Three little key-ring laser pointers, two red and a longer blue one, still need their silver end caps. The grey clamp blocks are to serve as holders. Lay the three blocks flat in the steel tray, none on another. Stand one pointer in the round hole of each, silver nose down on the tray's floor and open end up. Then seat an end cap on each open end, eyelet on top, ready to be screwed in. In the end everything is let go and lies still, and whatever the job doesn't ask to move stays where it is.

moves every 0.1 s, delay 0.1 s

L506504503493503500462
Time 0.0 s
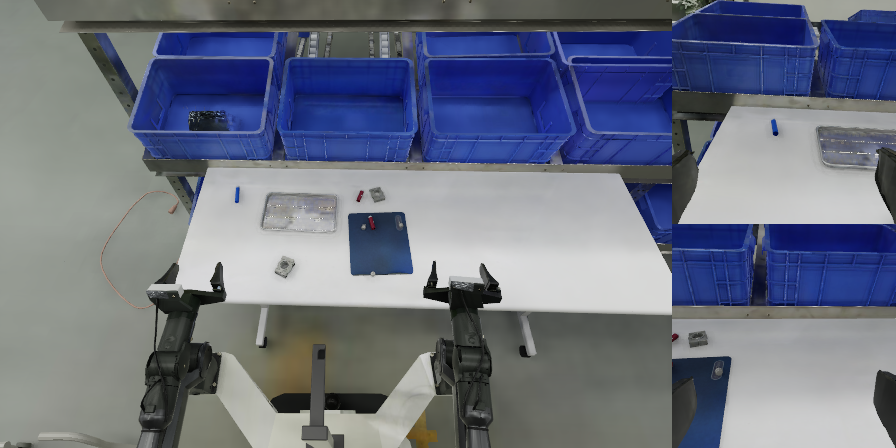C556 R569691348511517598599495490100 L418688346501510600600497499100

L512508505487507499462
L518511508481509499477
L521509509479511499500
L523509510478510500500
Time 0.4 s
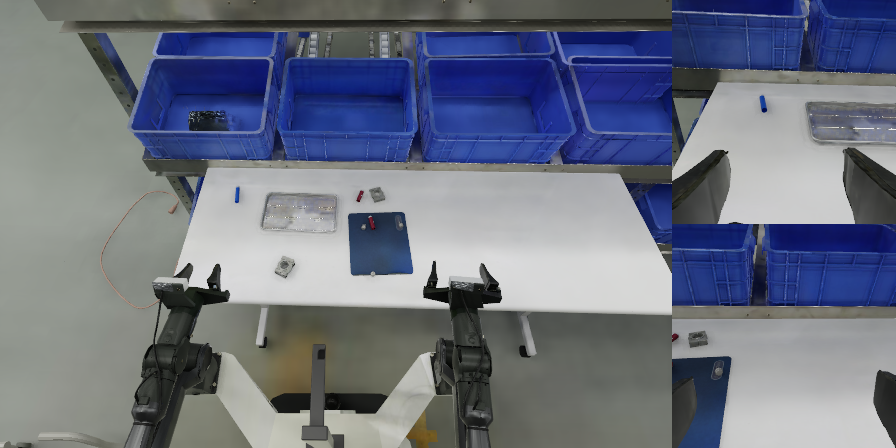C556 R569691348511517598599495490100 L423692348509528596600497492063

L524510511477510500500
L525512511477509501500
L526513511477509501500
L527514512477508502500
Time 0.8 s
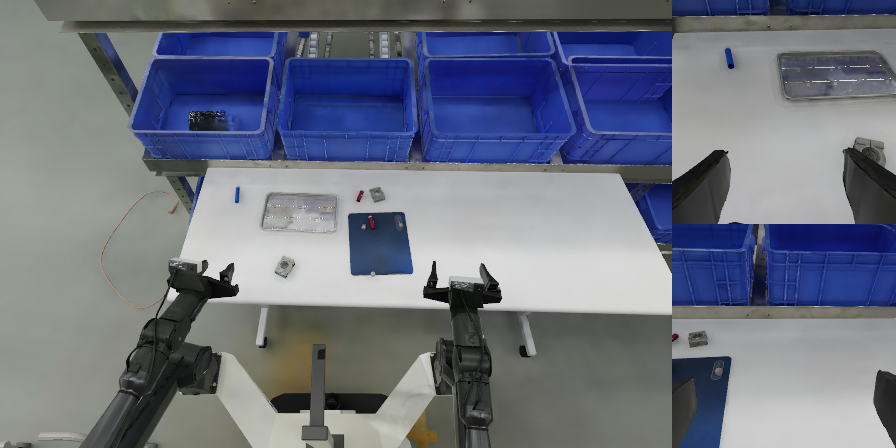C556 R569691348511517598599495490100 L430697351518552584598495481063

L528515512477508504500
L529516513477508505500
L530518513477507506500
L533520513477507507500
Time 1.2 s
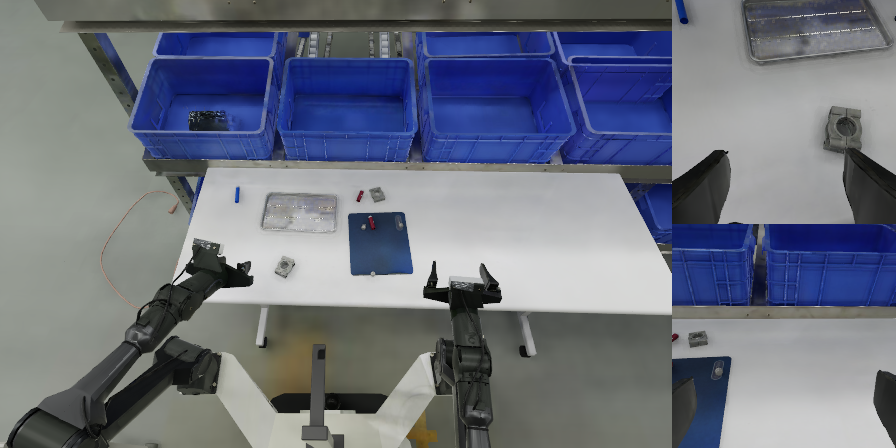C556 R569691348511517598599495490100 L439702355522572566596495473063

L535521513477506508500
L524515508484504506500
L521514507486503507500
L519513506488502507500
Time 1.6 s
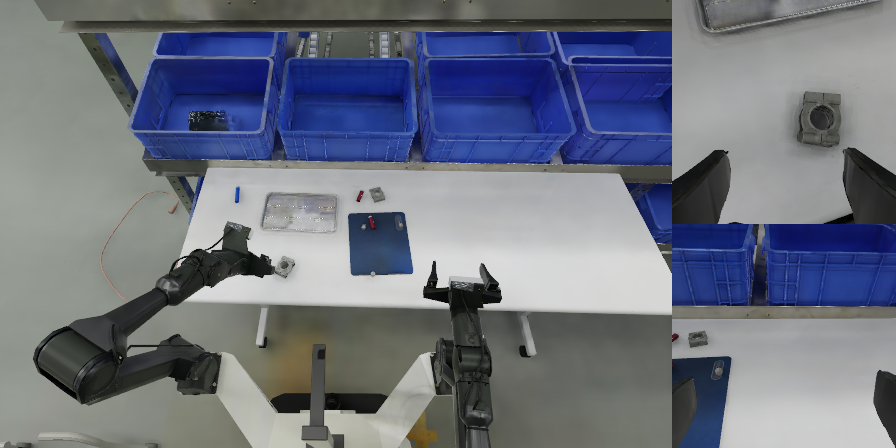C556 R569691348511517598599495490100 L449708360520585548595496468063

L519512505488502507500
L516510503490501506500
L509506500492500505500
L506504499494500504500
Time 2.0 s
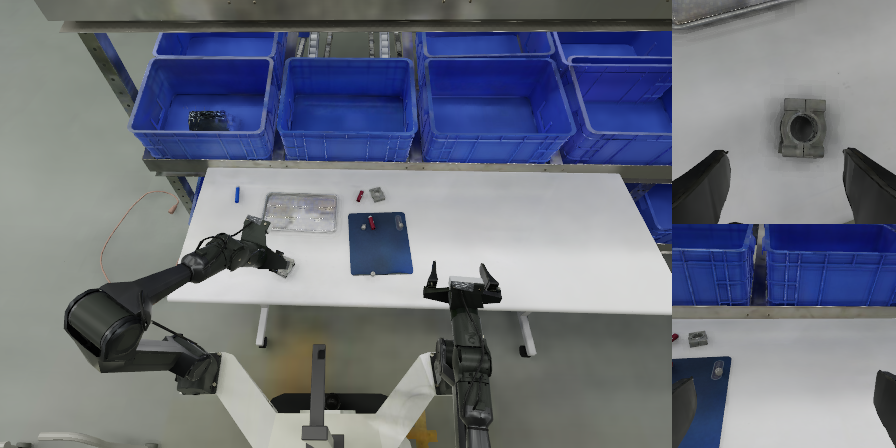C556 R569691348511517598599495490100 L456713364516591539594498465063

L505502498495500504500
L504502497495500504500
L503501497495499504500
L502500497495499504500
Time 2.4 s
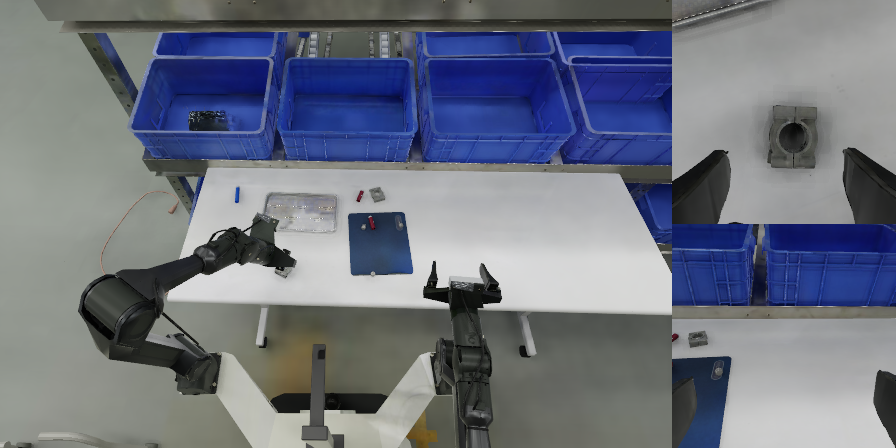C556 R569691348511517598599495490100 L459715365515592535594499465063

L503500497495499504500
L502500497496500503500
L500498495497500503500
L497496494497499503500
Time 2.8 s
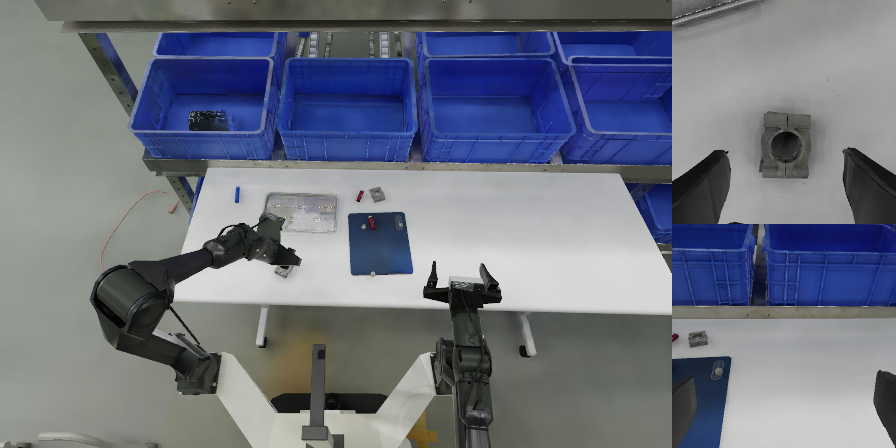C556 R569691348511517598599495490100 L461716366513594533593499464063

L496495493498499502500
L495495493498499502500
L495495493498499502500
L495495493498499502500
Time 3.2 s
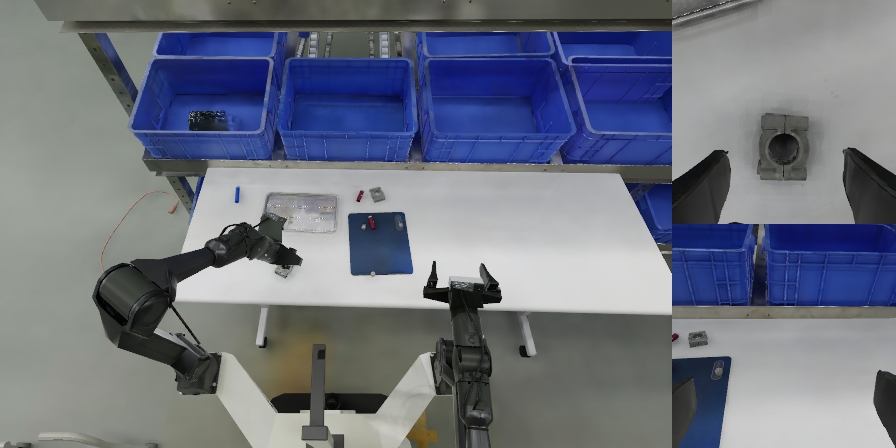C556 R569691348511517598599495490100 L461716366512594532593500464063

L496495494
L497494497
L499495499
L500497500
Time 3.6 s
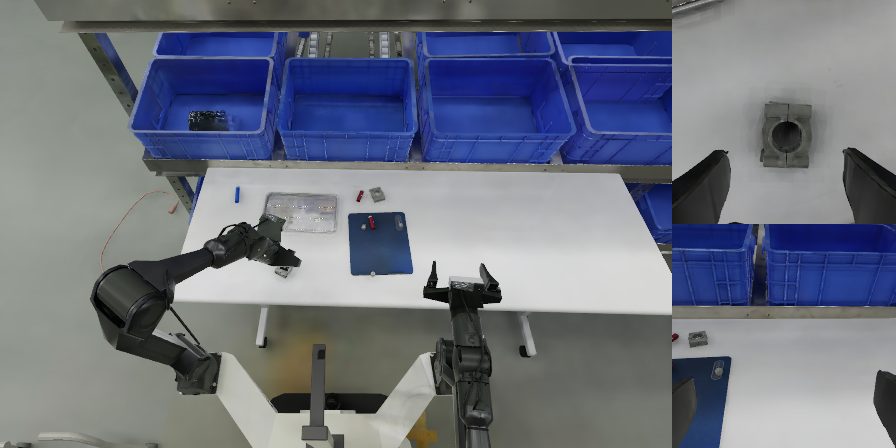C556 R569691348511517598599495490100 L460715365511595531594501465063

hold
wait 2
L501507502500502500500
L503515503
L504524505500504500500
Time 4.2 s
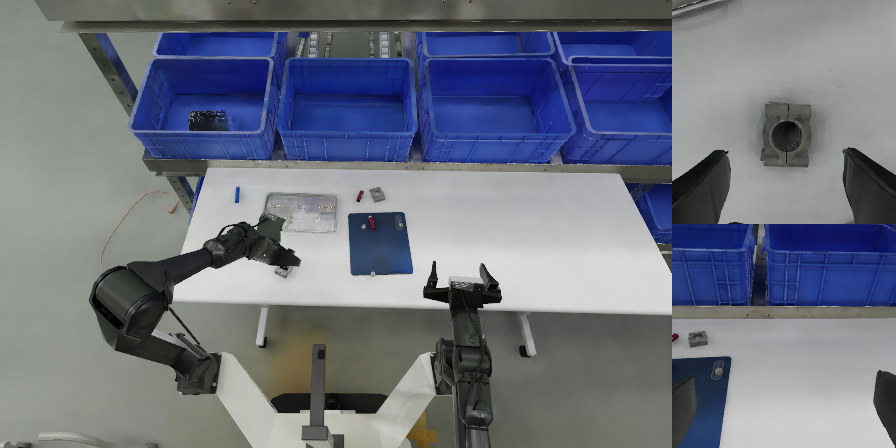C556 R569691348511517598599495490100 L460715365511594531593501464063

L503532504500504500500
L501534502500503500500
L500531501
L499524501
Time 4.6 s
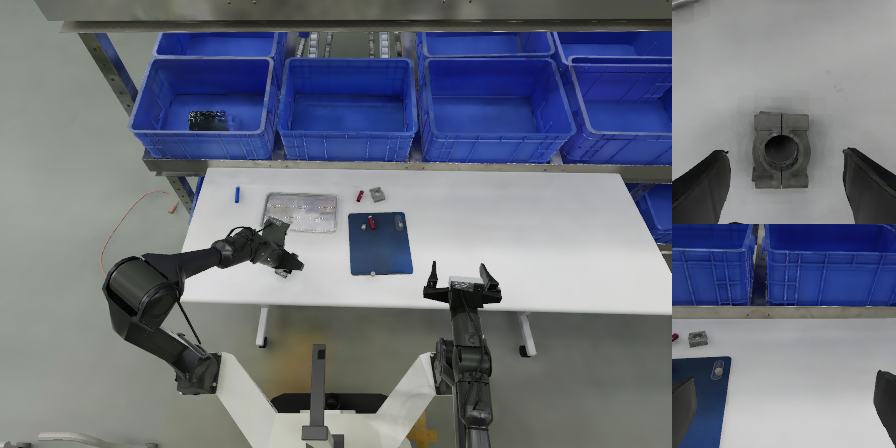C556 R569691348511517598599495490100 L462724366513594531592501461063

L498520500
L498518499
L498515499
L498511499
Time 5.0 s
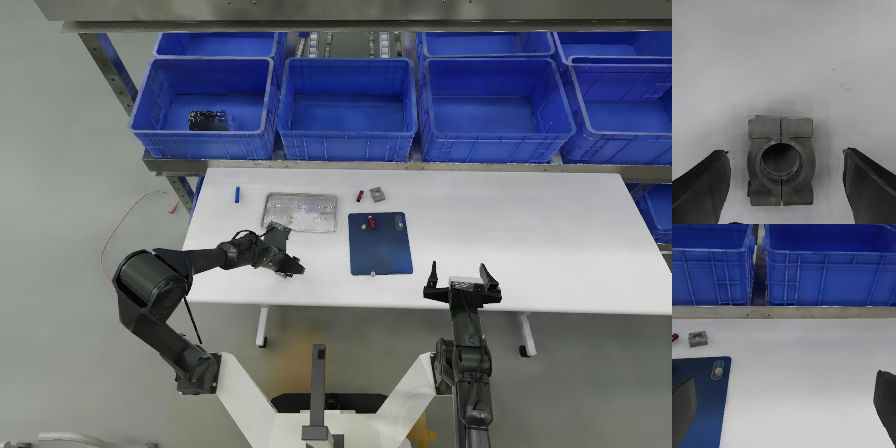C556 R569691348511517598599495490100 L462728366513594531592501460063

L498508499
L497507498499500500495
L497506498499500500495
L498505499499500500490
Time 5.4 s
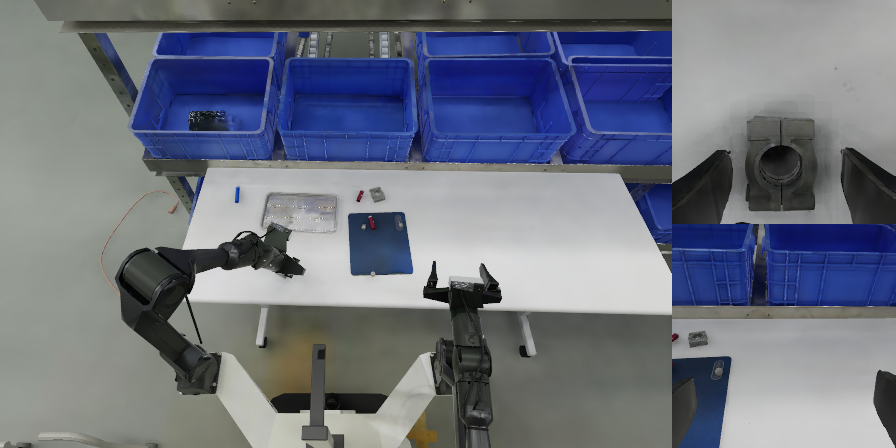C556 R569691348511517598599495490100 L462729366513594531592501460058

L498503500499500500490
L499502500499500500490
L500501499500500500490
L500500499500500500490
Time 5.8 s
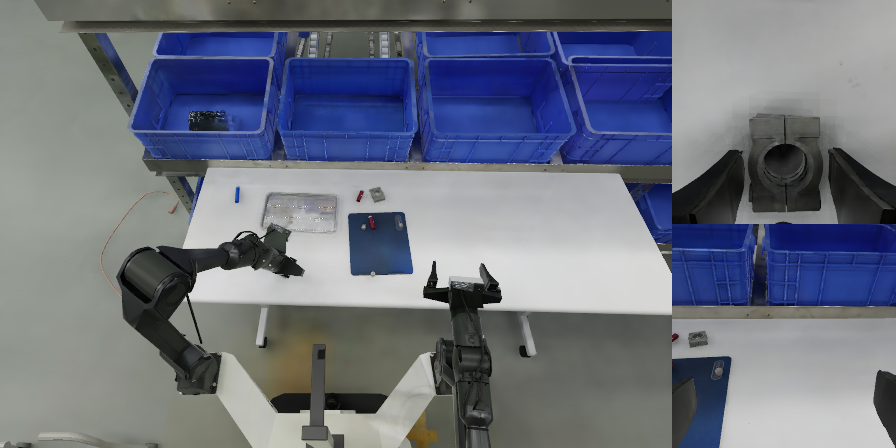C556 R569691348511517598599495490100 L461730366513594530592501460043

L500500500500499500490
L500500499500499500495
L500500499500500500495
L500497500500500500495
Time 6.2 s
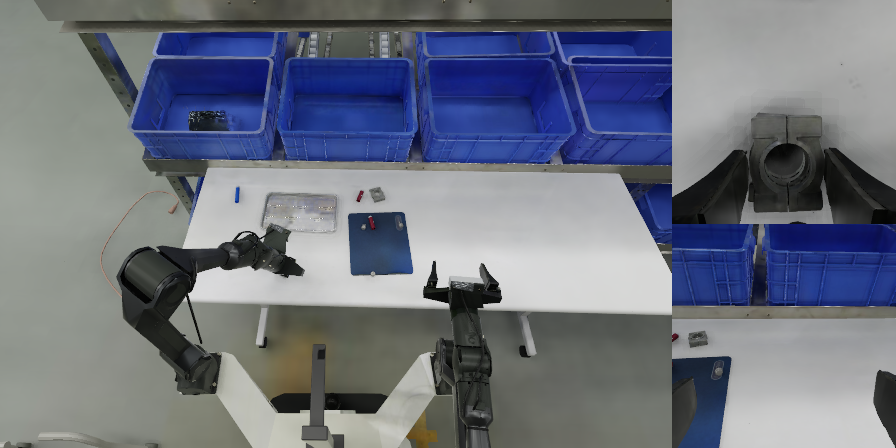C556 R569691348511517598599495490100 L461730366513594531592500461042

L500493500500500500505
L500490500
L500487499
L501487501
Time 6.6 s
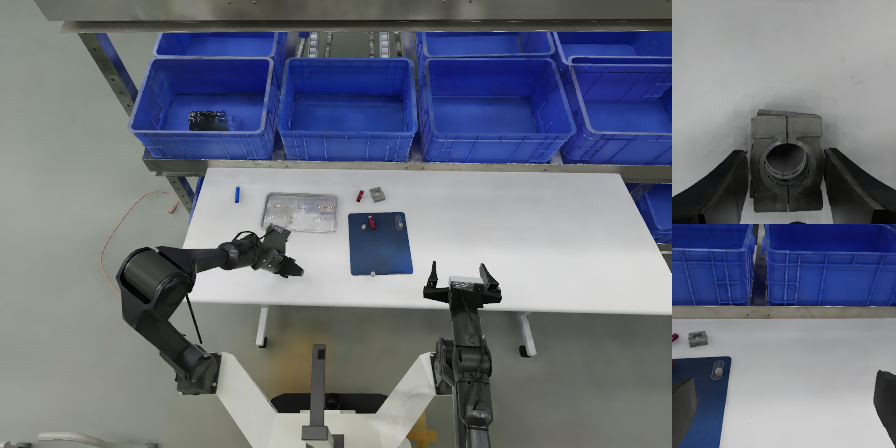C556 R569691348511517598599495490100 L460730365512595530592501461042

L502489503
L503490503
L503491504
L503491504
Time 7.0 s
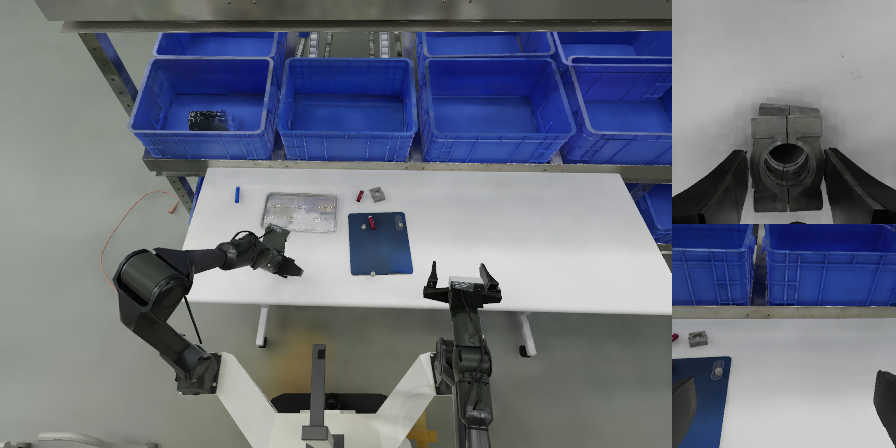C556 R569691348511517598599495490100 L460729365512595529592501461042

L503492504
L503493503
L502496501
L501498500
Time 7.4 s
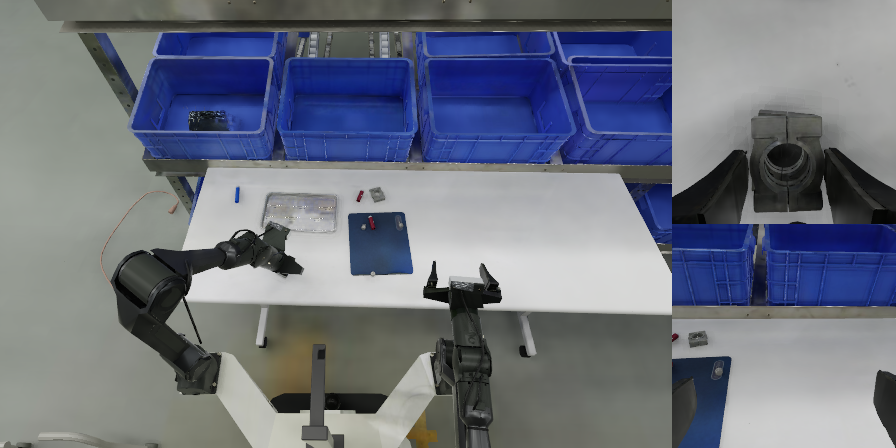C556 R569691348511517598599495490100 L461727366512594530592501461042

hold
hold
hold
R498501505492499501462 L500496503
R496502509484498501462 L501492504502499498500
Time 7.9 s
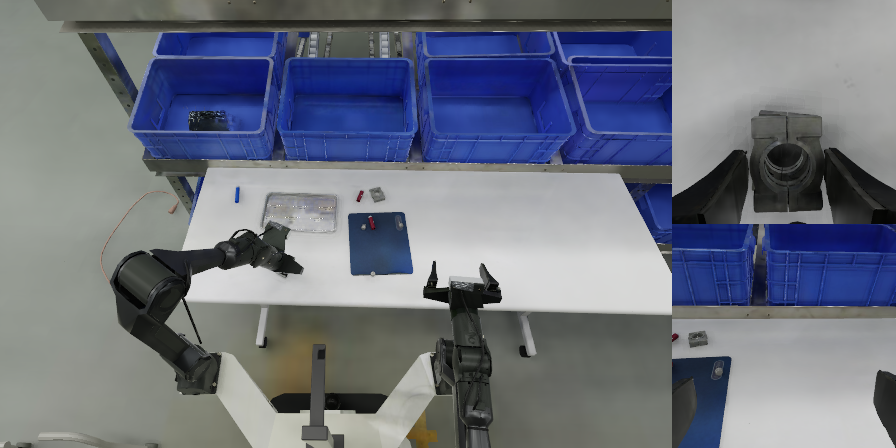C556 R569692348511518598599495490086 L461727366512594530592501461042

R493501514479496501477 L503490516502498499500
R492494518478495501495 L504491527501496500500
R491492520481496501500 L505493538500495500500
R492493520483496501500 L504497541499495501500
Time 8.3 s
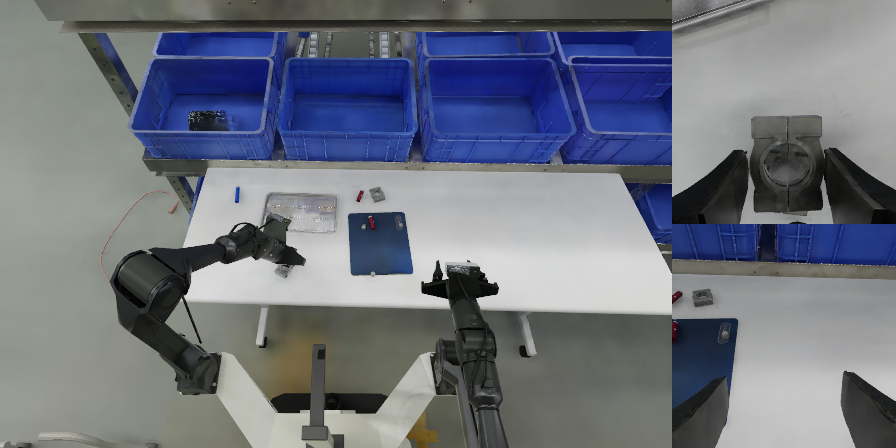C556 R567695351506543590600493497063 L463722374513593533593500464042

R492494519485496501500 L504499540498495502500
R492494521485497501500 L504499540498495502500
R491494522485497501500 L504498541499495501500
R490495523485496500500 L504497542499496501500
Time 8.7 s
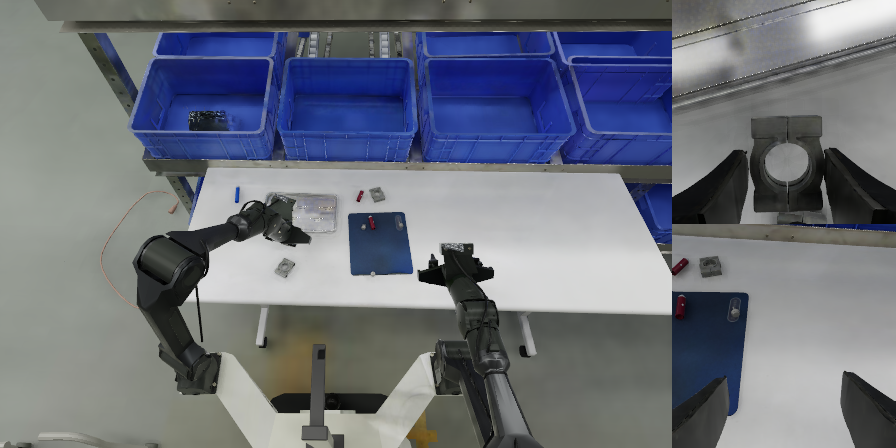C556 R564695357502559581600494502063 L465722388510594533595501469042

R494494517490498500500 L502498529
R494495519490497499500 L503497529500498500500
R492496522488497499500 L504497533501497500500
R489496526486496499500 L505495540501497499500
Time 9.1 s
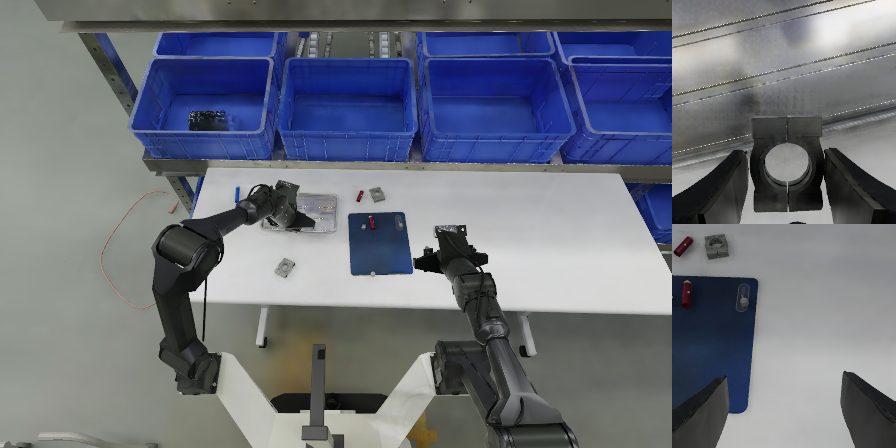C556 R562695362500569572600494507063 L467722399508594532596501472042

R488497529485496499500 L504495536501497499500
R488497529486496500500 L502495529
R489497526487497500500 L502495522
R490497521489497500500 L502494518502499500500
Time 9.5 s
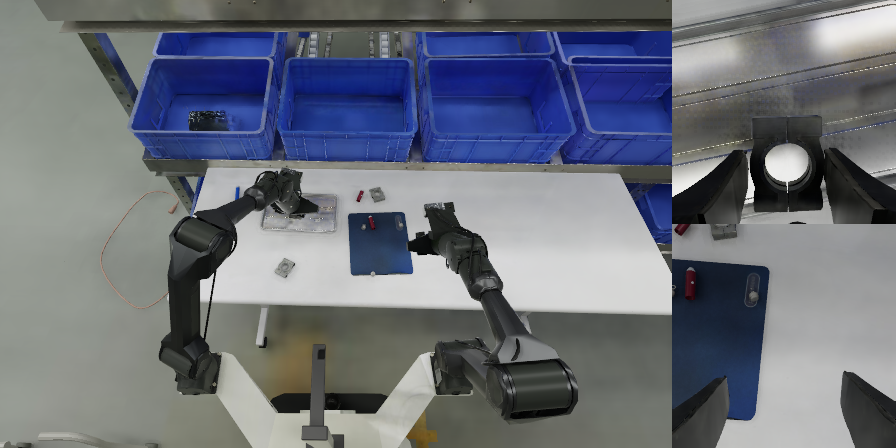C556 R558697371498581559599494512063 L468723410508594532597500475042

R493495512493498500500 L501493512
R494495509495498500500 L500493508
R495495508496499500500 L499494506
R495494509496499500500 L498494505501499500500
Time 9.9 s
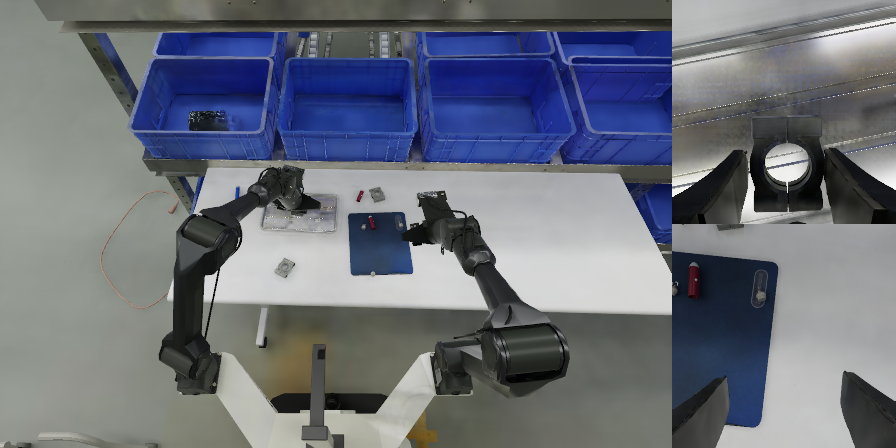C556 R556698375497584553599495514063 L469724412508595532597501475042

R495493508496499500500 L498494505
R495493508496499500500 L498493505
R496493507496499500500 L499493505
R496493506496499500500 L499493505
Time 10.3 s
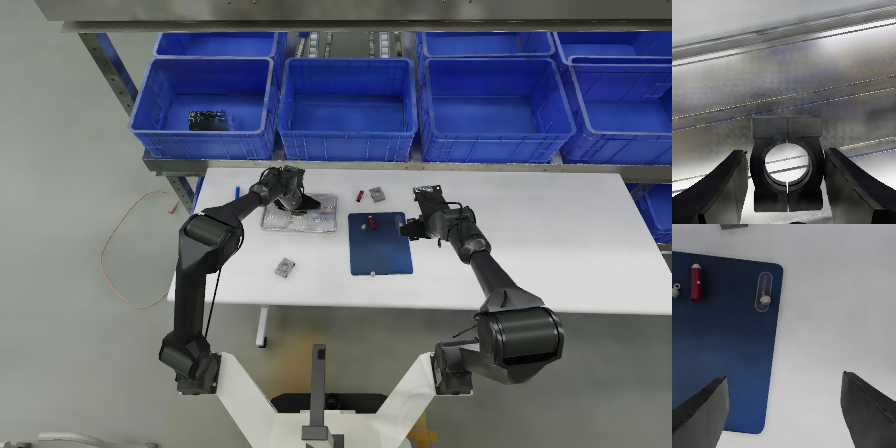C556 R555698379496587550599495516063 L469725413507595531597501475042

R497492503 L499492504
R498492501 L498491504
R499492499 L498489504
R499491498 L498489504
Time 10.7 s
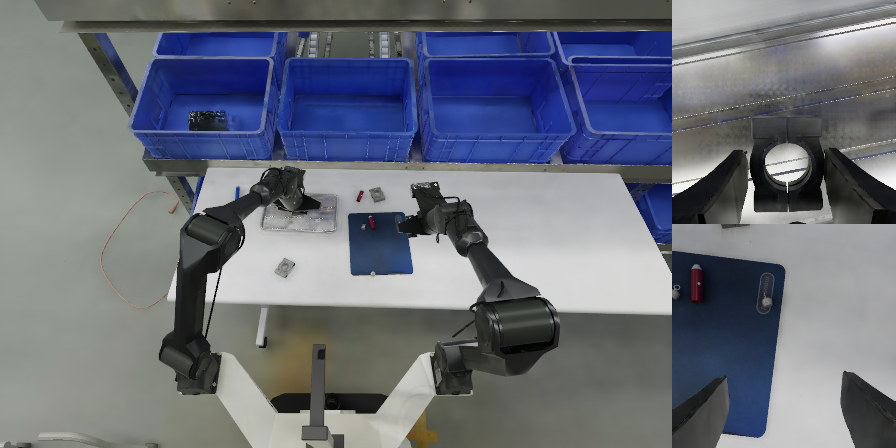C556 R554699380496588548599495516063 L469726413507595530597501475042

R499491498 L499489504
R499491498 L499489503
R499492499 L500490503
R499494499 L500492502
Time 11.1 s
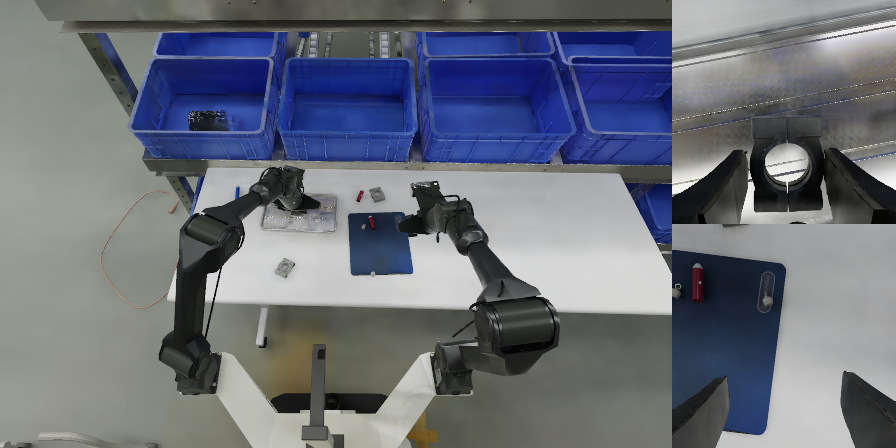C556 R554698380496588547599495516063 L469725413507595531597501476042

R500496499 L500495502
R500497499 L500497501
R500497500
hold
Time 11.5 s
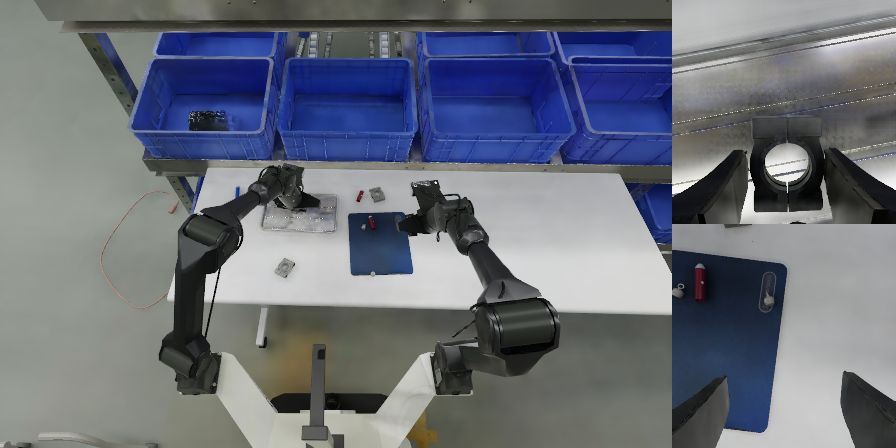C556 R554697379496588547599495517063 L469724414507594532597500476042

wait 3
L500503501
L500506501
L500512501
L500517501
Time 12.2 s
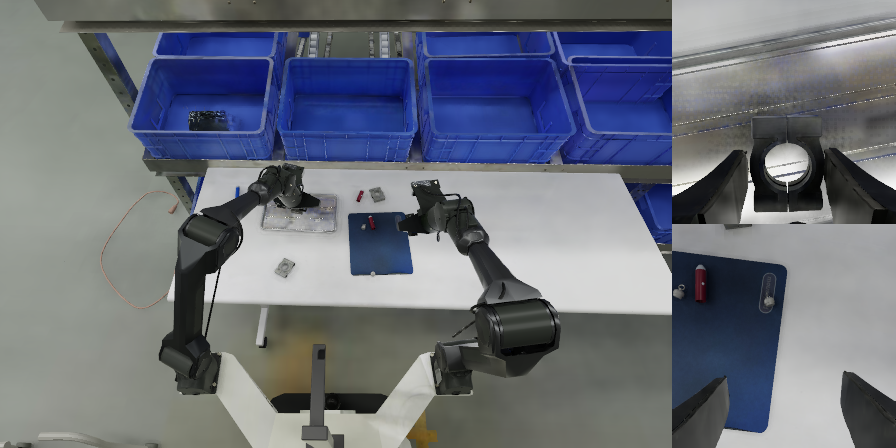C556 R554697379496588547599495517063 L469724414508594533597500476042

L499518499
L498520498
L498521497
L498521497
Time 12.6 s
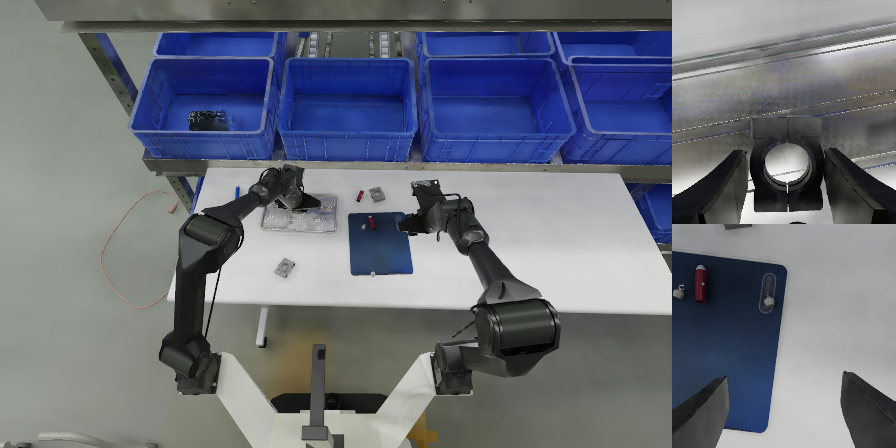C556 R554696379496588547599495516063 L469726415508594534597500476042

L498520497
L498520497
L498520497
L498518497
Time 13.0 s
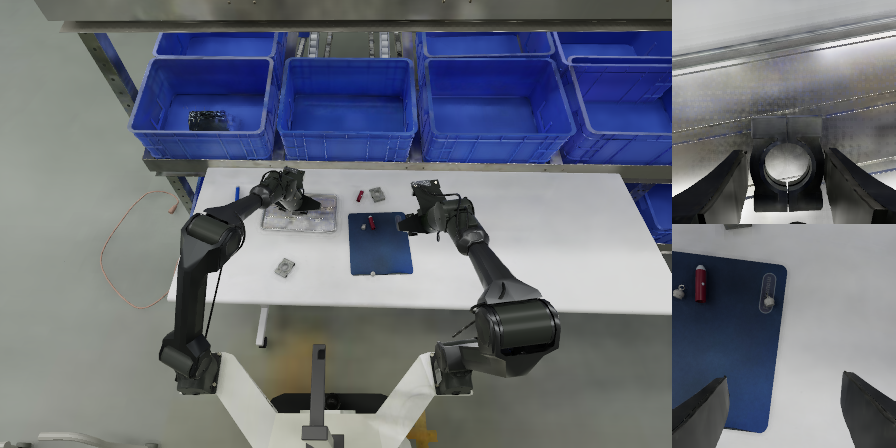C556 R554696379496588547599495516063 L469729415508594534597500476042

L498515497
L498513496
L498511497498500501514
L498511496498500501513
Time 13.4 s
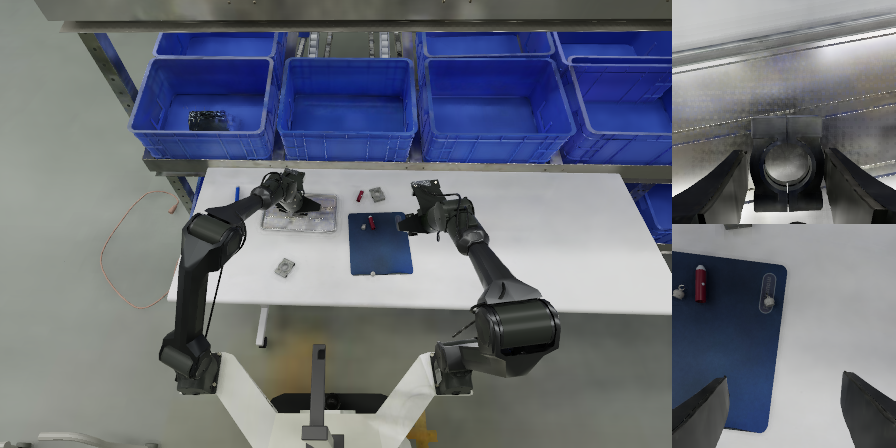C556 R554696379496588547599495516063 L469730415508594534597500476047

L499509497498500501507
L499508497
L499505498
L500502499
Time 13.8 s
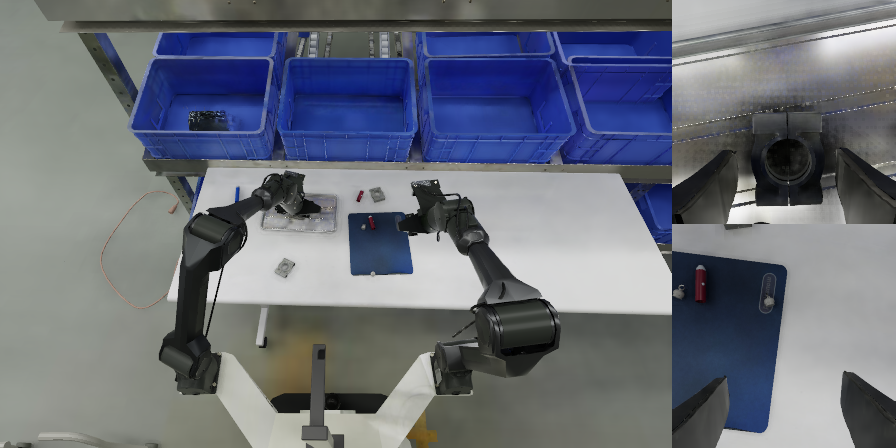C556 R554696379496588547599495516063 L468732414507594533597501476054

hold
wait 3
R497503507498499500500 L500489500502500499500
R494506514496499500500 L500479500503500498500
R489512525493497499500 L497474498504499498500
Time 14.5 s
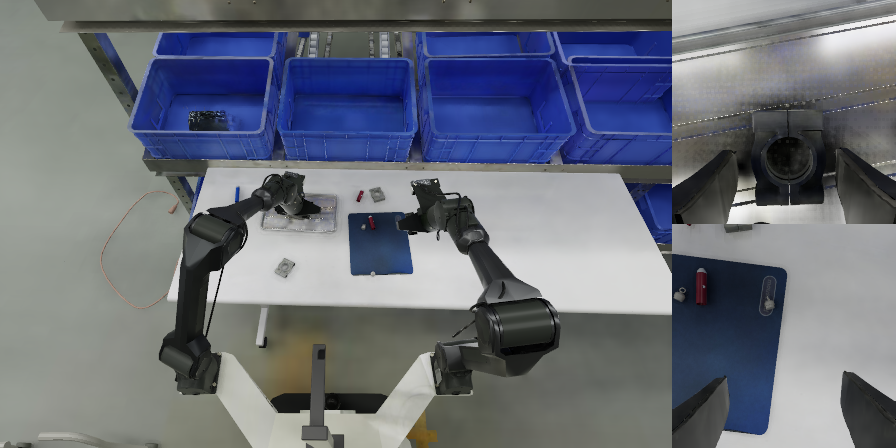C556 R553696382496588548598496517063 L468732414508594533597500476054

R486519531491497499500 L494471497504499498500
R487518528492497499500 L493476497503499498500
R487518528492497499500 L483479492502497499500
R486518530493497499500 L474481486500496500500
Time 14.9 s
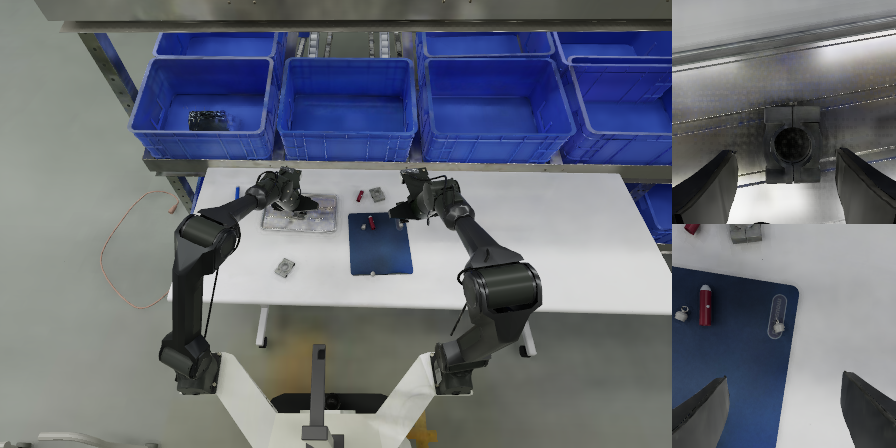C556 R549701392495591540598496521063 L466725413509593536597500478054

R485517531493496499500 L470481483500495500500
R485516530494497500500 L467480483500494500500
R485515529495497500500 L465481481500494500500
R485514529496497500500 L463482480500493500500
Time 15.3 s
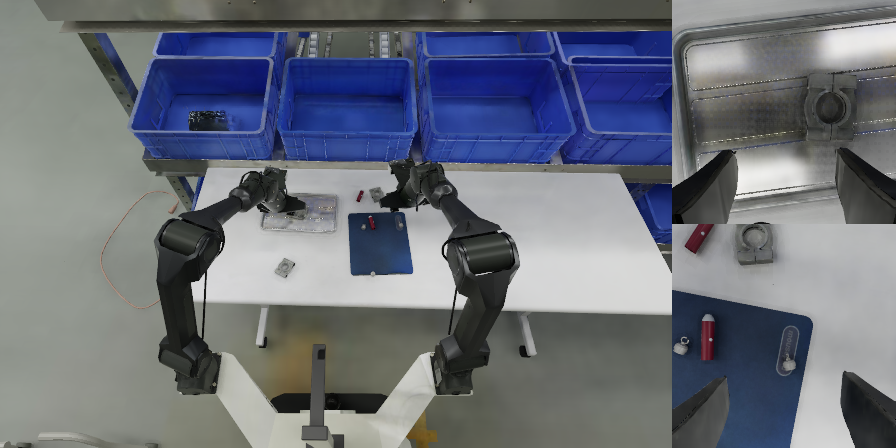C556 R544707404495594535597497524063 L456718407506593536599500484054

R489509519497497500500 L472488485500495500500
R489508519497498500500 L473489485500495500500
R488507522498498500500 L470488483500494500500
R486508527498497500500 L465486480501493500500
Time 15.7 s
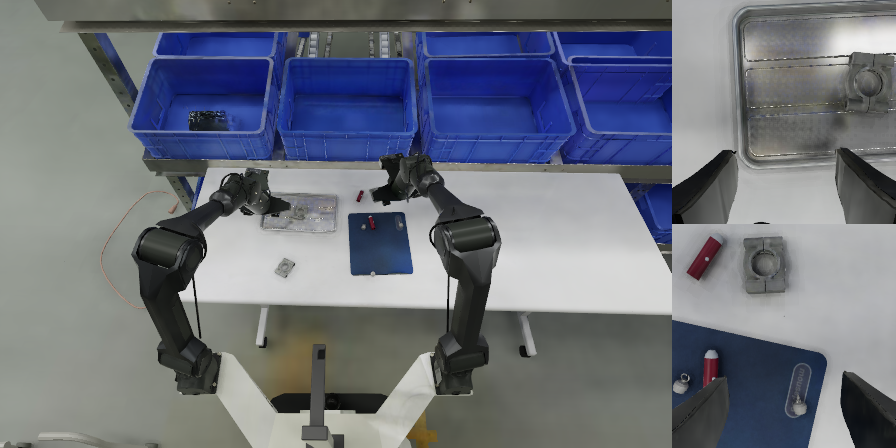C556 R539712413494595532596497527063 L446713401504593537600500491054

R490505519 L473490485500494500500
R490503517 L474492485500494500500
R490501517500498501500 L474493485500494500500
R490499518 L473494484500494500500
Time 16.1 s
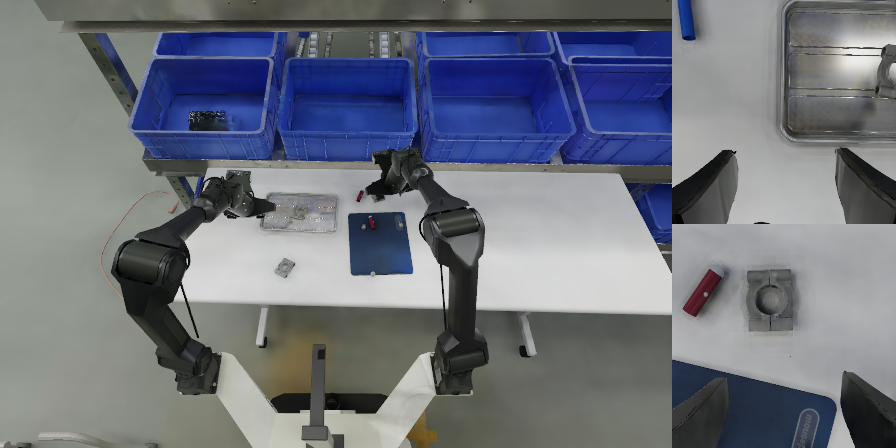C556 R536717422493595530596498529063 L437708396502592540600499498054

R491498515 L477495486500494500500
R493495510 L483498489500496500500
R495493507501499501500 L486500491499496500500
R496490506 L488502493499497500500
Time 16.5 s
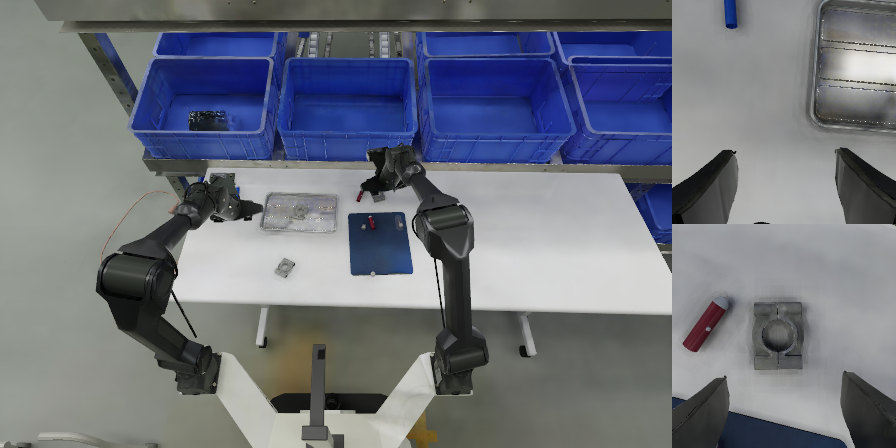C556 R533721427493595530595498530063 L430705393500591542600499504054

R496489505 L490502494
R496488504502499501500 L491503494499498500500
R496488503 L492503494
R496488503 L492504495499498500500
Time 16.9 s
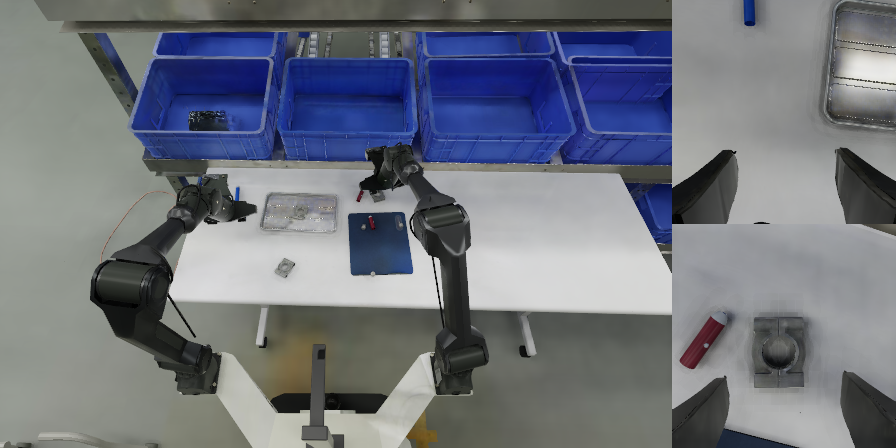C556 R532723429492595530595498530063 L427704391498590543600499507054

R496487504 L493504495
R497486502 L495504497
R498484499 L497505498
R499484498 L499506499
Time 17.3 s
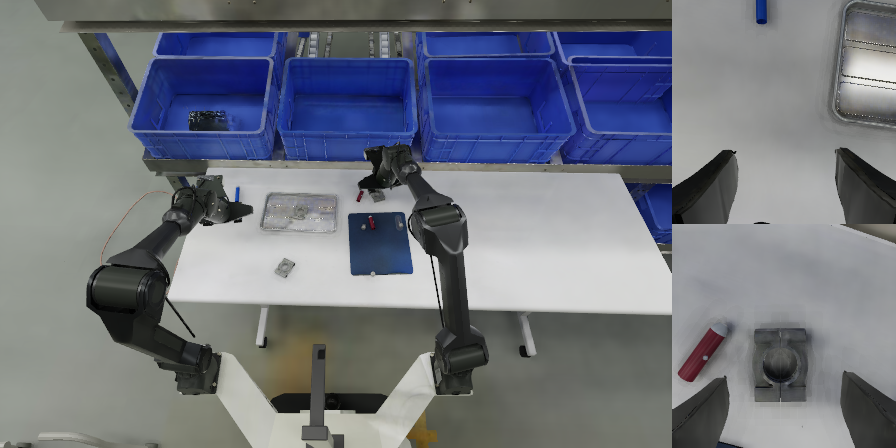C556 R532724431492595530595498531063 L425703390498590543600499508054

R499483497 L500507499
R499483498 L500507499
R499483498 L500507499
R499484498 L500506500
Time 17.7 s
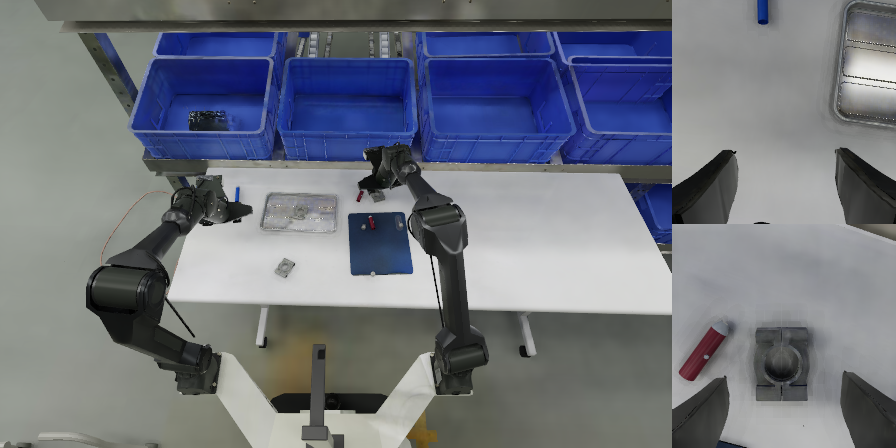C556 R532723430492595530595498531063 L425703390498590543600499508054

R499486499 L501506500
R499490500 L501505500
R500496499 L501504500
L501502500
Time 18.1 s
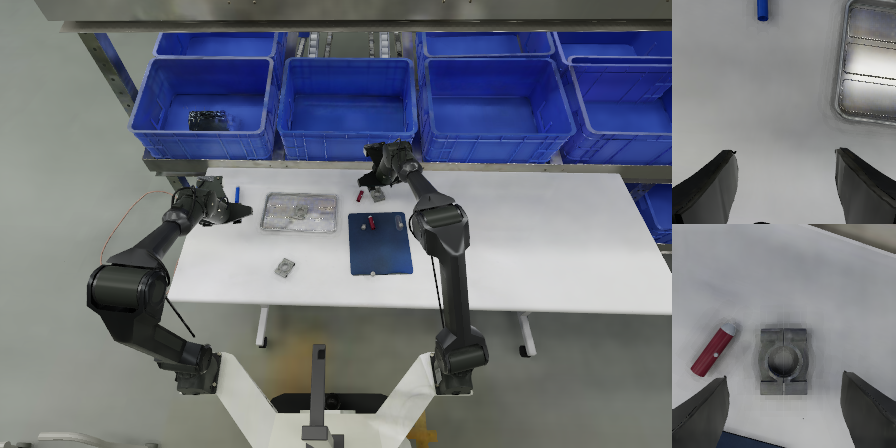C556 R531719431491594532595499531063 L425704390498591542600499508054

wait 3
R499508502
R499514505
R498521506
R498527508
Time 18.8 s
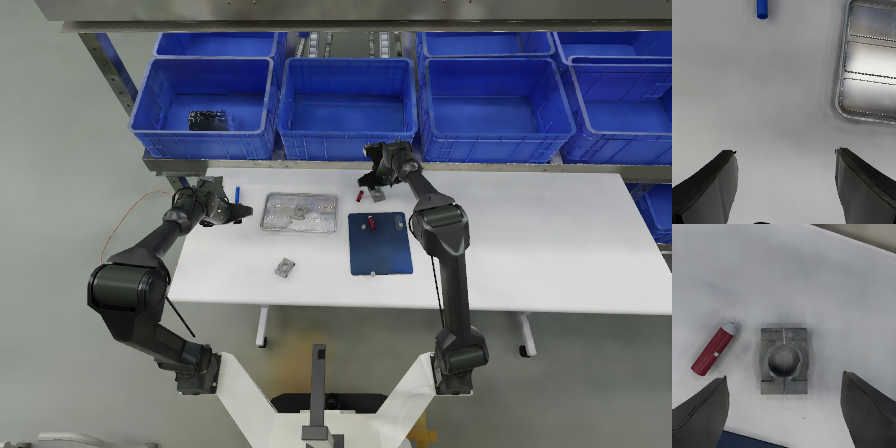C556 R531721431491595531595499531062 L425704390498591542600499508054

R498529508
R498528506
R499522504
R499519502
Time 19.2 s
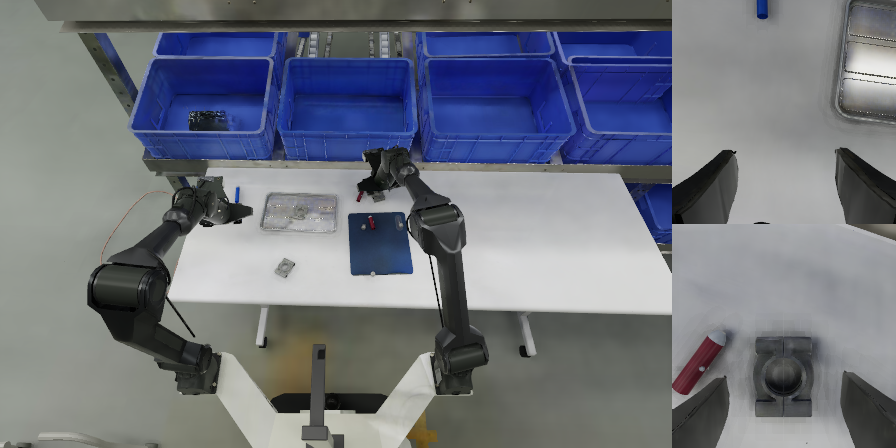C556 R531728432491595531595499531062 L425704390498591542600499508054

R500517502
R500515502
R499512502
R499509501
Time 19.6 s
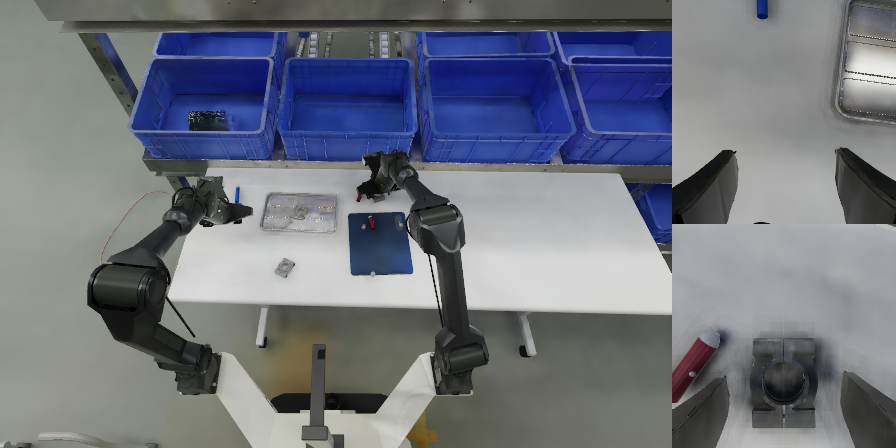C556 R531731432491595531595499531062 L425704390498591542600499508054

R500507501501501500495
R500507501501501500495
R500506502501501500490
R500503502500500500490
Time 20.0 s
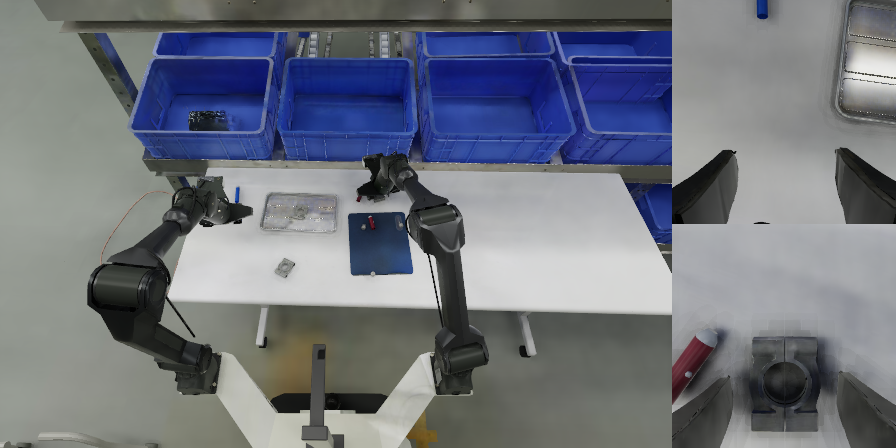C556 R530732432491594532595499531054 L425704390498591542600499508054

R500502501500500500490
R500502501500500500490
R500500501500500500490
R500499501500500500490
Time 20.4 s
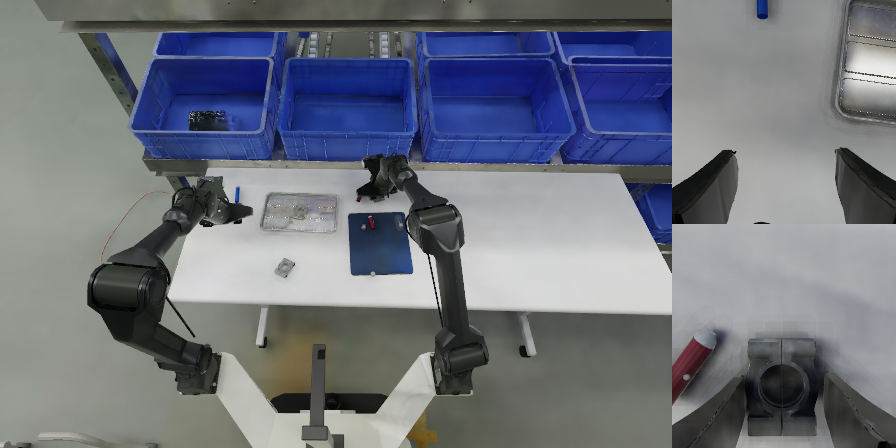C556 R530733432491595531595499531042 L425704390498591542600499508054

R500499501500500500490
R501500501500500500495
R501499500500500499495
R501496500500500499495
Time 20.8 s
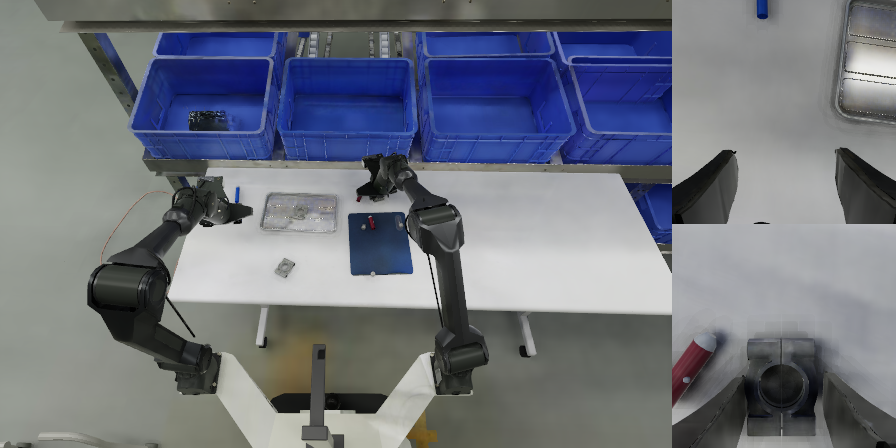C556 R530733432491594532595499531042 L425704390498591542600499508054

R500493500500500500505
R500490500
R500487500
R500489499
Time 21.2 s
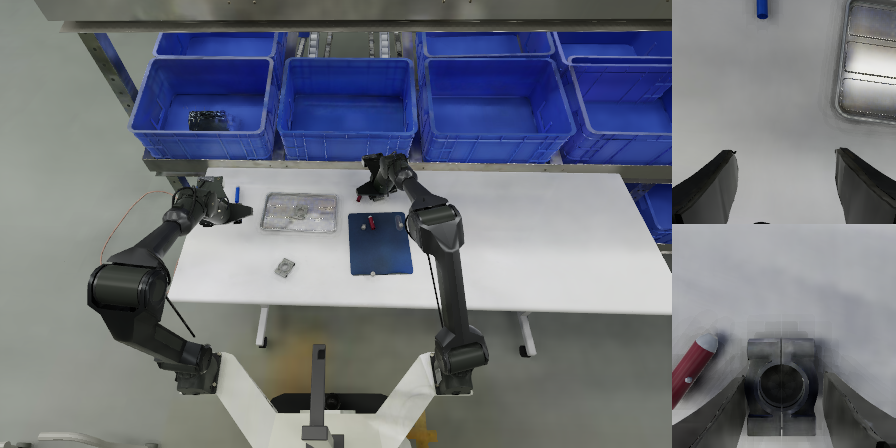C556 R530732432491595531595499531042 L425704390498591542600499508054

R500491499
R500492500
R500492500
R500492500
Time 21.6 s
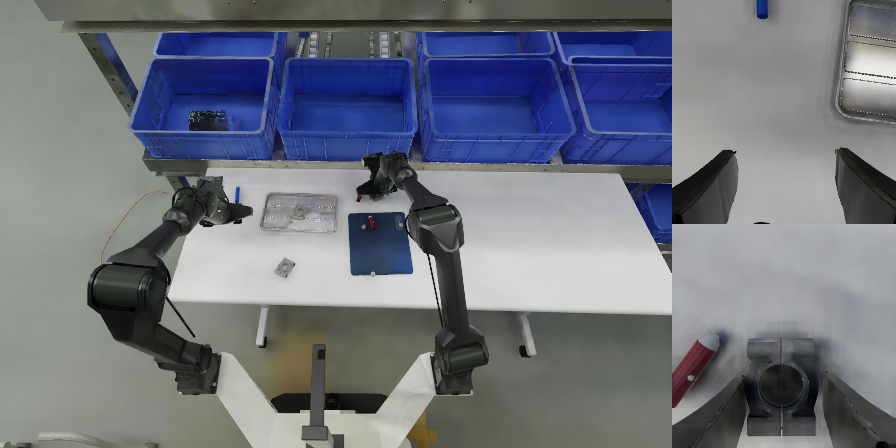C556 R530732432491595531595499531042 L425704390498591542600499508054

R500492500
R500493501
R500496500
R500499500
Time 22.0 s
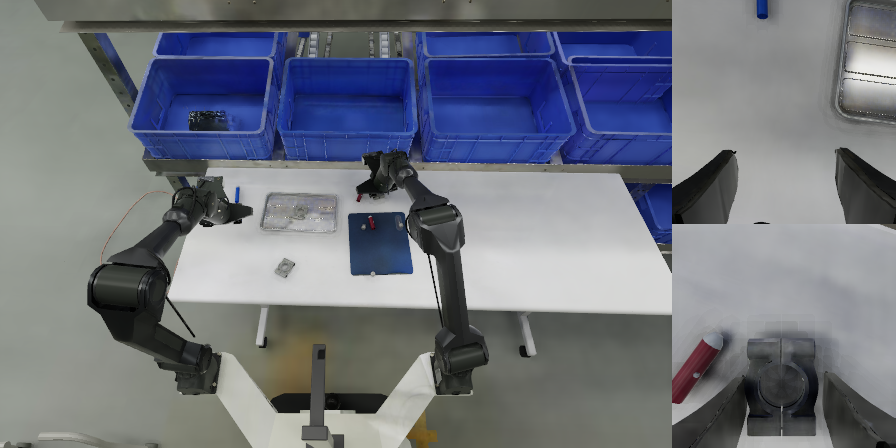C556 R530730432491595531595499531042 L425704390498591542600499508054

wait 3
R500494500501500500500 L506502496499502500500
R500486500503500500500 L512504492497504500500
R492485496503498500500 L523508485495508500500
R484487492502495500500 L532510478493511501500
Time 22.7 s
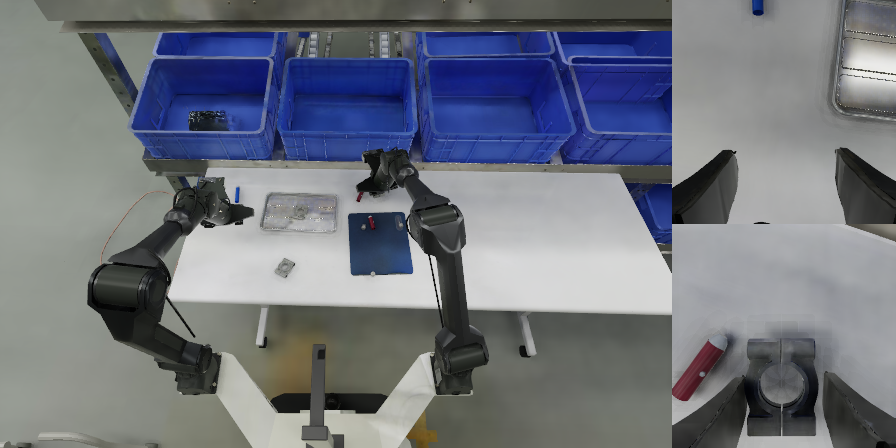C556 R530726432491594533595499531042 L428705388499591540600499505054

R484494493501495500500 L528509479493510501500
R475499489500492499500 L528508478493511502508
R468501485499490499500 L529508477493512502508
R465501483499489499500 L530509475492513502500
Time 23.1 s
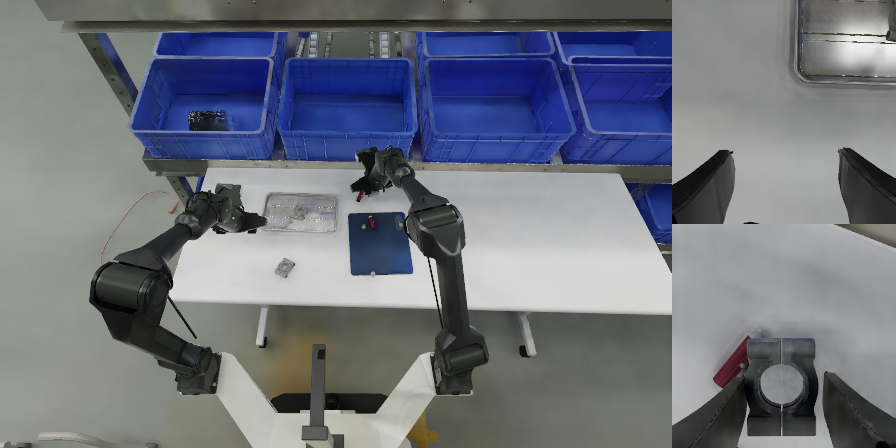C556 R523724429488593534593498537042 L438708383503594534600499494061

R461501481499487499500 L530510474492513502500
R460502480498487499500 L529510474492513503500
R459503479498486499500 L529511474491513503500
R471503484498490500500 L519510480492510503500
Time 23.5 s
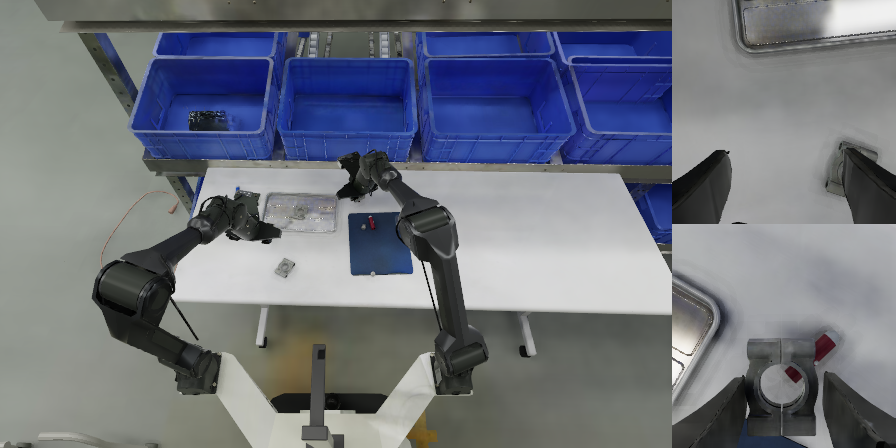C556 R511723423485594531586497551042 L448710376506596528598500480062

R470502485499490500500 L518510480493510503500
R468502485500490501500 L520509480493510503500
R466502484500490500500 L522510479493511503500
R470502486500491501500 L518509482493509503500
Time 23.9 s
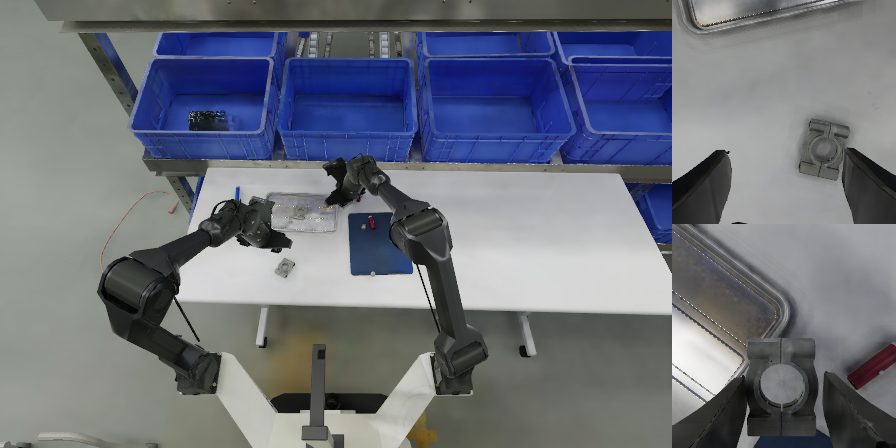C556 R501723418482594528580497560042 L455713371507597522595500470062

R474503488500492501500 L514506485494507503500
R478504491499493500500 L511504488495506503500
R481505493500494500500 L509503489496506503500
R484506493499495500500 L507503490496505502500
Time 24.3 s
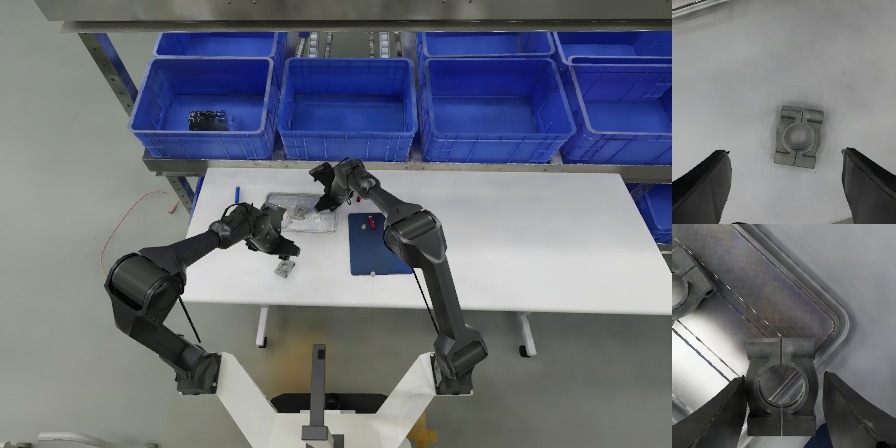C556 R494722415479594528575497566042 L459715368507598518593500464062

R487510493498496500500 L506502491496504502500
R489510495498497500500 L505502492496503502500
R491512495498498500500 L503501493497503502500
R493514496498498499500 L501501494497502502500
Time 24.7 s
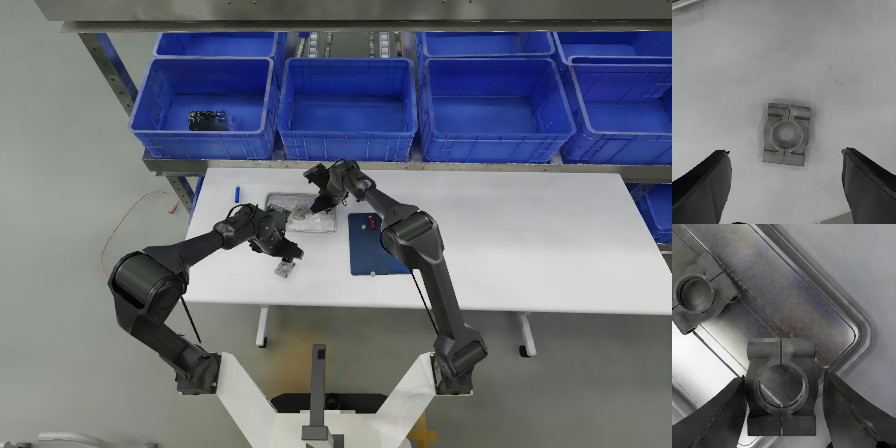C556 R490723413478594527573497569042 L461715367507598517592500462062

R493515496498498499500 L500500494497502502500
R494515497498498499500 L499500495497501502500
R496512498 L499500495497501502500
R497510499 L499500495497501502500
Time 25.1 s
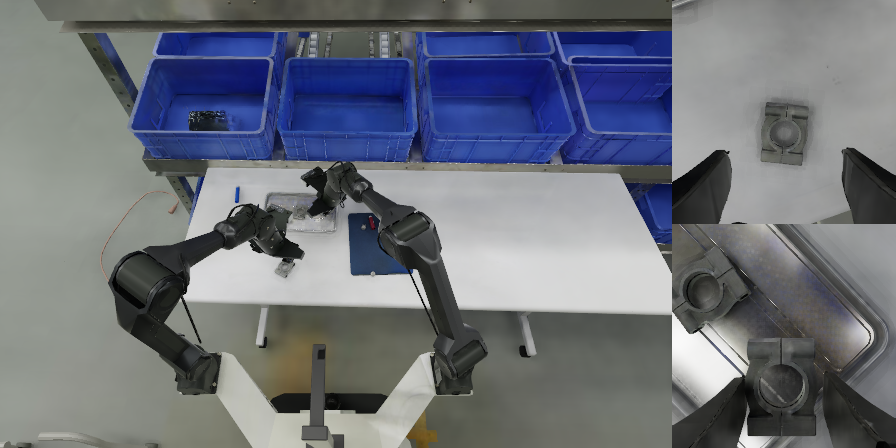C556 R489725413479594525572498569042 L461715367506598516592501462062

R497508499 L499501496
R498507499 L499500497
R498508499
R498508499
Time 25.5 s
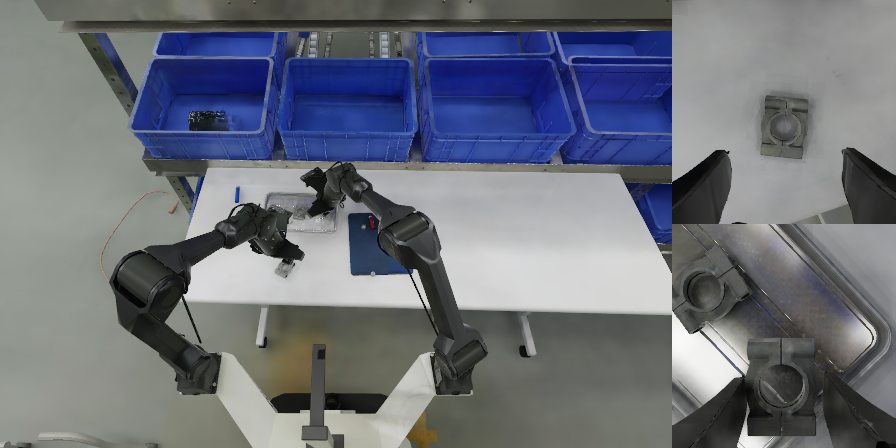C556 R489725413479594525572498570042 L461715366505599514592501461062

R498506500
R498504500
hold
hold
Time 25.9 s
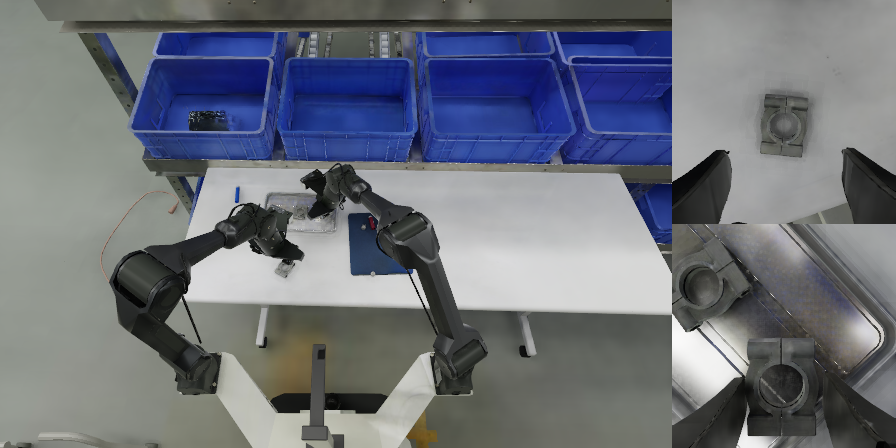C556 R489727412479595524571498570042 L461715366505599514592501461062

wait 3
R499501503
R497501507
R497503507
R499505505
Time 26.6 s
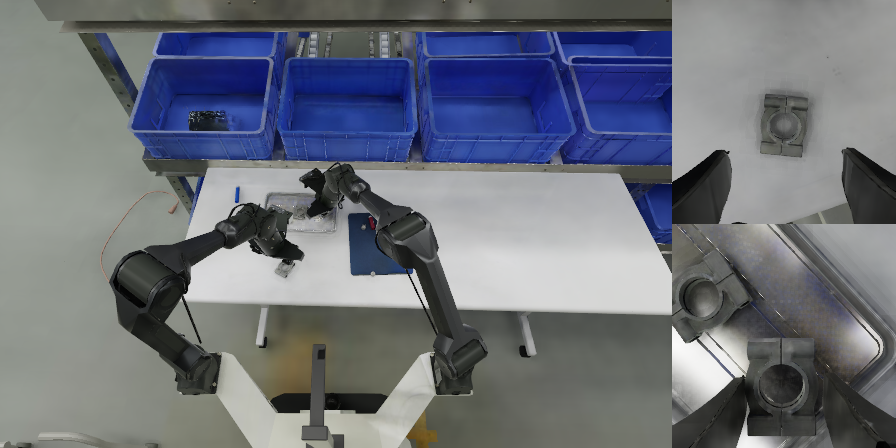C556 R487727415478594526571498570042 L461715366505599514592501461062

R501508501
R502509499
R502507498
R502507499
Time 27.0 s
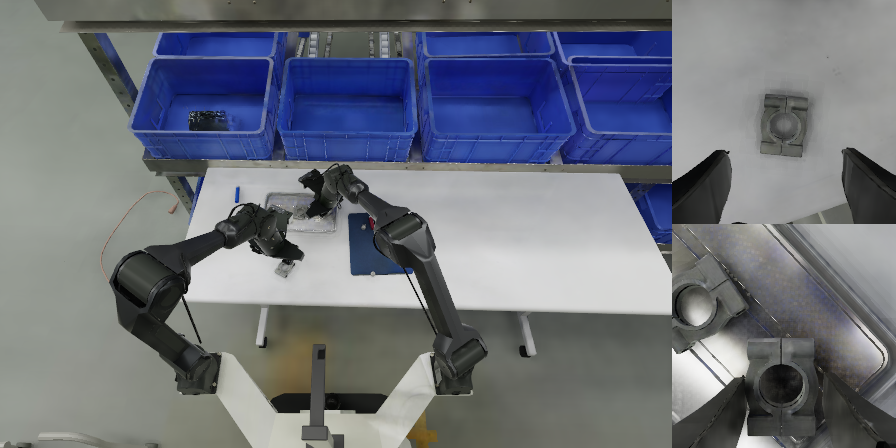C556 R487730415478594525571498570042 L461715366505599514592501461062

R502509499
R502508498
R502506498
R502503498499500500514
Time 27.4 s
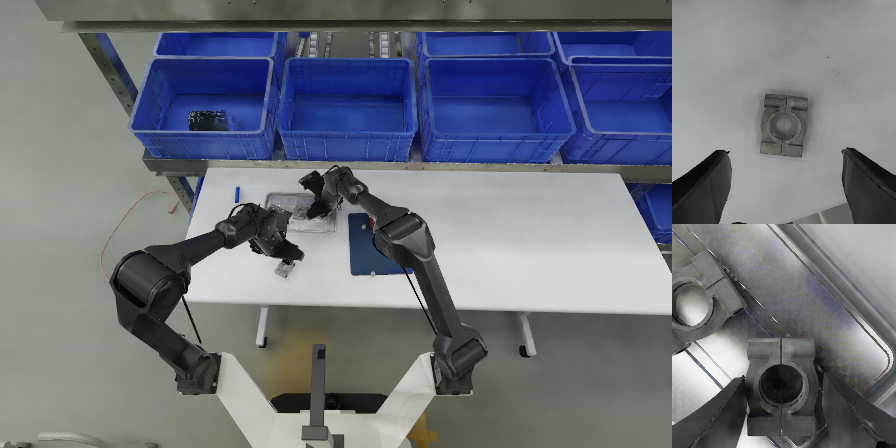C556 R487731415478594525571498570042 L461715366505599514592501461062

R502502499499500500513
R502502499499500500508
R502502498
R502502499
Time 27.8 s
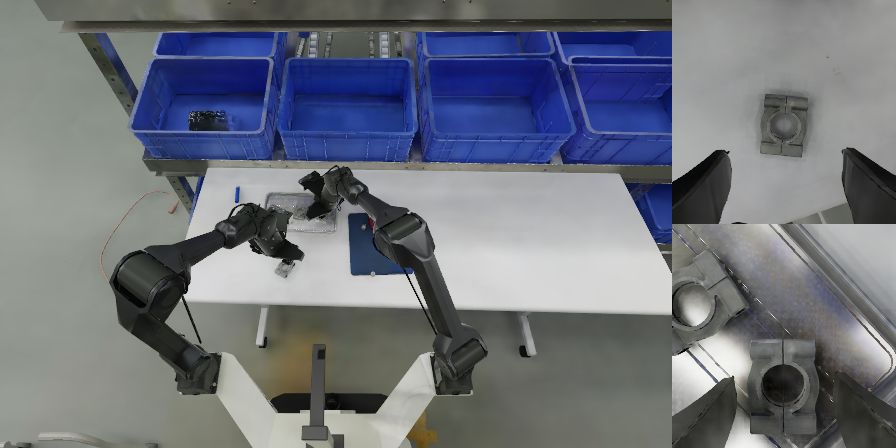C556 R487732414478594524571498571054 L461715366505599514592501461062

R502502499
R502501499
R502501499
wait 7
R500489500502500501500 L501507500
R500480501503500502500 L501513499
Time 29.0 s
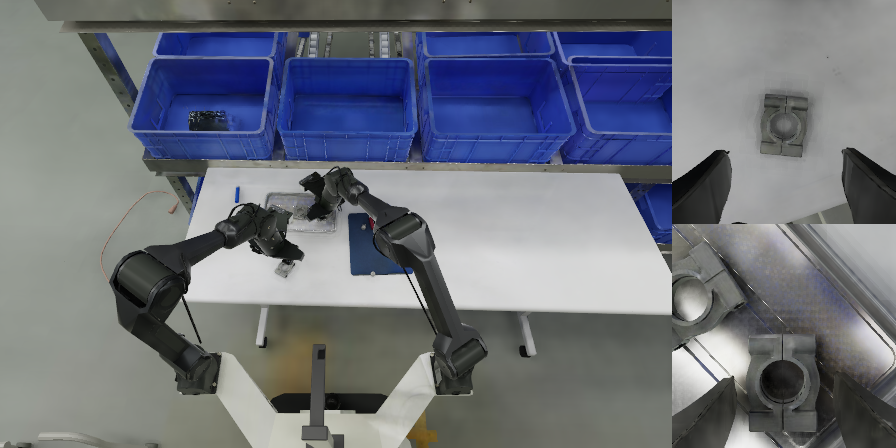C556 R488731414478595524571498570054 L461715366505599514592501461062

R503474500504500502500 L501520499
R505471500504501502500 L501526499500501500500
R517475495502503501500 L501520499
R529480490500505500500 L501512500
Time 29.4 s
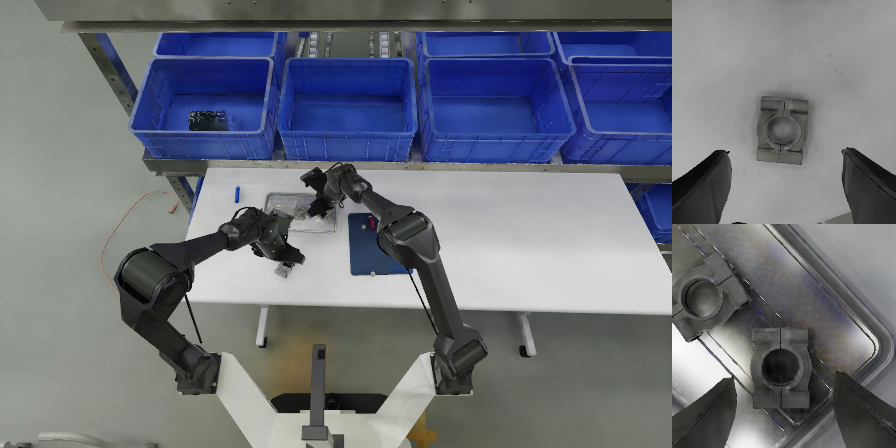C556 R490724413477594527571498570054 L461720366505599514592501460062

R527486491499504499500 L500507500
R530488491499505499500 L500505499
R532489490499505499500 L499505499
R537490487498506499500 L499505499
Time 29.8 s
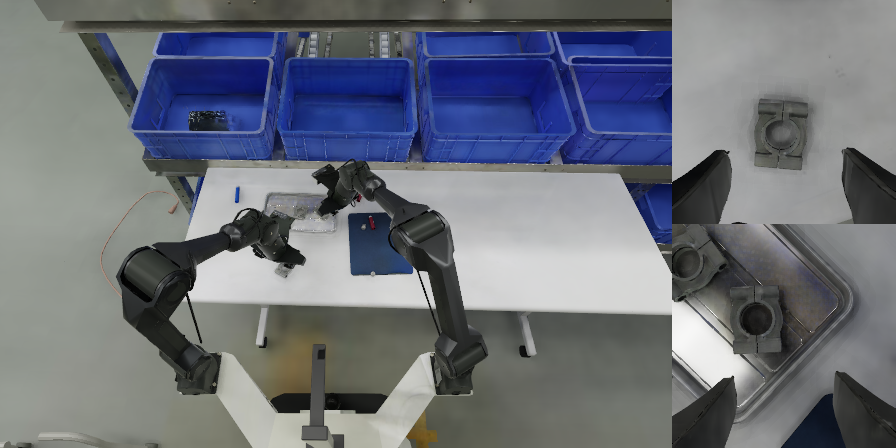C556 R500719409480594526575498566054 L461721366505599514592501460062

R526493492499505499500 L500504499
R527494491499505499500 L500503500
R530494489499506499500
R537493486499507499500
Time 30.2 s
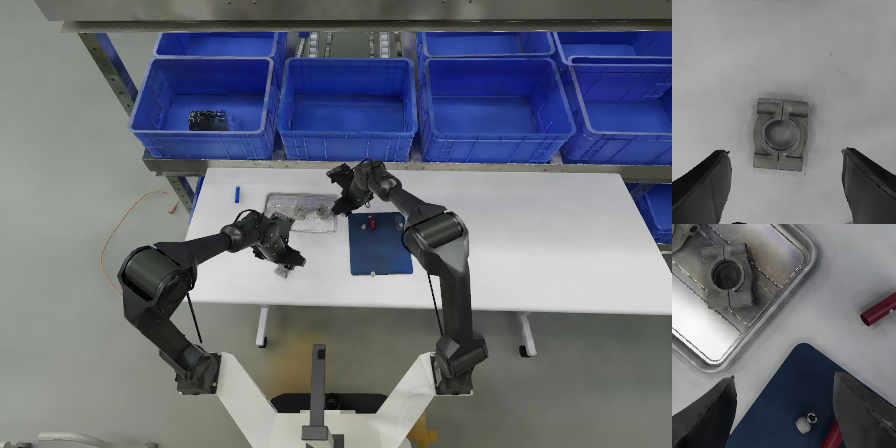C556 R510715405482595526579498561054 L461722365505599514592501460062

R527496491499505499500
R528497491499505499500
R531497489499506499500
R538496486499508499500
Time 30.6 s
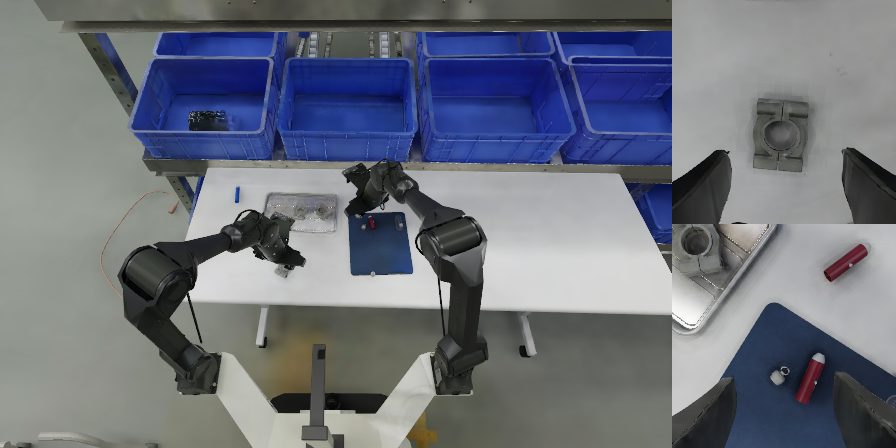C556 R521711402484595527583498556054 L461722365505599514592501460062

R527499491499506499500
R527499491499506500500
R531499489500507500500
R538499486500509499500
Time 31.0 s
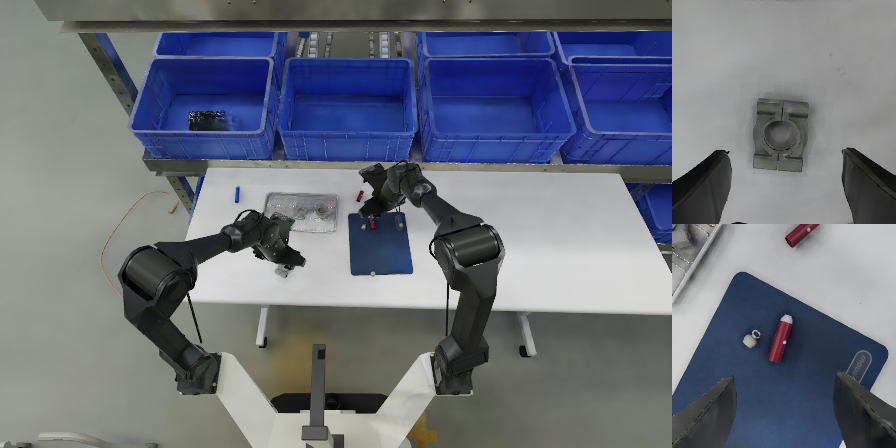C556 R531708398486595529587498549054 L461722365505599514592501460062

R527501491499507499500
R525502492499507499500
R525503492499507499500
R527504491499507499500
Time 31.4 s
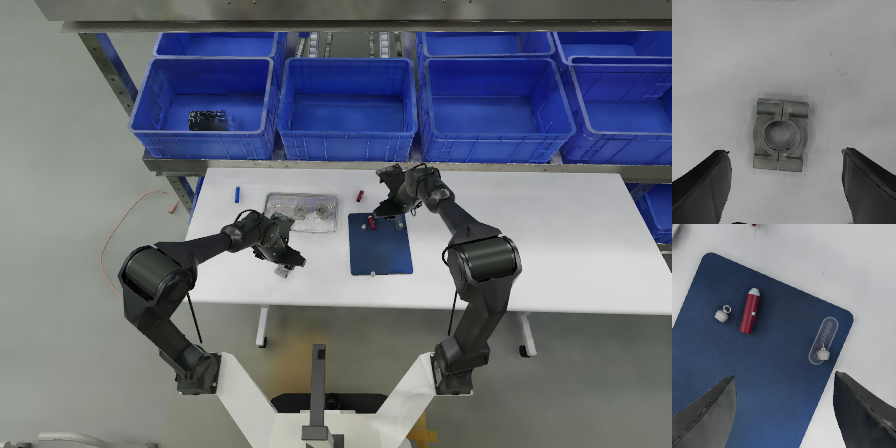C556 R540704394488594532591497542054 L461722365505599514592501460062

R524504493499507499500
R519506495499505499500
R515507497499504499500
R513508498498504499500
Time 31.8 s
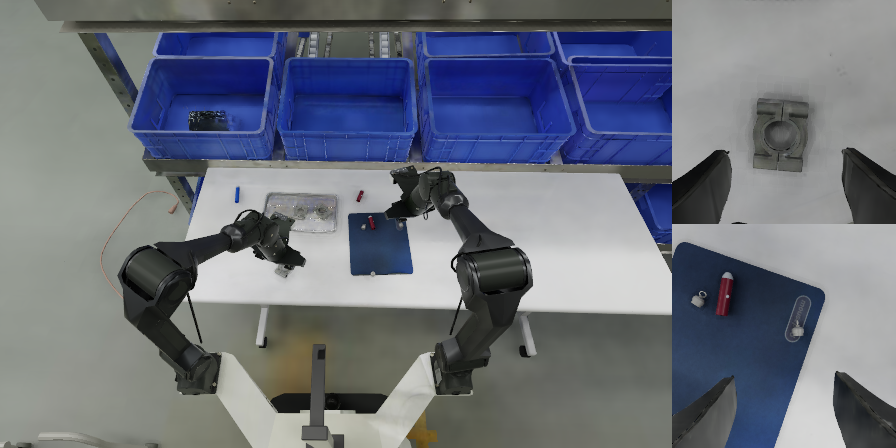C556 R547702392490593534593496536054 L461722365505599514592501460062

R511508499498503499500
R510509499498503499500
R510510498498503499500
R510510498498503499500
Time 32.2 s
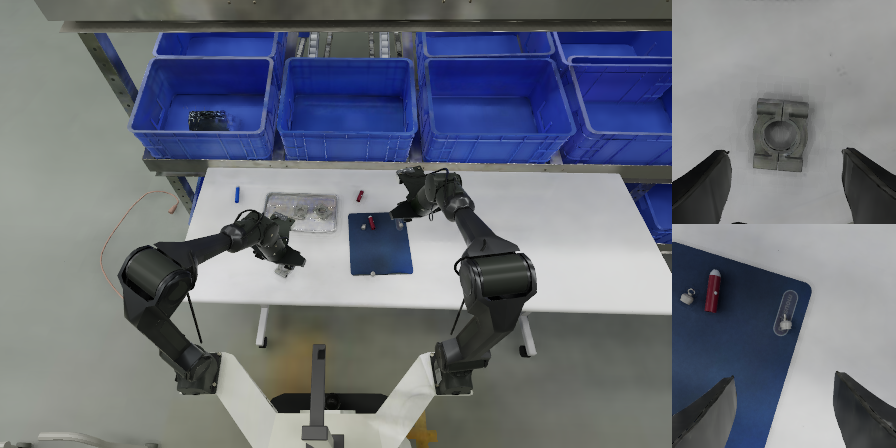C556 R550701391492593535594496533054 L461722365505599514592501460062

R510509499498503499500
R507510501498502499500
R504511502497501499500
R502512502497501499500
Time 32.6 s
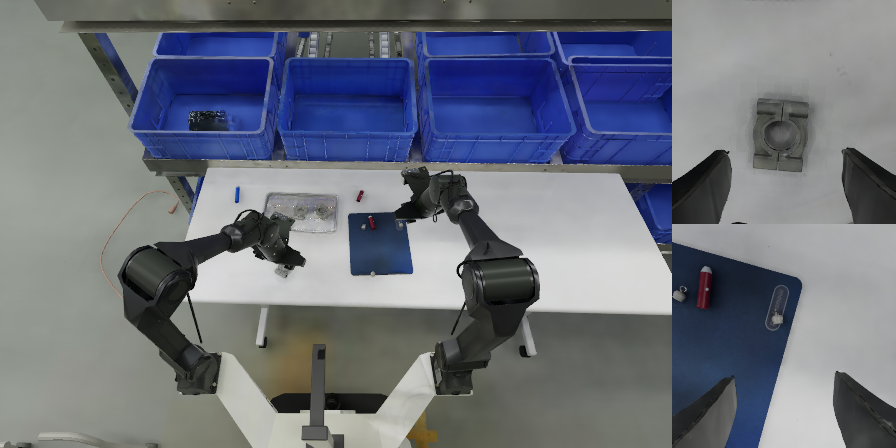C556 R552701390492593536595496531054 L461722365505599514592501460062

R502512502497500499500
R502512502497500499500
R502512502497500499500
R502511502
R501509502
R501506501
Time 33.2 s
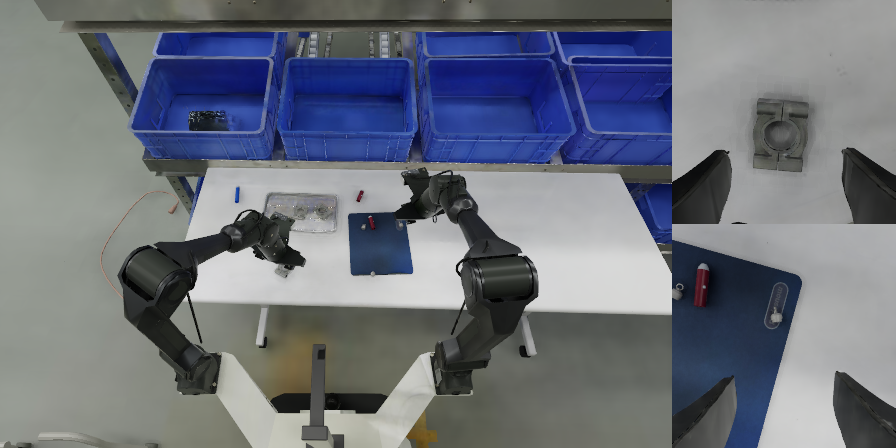C556 R552703390493594534595496531054 L461722365505599514592501460062

R500502501
hold
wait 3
L499508501500504500500
L499515503500508500500
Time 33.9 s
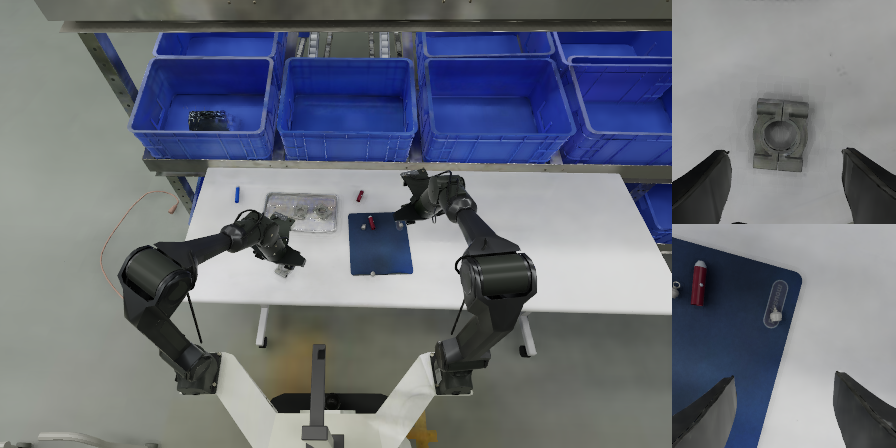C556 R552703390493594534595496531054 L461723365505599514591501460062

L499522504500509500500
L499522503501507499500
L500518503501503499500
L500514502
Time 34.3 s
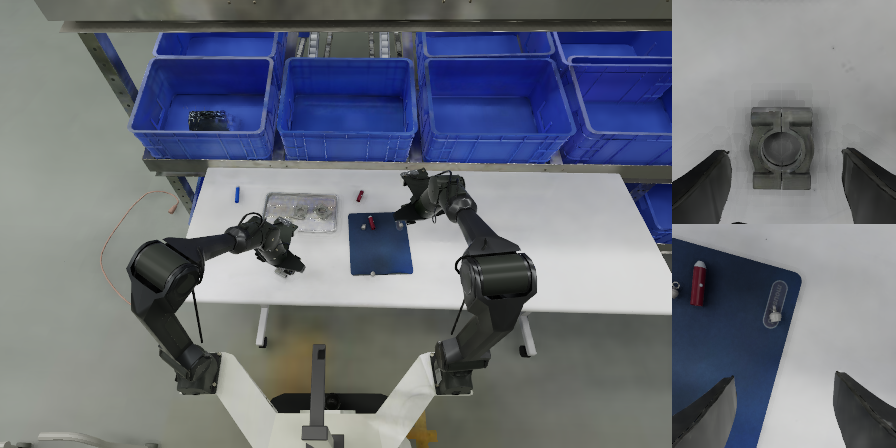C556 R552703390493594534595496531054 L461730366506599513587501451062

L500512502
L500509502
L500505502
hold
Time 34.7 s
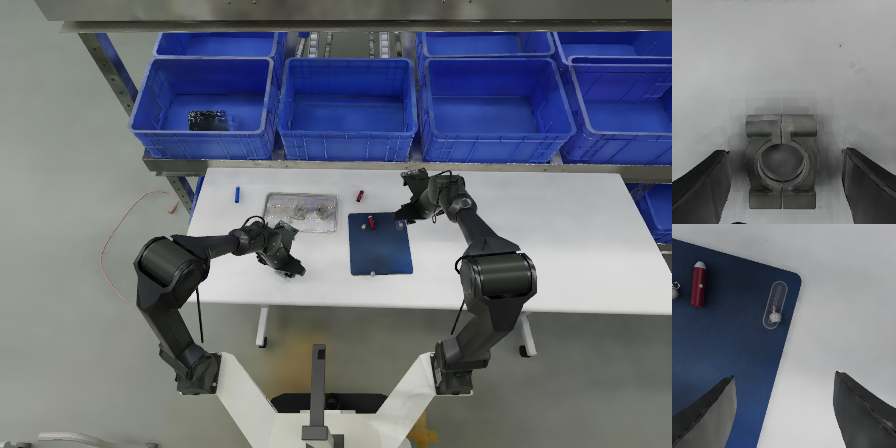C556 R552703390493594534595496531054 L461733366506599514587501451062

L500499501500500499495
L500499501500500499495
L500499500500500499490
L500499500500500499490
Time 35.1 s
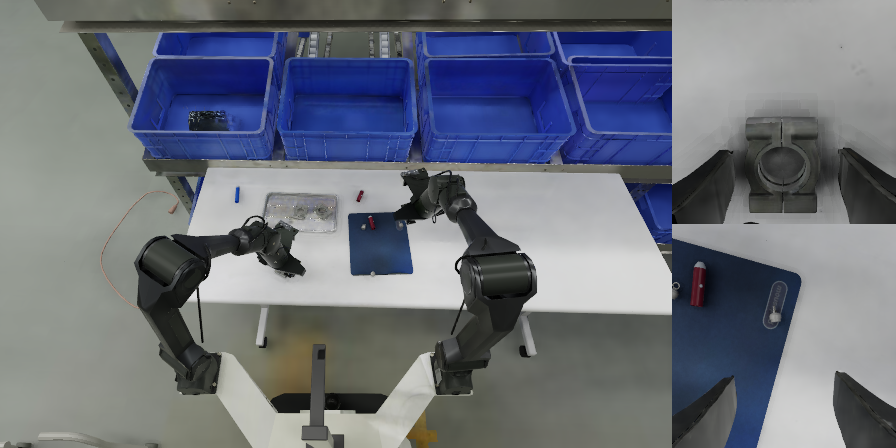C556 R552703390493594534595496531054 L461733366507599514587501451054

L500499500500500500490
L500499501500500500490
L500499501500500500490
L500499501500500500490
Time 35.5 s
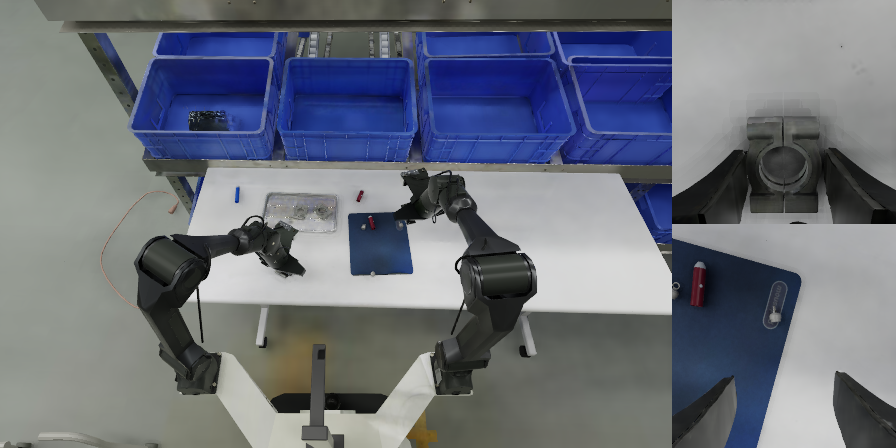C556 R552703390493594534595496531054 L461733366507599513587501451041

L500499500500500500490
L500499500500500500495
L500499500500500500495
L500496500500500500495
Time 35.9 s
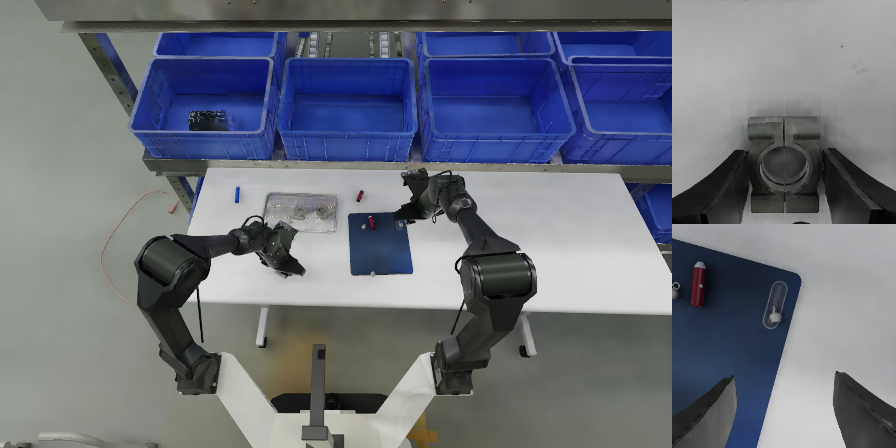C556 R552703390493594534595496531054 L461733366507599513587501451041

L500493500500500500505
L500489500
L500486501
L501488502
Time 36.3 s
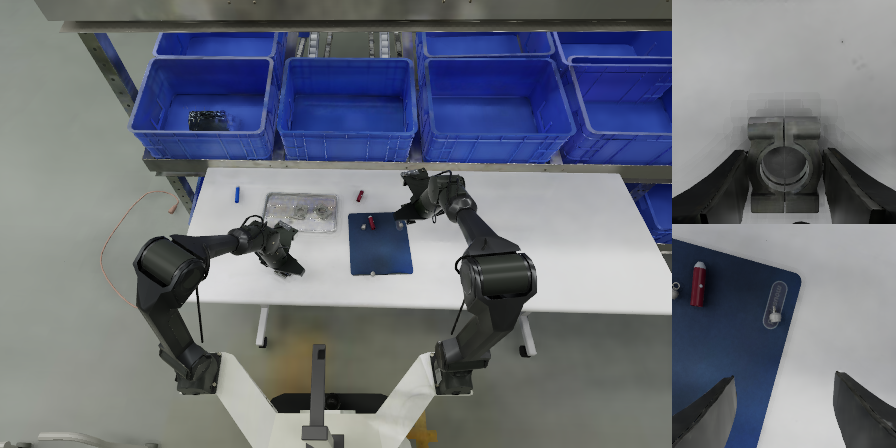C556 R552703390493594534595496531054 L461732366506599513587501451041

L502491502
L502494501
L502495501
L502495502
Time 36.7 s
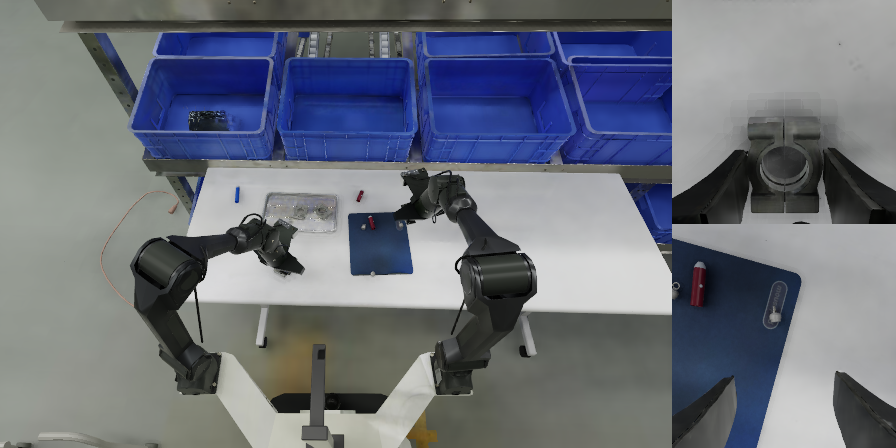C556 R552703390493594534595496531054 L461731366506599513587501451041

L502495501
L502496501
L501498500
hold
hold
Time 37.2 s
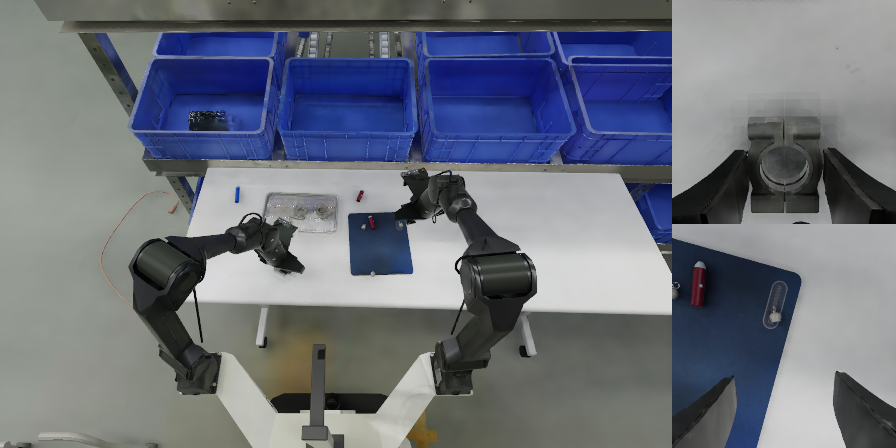C556 R552703390493594534595496531054 L461730366507599513587501451041

hold
L500495503501500499500
L499491505502500499500
L497489518502502500500
L494489529501503501500
L491491538499504501500
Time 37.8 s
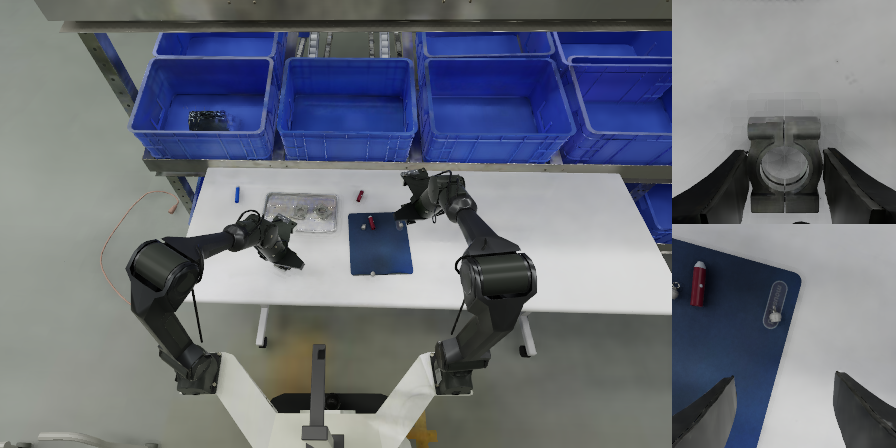C556 R552703390493594534595496531054 L461726371508598516587501450041

L490495540498505502500
L490497540497506502500
L493500527498504501500
L493499527498505501500
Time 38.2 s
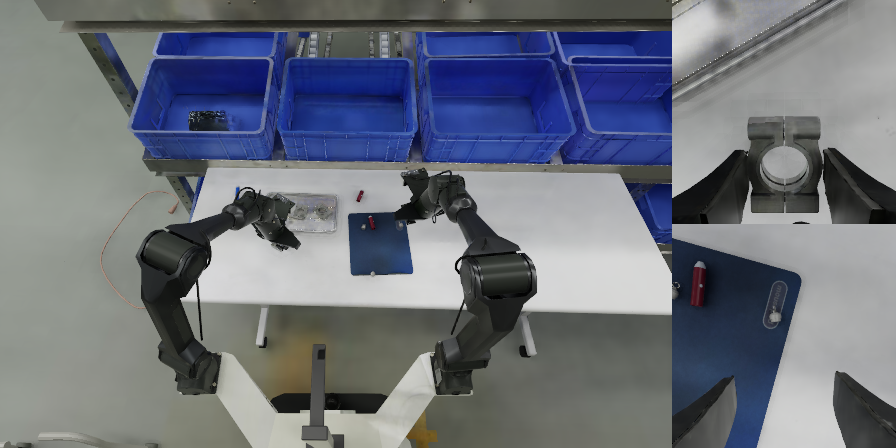C556 R552703390493594534595496531054 L458723385507599514584502446041

L493498531498506501500
L491495538499507500500
L493496528499506500500
L493496528500506500500
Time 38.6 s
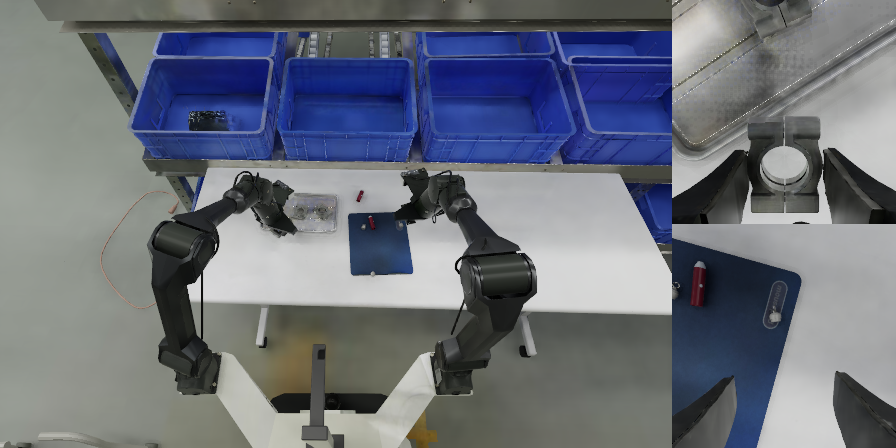C556 R552703390493594534595496531054 L455722396508599513580501440041

L494495531500508499500
L494494534500508499500
L494494528500507499500
L495495522501506499500
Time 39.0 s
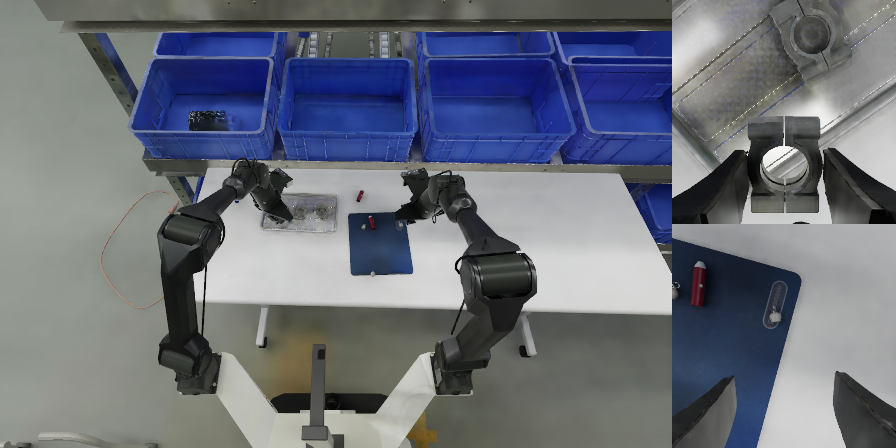C556 R552703390493594534595496531054 L453722407509599511575501434041

L497495518501505499500
L497495517501505499500
L498494515501504498500
L498494512501503498500
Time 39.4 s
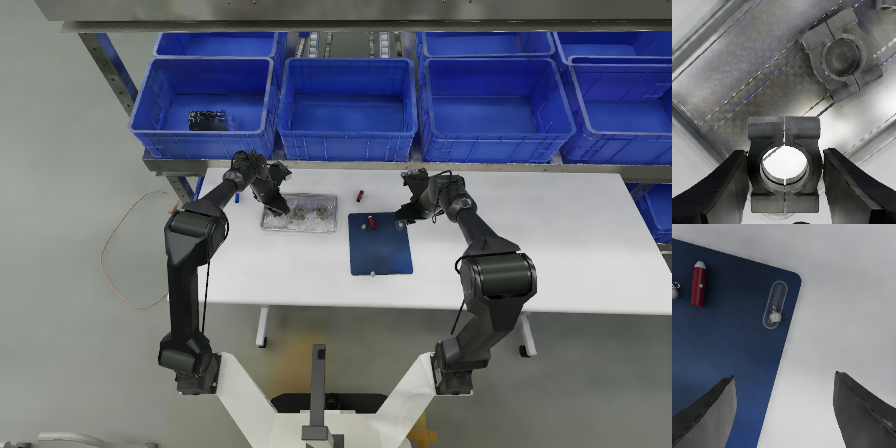C556 R552703390493594534595496531054 L452723412509599511571501430041

L499493509501503498500
L500495507
L500498506
L501499505500501499500
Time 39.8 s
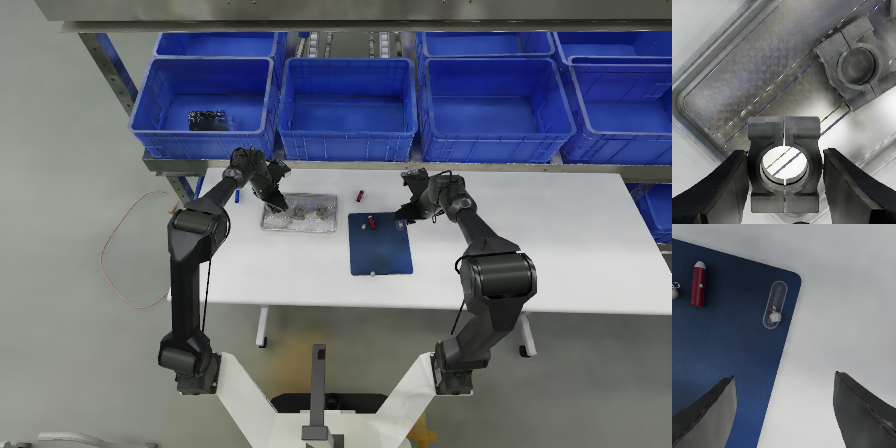C556 R552703390493594534595496531054 L451724415510599511570501428041

L501498504
L501495503
L501493502
L501492501
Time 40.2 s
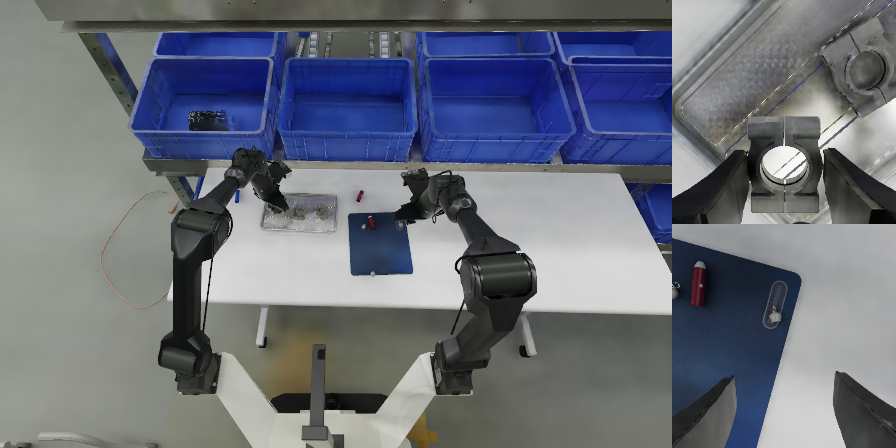C556 R552703390493594534595496531054 L451725416510599509569500428041

L500491501
L500491501
L500491501
L501492501
L501492501
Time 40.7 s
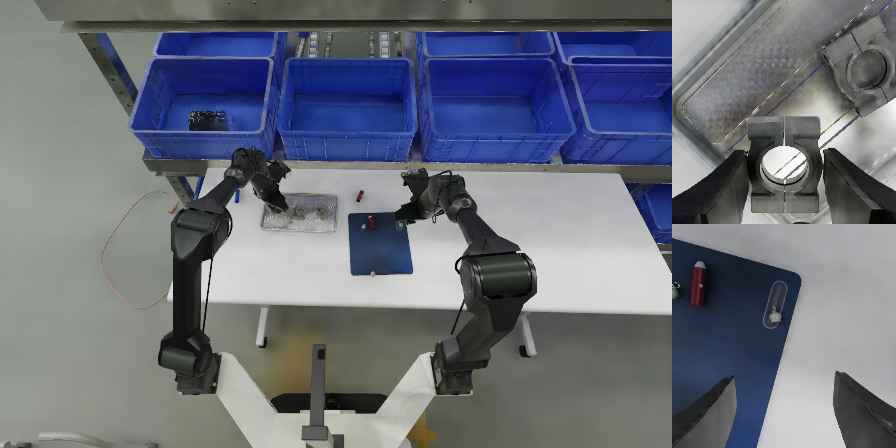C556 R552703390493594534595496531054 L451725416510599509569500428041

L501493501
L501494500
L500497500
hold
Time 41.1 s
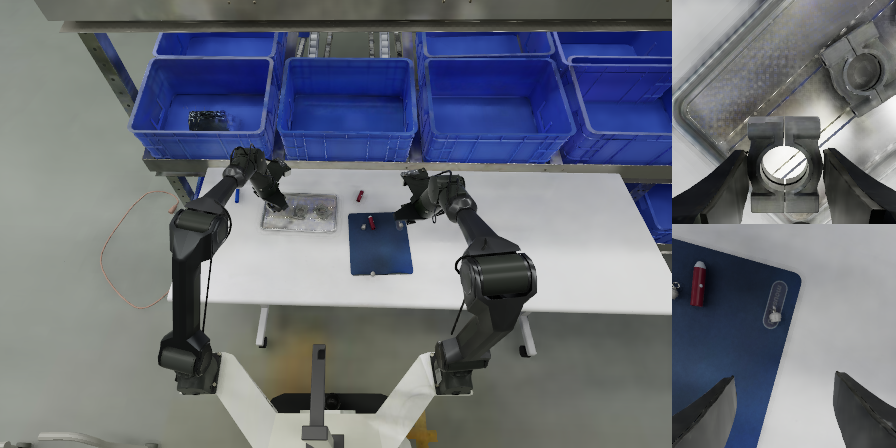C556 R552703390493594534595496531054 L451723416511599511569500428041

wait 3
L501504500
L502507500
L502513500
L502518500
L502517500
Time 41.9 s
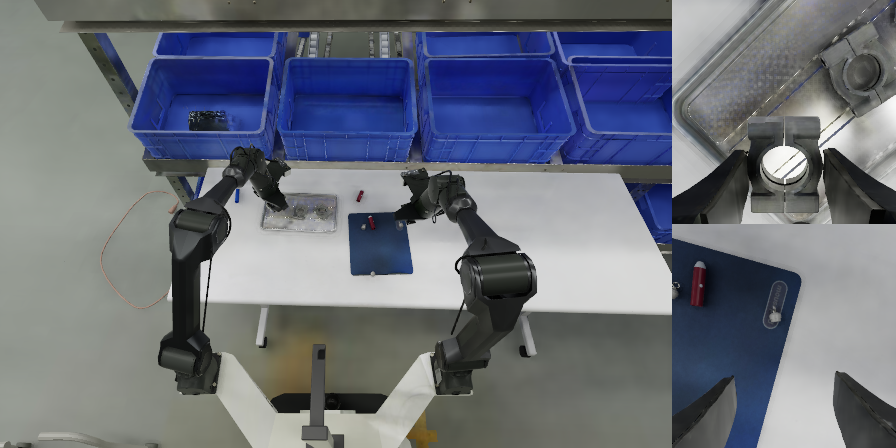C556 R552703390493594534595496531054 L451724416511599511570500428041

L502518501
L502518500
L502518500
L502518500
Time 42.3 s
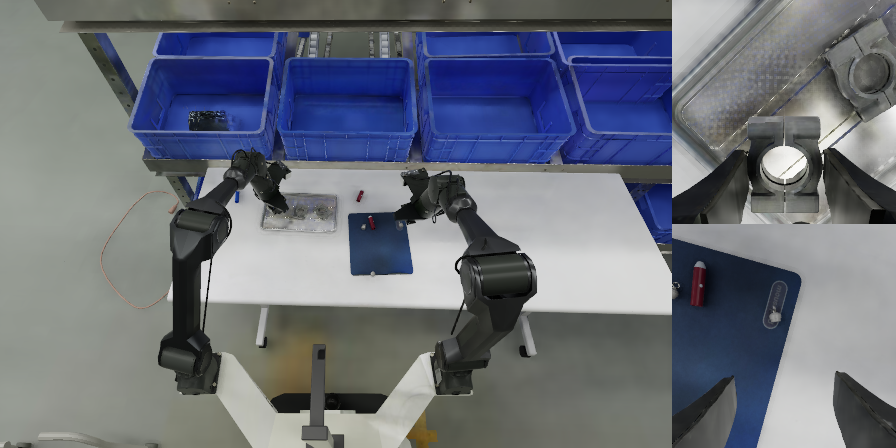C556 R552703390493594534595496531054 L451727416511599511570500428041

L502518500
L502518500
L502516500
L501513500
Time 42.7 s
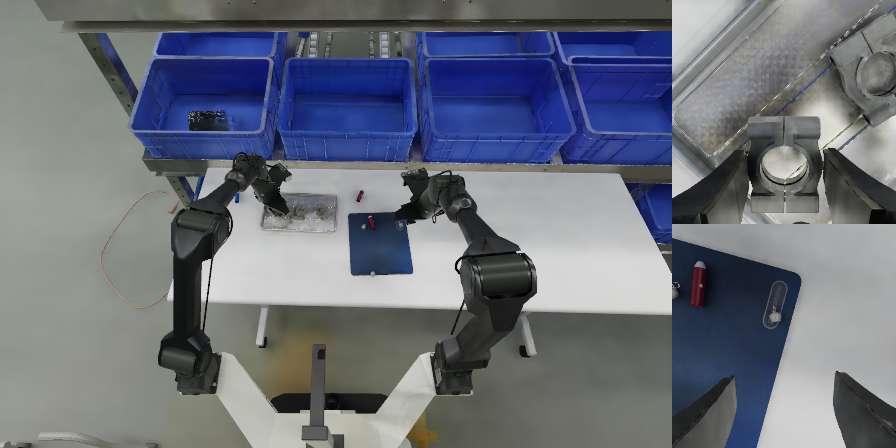C556 R552703390493594534595496531054 L451730416511599511570500428041

L502510499
L502509499500501500514
L502509499500501500513
L501508500500501500508
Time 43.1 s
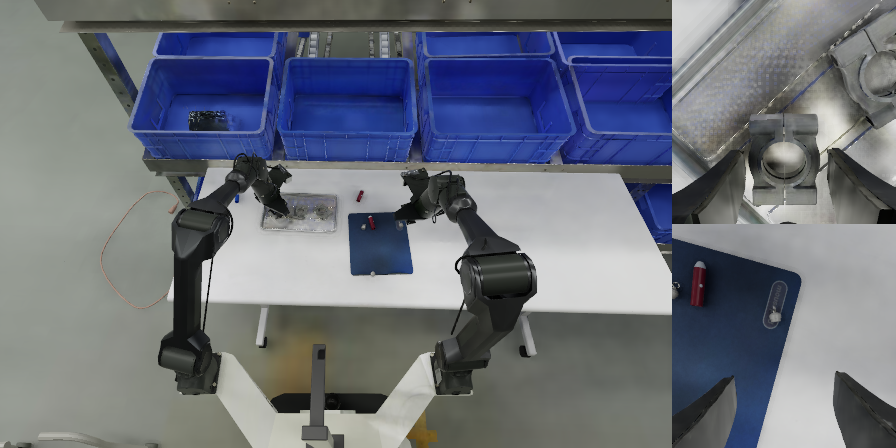C556 R552703390493594534595496531054 L451731416511599511569500428053

L501506500
L501505499
L500504499
L500502499
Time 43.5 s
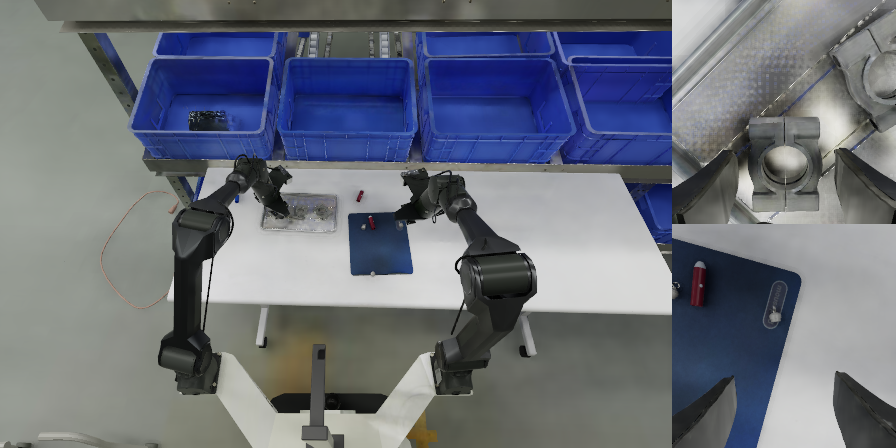C556 R552703390493594534595496531054 L451732416511599511569500428053

hold
hold
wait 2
L500491500502500500500
L500482500504500499500
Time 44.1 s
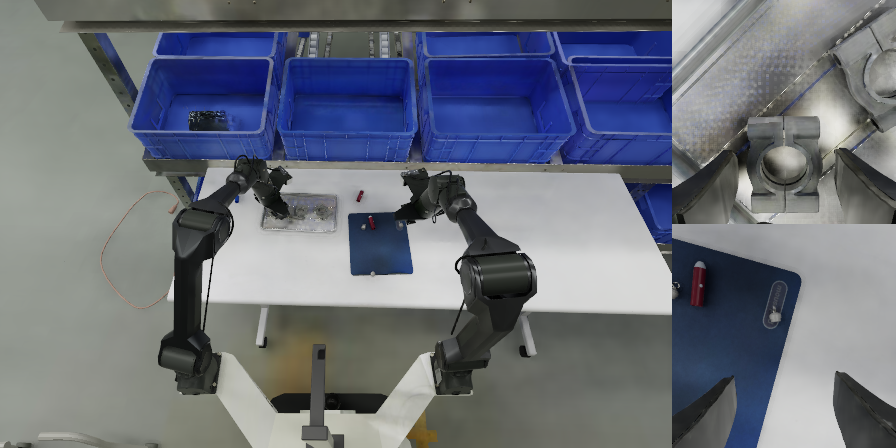C556 R552703390493594534595496531054 L451733416511599511569500428053

L498475502505498499500
L497470505507497499500
L487476510507490499500
L478484513507483499500
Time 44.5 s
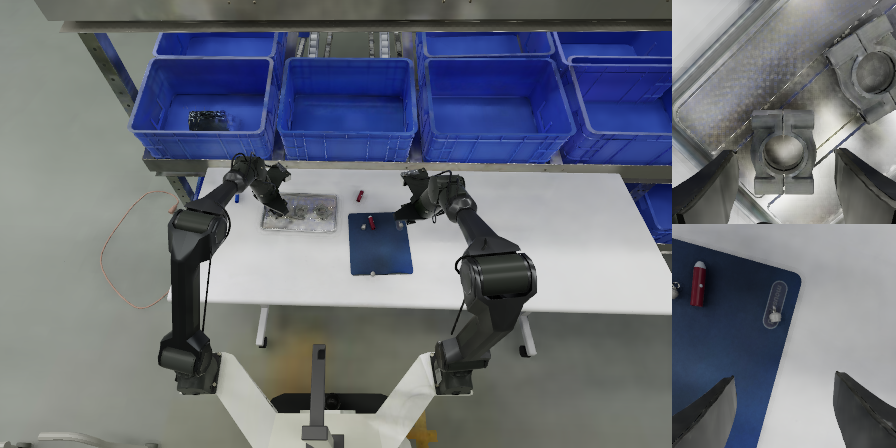C556 R552703390493594534595496531054 L451727416512598516571502429053

L470490517508478499495
L465493519508476499495
L465493520509476499490
L465493521510476498490
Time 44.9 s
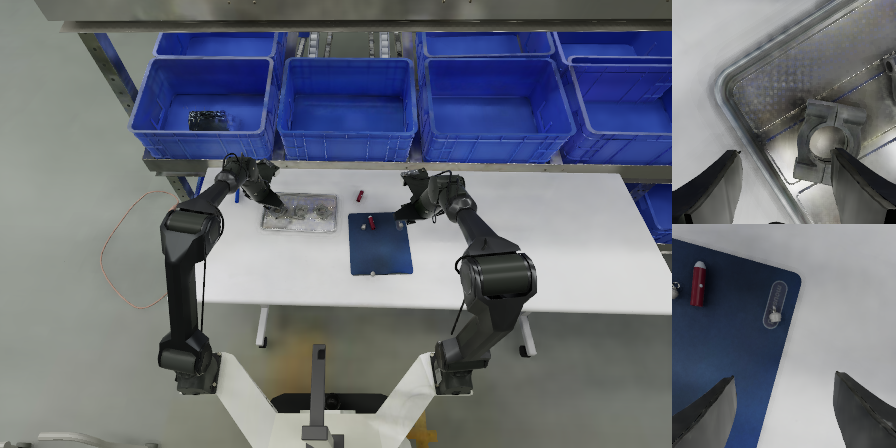C556 R552703390493594534595496531054 L442727420508597523586505449045

L465492521511476498490
L464491522511476498490
L464490523511477497490
L465490523512478497494
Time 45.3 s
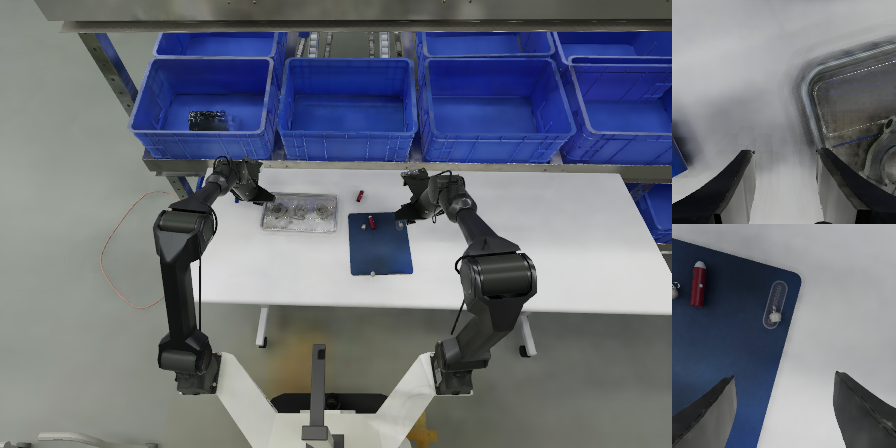C556 R552703390493594534595496531054 L432727424503595532596505474030

L474490518510485498500
L477491516509486499500
L478491516509487499500
L478491516509487499500
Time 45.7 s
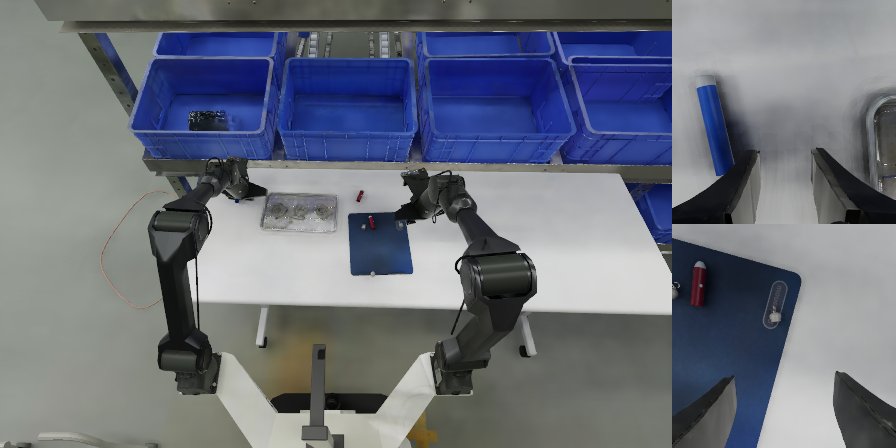C556 R552703390493594534595496531054 L425727428500592539600503493028

L480491515508491499500
L483492514507492499500
L485493512507494500500
L486493512507494500500
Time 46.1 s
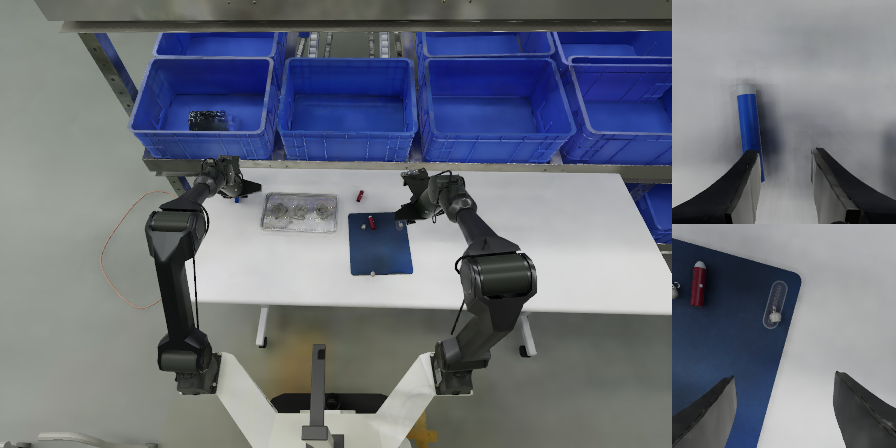C556 R552703390493594534595496531054 L421727430498591542600501502028

L486494512507494500500
L486494512507494500500
L486494512506494500500
L488494511506496501500
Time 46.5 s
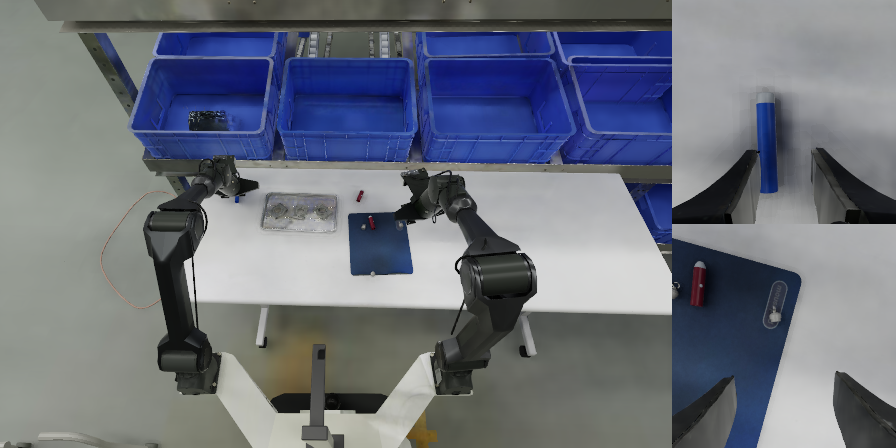C556 R552703390493594534595496531054 L418727431497589545600500508028

L491494510505498501500
L494493510505499502500
L495493509505500502500
L495492509505500502500
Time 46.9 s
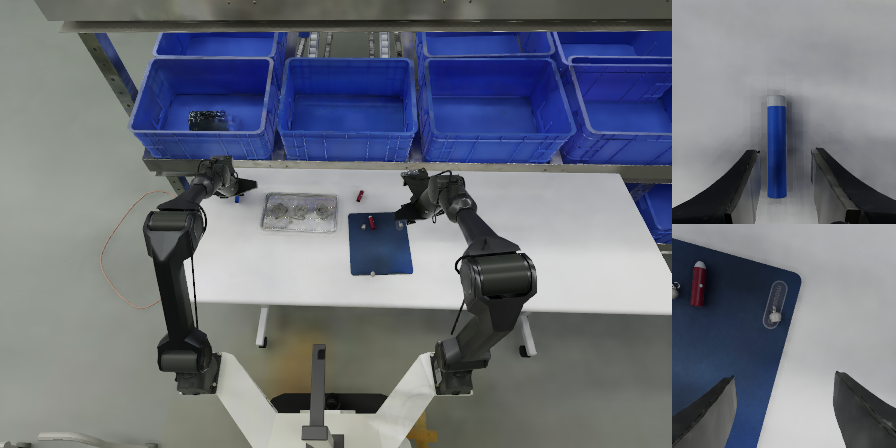C556 R552703390493594534595496531054 L417727431496589545599499511028

L495492509505500502500
L496493507503500501500
L497495505
L498496503
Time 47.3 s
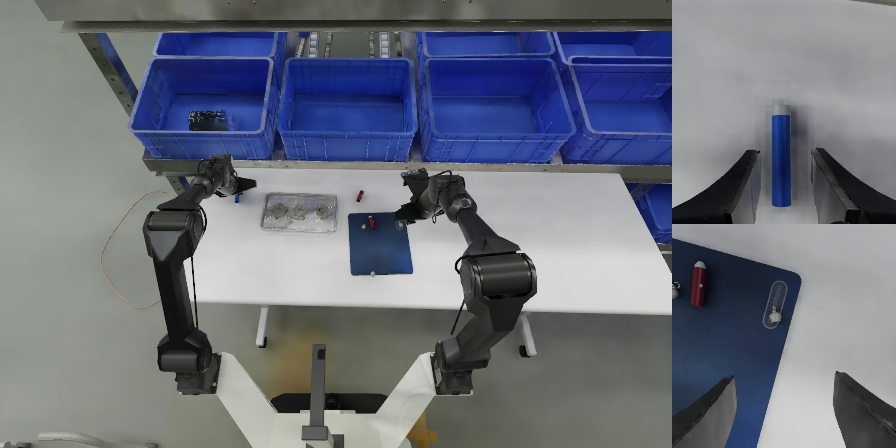C556 R552703390493594534595496531054 L416726433495588547599500511028

L499497503
L500497502
L500498502
L501499500
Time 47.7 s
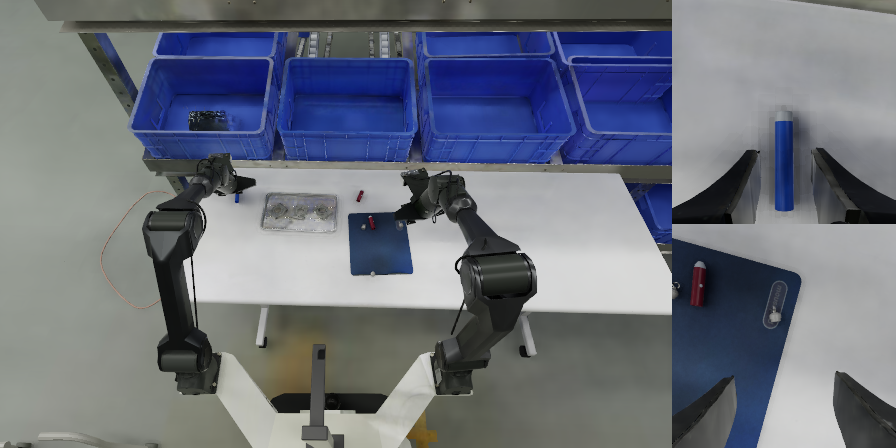C556 R552703390493594534595496531054 L416726433495588548599500511028

L500500500
hold
L501506500
L501512500
L501518500
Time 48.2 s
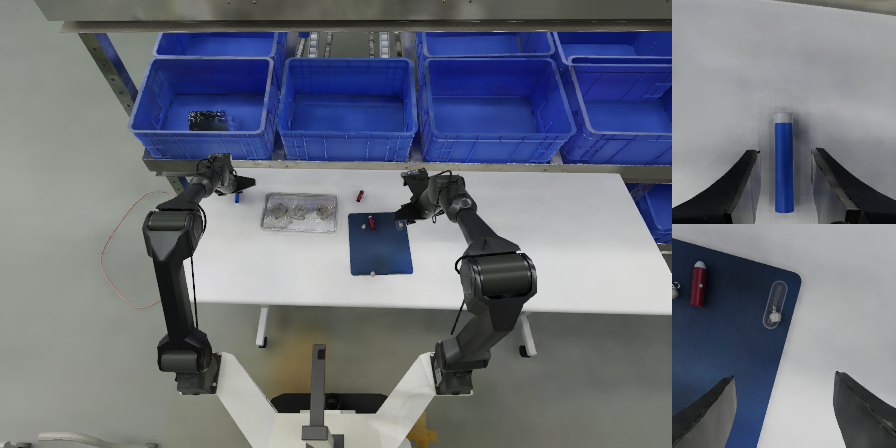C556 R552703390493594534595496531054 L416727434495587548599500510028

L502521499
L501518497
L501516496
L502514496
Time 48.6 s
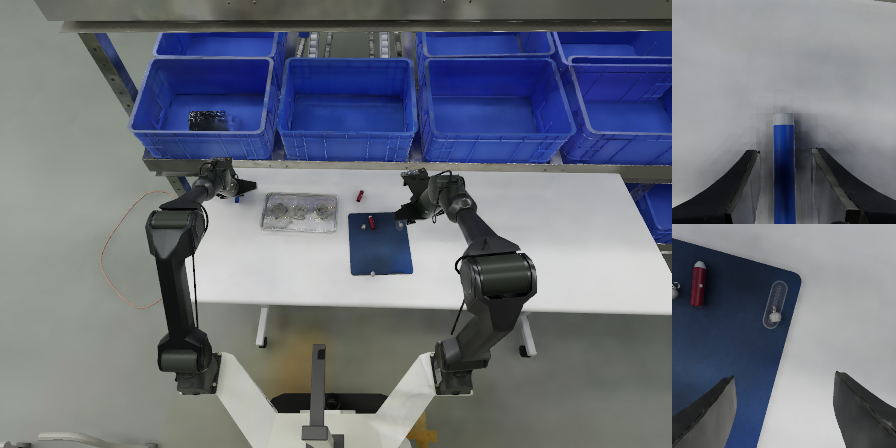C556 R552703390493594534595496531054 L416731434495587549600500510028

L502510497
L502508497
L502505497
L502504497
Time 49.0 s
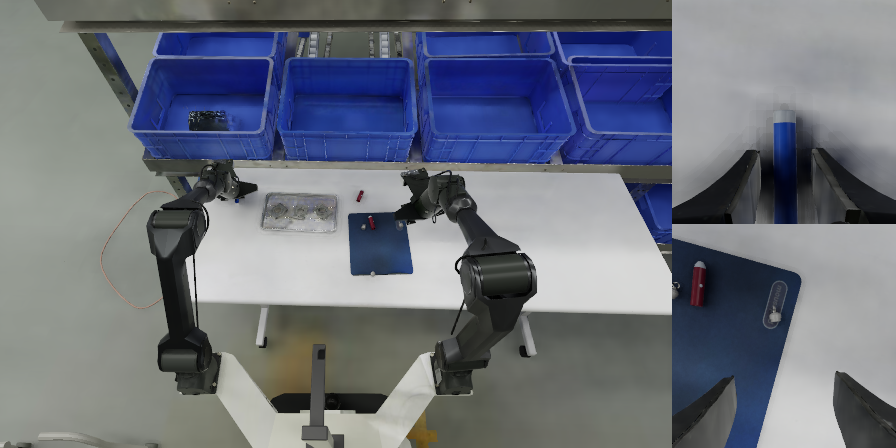C556 R552703390493594534595496531054 L416733434495587549599501510028

L502504496
L501504497499499500495
L501503497499500500495
L501502498499500500490
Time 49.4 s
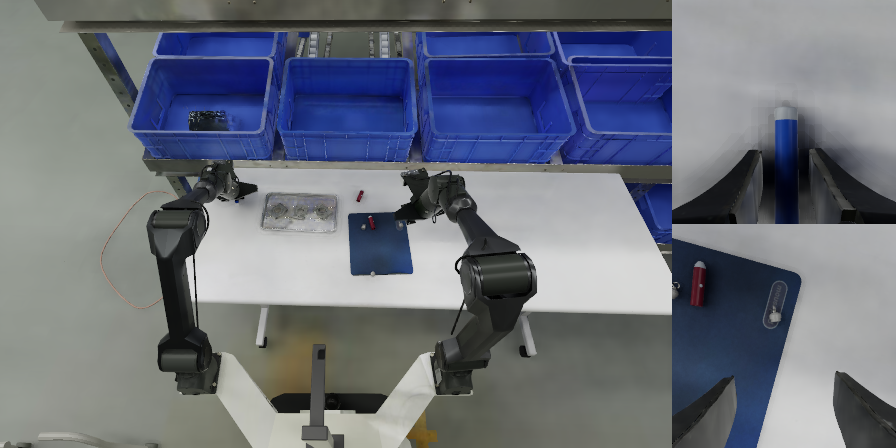C556 R552703390493594534595496531054 L416733434494587548599501511024

L501502498499500500490
L501502498499500500490
L501502498499500500492
L501502498500500500493
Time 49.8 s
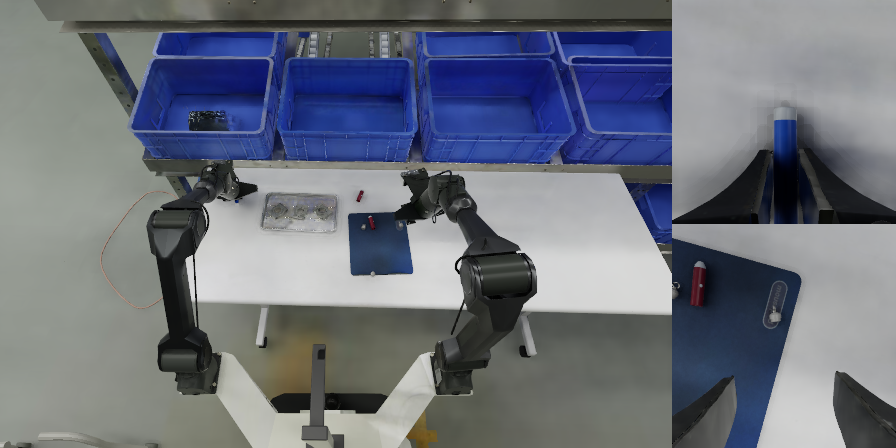C556 R552703390493594534595496531054 L416733434494587548599500511014

L501502498500500500495
L500502498499500500495
L500499498499500500505
L500495498
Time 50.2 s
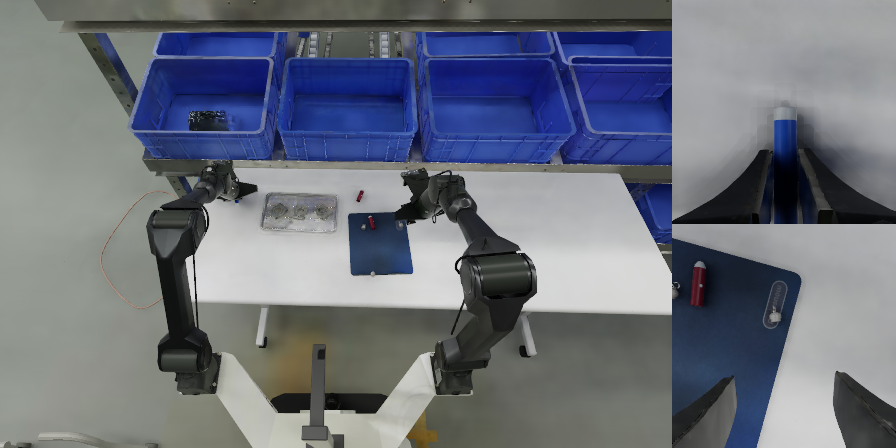C556 R552703390493594534595496531054 L416733434494587549599500511014

L500492499
L501488498
L500489499
L501489501
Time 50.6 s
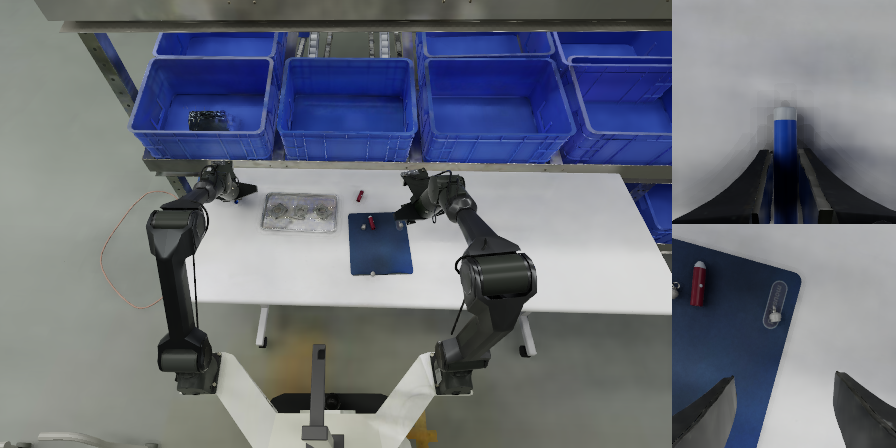C556 R552703390493594534595496531054 L416733433494588547599501511014

L501489503
L501489504
L501489504
L501489504
L501490504
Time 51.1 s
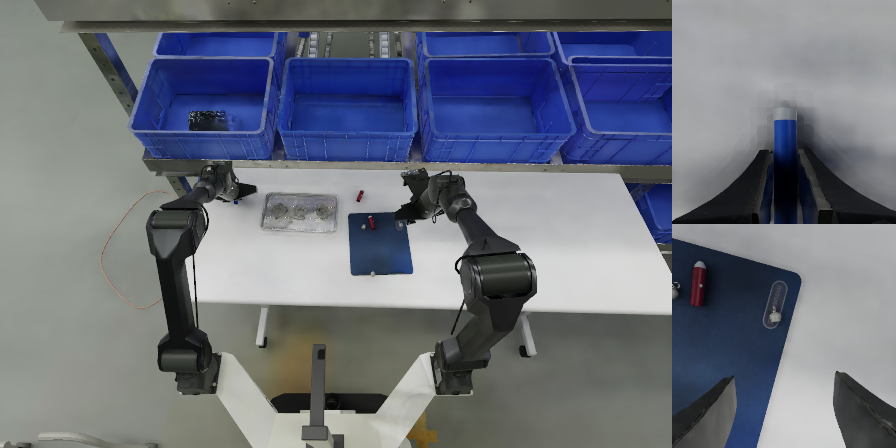C556 R552703390493594534595496531054 L415733432494588546599501511014

L501491504
L501494503
L500497502
hold
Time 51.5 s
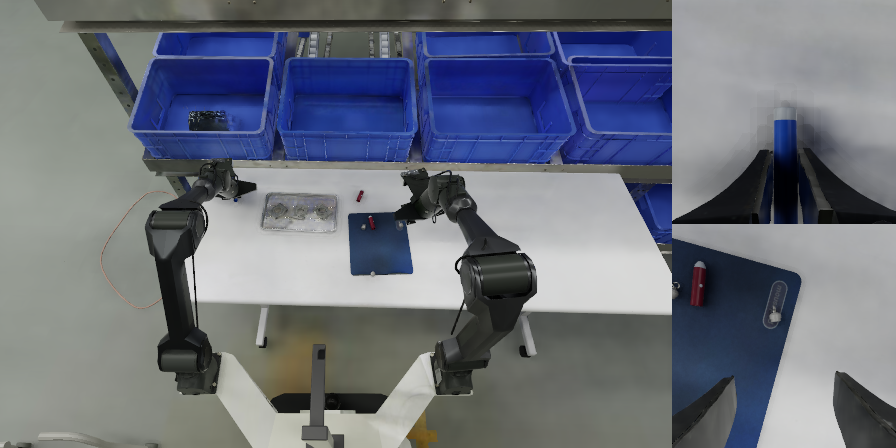C556 R552703390493594534595496531054 L416731433494588548599501511014

hold
hold
hold
L500496500500498500500
L500492500501496499500
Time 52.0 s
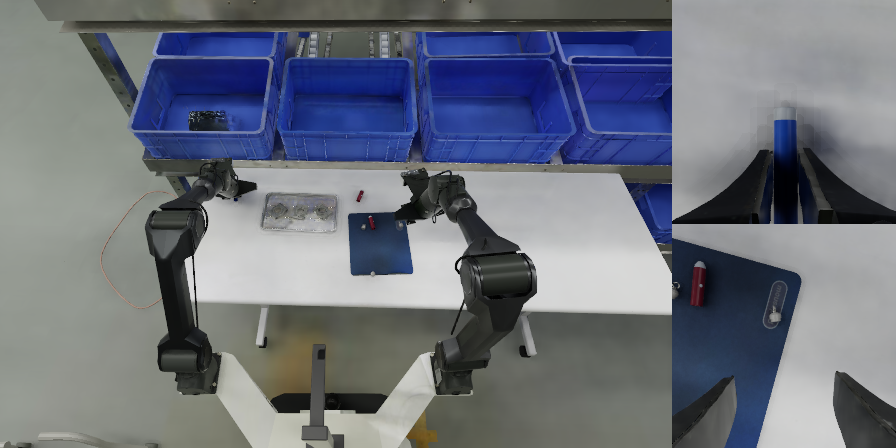C556 R552703390493594534595496531054 L416731433494588548599501511014

L499493500500490499500
L499496500498484498500
L499500499497480499500
L499504499497479499500
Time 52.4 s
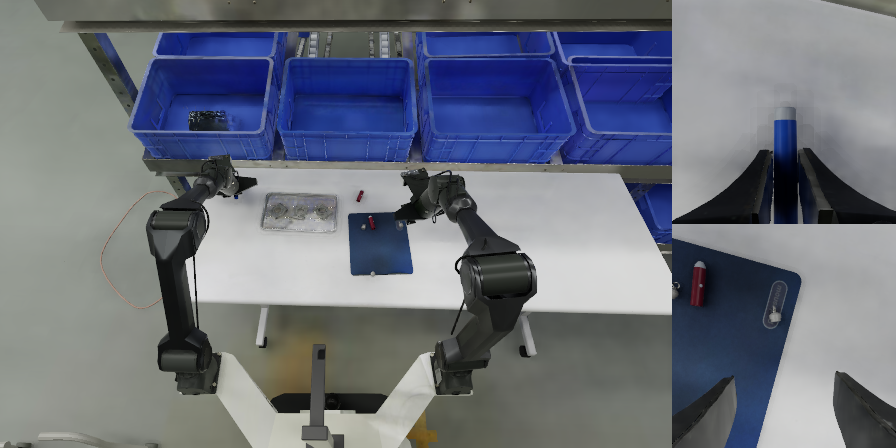C556 R552703390493594534595496531054 L416727434489588547597498526014

L497510497497478501500
L496512496497478502500
L495512496498478503500
L495511496499478503500
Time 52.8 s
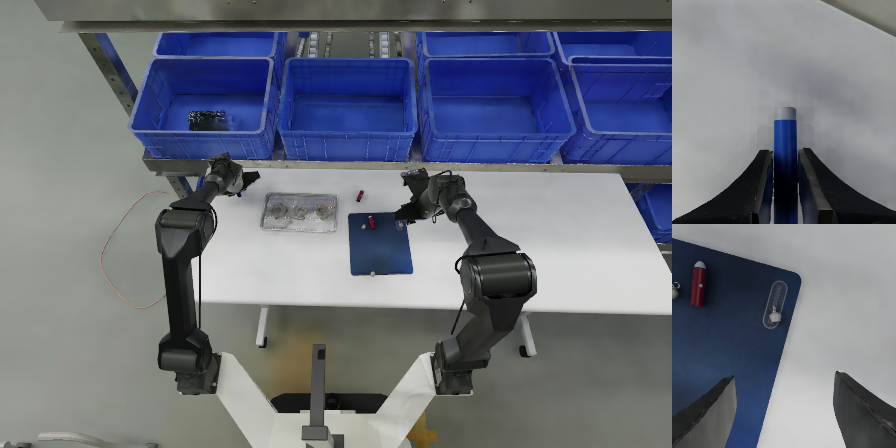C556 R552703390493594534595496531054 L417728434478588542586498551014

L494509496499485504500
L493508496499492504500
L493507496498497504500
L493507496497499504500
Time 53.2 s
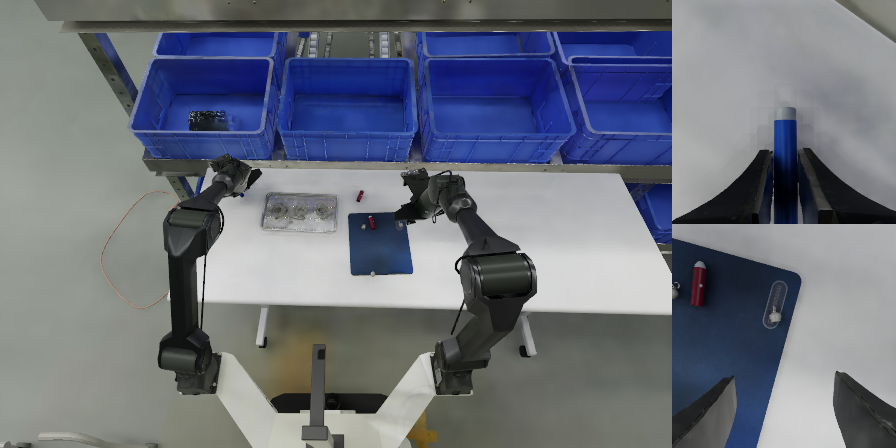C556 R552703390493594534595496531054 L417728434474587541581497559014

L493507496497499504500
L493507496497500504500
L494506496497500503500
L496504497
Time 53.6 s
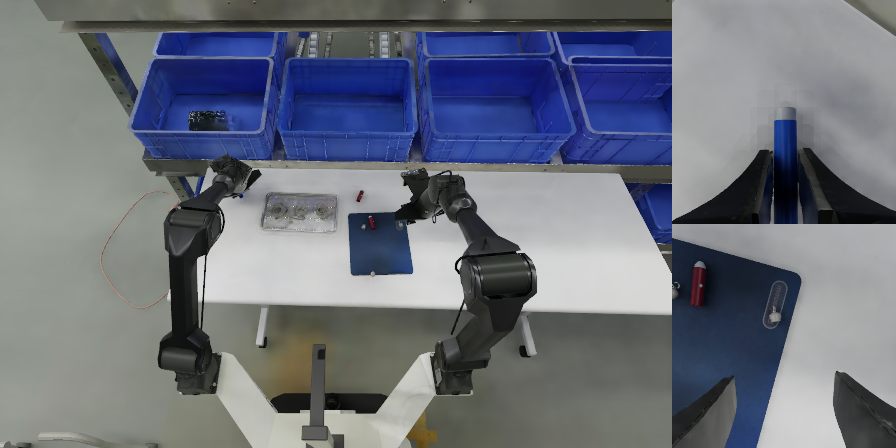C556 R552703390493594534595496531054 L416729434472587539581500559014

L498502498
L498501499
hold
hold
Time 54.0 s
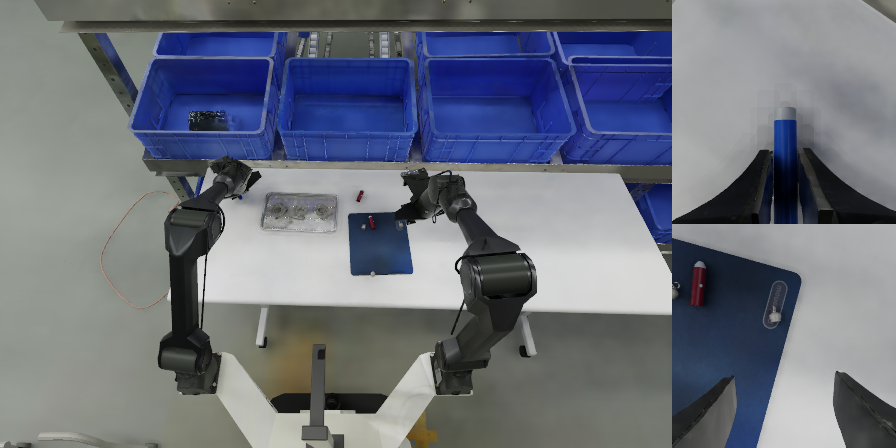C556 R552703390493594534595496531054 L416730433471588538581501559014

hold
L500503500
L500505500
L501508500
L501507500
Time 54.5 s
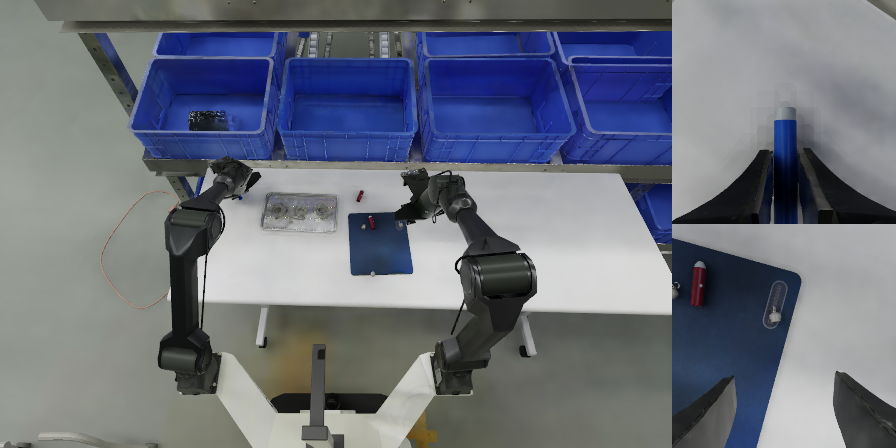C556 R552703390493594534595496531054 L416731433470588538581502558014

L501508500
L502509501
L502508500
L502506500
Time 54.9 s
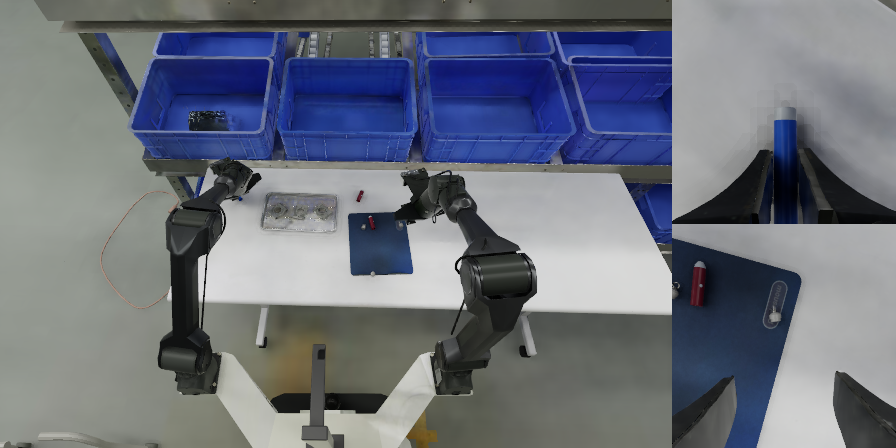C556 R552703390493594534595496531054 L415732433470588538581502559014

L502504500501500499514
L502503500501500499514
L502503500501500499508
L502504499
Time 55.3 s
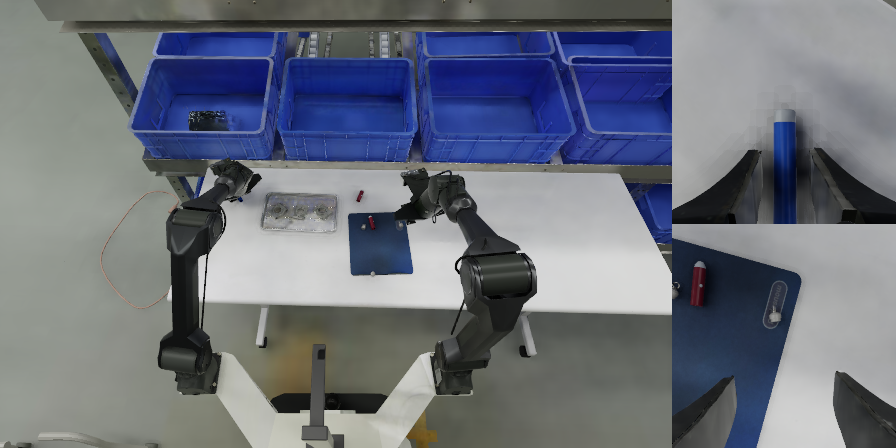C556 R552703390493594534595496531054 L415733433470587538581502559026

L502503499
L502501500
L501501500
L501501499
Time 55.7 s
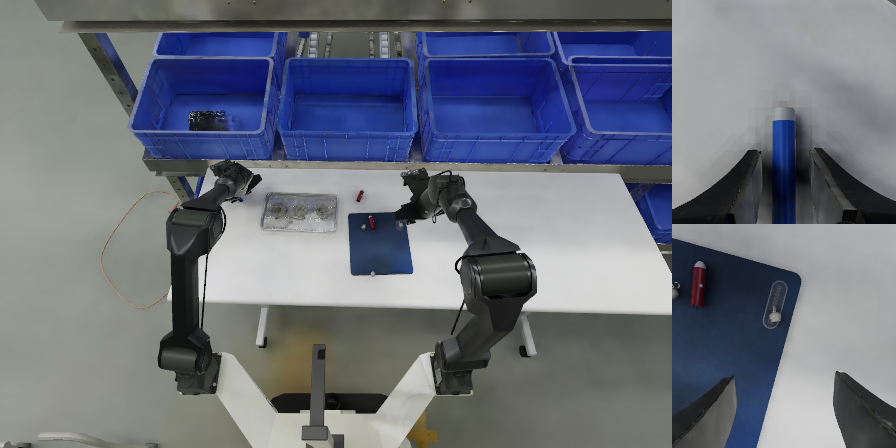C556 R552703390493594534595496531054 L416733433471587539581501559026

hold
hold
R497502504500493497500 L501492499501500500500
R493503508500486493500 L501483499503500499500
R491504510500480490500 L500476497504500499500
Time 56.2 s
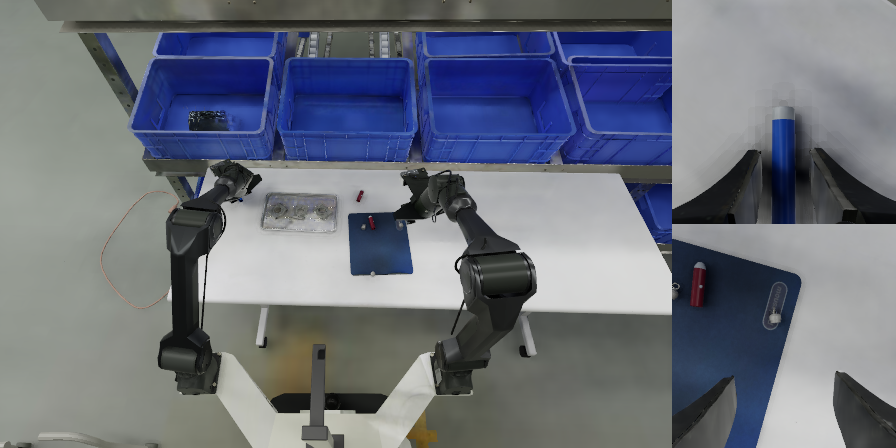C556 R551704392493594534593494535054 L416733433471587539581501559026

R490505511500478488500 L499469497505500499500
R490505511500477488500 L497468486503499500500
R491505511501477488500 L494471474501499500500
R494503507500484492500 L495480478
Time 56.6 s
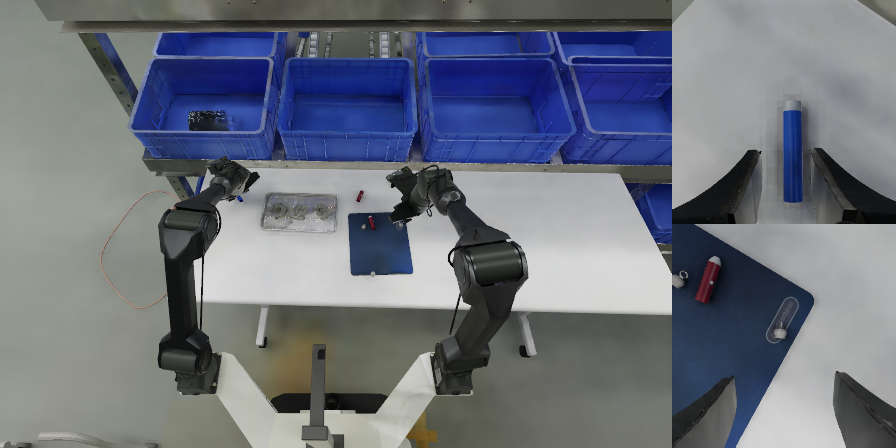C556 R548706395496594533580484558054 L415725428471587540581500559026

R495502506500487493500 L494482476499499500500
R495501507501487493500 L493482472
R495501507501486492500 L491482466498499501500
R495502507501484491500 L491482463
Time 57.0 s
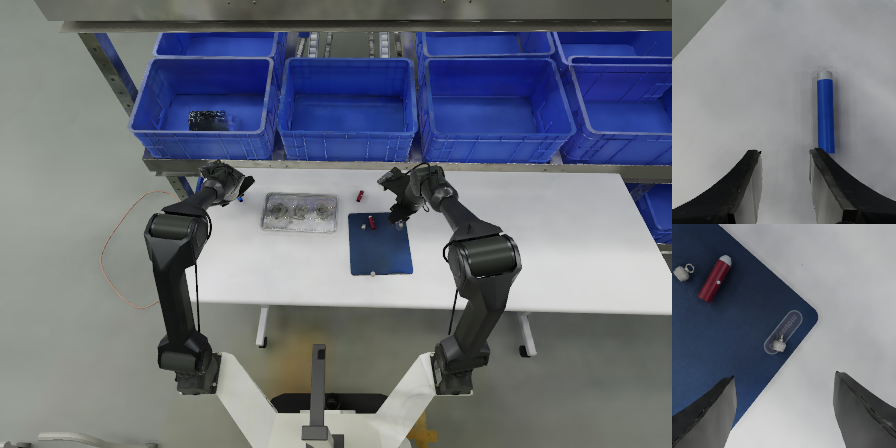C556 R546707398497595533569478569054 L414719418471588538581501559027

R494501508501484491500 L490483462498499500500
R495501507501484491500 L489484462
R494501507501484491500 L490485463
R494501507500484491500 L490487461
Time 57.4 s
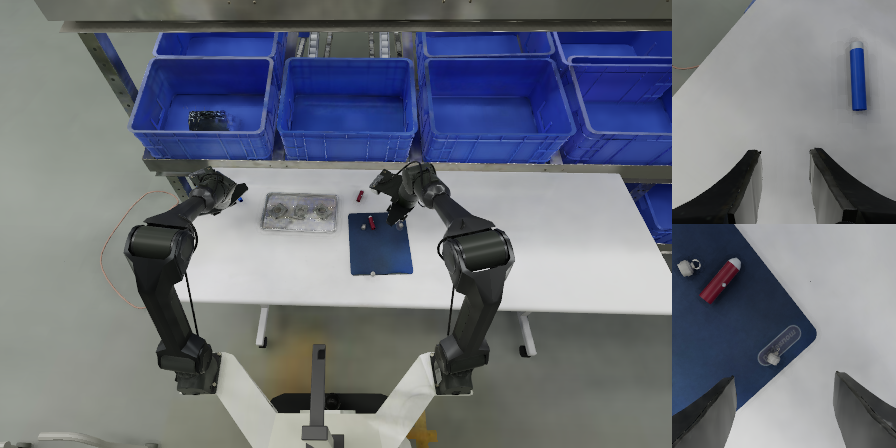C556 R543708401499594533554473579054 L412713405470588538581502559027

R495500507500485491500 L490489462499498500500
R495500508501484491495 L490489462
R495500508501483490495 L490490462500498500500
R495499507501485491490 L490493465
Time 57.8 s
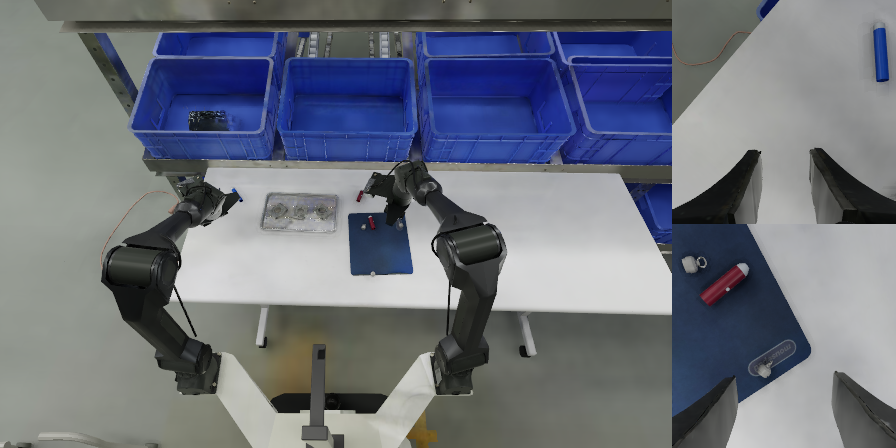C556 R541710403501594533537469588050 L410706392470587540581500559027

R494499509501483490490 L490496468500498500500
R493500510501481488490 L490497471
R492500511501478487490 L492501482
R492500511501477486490 L494505492
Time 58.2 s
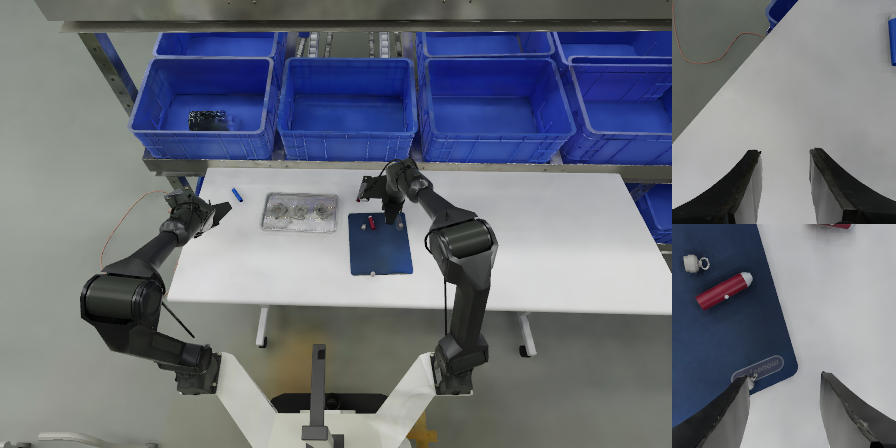C556 R537712407504594534515466593035 L408702382470586542580498560027

R492499512502477486493 L496508498497498500500
R493498512502477486500 L497510499496498500500
R493498512502477486500 L497510499496499500500
R492497513502477486500 L497510499496499500500
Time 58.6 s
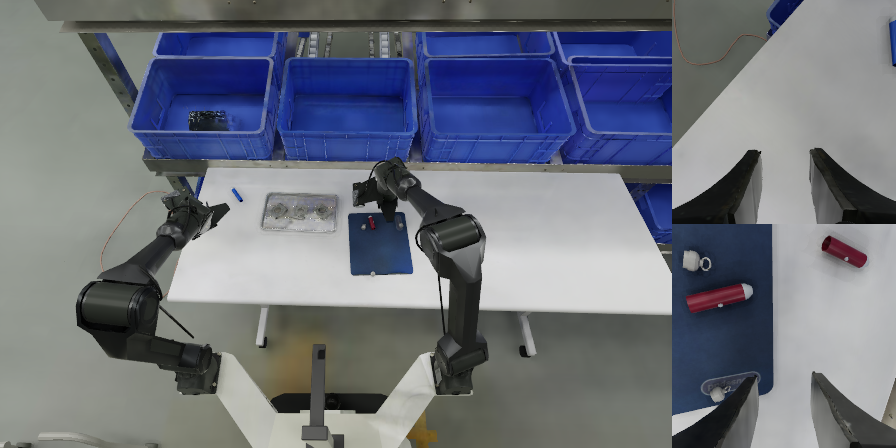C556 R533714411507593536487465593029 L408702382470585543580498560027

R492497513502478485500 L497509499496499500500
R493496513502478485500 L498508500497499500500
R493495512502478484500 L499505500
R493494512502478484500
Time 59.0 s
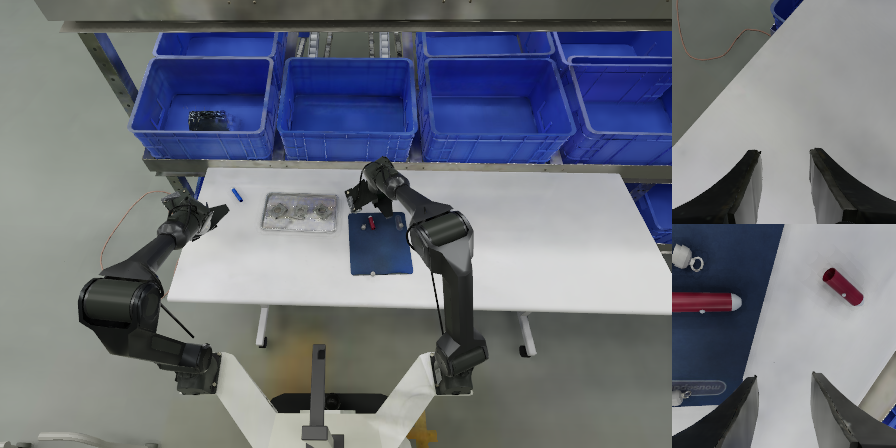C556 R529716416510592539460468586029 L407704381470587540579499561027

R494494513502478484500
R494494514502478484500
R494493514502478484500
R494492514502478483500
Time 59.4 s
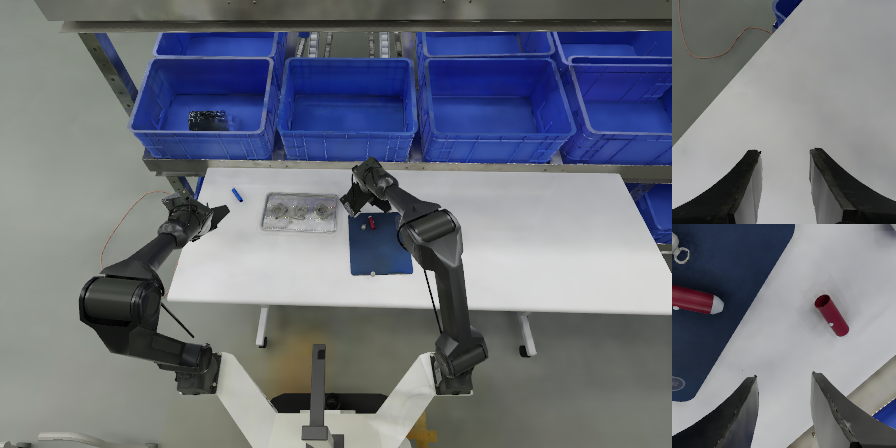C556 R525719421513590542436475573029 L407704381470587539579500561027

R494491514503478483500
R494490514503479483500
R495489513503480483500
R496488512503482485500
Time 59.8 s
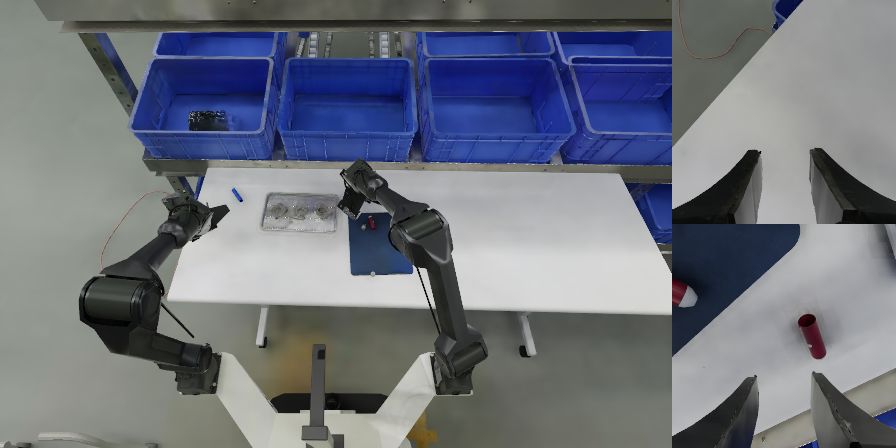C556 R521721425515588546418486555029 L407704381470587540579500561027

R499486511503485486500
R502484508503491490500
R503483507503492491500
R503483507503492491500
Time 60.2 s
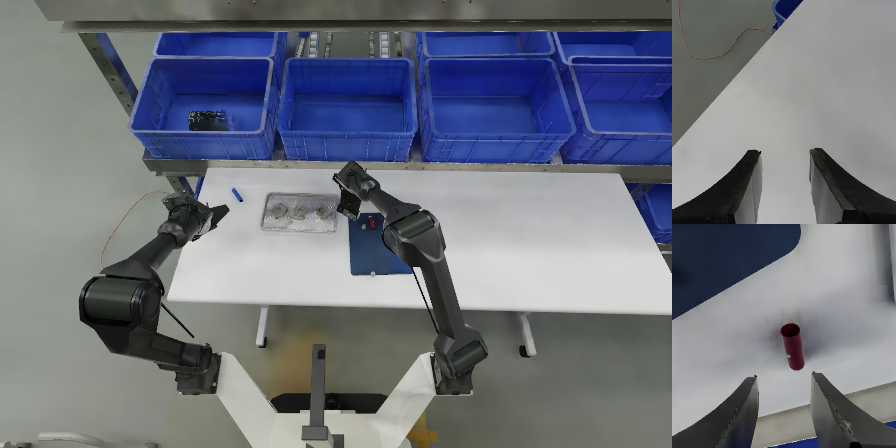C556 R518723427517586548410493544028 L407704382470587540579500561027

R502483507503491490500
R502483508503491490500
R502482507503492491500
R505481505504494493500
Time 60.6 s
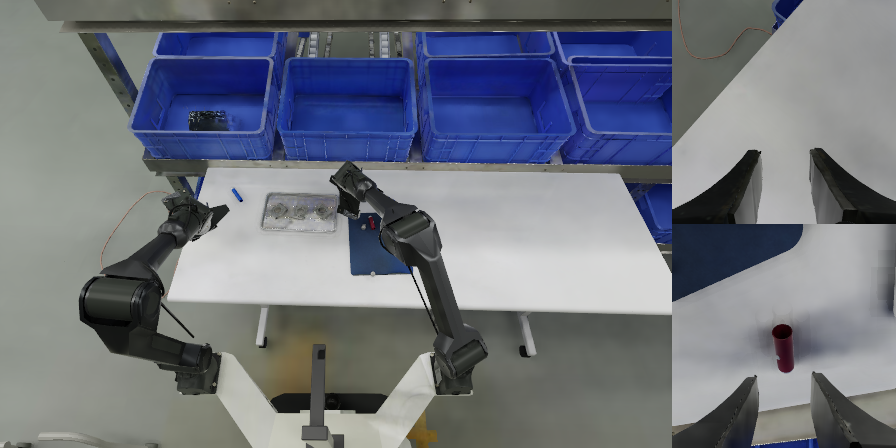C556 R516724429518585549406499535028 L407704382470587540579500561027

R507480503504497494500
R507479503504498496500
R507480502503499496500
R506480502503499496500
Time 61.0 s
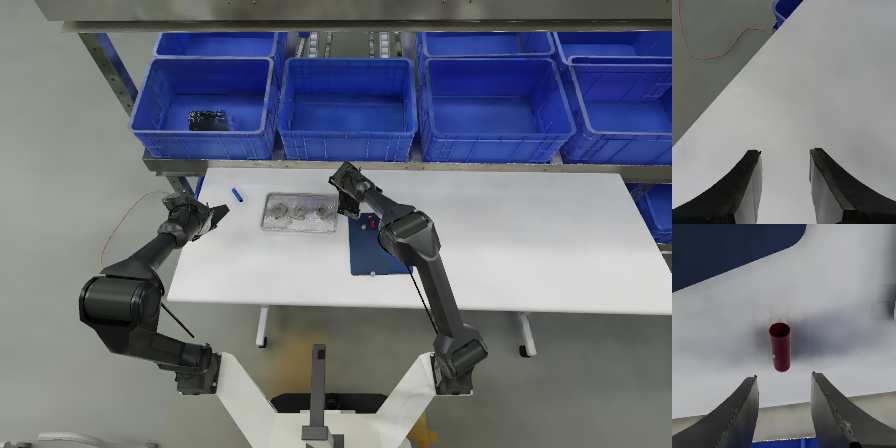C556 R517724430518585550406501533028 L407704382470587540579500561027

R506481501503499497500
R504484501503499499500
R502489501
R501497500
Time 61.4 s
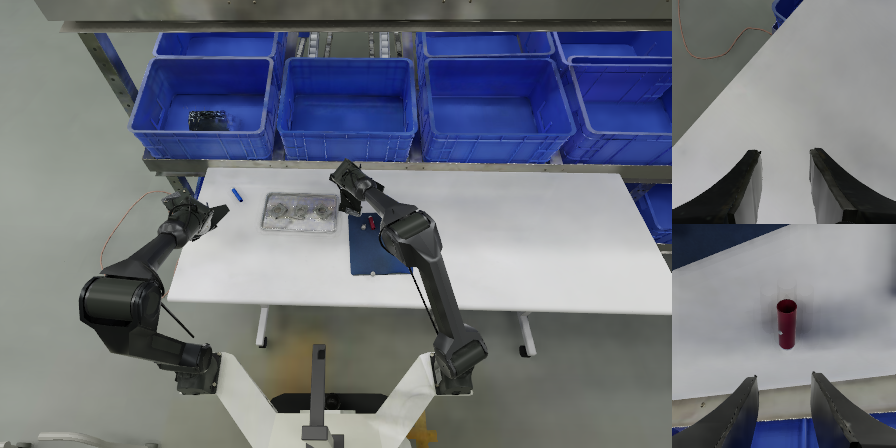C556 R518719430520583553405502532028 L407704382470587540579500561027

hold
R500502499
hold
hold
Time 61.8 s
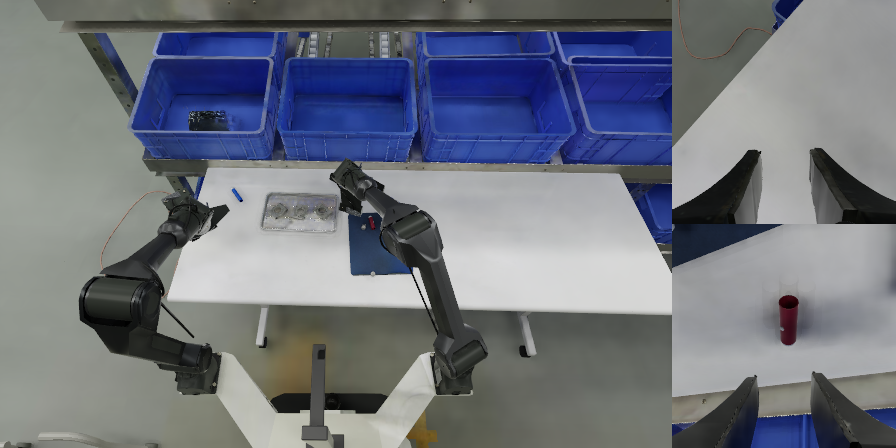C556 R518719430520583552405502532028 L407704382470587540579500561027

hold
hold
R499509503500500501500
R498518504499500502500
R498526504
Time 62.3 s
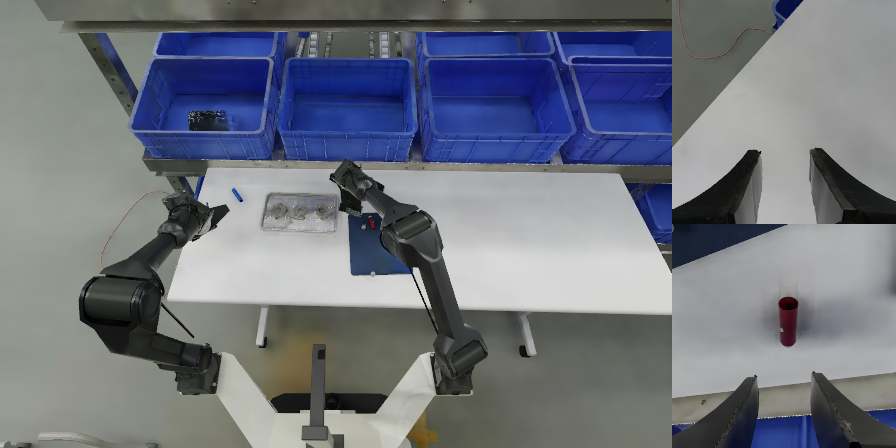C556 R517720431519583553405501531028 L407704382470587540579500561027

R499532502
R501531501
R502526501
R502521501
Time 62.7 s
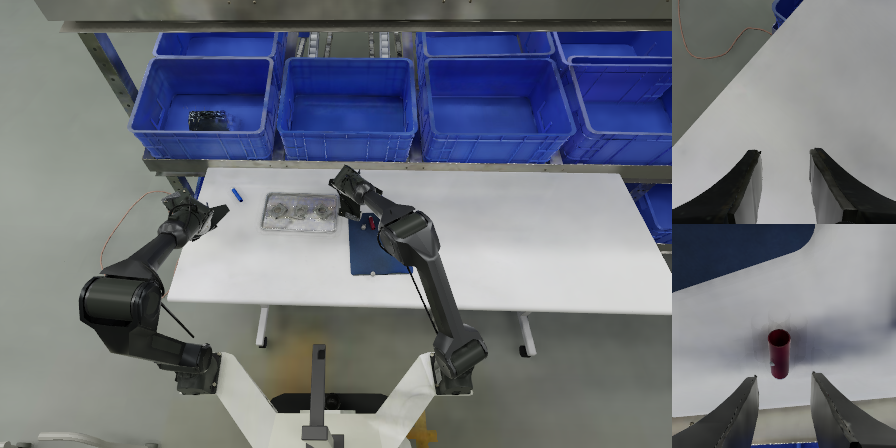C556 R517728431518583552405501531028 L407704382470587540579500561027

R502517501
R503513501
R503510500
R503508500
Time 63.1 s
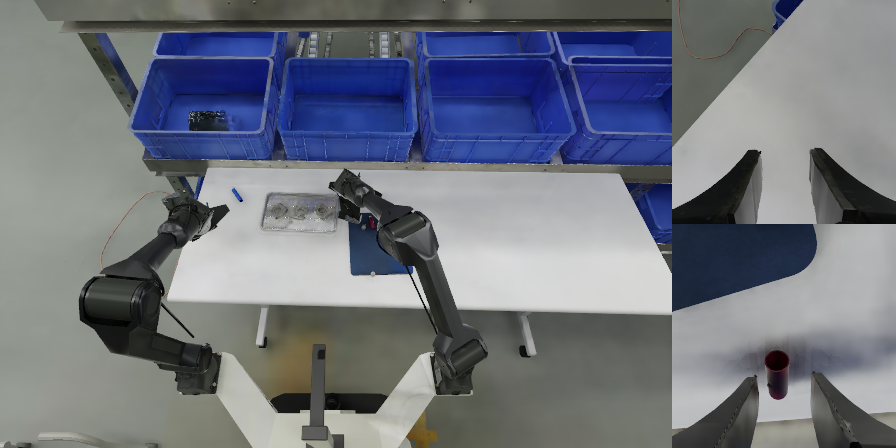C556 R517730431518583553405501530028 L407704382470587540579500561027

R503508500
R503508500499502501495
R503507500499502501495
R503506500499501500490
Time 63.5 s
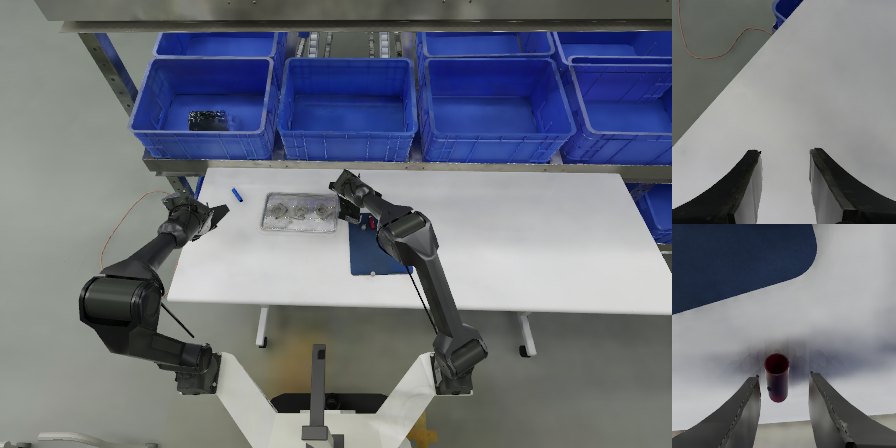C556 R517731431518583552405501531024 L407704382470587540579500561027

R502504500499501500490
R501502500499500500490
R500501500500500500492
R500499500500500501493
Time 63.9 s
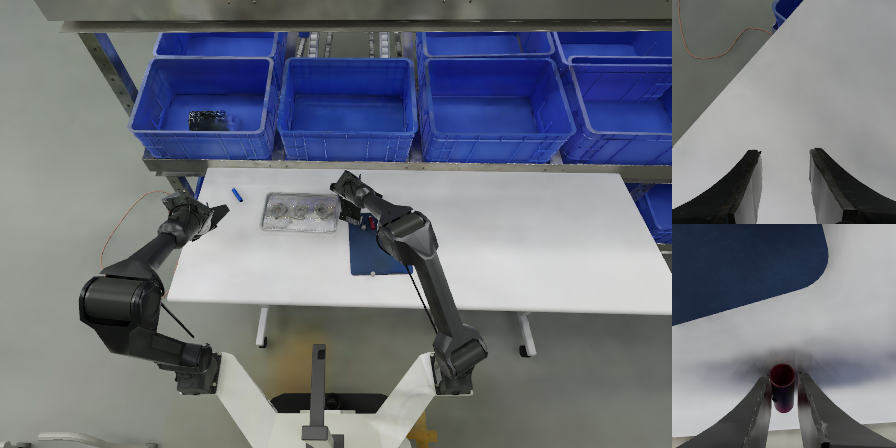C556 R517732431518584552405501532013 L407704382470587540579500561027

R499499500500500501495
R499500500500500500495
R499497499500500500505
R499493499
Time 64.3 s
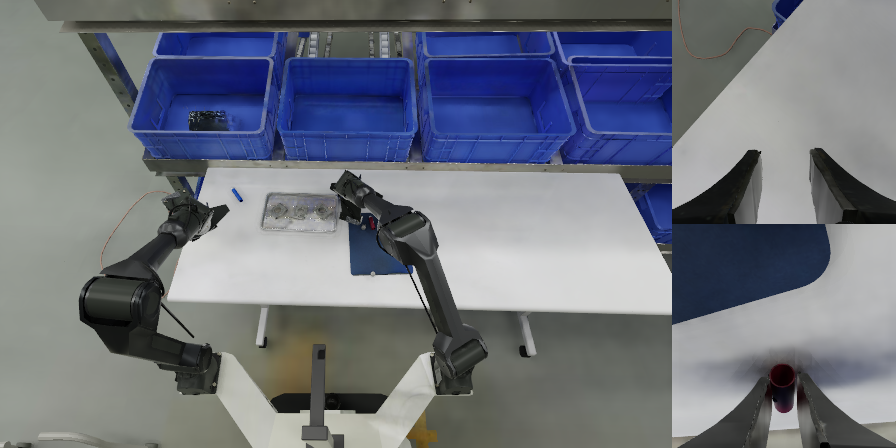C556 R518732431518584552405501532013 L407704382470587540579500561027

R499490499
R499487499
R499487500
R499487500
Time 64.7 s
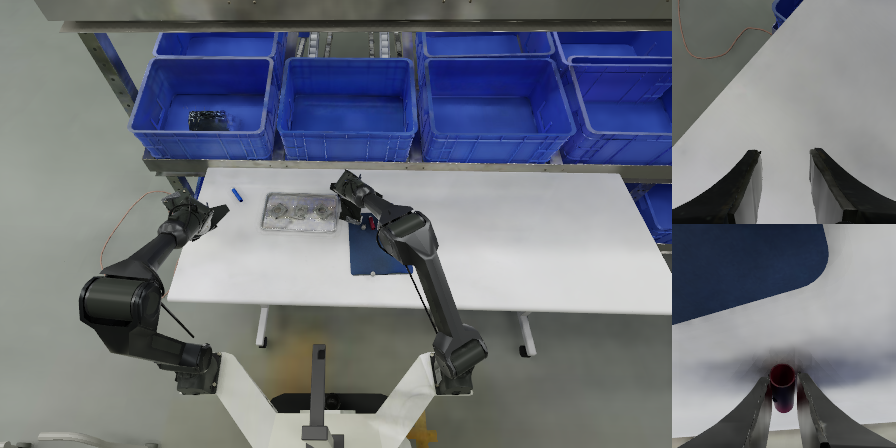C556 R517732431518584551405501531013 L407704382470587540579500561027

R499488501
R499489501
R499490501
R499490500
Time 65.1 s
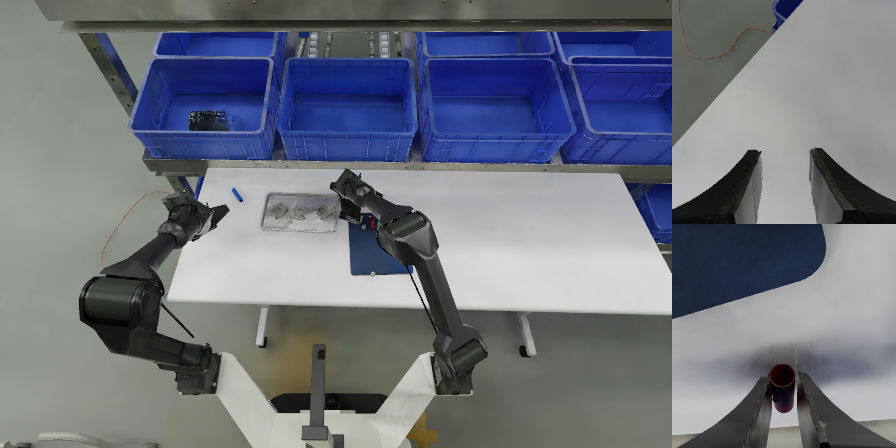C556 R517731431518584551405501531013 L407704382470587540579500561027

R499492500
R499494500
R499498500
hold
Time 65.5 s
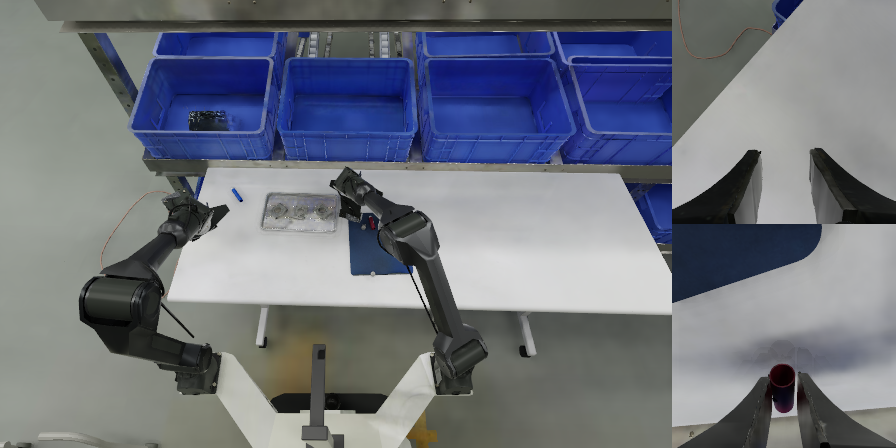C556 R517729431518584552405501532013 L407704381470587540579500561027

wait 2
R499493500500500502500 L501500501498507504500
R499486500501500503500 L501500503495513507500
R493484497500503509500 L501500504493519510500
R488486496499506516500 L501500505492521512500
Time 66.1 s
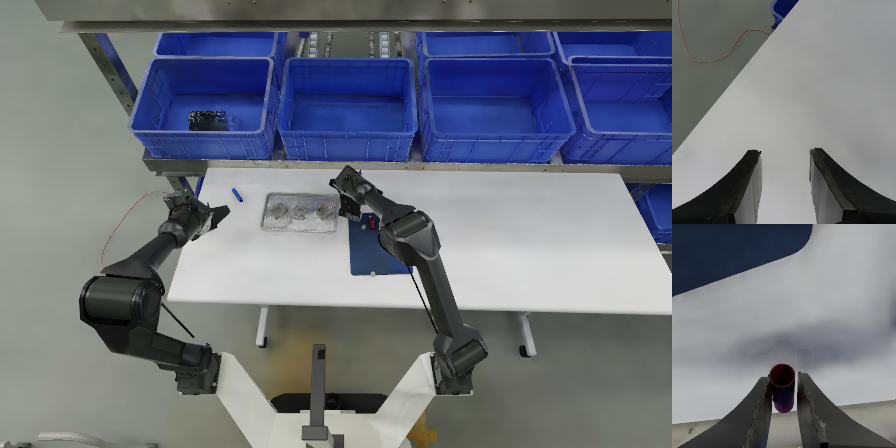C556 R516725431516584552405498532013 L407704382470587539584505553027

R484491494497508521500 L501500504492522512500
R482494494496509523500 L501500504492522512500
R480496494496509524500 L501500505492522512500
R479498494495510524500 L501500505492522512500
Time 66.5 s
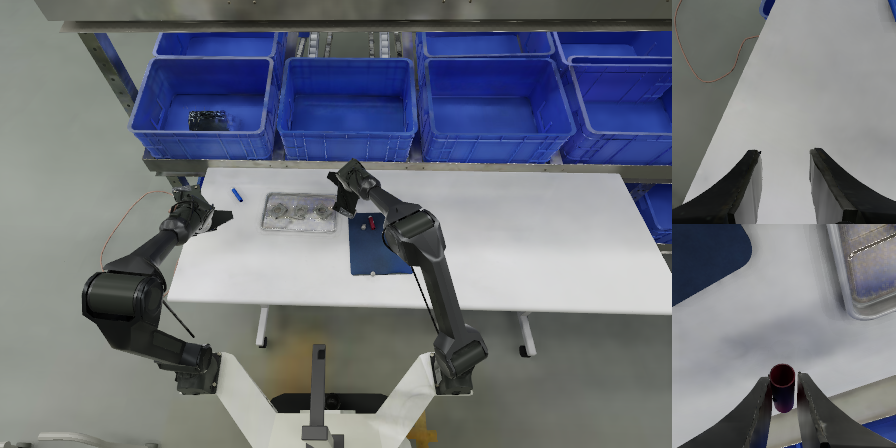C556 R511722428502588547411480542013 L407704383469587538593519532027

R478499495495510525500 L501499505492523513500
R477499495494511525500 L501499505492523513500
R477499495494511526500 L502498505492523513500
R476498495494512526500 L502498505492523512500
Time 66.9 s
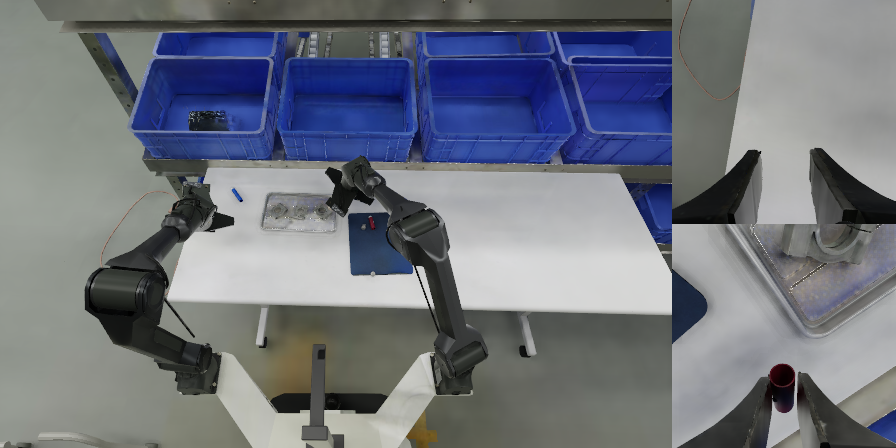C556 R505722425486590541423464552013 L407704385468587538595532507027

R475497495494513526500 L502498505492523512500
R475497496493513526500 L502499505492523512500
R475496496492514526500 L502499505492522512500
R475496497492515526500 L503498505493523512500
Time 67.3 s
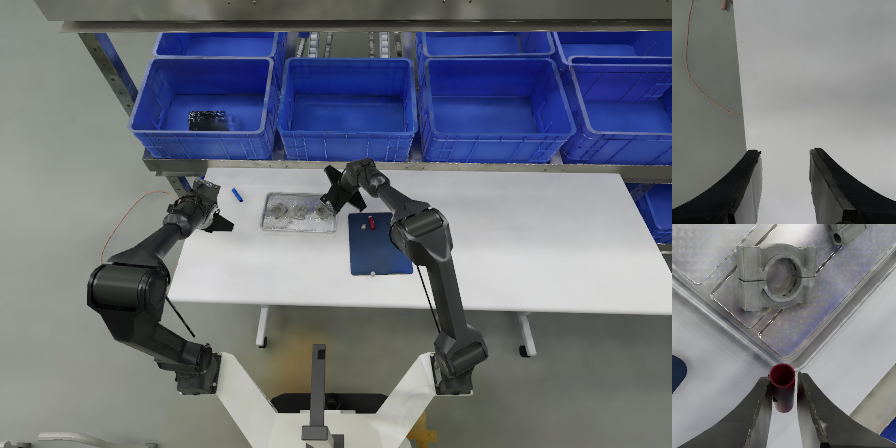C556 R498722421470589535439454564013 L407705386467587537589541482027

R475495497492516526500 L503498505493523512500
R475494497491517526500 L503498505493523513500
R475494498490518526500 L503497506492523513500
R476493498489518526500 L503497506492523512500
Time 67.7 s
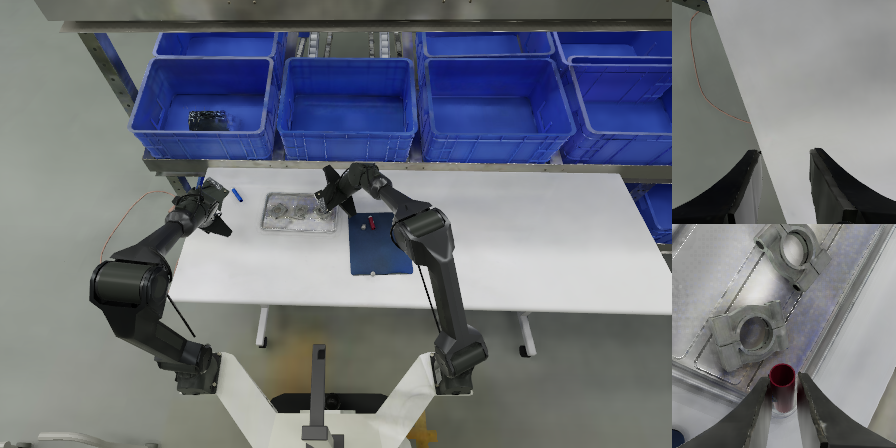C556 R490721418455584532458449575013 L407705388466586537577548458027

R476493498488519525500 L502497505492522512500
R476493498488519525500 L502498504492522512500
R476493498487519525500 L502498504492522512500
R474493497487519525500 L502497505492523512500
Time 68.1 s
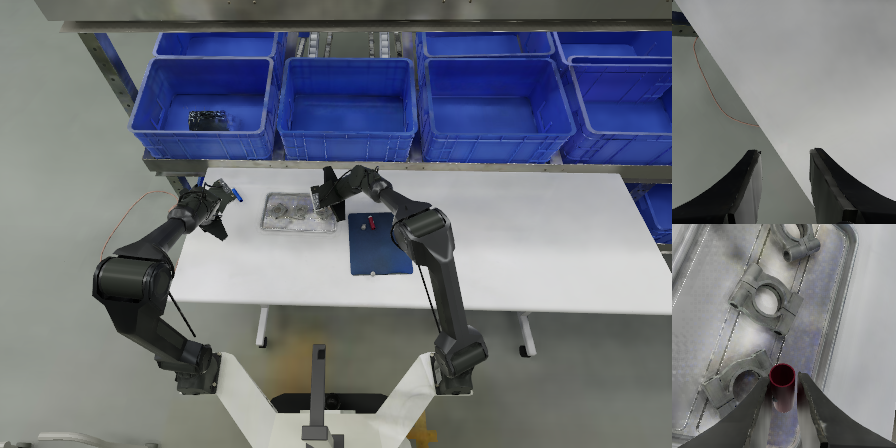C556 R484720416443576530482452586013 L408705390465586537559551437027

R474493496486519524500 L503497505493523512500
R474493495485519523500 L503497505493522512500
R473493495484519523500 L503497505492522512500
R474493495483519523500 L503497505492522512500
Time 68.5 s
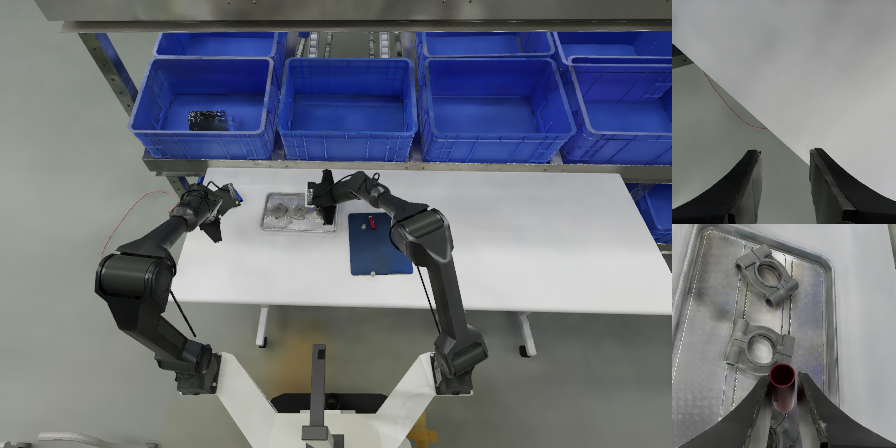C556 R477719414434568531504462592013 L408705391465586537536549421027

R474494494483519522500 L502496503495516508500
R475496494482519521500 L502496502498509505500
R482497496486515516500 L501496501500504502500
R484498496486513515500 L501496501
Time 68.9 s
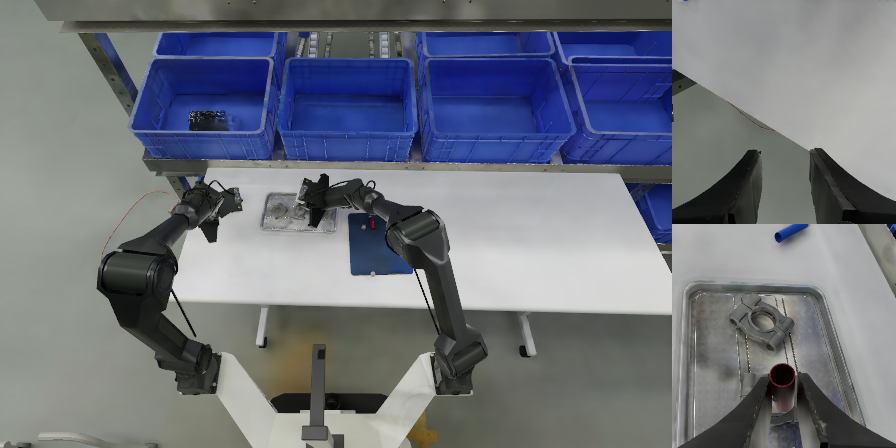C556 R469718412429561535525475594013 L408705392464586537523547415027

R486499496487512514500 L501496501
R486500495487511513500 L501496501
R488501496487510512500 L501497501
R490501496490507510500 L501497500
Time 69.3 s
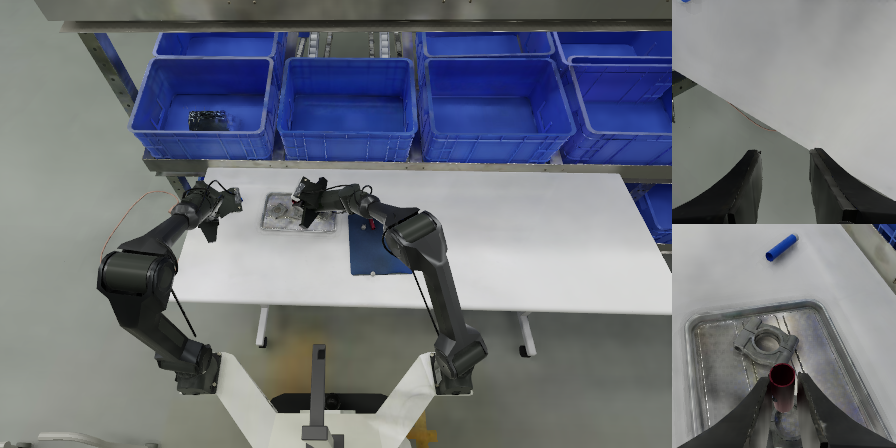C556 R466717412427557538535484592013 L408705392464586537522547414027

R491504496490506509500 L501497500
R492508496490506508500 L501498500
R492510496490506507500 L501498500
R492511495491505507500
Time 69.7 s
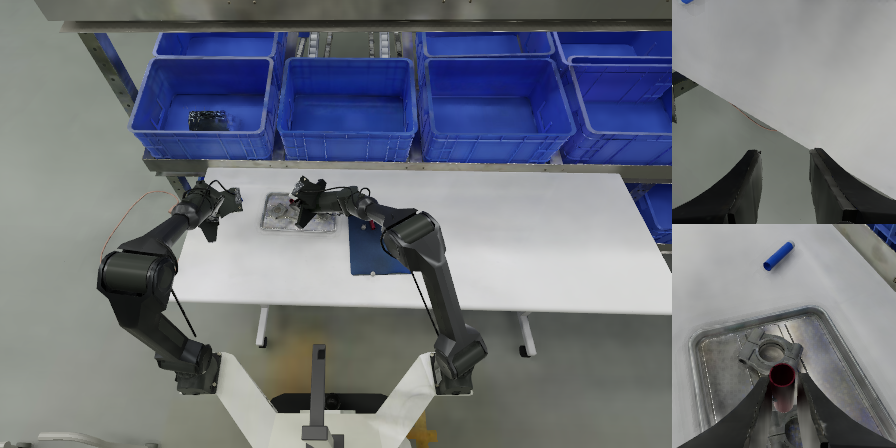C556 R465717411427556539540489591013 L408705392464585538522547414027

R494509496492504506500
R495506496493503506500
R495504497494502505500
R495504497494501505500
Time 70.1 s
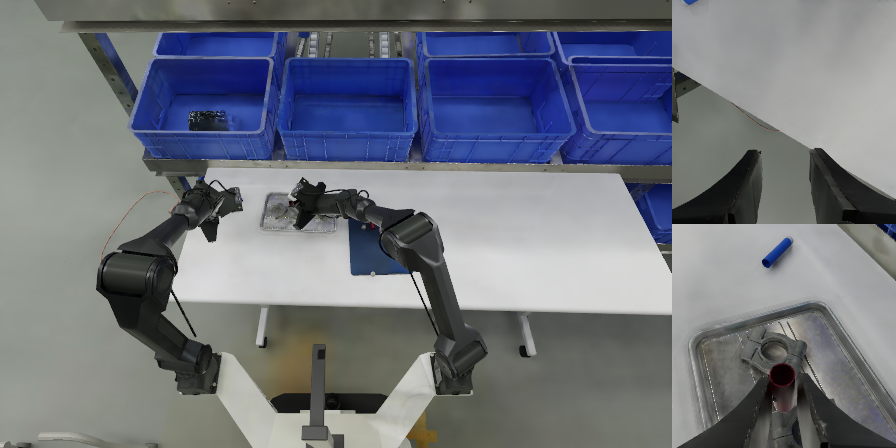C556 R464719411427556539542491590013 L409704392464585538521547415027

R495504497494501505500
R495502497495501505500
R496499497496501504500
R497498498498500503500
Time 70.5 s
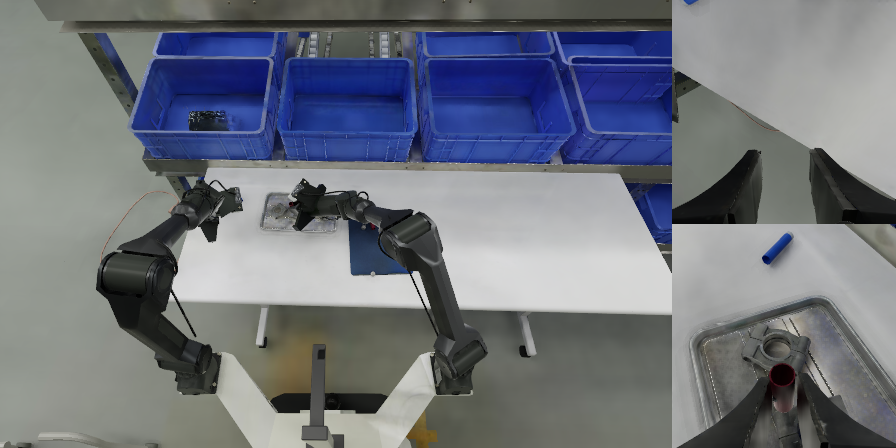C556 R464720411426556538544496590013 L409704392464585538521547415027

R498498498
R499499498
hold
hold
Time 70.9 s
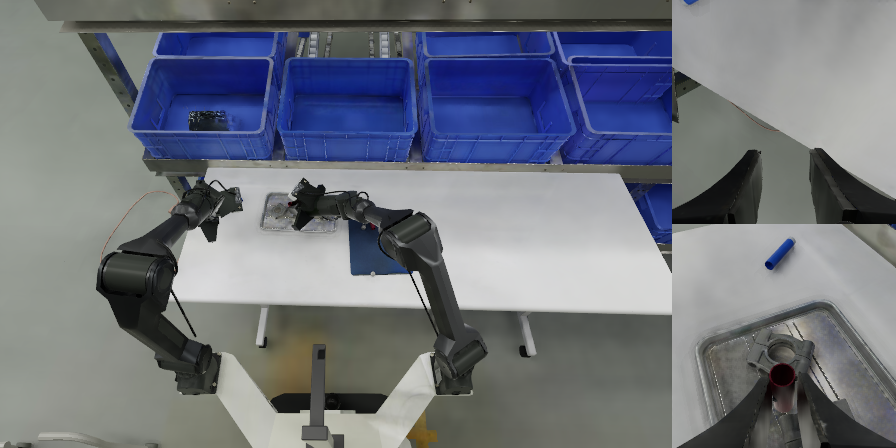C556 R463720410425555538544498590013 L409704392464585538521547415027

hold
R493499506
R486498511
R480497517
R480497517
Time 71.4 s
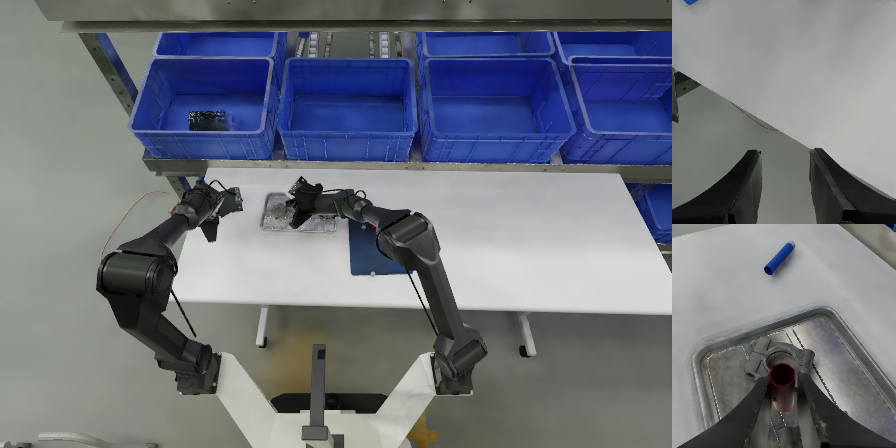C556 R459720413425554537544499590013 L409704392464585538522547415027

R487497514
R490497512
R491496512
R492497512
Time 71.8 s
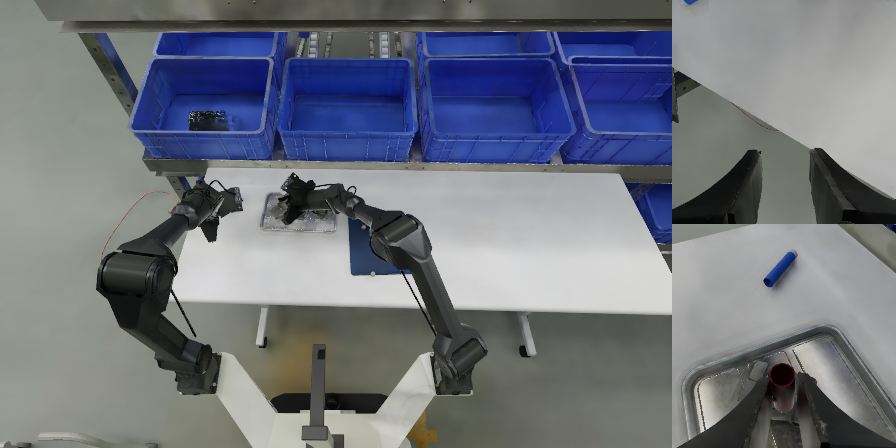C556 R455721416424555535542500591013 L409704392464585538522547415027

R494498512
R496499509
R498498506502502500500
R499496503503502500500
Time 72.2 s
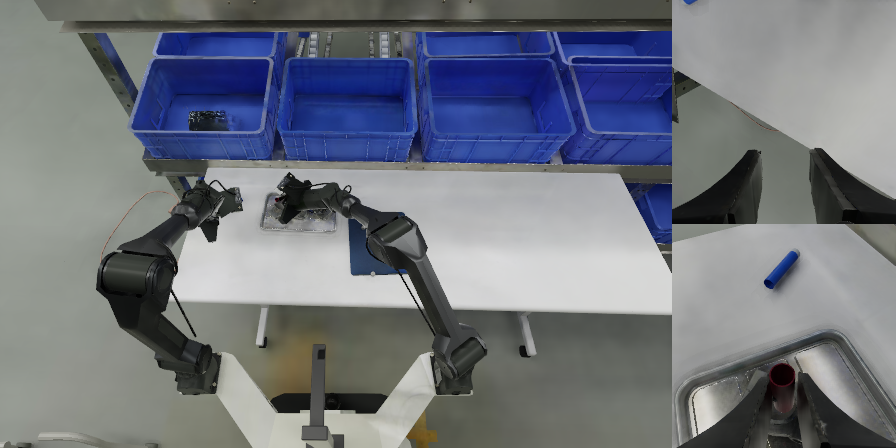C556 R452723416424556534541501591013 L409704392464585538522547415027

R498494501503503500500
R498495500503503500500
R500493503503504500500
R502490506504504500500
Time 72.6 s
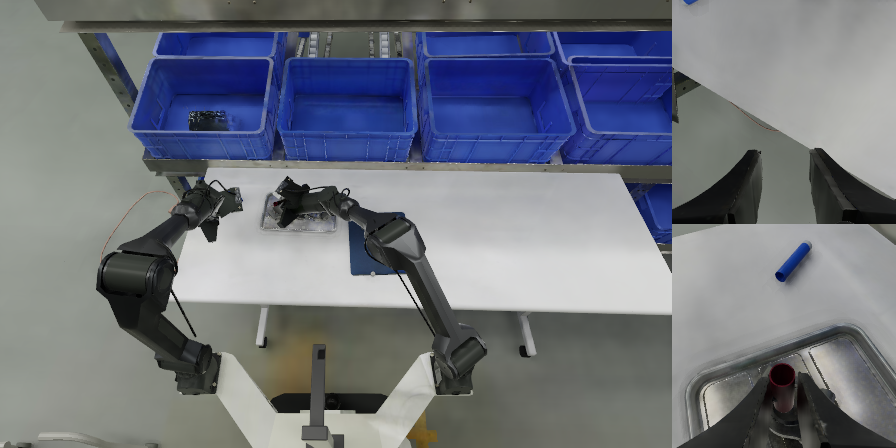C556 R451725413424557532540502591013 L409704392464585538522547415027

R503488509504504500500
R503486510504504500500
R503486510504504501500
R503486510505504501500
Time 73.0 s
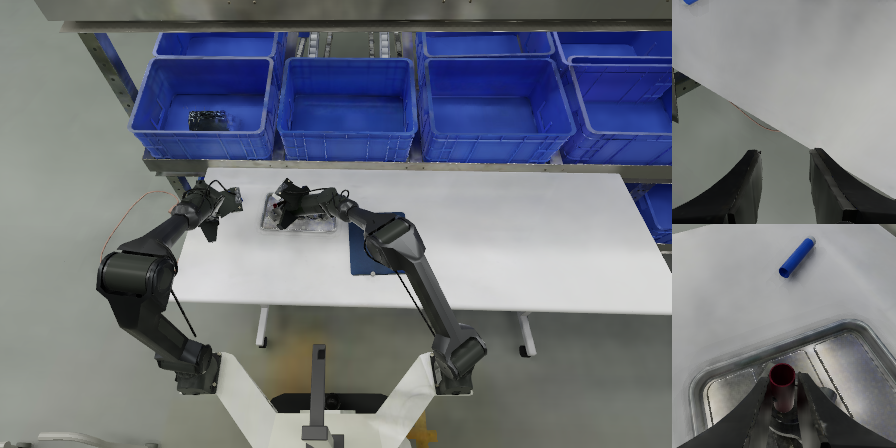C556 R451725413424557533541502591013 L409704392464585538522547415027

R503488509504503500500
R502492506503502500500
R501497503
R501499502
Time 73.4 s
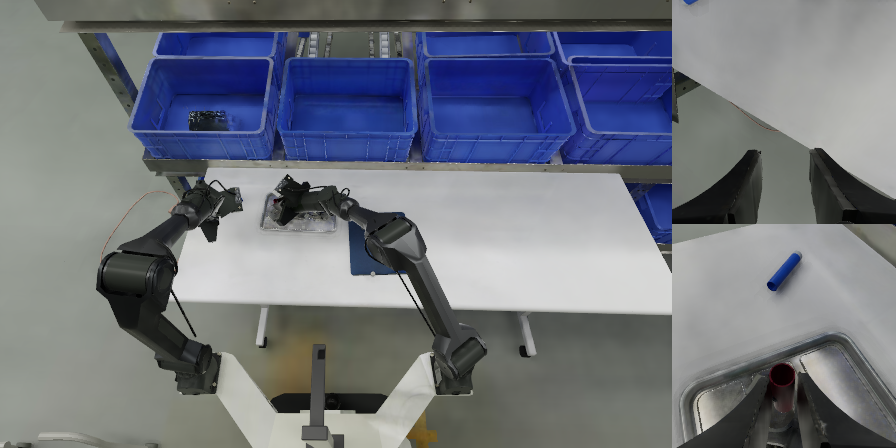C556 R452722415425555537543499590013 L409704392464585538522547415027

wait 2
R500501500
R500503500
R500504500
R500506500
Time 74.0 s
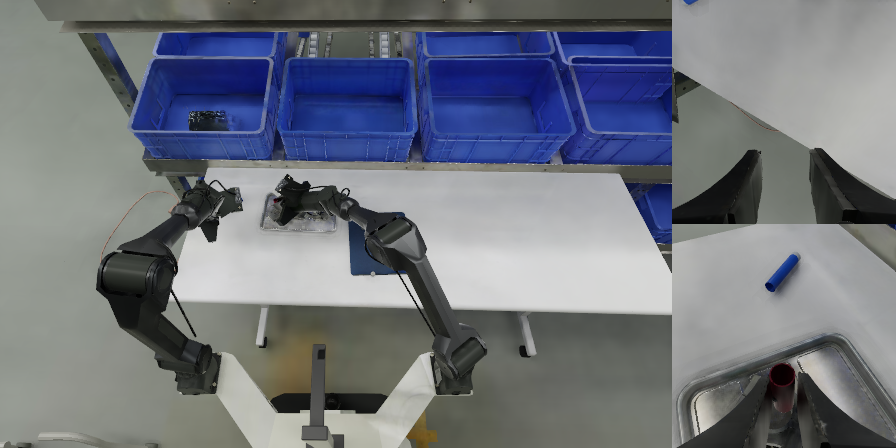C556 R452722416425555537543498590013 L409704392464585538522547415027

R500508499
R500510499
R500513499
R500516498
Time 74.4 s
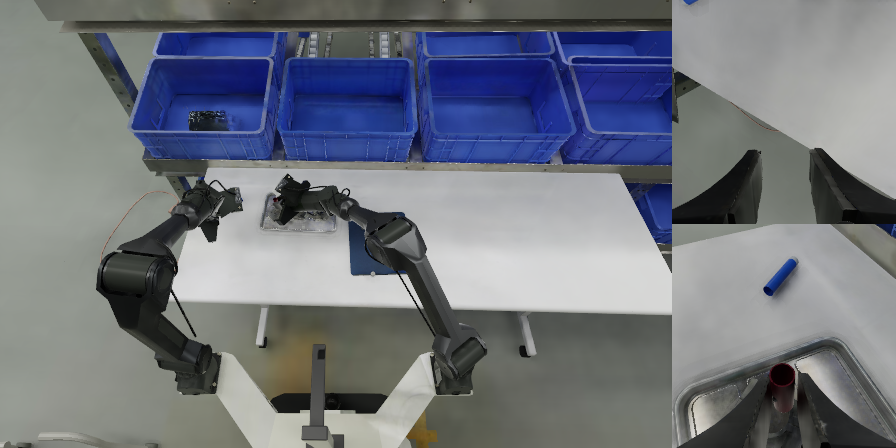C556 R451721416425554538543497590013 L409704392464585538522547415027

R500519498
R500520498
R500518497
R500515497
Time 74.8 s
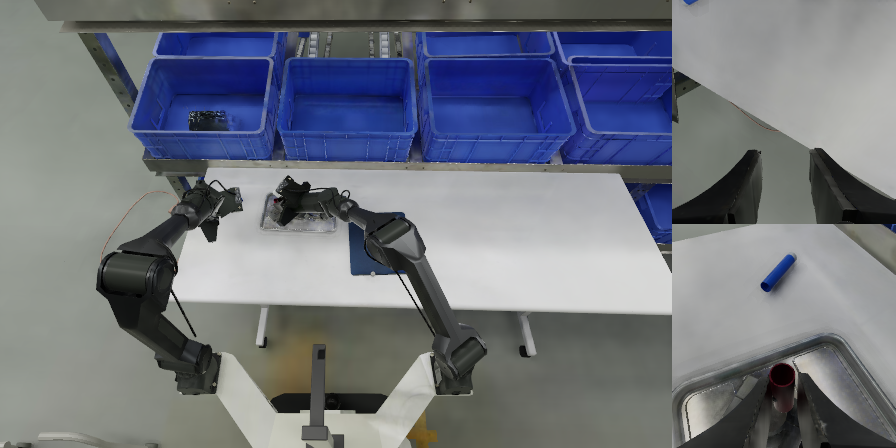C556 R451723417425553538544497590013 L409704392464585538522547415027

R500513497
R500513496497500499500
R500513496497500499500
R500514496
R500513496
R500512497
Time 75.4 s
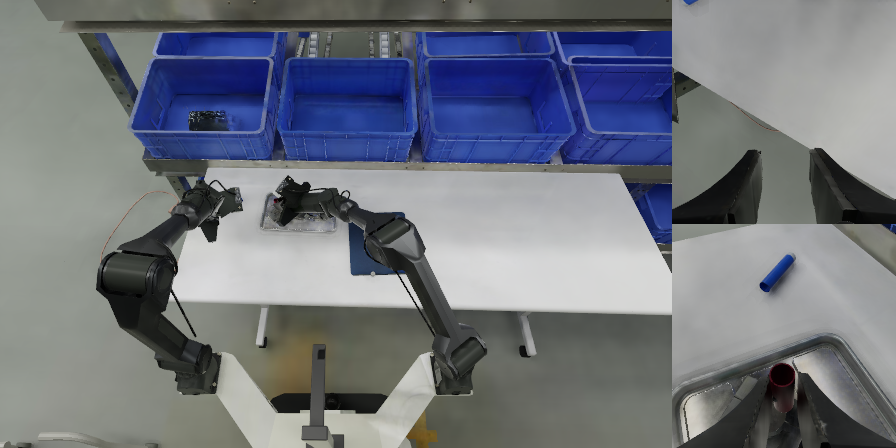C556 R451723417425553539544497590013 L409704392464585538522547415027

R501511497
R500510497
R500510497
R501509497
R500509497
R500508497
R500508497
R501507498
R500507498
R500507498
R500506498
R501507498
R501507498
R501506497
R501506498
R501507498
R501506498
R501500498
R501494498
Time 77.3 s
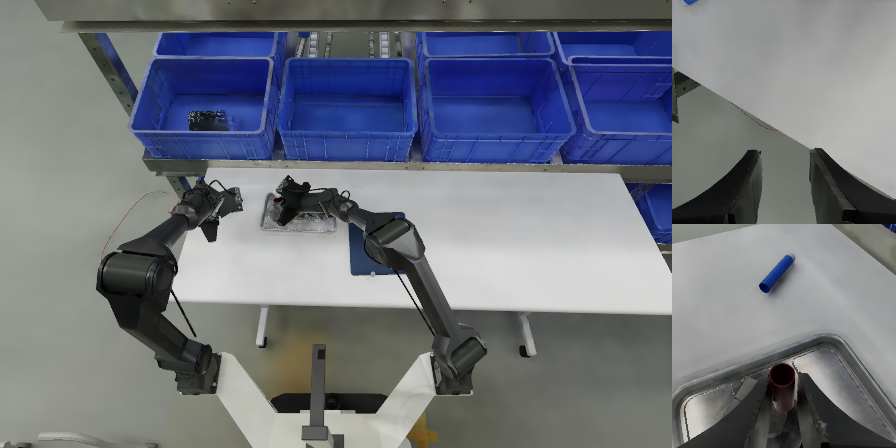C556 R451723417425553539545498589013 L409704392464585538522547415027

R501488498
R500482498
R500483498
R500484499
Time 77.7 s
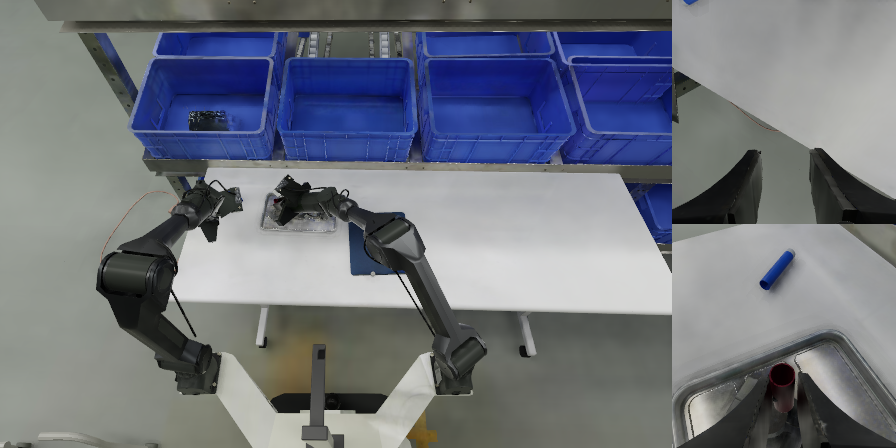C556 R452723416426556537545500589013 L409704392464585538522547415027

R500485500
R500484501503499501500
R500484501503499501500
R500484501503499501500
R500485501
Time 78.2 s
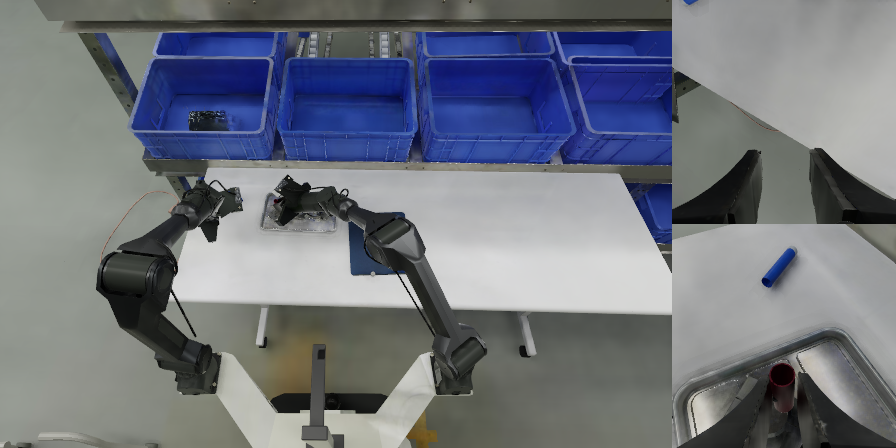C556 R452723416426556537545500589013 L409704392464585538522547415027

R500486501
R500487503
R499488504
R499488504
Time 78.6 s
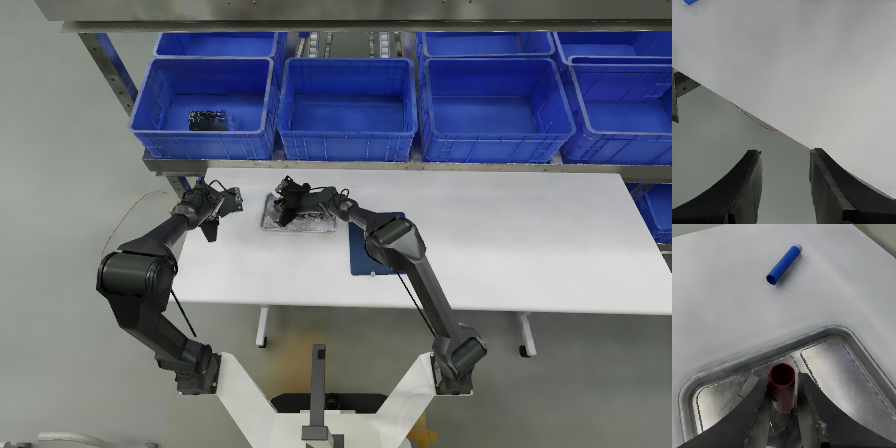C556 R452723415426557536544500590013 L409704392464585538522547415027

R499489504
R499490504
R499491503
R499492503
R499494503
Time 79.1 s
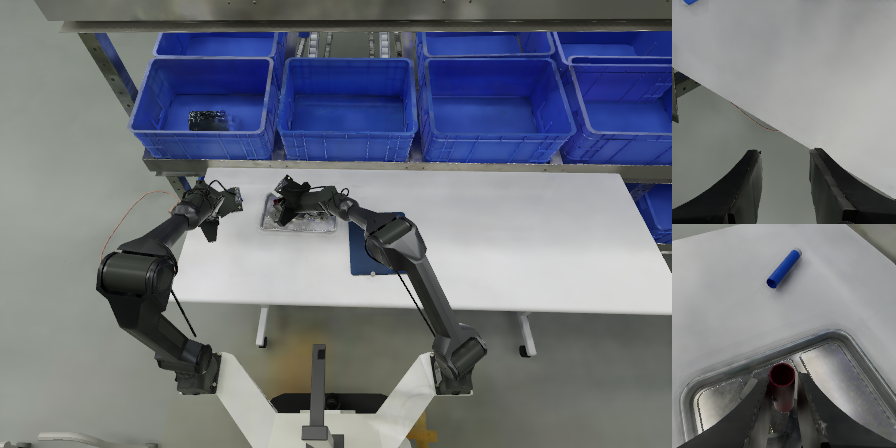C556 R452722415425556537544499590013 L409704392464585538522547415027

R500496502
hold
hold
hold
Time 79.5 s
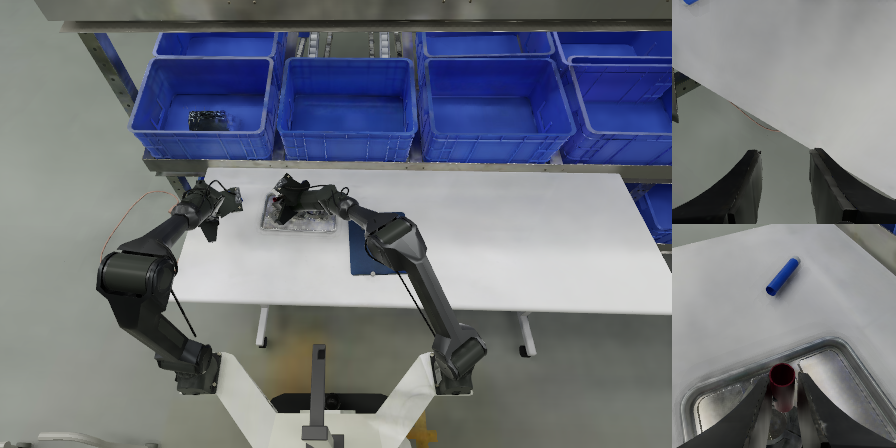C556 R451721416425555537544499590013 L409704392464585538522547415027

hold
R500502497
R500502494
R501502492
R500505493
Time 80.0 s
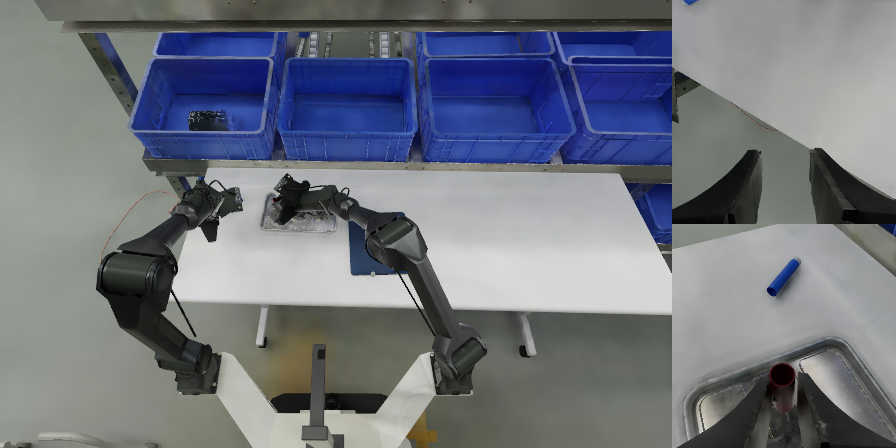C556 R452720415425555537544498590013 L409704392464585538522547415027

R500506494
R500506496
R500505497
R500504497
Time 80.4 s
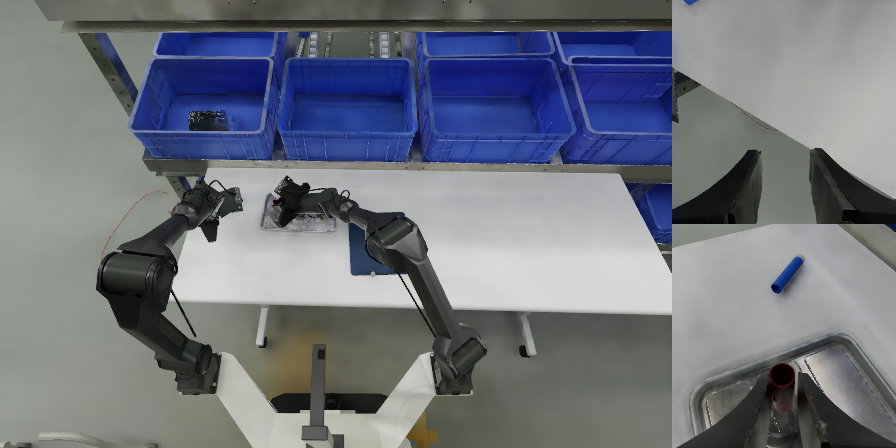C556 R452721414425555538544498590013 L409704392464585538522547415027

R500503497
R500503497
R500504498
R500503498
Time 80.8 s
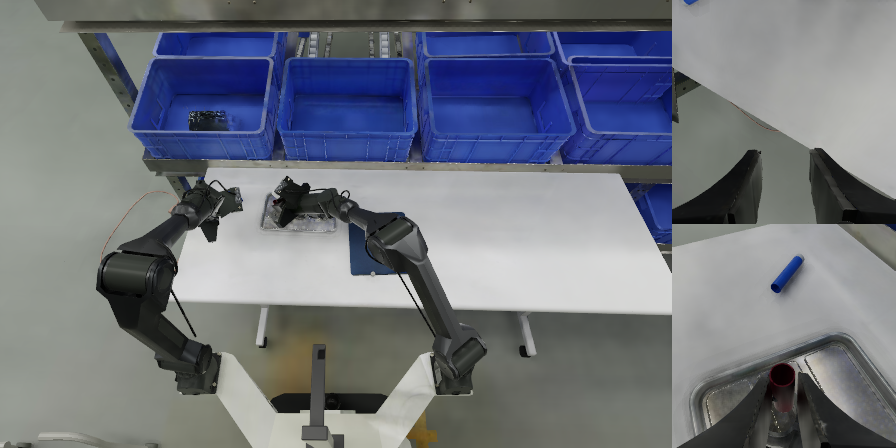C556 R452721413425555538544498590013 L409704392464585538522547415027

R500502498
R500502499
hold
hold
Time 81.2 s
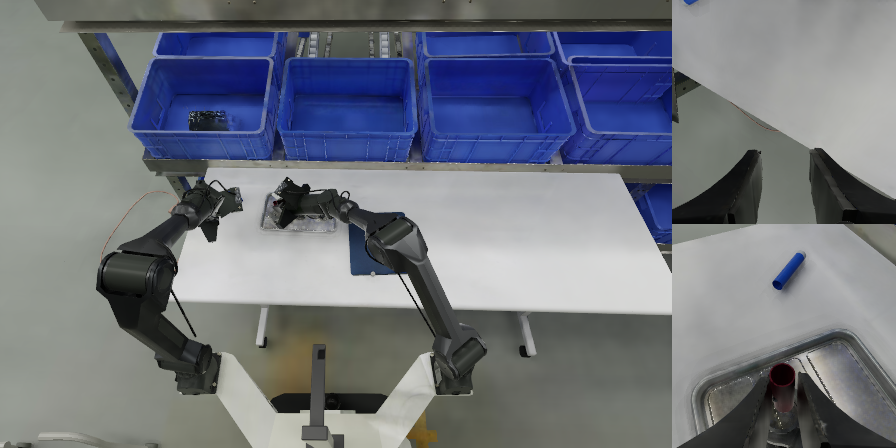C556 R452722413425555538544499590013 L409704392464585538522547415027

hold
R500502500
R500504499
R500505499
R500507499
R499508499
R500510499
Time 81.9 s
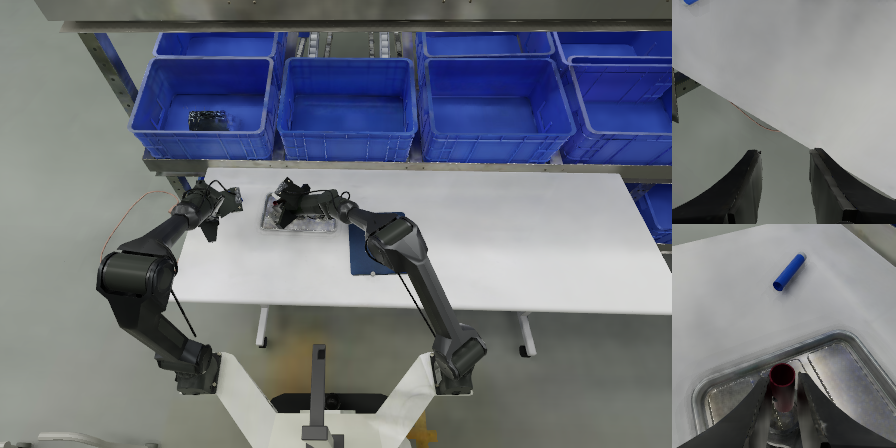C556 R451721413425554538544498590013 L409704392464585538522547415027

R500513499
R500516499
R501518499
R501518500
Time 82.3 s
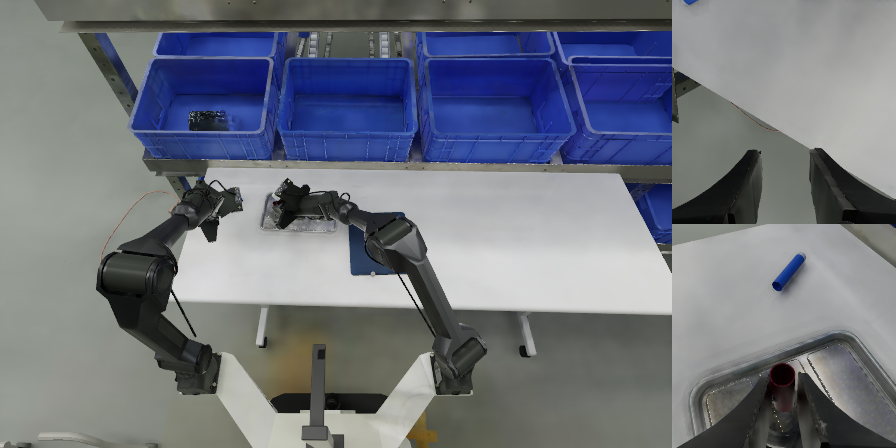C556 R451723413425554538544498590013 L409704392464585538522547415027

R501515499
R501512499
R500508499
R501508499
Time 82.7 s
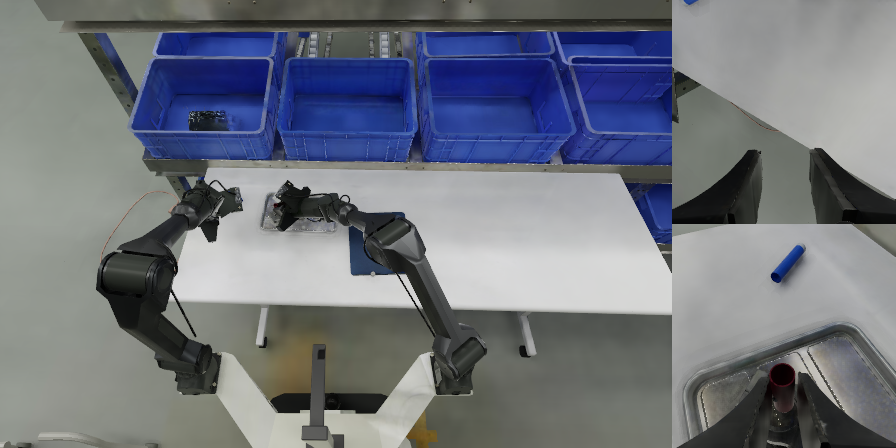C556 R451725413425554539544498590013 L409704392464585538522547415027

R500508499
R500508499
R500506499
R500503499
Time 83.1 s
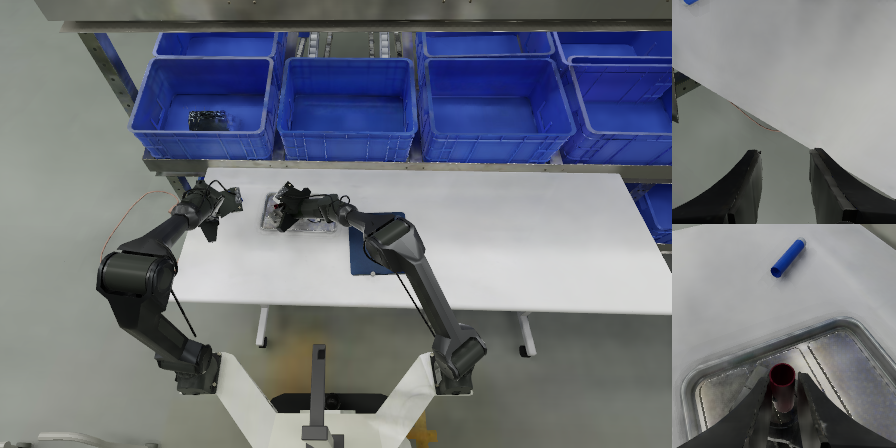C556 R452727413426555538544498590013 L409704392464585538522547415027

hold
hold
R499500499499499500514
R500500499499499500514
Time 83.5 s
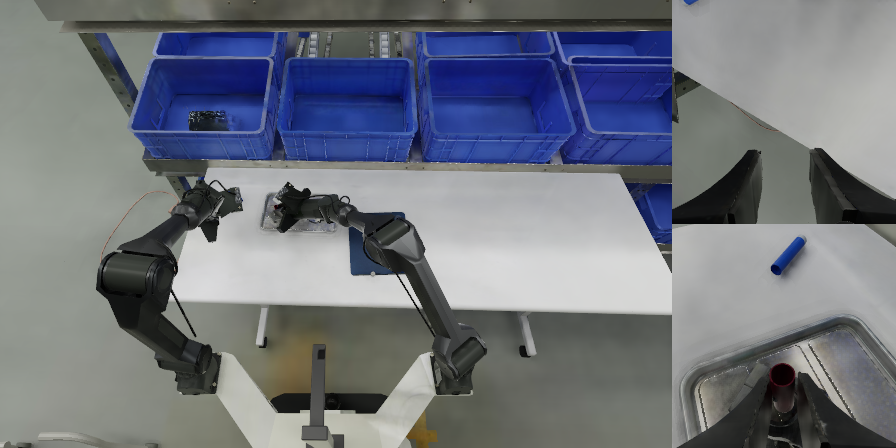C556 R452727413426555538544498590018 L409704392464585538522547415027

R499500499500499500509
hold
R499498500
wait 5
R505490498 L502503507498506503500
R509481496501501501500 L503506515496512506500
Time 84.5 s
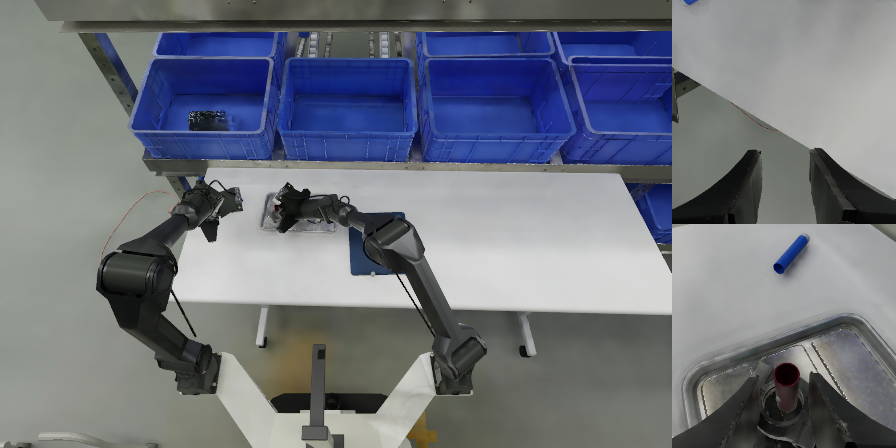C556 R451727413425555537544499590026 L409704392464585538521547414027

R515476494501502500500 L505509523493518509500
R520473494501503500500 L507510528492521510500
R530477495498505499500 L507509528492521510500
R540483494496507498500 L507509526493520510500
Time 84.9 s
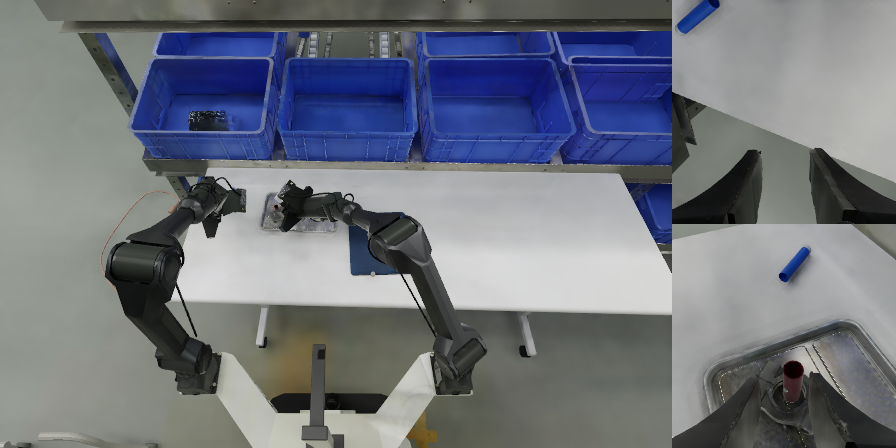C556 R456719410426555538544498590026 L410708399464585538499541409027

R540490495496507498500 L506507522494516508500
R542494495496507498500 L505506520495515507500
R544496493496507497500 L505505520495514507500
R546496492495508497500 L505504520495515507500
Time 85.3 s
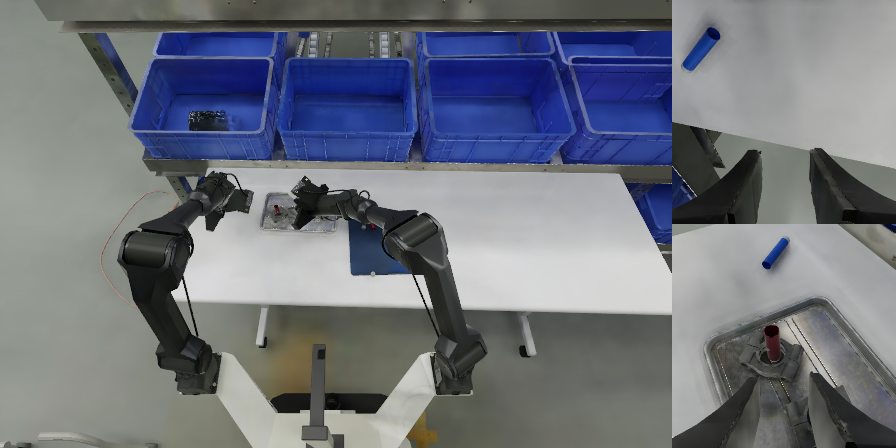C556 R469715407430559541550500587026 L412711406464585538480533408027

R535498495496506498500 L504502515497511506500
R535500495497507498500 L504502514497511506500
R539502492496507498500 L504503516497512506500
R545502490496508497500 L505503519496514507500
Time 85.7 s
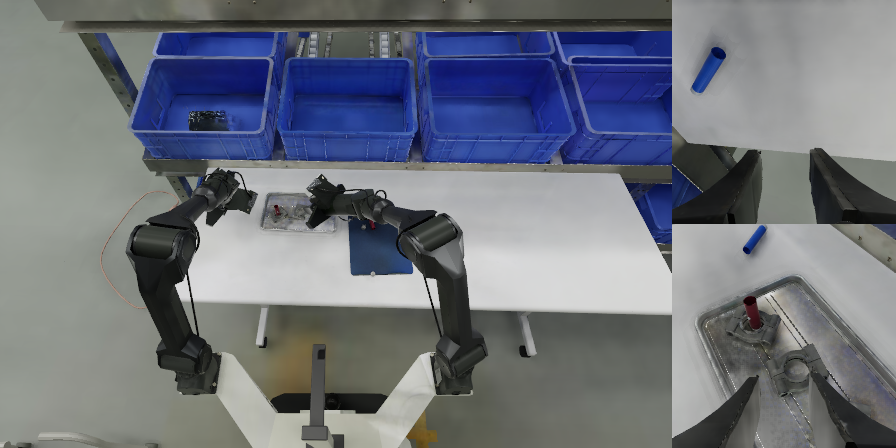C556 R480712405433561543555501583026 L413713410464585539467527410027

R535502495496507498500 L504501515497511505500
R535503495497507498500 L504500516497511505500
R539504493496508498500 L504501517497512506500
R546505490496509497500 L504502519497514507500
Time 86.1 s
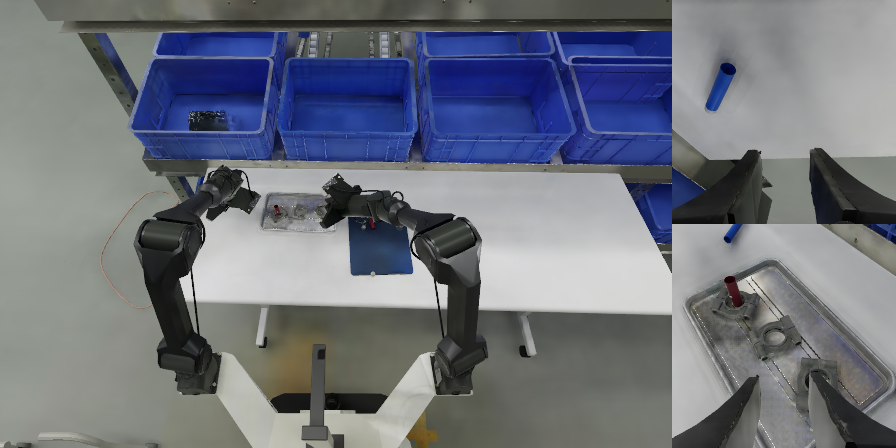C556 R492709403437562547561502579026 L414715415465585540454521414027

R535506493496507498500 L504500514497511505500
R535507493496508498500 L504499515498511505500
R539508491496509498500 L505499517498512506500
R546508489495510498500 L505500519497513507500
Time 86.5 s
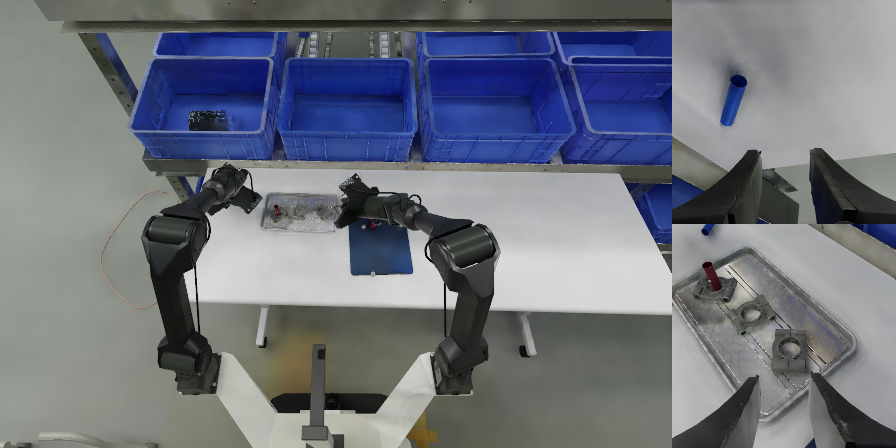C556 R503707401442563551567502574026 L415718420465584540442514420027

R536509492496508498500 L504498515498511506500
R536510493496509498500 L504497515498511506500
R539510491496509498500 L504497516498512506500
R545510489496511498500 L504498519498514507500
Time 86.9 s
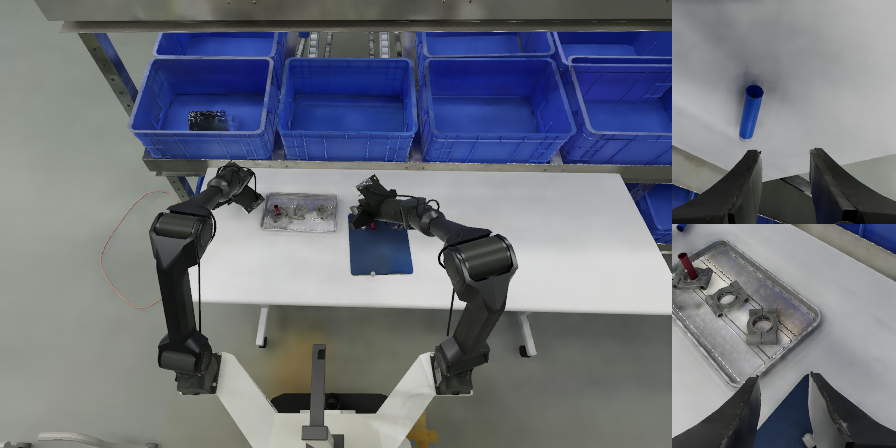C556 R515704399447563556574502567026 L416720425465584542432508427027

R535512492496509499500 L503497514498511506500
R535512491496509499500 L503496514499511506500
R539512491496511499500 L504495516499511506500
R545511490496513499500 L505495519499513507500
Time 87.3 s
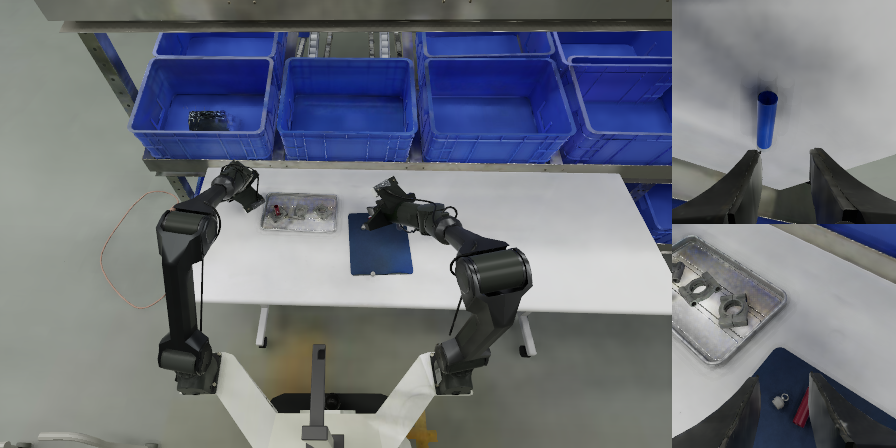C556 R527702397453563562580501559026 L417723429466584542423501436027

R534513492495510499500 L504493515500510506500
R534514492495510499500 L502491509501506504500
R534515492495510499500 L501488505501503502500
R535515491495511499500 L500487504
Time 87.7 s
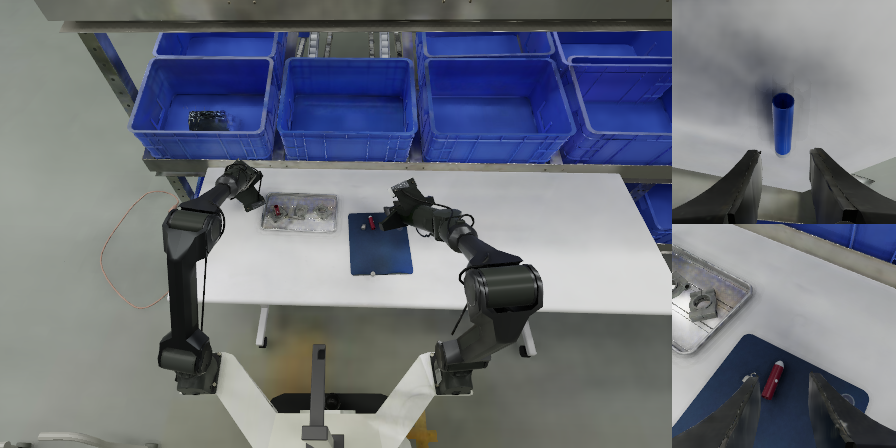C556 R537700395460562567586500551026 L418725431466583543418496442027

R530516492495510500500 L500487504
R524517493495508500500 L500488503
R521518495495507499500 L500489502
R518518495495506500500 L500491500
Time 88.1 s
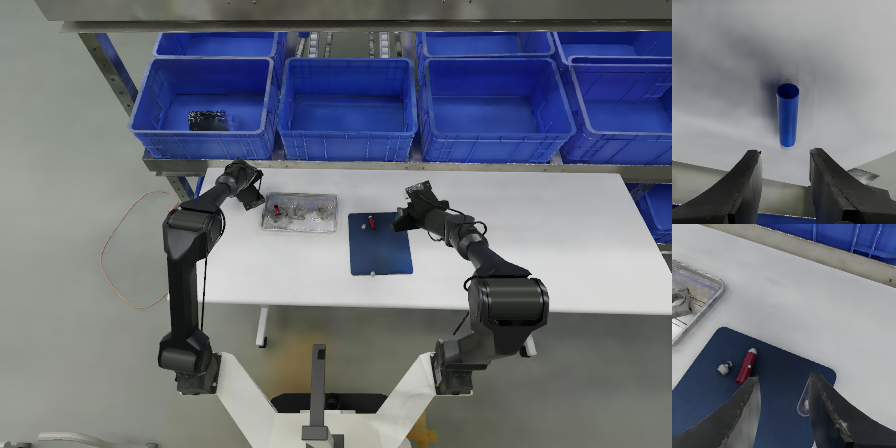C556 R545699393465561571590500544026 L418724433466583545418496444027

R516518496495506500500 L500493499
R515518496494505500500 L500495500
R514518497494505500500 L500496500
R514519496494505500500
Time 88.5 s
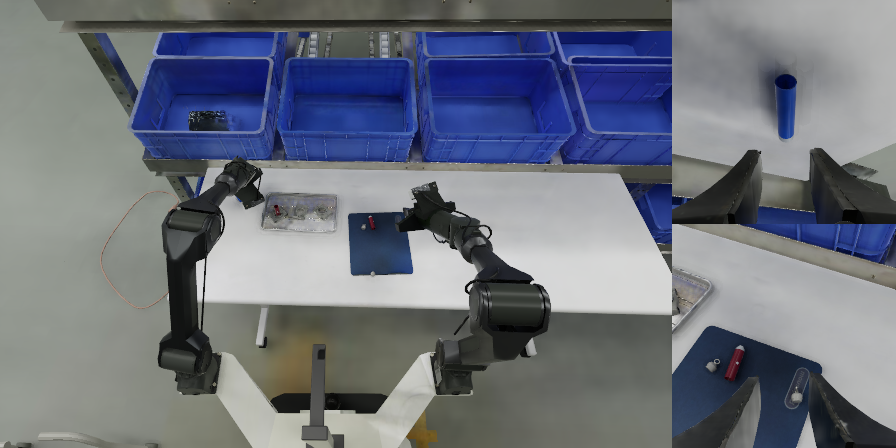C556 R548698393468561573591499541026 L418722433465582545418496443027

R514519496494505500500
R511520496494504500500
R508520497494503500500
R506521497494502500500
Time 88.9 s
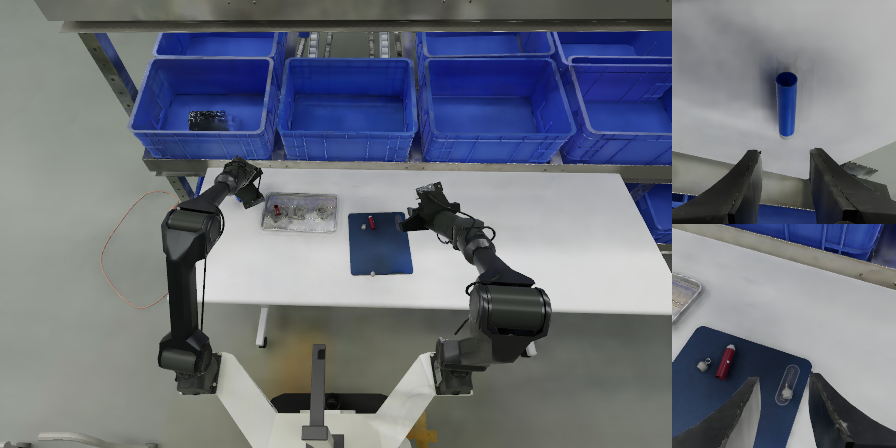C556 R550698393470561574592499538026 L418722432466582545418496443027

R505520497494502500500
R505520497494502500500
R505520498494502500500
R504518498495502500500
R504514499496502500500
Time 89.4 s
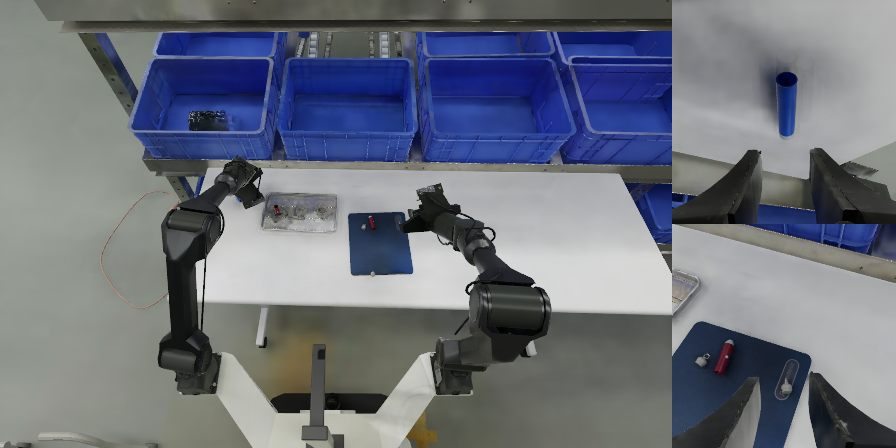C556 R551700392470563572593501538026 L418722432466582545418496443027

R503509500
R502504501
hold
hold
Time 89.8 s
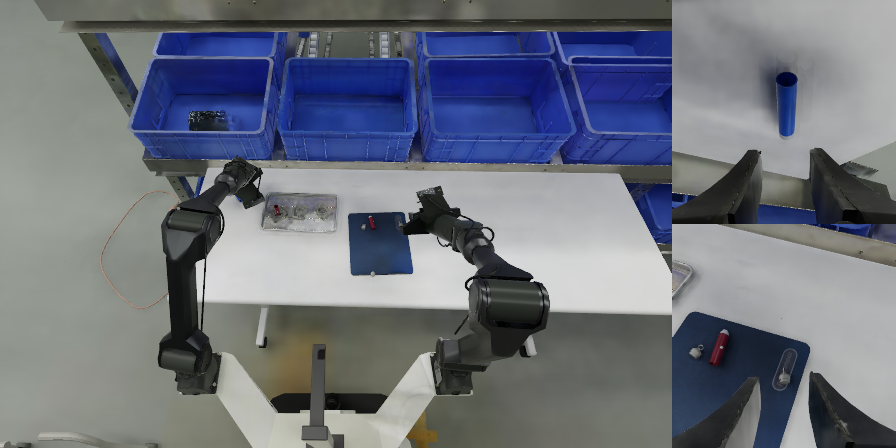C556 R552703392471564571593501536026 L418722432466582545418496443027

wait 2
L499509500500500498500
L497517499499499497500
L498525499499500497500
L497529499
L497529499
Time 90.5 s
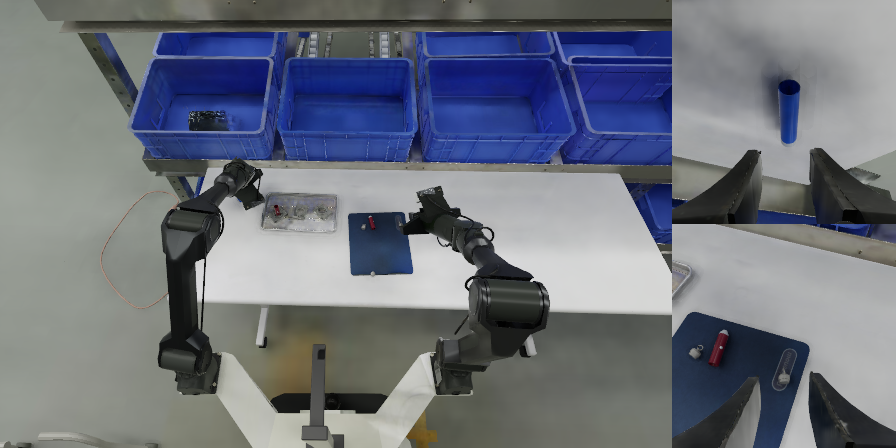C556 R552703392472564571593501536026 L418725432468583545418499443027

L498526500
L498522500
L498518500
L498515500
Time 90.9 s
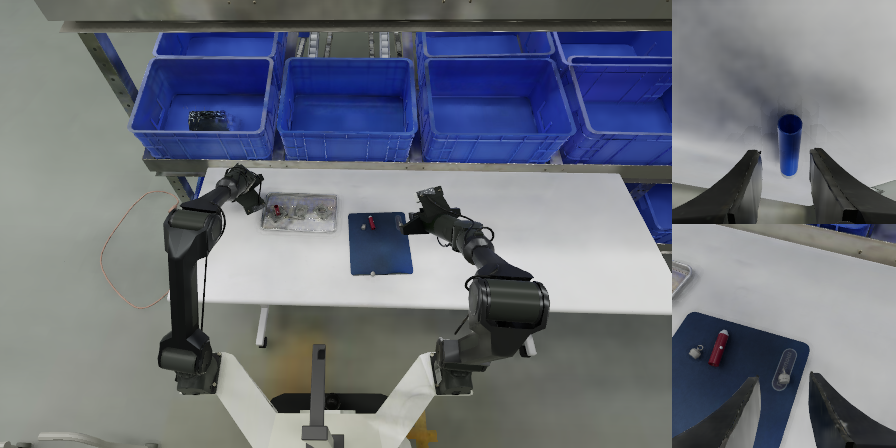C556 R552703392472564571593501536026 L418730432468584545418499443027

L498512499
L498510499
L498510499
L498509499499500499495
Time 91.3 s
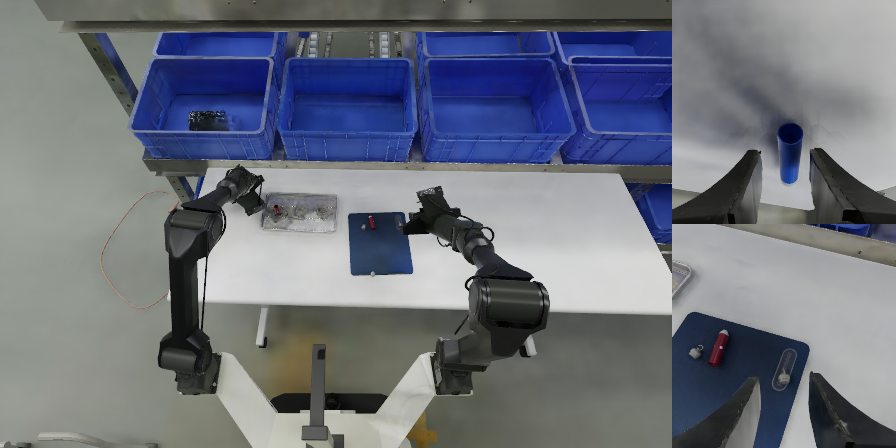C556 R552703392472564571593501536026 L418731432468583545418499443027

L498509499499500499495
L498508499499500500490
L499506499499500500490
L500503499500500500491
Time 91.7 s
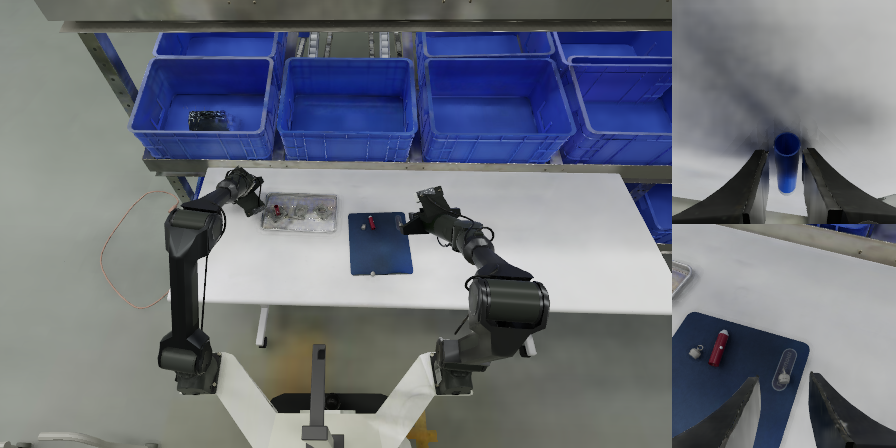C556 R552703392472564571593501536026 L418732432468584545418499443014

L500502499500499500493
L500502499500499500495
L500502499499500500495
L500499499499500500505
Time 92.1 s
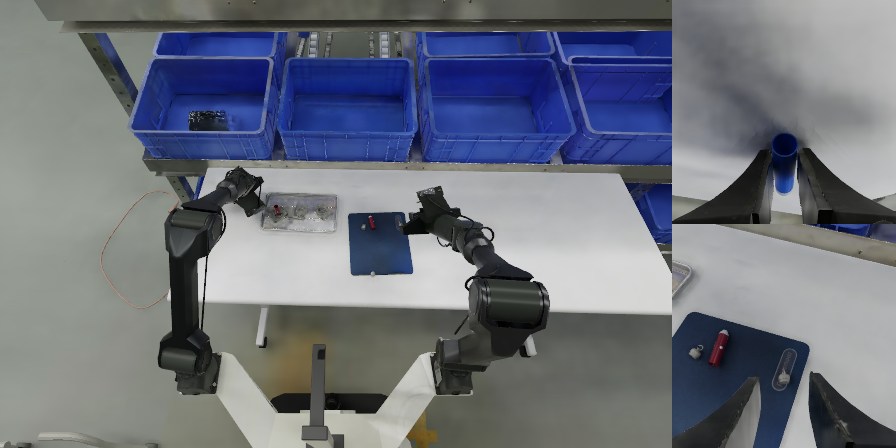C556 R552703392472564571593501536026 L418732432468584545418499443014

L500496499
L500492499
L500489499
L500489499
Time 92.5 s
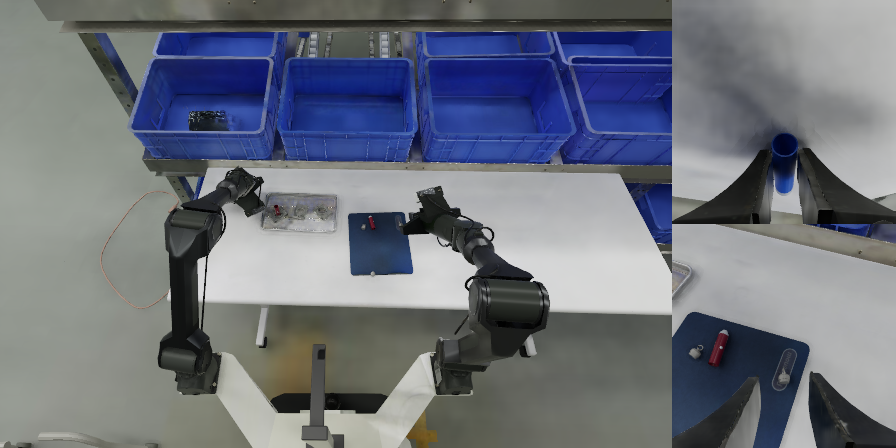C556 R552703392472564571593501536026 L418732432469584545417499444014

L500489500
L500489501
L500489501
L500489501
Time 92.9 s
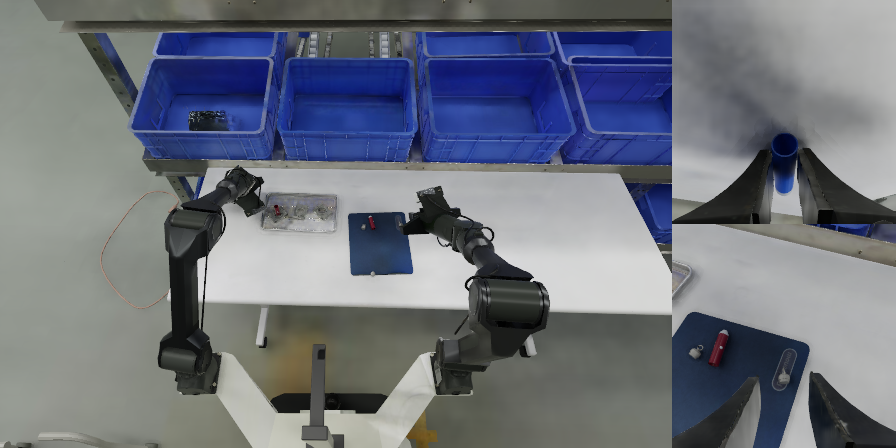C556 R552703392472564571593501536026 L418732432469584544417498444014

L500490501
L500490501
L501491502
L501493502
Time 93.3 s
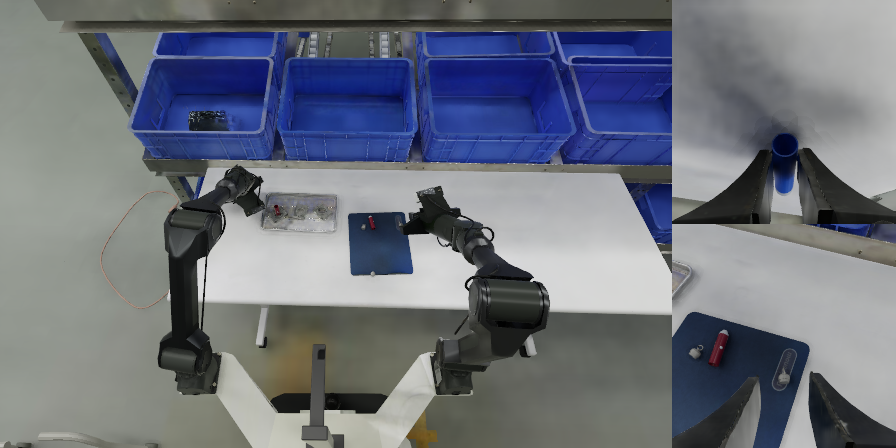C556 R552703392472564571593501536026 L417731432468584543418498443014

L501497502
hold
hold
hold
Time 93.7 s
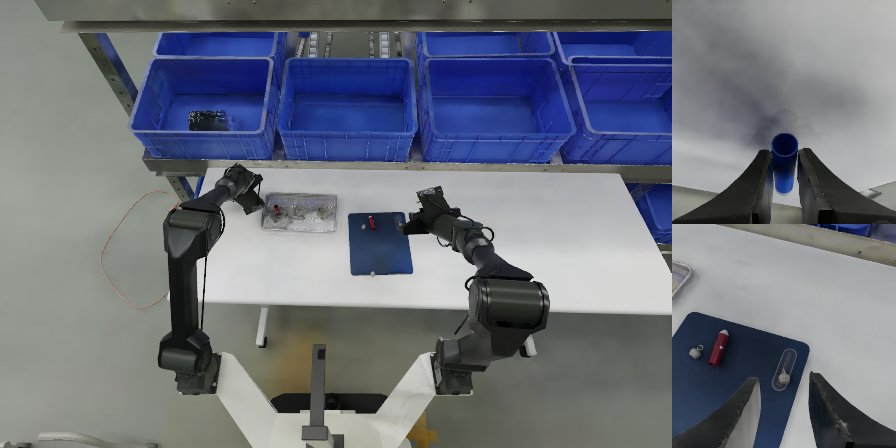C556 R552703392472564571593501536026 L417730432468584544418499443014

hold
R497501501500494494500 L502496499502499498500
R494502502501489488500 L503491498504498496500
R492502503502484484500 L508487494508494491500
R490503503502482482500 L514488492511490486500
R490503503502481481500 L517490491512488482500
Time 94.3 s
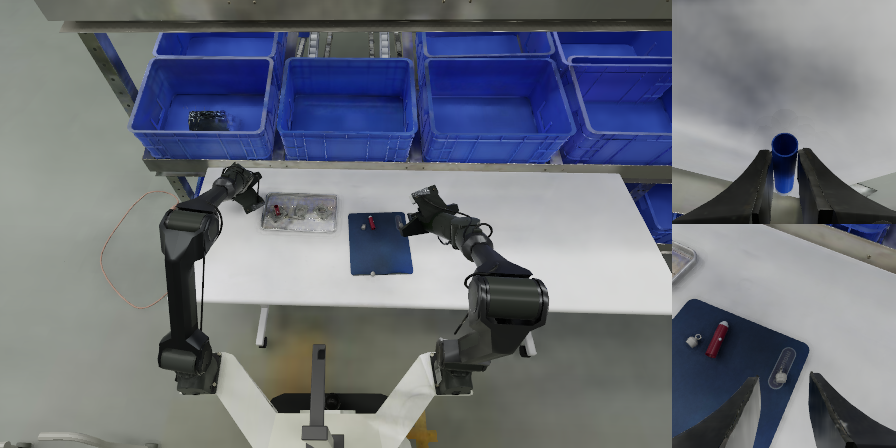C556 R550703393471567568587489548026 L419725430471583547422508438014

R491503503502481480500 L519491491512488481500
R491503503503481480500 L520491491512488481500
R492503503503482481500 L522491491512488480500
R493502504504482481500 L522492492511489479500
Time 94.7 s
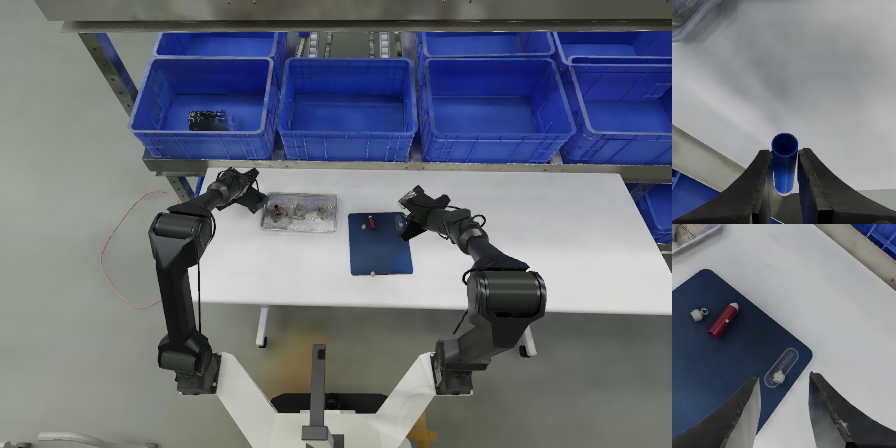C556 R547705393470572563571473565026 L423721427478581554436530429014

R494502505504482480500 L521492492511489479500
R493501505505481480495 L521493493510489479500
R494501505505482480495 L523493492510489478500
R494501505506482480500 L523493493510490477500
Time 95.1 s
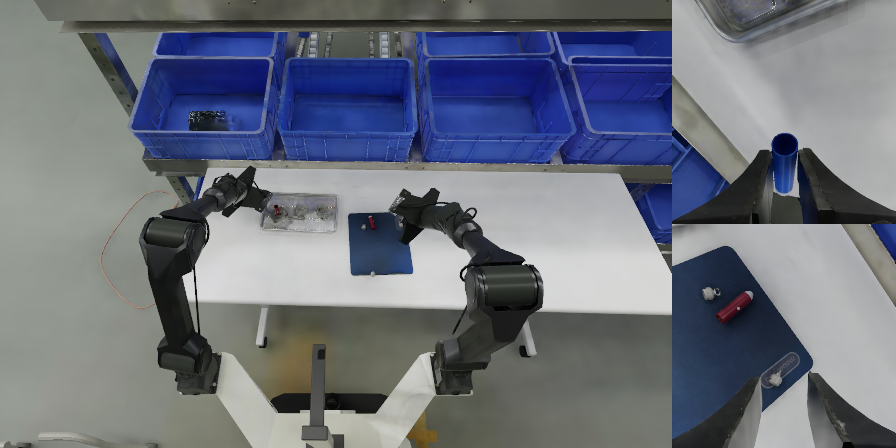C556 R544707393471576559549459577022 L427717423486579560455549425014

R494500506506482481500 L523493493509490476500
R496499507507482480500 L523493493508491476500
R496499508507482480500 L524493493508491476500
R496499508508482480500 L525493492507491475500
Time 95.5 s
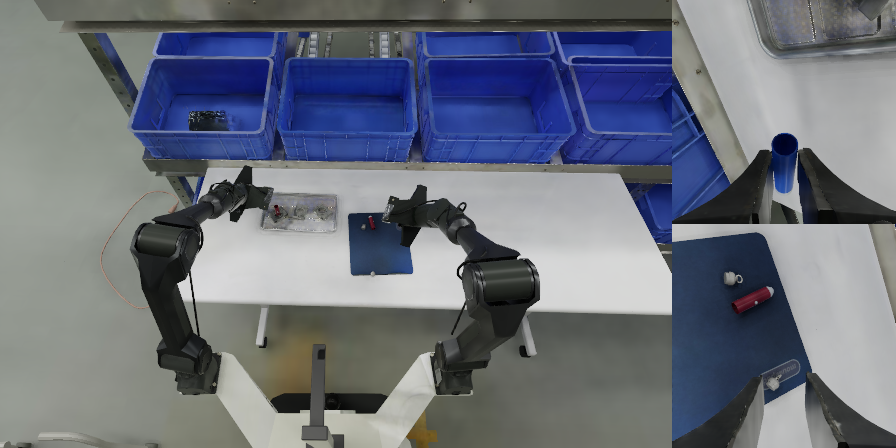C556 R542708394473579555523450584022 L431714420494575566476563426014

R495498509508482481500 L525493492507491474500
R495497510509482481500 L525493493506492474500
R495496511509482481500 L525493493505491473500
R496496511510482480500 L525493493505492473500
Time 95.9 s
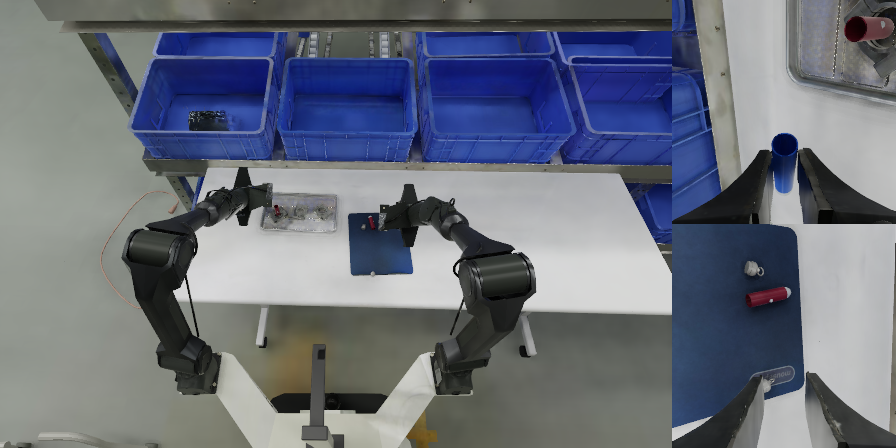C556 R540710394476582552495445584022 L436711417503571570500570429014

R495495511510481480500 L526493493504492472500
R495495512511481481500 L526493492504492471500
R494494513511481482500 L526492493503492470500
R493493513512481482500 L525492493503492470500
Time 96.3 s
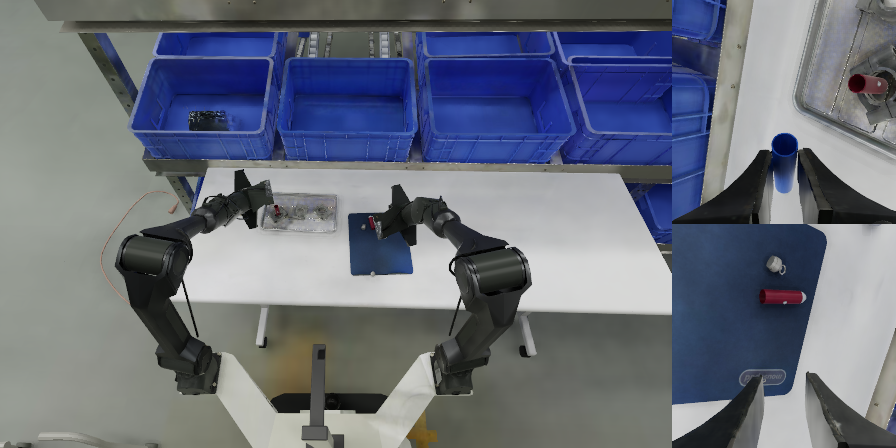C556 R538712394481584550465446577022 L441708413513566574529569433014

R492492514512480482500 L526492493502493470500
R492492515513480482500 L526493493502494471500
R492491515513479482500 L526493493501495470500
R491491515513479482500 L526494493500495470500
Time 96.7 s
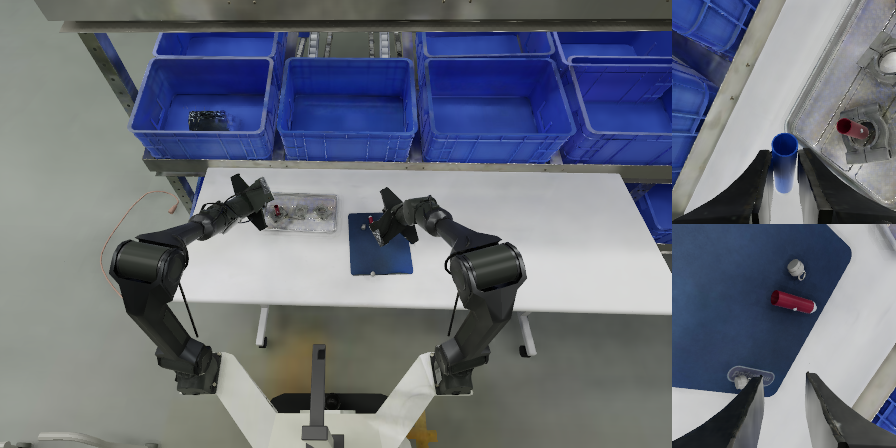C556 R536713395485585550443451566022 L446706411521562576549561437014

R489490516514478483500 L526494493499495469500
R488490516514478483500 L526495492498495470500
R487489516514477484500 L526495492497496470500
R486488516514477484500 L526496492497496470500
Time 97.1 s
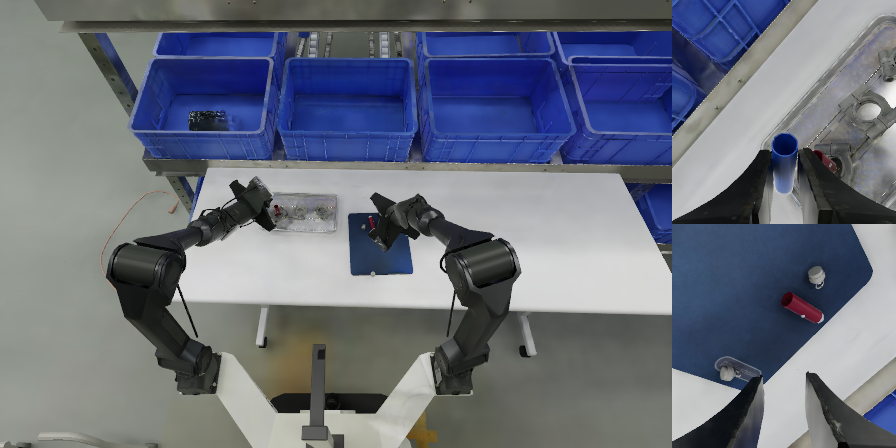C556 R535715396490585552423461550022 L450704408530557577568544441014

R485488516514476484500 L526498492496496470500
R487488515513482490500 L526501492494497470500
R489487513511488495500 L525503492493496470500
R490486511509492499500 L521512494492497475500
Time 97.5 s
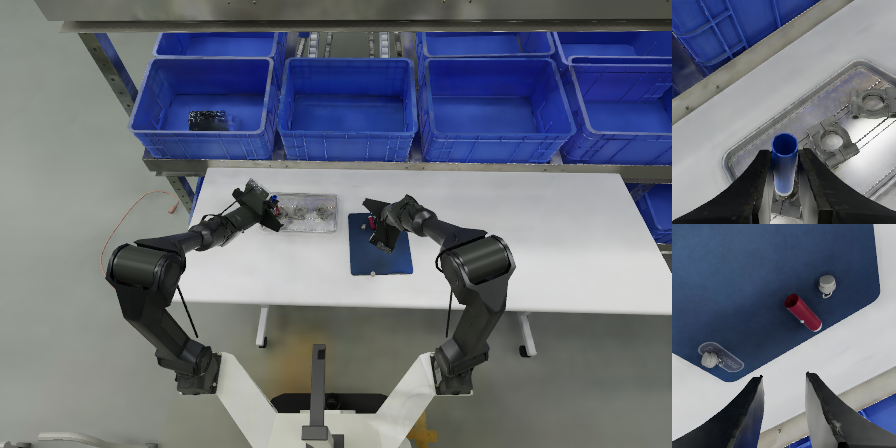C556 R534715398492584554412469535022 L455704405539552576580521444014

R491486510508493500500 L518521495492498481500
R491487510508494500500 L515524497492499486500
R491487510508494501500 L513519498494500489500
R492488509507496501500 L511515500496500491500
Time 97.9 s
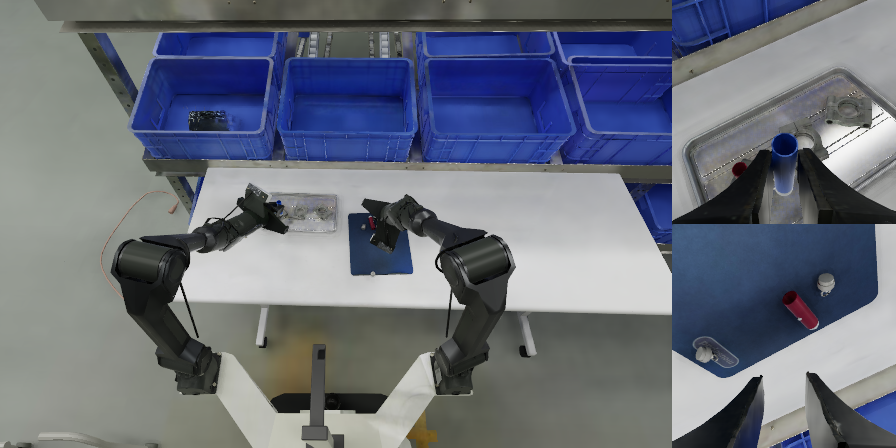C556 R533714399491582556410469531022 L458710403542554573584508446014

R494490506505497501500 L510514501497501492500
R497493503503498500500 L510515501498501493500
R499495502 L509514501498501494500
R499496501 L509512501498501494500
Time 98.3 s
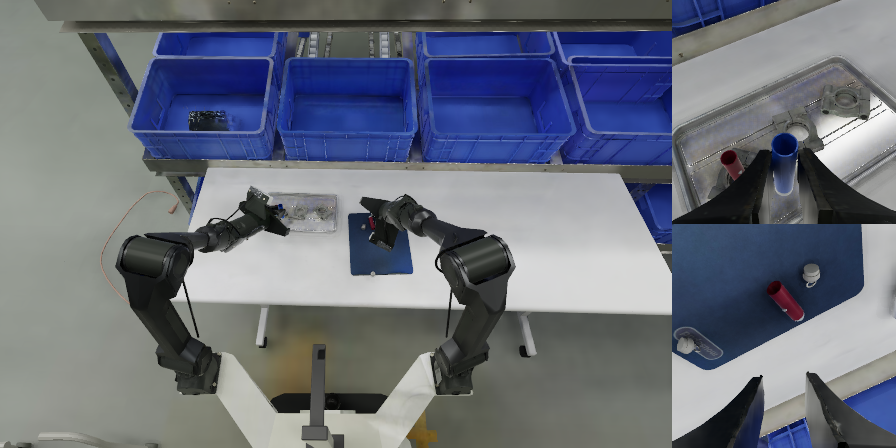C556 R532713400489581558410468528022 L458713403543556571584505445014

R500496501 L509512501498500494500
R500497500 L508512502498500494500
R500499500 L508509502499500494500
L508506502500500494500
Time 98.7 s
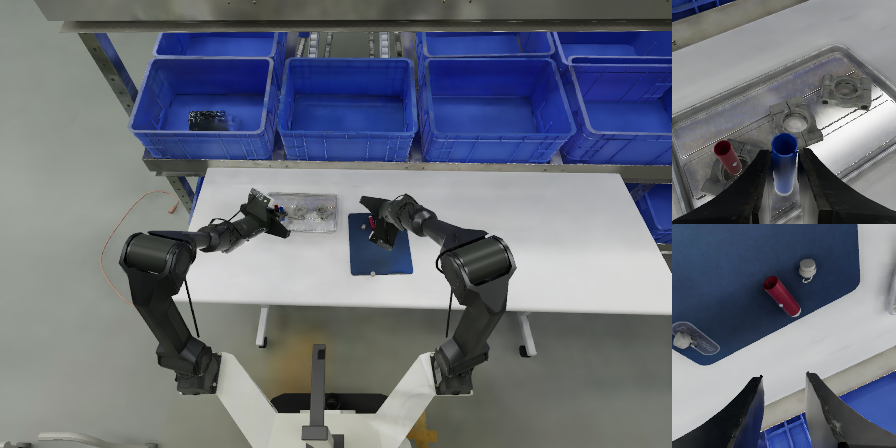C556 R532712401489580559410467527022 L458716402542558569584505445014

L508503503501500494500
L509503503501500494500
L509503503501500494500
L509503502500500493500
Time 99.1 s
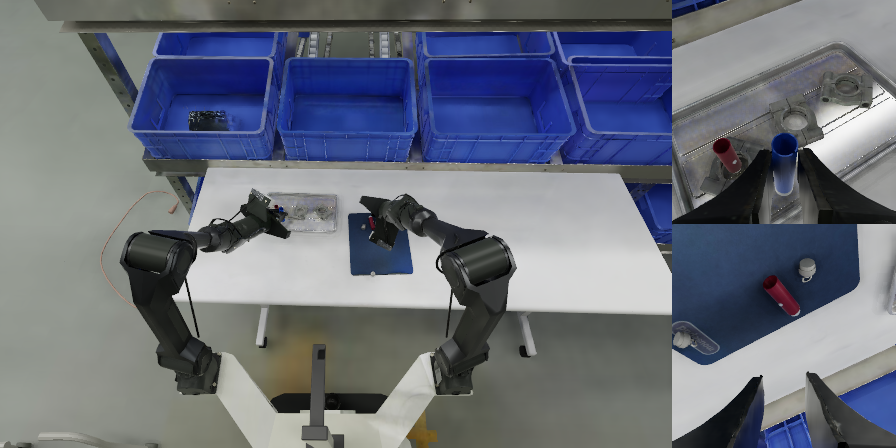C556 R532712401489580559410467527022 L458717402542558569584504445014

L507500502501501494500
L505498502501501496500
L503498501501500497500
hold
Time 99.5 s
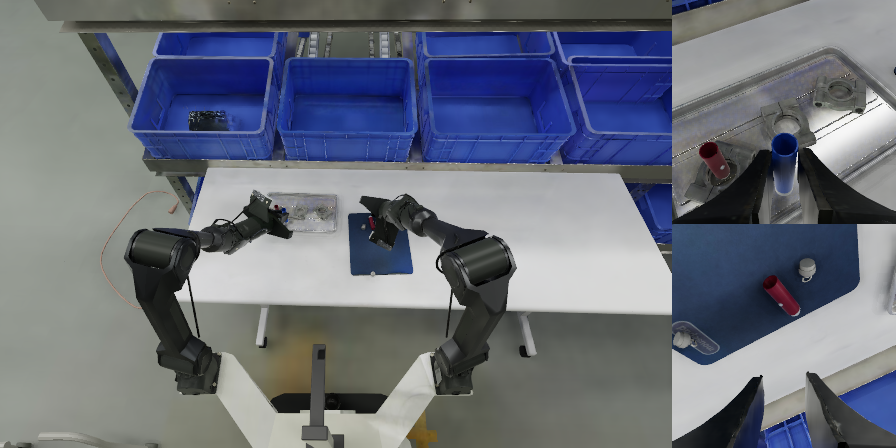C556 R532712401489580559410467527022 L460717403545556569583501445014

hold
hold
hold
hold
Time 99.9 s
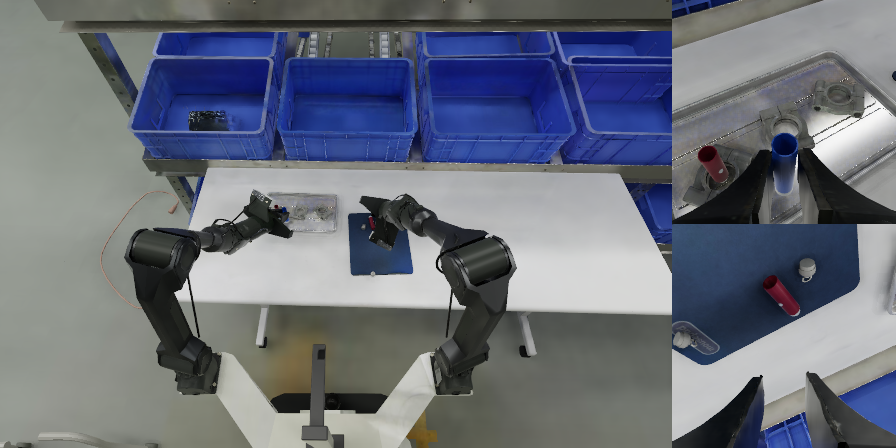C556 R532712401489580559410467527022 L460717403546555570584500445014

L505500507
L510498514
L514497520
L514496521
L512498518
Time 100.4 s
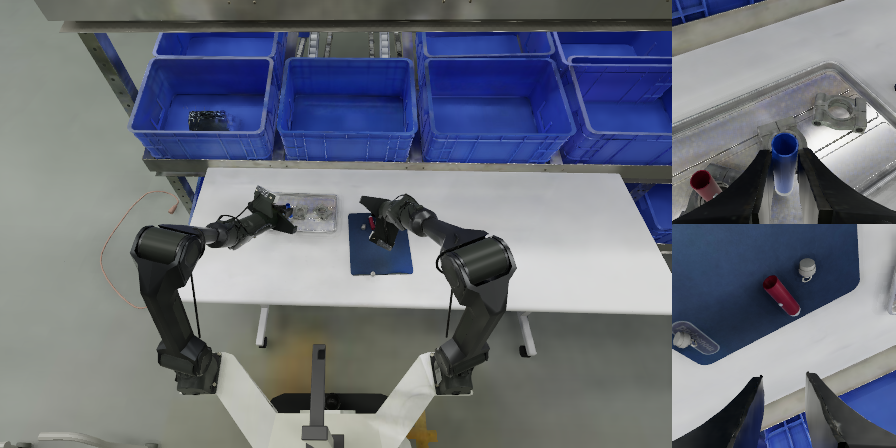C556 R532712401489580559410467527022 L464717408546555570584500445014

L507499511
L506498508
L506497508
L507497509
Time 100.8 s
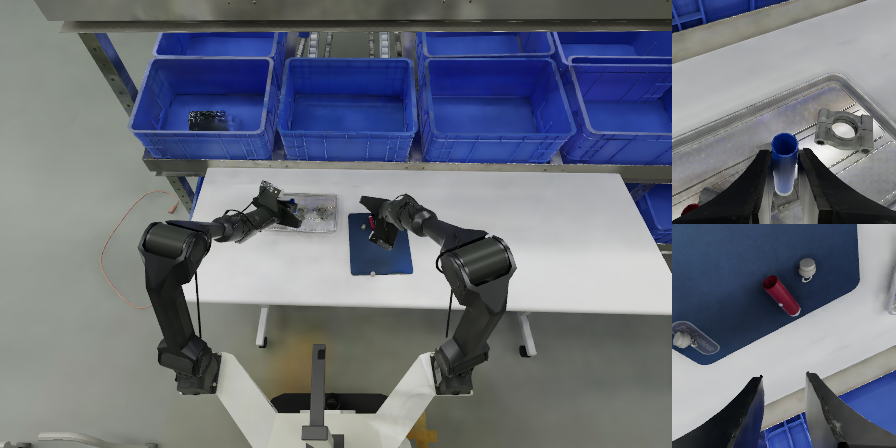C556 R532712401489580559410467527022 L466717412546555570584499446014

L505497507
L505498506501501501500
L505498506
L504498506
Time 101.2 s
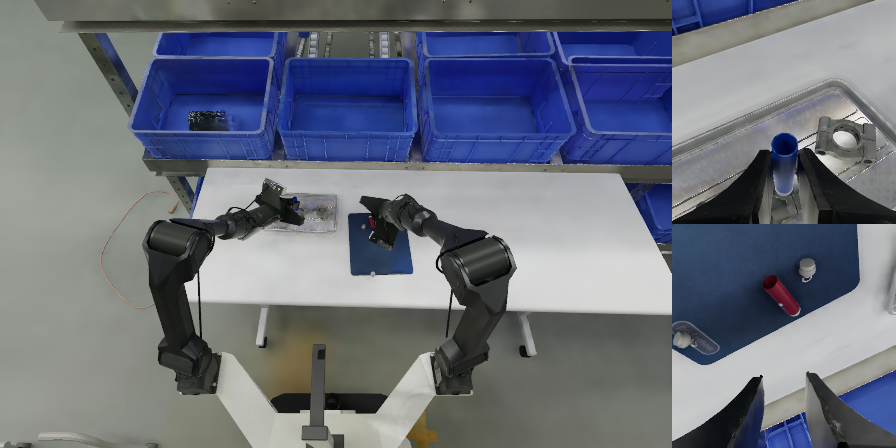C556 R532712401489580559410467527022 L468718414546555569584499446014

L504497504
L503498503
L503497502
L502495502
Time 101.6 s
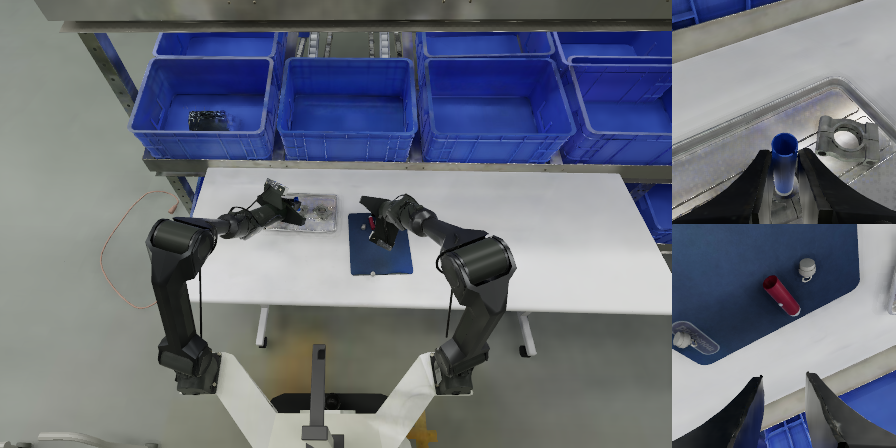C556 R532712401489580559410467527022 L468719414546556569584499445014

L502493503
L502492503
L502493503
L502493502
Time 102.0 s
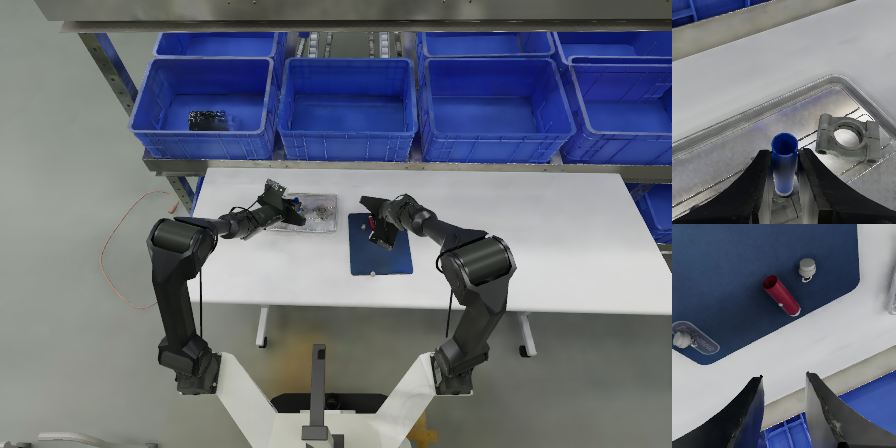C556 R532712401489580559410467527022 L469719414546556569584499445014

L501494502
L501495501
L500496501
L500497500
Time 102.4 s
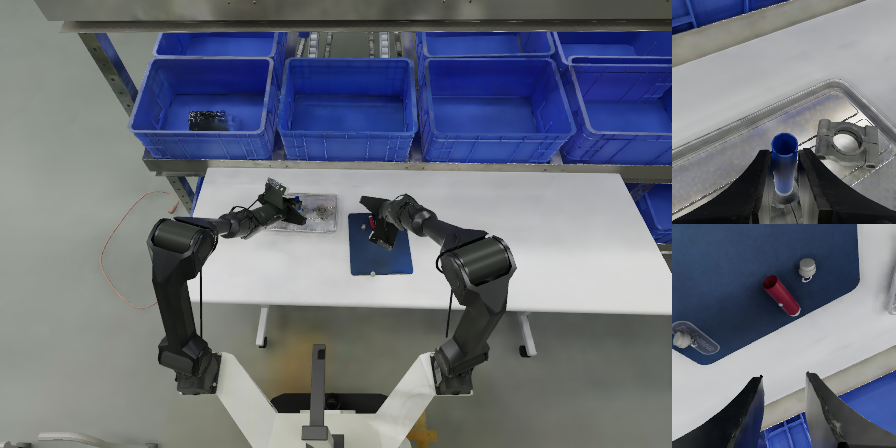C556 R532712401489580559410467527022 L469719415546555569583500445014

L499497500
L499497500
L499498500
hold
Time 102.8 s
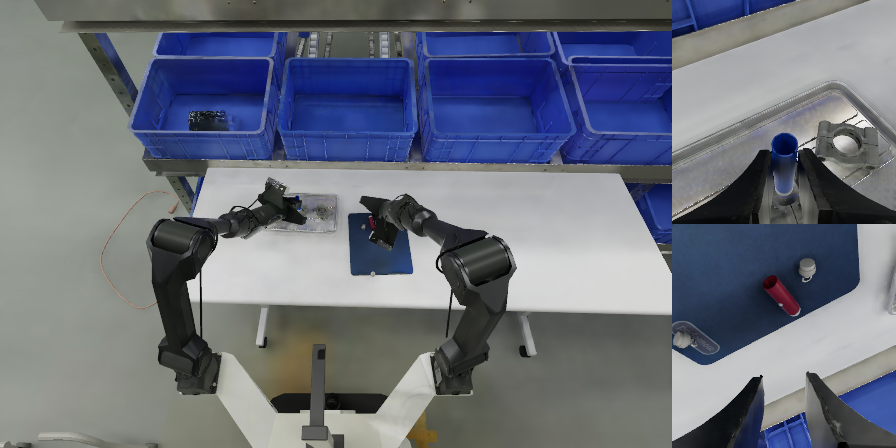C556 R532712401489580559410467527022 L469718415546555570583500445014

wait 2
L500502500
L500504500
L501506500
L501508500
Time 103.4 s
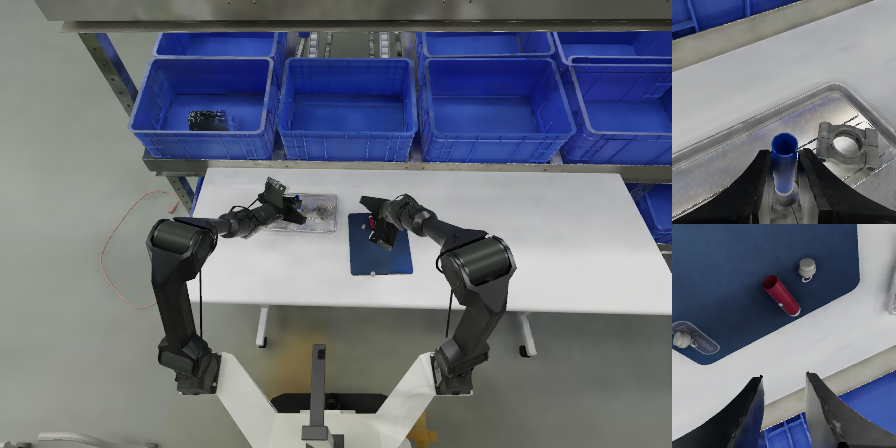C556 R532712401489580559410467527022 L469718415546555570584500445014

L501510499
L502512498
L503514498
L503515498
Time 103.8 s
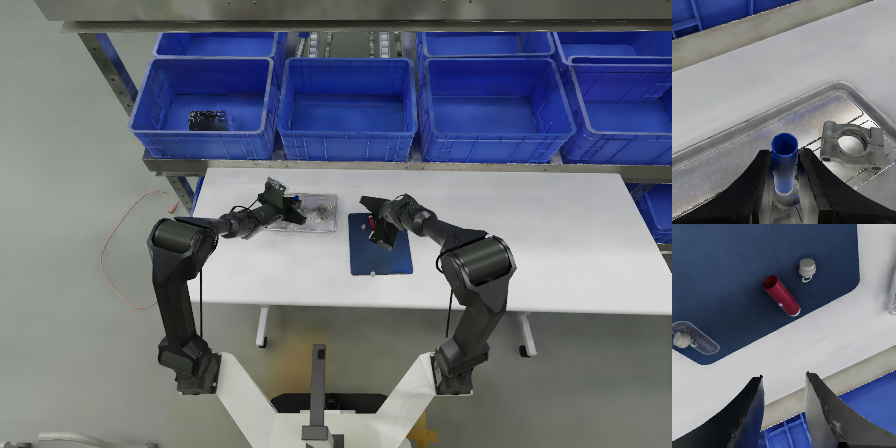C556 R532712401489580559410467527022 L468719415545555570584501446014

L503514498
L502514498
L502514498
L502513497
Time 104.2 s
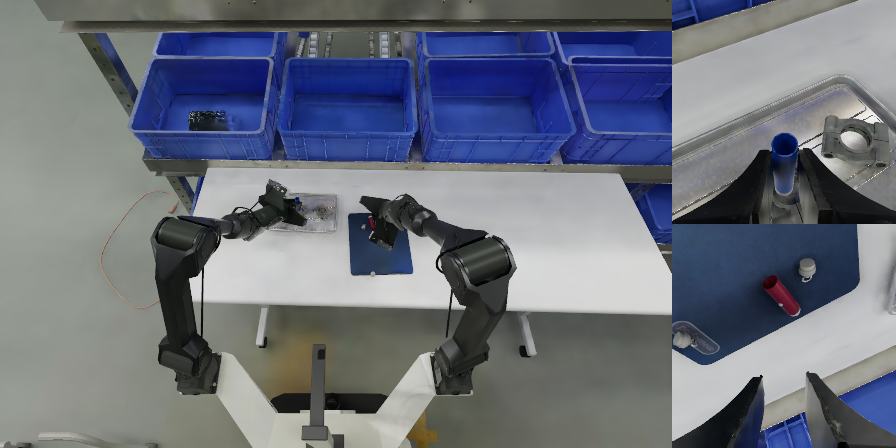C556 R532712401489580559410467527022 L469722415545555570584501445014

L502510497
L502508497
L502508497
L502507497
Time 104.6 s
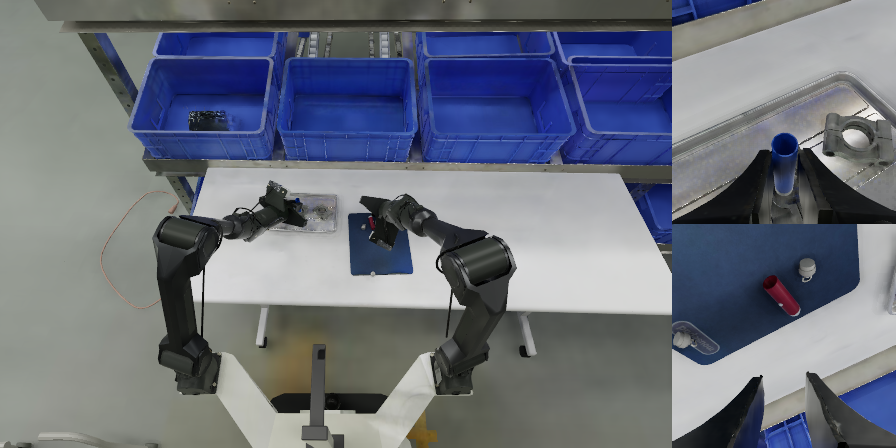C556 R532712401489580559410467527022 L469722416545555570584501445014

L502507497
L502506497
L501504497
L501502498
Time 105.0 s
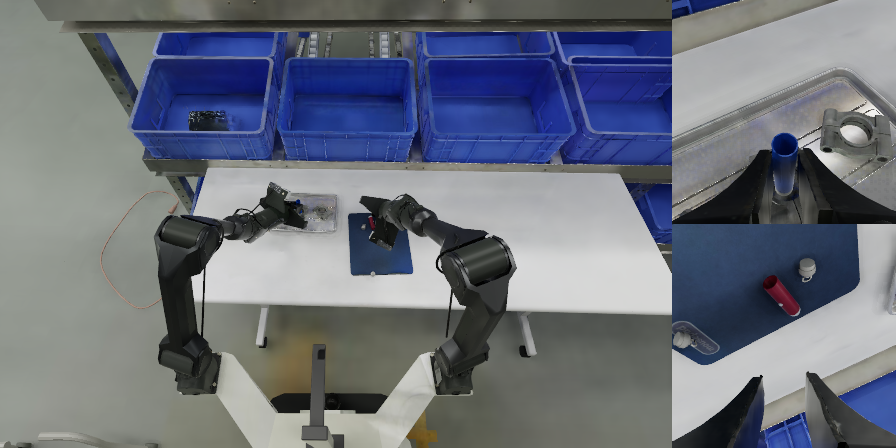C556 R532712401489580559410467527022 L469724415546555570583500445014

L500502499
hold
hold
L499501500499500500514
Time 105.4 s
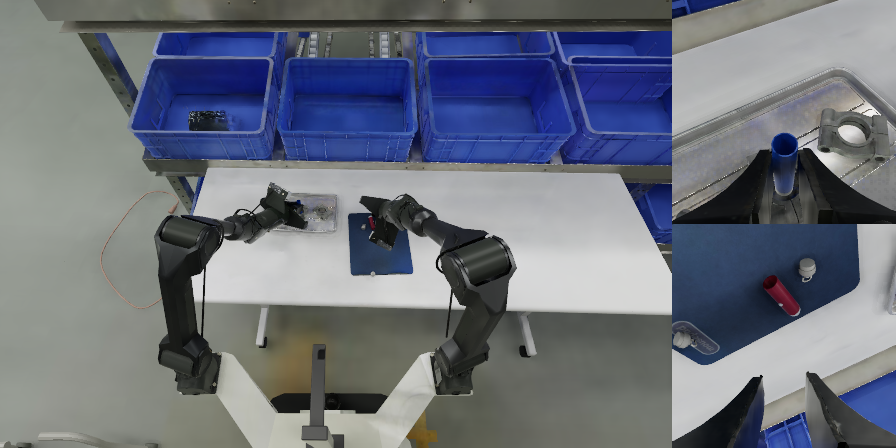C556 R532712401489580559410467527022 L469724415546555570583500445014

L499501499499500500514
L499501500499500500508
hold
hold
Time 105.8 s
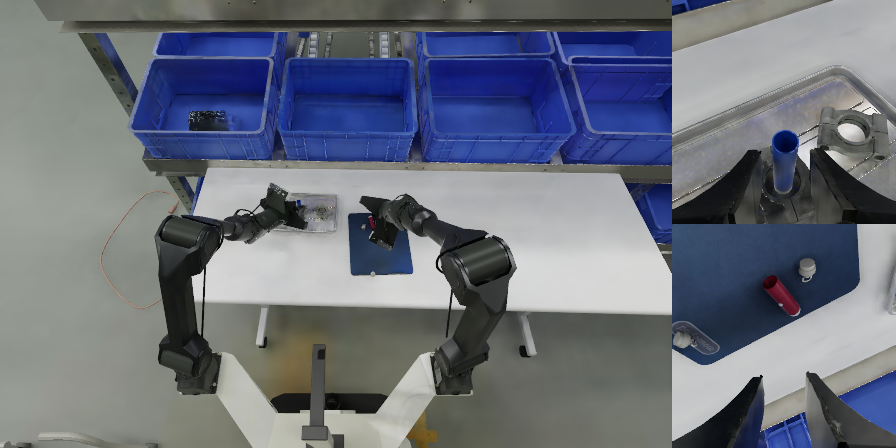C556 R532712401489580559410467527022 L469724415546555569583500445026

hold
hold
hold
hold
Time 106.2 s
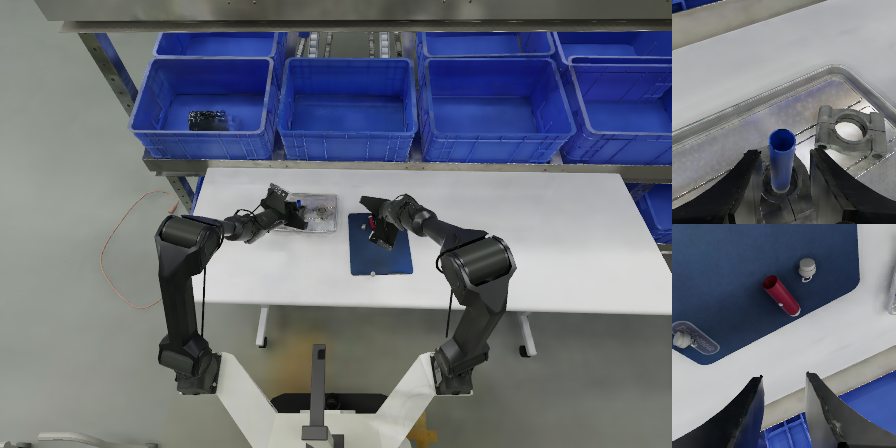C556 R532712401489580559410467527022 L470724414547555569583499444026

hold
hold
hold
R498504501501496496500 L498490497502500499500
R496509502501491492500 L496482493503500499500
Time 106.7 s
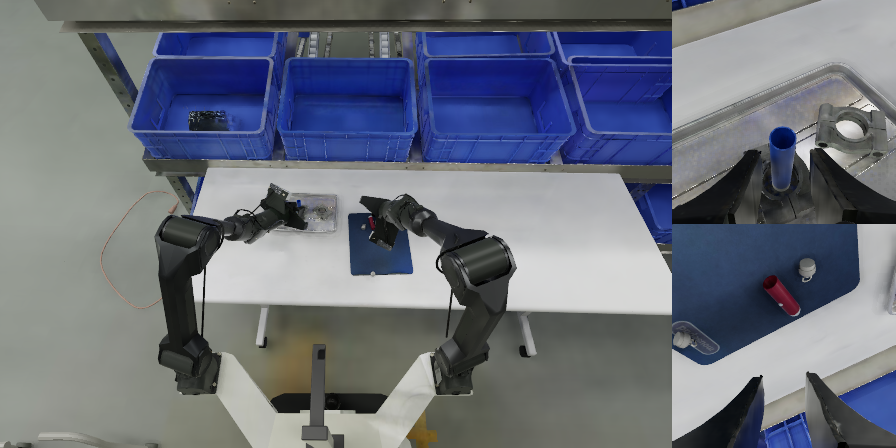C556 R531712401489580559409468526022 L469724414546556569583500444026

R494513503502487488500 L491475489504499499500
R493516503502485487500 L487470487504498499500
R493515504502485487500 L476475485503496500500
R494515503502485488500 L467481483501493501500
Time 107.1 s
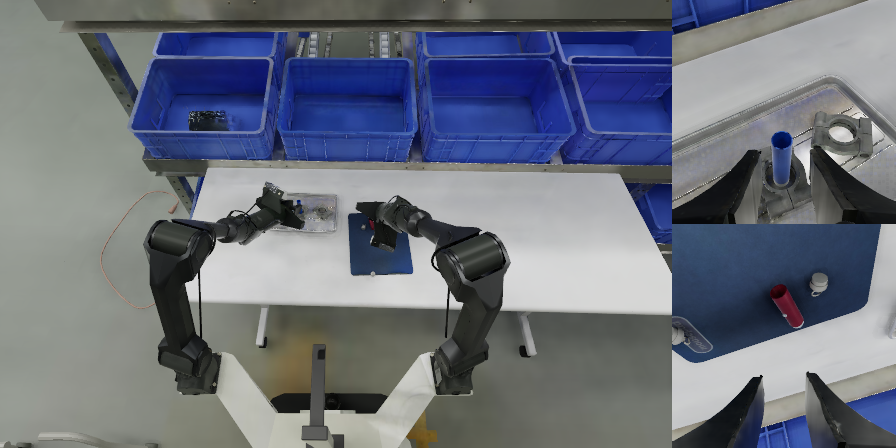C556 R530716401491580559403480512022 L466716411546552572584501446026

R496512503501489490500 L468489485499494502500
R496510502501489491500 L466492484499493502500
R496510502501489491500 L463493483499492502500
R496511502501489490500 L460493481498491502500
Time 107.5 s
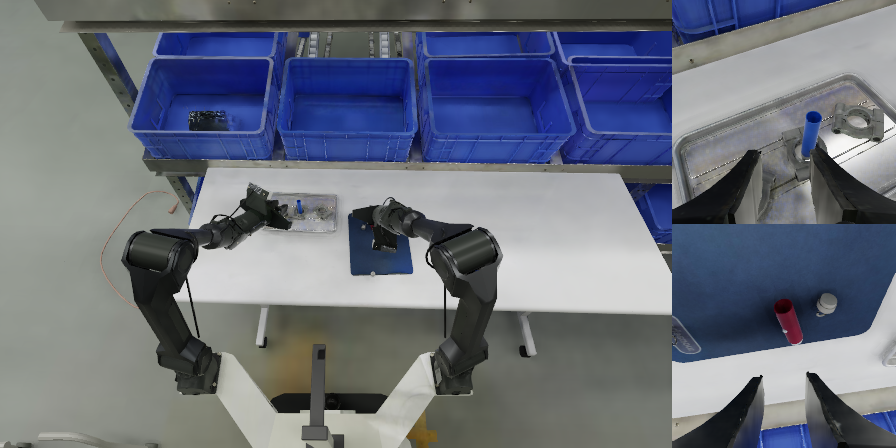C556 R528719402491580559401489499022 L455711406539553575588502452026

R496512502501488490500 L459494481498490503500
R496511502501488490500 L459494480498489502500
R497511502501489490500 L459496480498489502500
R498508502500492493500 L460497481499489502500
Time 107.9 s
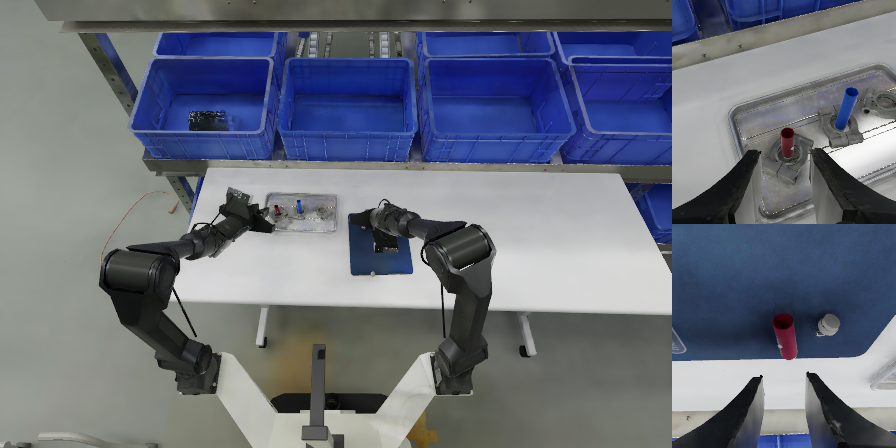C556 R526723403490580559401498486022 L443707399530554579593504462026

R500504501500496495500 L464499483499490502500
R502501501500498497500 L470501486498492502500
R503501500 L476503488498493501500
R503501500 L481504490498494501500
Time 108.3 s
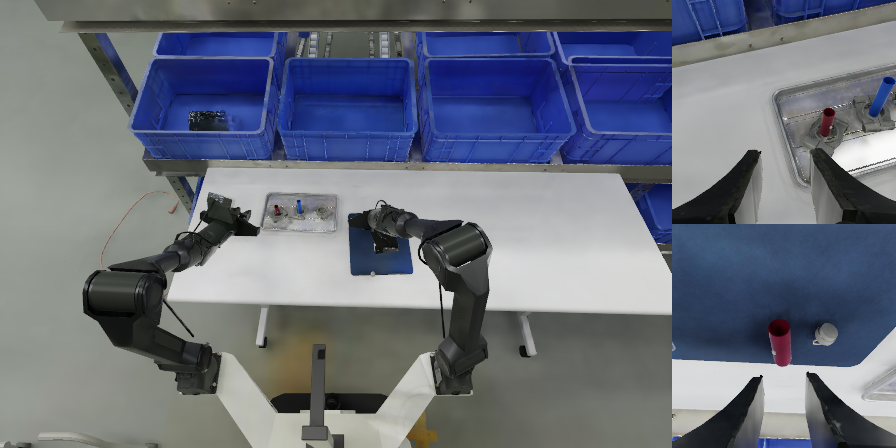C556 R525724403490580559402500483022 L433703395521553582596506472026

R503501500 L485506491498495501500
R503501500 L487507493497496501500
R503501500 L488507494497496500500
R503501499 L489507494497496500500
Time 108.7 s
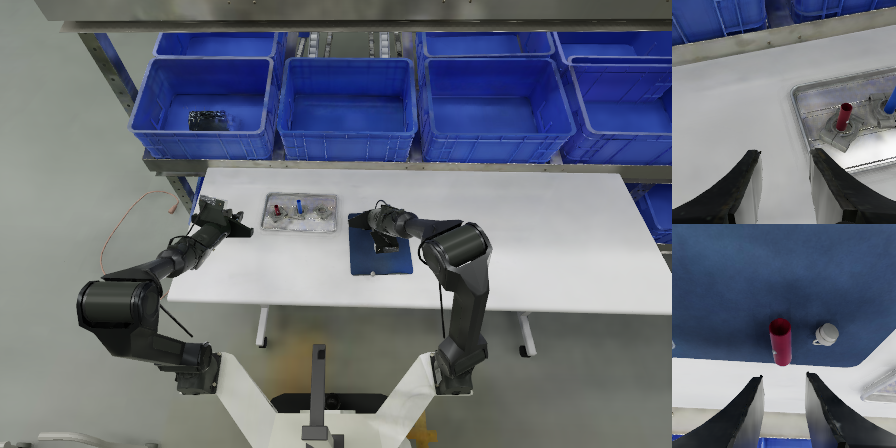C556 R525724403490580559402501482022 L429702393517553583597507476026

R503501499 L490508493497497500500
R502501500 L490509493497497500500
L491509494497497500500
L494509495497498500500
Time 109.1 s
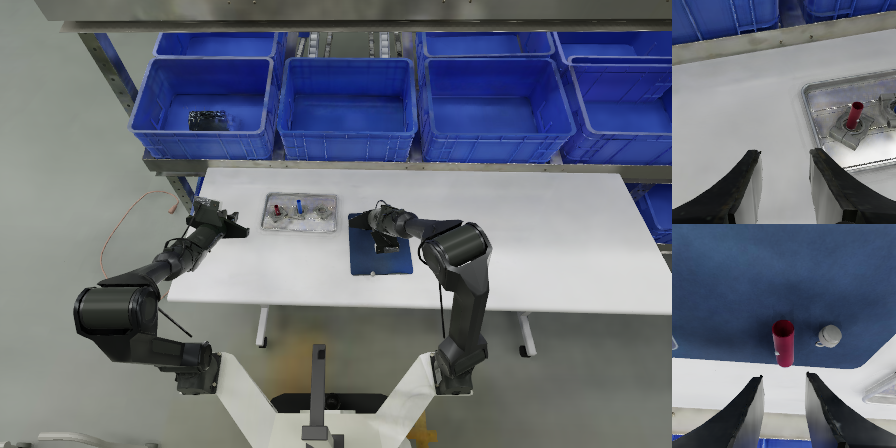C556 R526724403491580559402502482022 L426701392514553584597507479026

L496510496
L497510497
L498511497
L498510497
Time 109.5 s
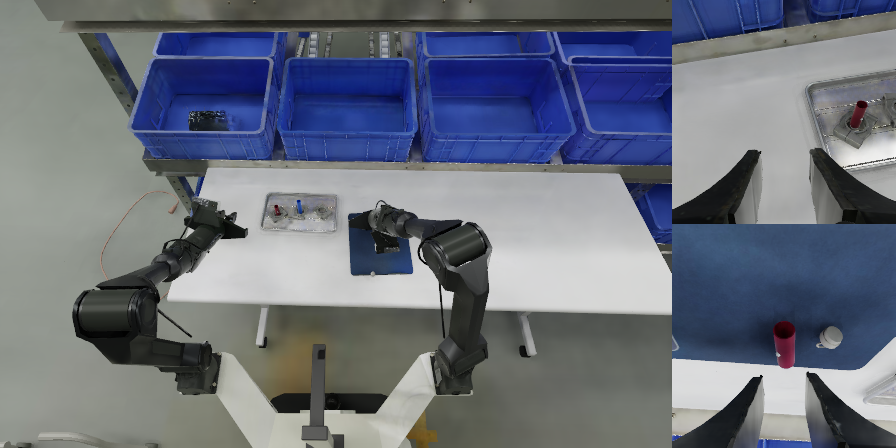C556 R526724403491580559402502482022 L425702392514553584598507480026

L499510497
L499509498
L499508499
L499506500
L500505500
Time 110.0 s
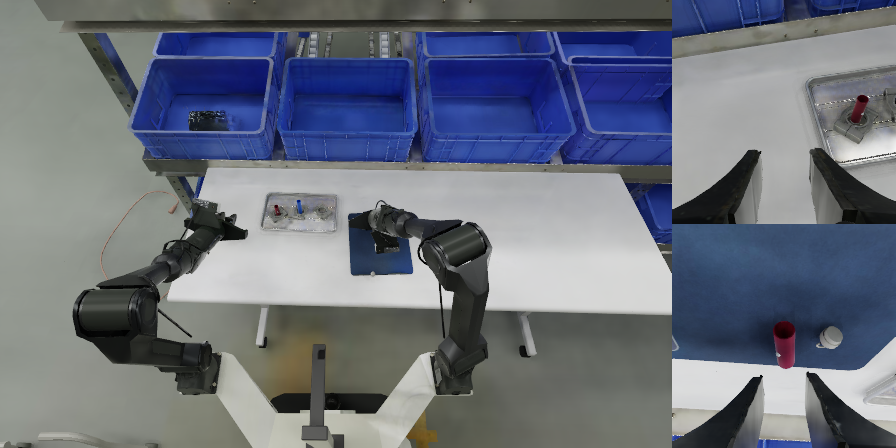C556 R526724403491580559402502482022 L425703391513554583598506480026

L500502500
hold
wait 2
R500505500499499501500
R501511500499499502500
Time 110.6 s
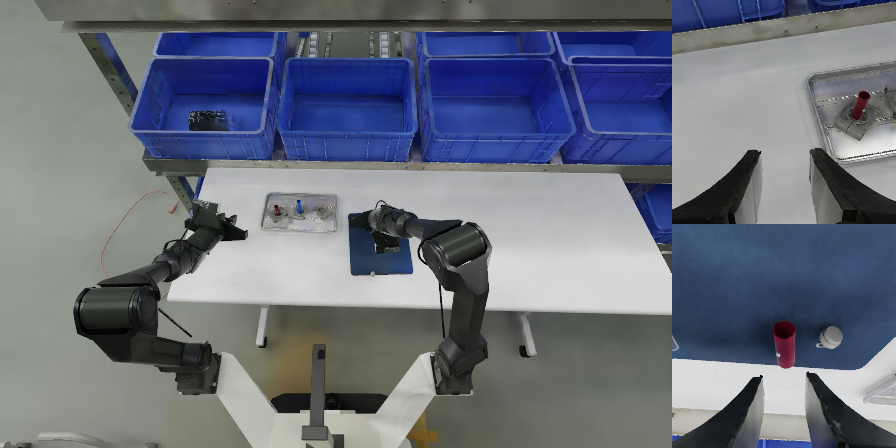C556 R526724403491580559402502482022 L425704391513555583598506480026

R501516500498498502500
R501518500497499502500
R501514499497499502500
R501512498497500501500
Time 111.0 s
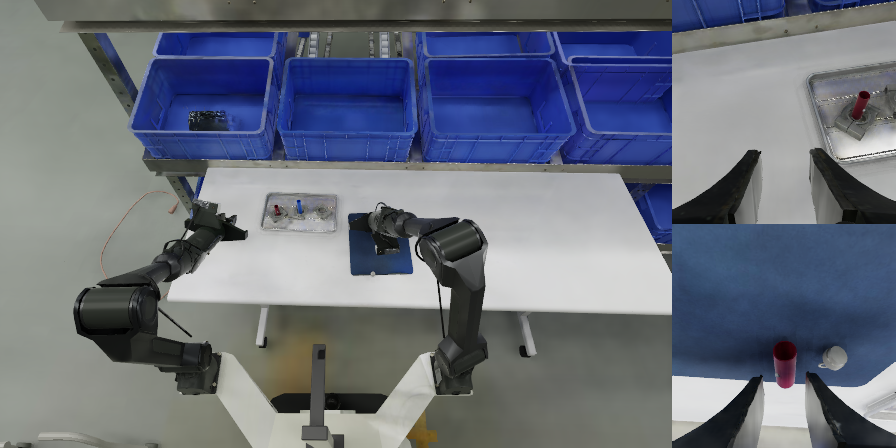C556 R526729404490582557402502479022 L425704391513555582598506480026

R500510498497500501500
R500507499
R500503499
hold
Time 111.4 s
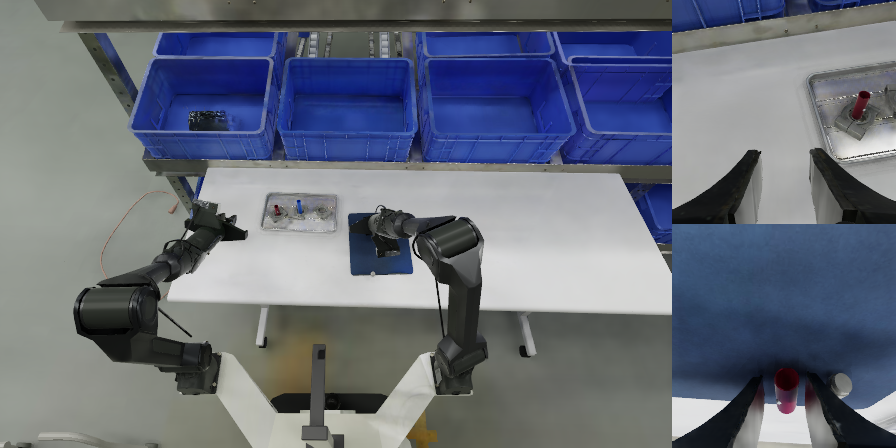C556 R526731403490583555402503479022 L425704391513555582598506480026

hold
R500500500499501502495
R500500500499501502495
R500500500499501502490
R500500500499501502491
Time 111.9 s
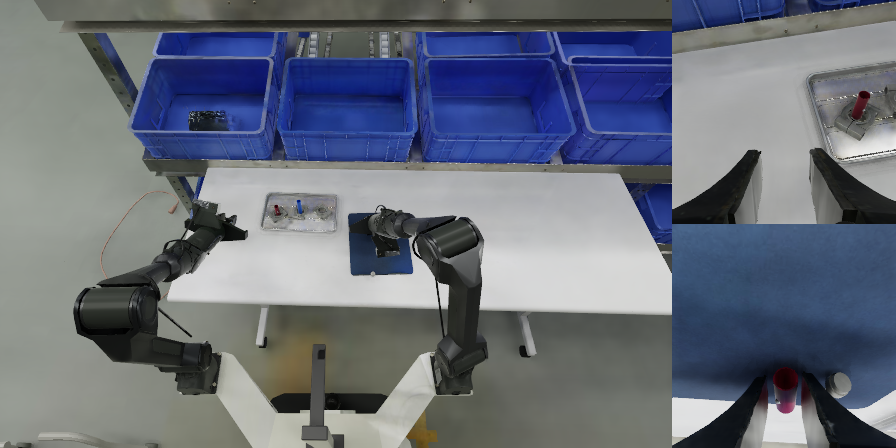C556 R526731403490583555402502479014 L425704391513555582598506480026

R500500500499500501493
R501500500499500500494
R501501499499500500495
R500501499499500500505
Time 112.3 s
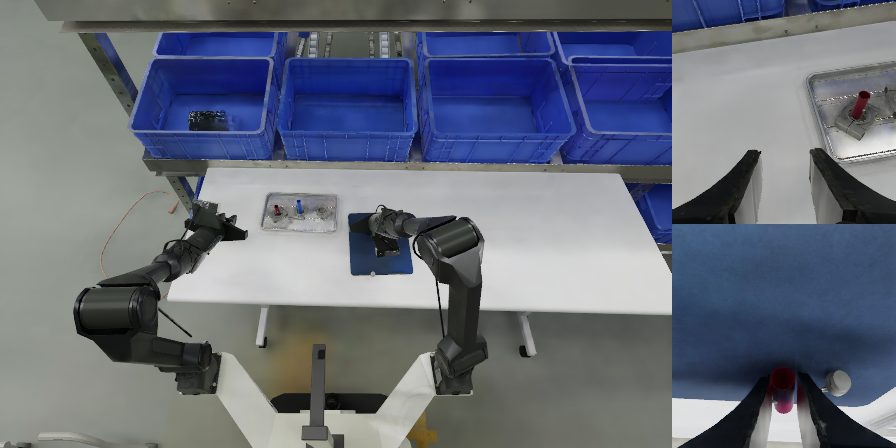C556 R526731403489583555402501480013 L425704391513555582598506480026

R500497499
R500494500501500501500
R500490500
R500487500502499501500
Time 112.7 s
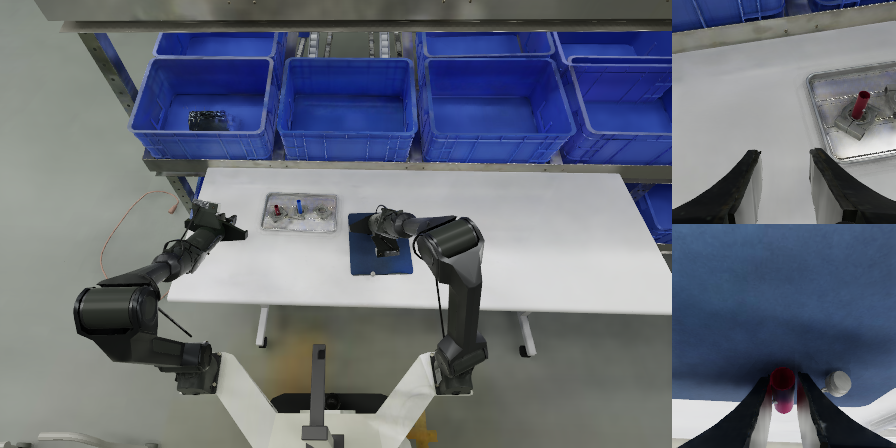C556 R526731403489582556402500480013 L425704391513555582598506480026

R500488500
R500490501
R500493501
R499494501
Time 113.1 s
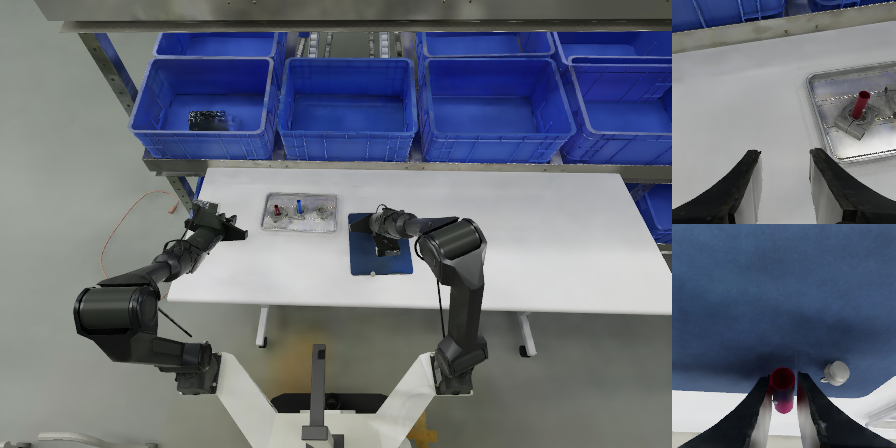C556 R526729403489582556402500480013 L425704391513555582598506480026

R499495501
R500497500
hold
hold
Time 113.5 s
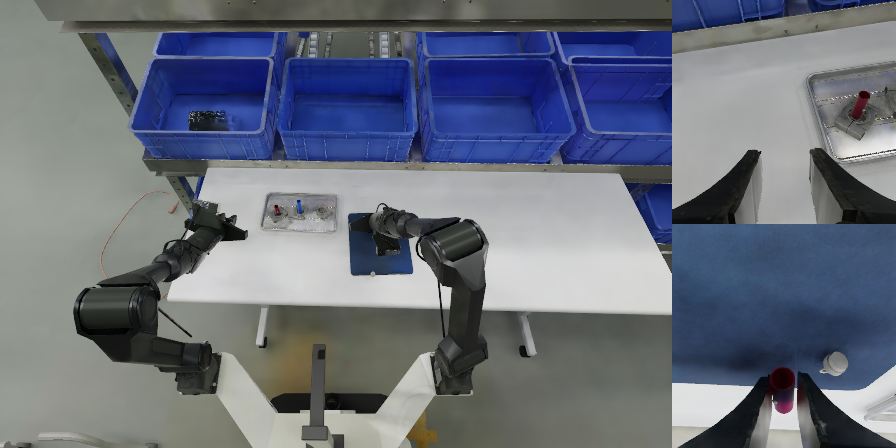C556 R526728403488581557402500480013 L425704391513555582598506480026

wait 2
R499496500500502503500
R497491500501504506500
R495490500500509511500
R492492500498514516500
R491495500497517519500
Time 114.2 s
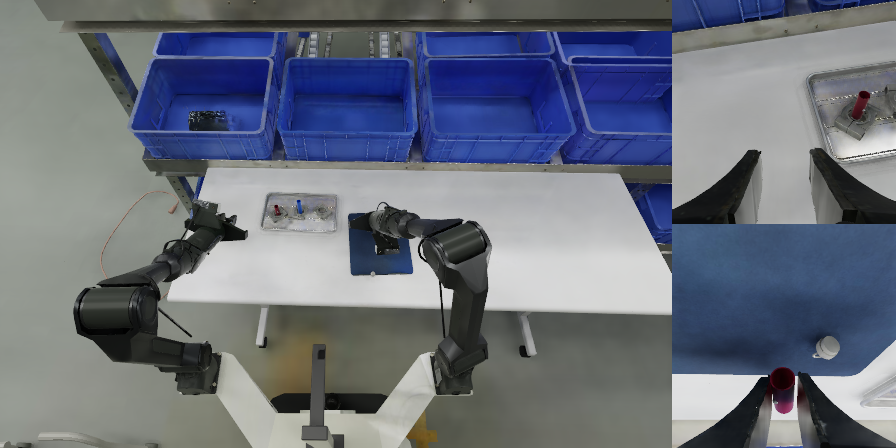C556 R525726403485580559401493485013 L425704391513555582598506480026

R490496501496518520500
R489496501496519521500
R489495501497519521500
R488494502497519522500
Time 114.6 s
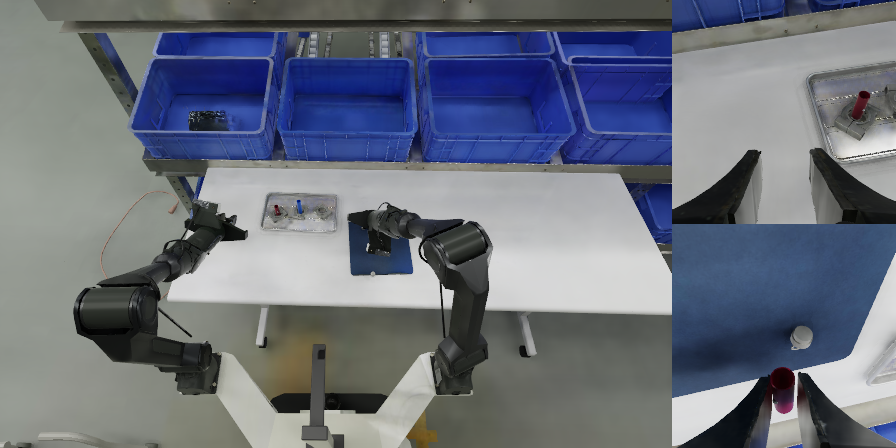C556 R523725403482579558404474505013 L425704391513555582598506480026

R487494502497518522500
R486495501496517521500
R485495501496518522500
R485494501496518522500
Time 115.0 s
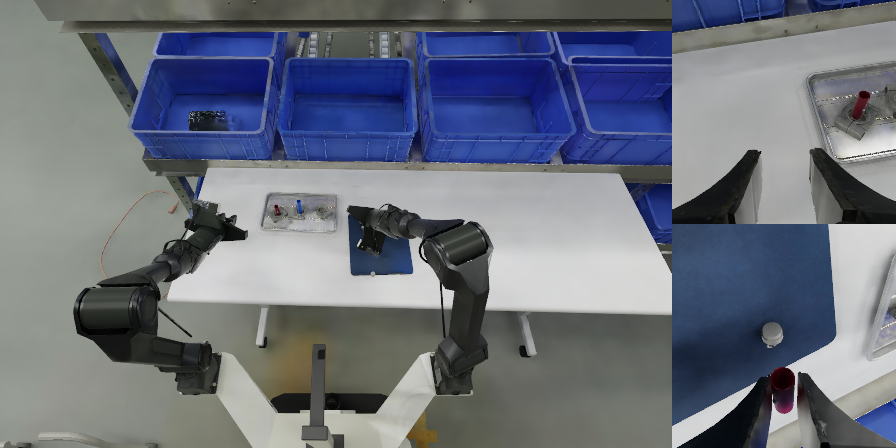C556 R521724403479578559413457525013 L425704391513555582598506480026

R484493502496518523500
R483493501496518523500
R483493501496518523500
R483493502495517523500
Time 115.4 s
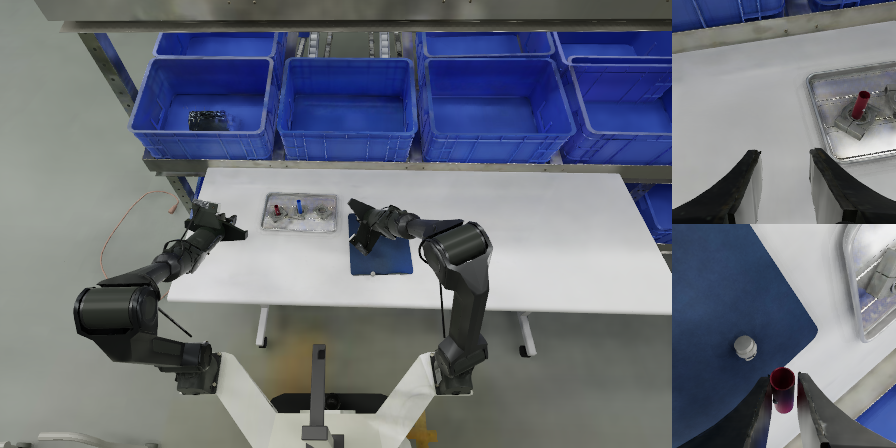C556 R518724403475576560429444543013 L425704391513555582598506480026

R483492502496517523500
R483492503495517524500
R483492503495517524500
R483492503495517525500
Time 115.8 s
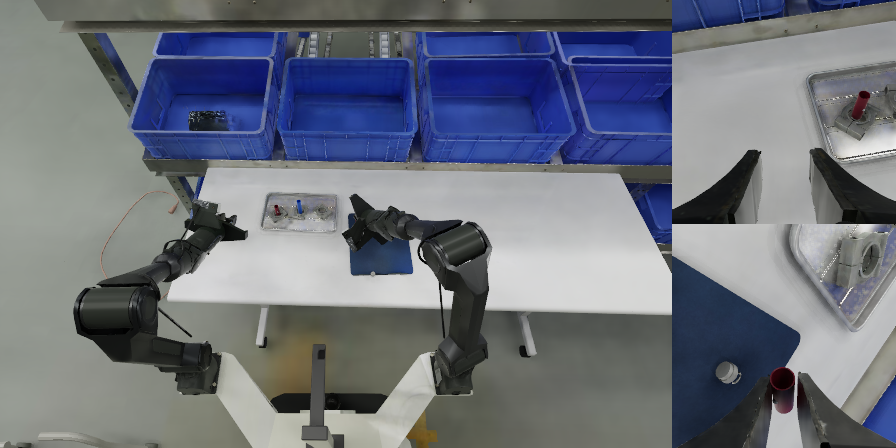C556 R515723403472574561452435558013 L425704391513555582598506480026

R483492503495516524500
R483492503495516524500
R482492503495516523500
R482492503495516523500
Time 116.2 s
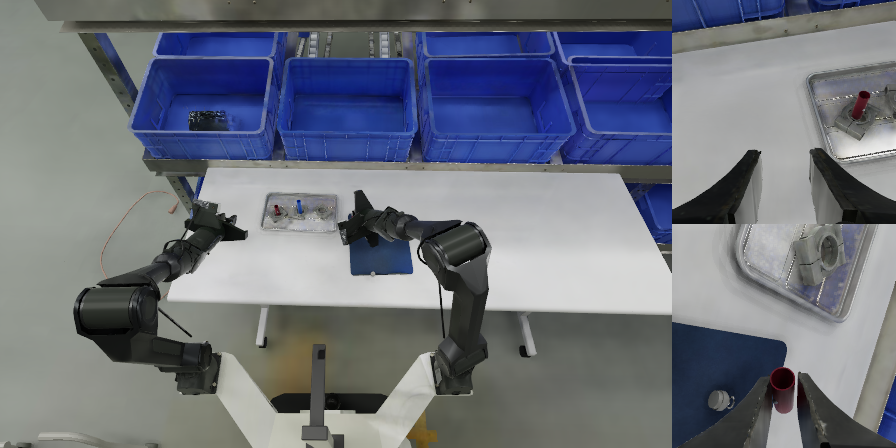C556 R512721403469572562477431568013 L425704391513555582598506480026

R482492503495516524500
R482492503494517525500
R482493503494517525500
R482493503494516525500
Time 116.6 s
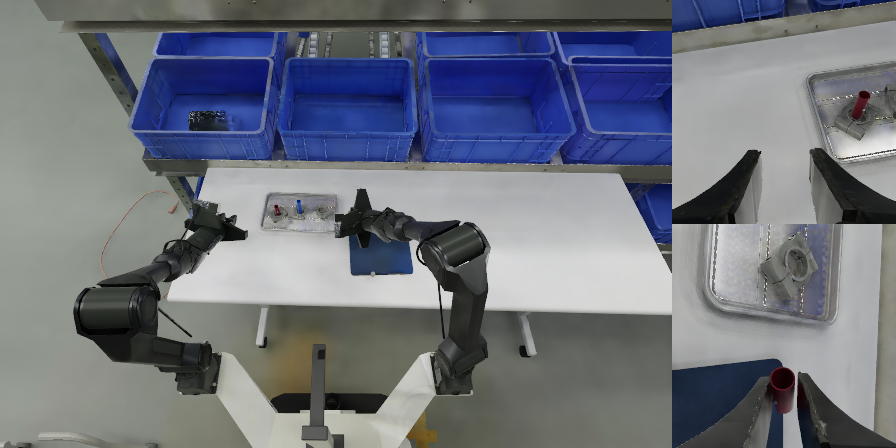C556 R509720403466570563503434575013 L425704391513555582598506480026

R482493504494516525500
R482493504493517525500
R482494504493517525500
R482493505493517525500
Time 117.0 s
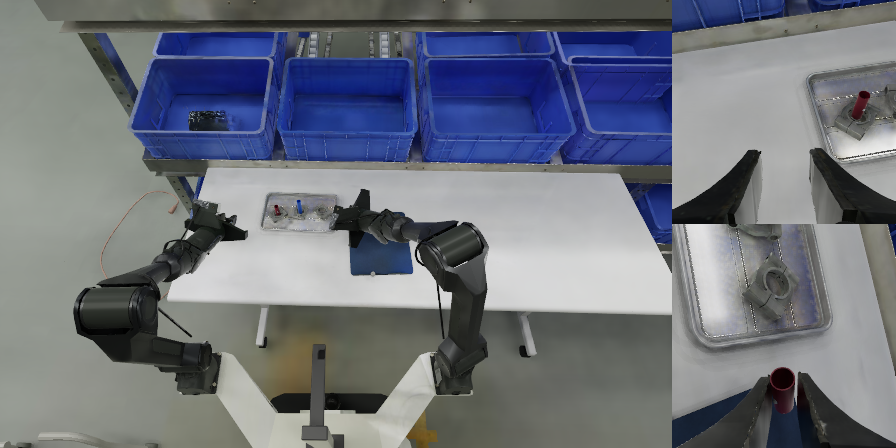C556 R505719402463568563528443577013 L425704391513555582598506480026

R482492506494516526500
R482490506494516526500
R482489506494516526500
R482490506494516525500
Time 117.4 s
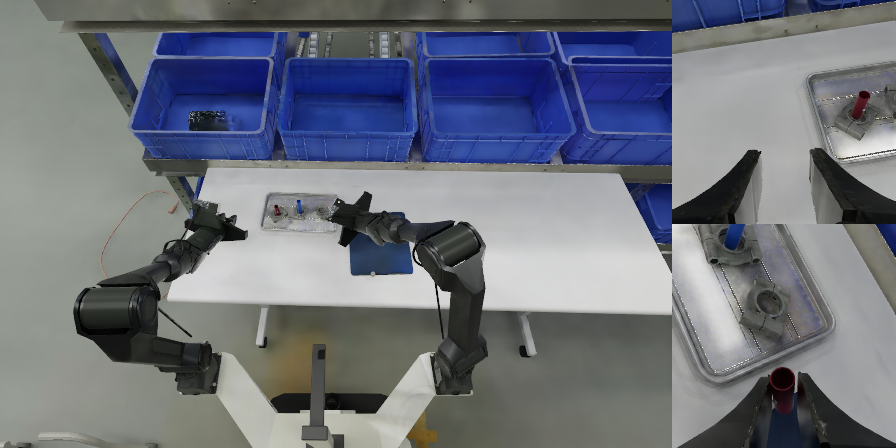C556 R502719402460566564552458575013 L425704391513555582598506480026

R482489506494516525500
R485490507497512519500
R486489507498512519500
R485488508498512521500
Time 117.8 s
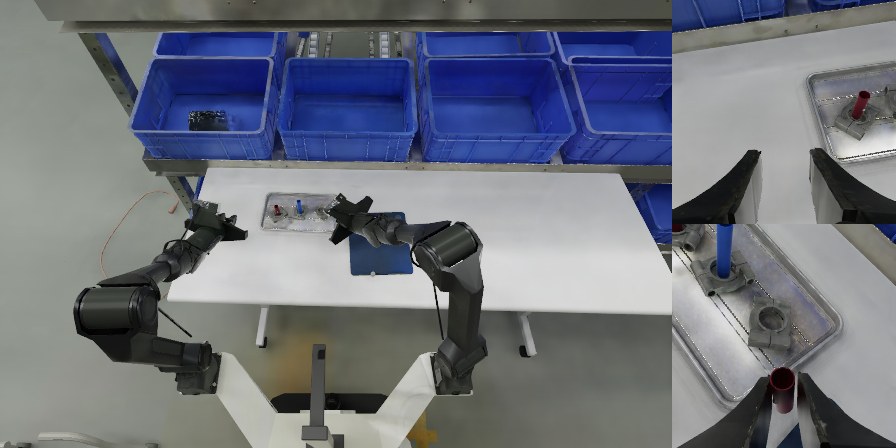C556 R499719402459564565567474569013 L425704391513555582598506480026

R486488508498510519500
R486488508497511520500
R485488508497512521500
R485487508499510518500
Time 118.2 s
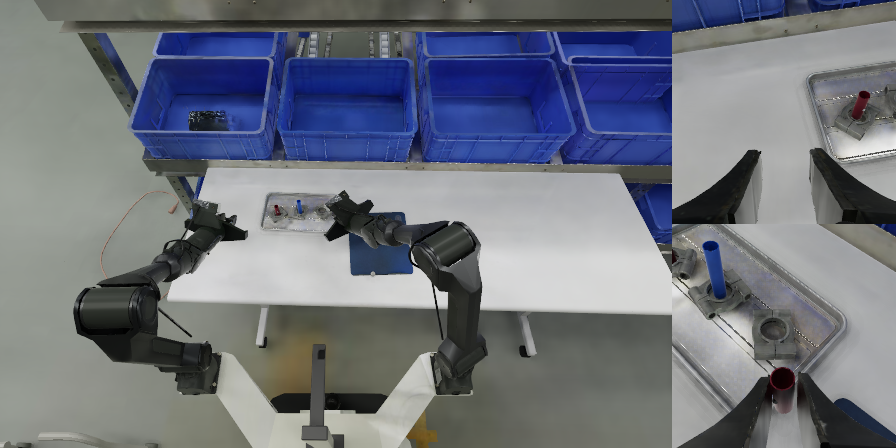C556 R497718402457563565578489562013 L425704391513555582598506480026

R488487508501507513500
R491487508503504509500
R492488509504503507500
R492488509504502507500
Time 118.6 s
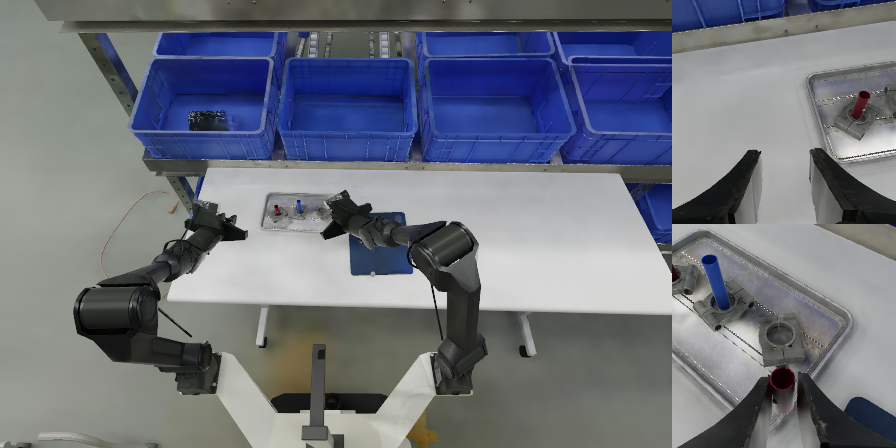C556 R496718402457562566581495558013 L425704391513555582598506480026

R492488509504502507500
R493489507503502506500
R495493504502501504500
R497496502
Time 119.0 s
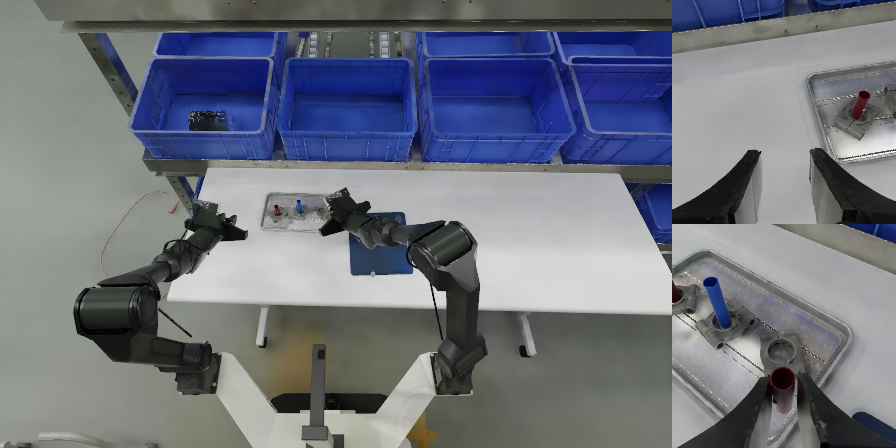C556 R494715404455558568582497557013 L425704391513555582598506480026

hold
hold
hold
hold
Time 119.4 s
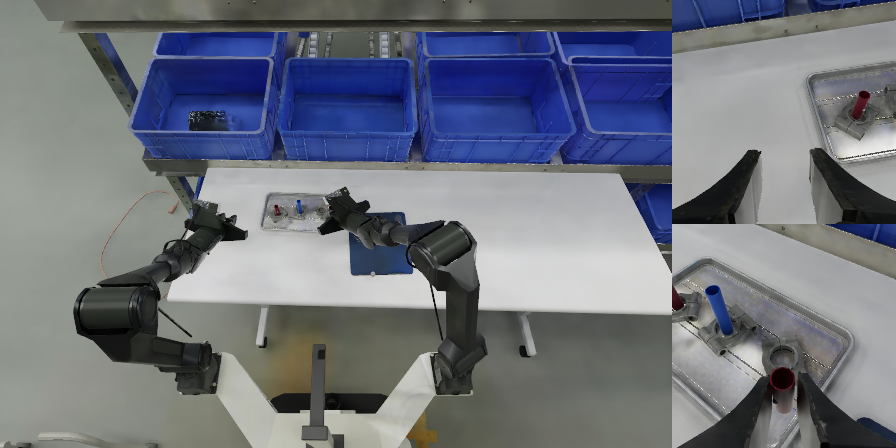C556 R494715404455557569583498556013 L425704391513555582598506480026

R496499507
R491498514
R487499519
R486501519
R491502513
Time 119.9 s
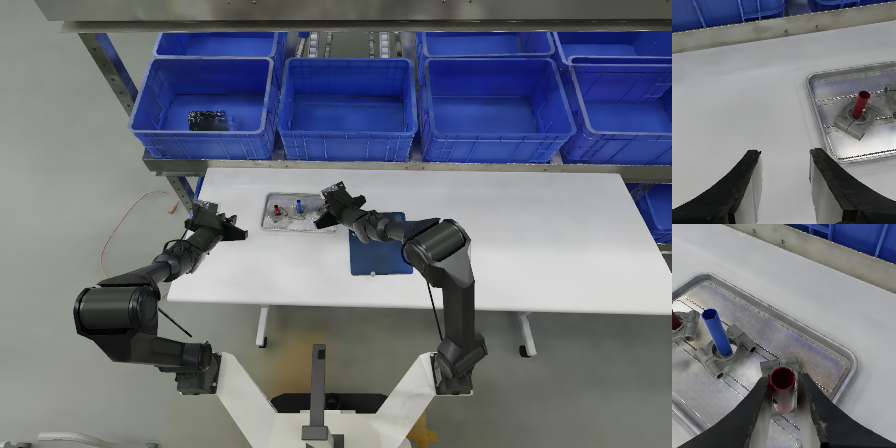C556 R490714410454556569583498556013 L425704391513555582598506480026

R493503510
R494502509
R495501506
R497502504
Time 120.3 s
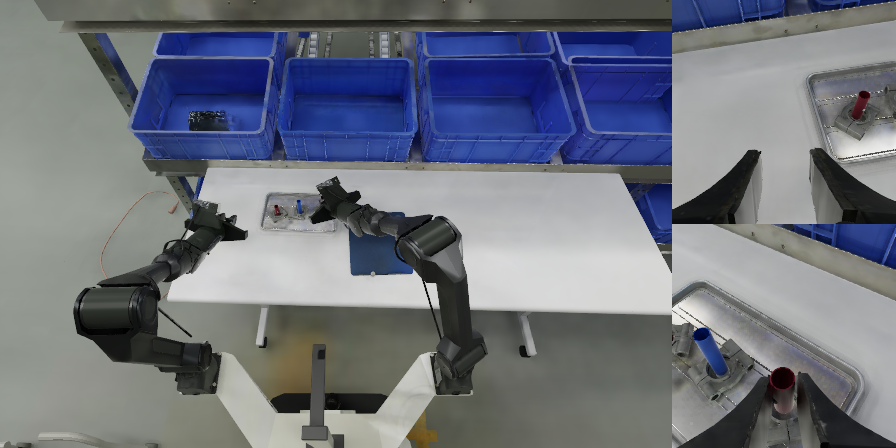C556 R487715414454556569583498556013 L425704391513555582598506480026

R497503503
R497505503
R498506503
R499504501
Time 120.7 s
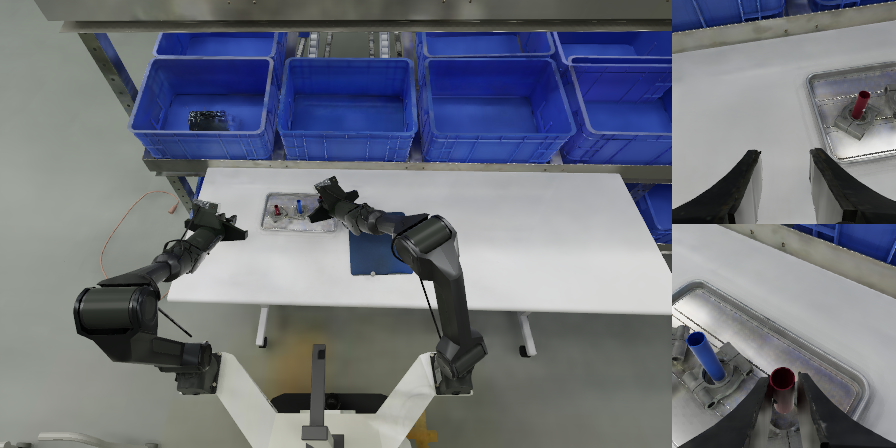C556 R486718415455557568583499556013 L425704391513555582598506480026

R500503500
R500502499
R500500500
hold
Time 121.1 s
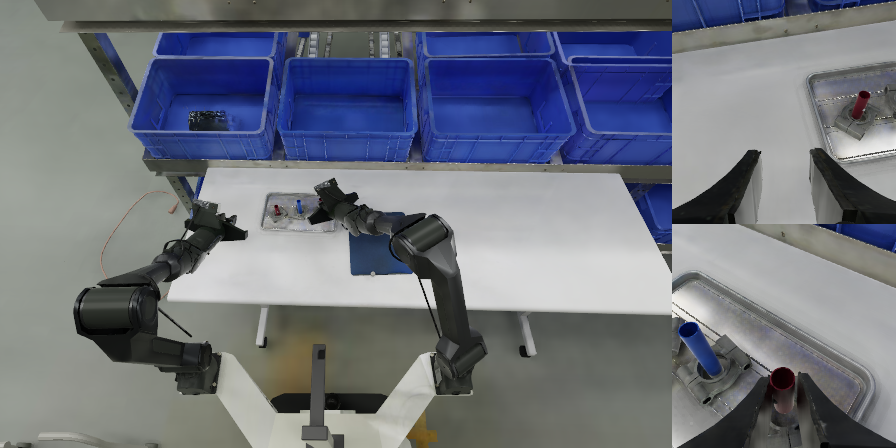C556 R486720415455558568583499556013 L425704391513555582598506480026

R500498499
R500497499
R500497499
R501497499
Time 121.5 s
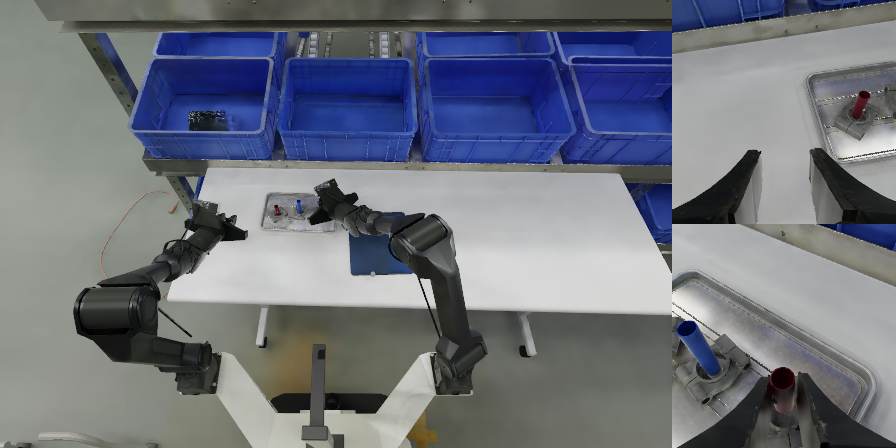C556 R486720415455558568583499556013 L425704391513555582598506480026

R501497499
R501497499
R500497499
R500496500
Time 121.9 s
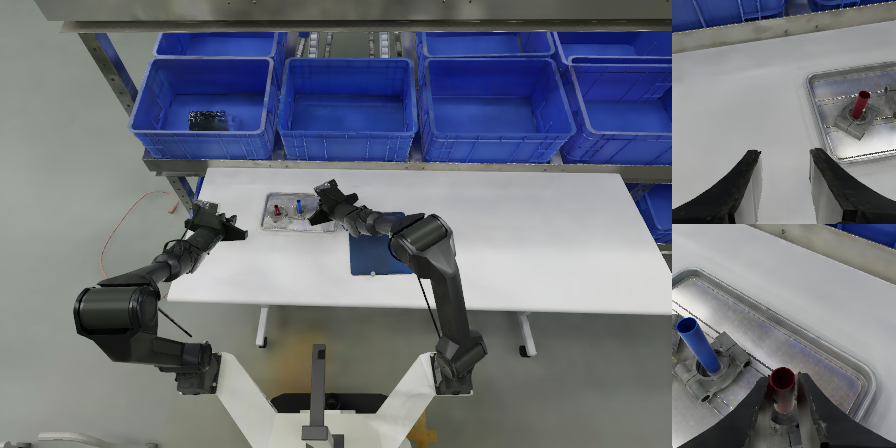C556 R486721415455558568583498556013 L425704391513555582598506480026

R500497500
R500498500
hold
hold
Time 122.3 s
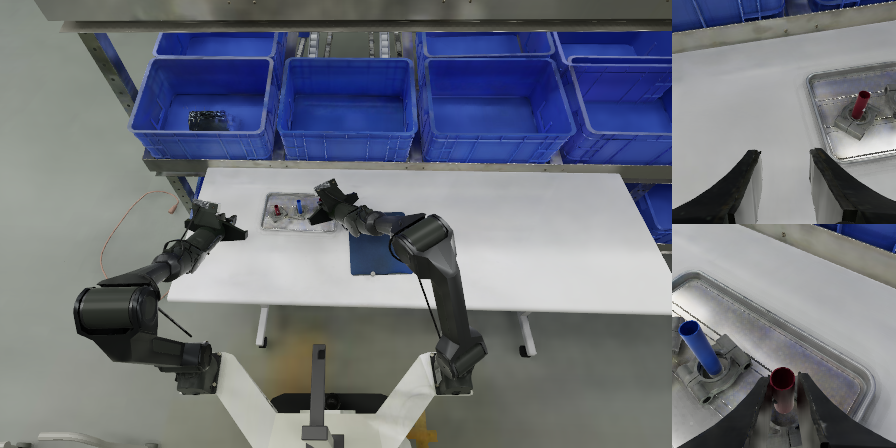C556 R486720415455557568583498556013 L425704391513555582598506480026

hold
R500502500
R500504500
R500506499
R500508499
R500510500
R500511500
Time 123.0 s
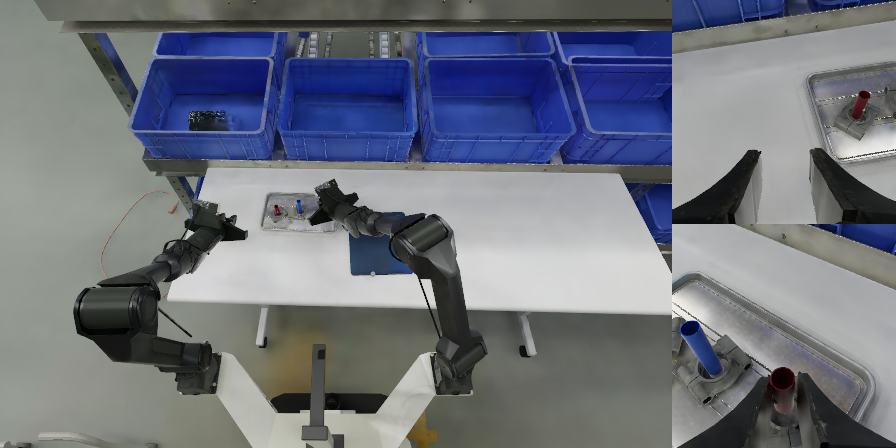C556 R486720415454556569583498556013 L425704391513555582598506480026

R500514500
R500517500
R500516499
R500516500
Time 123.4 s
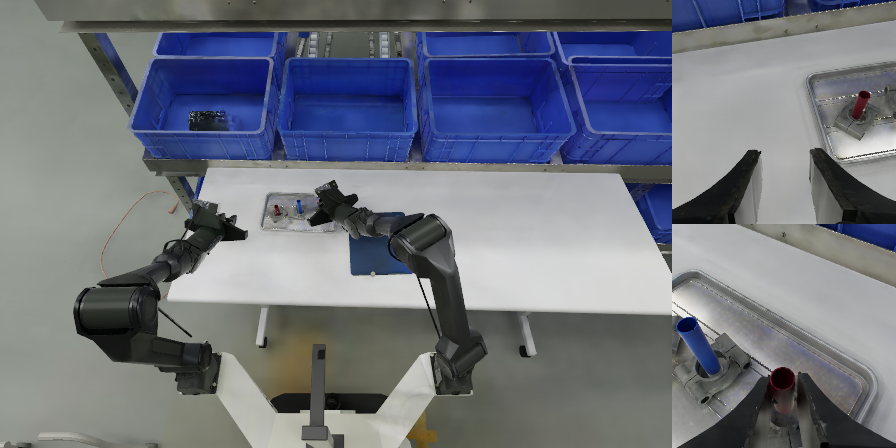C556 R486722415454556569583498556013 L425704391513555582598506480026

R500516500
R500514500
R500511500
R501509499
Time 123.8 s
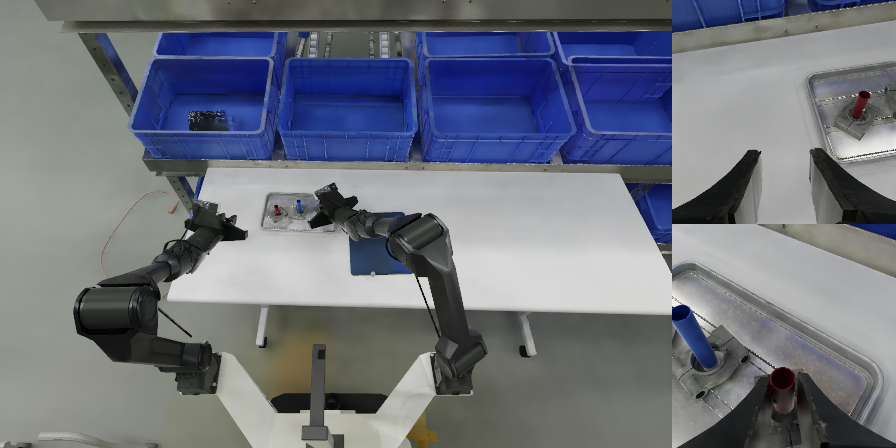C556 R486724415454556569583498556013 L425704391513555582598506480026

R501508499
R501508499
R500508500
R500507500
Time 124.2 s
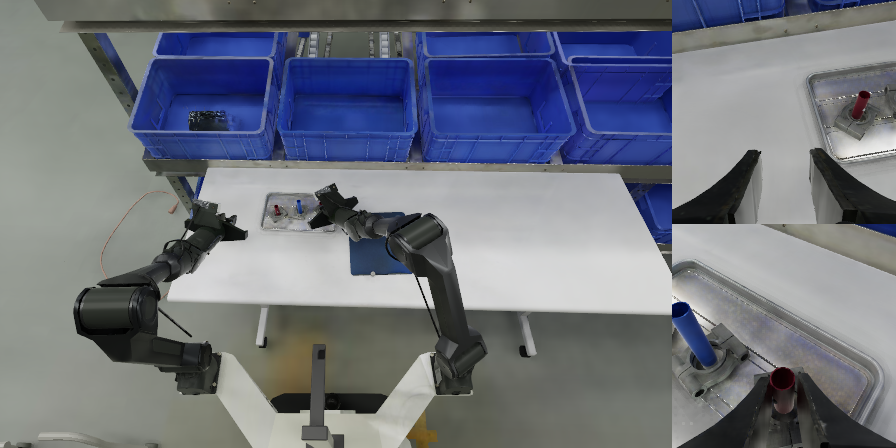C556 R486725415454557569583498556013 L425704391513555582598506480026

R500504500
hold
hold
R500501500500500500515
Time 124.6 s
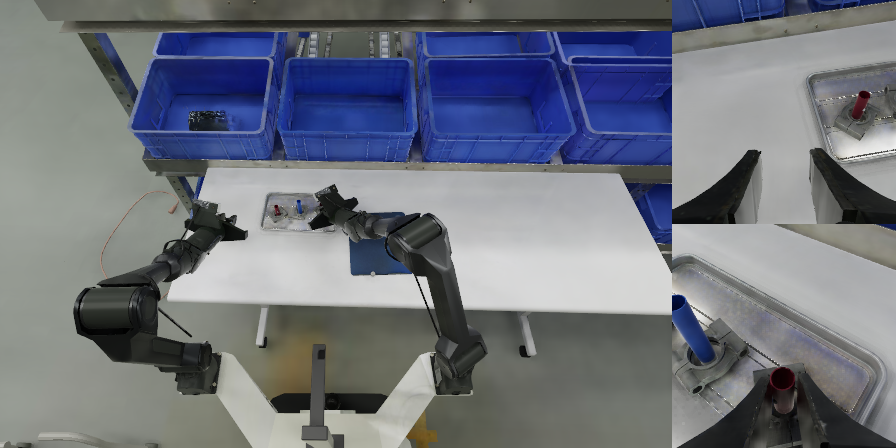C556 R486726415455557569583498556013 L425704391513555582598506480026

R500501500500500500515
R500501500500500500509
hold
hold
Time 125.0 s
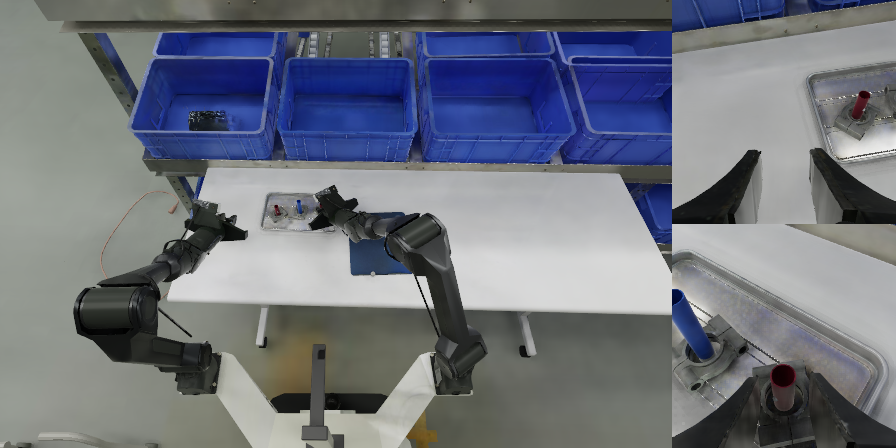C556 R486726415455557568583498556027 L425704391513555582598506480026

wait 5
R502491497501500501500 L492500496500498500500
R505482493 L483500493500495500500
R507478490501501501500 L472501487501491500500
R509475490500502501500 L464499483501488500500
R508482492 L468498484501489500500
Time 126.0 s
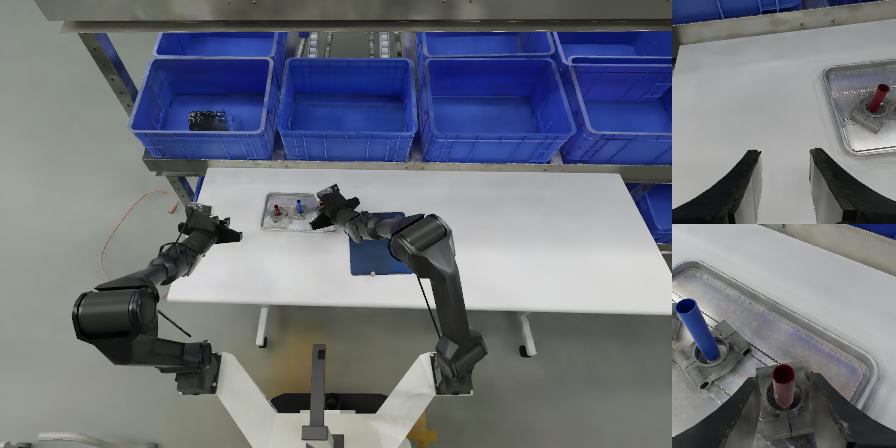C556 R488721413454555570583499555027 L417705388506556583599507488026

R513492491491504499500 L470497486502489500500
R518500490484506498500 L471498486501490499500
R522506489479509497495 L479499490501493499500
R524507492478511498495 L490499494501496499500
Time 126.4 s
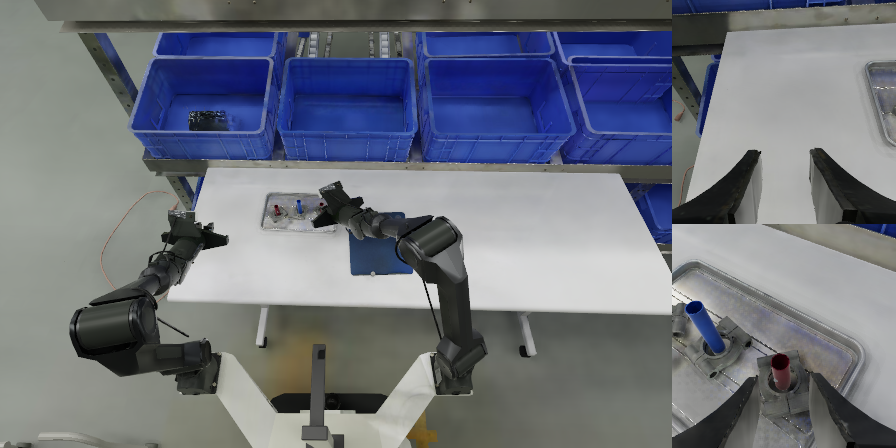C556 R492719410459565564586504551025 L408704384497555583600507499026

R525507493478512497500 L498499497
R524507493478513497500 L500499499
R525508492478514496500
R526508491478513495500
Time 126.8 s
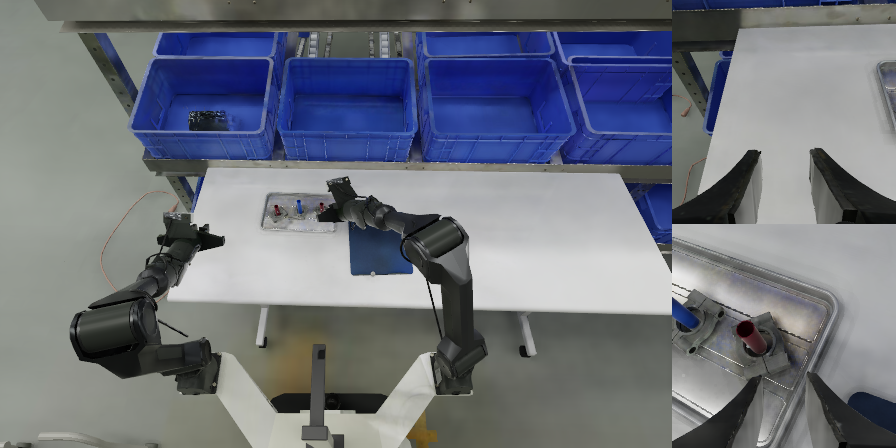C556 R498721408468578553592512537023 L407704383496555583600506501026

R527509490478513494500
R528511489477513493500 L501498500
R528514488476515493500
R528517486475515493500
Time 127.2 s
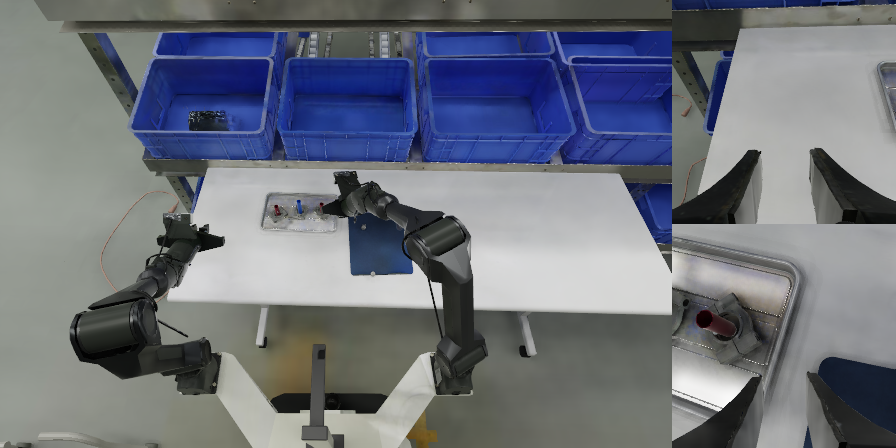C556 R504720407478589541597514521023 L407704383496554584600506501026

R528519485475515492500
R529518483475515491500
R523515484481511493500
R522514484482510493500
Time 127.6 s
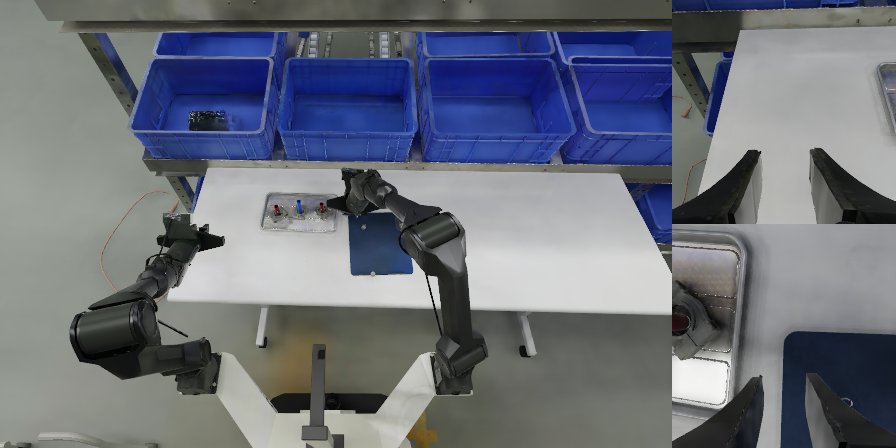C556 R510722406488596526599511504023 L407704383496554584600506501026

R521513484482509493500
R522513483481510493500
R519511483484507493500
R518510482485507494500
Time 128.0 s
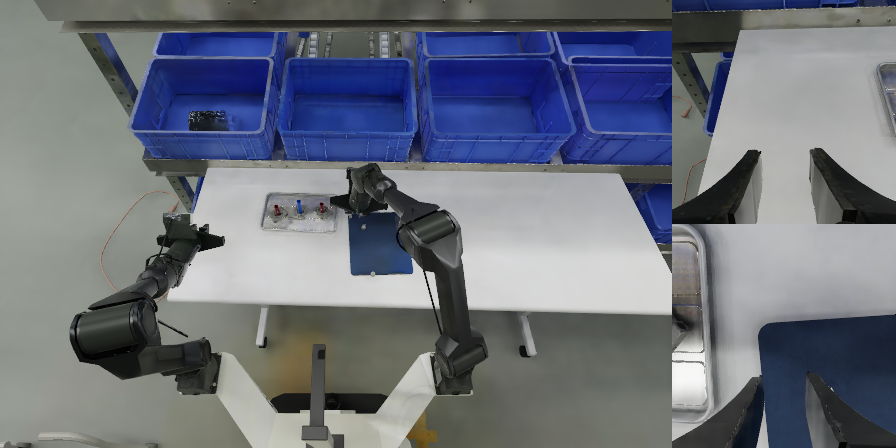C556 R513724406493598517600508495023 L407704383496554584600506501026

R518510482485507493500
R520510482484508493500
R521510481483508493500
R519509481484507493500
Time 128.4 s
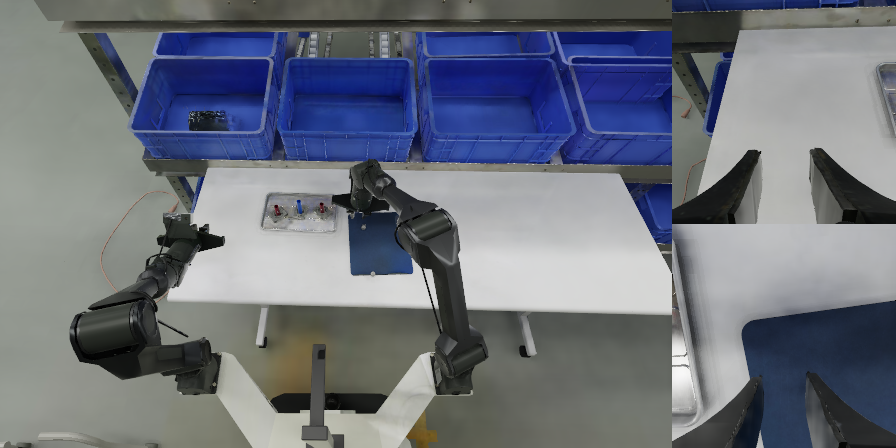C556 R515725406496599511599505488023 L407704383496554584600506501026

R516508481487504494500
R514507481489503495500
R513506482490502495500
R513506482490502495500
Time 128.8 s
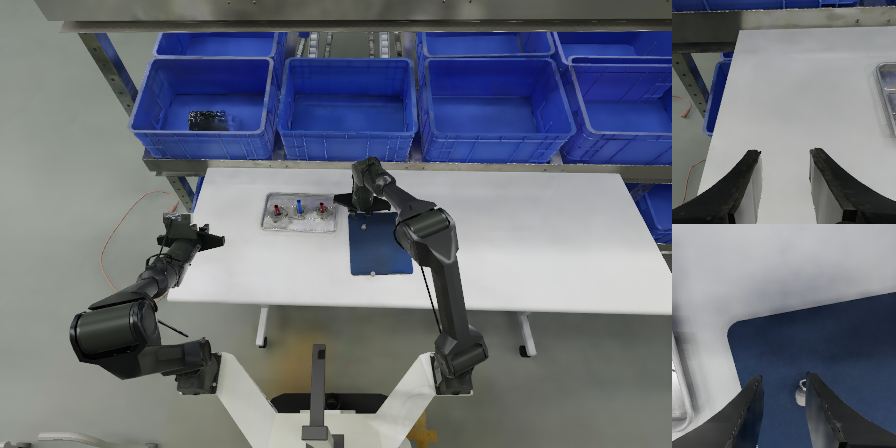C556 R516725406498600508599503486023 L407704383496554584600506501026

R513506482490501495500
R511505484491501496500
R508504488493501497500
R505502491495500498500
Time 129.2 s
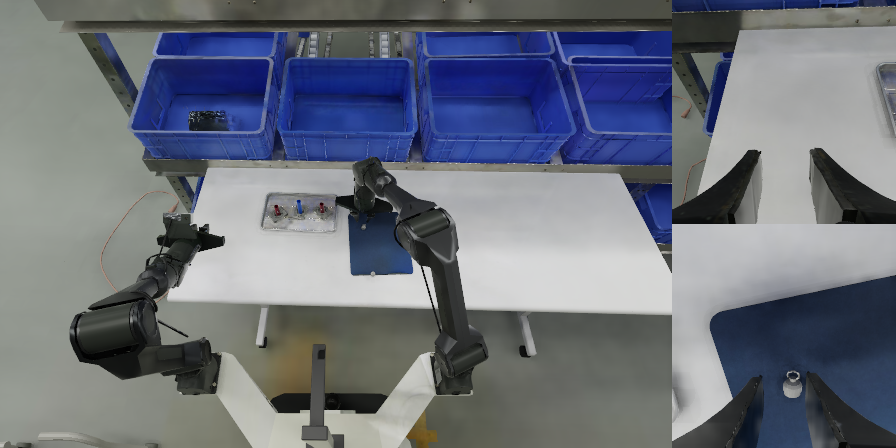C556 R518726403501600502599500484023 L407704383496554584600506501026

R502501495
R501500498
hold
hold
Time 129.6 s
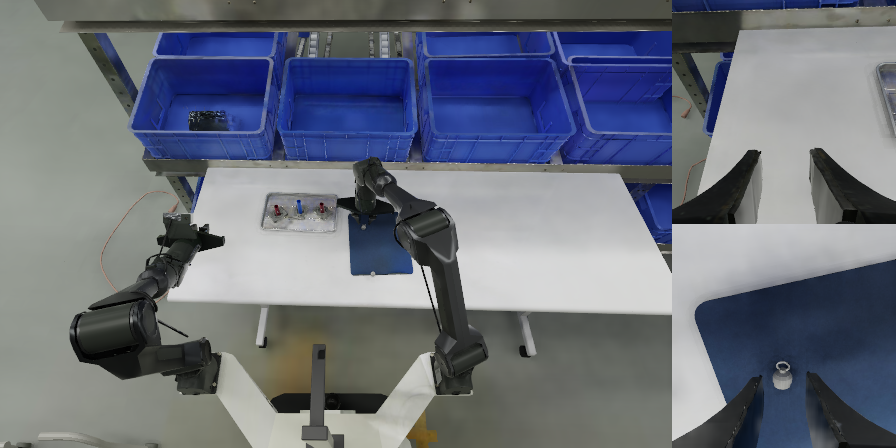C556 R519726401502600500599498484023 L407704383496554584600506501026

hold
R499505500500502500500
R499509500500504500500
R499512500500505500500
R498512500501505500500
R498512500501503500500
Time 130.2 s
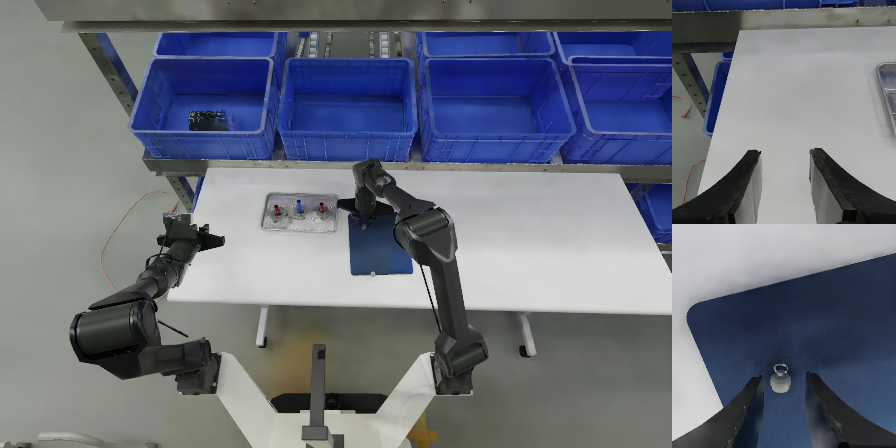C556 R519729401502600498598498480023 L407704383496554584600506501026

R498512500
R498512500
R498510499
R498507499
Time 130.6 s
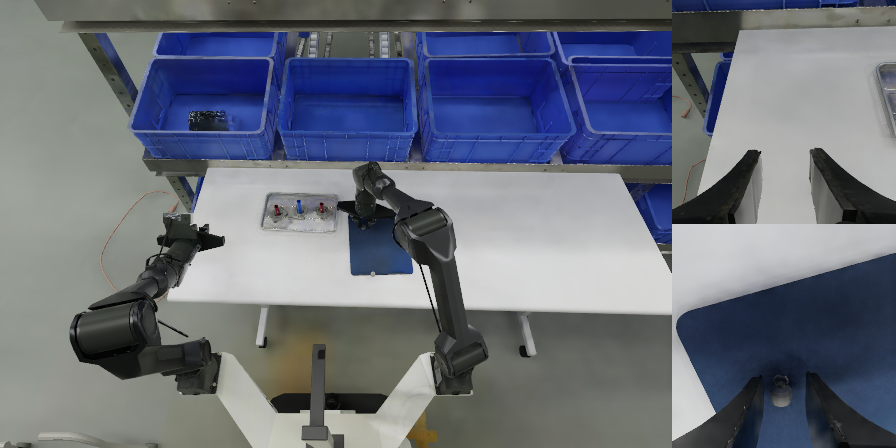C556 R519732401502600499598498479023 L407704383496554584600506501026

R498505499
R498503500
R498503499
R498503499
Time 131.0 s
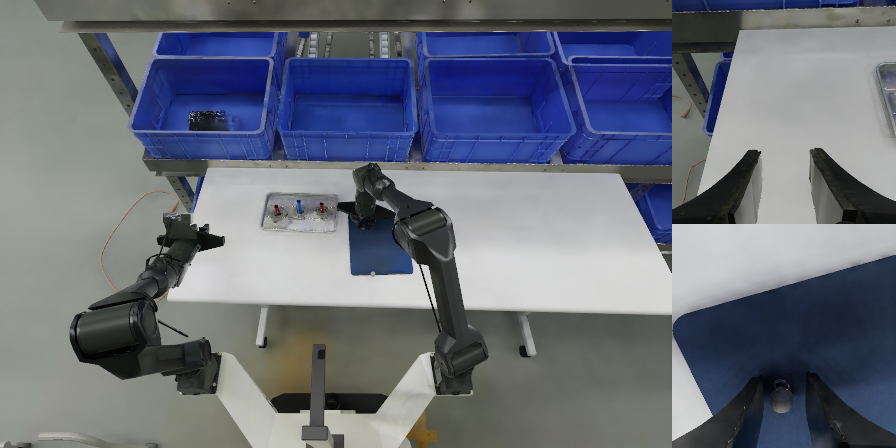C556 R519732401502600499598498479023 L407704383496554584600506501026

R498502500
R498502500
hold
hold
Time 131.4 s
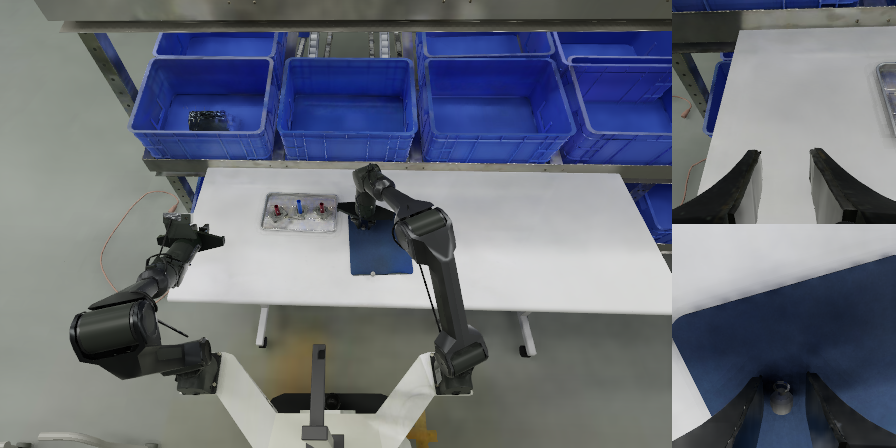C556 R519733401502600499598498478023 L407704383496554584600506501026

hold
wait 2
R501500500500500500495
R501500500500500500495
R501500500500500500492
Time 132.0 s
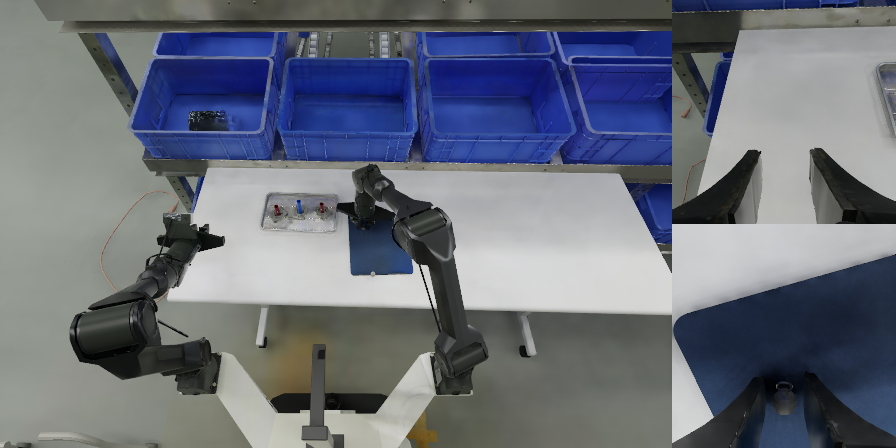C556 R518733401502600500598498479018 L407704383496554584600506501026

R500500499500500500492
R501500500500500500494
R502500499499500500495
R502500499499501500495
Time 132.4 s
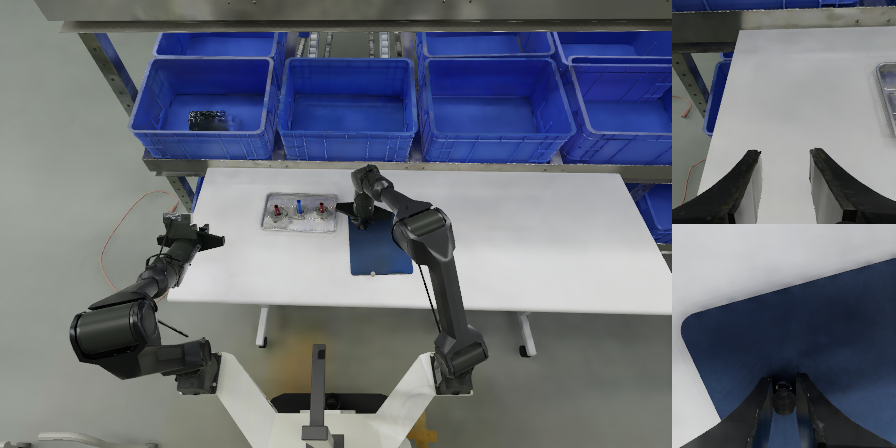C556 R517733401501600500598499479011 L407704383496554584600506501026

R502500500500500500495
R502497500499501500506
R502494499
R502490499
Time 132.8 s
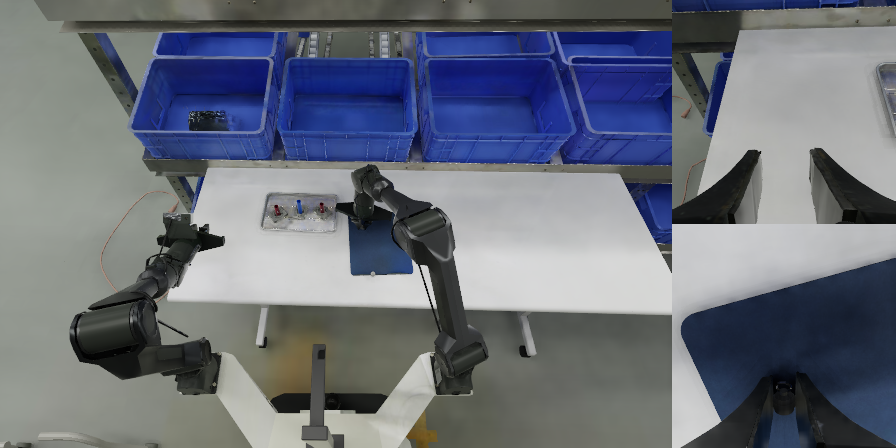C556 R518733401501600500598499479011 L407704383496554584600506501026

R501487500
R500487501
R498488503
R498490503
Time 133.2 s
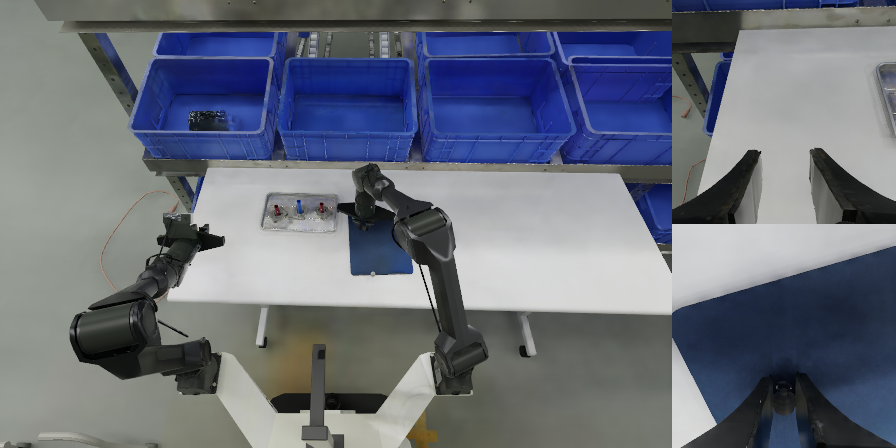C556 R519732400503600497598497478011 L407704383496554584600506501026

R497490504
R497490504
R497490504
R498492503
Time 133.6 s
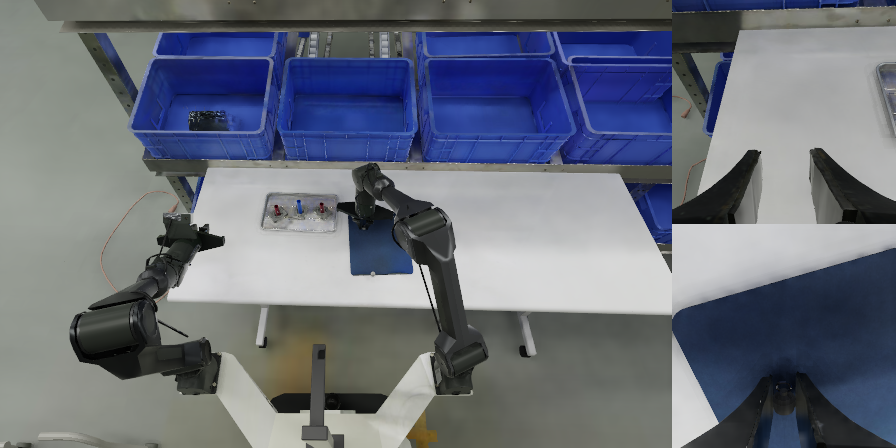C556 R518731401502600498598497478011 L407704383496554584600506501026

R499495501
R499497500
hold
hold
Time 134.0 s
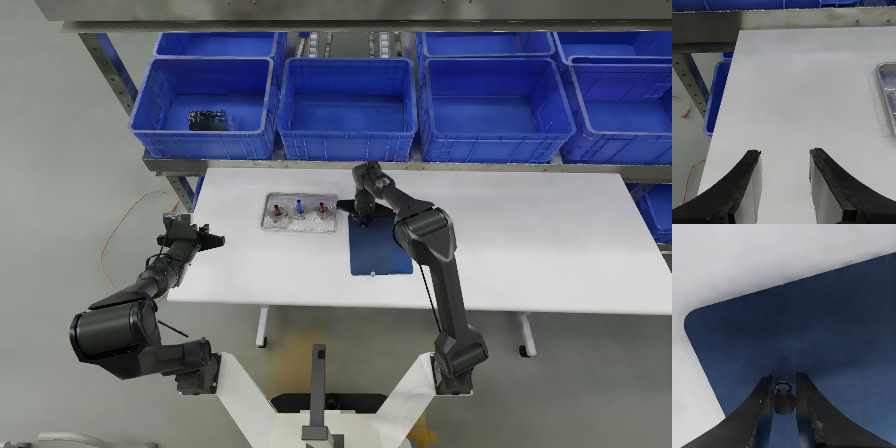C556 R518730401502600499598498478011 L407704383496554584600506501026

hold
R497495500503498501500
R494491501505497503500
R485488503511493506500
R476489504515489509500
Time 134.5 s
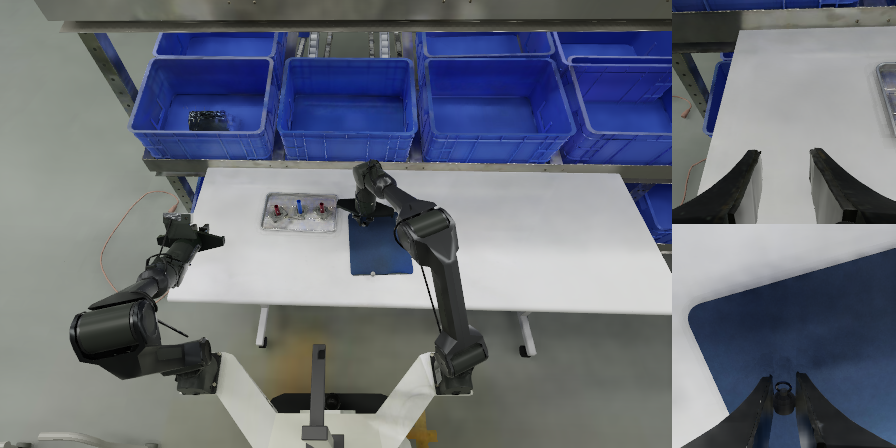C556 R518727401500600503598501480011 L407704383496554584600506501026

R470490505518487511500
R466491505520486511500
R465491507521486511500
R464490509522486511500
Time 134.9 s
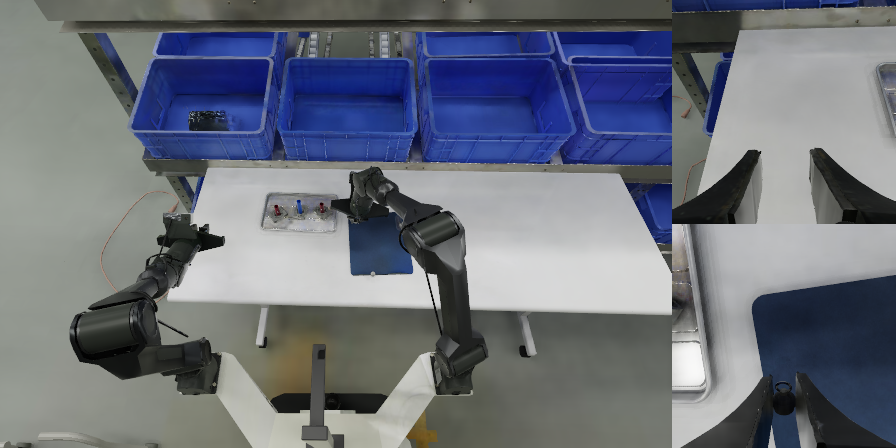C556 R510723401487597520599514495011 L407704383496554584600506501026

R463489510523487511500
R462487511524487511500
R461486511525488510500
R461484512526488510500
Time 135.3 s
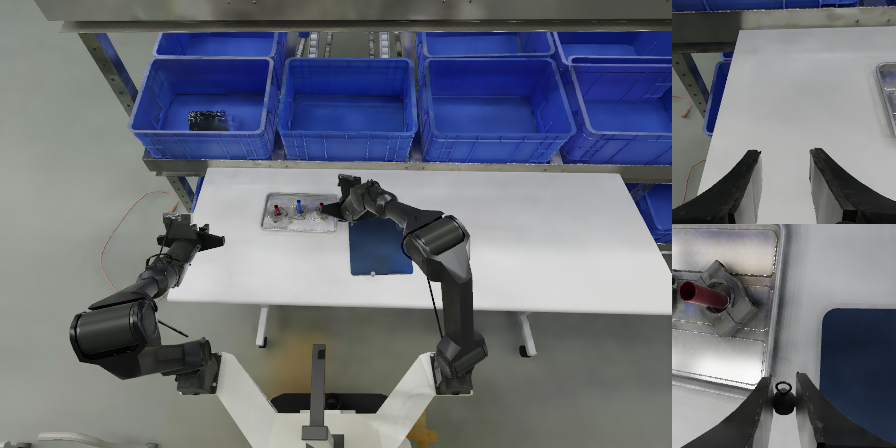C556 R500721402474589536596523513011 L407704383496554584600506501026

R460482513527489510500
R460481513528490510500
R460479514529491510500
R460477514530491510500
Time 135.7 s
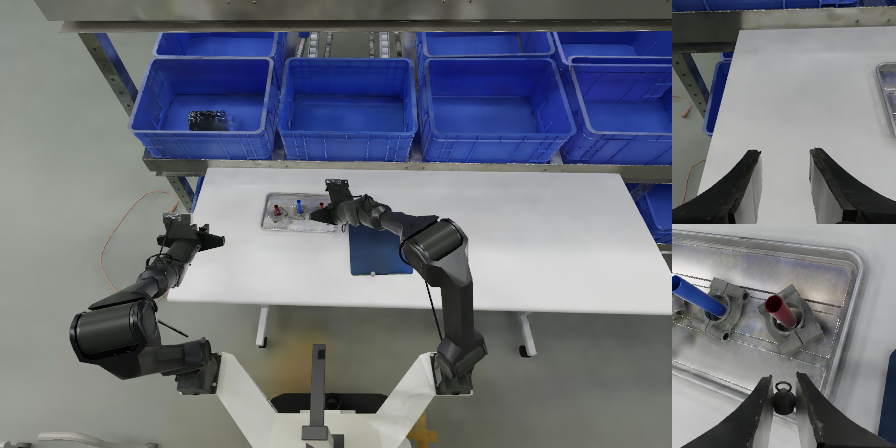C556 R489719403461577551592526529011 L407704383496554584600506501026

R460475514531492509500
R460477514532492509500
R461479513532495508500
R463479513532496508500
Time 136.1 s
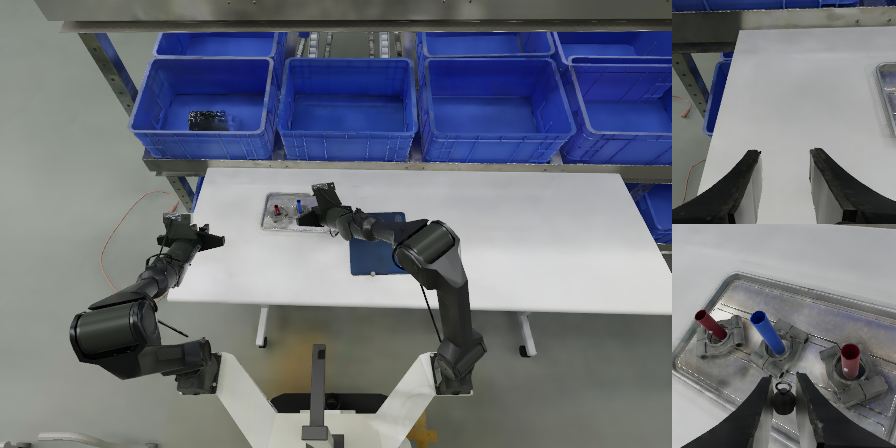C556 R478715404450558565586522546011 L407704383496554584600506501026

R464477512533497508500
R465474512533498509500
R466473511533499509500
R469470511532500509500
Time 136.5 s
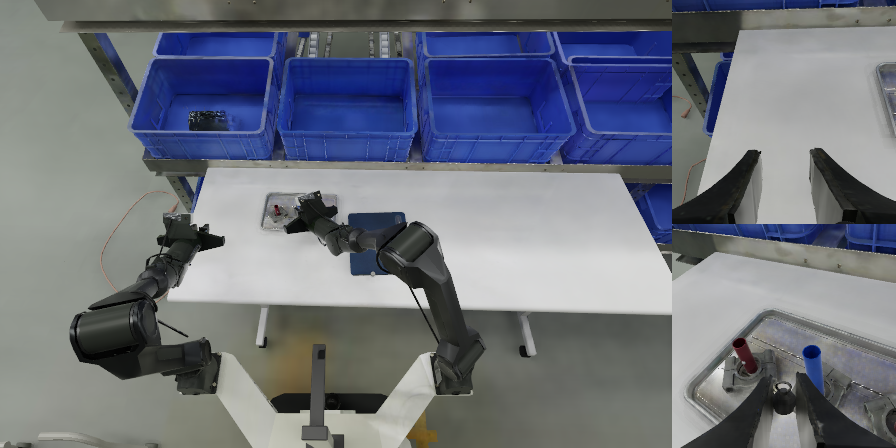C556 R467715406445539574583513555011 L407704383496554584600506501026

R475469510527501509500
R480469508525501509500
R482469507523502509500
R484469506522502509500
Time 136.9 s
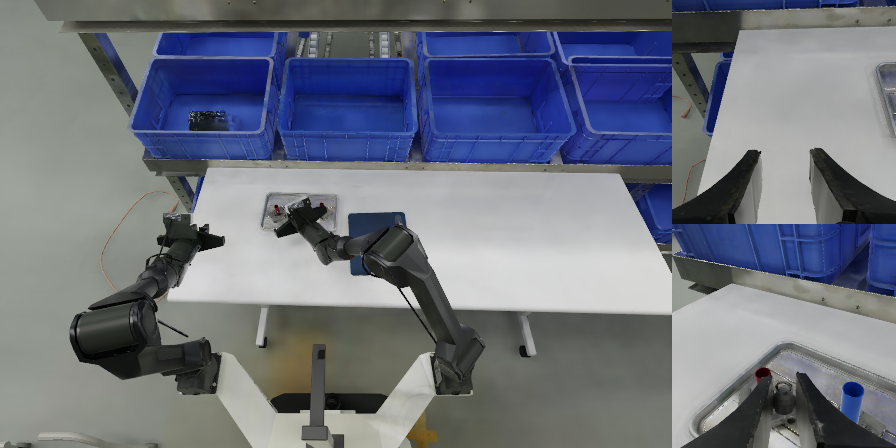C556 R460714408443523579582505557011 L407704383496554584600506501026

R486469505521502509500
R488470504519501509500
R491472503517501508500
R492476502516501508500
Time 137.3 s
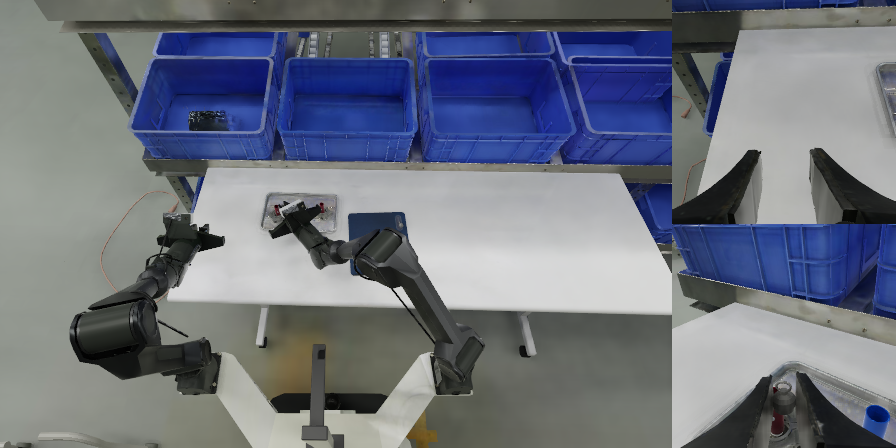C556 R457714409443515581582501557011 L407704383496554584600506501026

R492477501515501507500
R494475501514501507500
R496473500512501507500
R497470500512501507500
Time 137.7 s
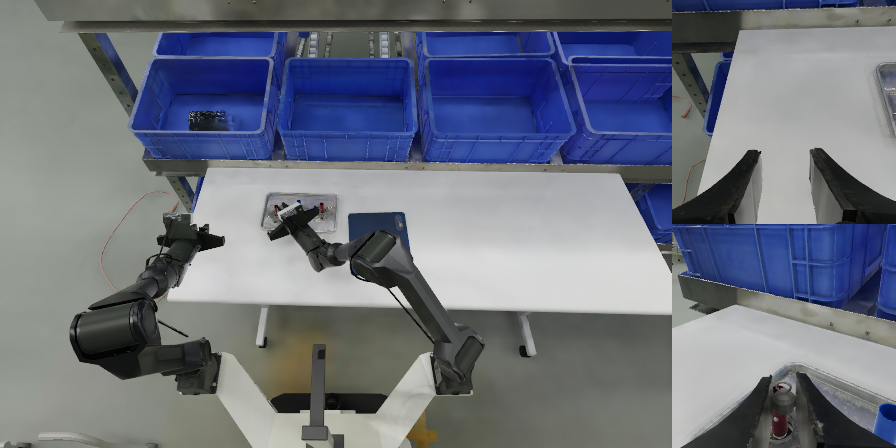C556 R456716409443512581582499557011 L407704383496554584600506501026

R497470501512501507500
R497470501512501507500
R497470500511501508500
R498474500510501507500
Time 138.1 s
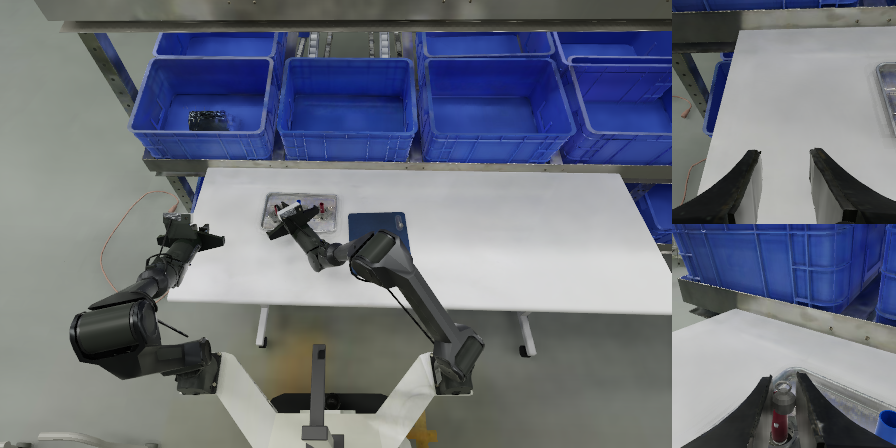C556 R455714409443509582582499557011 L407704383496554584600506501026

R500480500508501505500
R501485501506501504500
R501491501504500502500
R500495500
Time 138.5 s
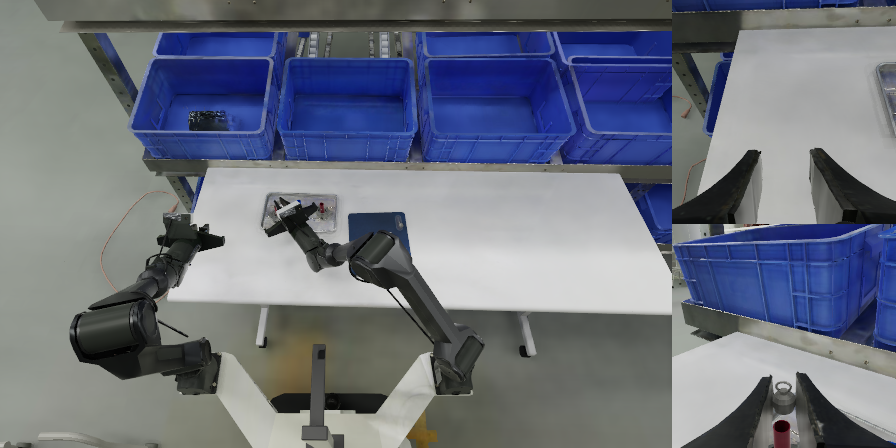C556 R455709410444501583583499556011 L407704383496554584600506501026

hold
hold
hold
hold
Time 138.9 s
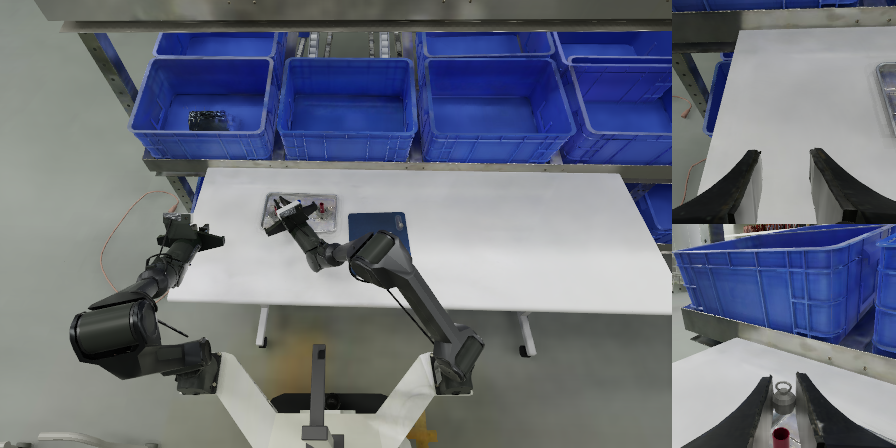C556 R455709410444500583583499556011 L407704383496554584600506501026

hold
hold
hold
R498502504
R495504508
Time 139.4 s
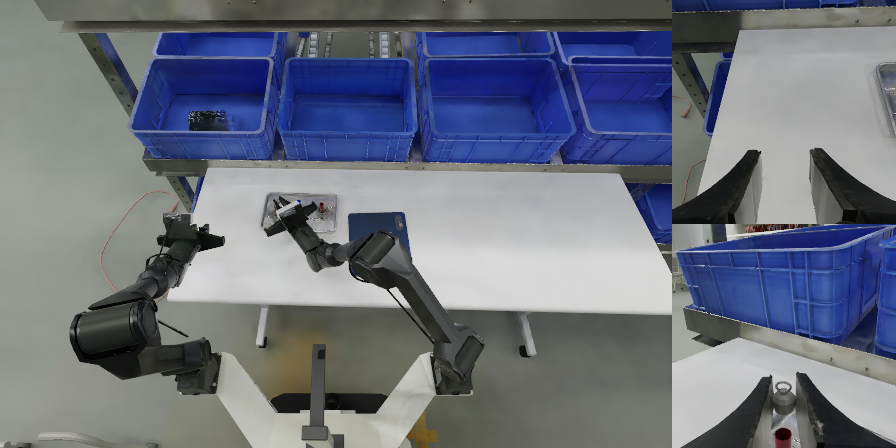C556 R454709410443500582582499557011 L407704383496554584600506501026

R493506511
R493509512
R495512511
R497513510
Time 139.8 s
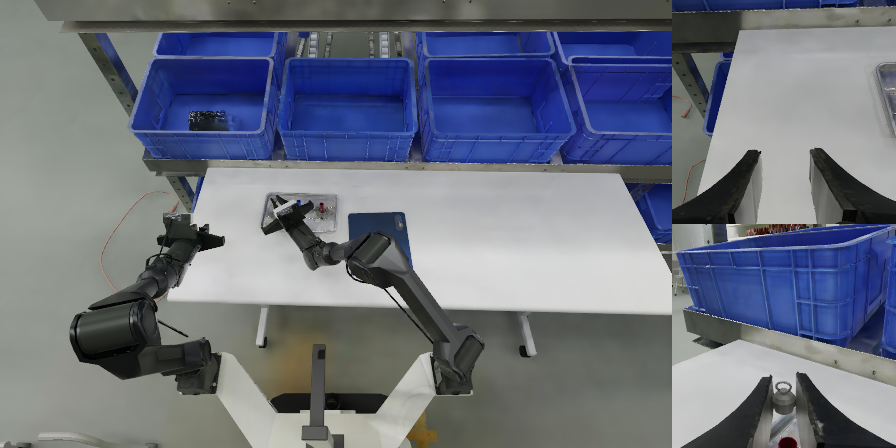C556 R451711412443499582582499557011 L407704383496554584600506501026

R498513507
R500512505
R500510504
R501506503
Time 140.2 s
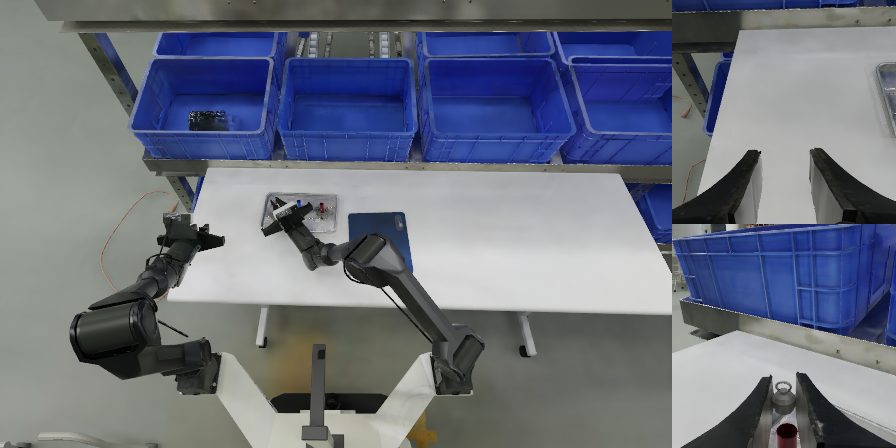C556 R451716413443501582582498557011 L407704383496554584600506501026

R501504503
R502504503
R502504503
R502501503
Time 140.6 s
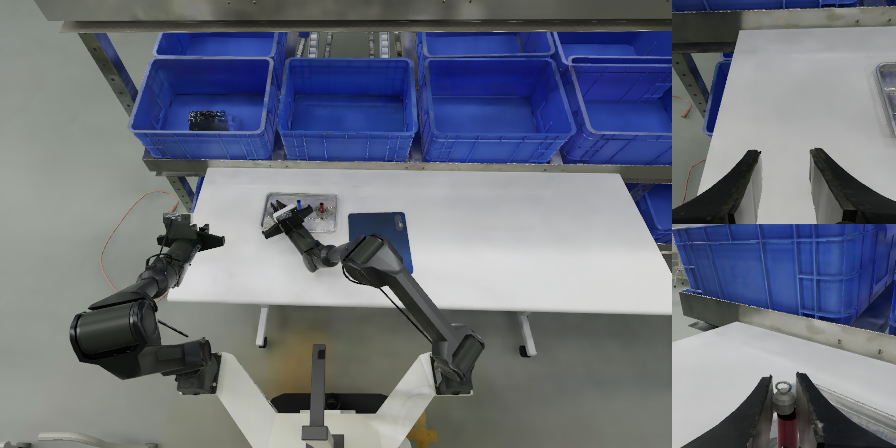C556 R451719413443502582582497557011 L407704383496554584600506501026

R502498503
R502497503
R502497503
R502497502
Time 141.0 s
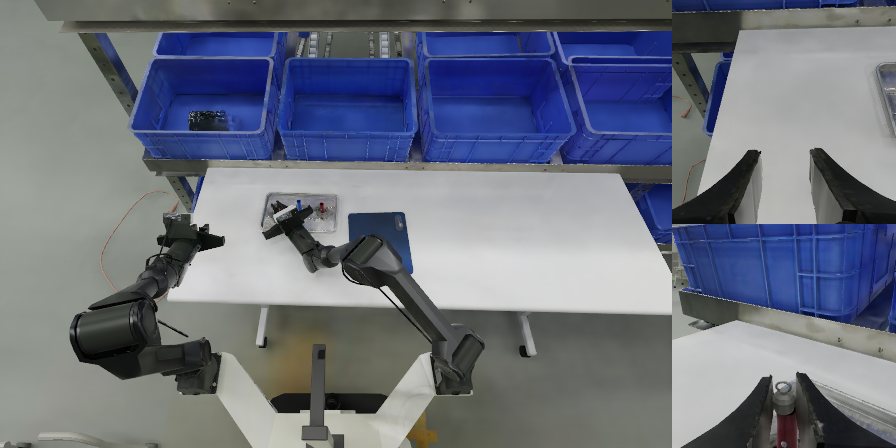C556 R451719414443501582582498557011 L407704383496554584600506501026

R502497501
R501498501
R500498500
R500498500
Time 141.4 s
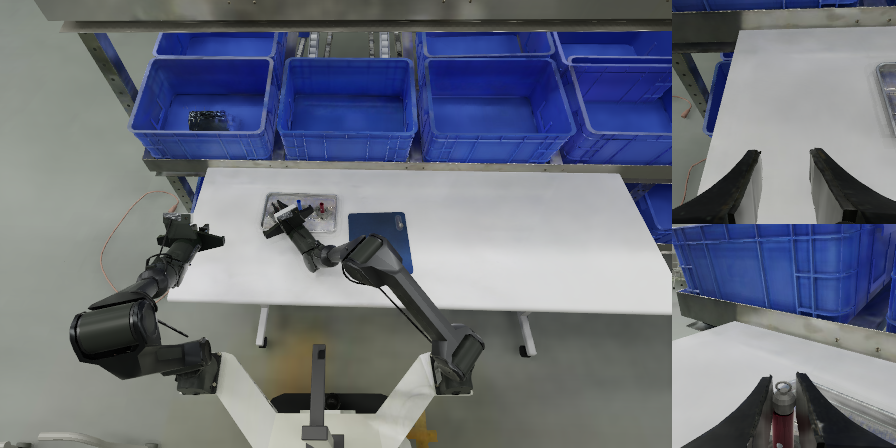C556 R451719414443501582582498557011 L407704383496554584600506501026

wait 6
R500497500
R500496500
R499497500
R498497500
R498498500
R498498500
R499499500
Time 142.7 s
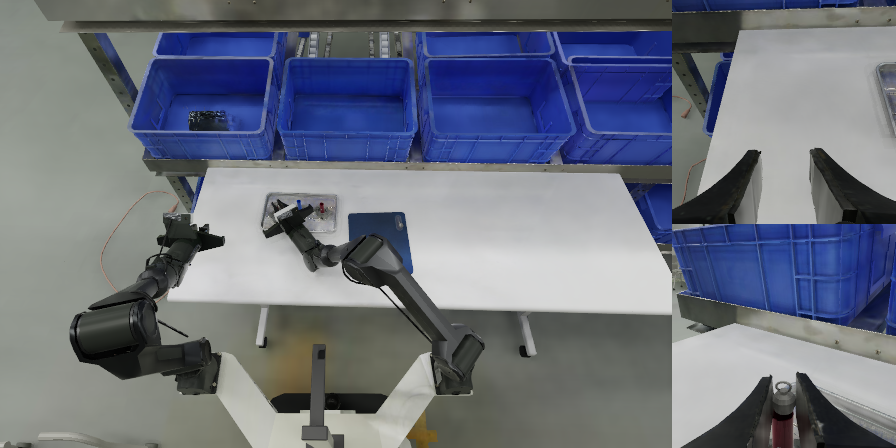C556 R451718414443501582582498557011 L407704383496554584600506501026

R499499499
hold
R499500499
R499501499
R499502500
R499503500
R499502500499500500514
R500502499499500500507
R500502499
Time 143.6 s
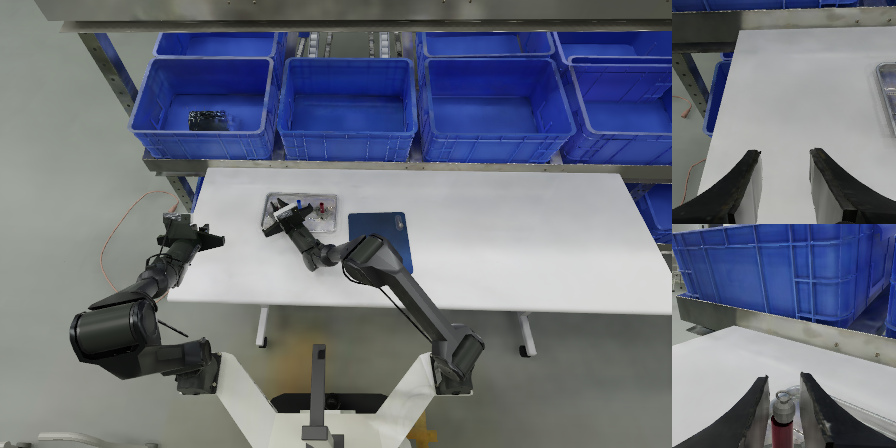C556 R451718415443500582582499557021 L407704383496554584600506501027

R500502499
R500502499
R500502499
R500502499
R499502499
R500502499
hold
R502492496
R504482493501500500500
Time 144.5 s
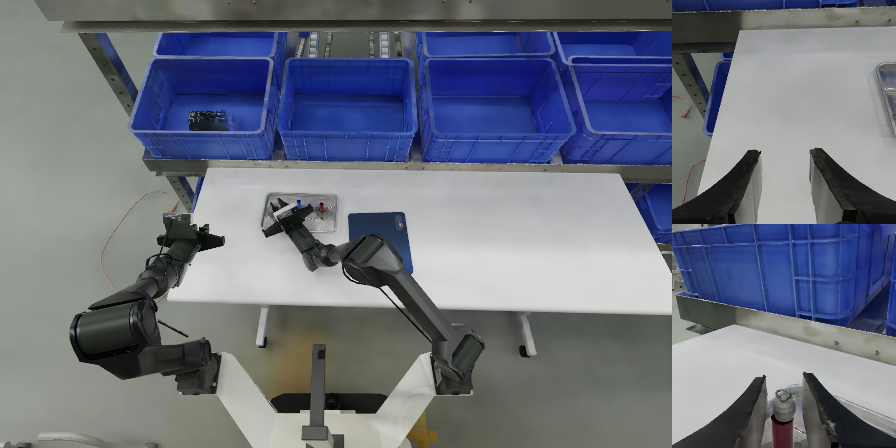C556 R451718414443501582582499557019 L407704383496554584600506501027

R506472491501500501509
R507466489501499502509
R515475491497499498505
R522487492492499494500
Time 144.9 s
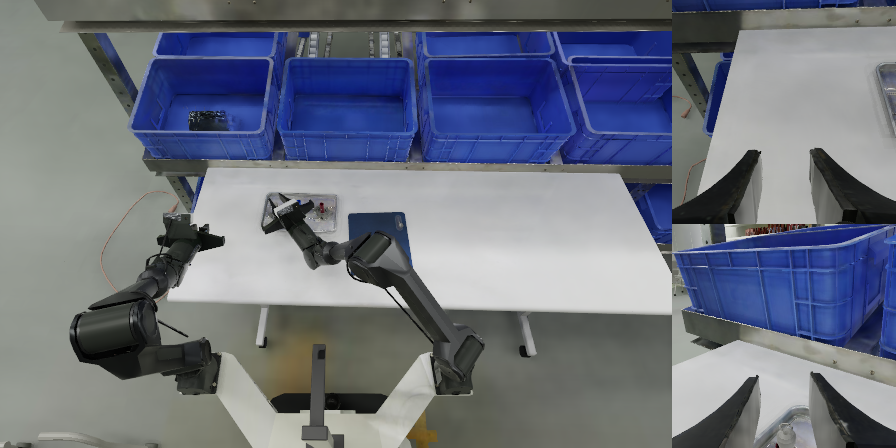C556 R453707411443500582582500557027 L407704383496554584600506501027

R531501494486499489500
R538510497482500487500
R542516499480500486500
R544520498479500486500
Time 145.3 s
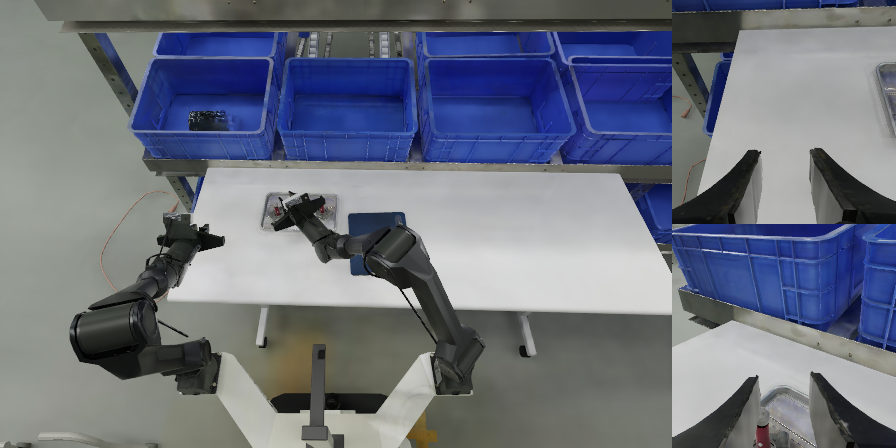C556 R464705409444520581582500557027 L407704383496554584600506501027

R544523497479501486500
R545525497479502487500
R532522498484501490500
R533523498484502490500
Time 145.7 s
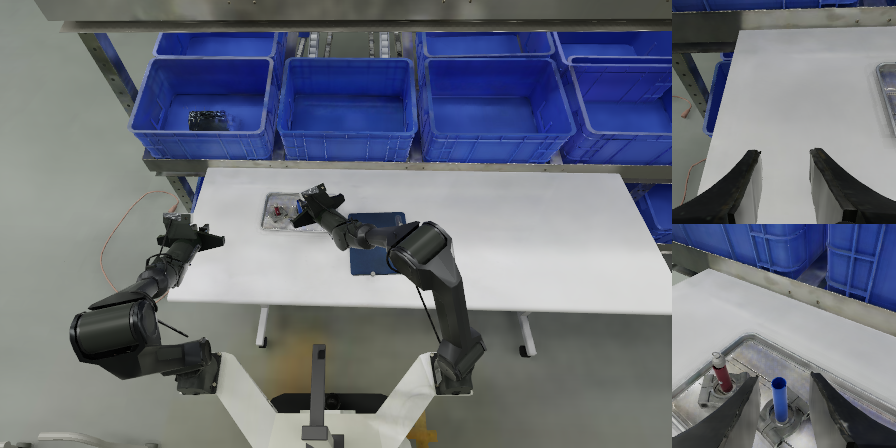C556 R478707408449542575583501556027 L407704383496554584600506501027

R537524497482503490500
R532523497485502491500
R536525497484503490500
R539527496482504489500
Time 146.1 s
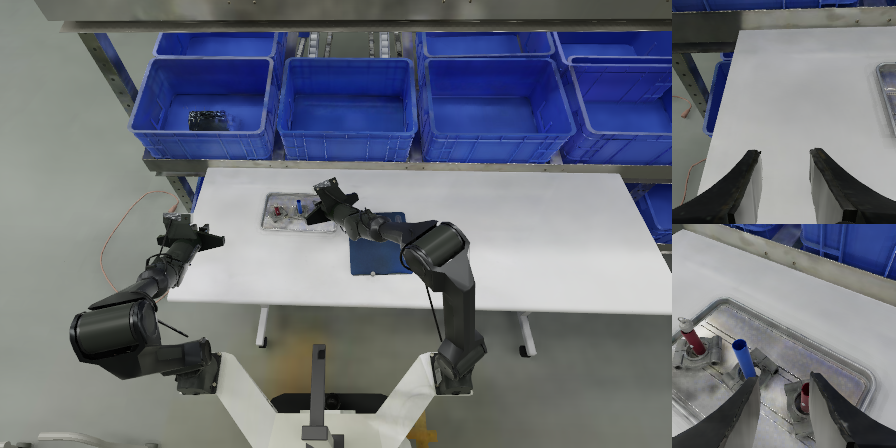C556 R488709408455556570585502553027 L407704383496554584600506501027

R534526496483503491500
R536526495482504491500
R539526495480505491500
R532523496483505492500
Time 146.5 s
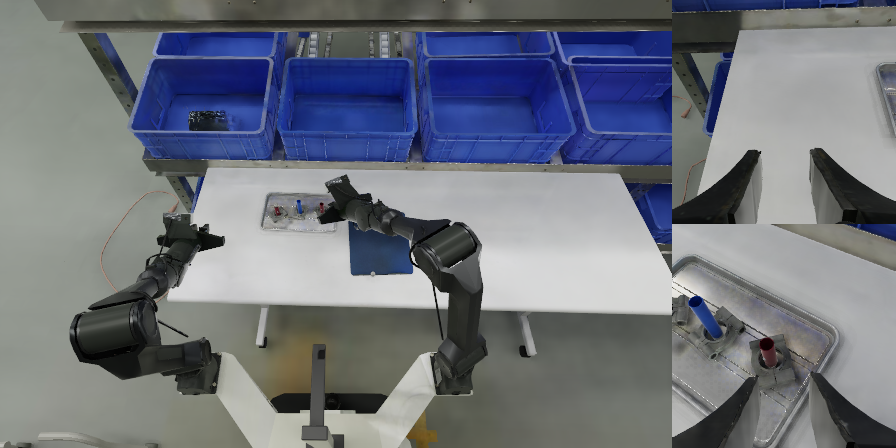C556 R499712406463570561586502550027 L407704383496554584600506501027

R536524496482506491500
R540525495480506490500
R534524495482505492500
R536525493480506491500
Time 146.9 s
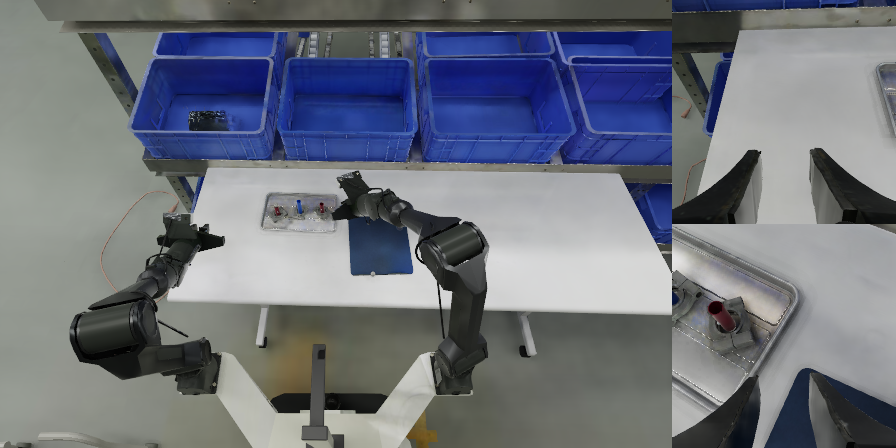C556 R510714407472581552589502545027 L407704383496554584600506501027

R540527491478506490500
R533526491481505492500
R537531490478506491500
R540535488475507490500
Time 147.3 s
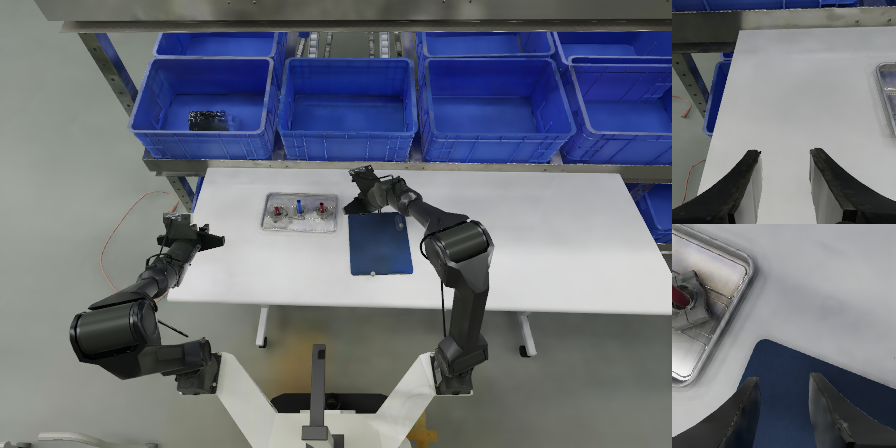C556 R519714407480588543592502540027 L407704383496554584600506501027

R533533488478506492500
R536533486477507492500
R539533485475507491500
R533531484477506492500
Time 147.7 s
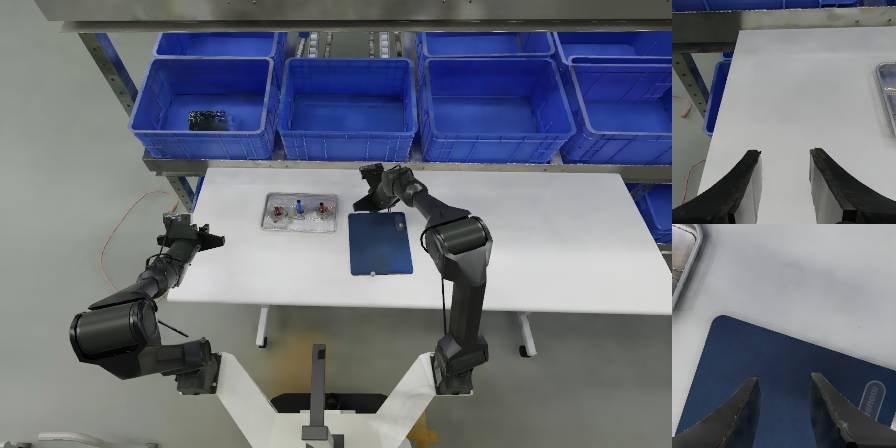C556 R528717408488594531594501534027 L407704383496554584600506501027

R533530482477506492500
R530529482477506493500
R530529481477506493500
R527528480479506494500
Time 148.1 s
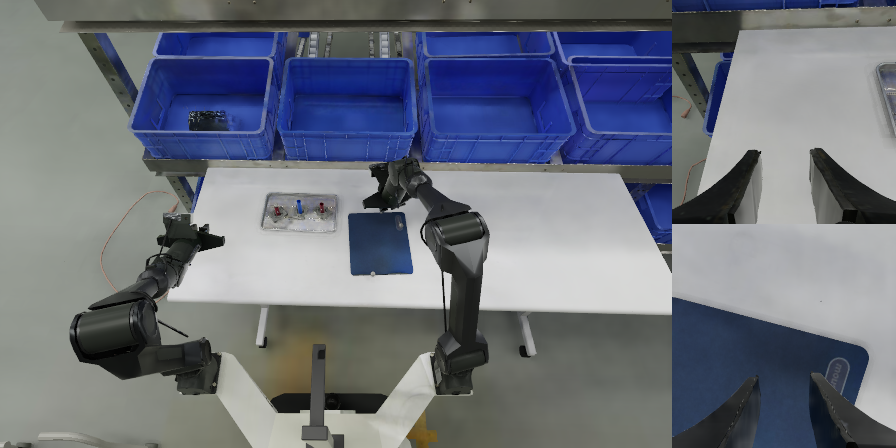C556 R536719408495598519596500529027 L407704383496554584600506501027

R523526479480505495500
R520525479481504495500
R519524479482504496500
R518523479482504496500
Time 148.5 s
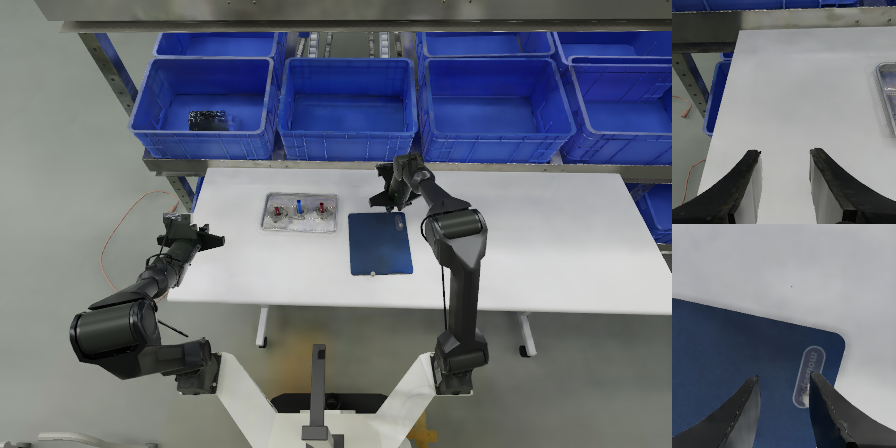C556 R541721408498599512597499525027 L407704383496554584600506501027

R518523479482504496500
R517522478482504496500
R516522477483503496500
R513521477484502496500
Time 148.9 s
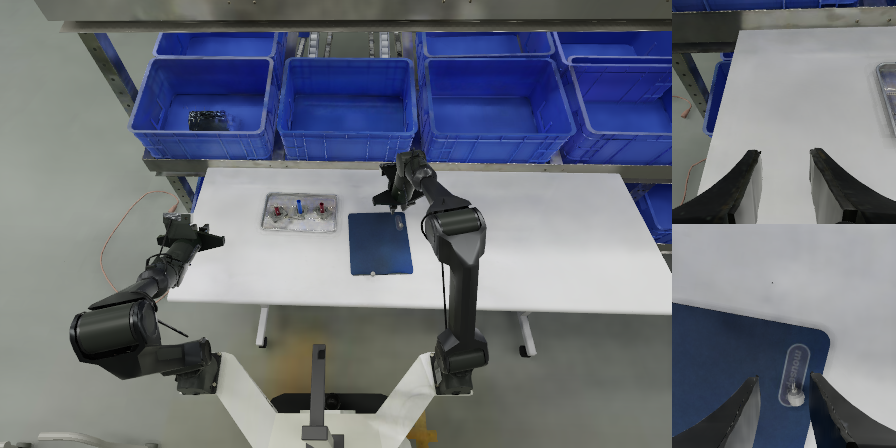C556 R544722408499600509597499523027 L407704383496554584600506501027

R511520478485502497500
R509519478486502497500
R509519478486502497500
R508519478486502497500
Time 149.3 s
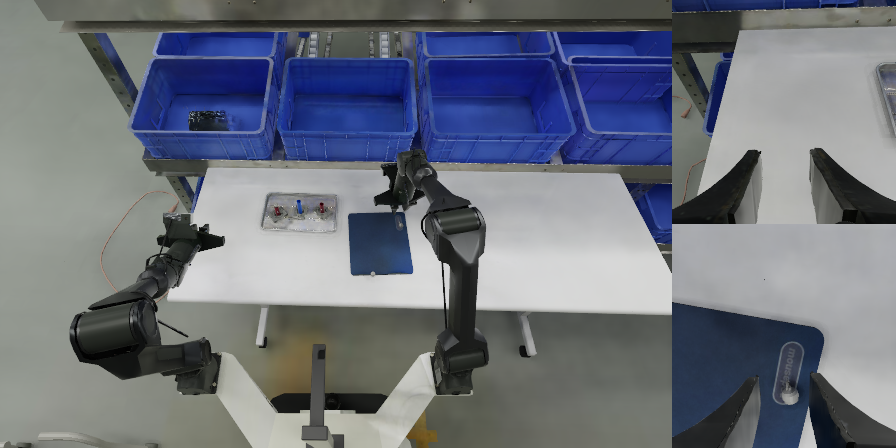C556 R544722408500600508597498523027 L407704383496554584600506501027

R508519478486502498500
R507516480488501498500
R505509485491501499500
R502504490495500499500
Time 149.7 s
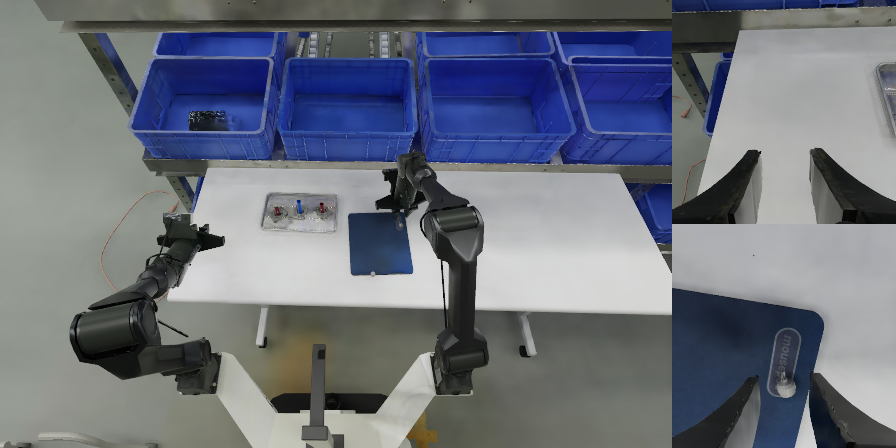C556 R546726405502600499598498521027 L407704383496554584600506501027

R501502493497500499500
R500501496
R500501497
R500501498
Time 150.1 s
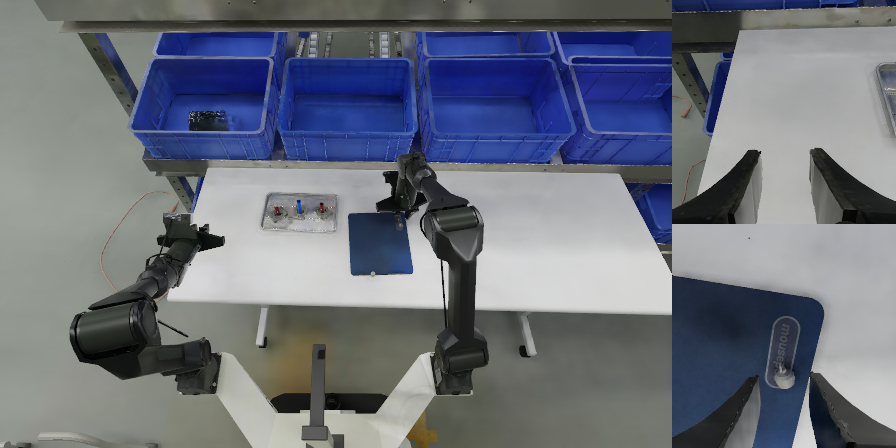C556 R546726403502600497598498521027 L407704383496554584600506501027

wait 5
R499504500500494500500
R499508500501487501500
R499511500502486501500
R499511502502488501500
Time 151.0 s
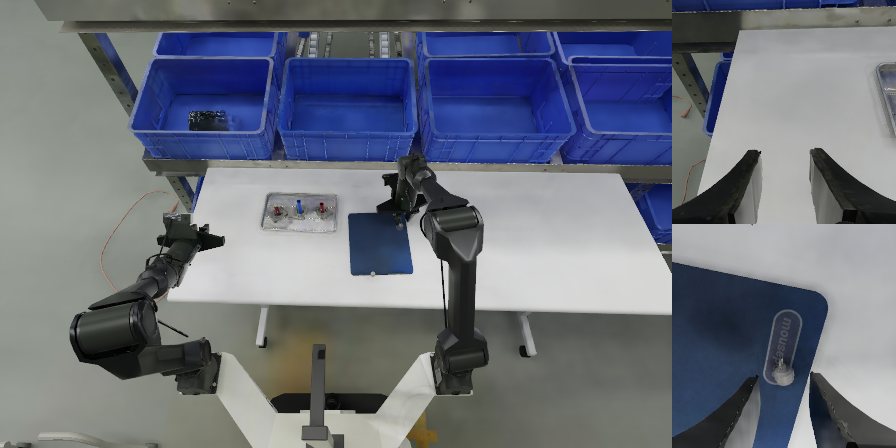C556 R547728402503600495596499530027 L407704383496554584600506501027

R498509504503491501500
R498508504503493501500
R498509504502495501500
R498509504502497501500
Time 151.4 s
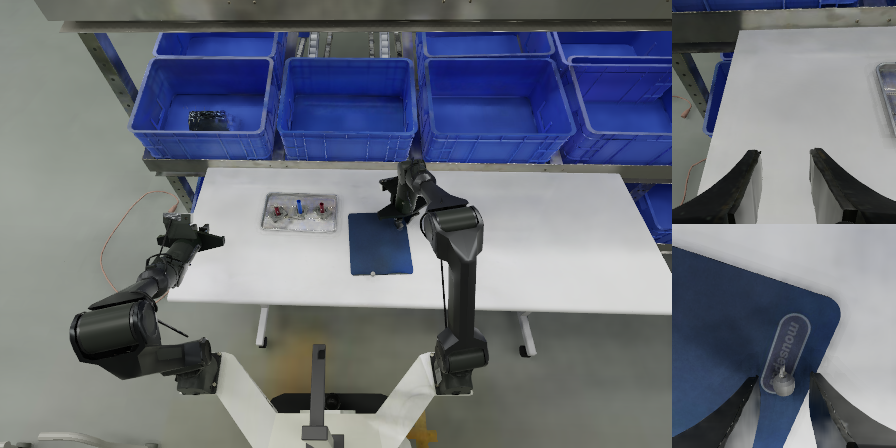C556 R547731402503600497593499537027 L407704383496554584600506501027

R498508504
R498506504
R498503504
R498502503
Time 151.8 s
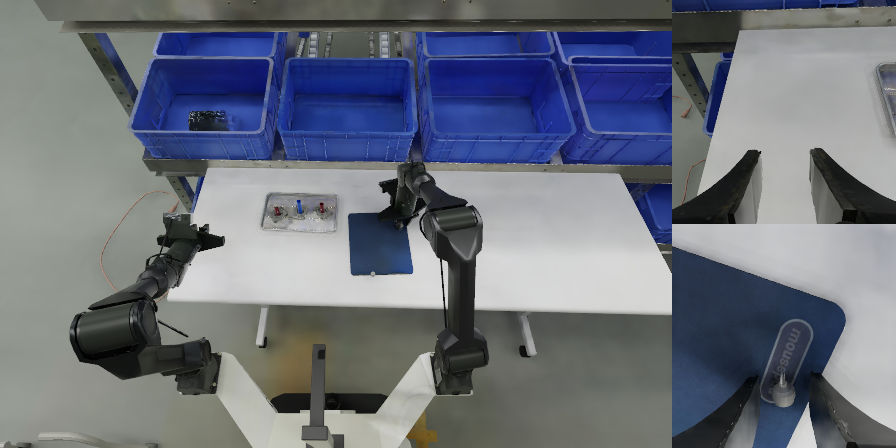C556 R547733402503600497593499537027 L407704383496554584600506501027

R498501503
R498501503
R498501503
R498501502
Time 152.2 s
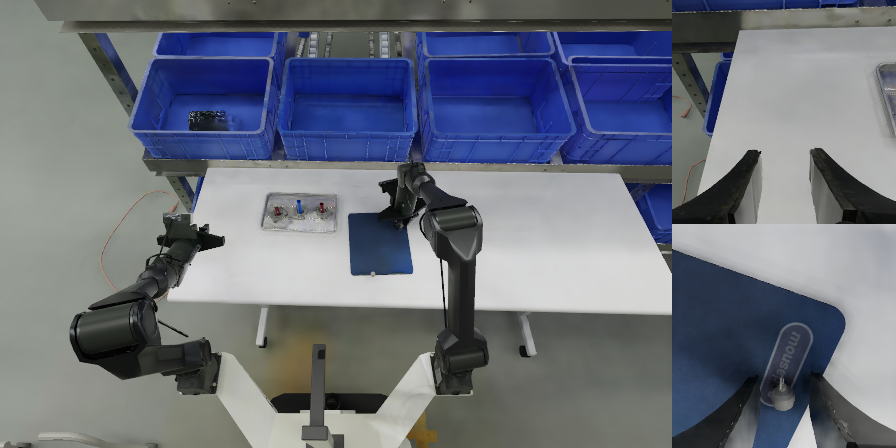C556 R547733402502600498592498538027 L407704383496554584600506501027

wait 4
R499500502
hold
R499499502
R499499502500500500495
R500500502500500500495
R500500502500501500492
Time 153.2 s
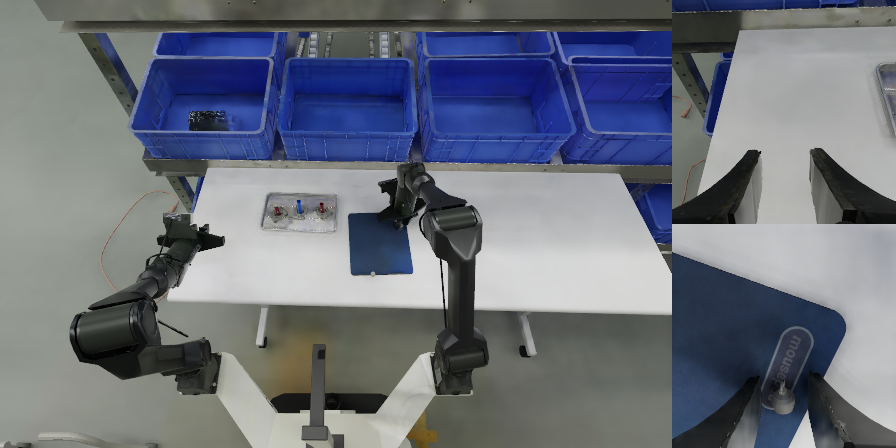C556 R546733403502600498592498539023 L407704383496554584600506501027

R500499501500501500492
R501499501500501500492
R501500500500501500493
R501500500500500500494
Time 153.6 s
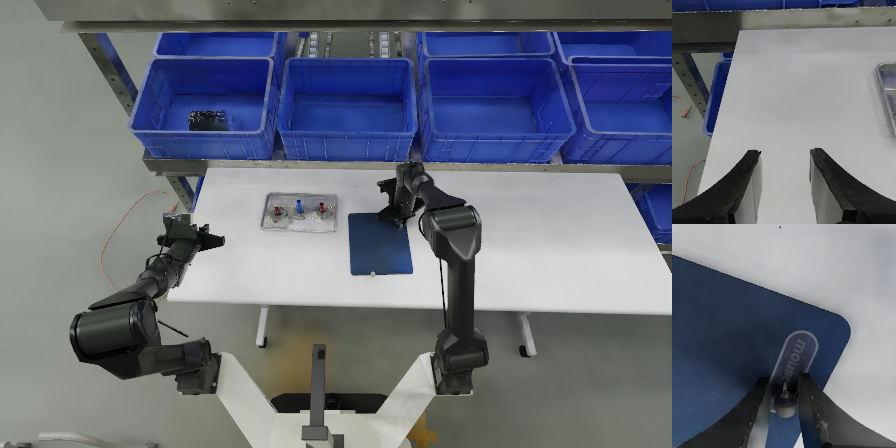C556 R546733403502600498592499539012 L407704383496554584600506501027

R501500500500500500495
R501500500500500500495
R501500500500501500495
R501500500500501500506
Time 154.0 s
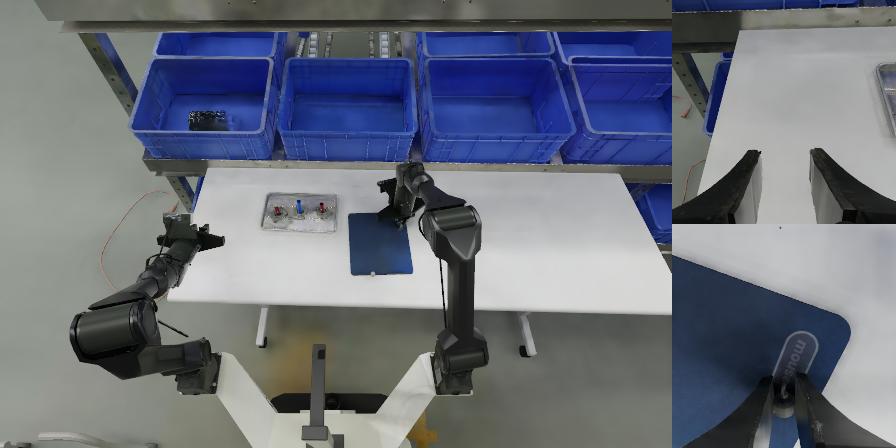C556 R546733403502600498592499539011 L407704383496554584600506501027

R501496500
R501493500
R501490500
R501487499
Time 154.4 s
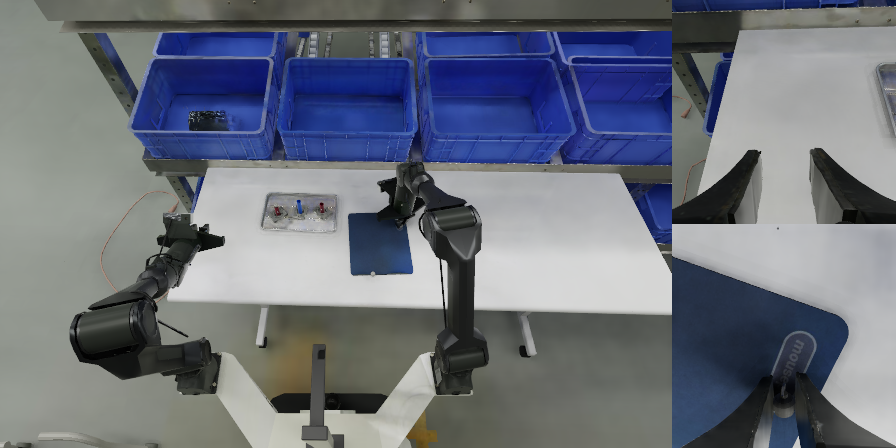C556 R546732403502600498592499538011 L407704383496554584600506501027

R500489499
R500490499
R500491500
R500491500
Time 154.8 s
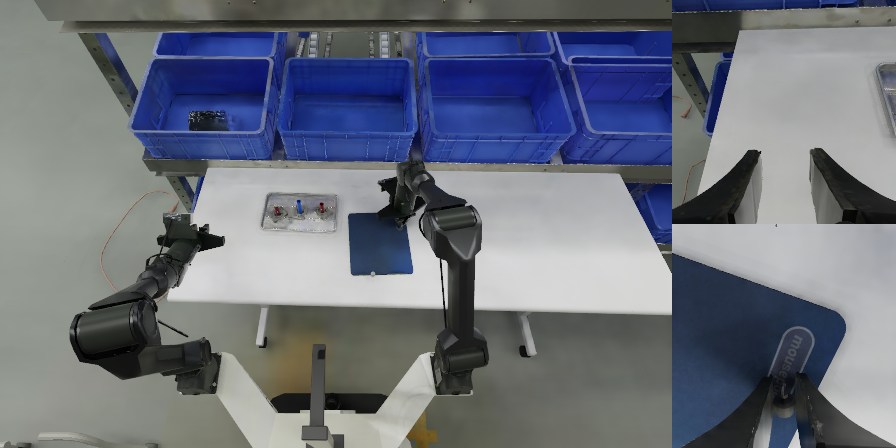C556 R546732403502600497592499538011 L407704383496554584600506501027

R499491500
R499491500
R499493501
R499496501
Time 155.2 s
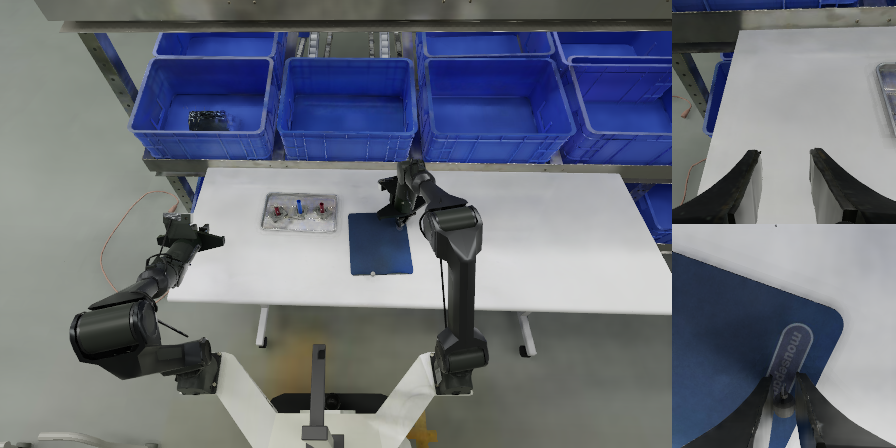C556 R546730403502600498592499538011 L407704383496554584600506501027

R500498500
hold
hold
hold
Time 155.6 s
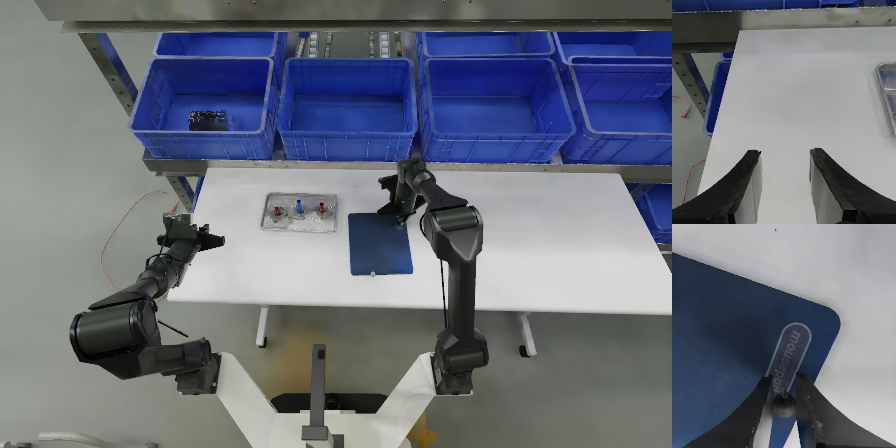C556 R546729403502600498592499538011 L407704383496554584600506501027

hold
R498496500502499500500
R496492500505499500500
R485489502511497502500
R475489504517495503500
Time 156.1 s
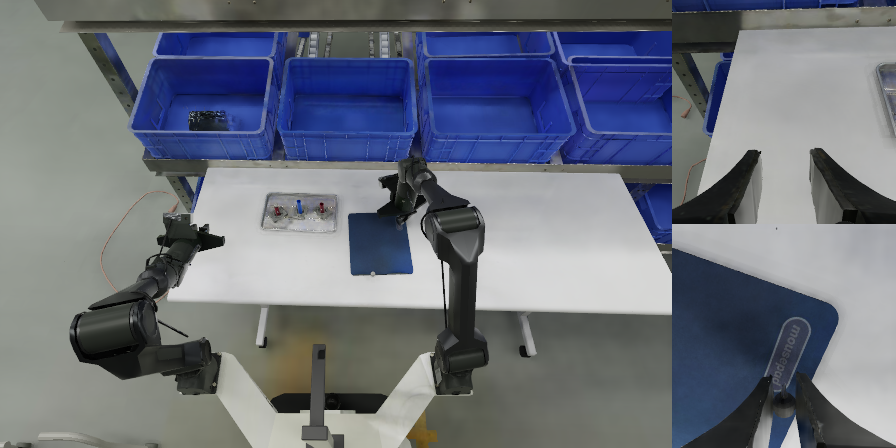C556 R546727402501600501592498538011 L407704383496554584600506501027

R466489507521494505500
R462489508523493506500
R462489510524494507500
R460489511525494508500
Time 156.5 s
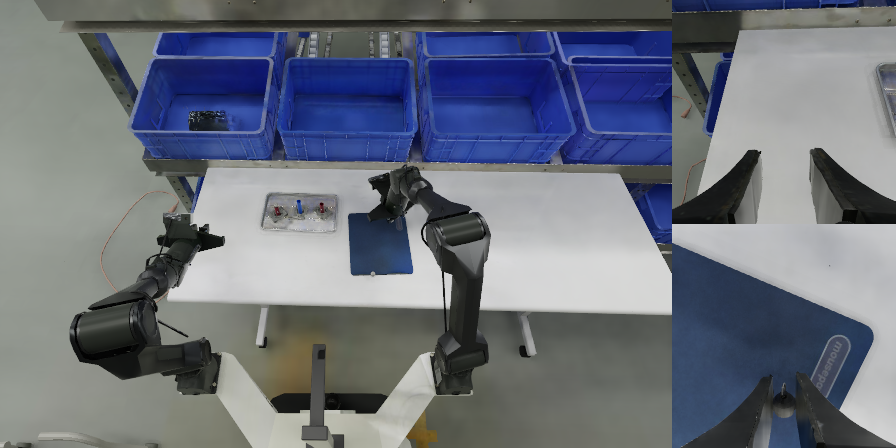C556 R535723402495597522590494544011 L407704383496554584600506501027

R460488512525494509500
R459486514525494510500
R458485515526493511500
R457483515526493512500
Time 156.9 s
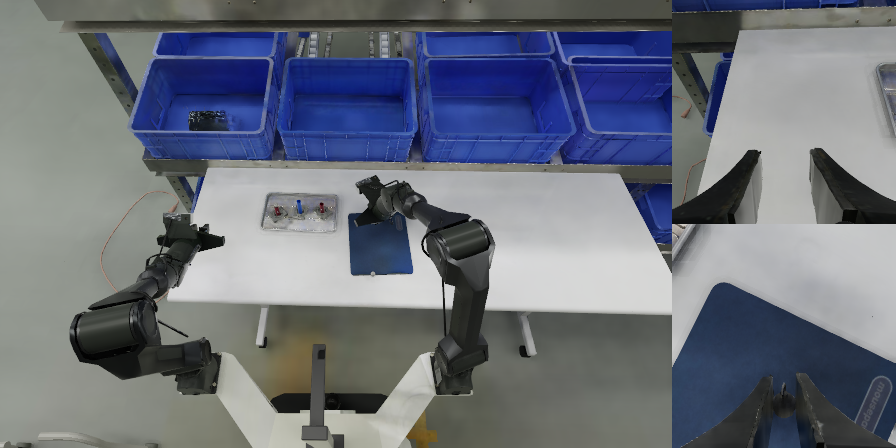C556 R524721403485589543587492548011 L407704383496554584600506501027

R455481515526494513500
R454479516526494514500
R453477516526495516500
R453476516527494516500
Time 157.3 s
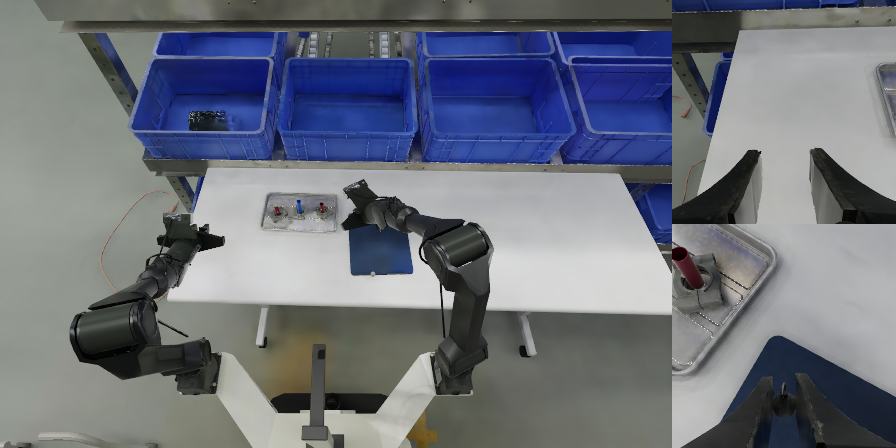C556 R511718404471576559585492552011 L407704383496554584600506501027

R453475515527494517500
R453476515526494518500
R453477514525494519500
R453476513525494520500
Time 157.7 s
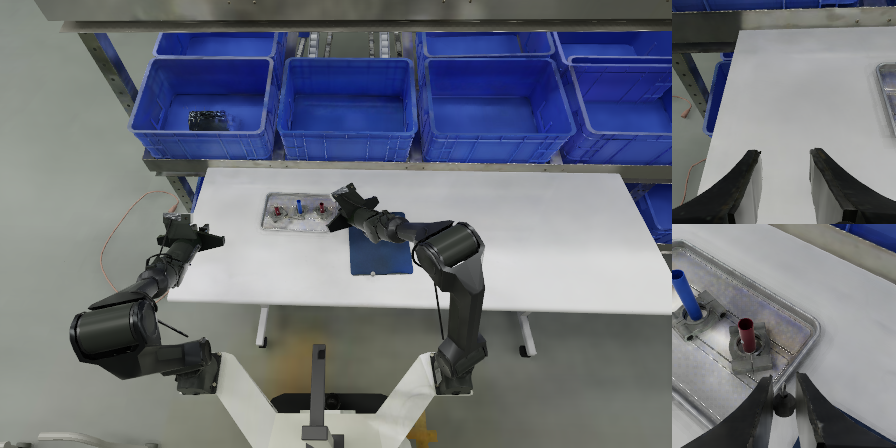C556 R498714407458557571583493555011 L407704383496554584600506501027

R453473511526494520500
R455472509525494520500
R466473508521495516500
R471471508519496516500
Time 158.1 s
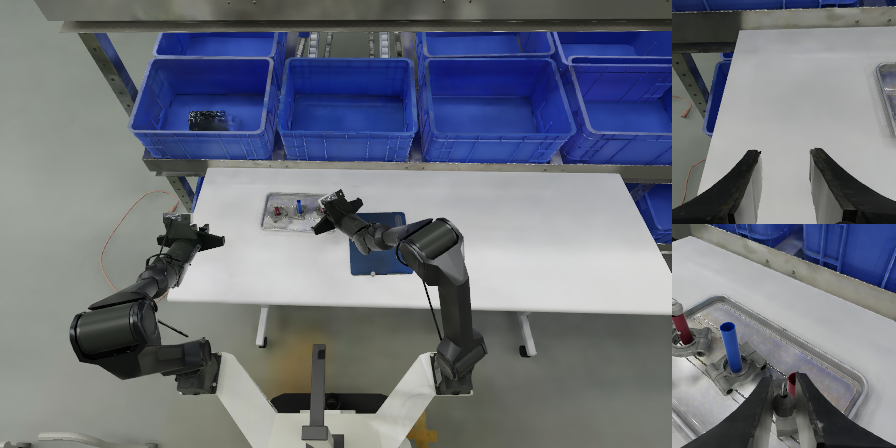C556 R486714408447538575580495559011 L407704383496554584600506501027

R473468508519496516500
R473468508519496517500
R475468506518496515500
R478469504517497514500
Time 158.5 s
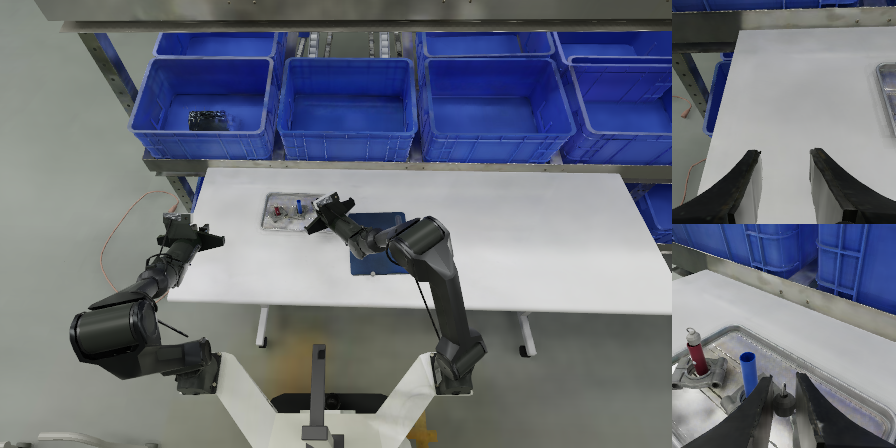C556 R480712410442526577580497560011 L407704383496554584600506501027

R481469503516497513500
R482469503515497513500
R484469503515498513500
R484469502515497513500
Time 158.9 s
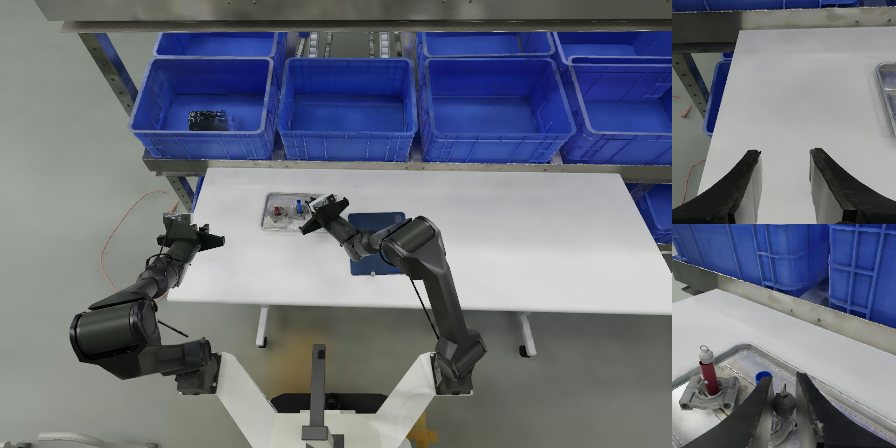C556 R477712410440519578579498562011 L407704383496554584600506501027

R485469501515497513500
R489469501513498511500
R491470500512498510500
R492470500511498509500
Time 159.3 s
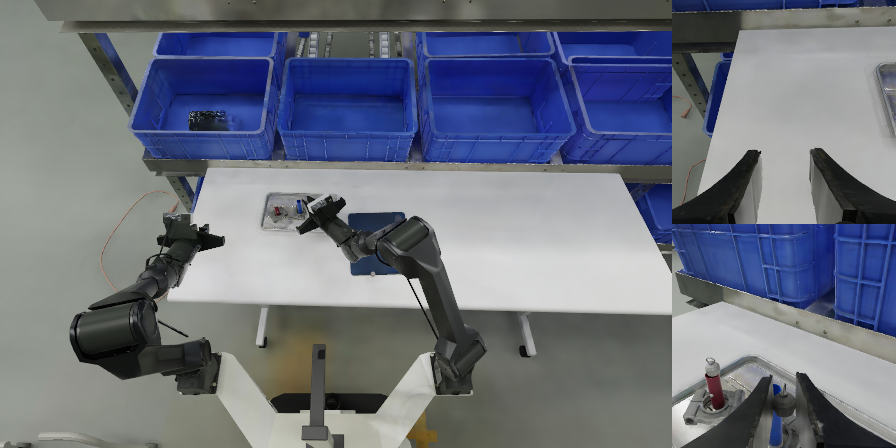C556 R475711411439515578578498562011 L407704383496554584600506501027

R493471500511499509500
R493471500511499509500
R493471500511498509500
R495474500510499508500
R497479500508499506500
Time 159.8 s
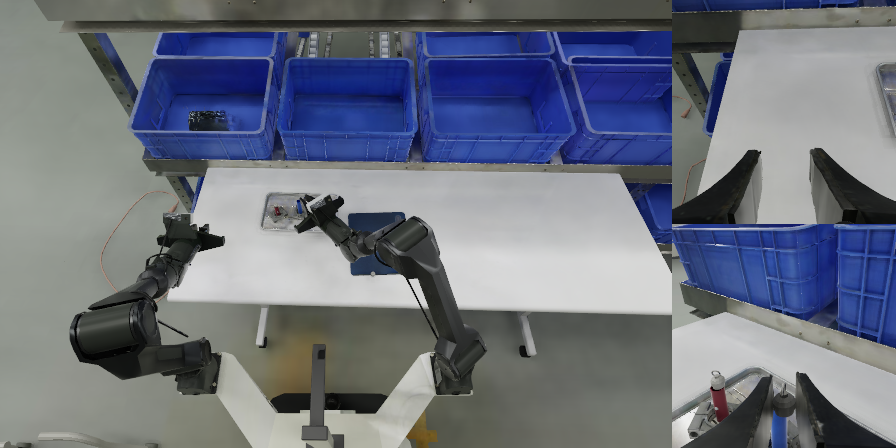C556 R473708411438508578578499563011 L407704383496554584600506501027

R498485499506499504500
R499490499504500503500
R500494500
R500498500
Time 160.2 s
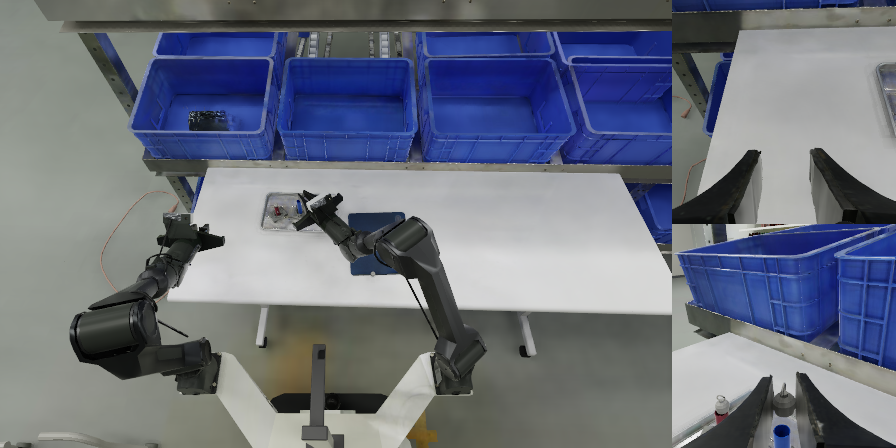C556 R472704411437502577577499563011 L407704383496554584600506501027

hold
hold
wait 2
R497502504
R494503507
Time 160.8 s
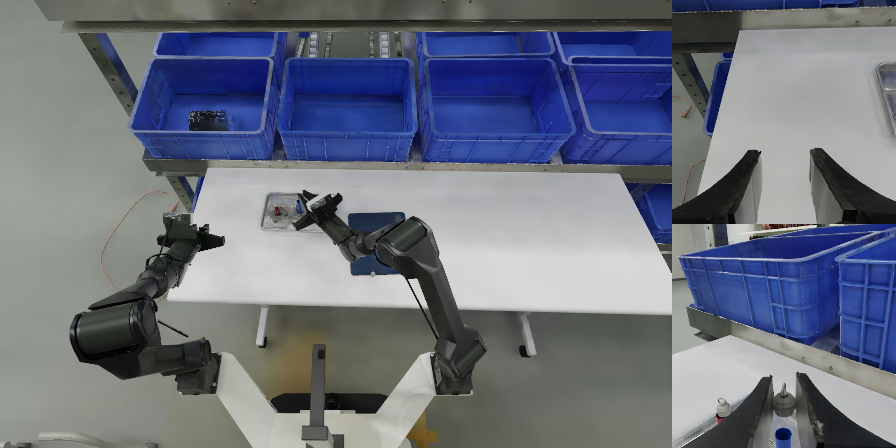C556 R472704411437502577577499563011 L407704383496554584600506501027

R492507509
R492510509
R493513508
R494514507
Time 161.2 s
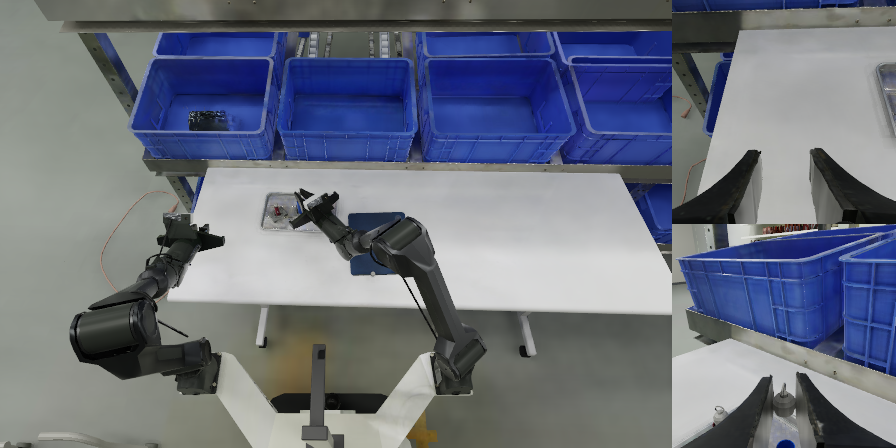C556 R469706414437500577577499563011 L407704383496554584600506501027

R496513505
R498512503
R499510502
R500506502
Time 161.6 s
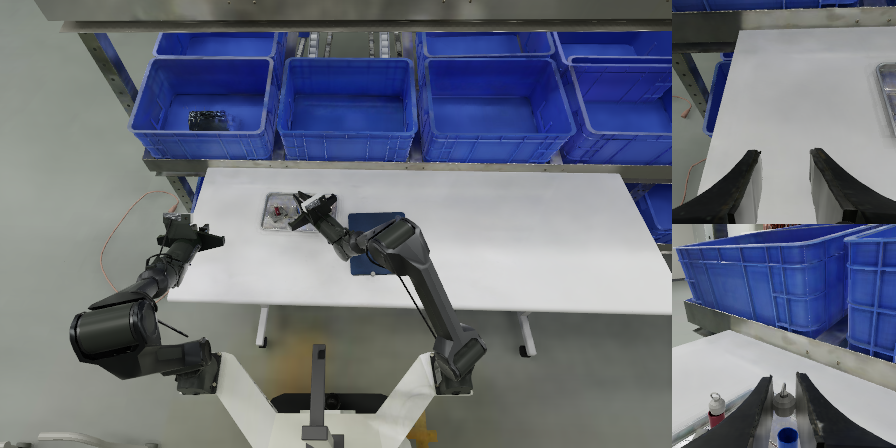C556 R468711415436502577577499564011 L407704383496554584600506501027

R500505501
R501504501
R501504501
R501502501
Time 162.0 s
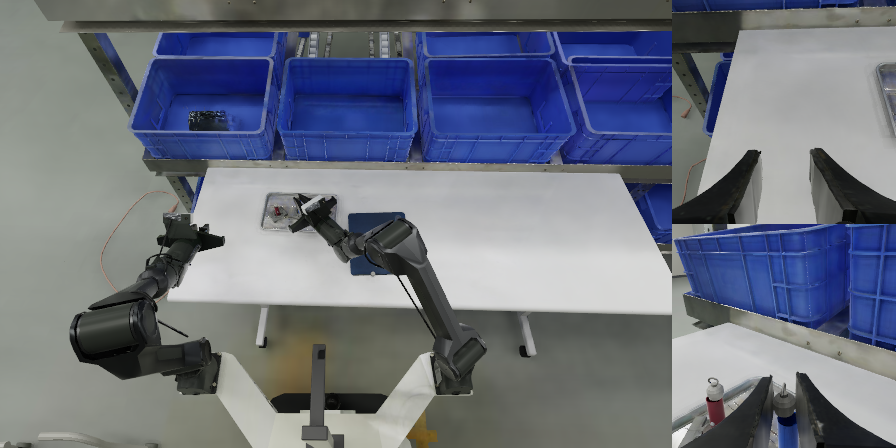C556 R468714415436503577577499564011 L407704383496554584600506501027

hold
R501497501
R501496501
R501496501
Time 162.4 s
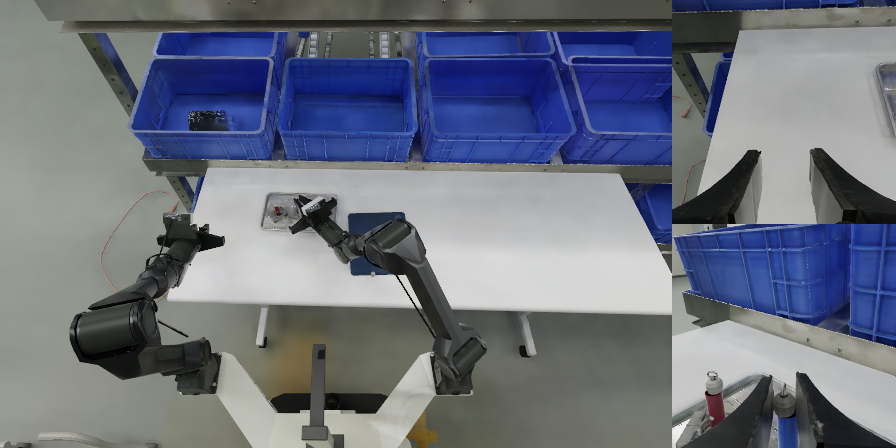C556 R468714415437503577577499563011 L407704383496554584600506501027

R501496501
R500497501
R500497501
R500497500
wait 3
R500499500
R500500500
hold
R500501500
R500501500500500500514
R500501500500500500507
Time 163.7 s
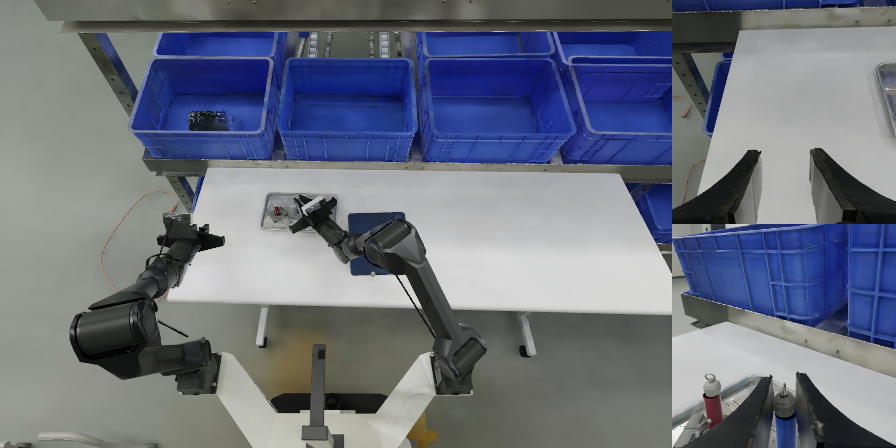C556 R468714415437502577577499563016 L407704383496554584600506501027

hold
hold
hold
hold
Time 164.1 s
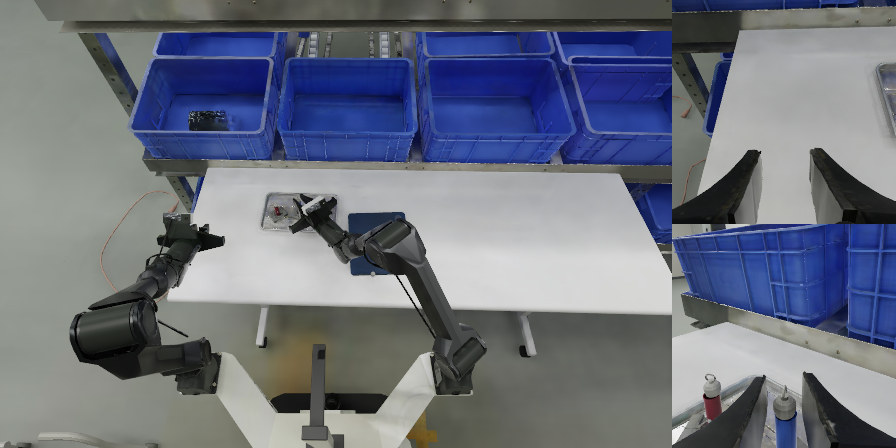C556 R468714415437502577577499563019 L407704383496554584600506501027

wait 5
R503492496
R507483492
R511479488499500500509
R513479485499500499509
R520491479495500496505
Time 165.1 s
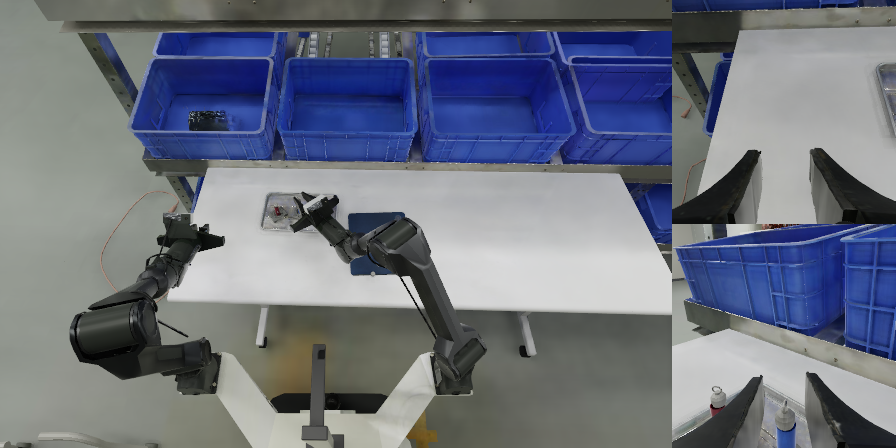C556 R471707412437501577577499563026 L407704383496554584600506501027

R526503473491500492500
R522509477490500492500
R524515477489501491500
R528518476488501491500
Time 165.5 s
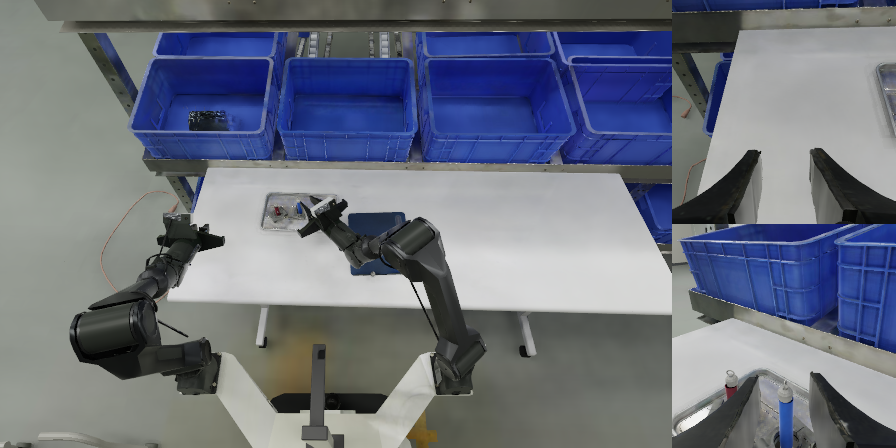C556 R477706404437511577577499563027 L407704383496554584600506501027

R533522472487501490500
R525520480490501492500
R525521479490501492500
R527523475489501491500
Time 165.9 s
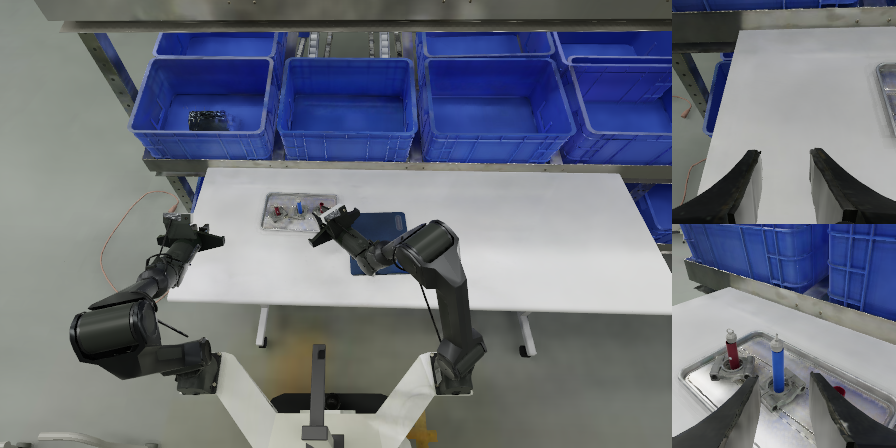C556 R486708397440522576578499562027 L407704383496554584600506501027

R532525470487501490500
R524523478489501492500
R525524477489501492500
R528526474488501491500
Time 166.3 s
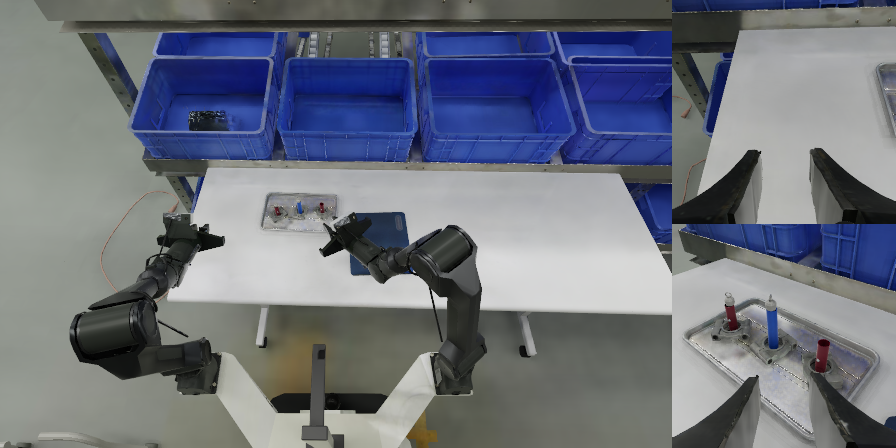C556 R494710389442532575579498561027 L407704383496554584600506501027

R533530469487502490500
R525527476489501492500
R525528475489501492500
R529529473488502491500
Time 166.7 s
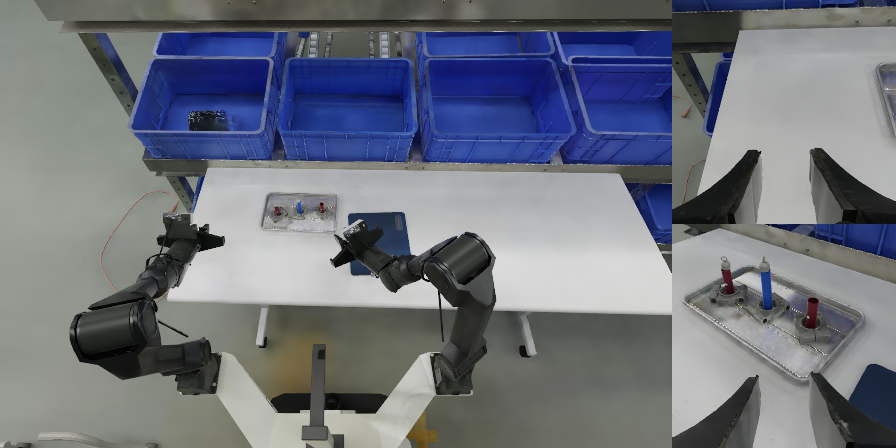C556 R502713381446541573580498560027 L407704383496554584600506501027

R534532467486502490500
R527530474488501491500
R527530475488502491500
R526529475488502492500
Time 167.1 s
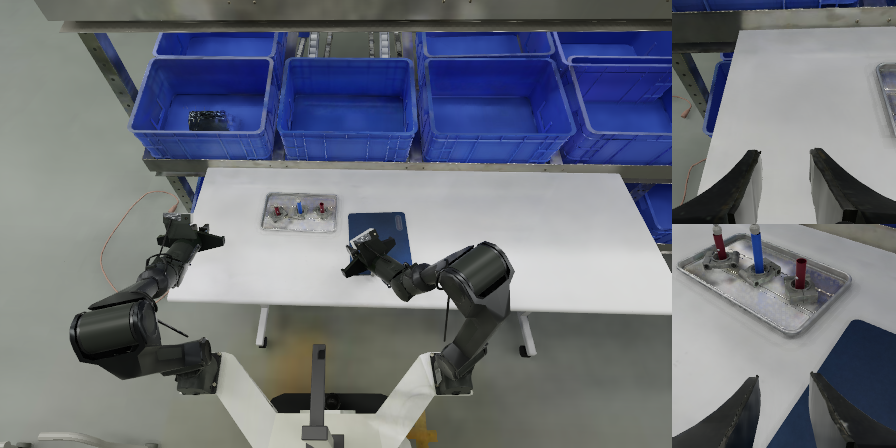C556 R510716374450549571581498559027 L407704383496554584600506501027

R526530473487502491500
R524530475488502492500
R520529479489501493500
R519527482490501493500
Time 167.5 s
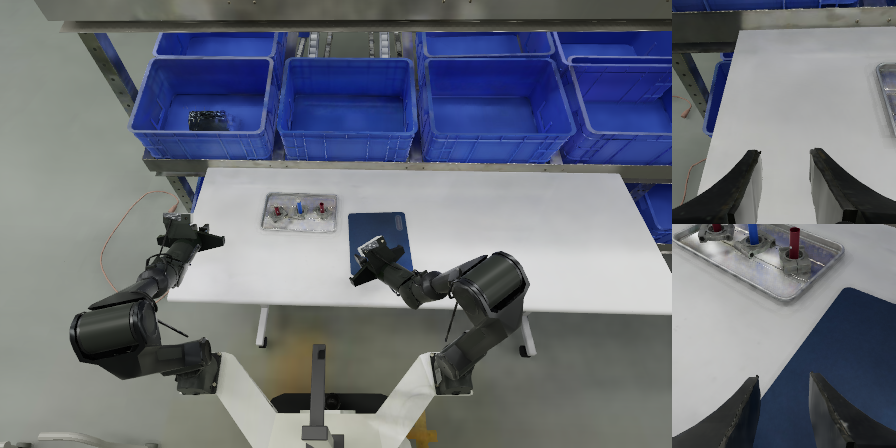C556 R516718368452554569582498558027 L407704383496554584600506501027

R517526484490501493500
R515526484490501493500
R513526484490501494500
R513526484490501494500
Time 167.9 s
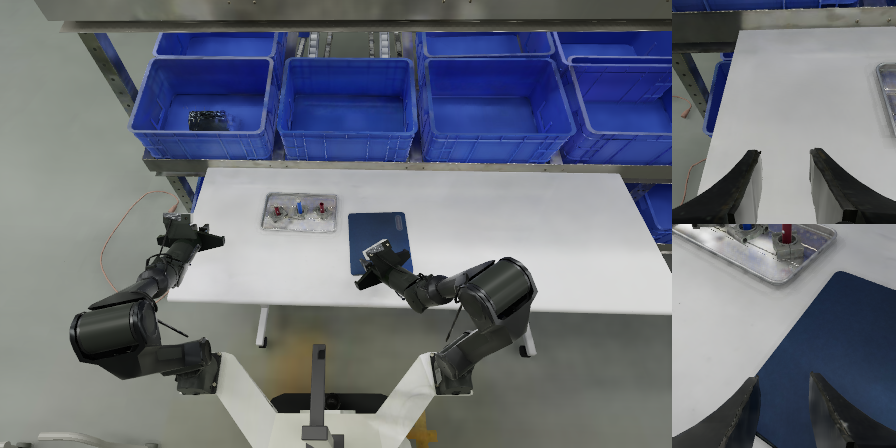C556 R519719366454556569582498557027 L407704383496554584600506501027

R514526485490501494500
R514526485490501494500
R512526487490501494500
R510525488491500494500
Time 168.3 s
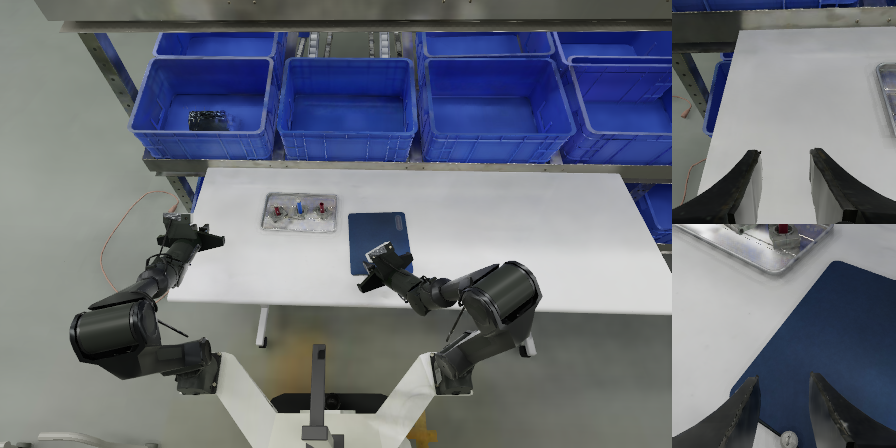C556 R521719364455558568583498556027 L407704383496554584600506501027

R508524489491500494500
R508524489492500495500
R507524489492500495500
R507523490492500495500
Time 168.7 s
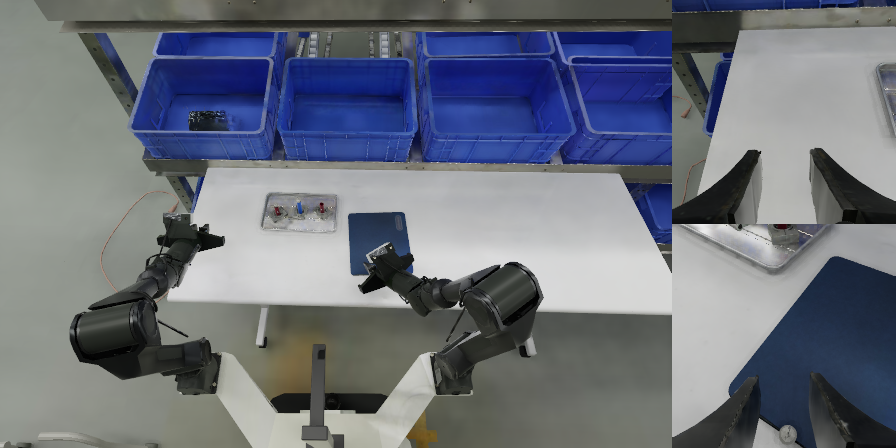C556 R521720363456559568583498556027 L407704383496554584600506501027

R506519492493500496500
R504514494495500497500
R503509496496500498500
R501505498
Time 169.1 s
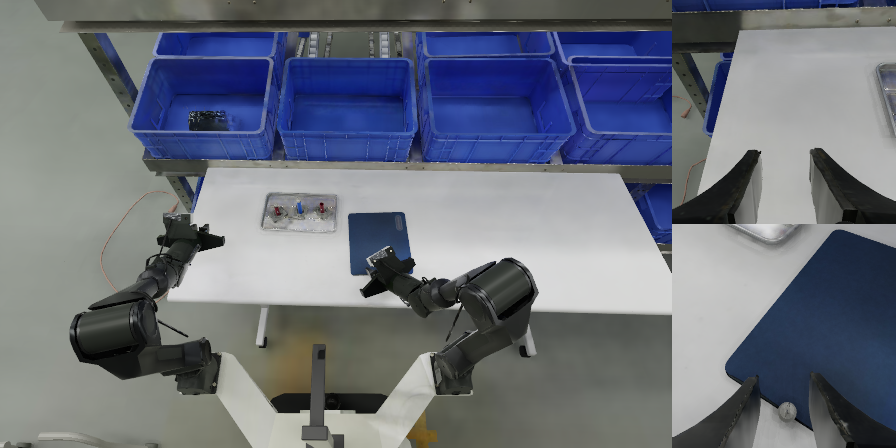C556 R523724362458564564583498556027 L407704383496554584600506501027

R501502499
hold
hold
hold
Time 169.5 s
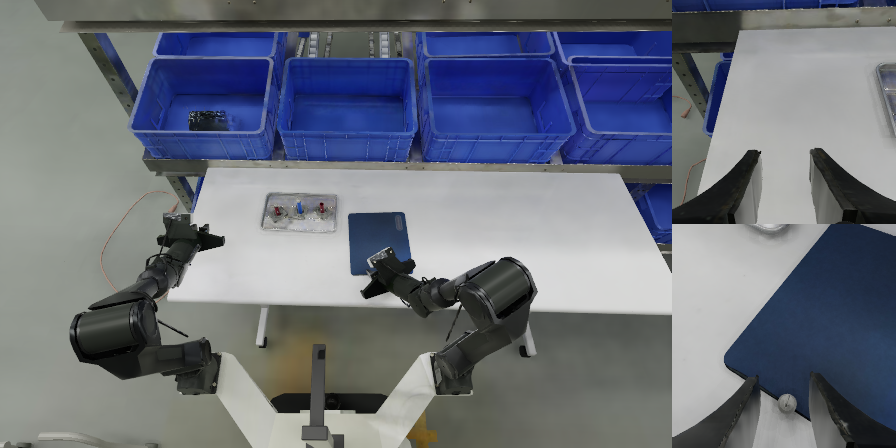C556 R523725361458565563583499556027 L407704383496554584600506501027

R499505501496500497500
R500510502492500495500
R499509502493500495500
R499509502495500496500
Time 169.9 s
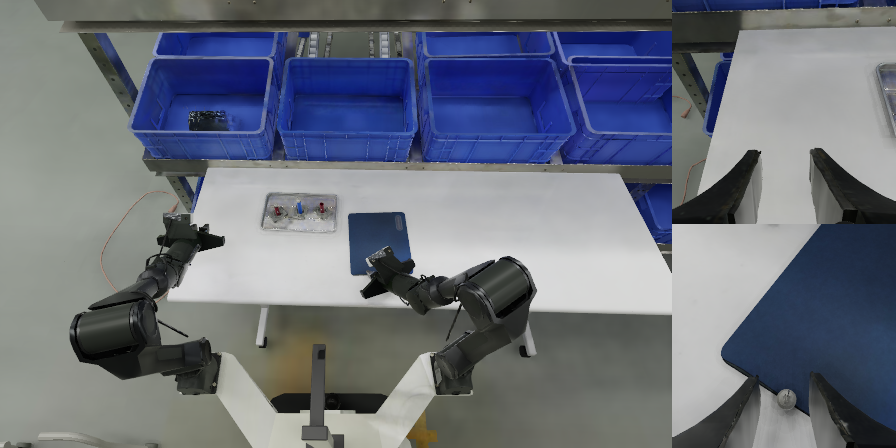C556 R523727361461571559583499556027 L407704383496554584600506501027

R499509501497500498500
R499509501498500498500
R499507501
R498506503
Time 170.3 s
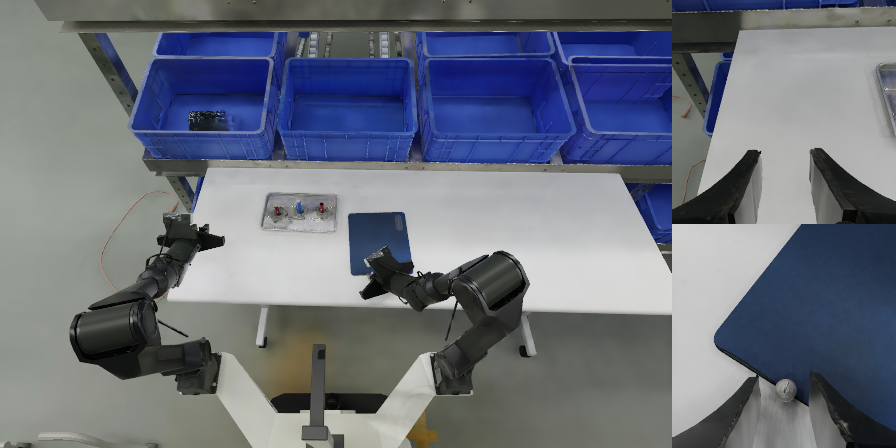C556 R524731361463574556583499556027 L407704383496554584600506501027

R498505504
R498503504
R498500503
R498499502
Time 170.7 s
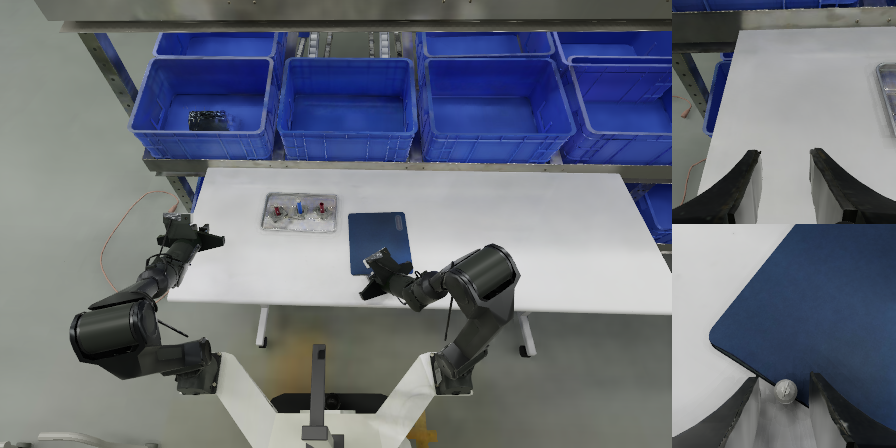C556 R523733361463574556583499556027 L407704383496554584600506501027

R499499501
hold
R499499501500501500495
R500499501500501500495
R500499501500500500492
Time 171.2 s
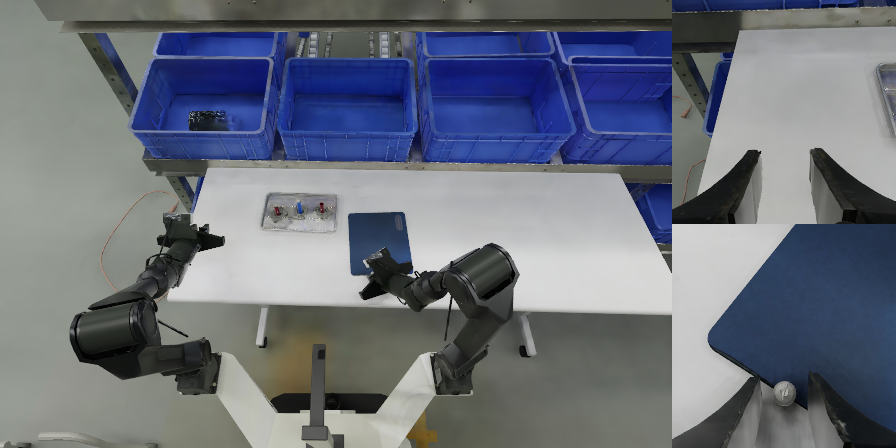C556 R523733362464574557583499555023 L407704383496554584600506501027

R499500500500500500492
R499500500500500500492
R499500500500500500493
R500500500500500500494
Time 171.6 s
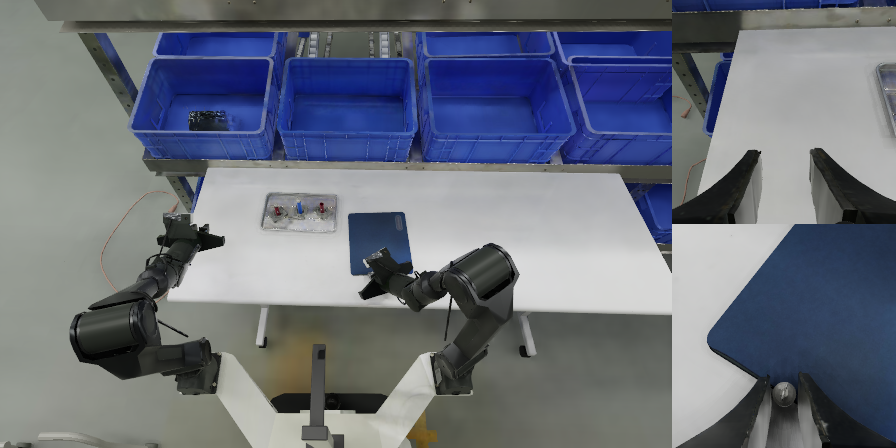C556 R523733362463574557583498555012 L407704383496554584600506501027

R500500500500500500495
R500500500500500500495
R500500500500500500495
R500497500500500500506
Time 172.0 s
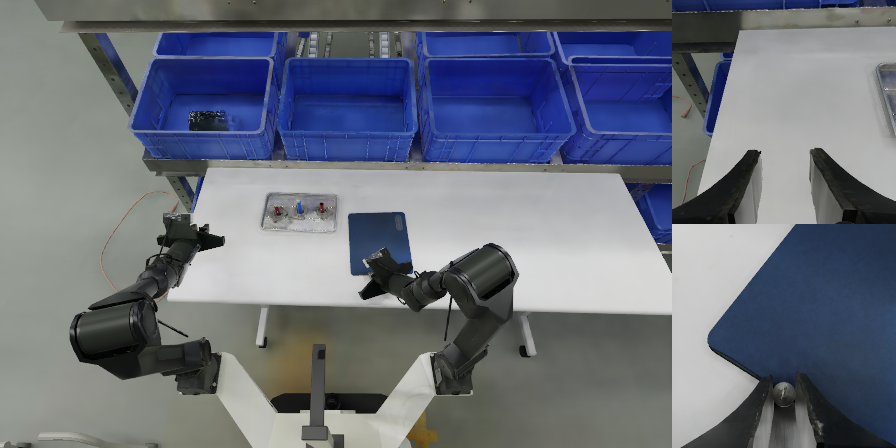C556 R523733362463574557583498555011 L407704383496554584600506501027

R500494500
R500490500
R500487500
R500489500
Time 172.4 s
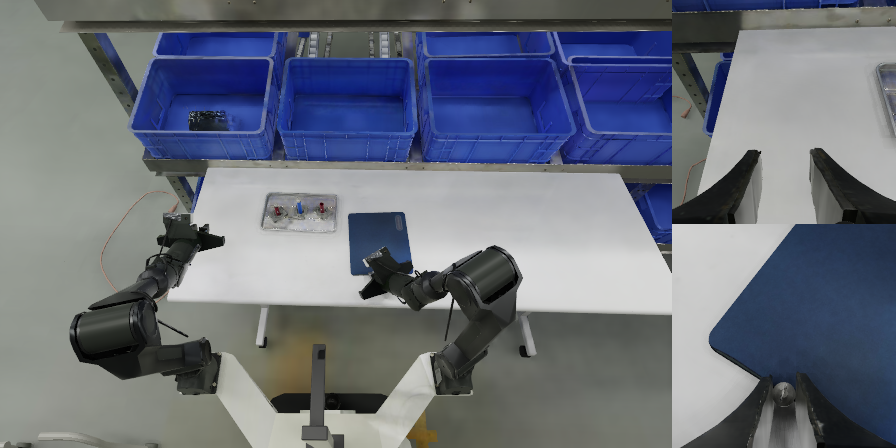C556 R523731361464574556583498555011 L407704383496554584600506501027

R500493500
R500496501
R499496501
R499496501
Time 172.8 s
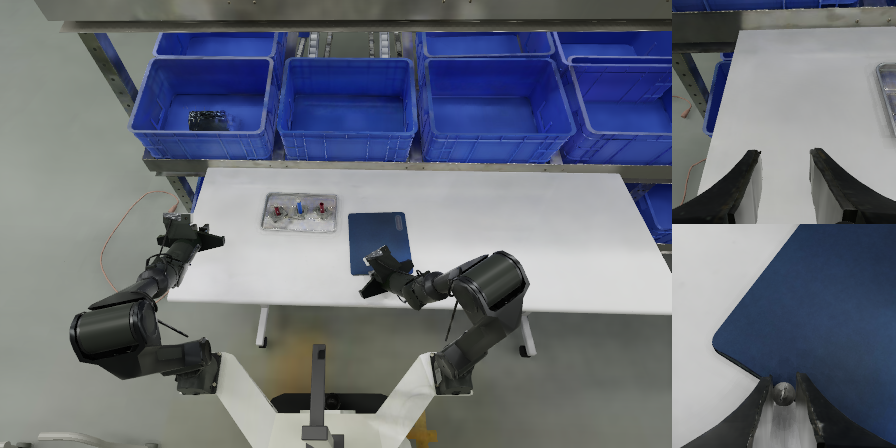C556 R523730361464574556583498555011 L407704383496554584600506501027

R499496501
R500497501
hold
hold
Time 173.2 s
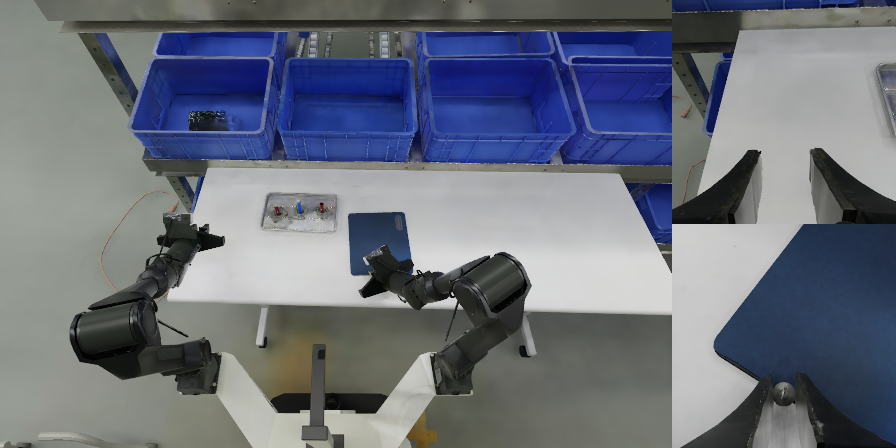C556 R523729362464574557583498555011 L407704383496554584600506501027

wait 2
R499496501501500500500
R498491503502499501500
R492488512
R487488520
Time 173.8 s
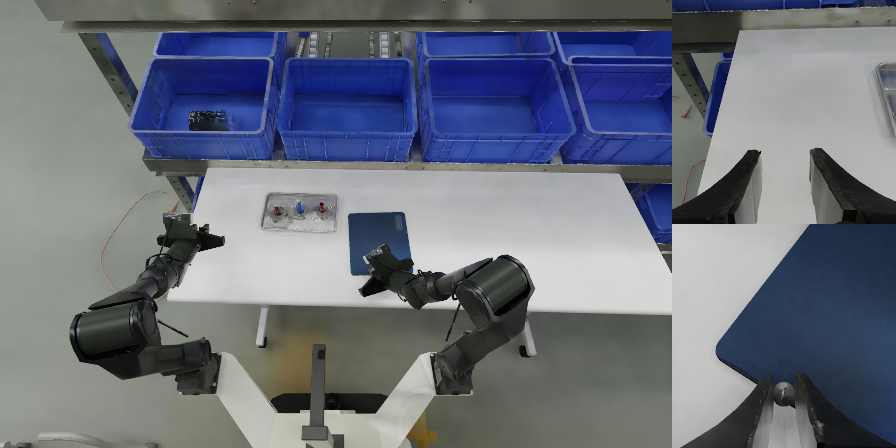C556 R522727363463573558583498556011 L407704383496554584600506501027

R481488529
R479490532
R480494530
R480495530
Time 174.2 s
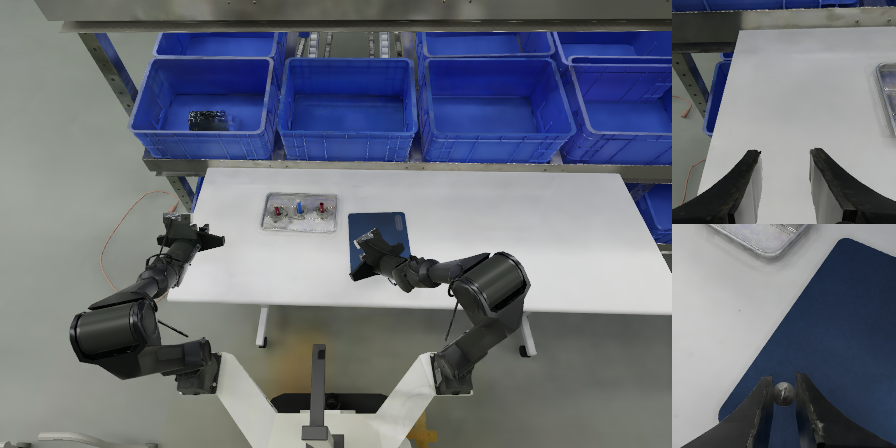C556 R515722373462571559583498556011 L407704383496554584600506501027

R479494532
R479493532
R479492533
R478491533
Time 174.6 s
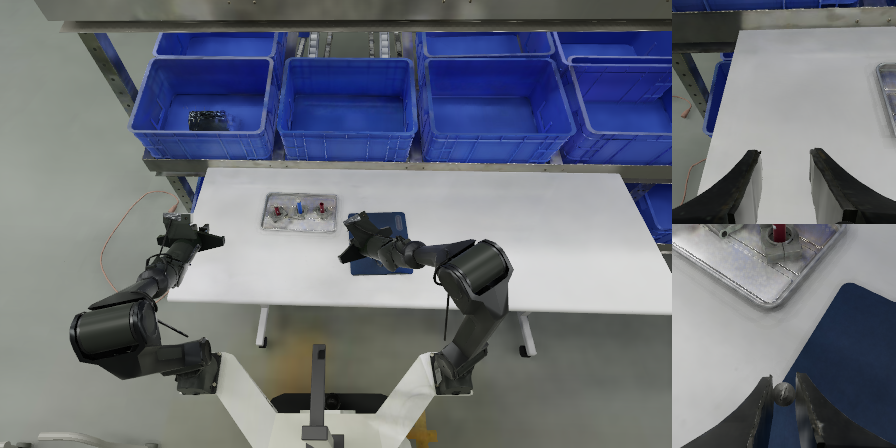C556 R508720384463572558583498556011 L407704383496554584600506501027

R478490533
R478489533
R478488534
R478487533
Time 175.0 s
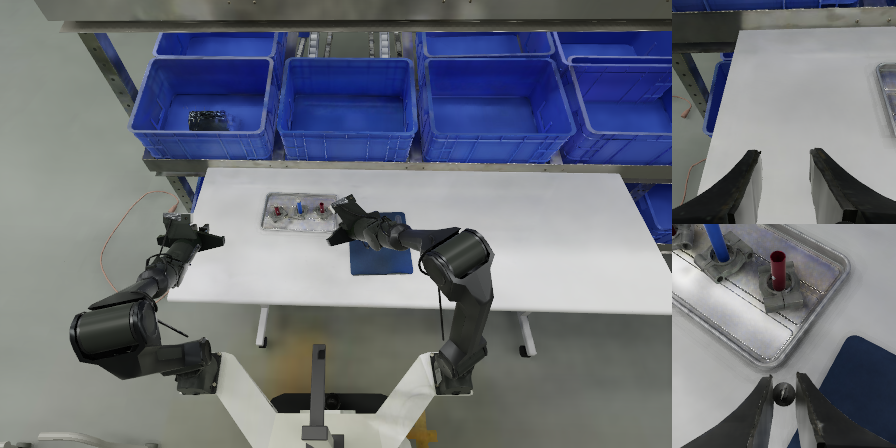C556 R500718396463573557583498556012 L407704383496554584600506501027

R480487530
R483487526
R486487521
R489487517
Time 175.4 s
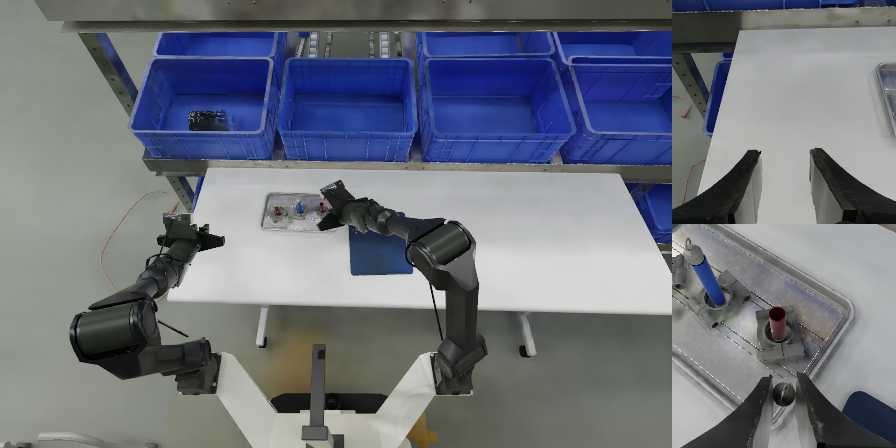C556 R494717405464574557583498556012 L407704383496554584600506501027

R491487514
R494487509
R495486507
R495486507
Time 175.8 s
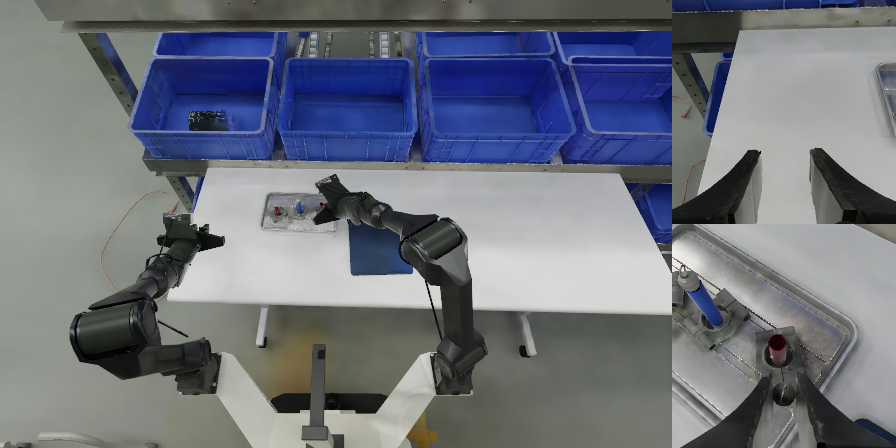C556 R492717409464575556583498556012 L407704383496554584600506501027

R494485508
R494485508
R494485508
R495485507
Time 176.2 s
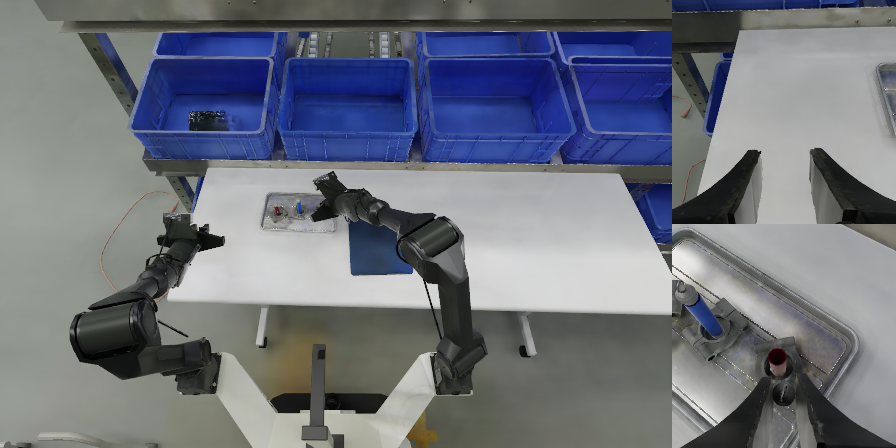C556 R490717411464575556583498556012 L407704383496554584600506501027

R497485505
R498485503
R498485502
R499485502
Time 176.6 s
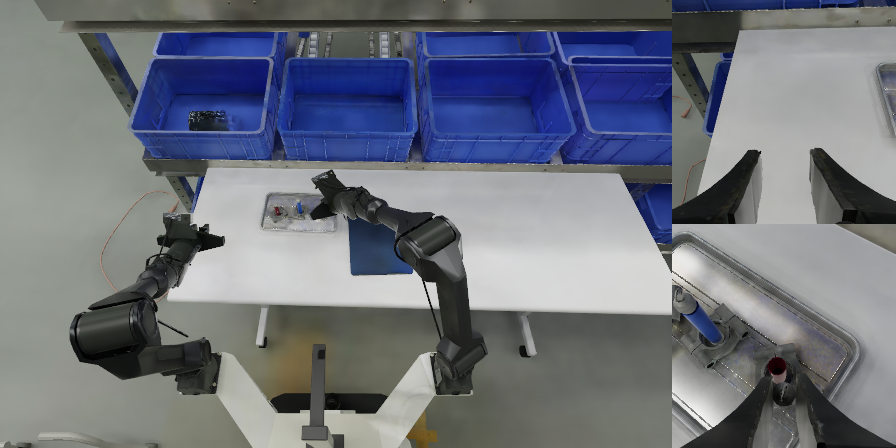C556 R490717412464575556583498556012 L407704383496554584600506501027

R499485501
R499487501
R499487501
R499490501
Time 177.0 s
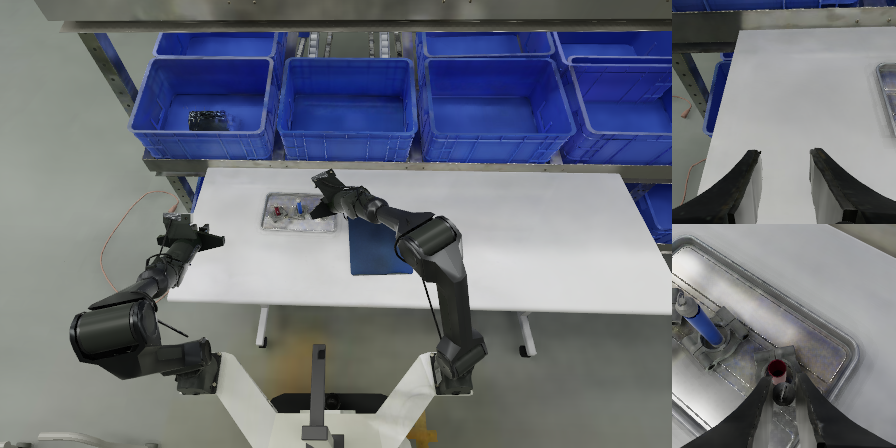C556 R490715412464574556583498556012 L407704383496554584600506501027

R499493501
R500497500
hold
hold
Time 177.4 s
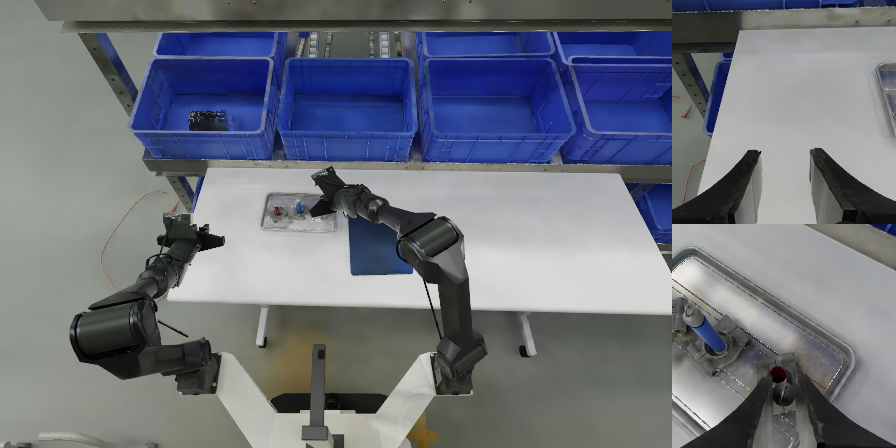C556 R489713412463573557583498556012 L407704383496554584600506501027

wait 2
R497503503
R493505506
R491508507
R492513507
R495514505
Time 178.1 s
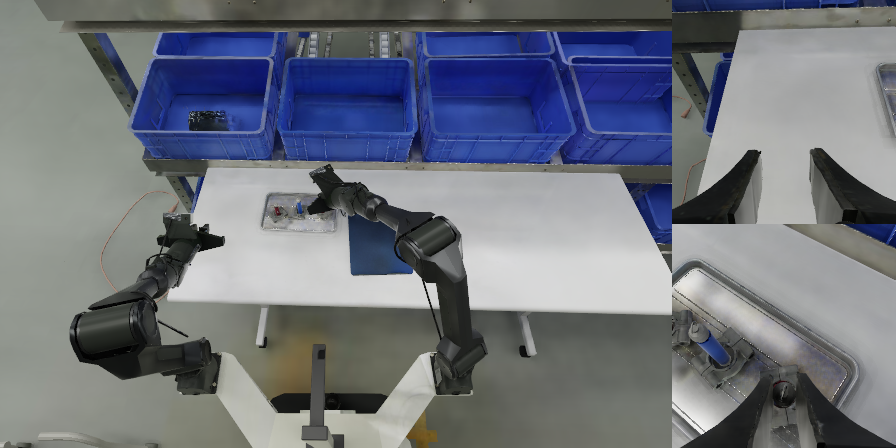C556 R487713414462572558583499556012 L407704383496554584600506501027

R497514504
R497513503
R498512503
R498512502
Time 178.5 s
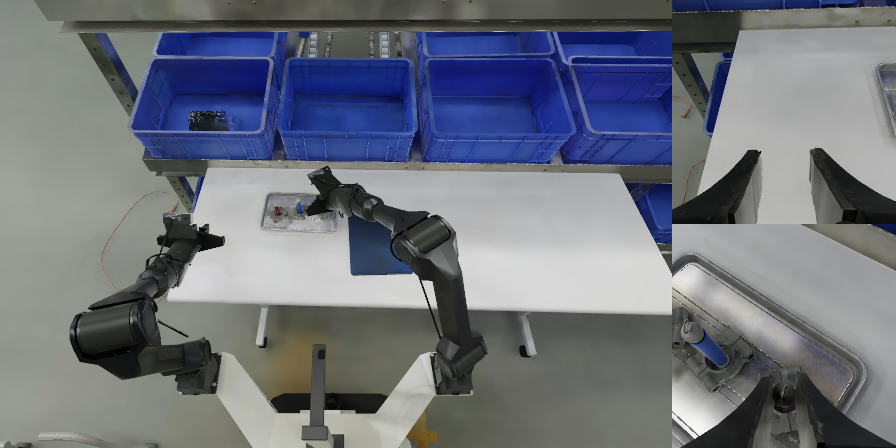C556 R486716415463574557583499556012 L407704383496554584600506501027

R498512503
R498510503
R499508502
R499506501
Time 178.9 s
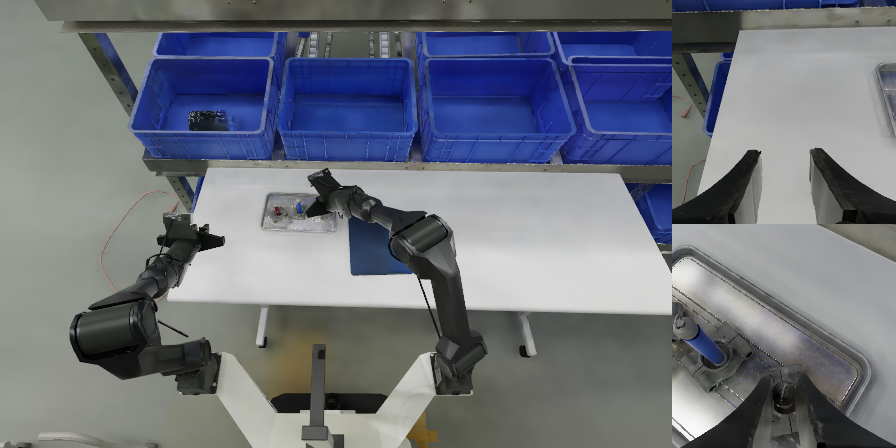C556 R486718415463574557583498556012 L407704383496554584600506501027

R499505501
R499505501
R499506501
R500505501
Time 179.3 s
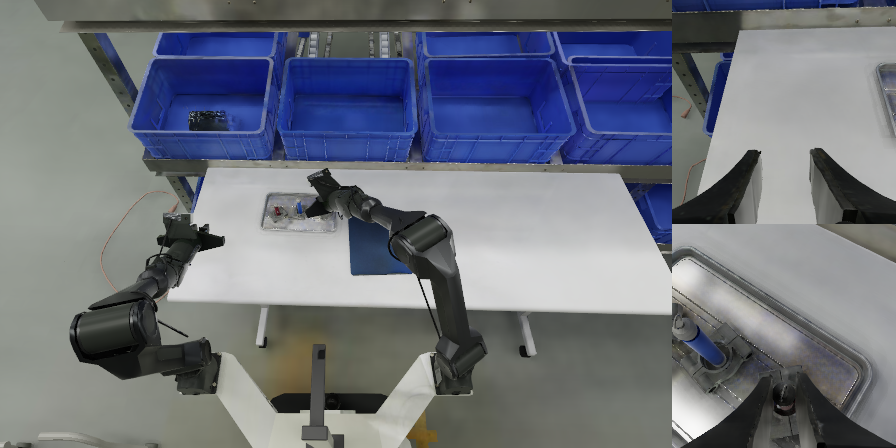C556 R486719415463573557583498556012 L407704383496554584600506501027

R500503500
hold
hold
hold
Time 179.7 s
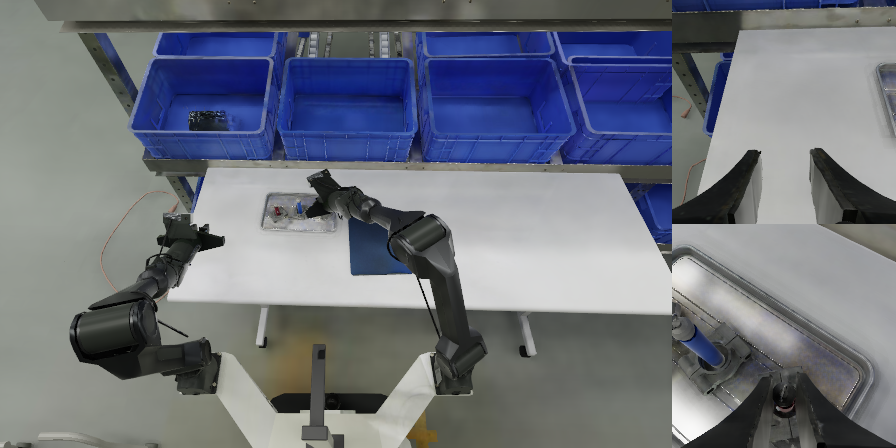C556 R486719416463573557583498556012 L407704383496554584600506501027

R500502499
R500503499
R501503500
R501503500
R500502500500500500514
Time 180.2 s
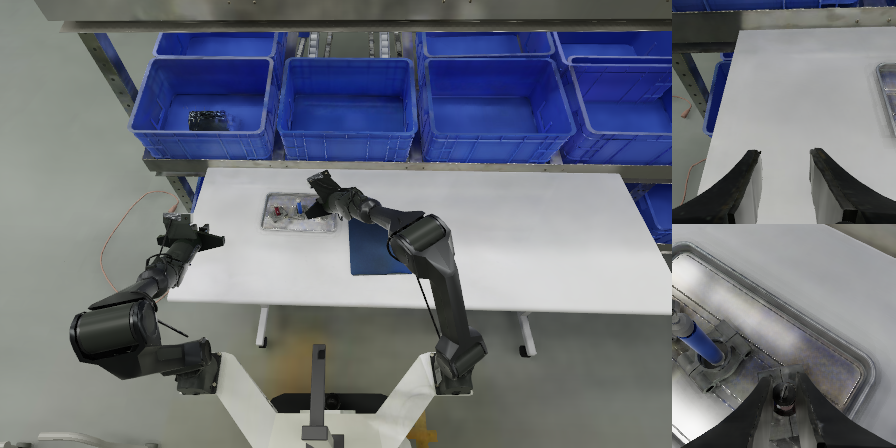C556 R486720415463573557583498556012 L407704383496554584600506501027

R500501500500500500507
hold
hold
hold
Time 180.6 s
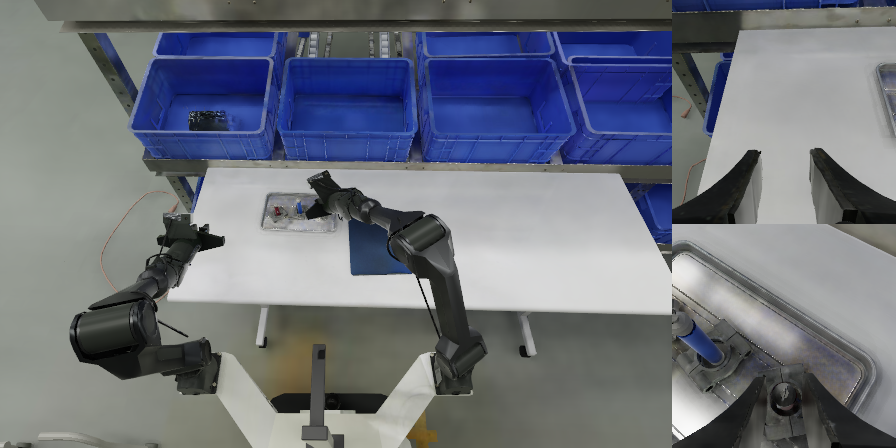C556 R486720415463573557583498556019 L407704383496554584600506501027

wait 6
R502492498501500500500
R504484495502500501500
R507474490503500502509
R509462487505500503509
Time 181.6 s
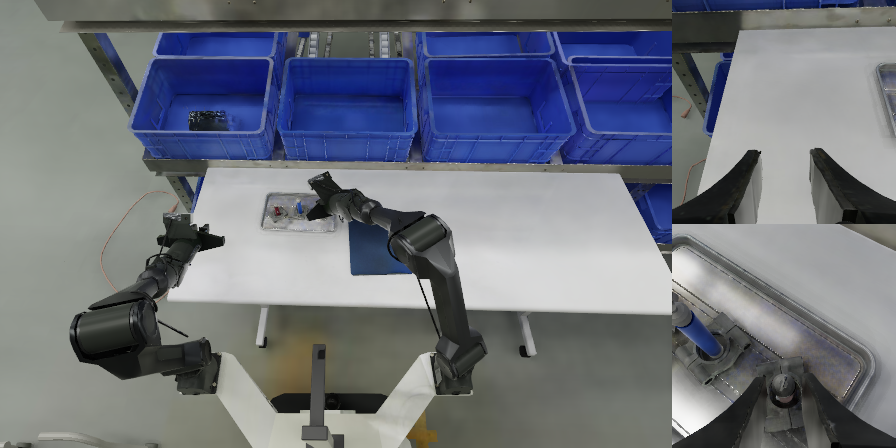C556 R487719413464574557583498556022 L407704383496554584600506501027

R514458479505500503495
R518459472504500503492
R522462467503500502495
R523464465503500502500
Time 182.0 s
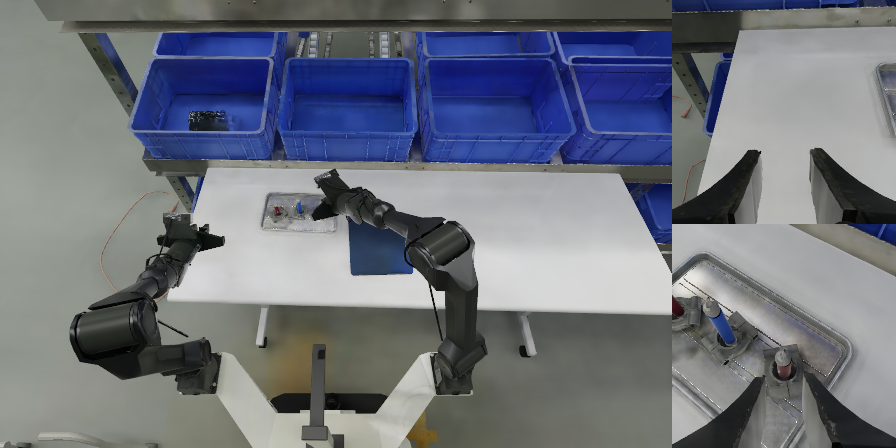C556 R493706405462570560583498556019 L407704383496554584600506501027

R519471471503500502500
R515478476
R509489486
R504497493
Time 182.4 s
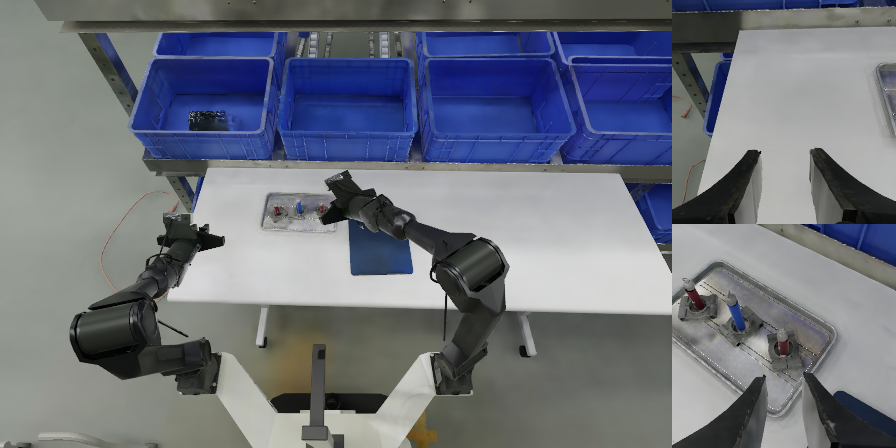C556 R498696397460566563583498556019 L407704383496554584600506501027

R501502498
R501504499
R500504499
R500504499
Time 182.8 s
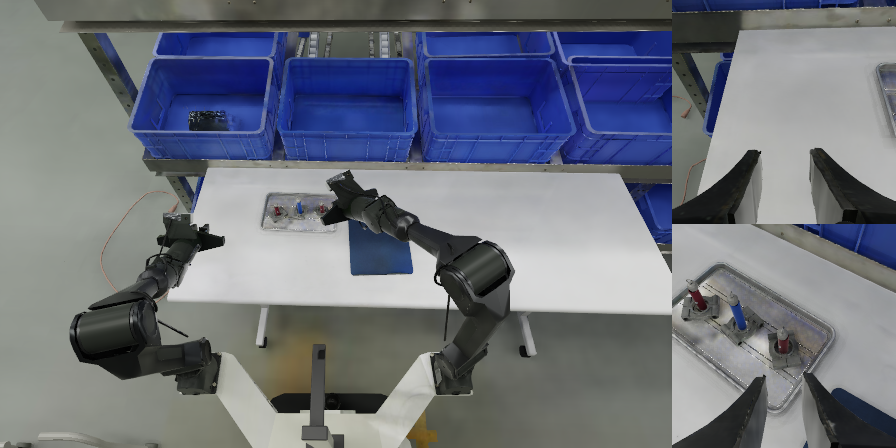C556 R499696396460567563583497556019 L407704383496554584600506501027

R500503499
R500502500
hold
hold
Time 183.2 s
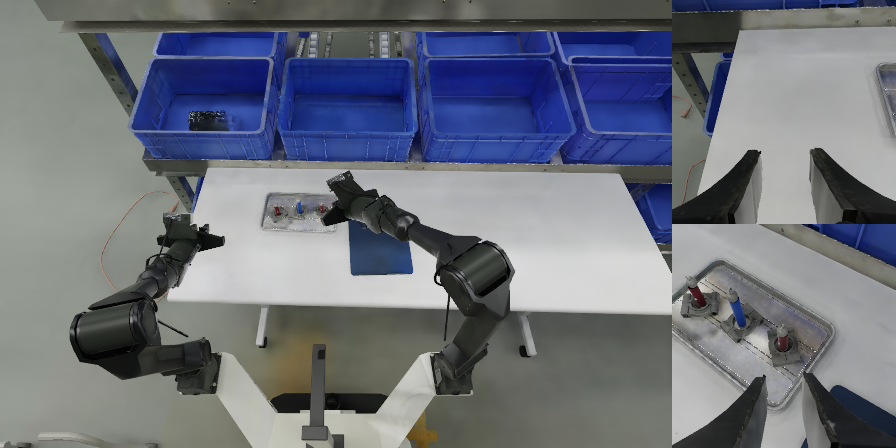C556 R499696396460567562583497556019 L407704383496554584600506501027

hold
hold
hold
hold
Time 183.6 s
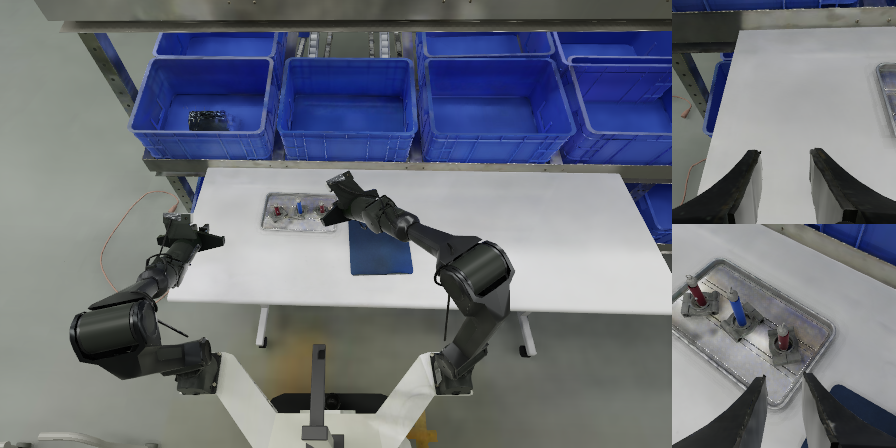C556 R499696396460567562583497556019 L407704383496554584600506501027

hold
hold
hold
hold
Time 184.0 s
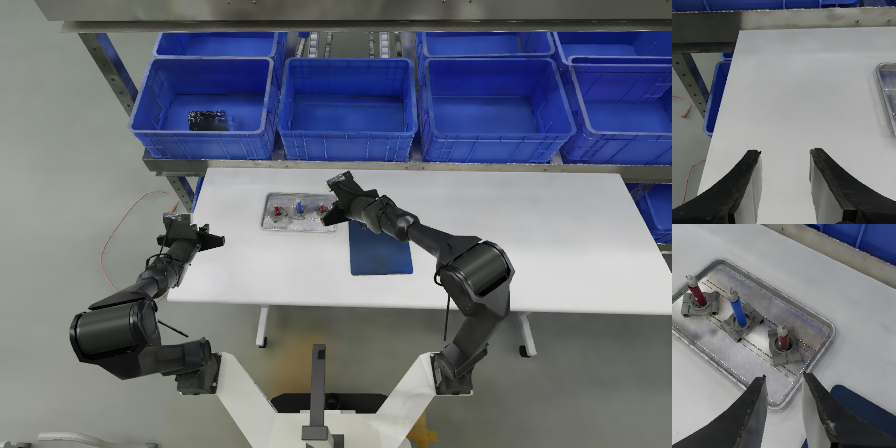C556 R499696396460567562583497556019 L407704383496554584600506501027

hold
hold
hold
hold
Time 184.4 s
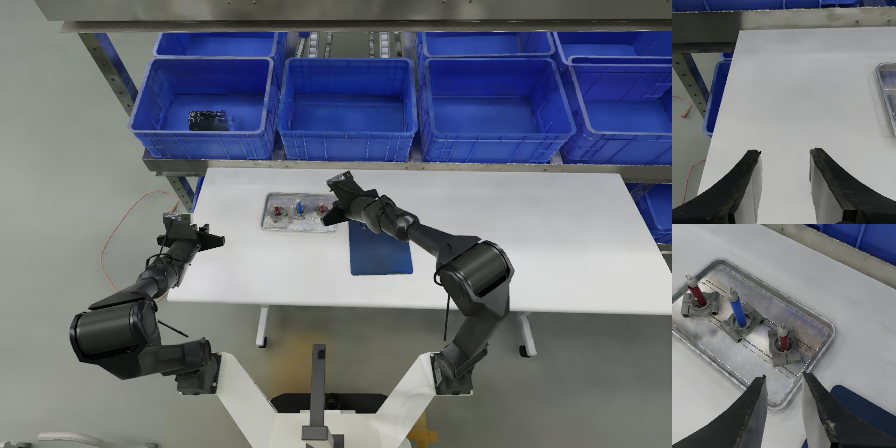C556 R499697396460567562583497556019 L407704383496554584600506501027

done
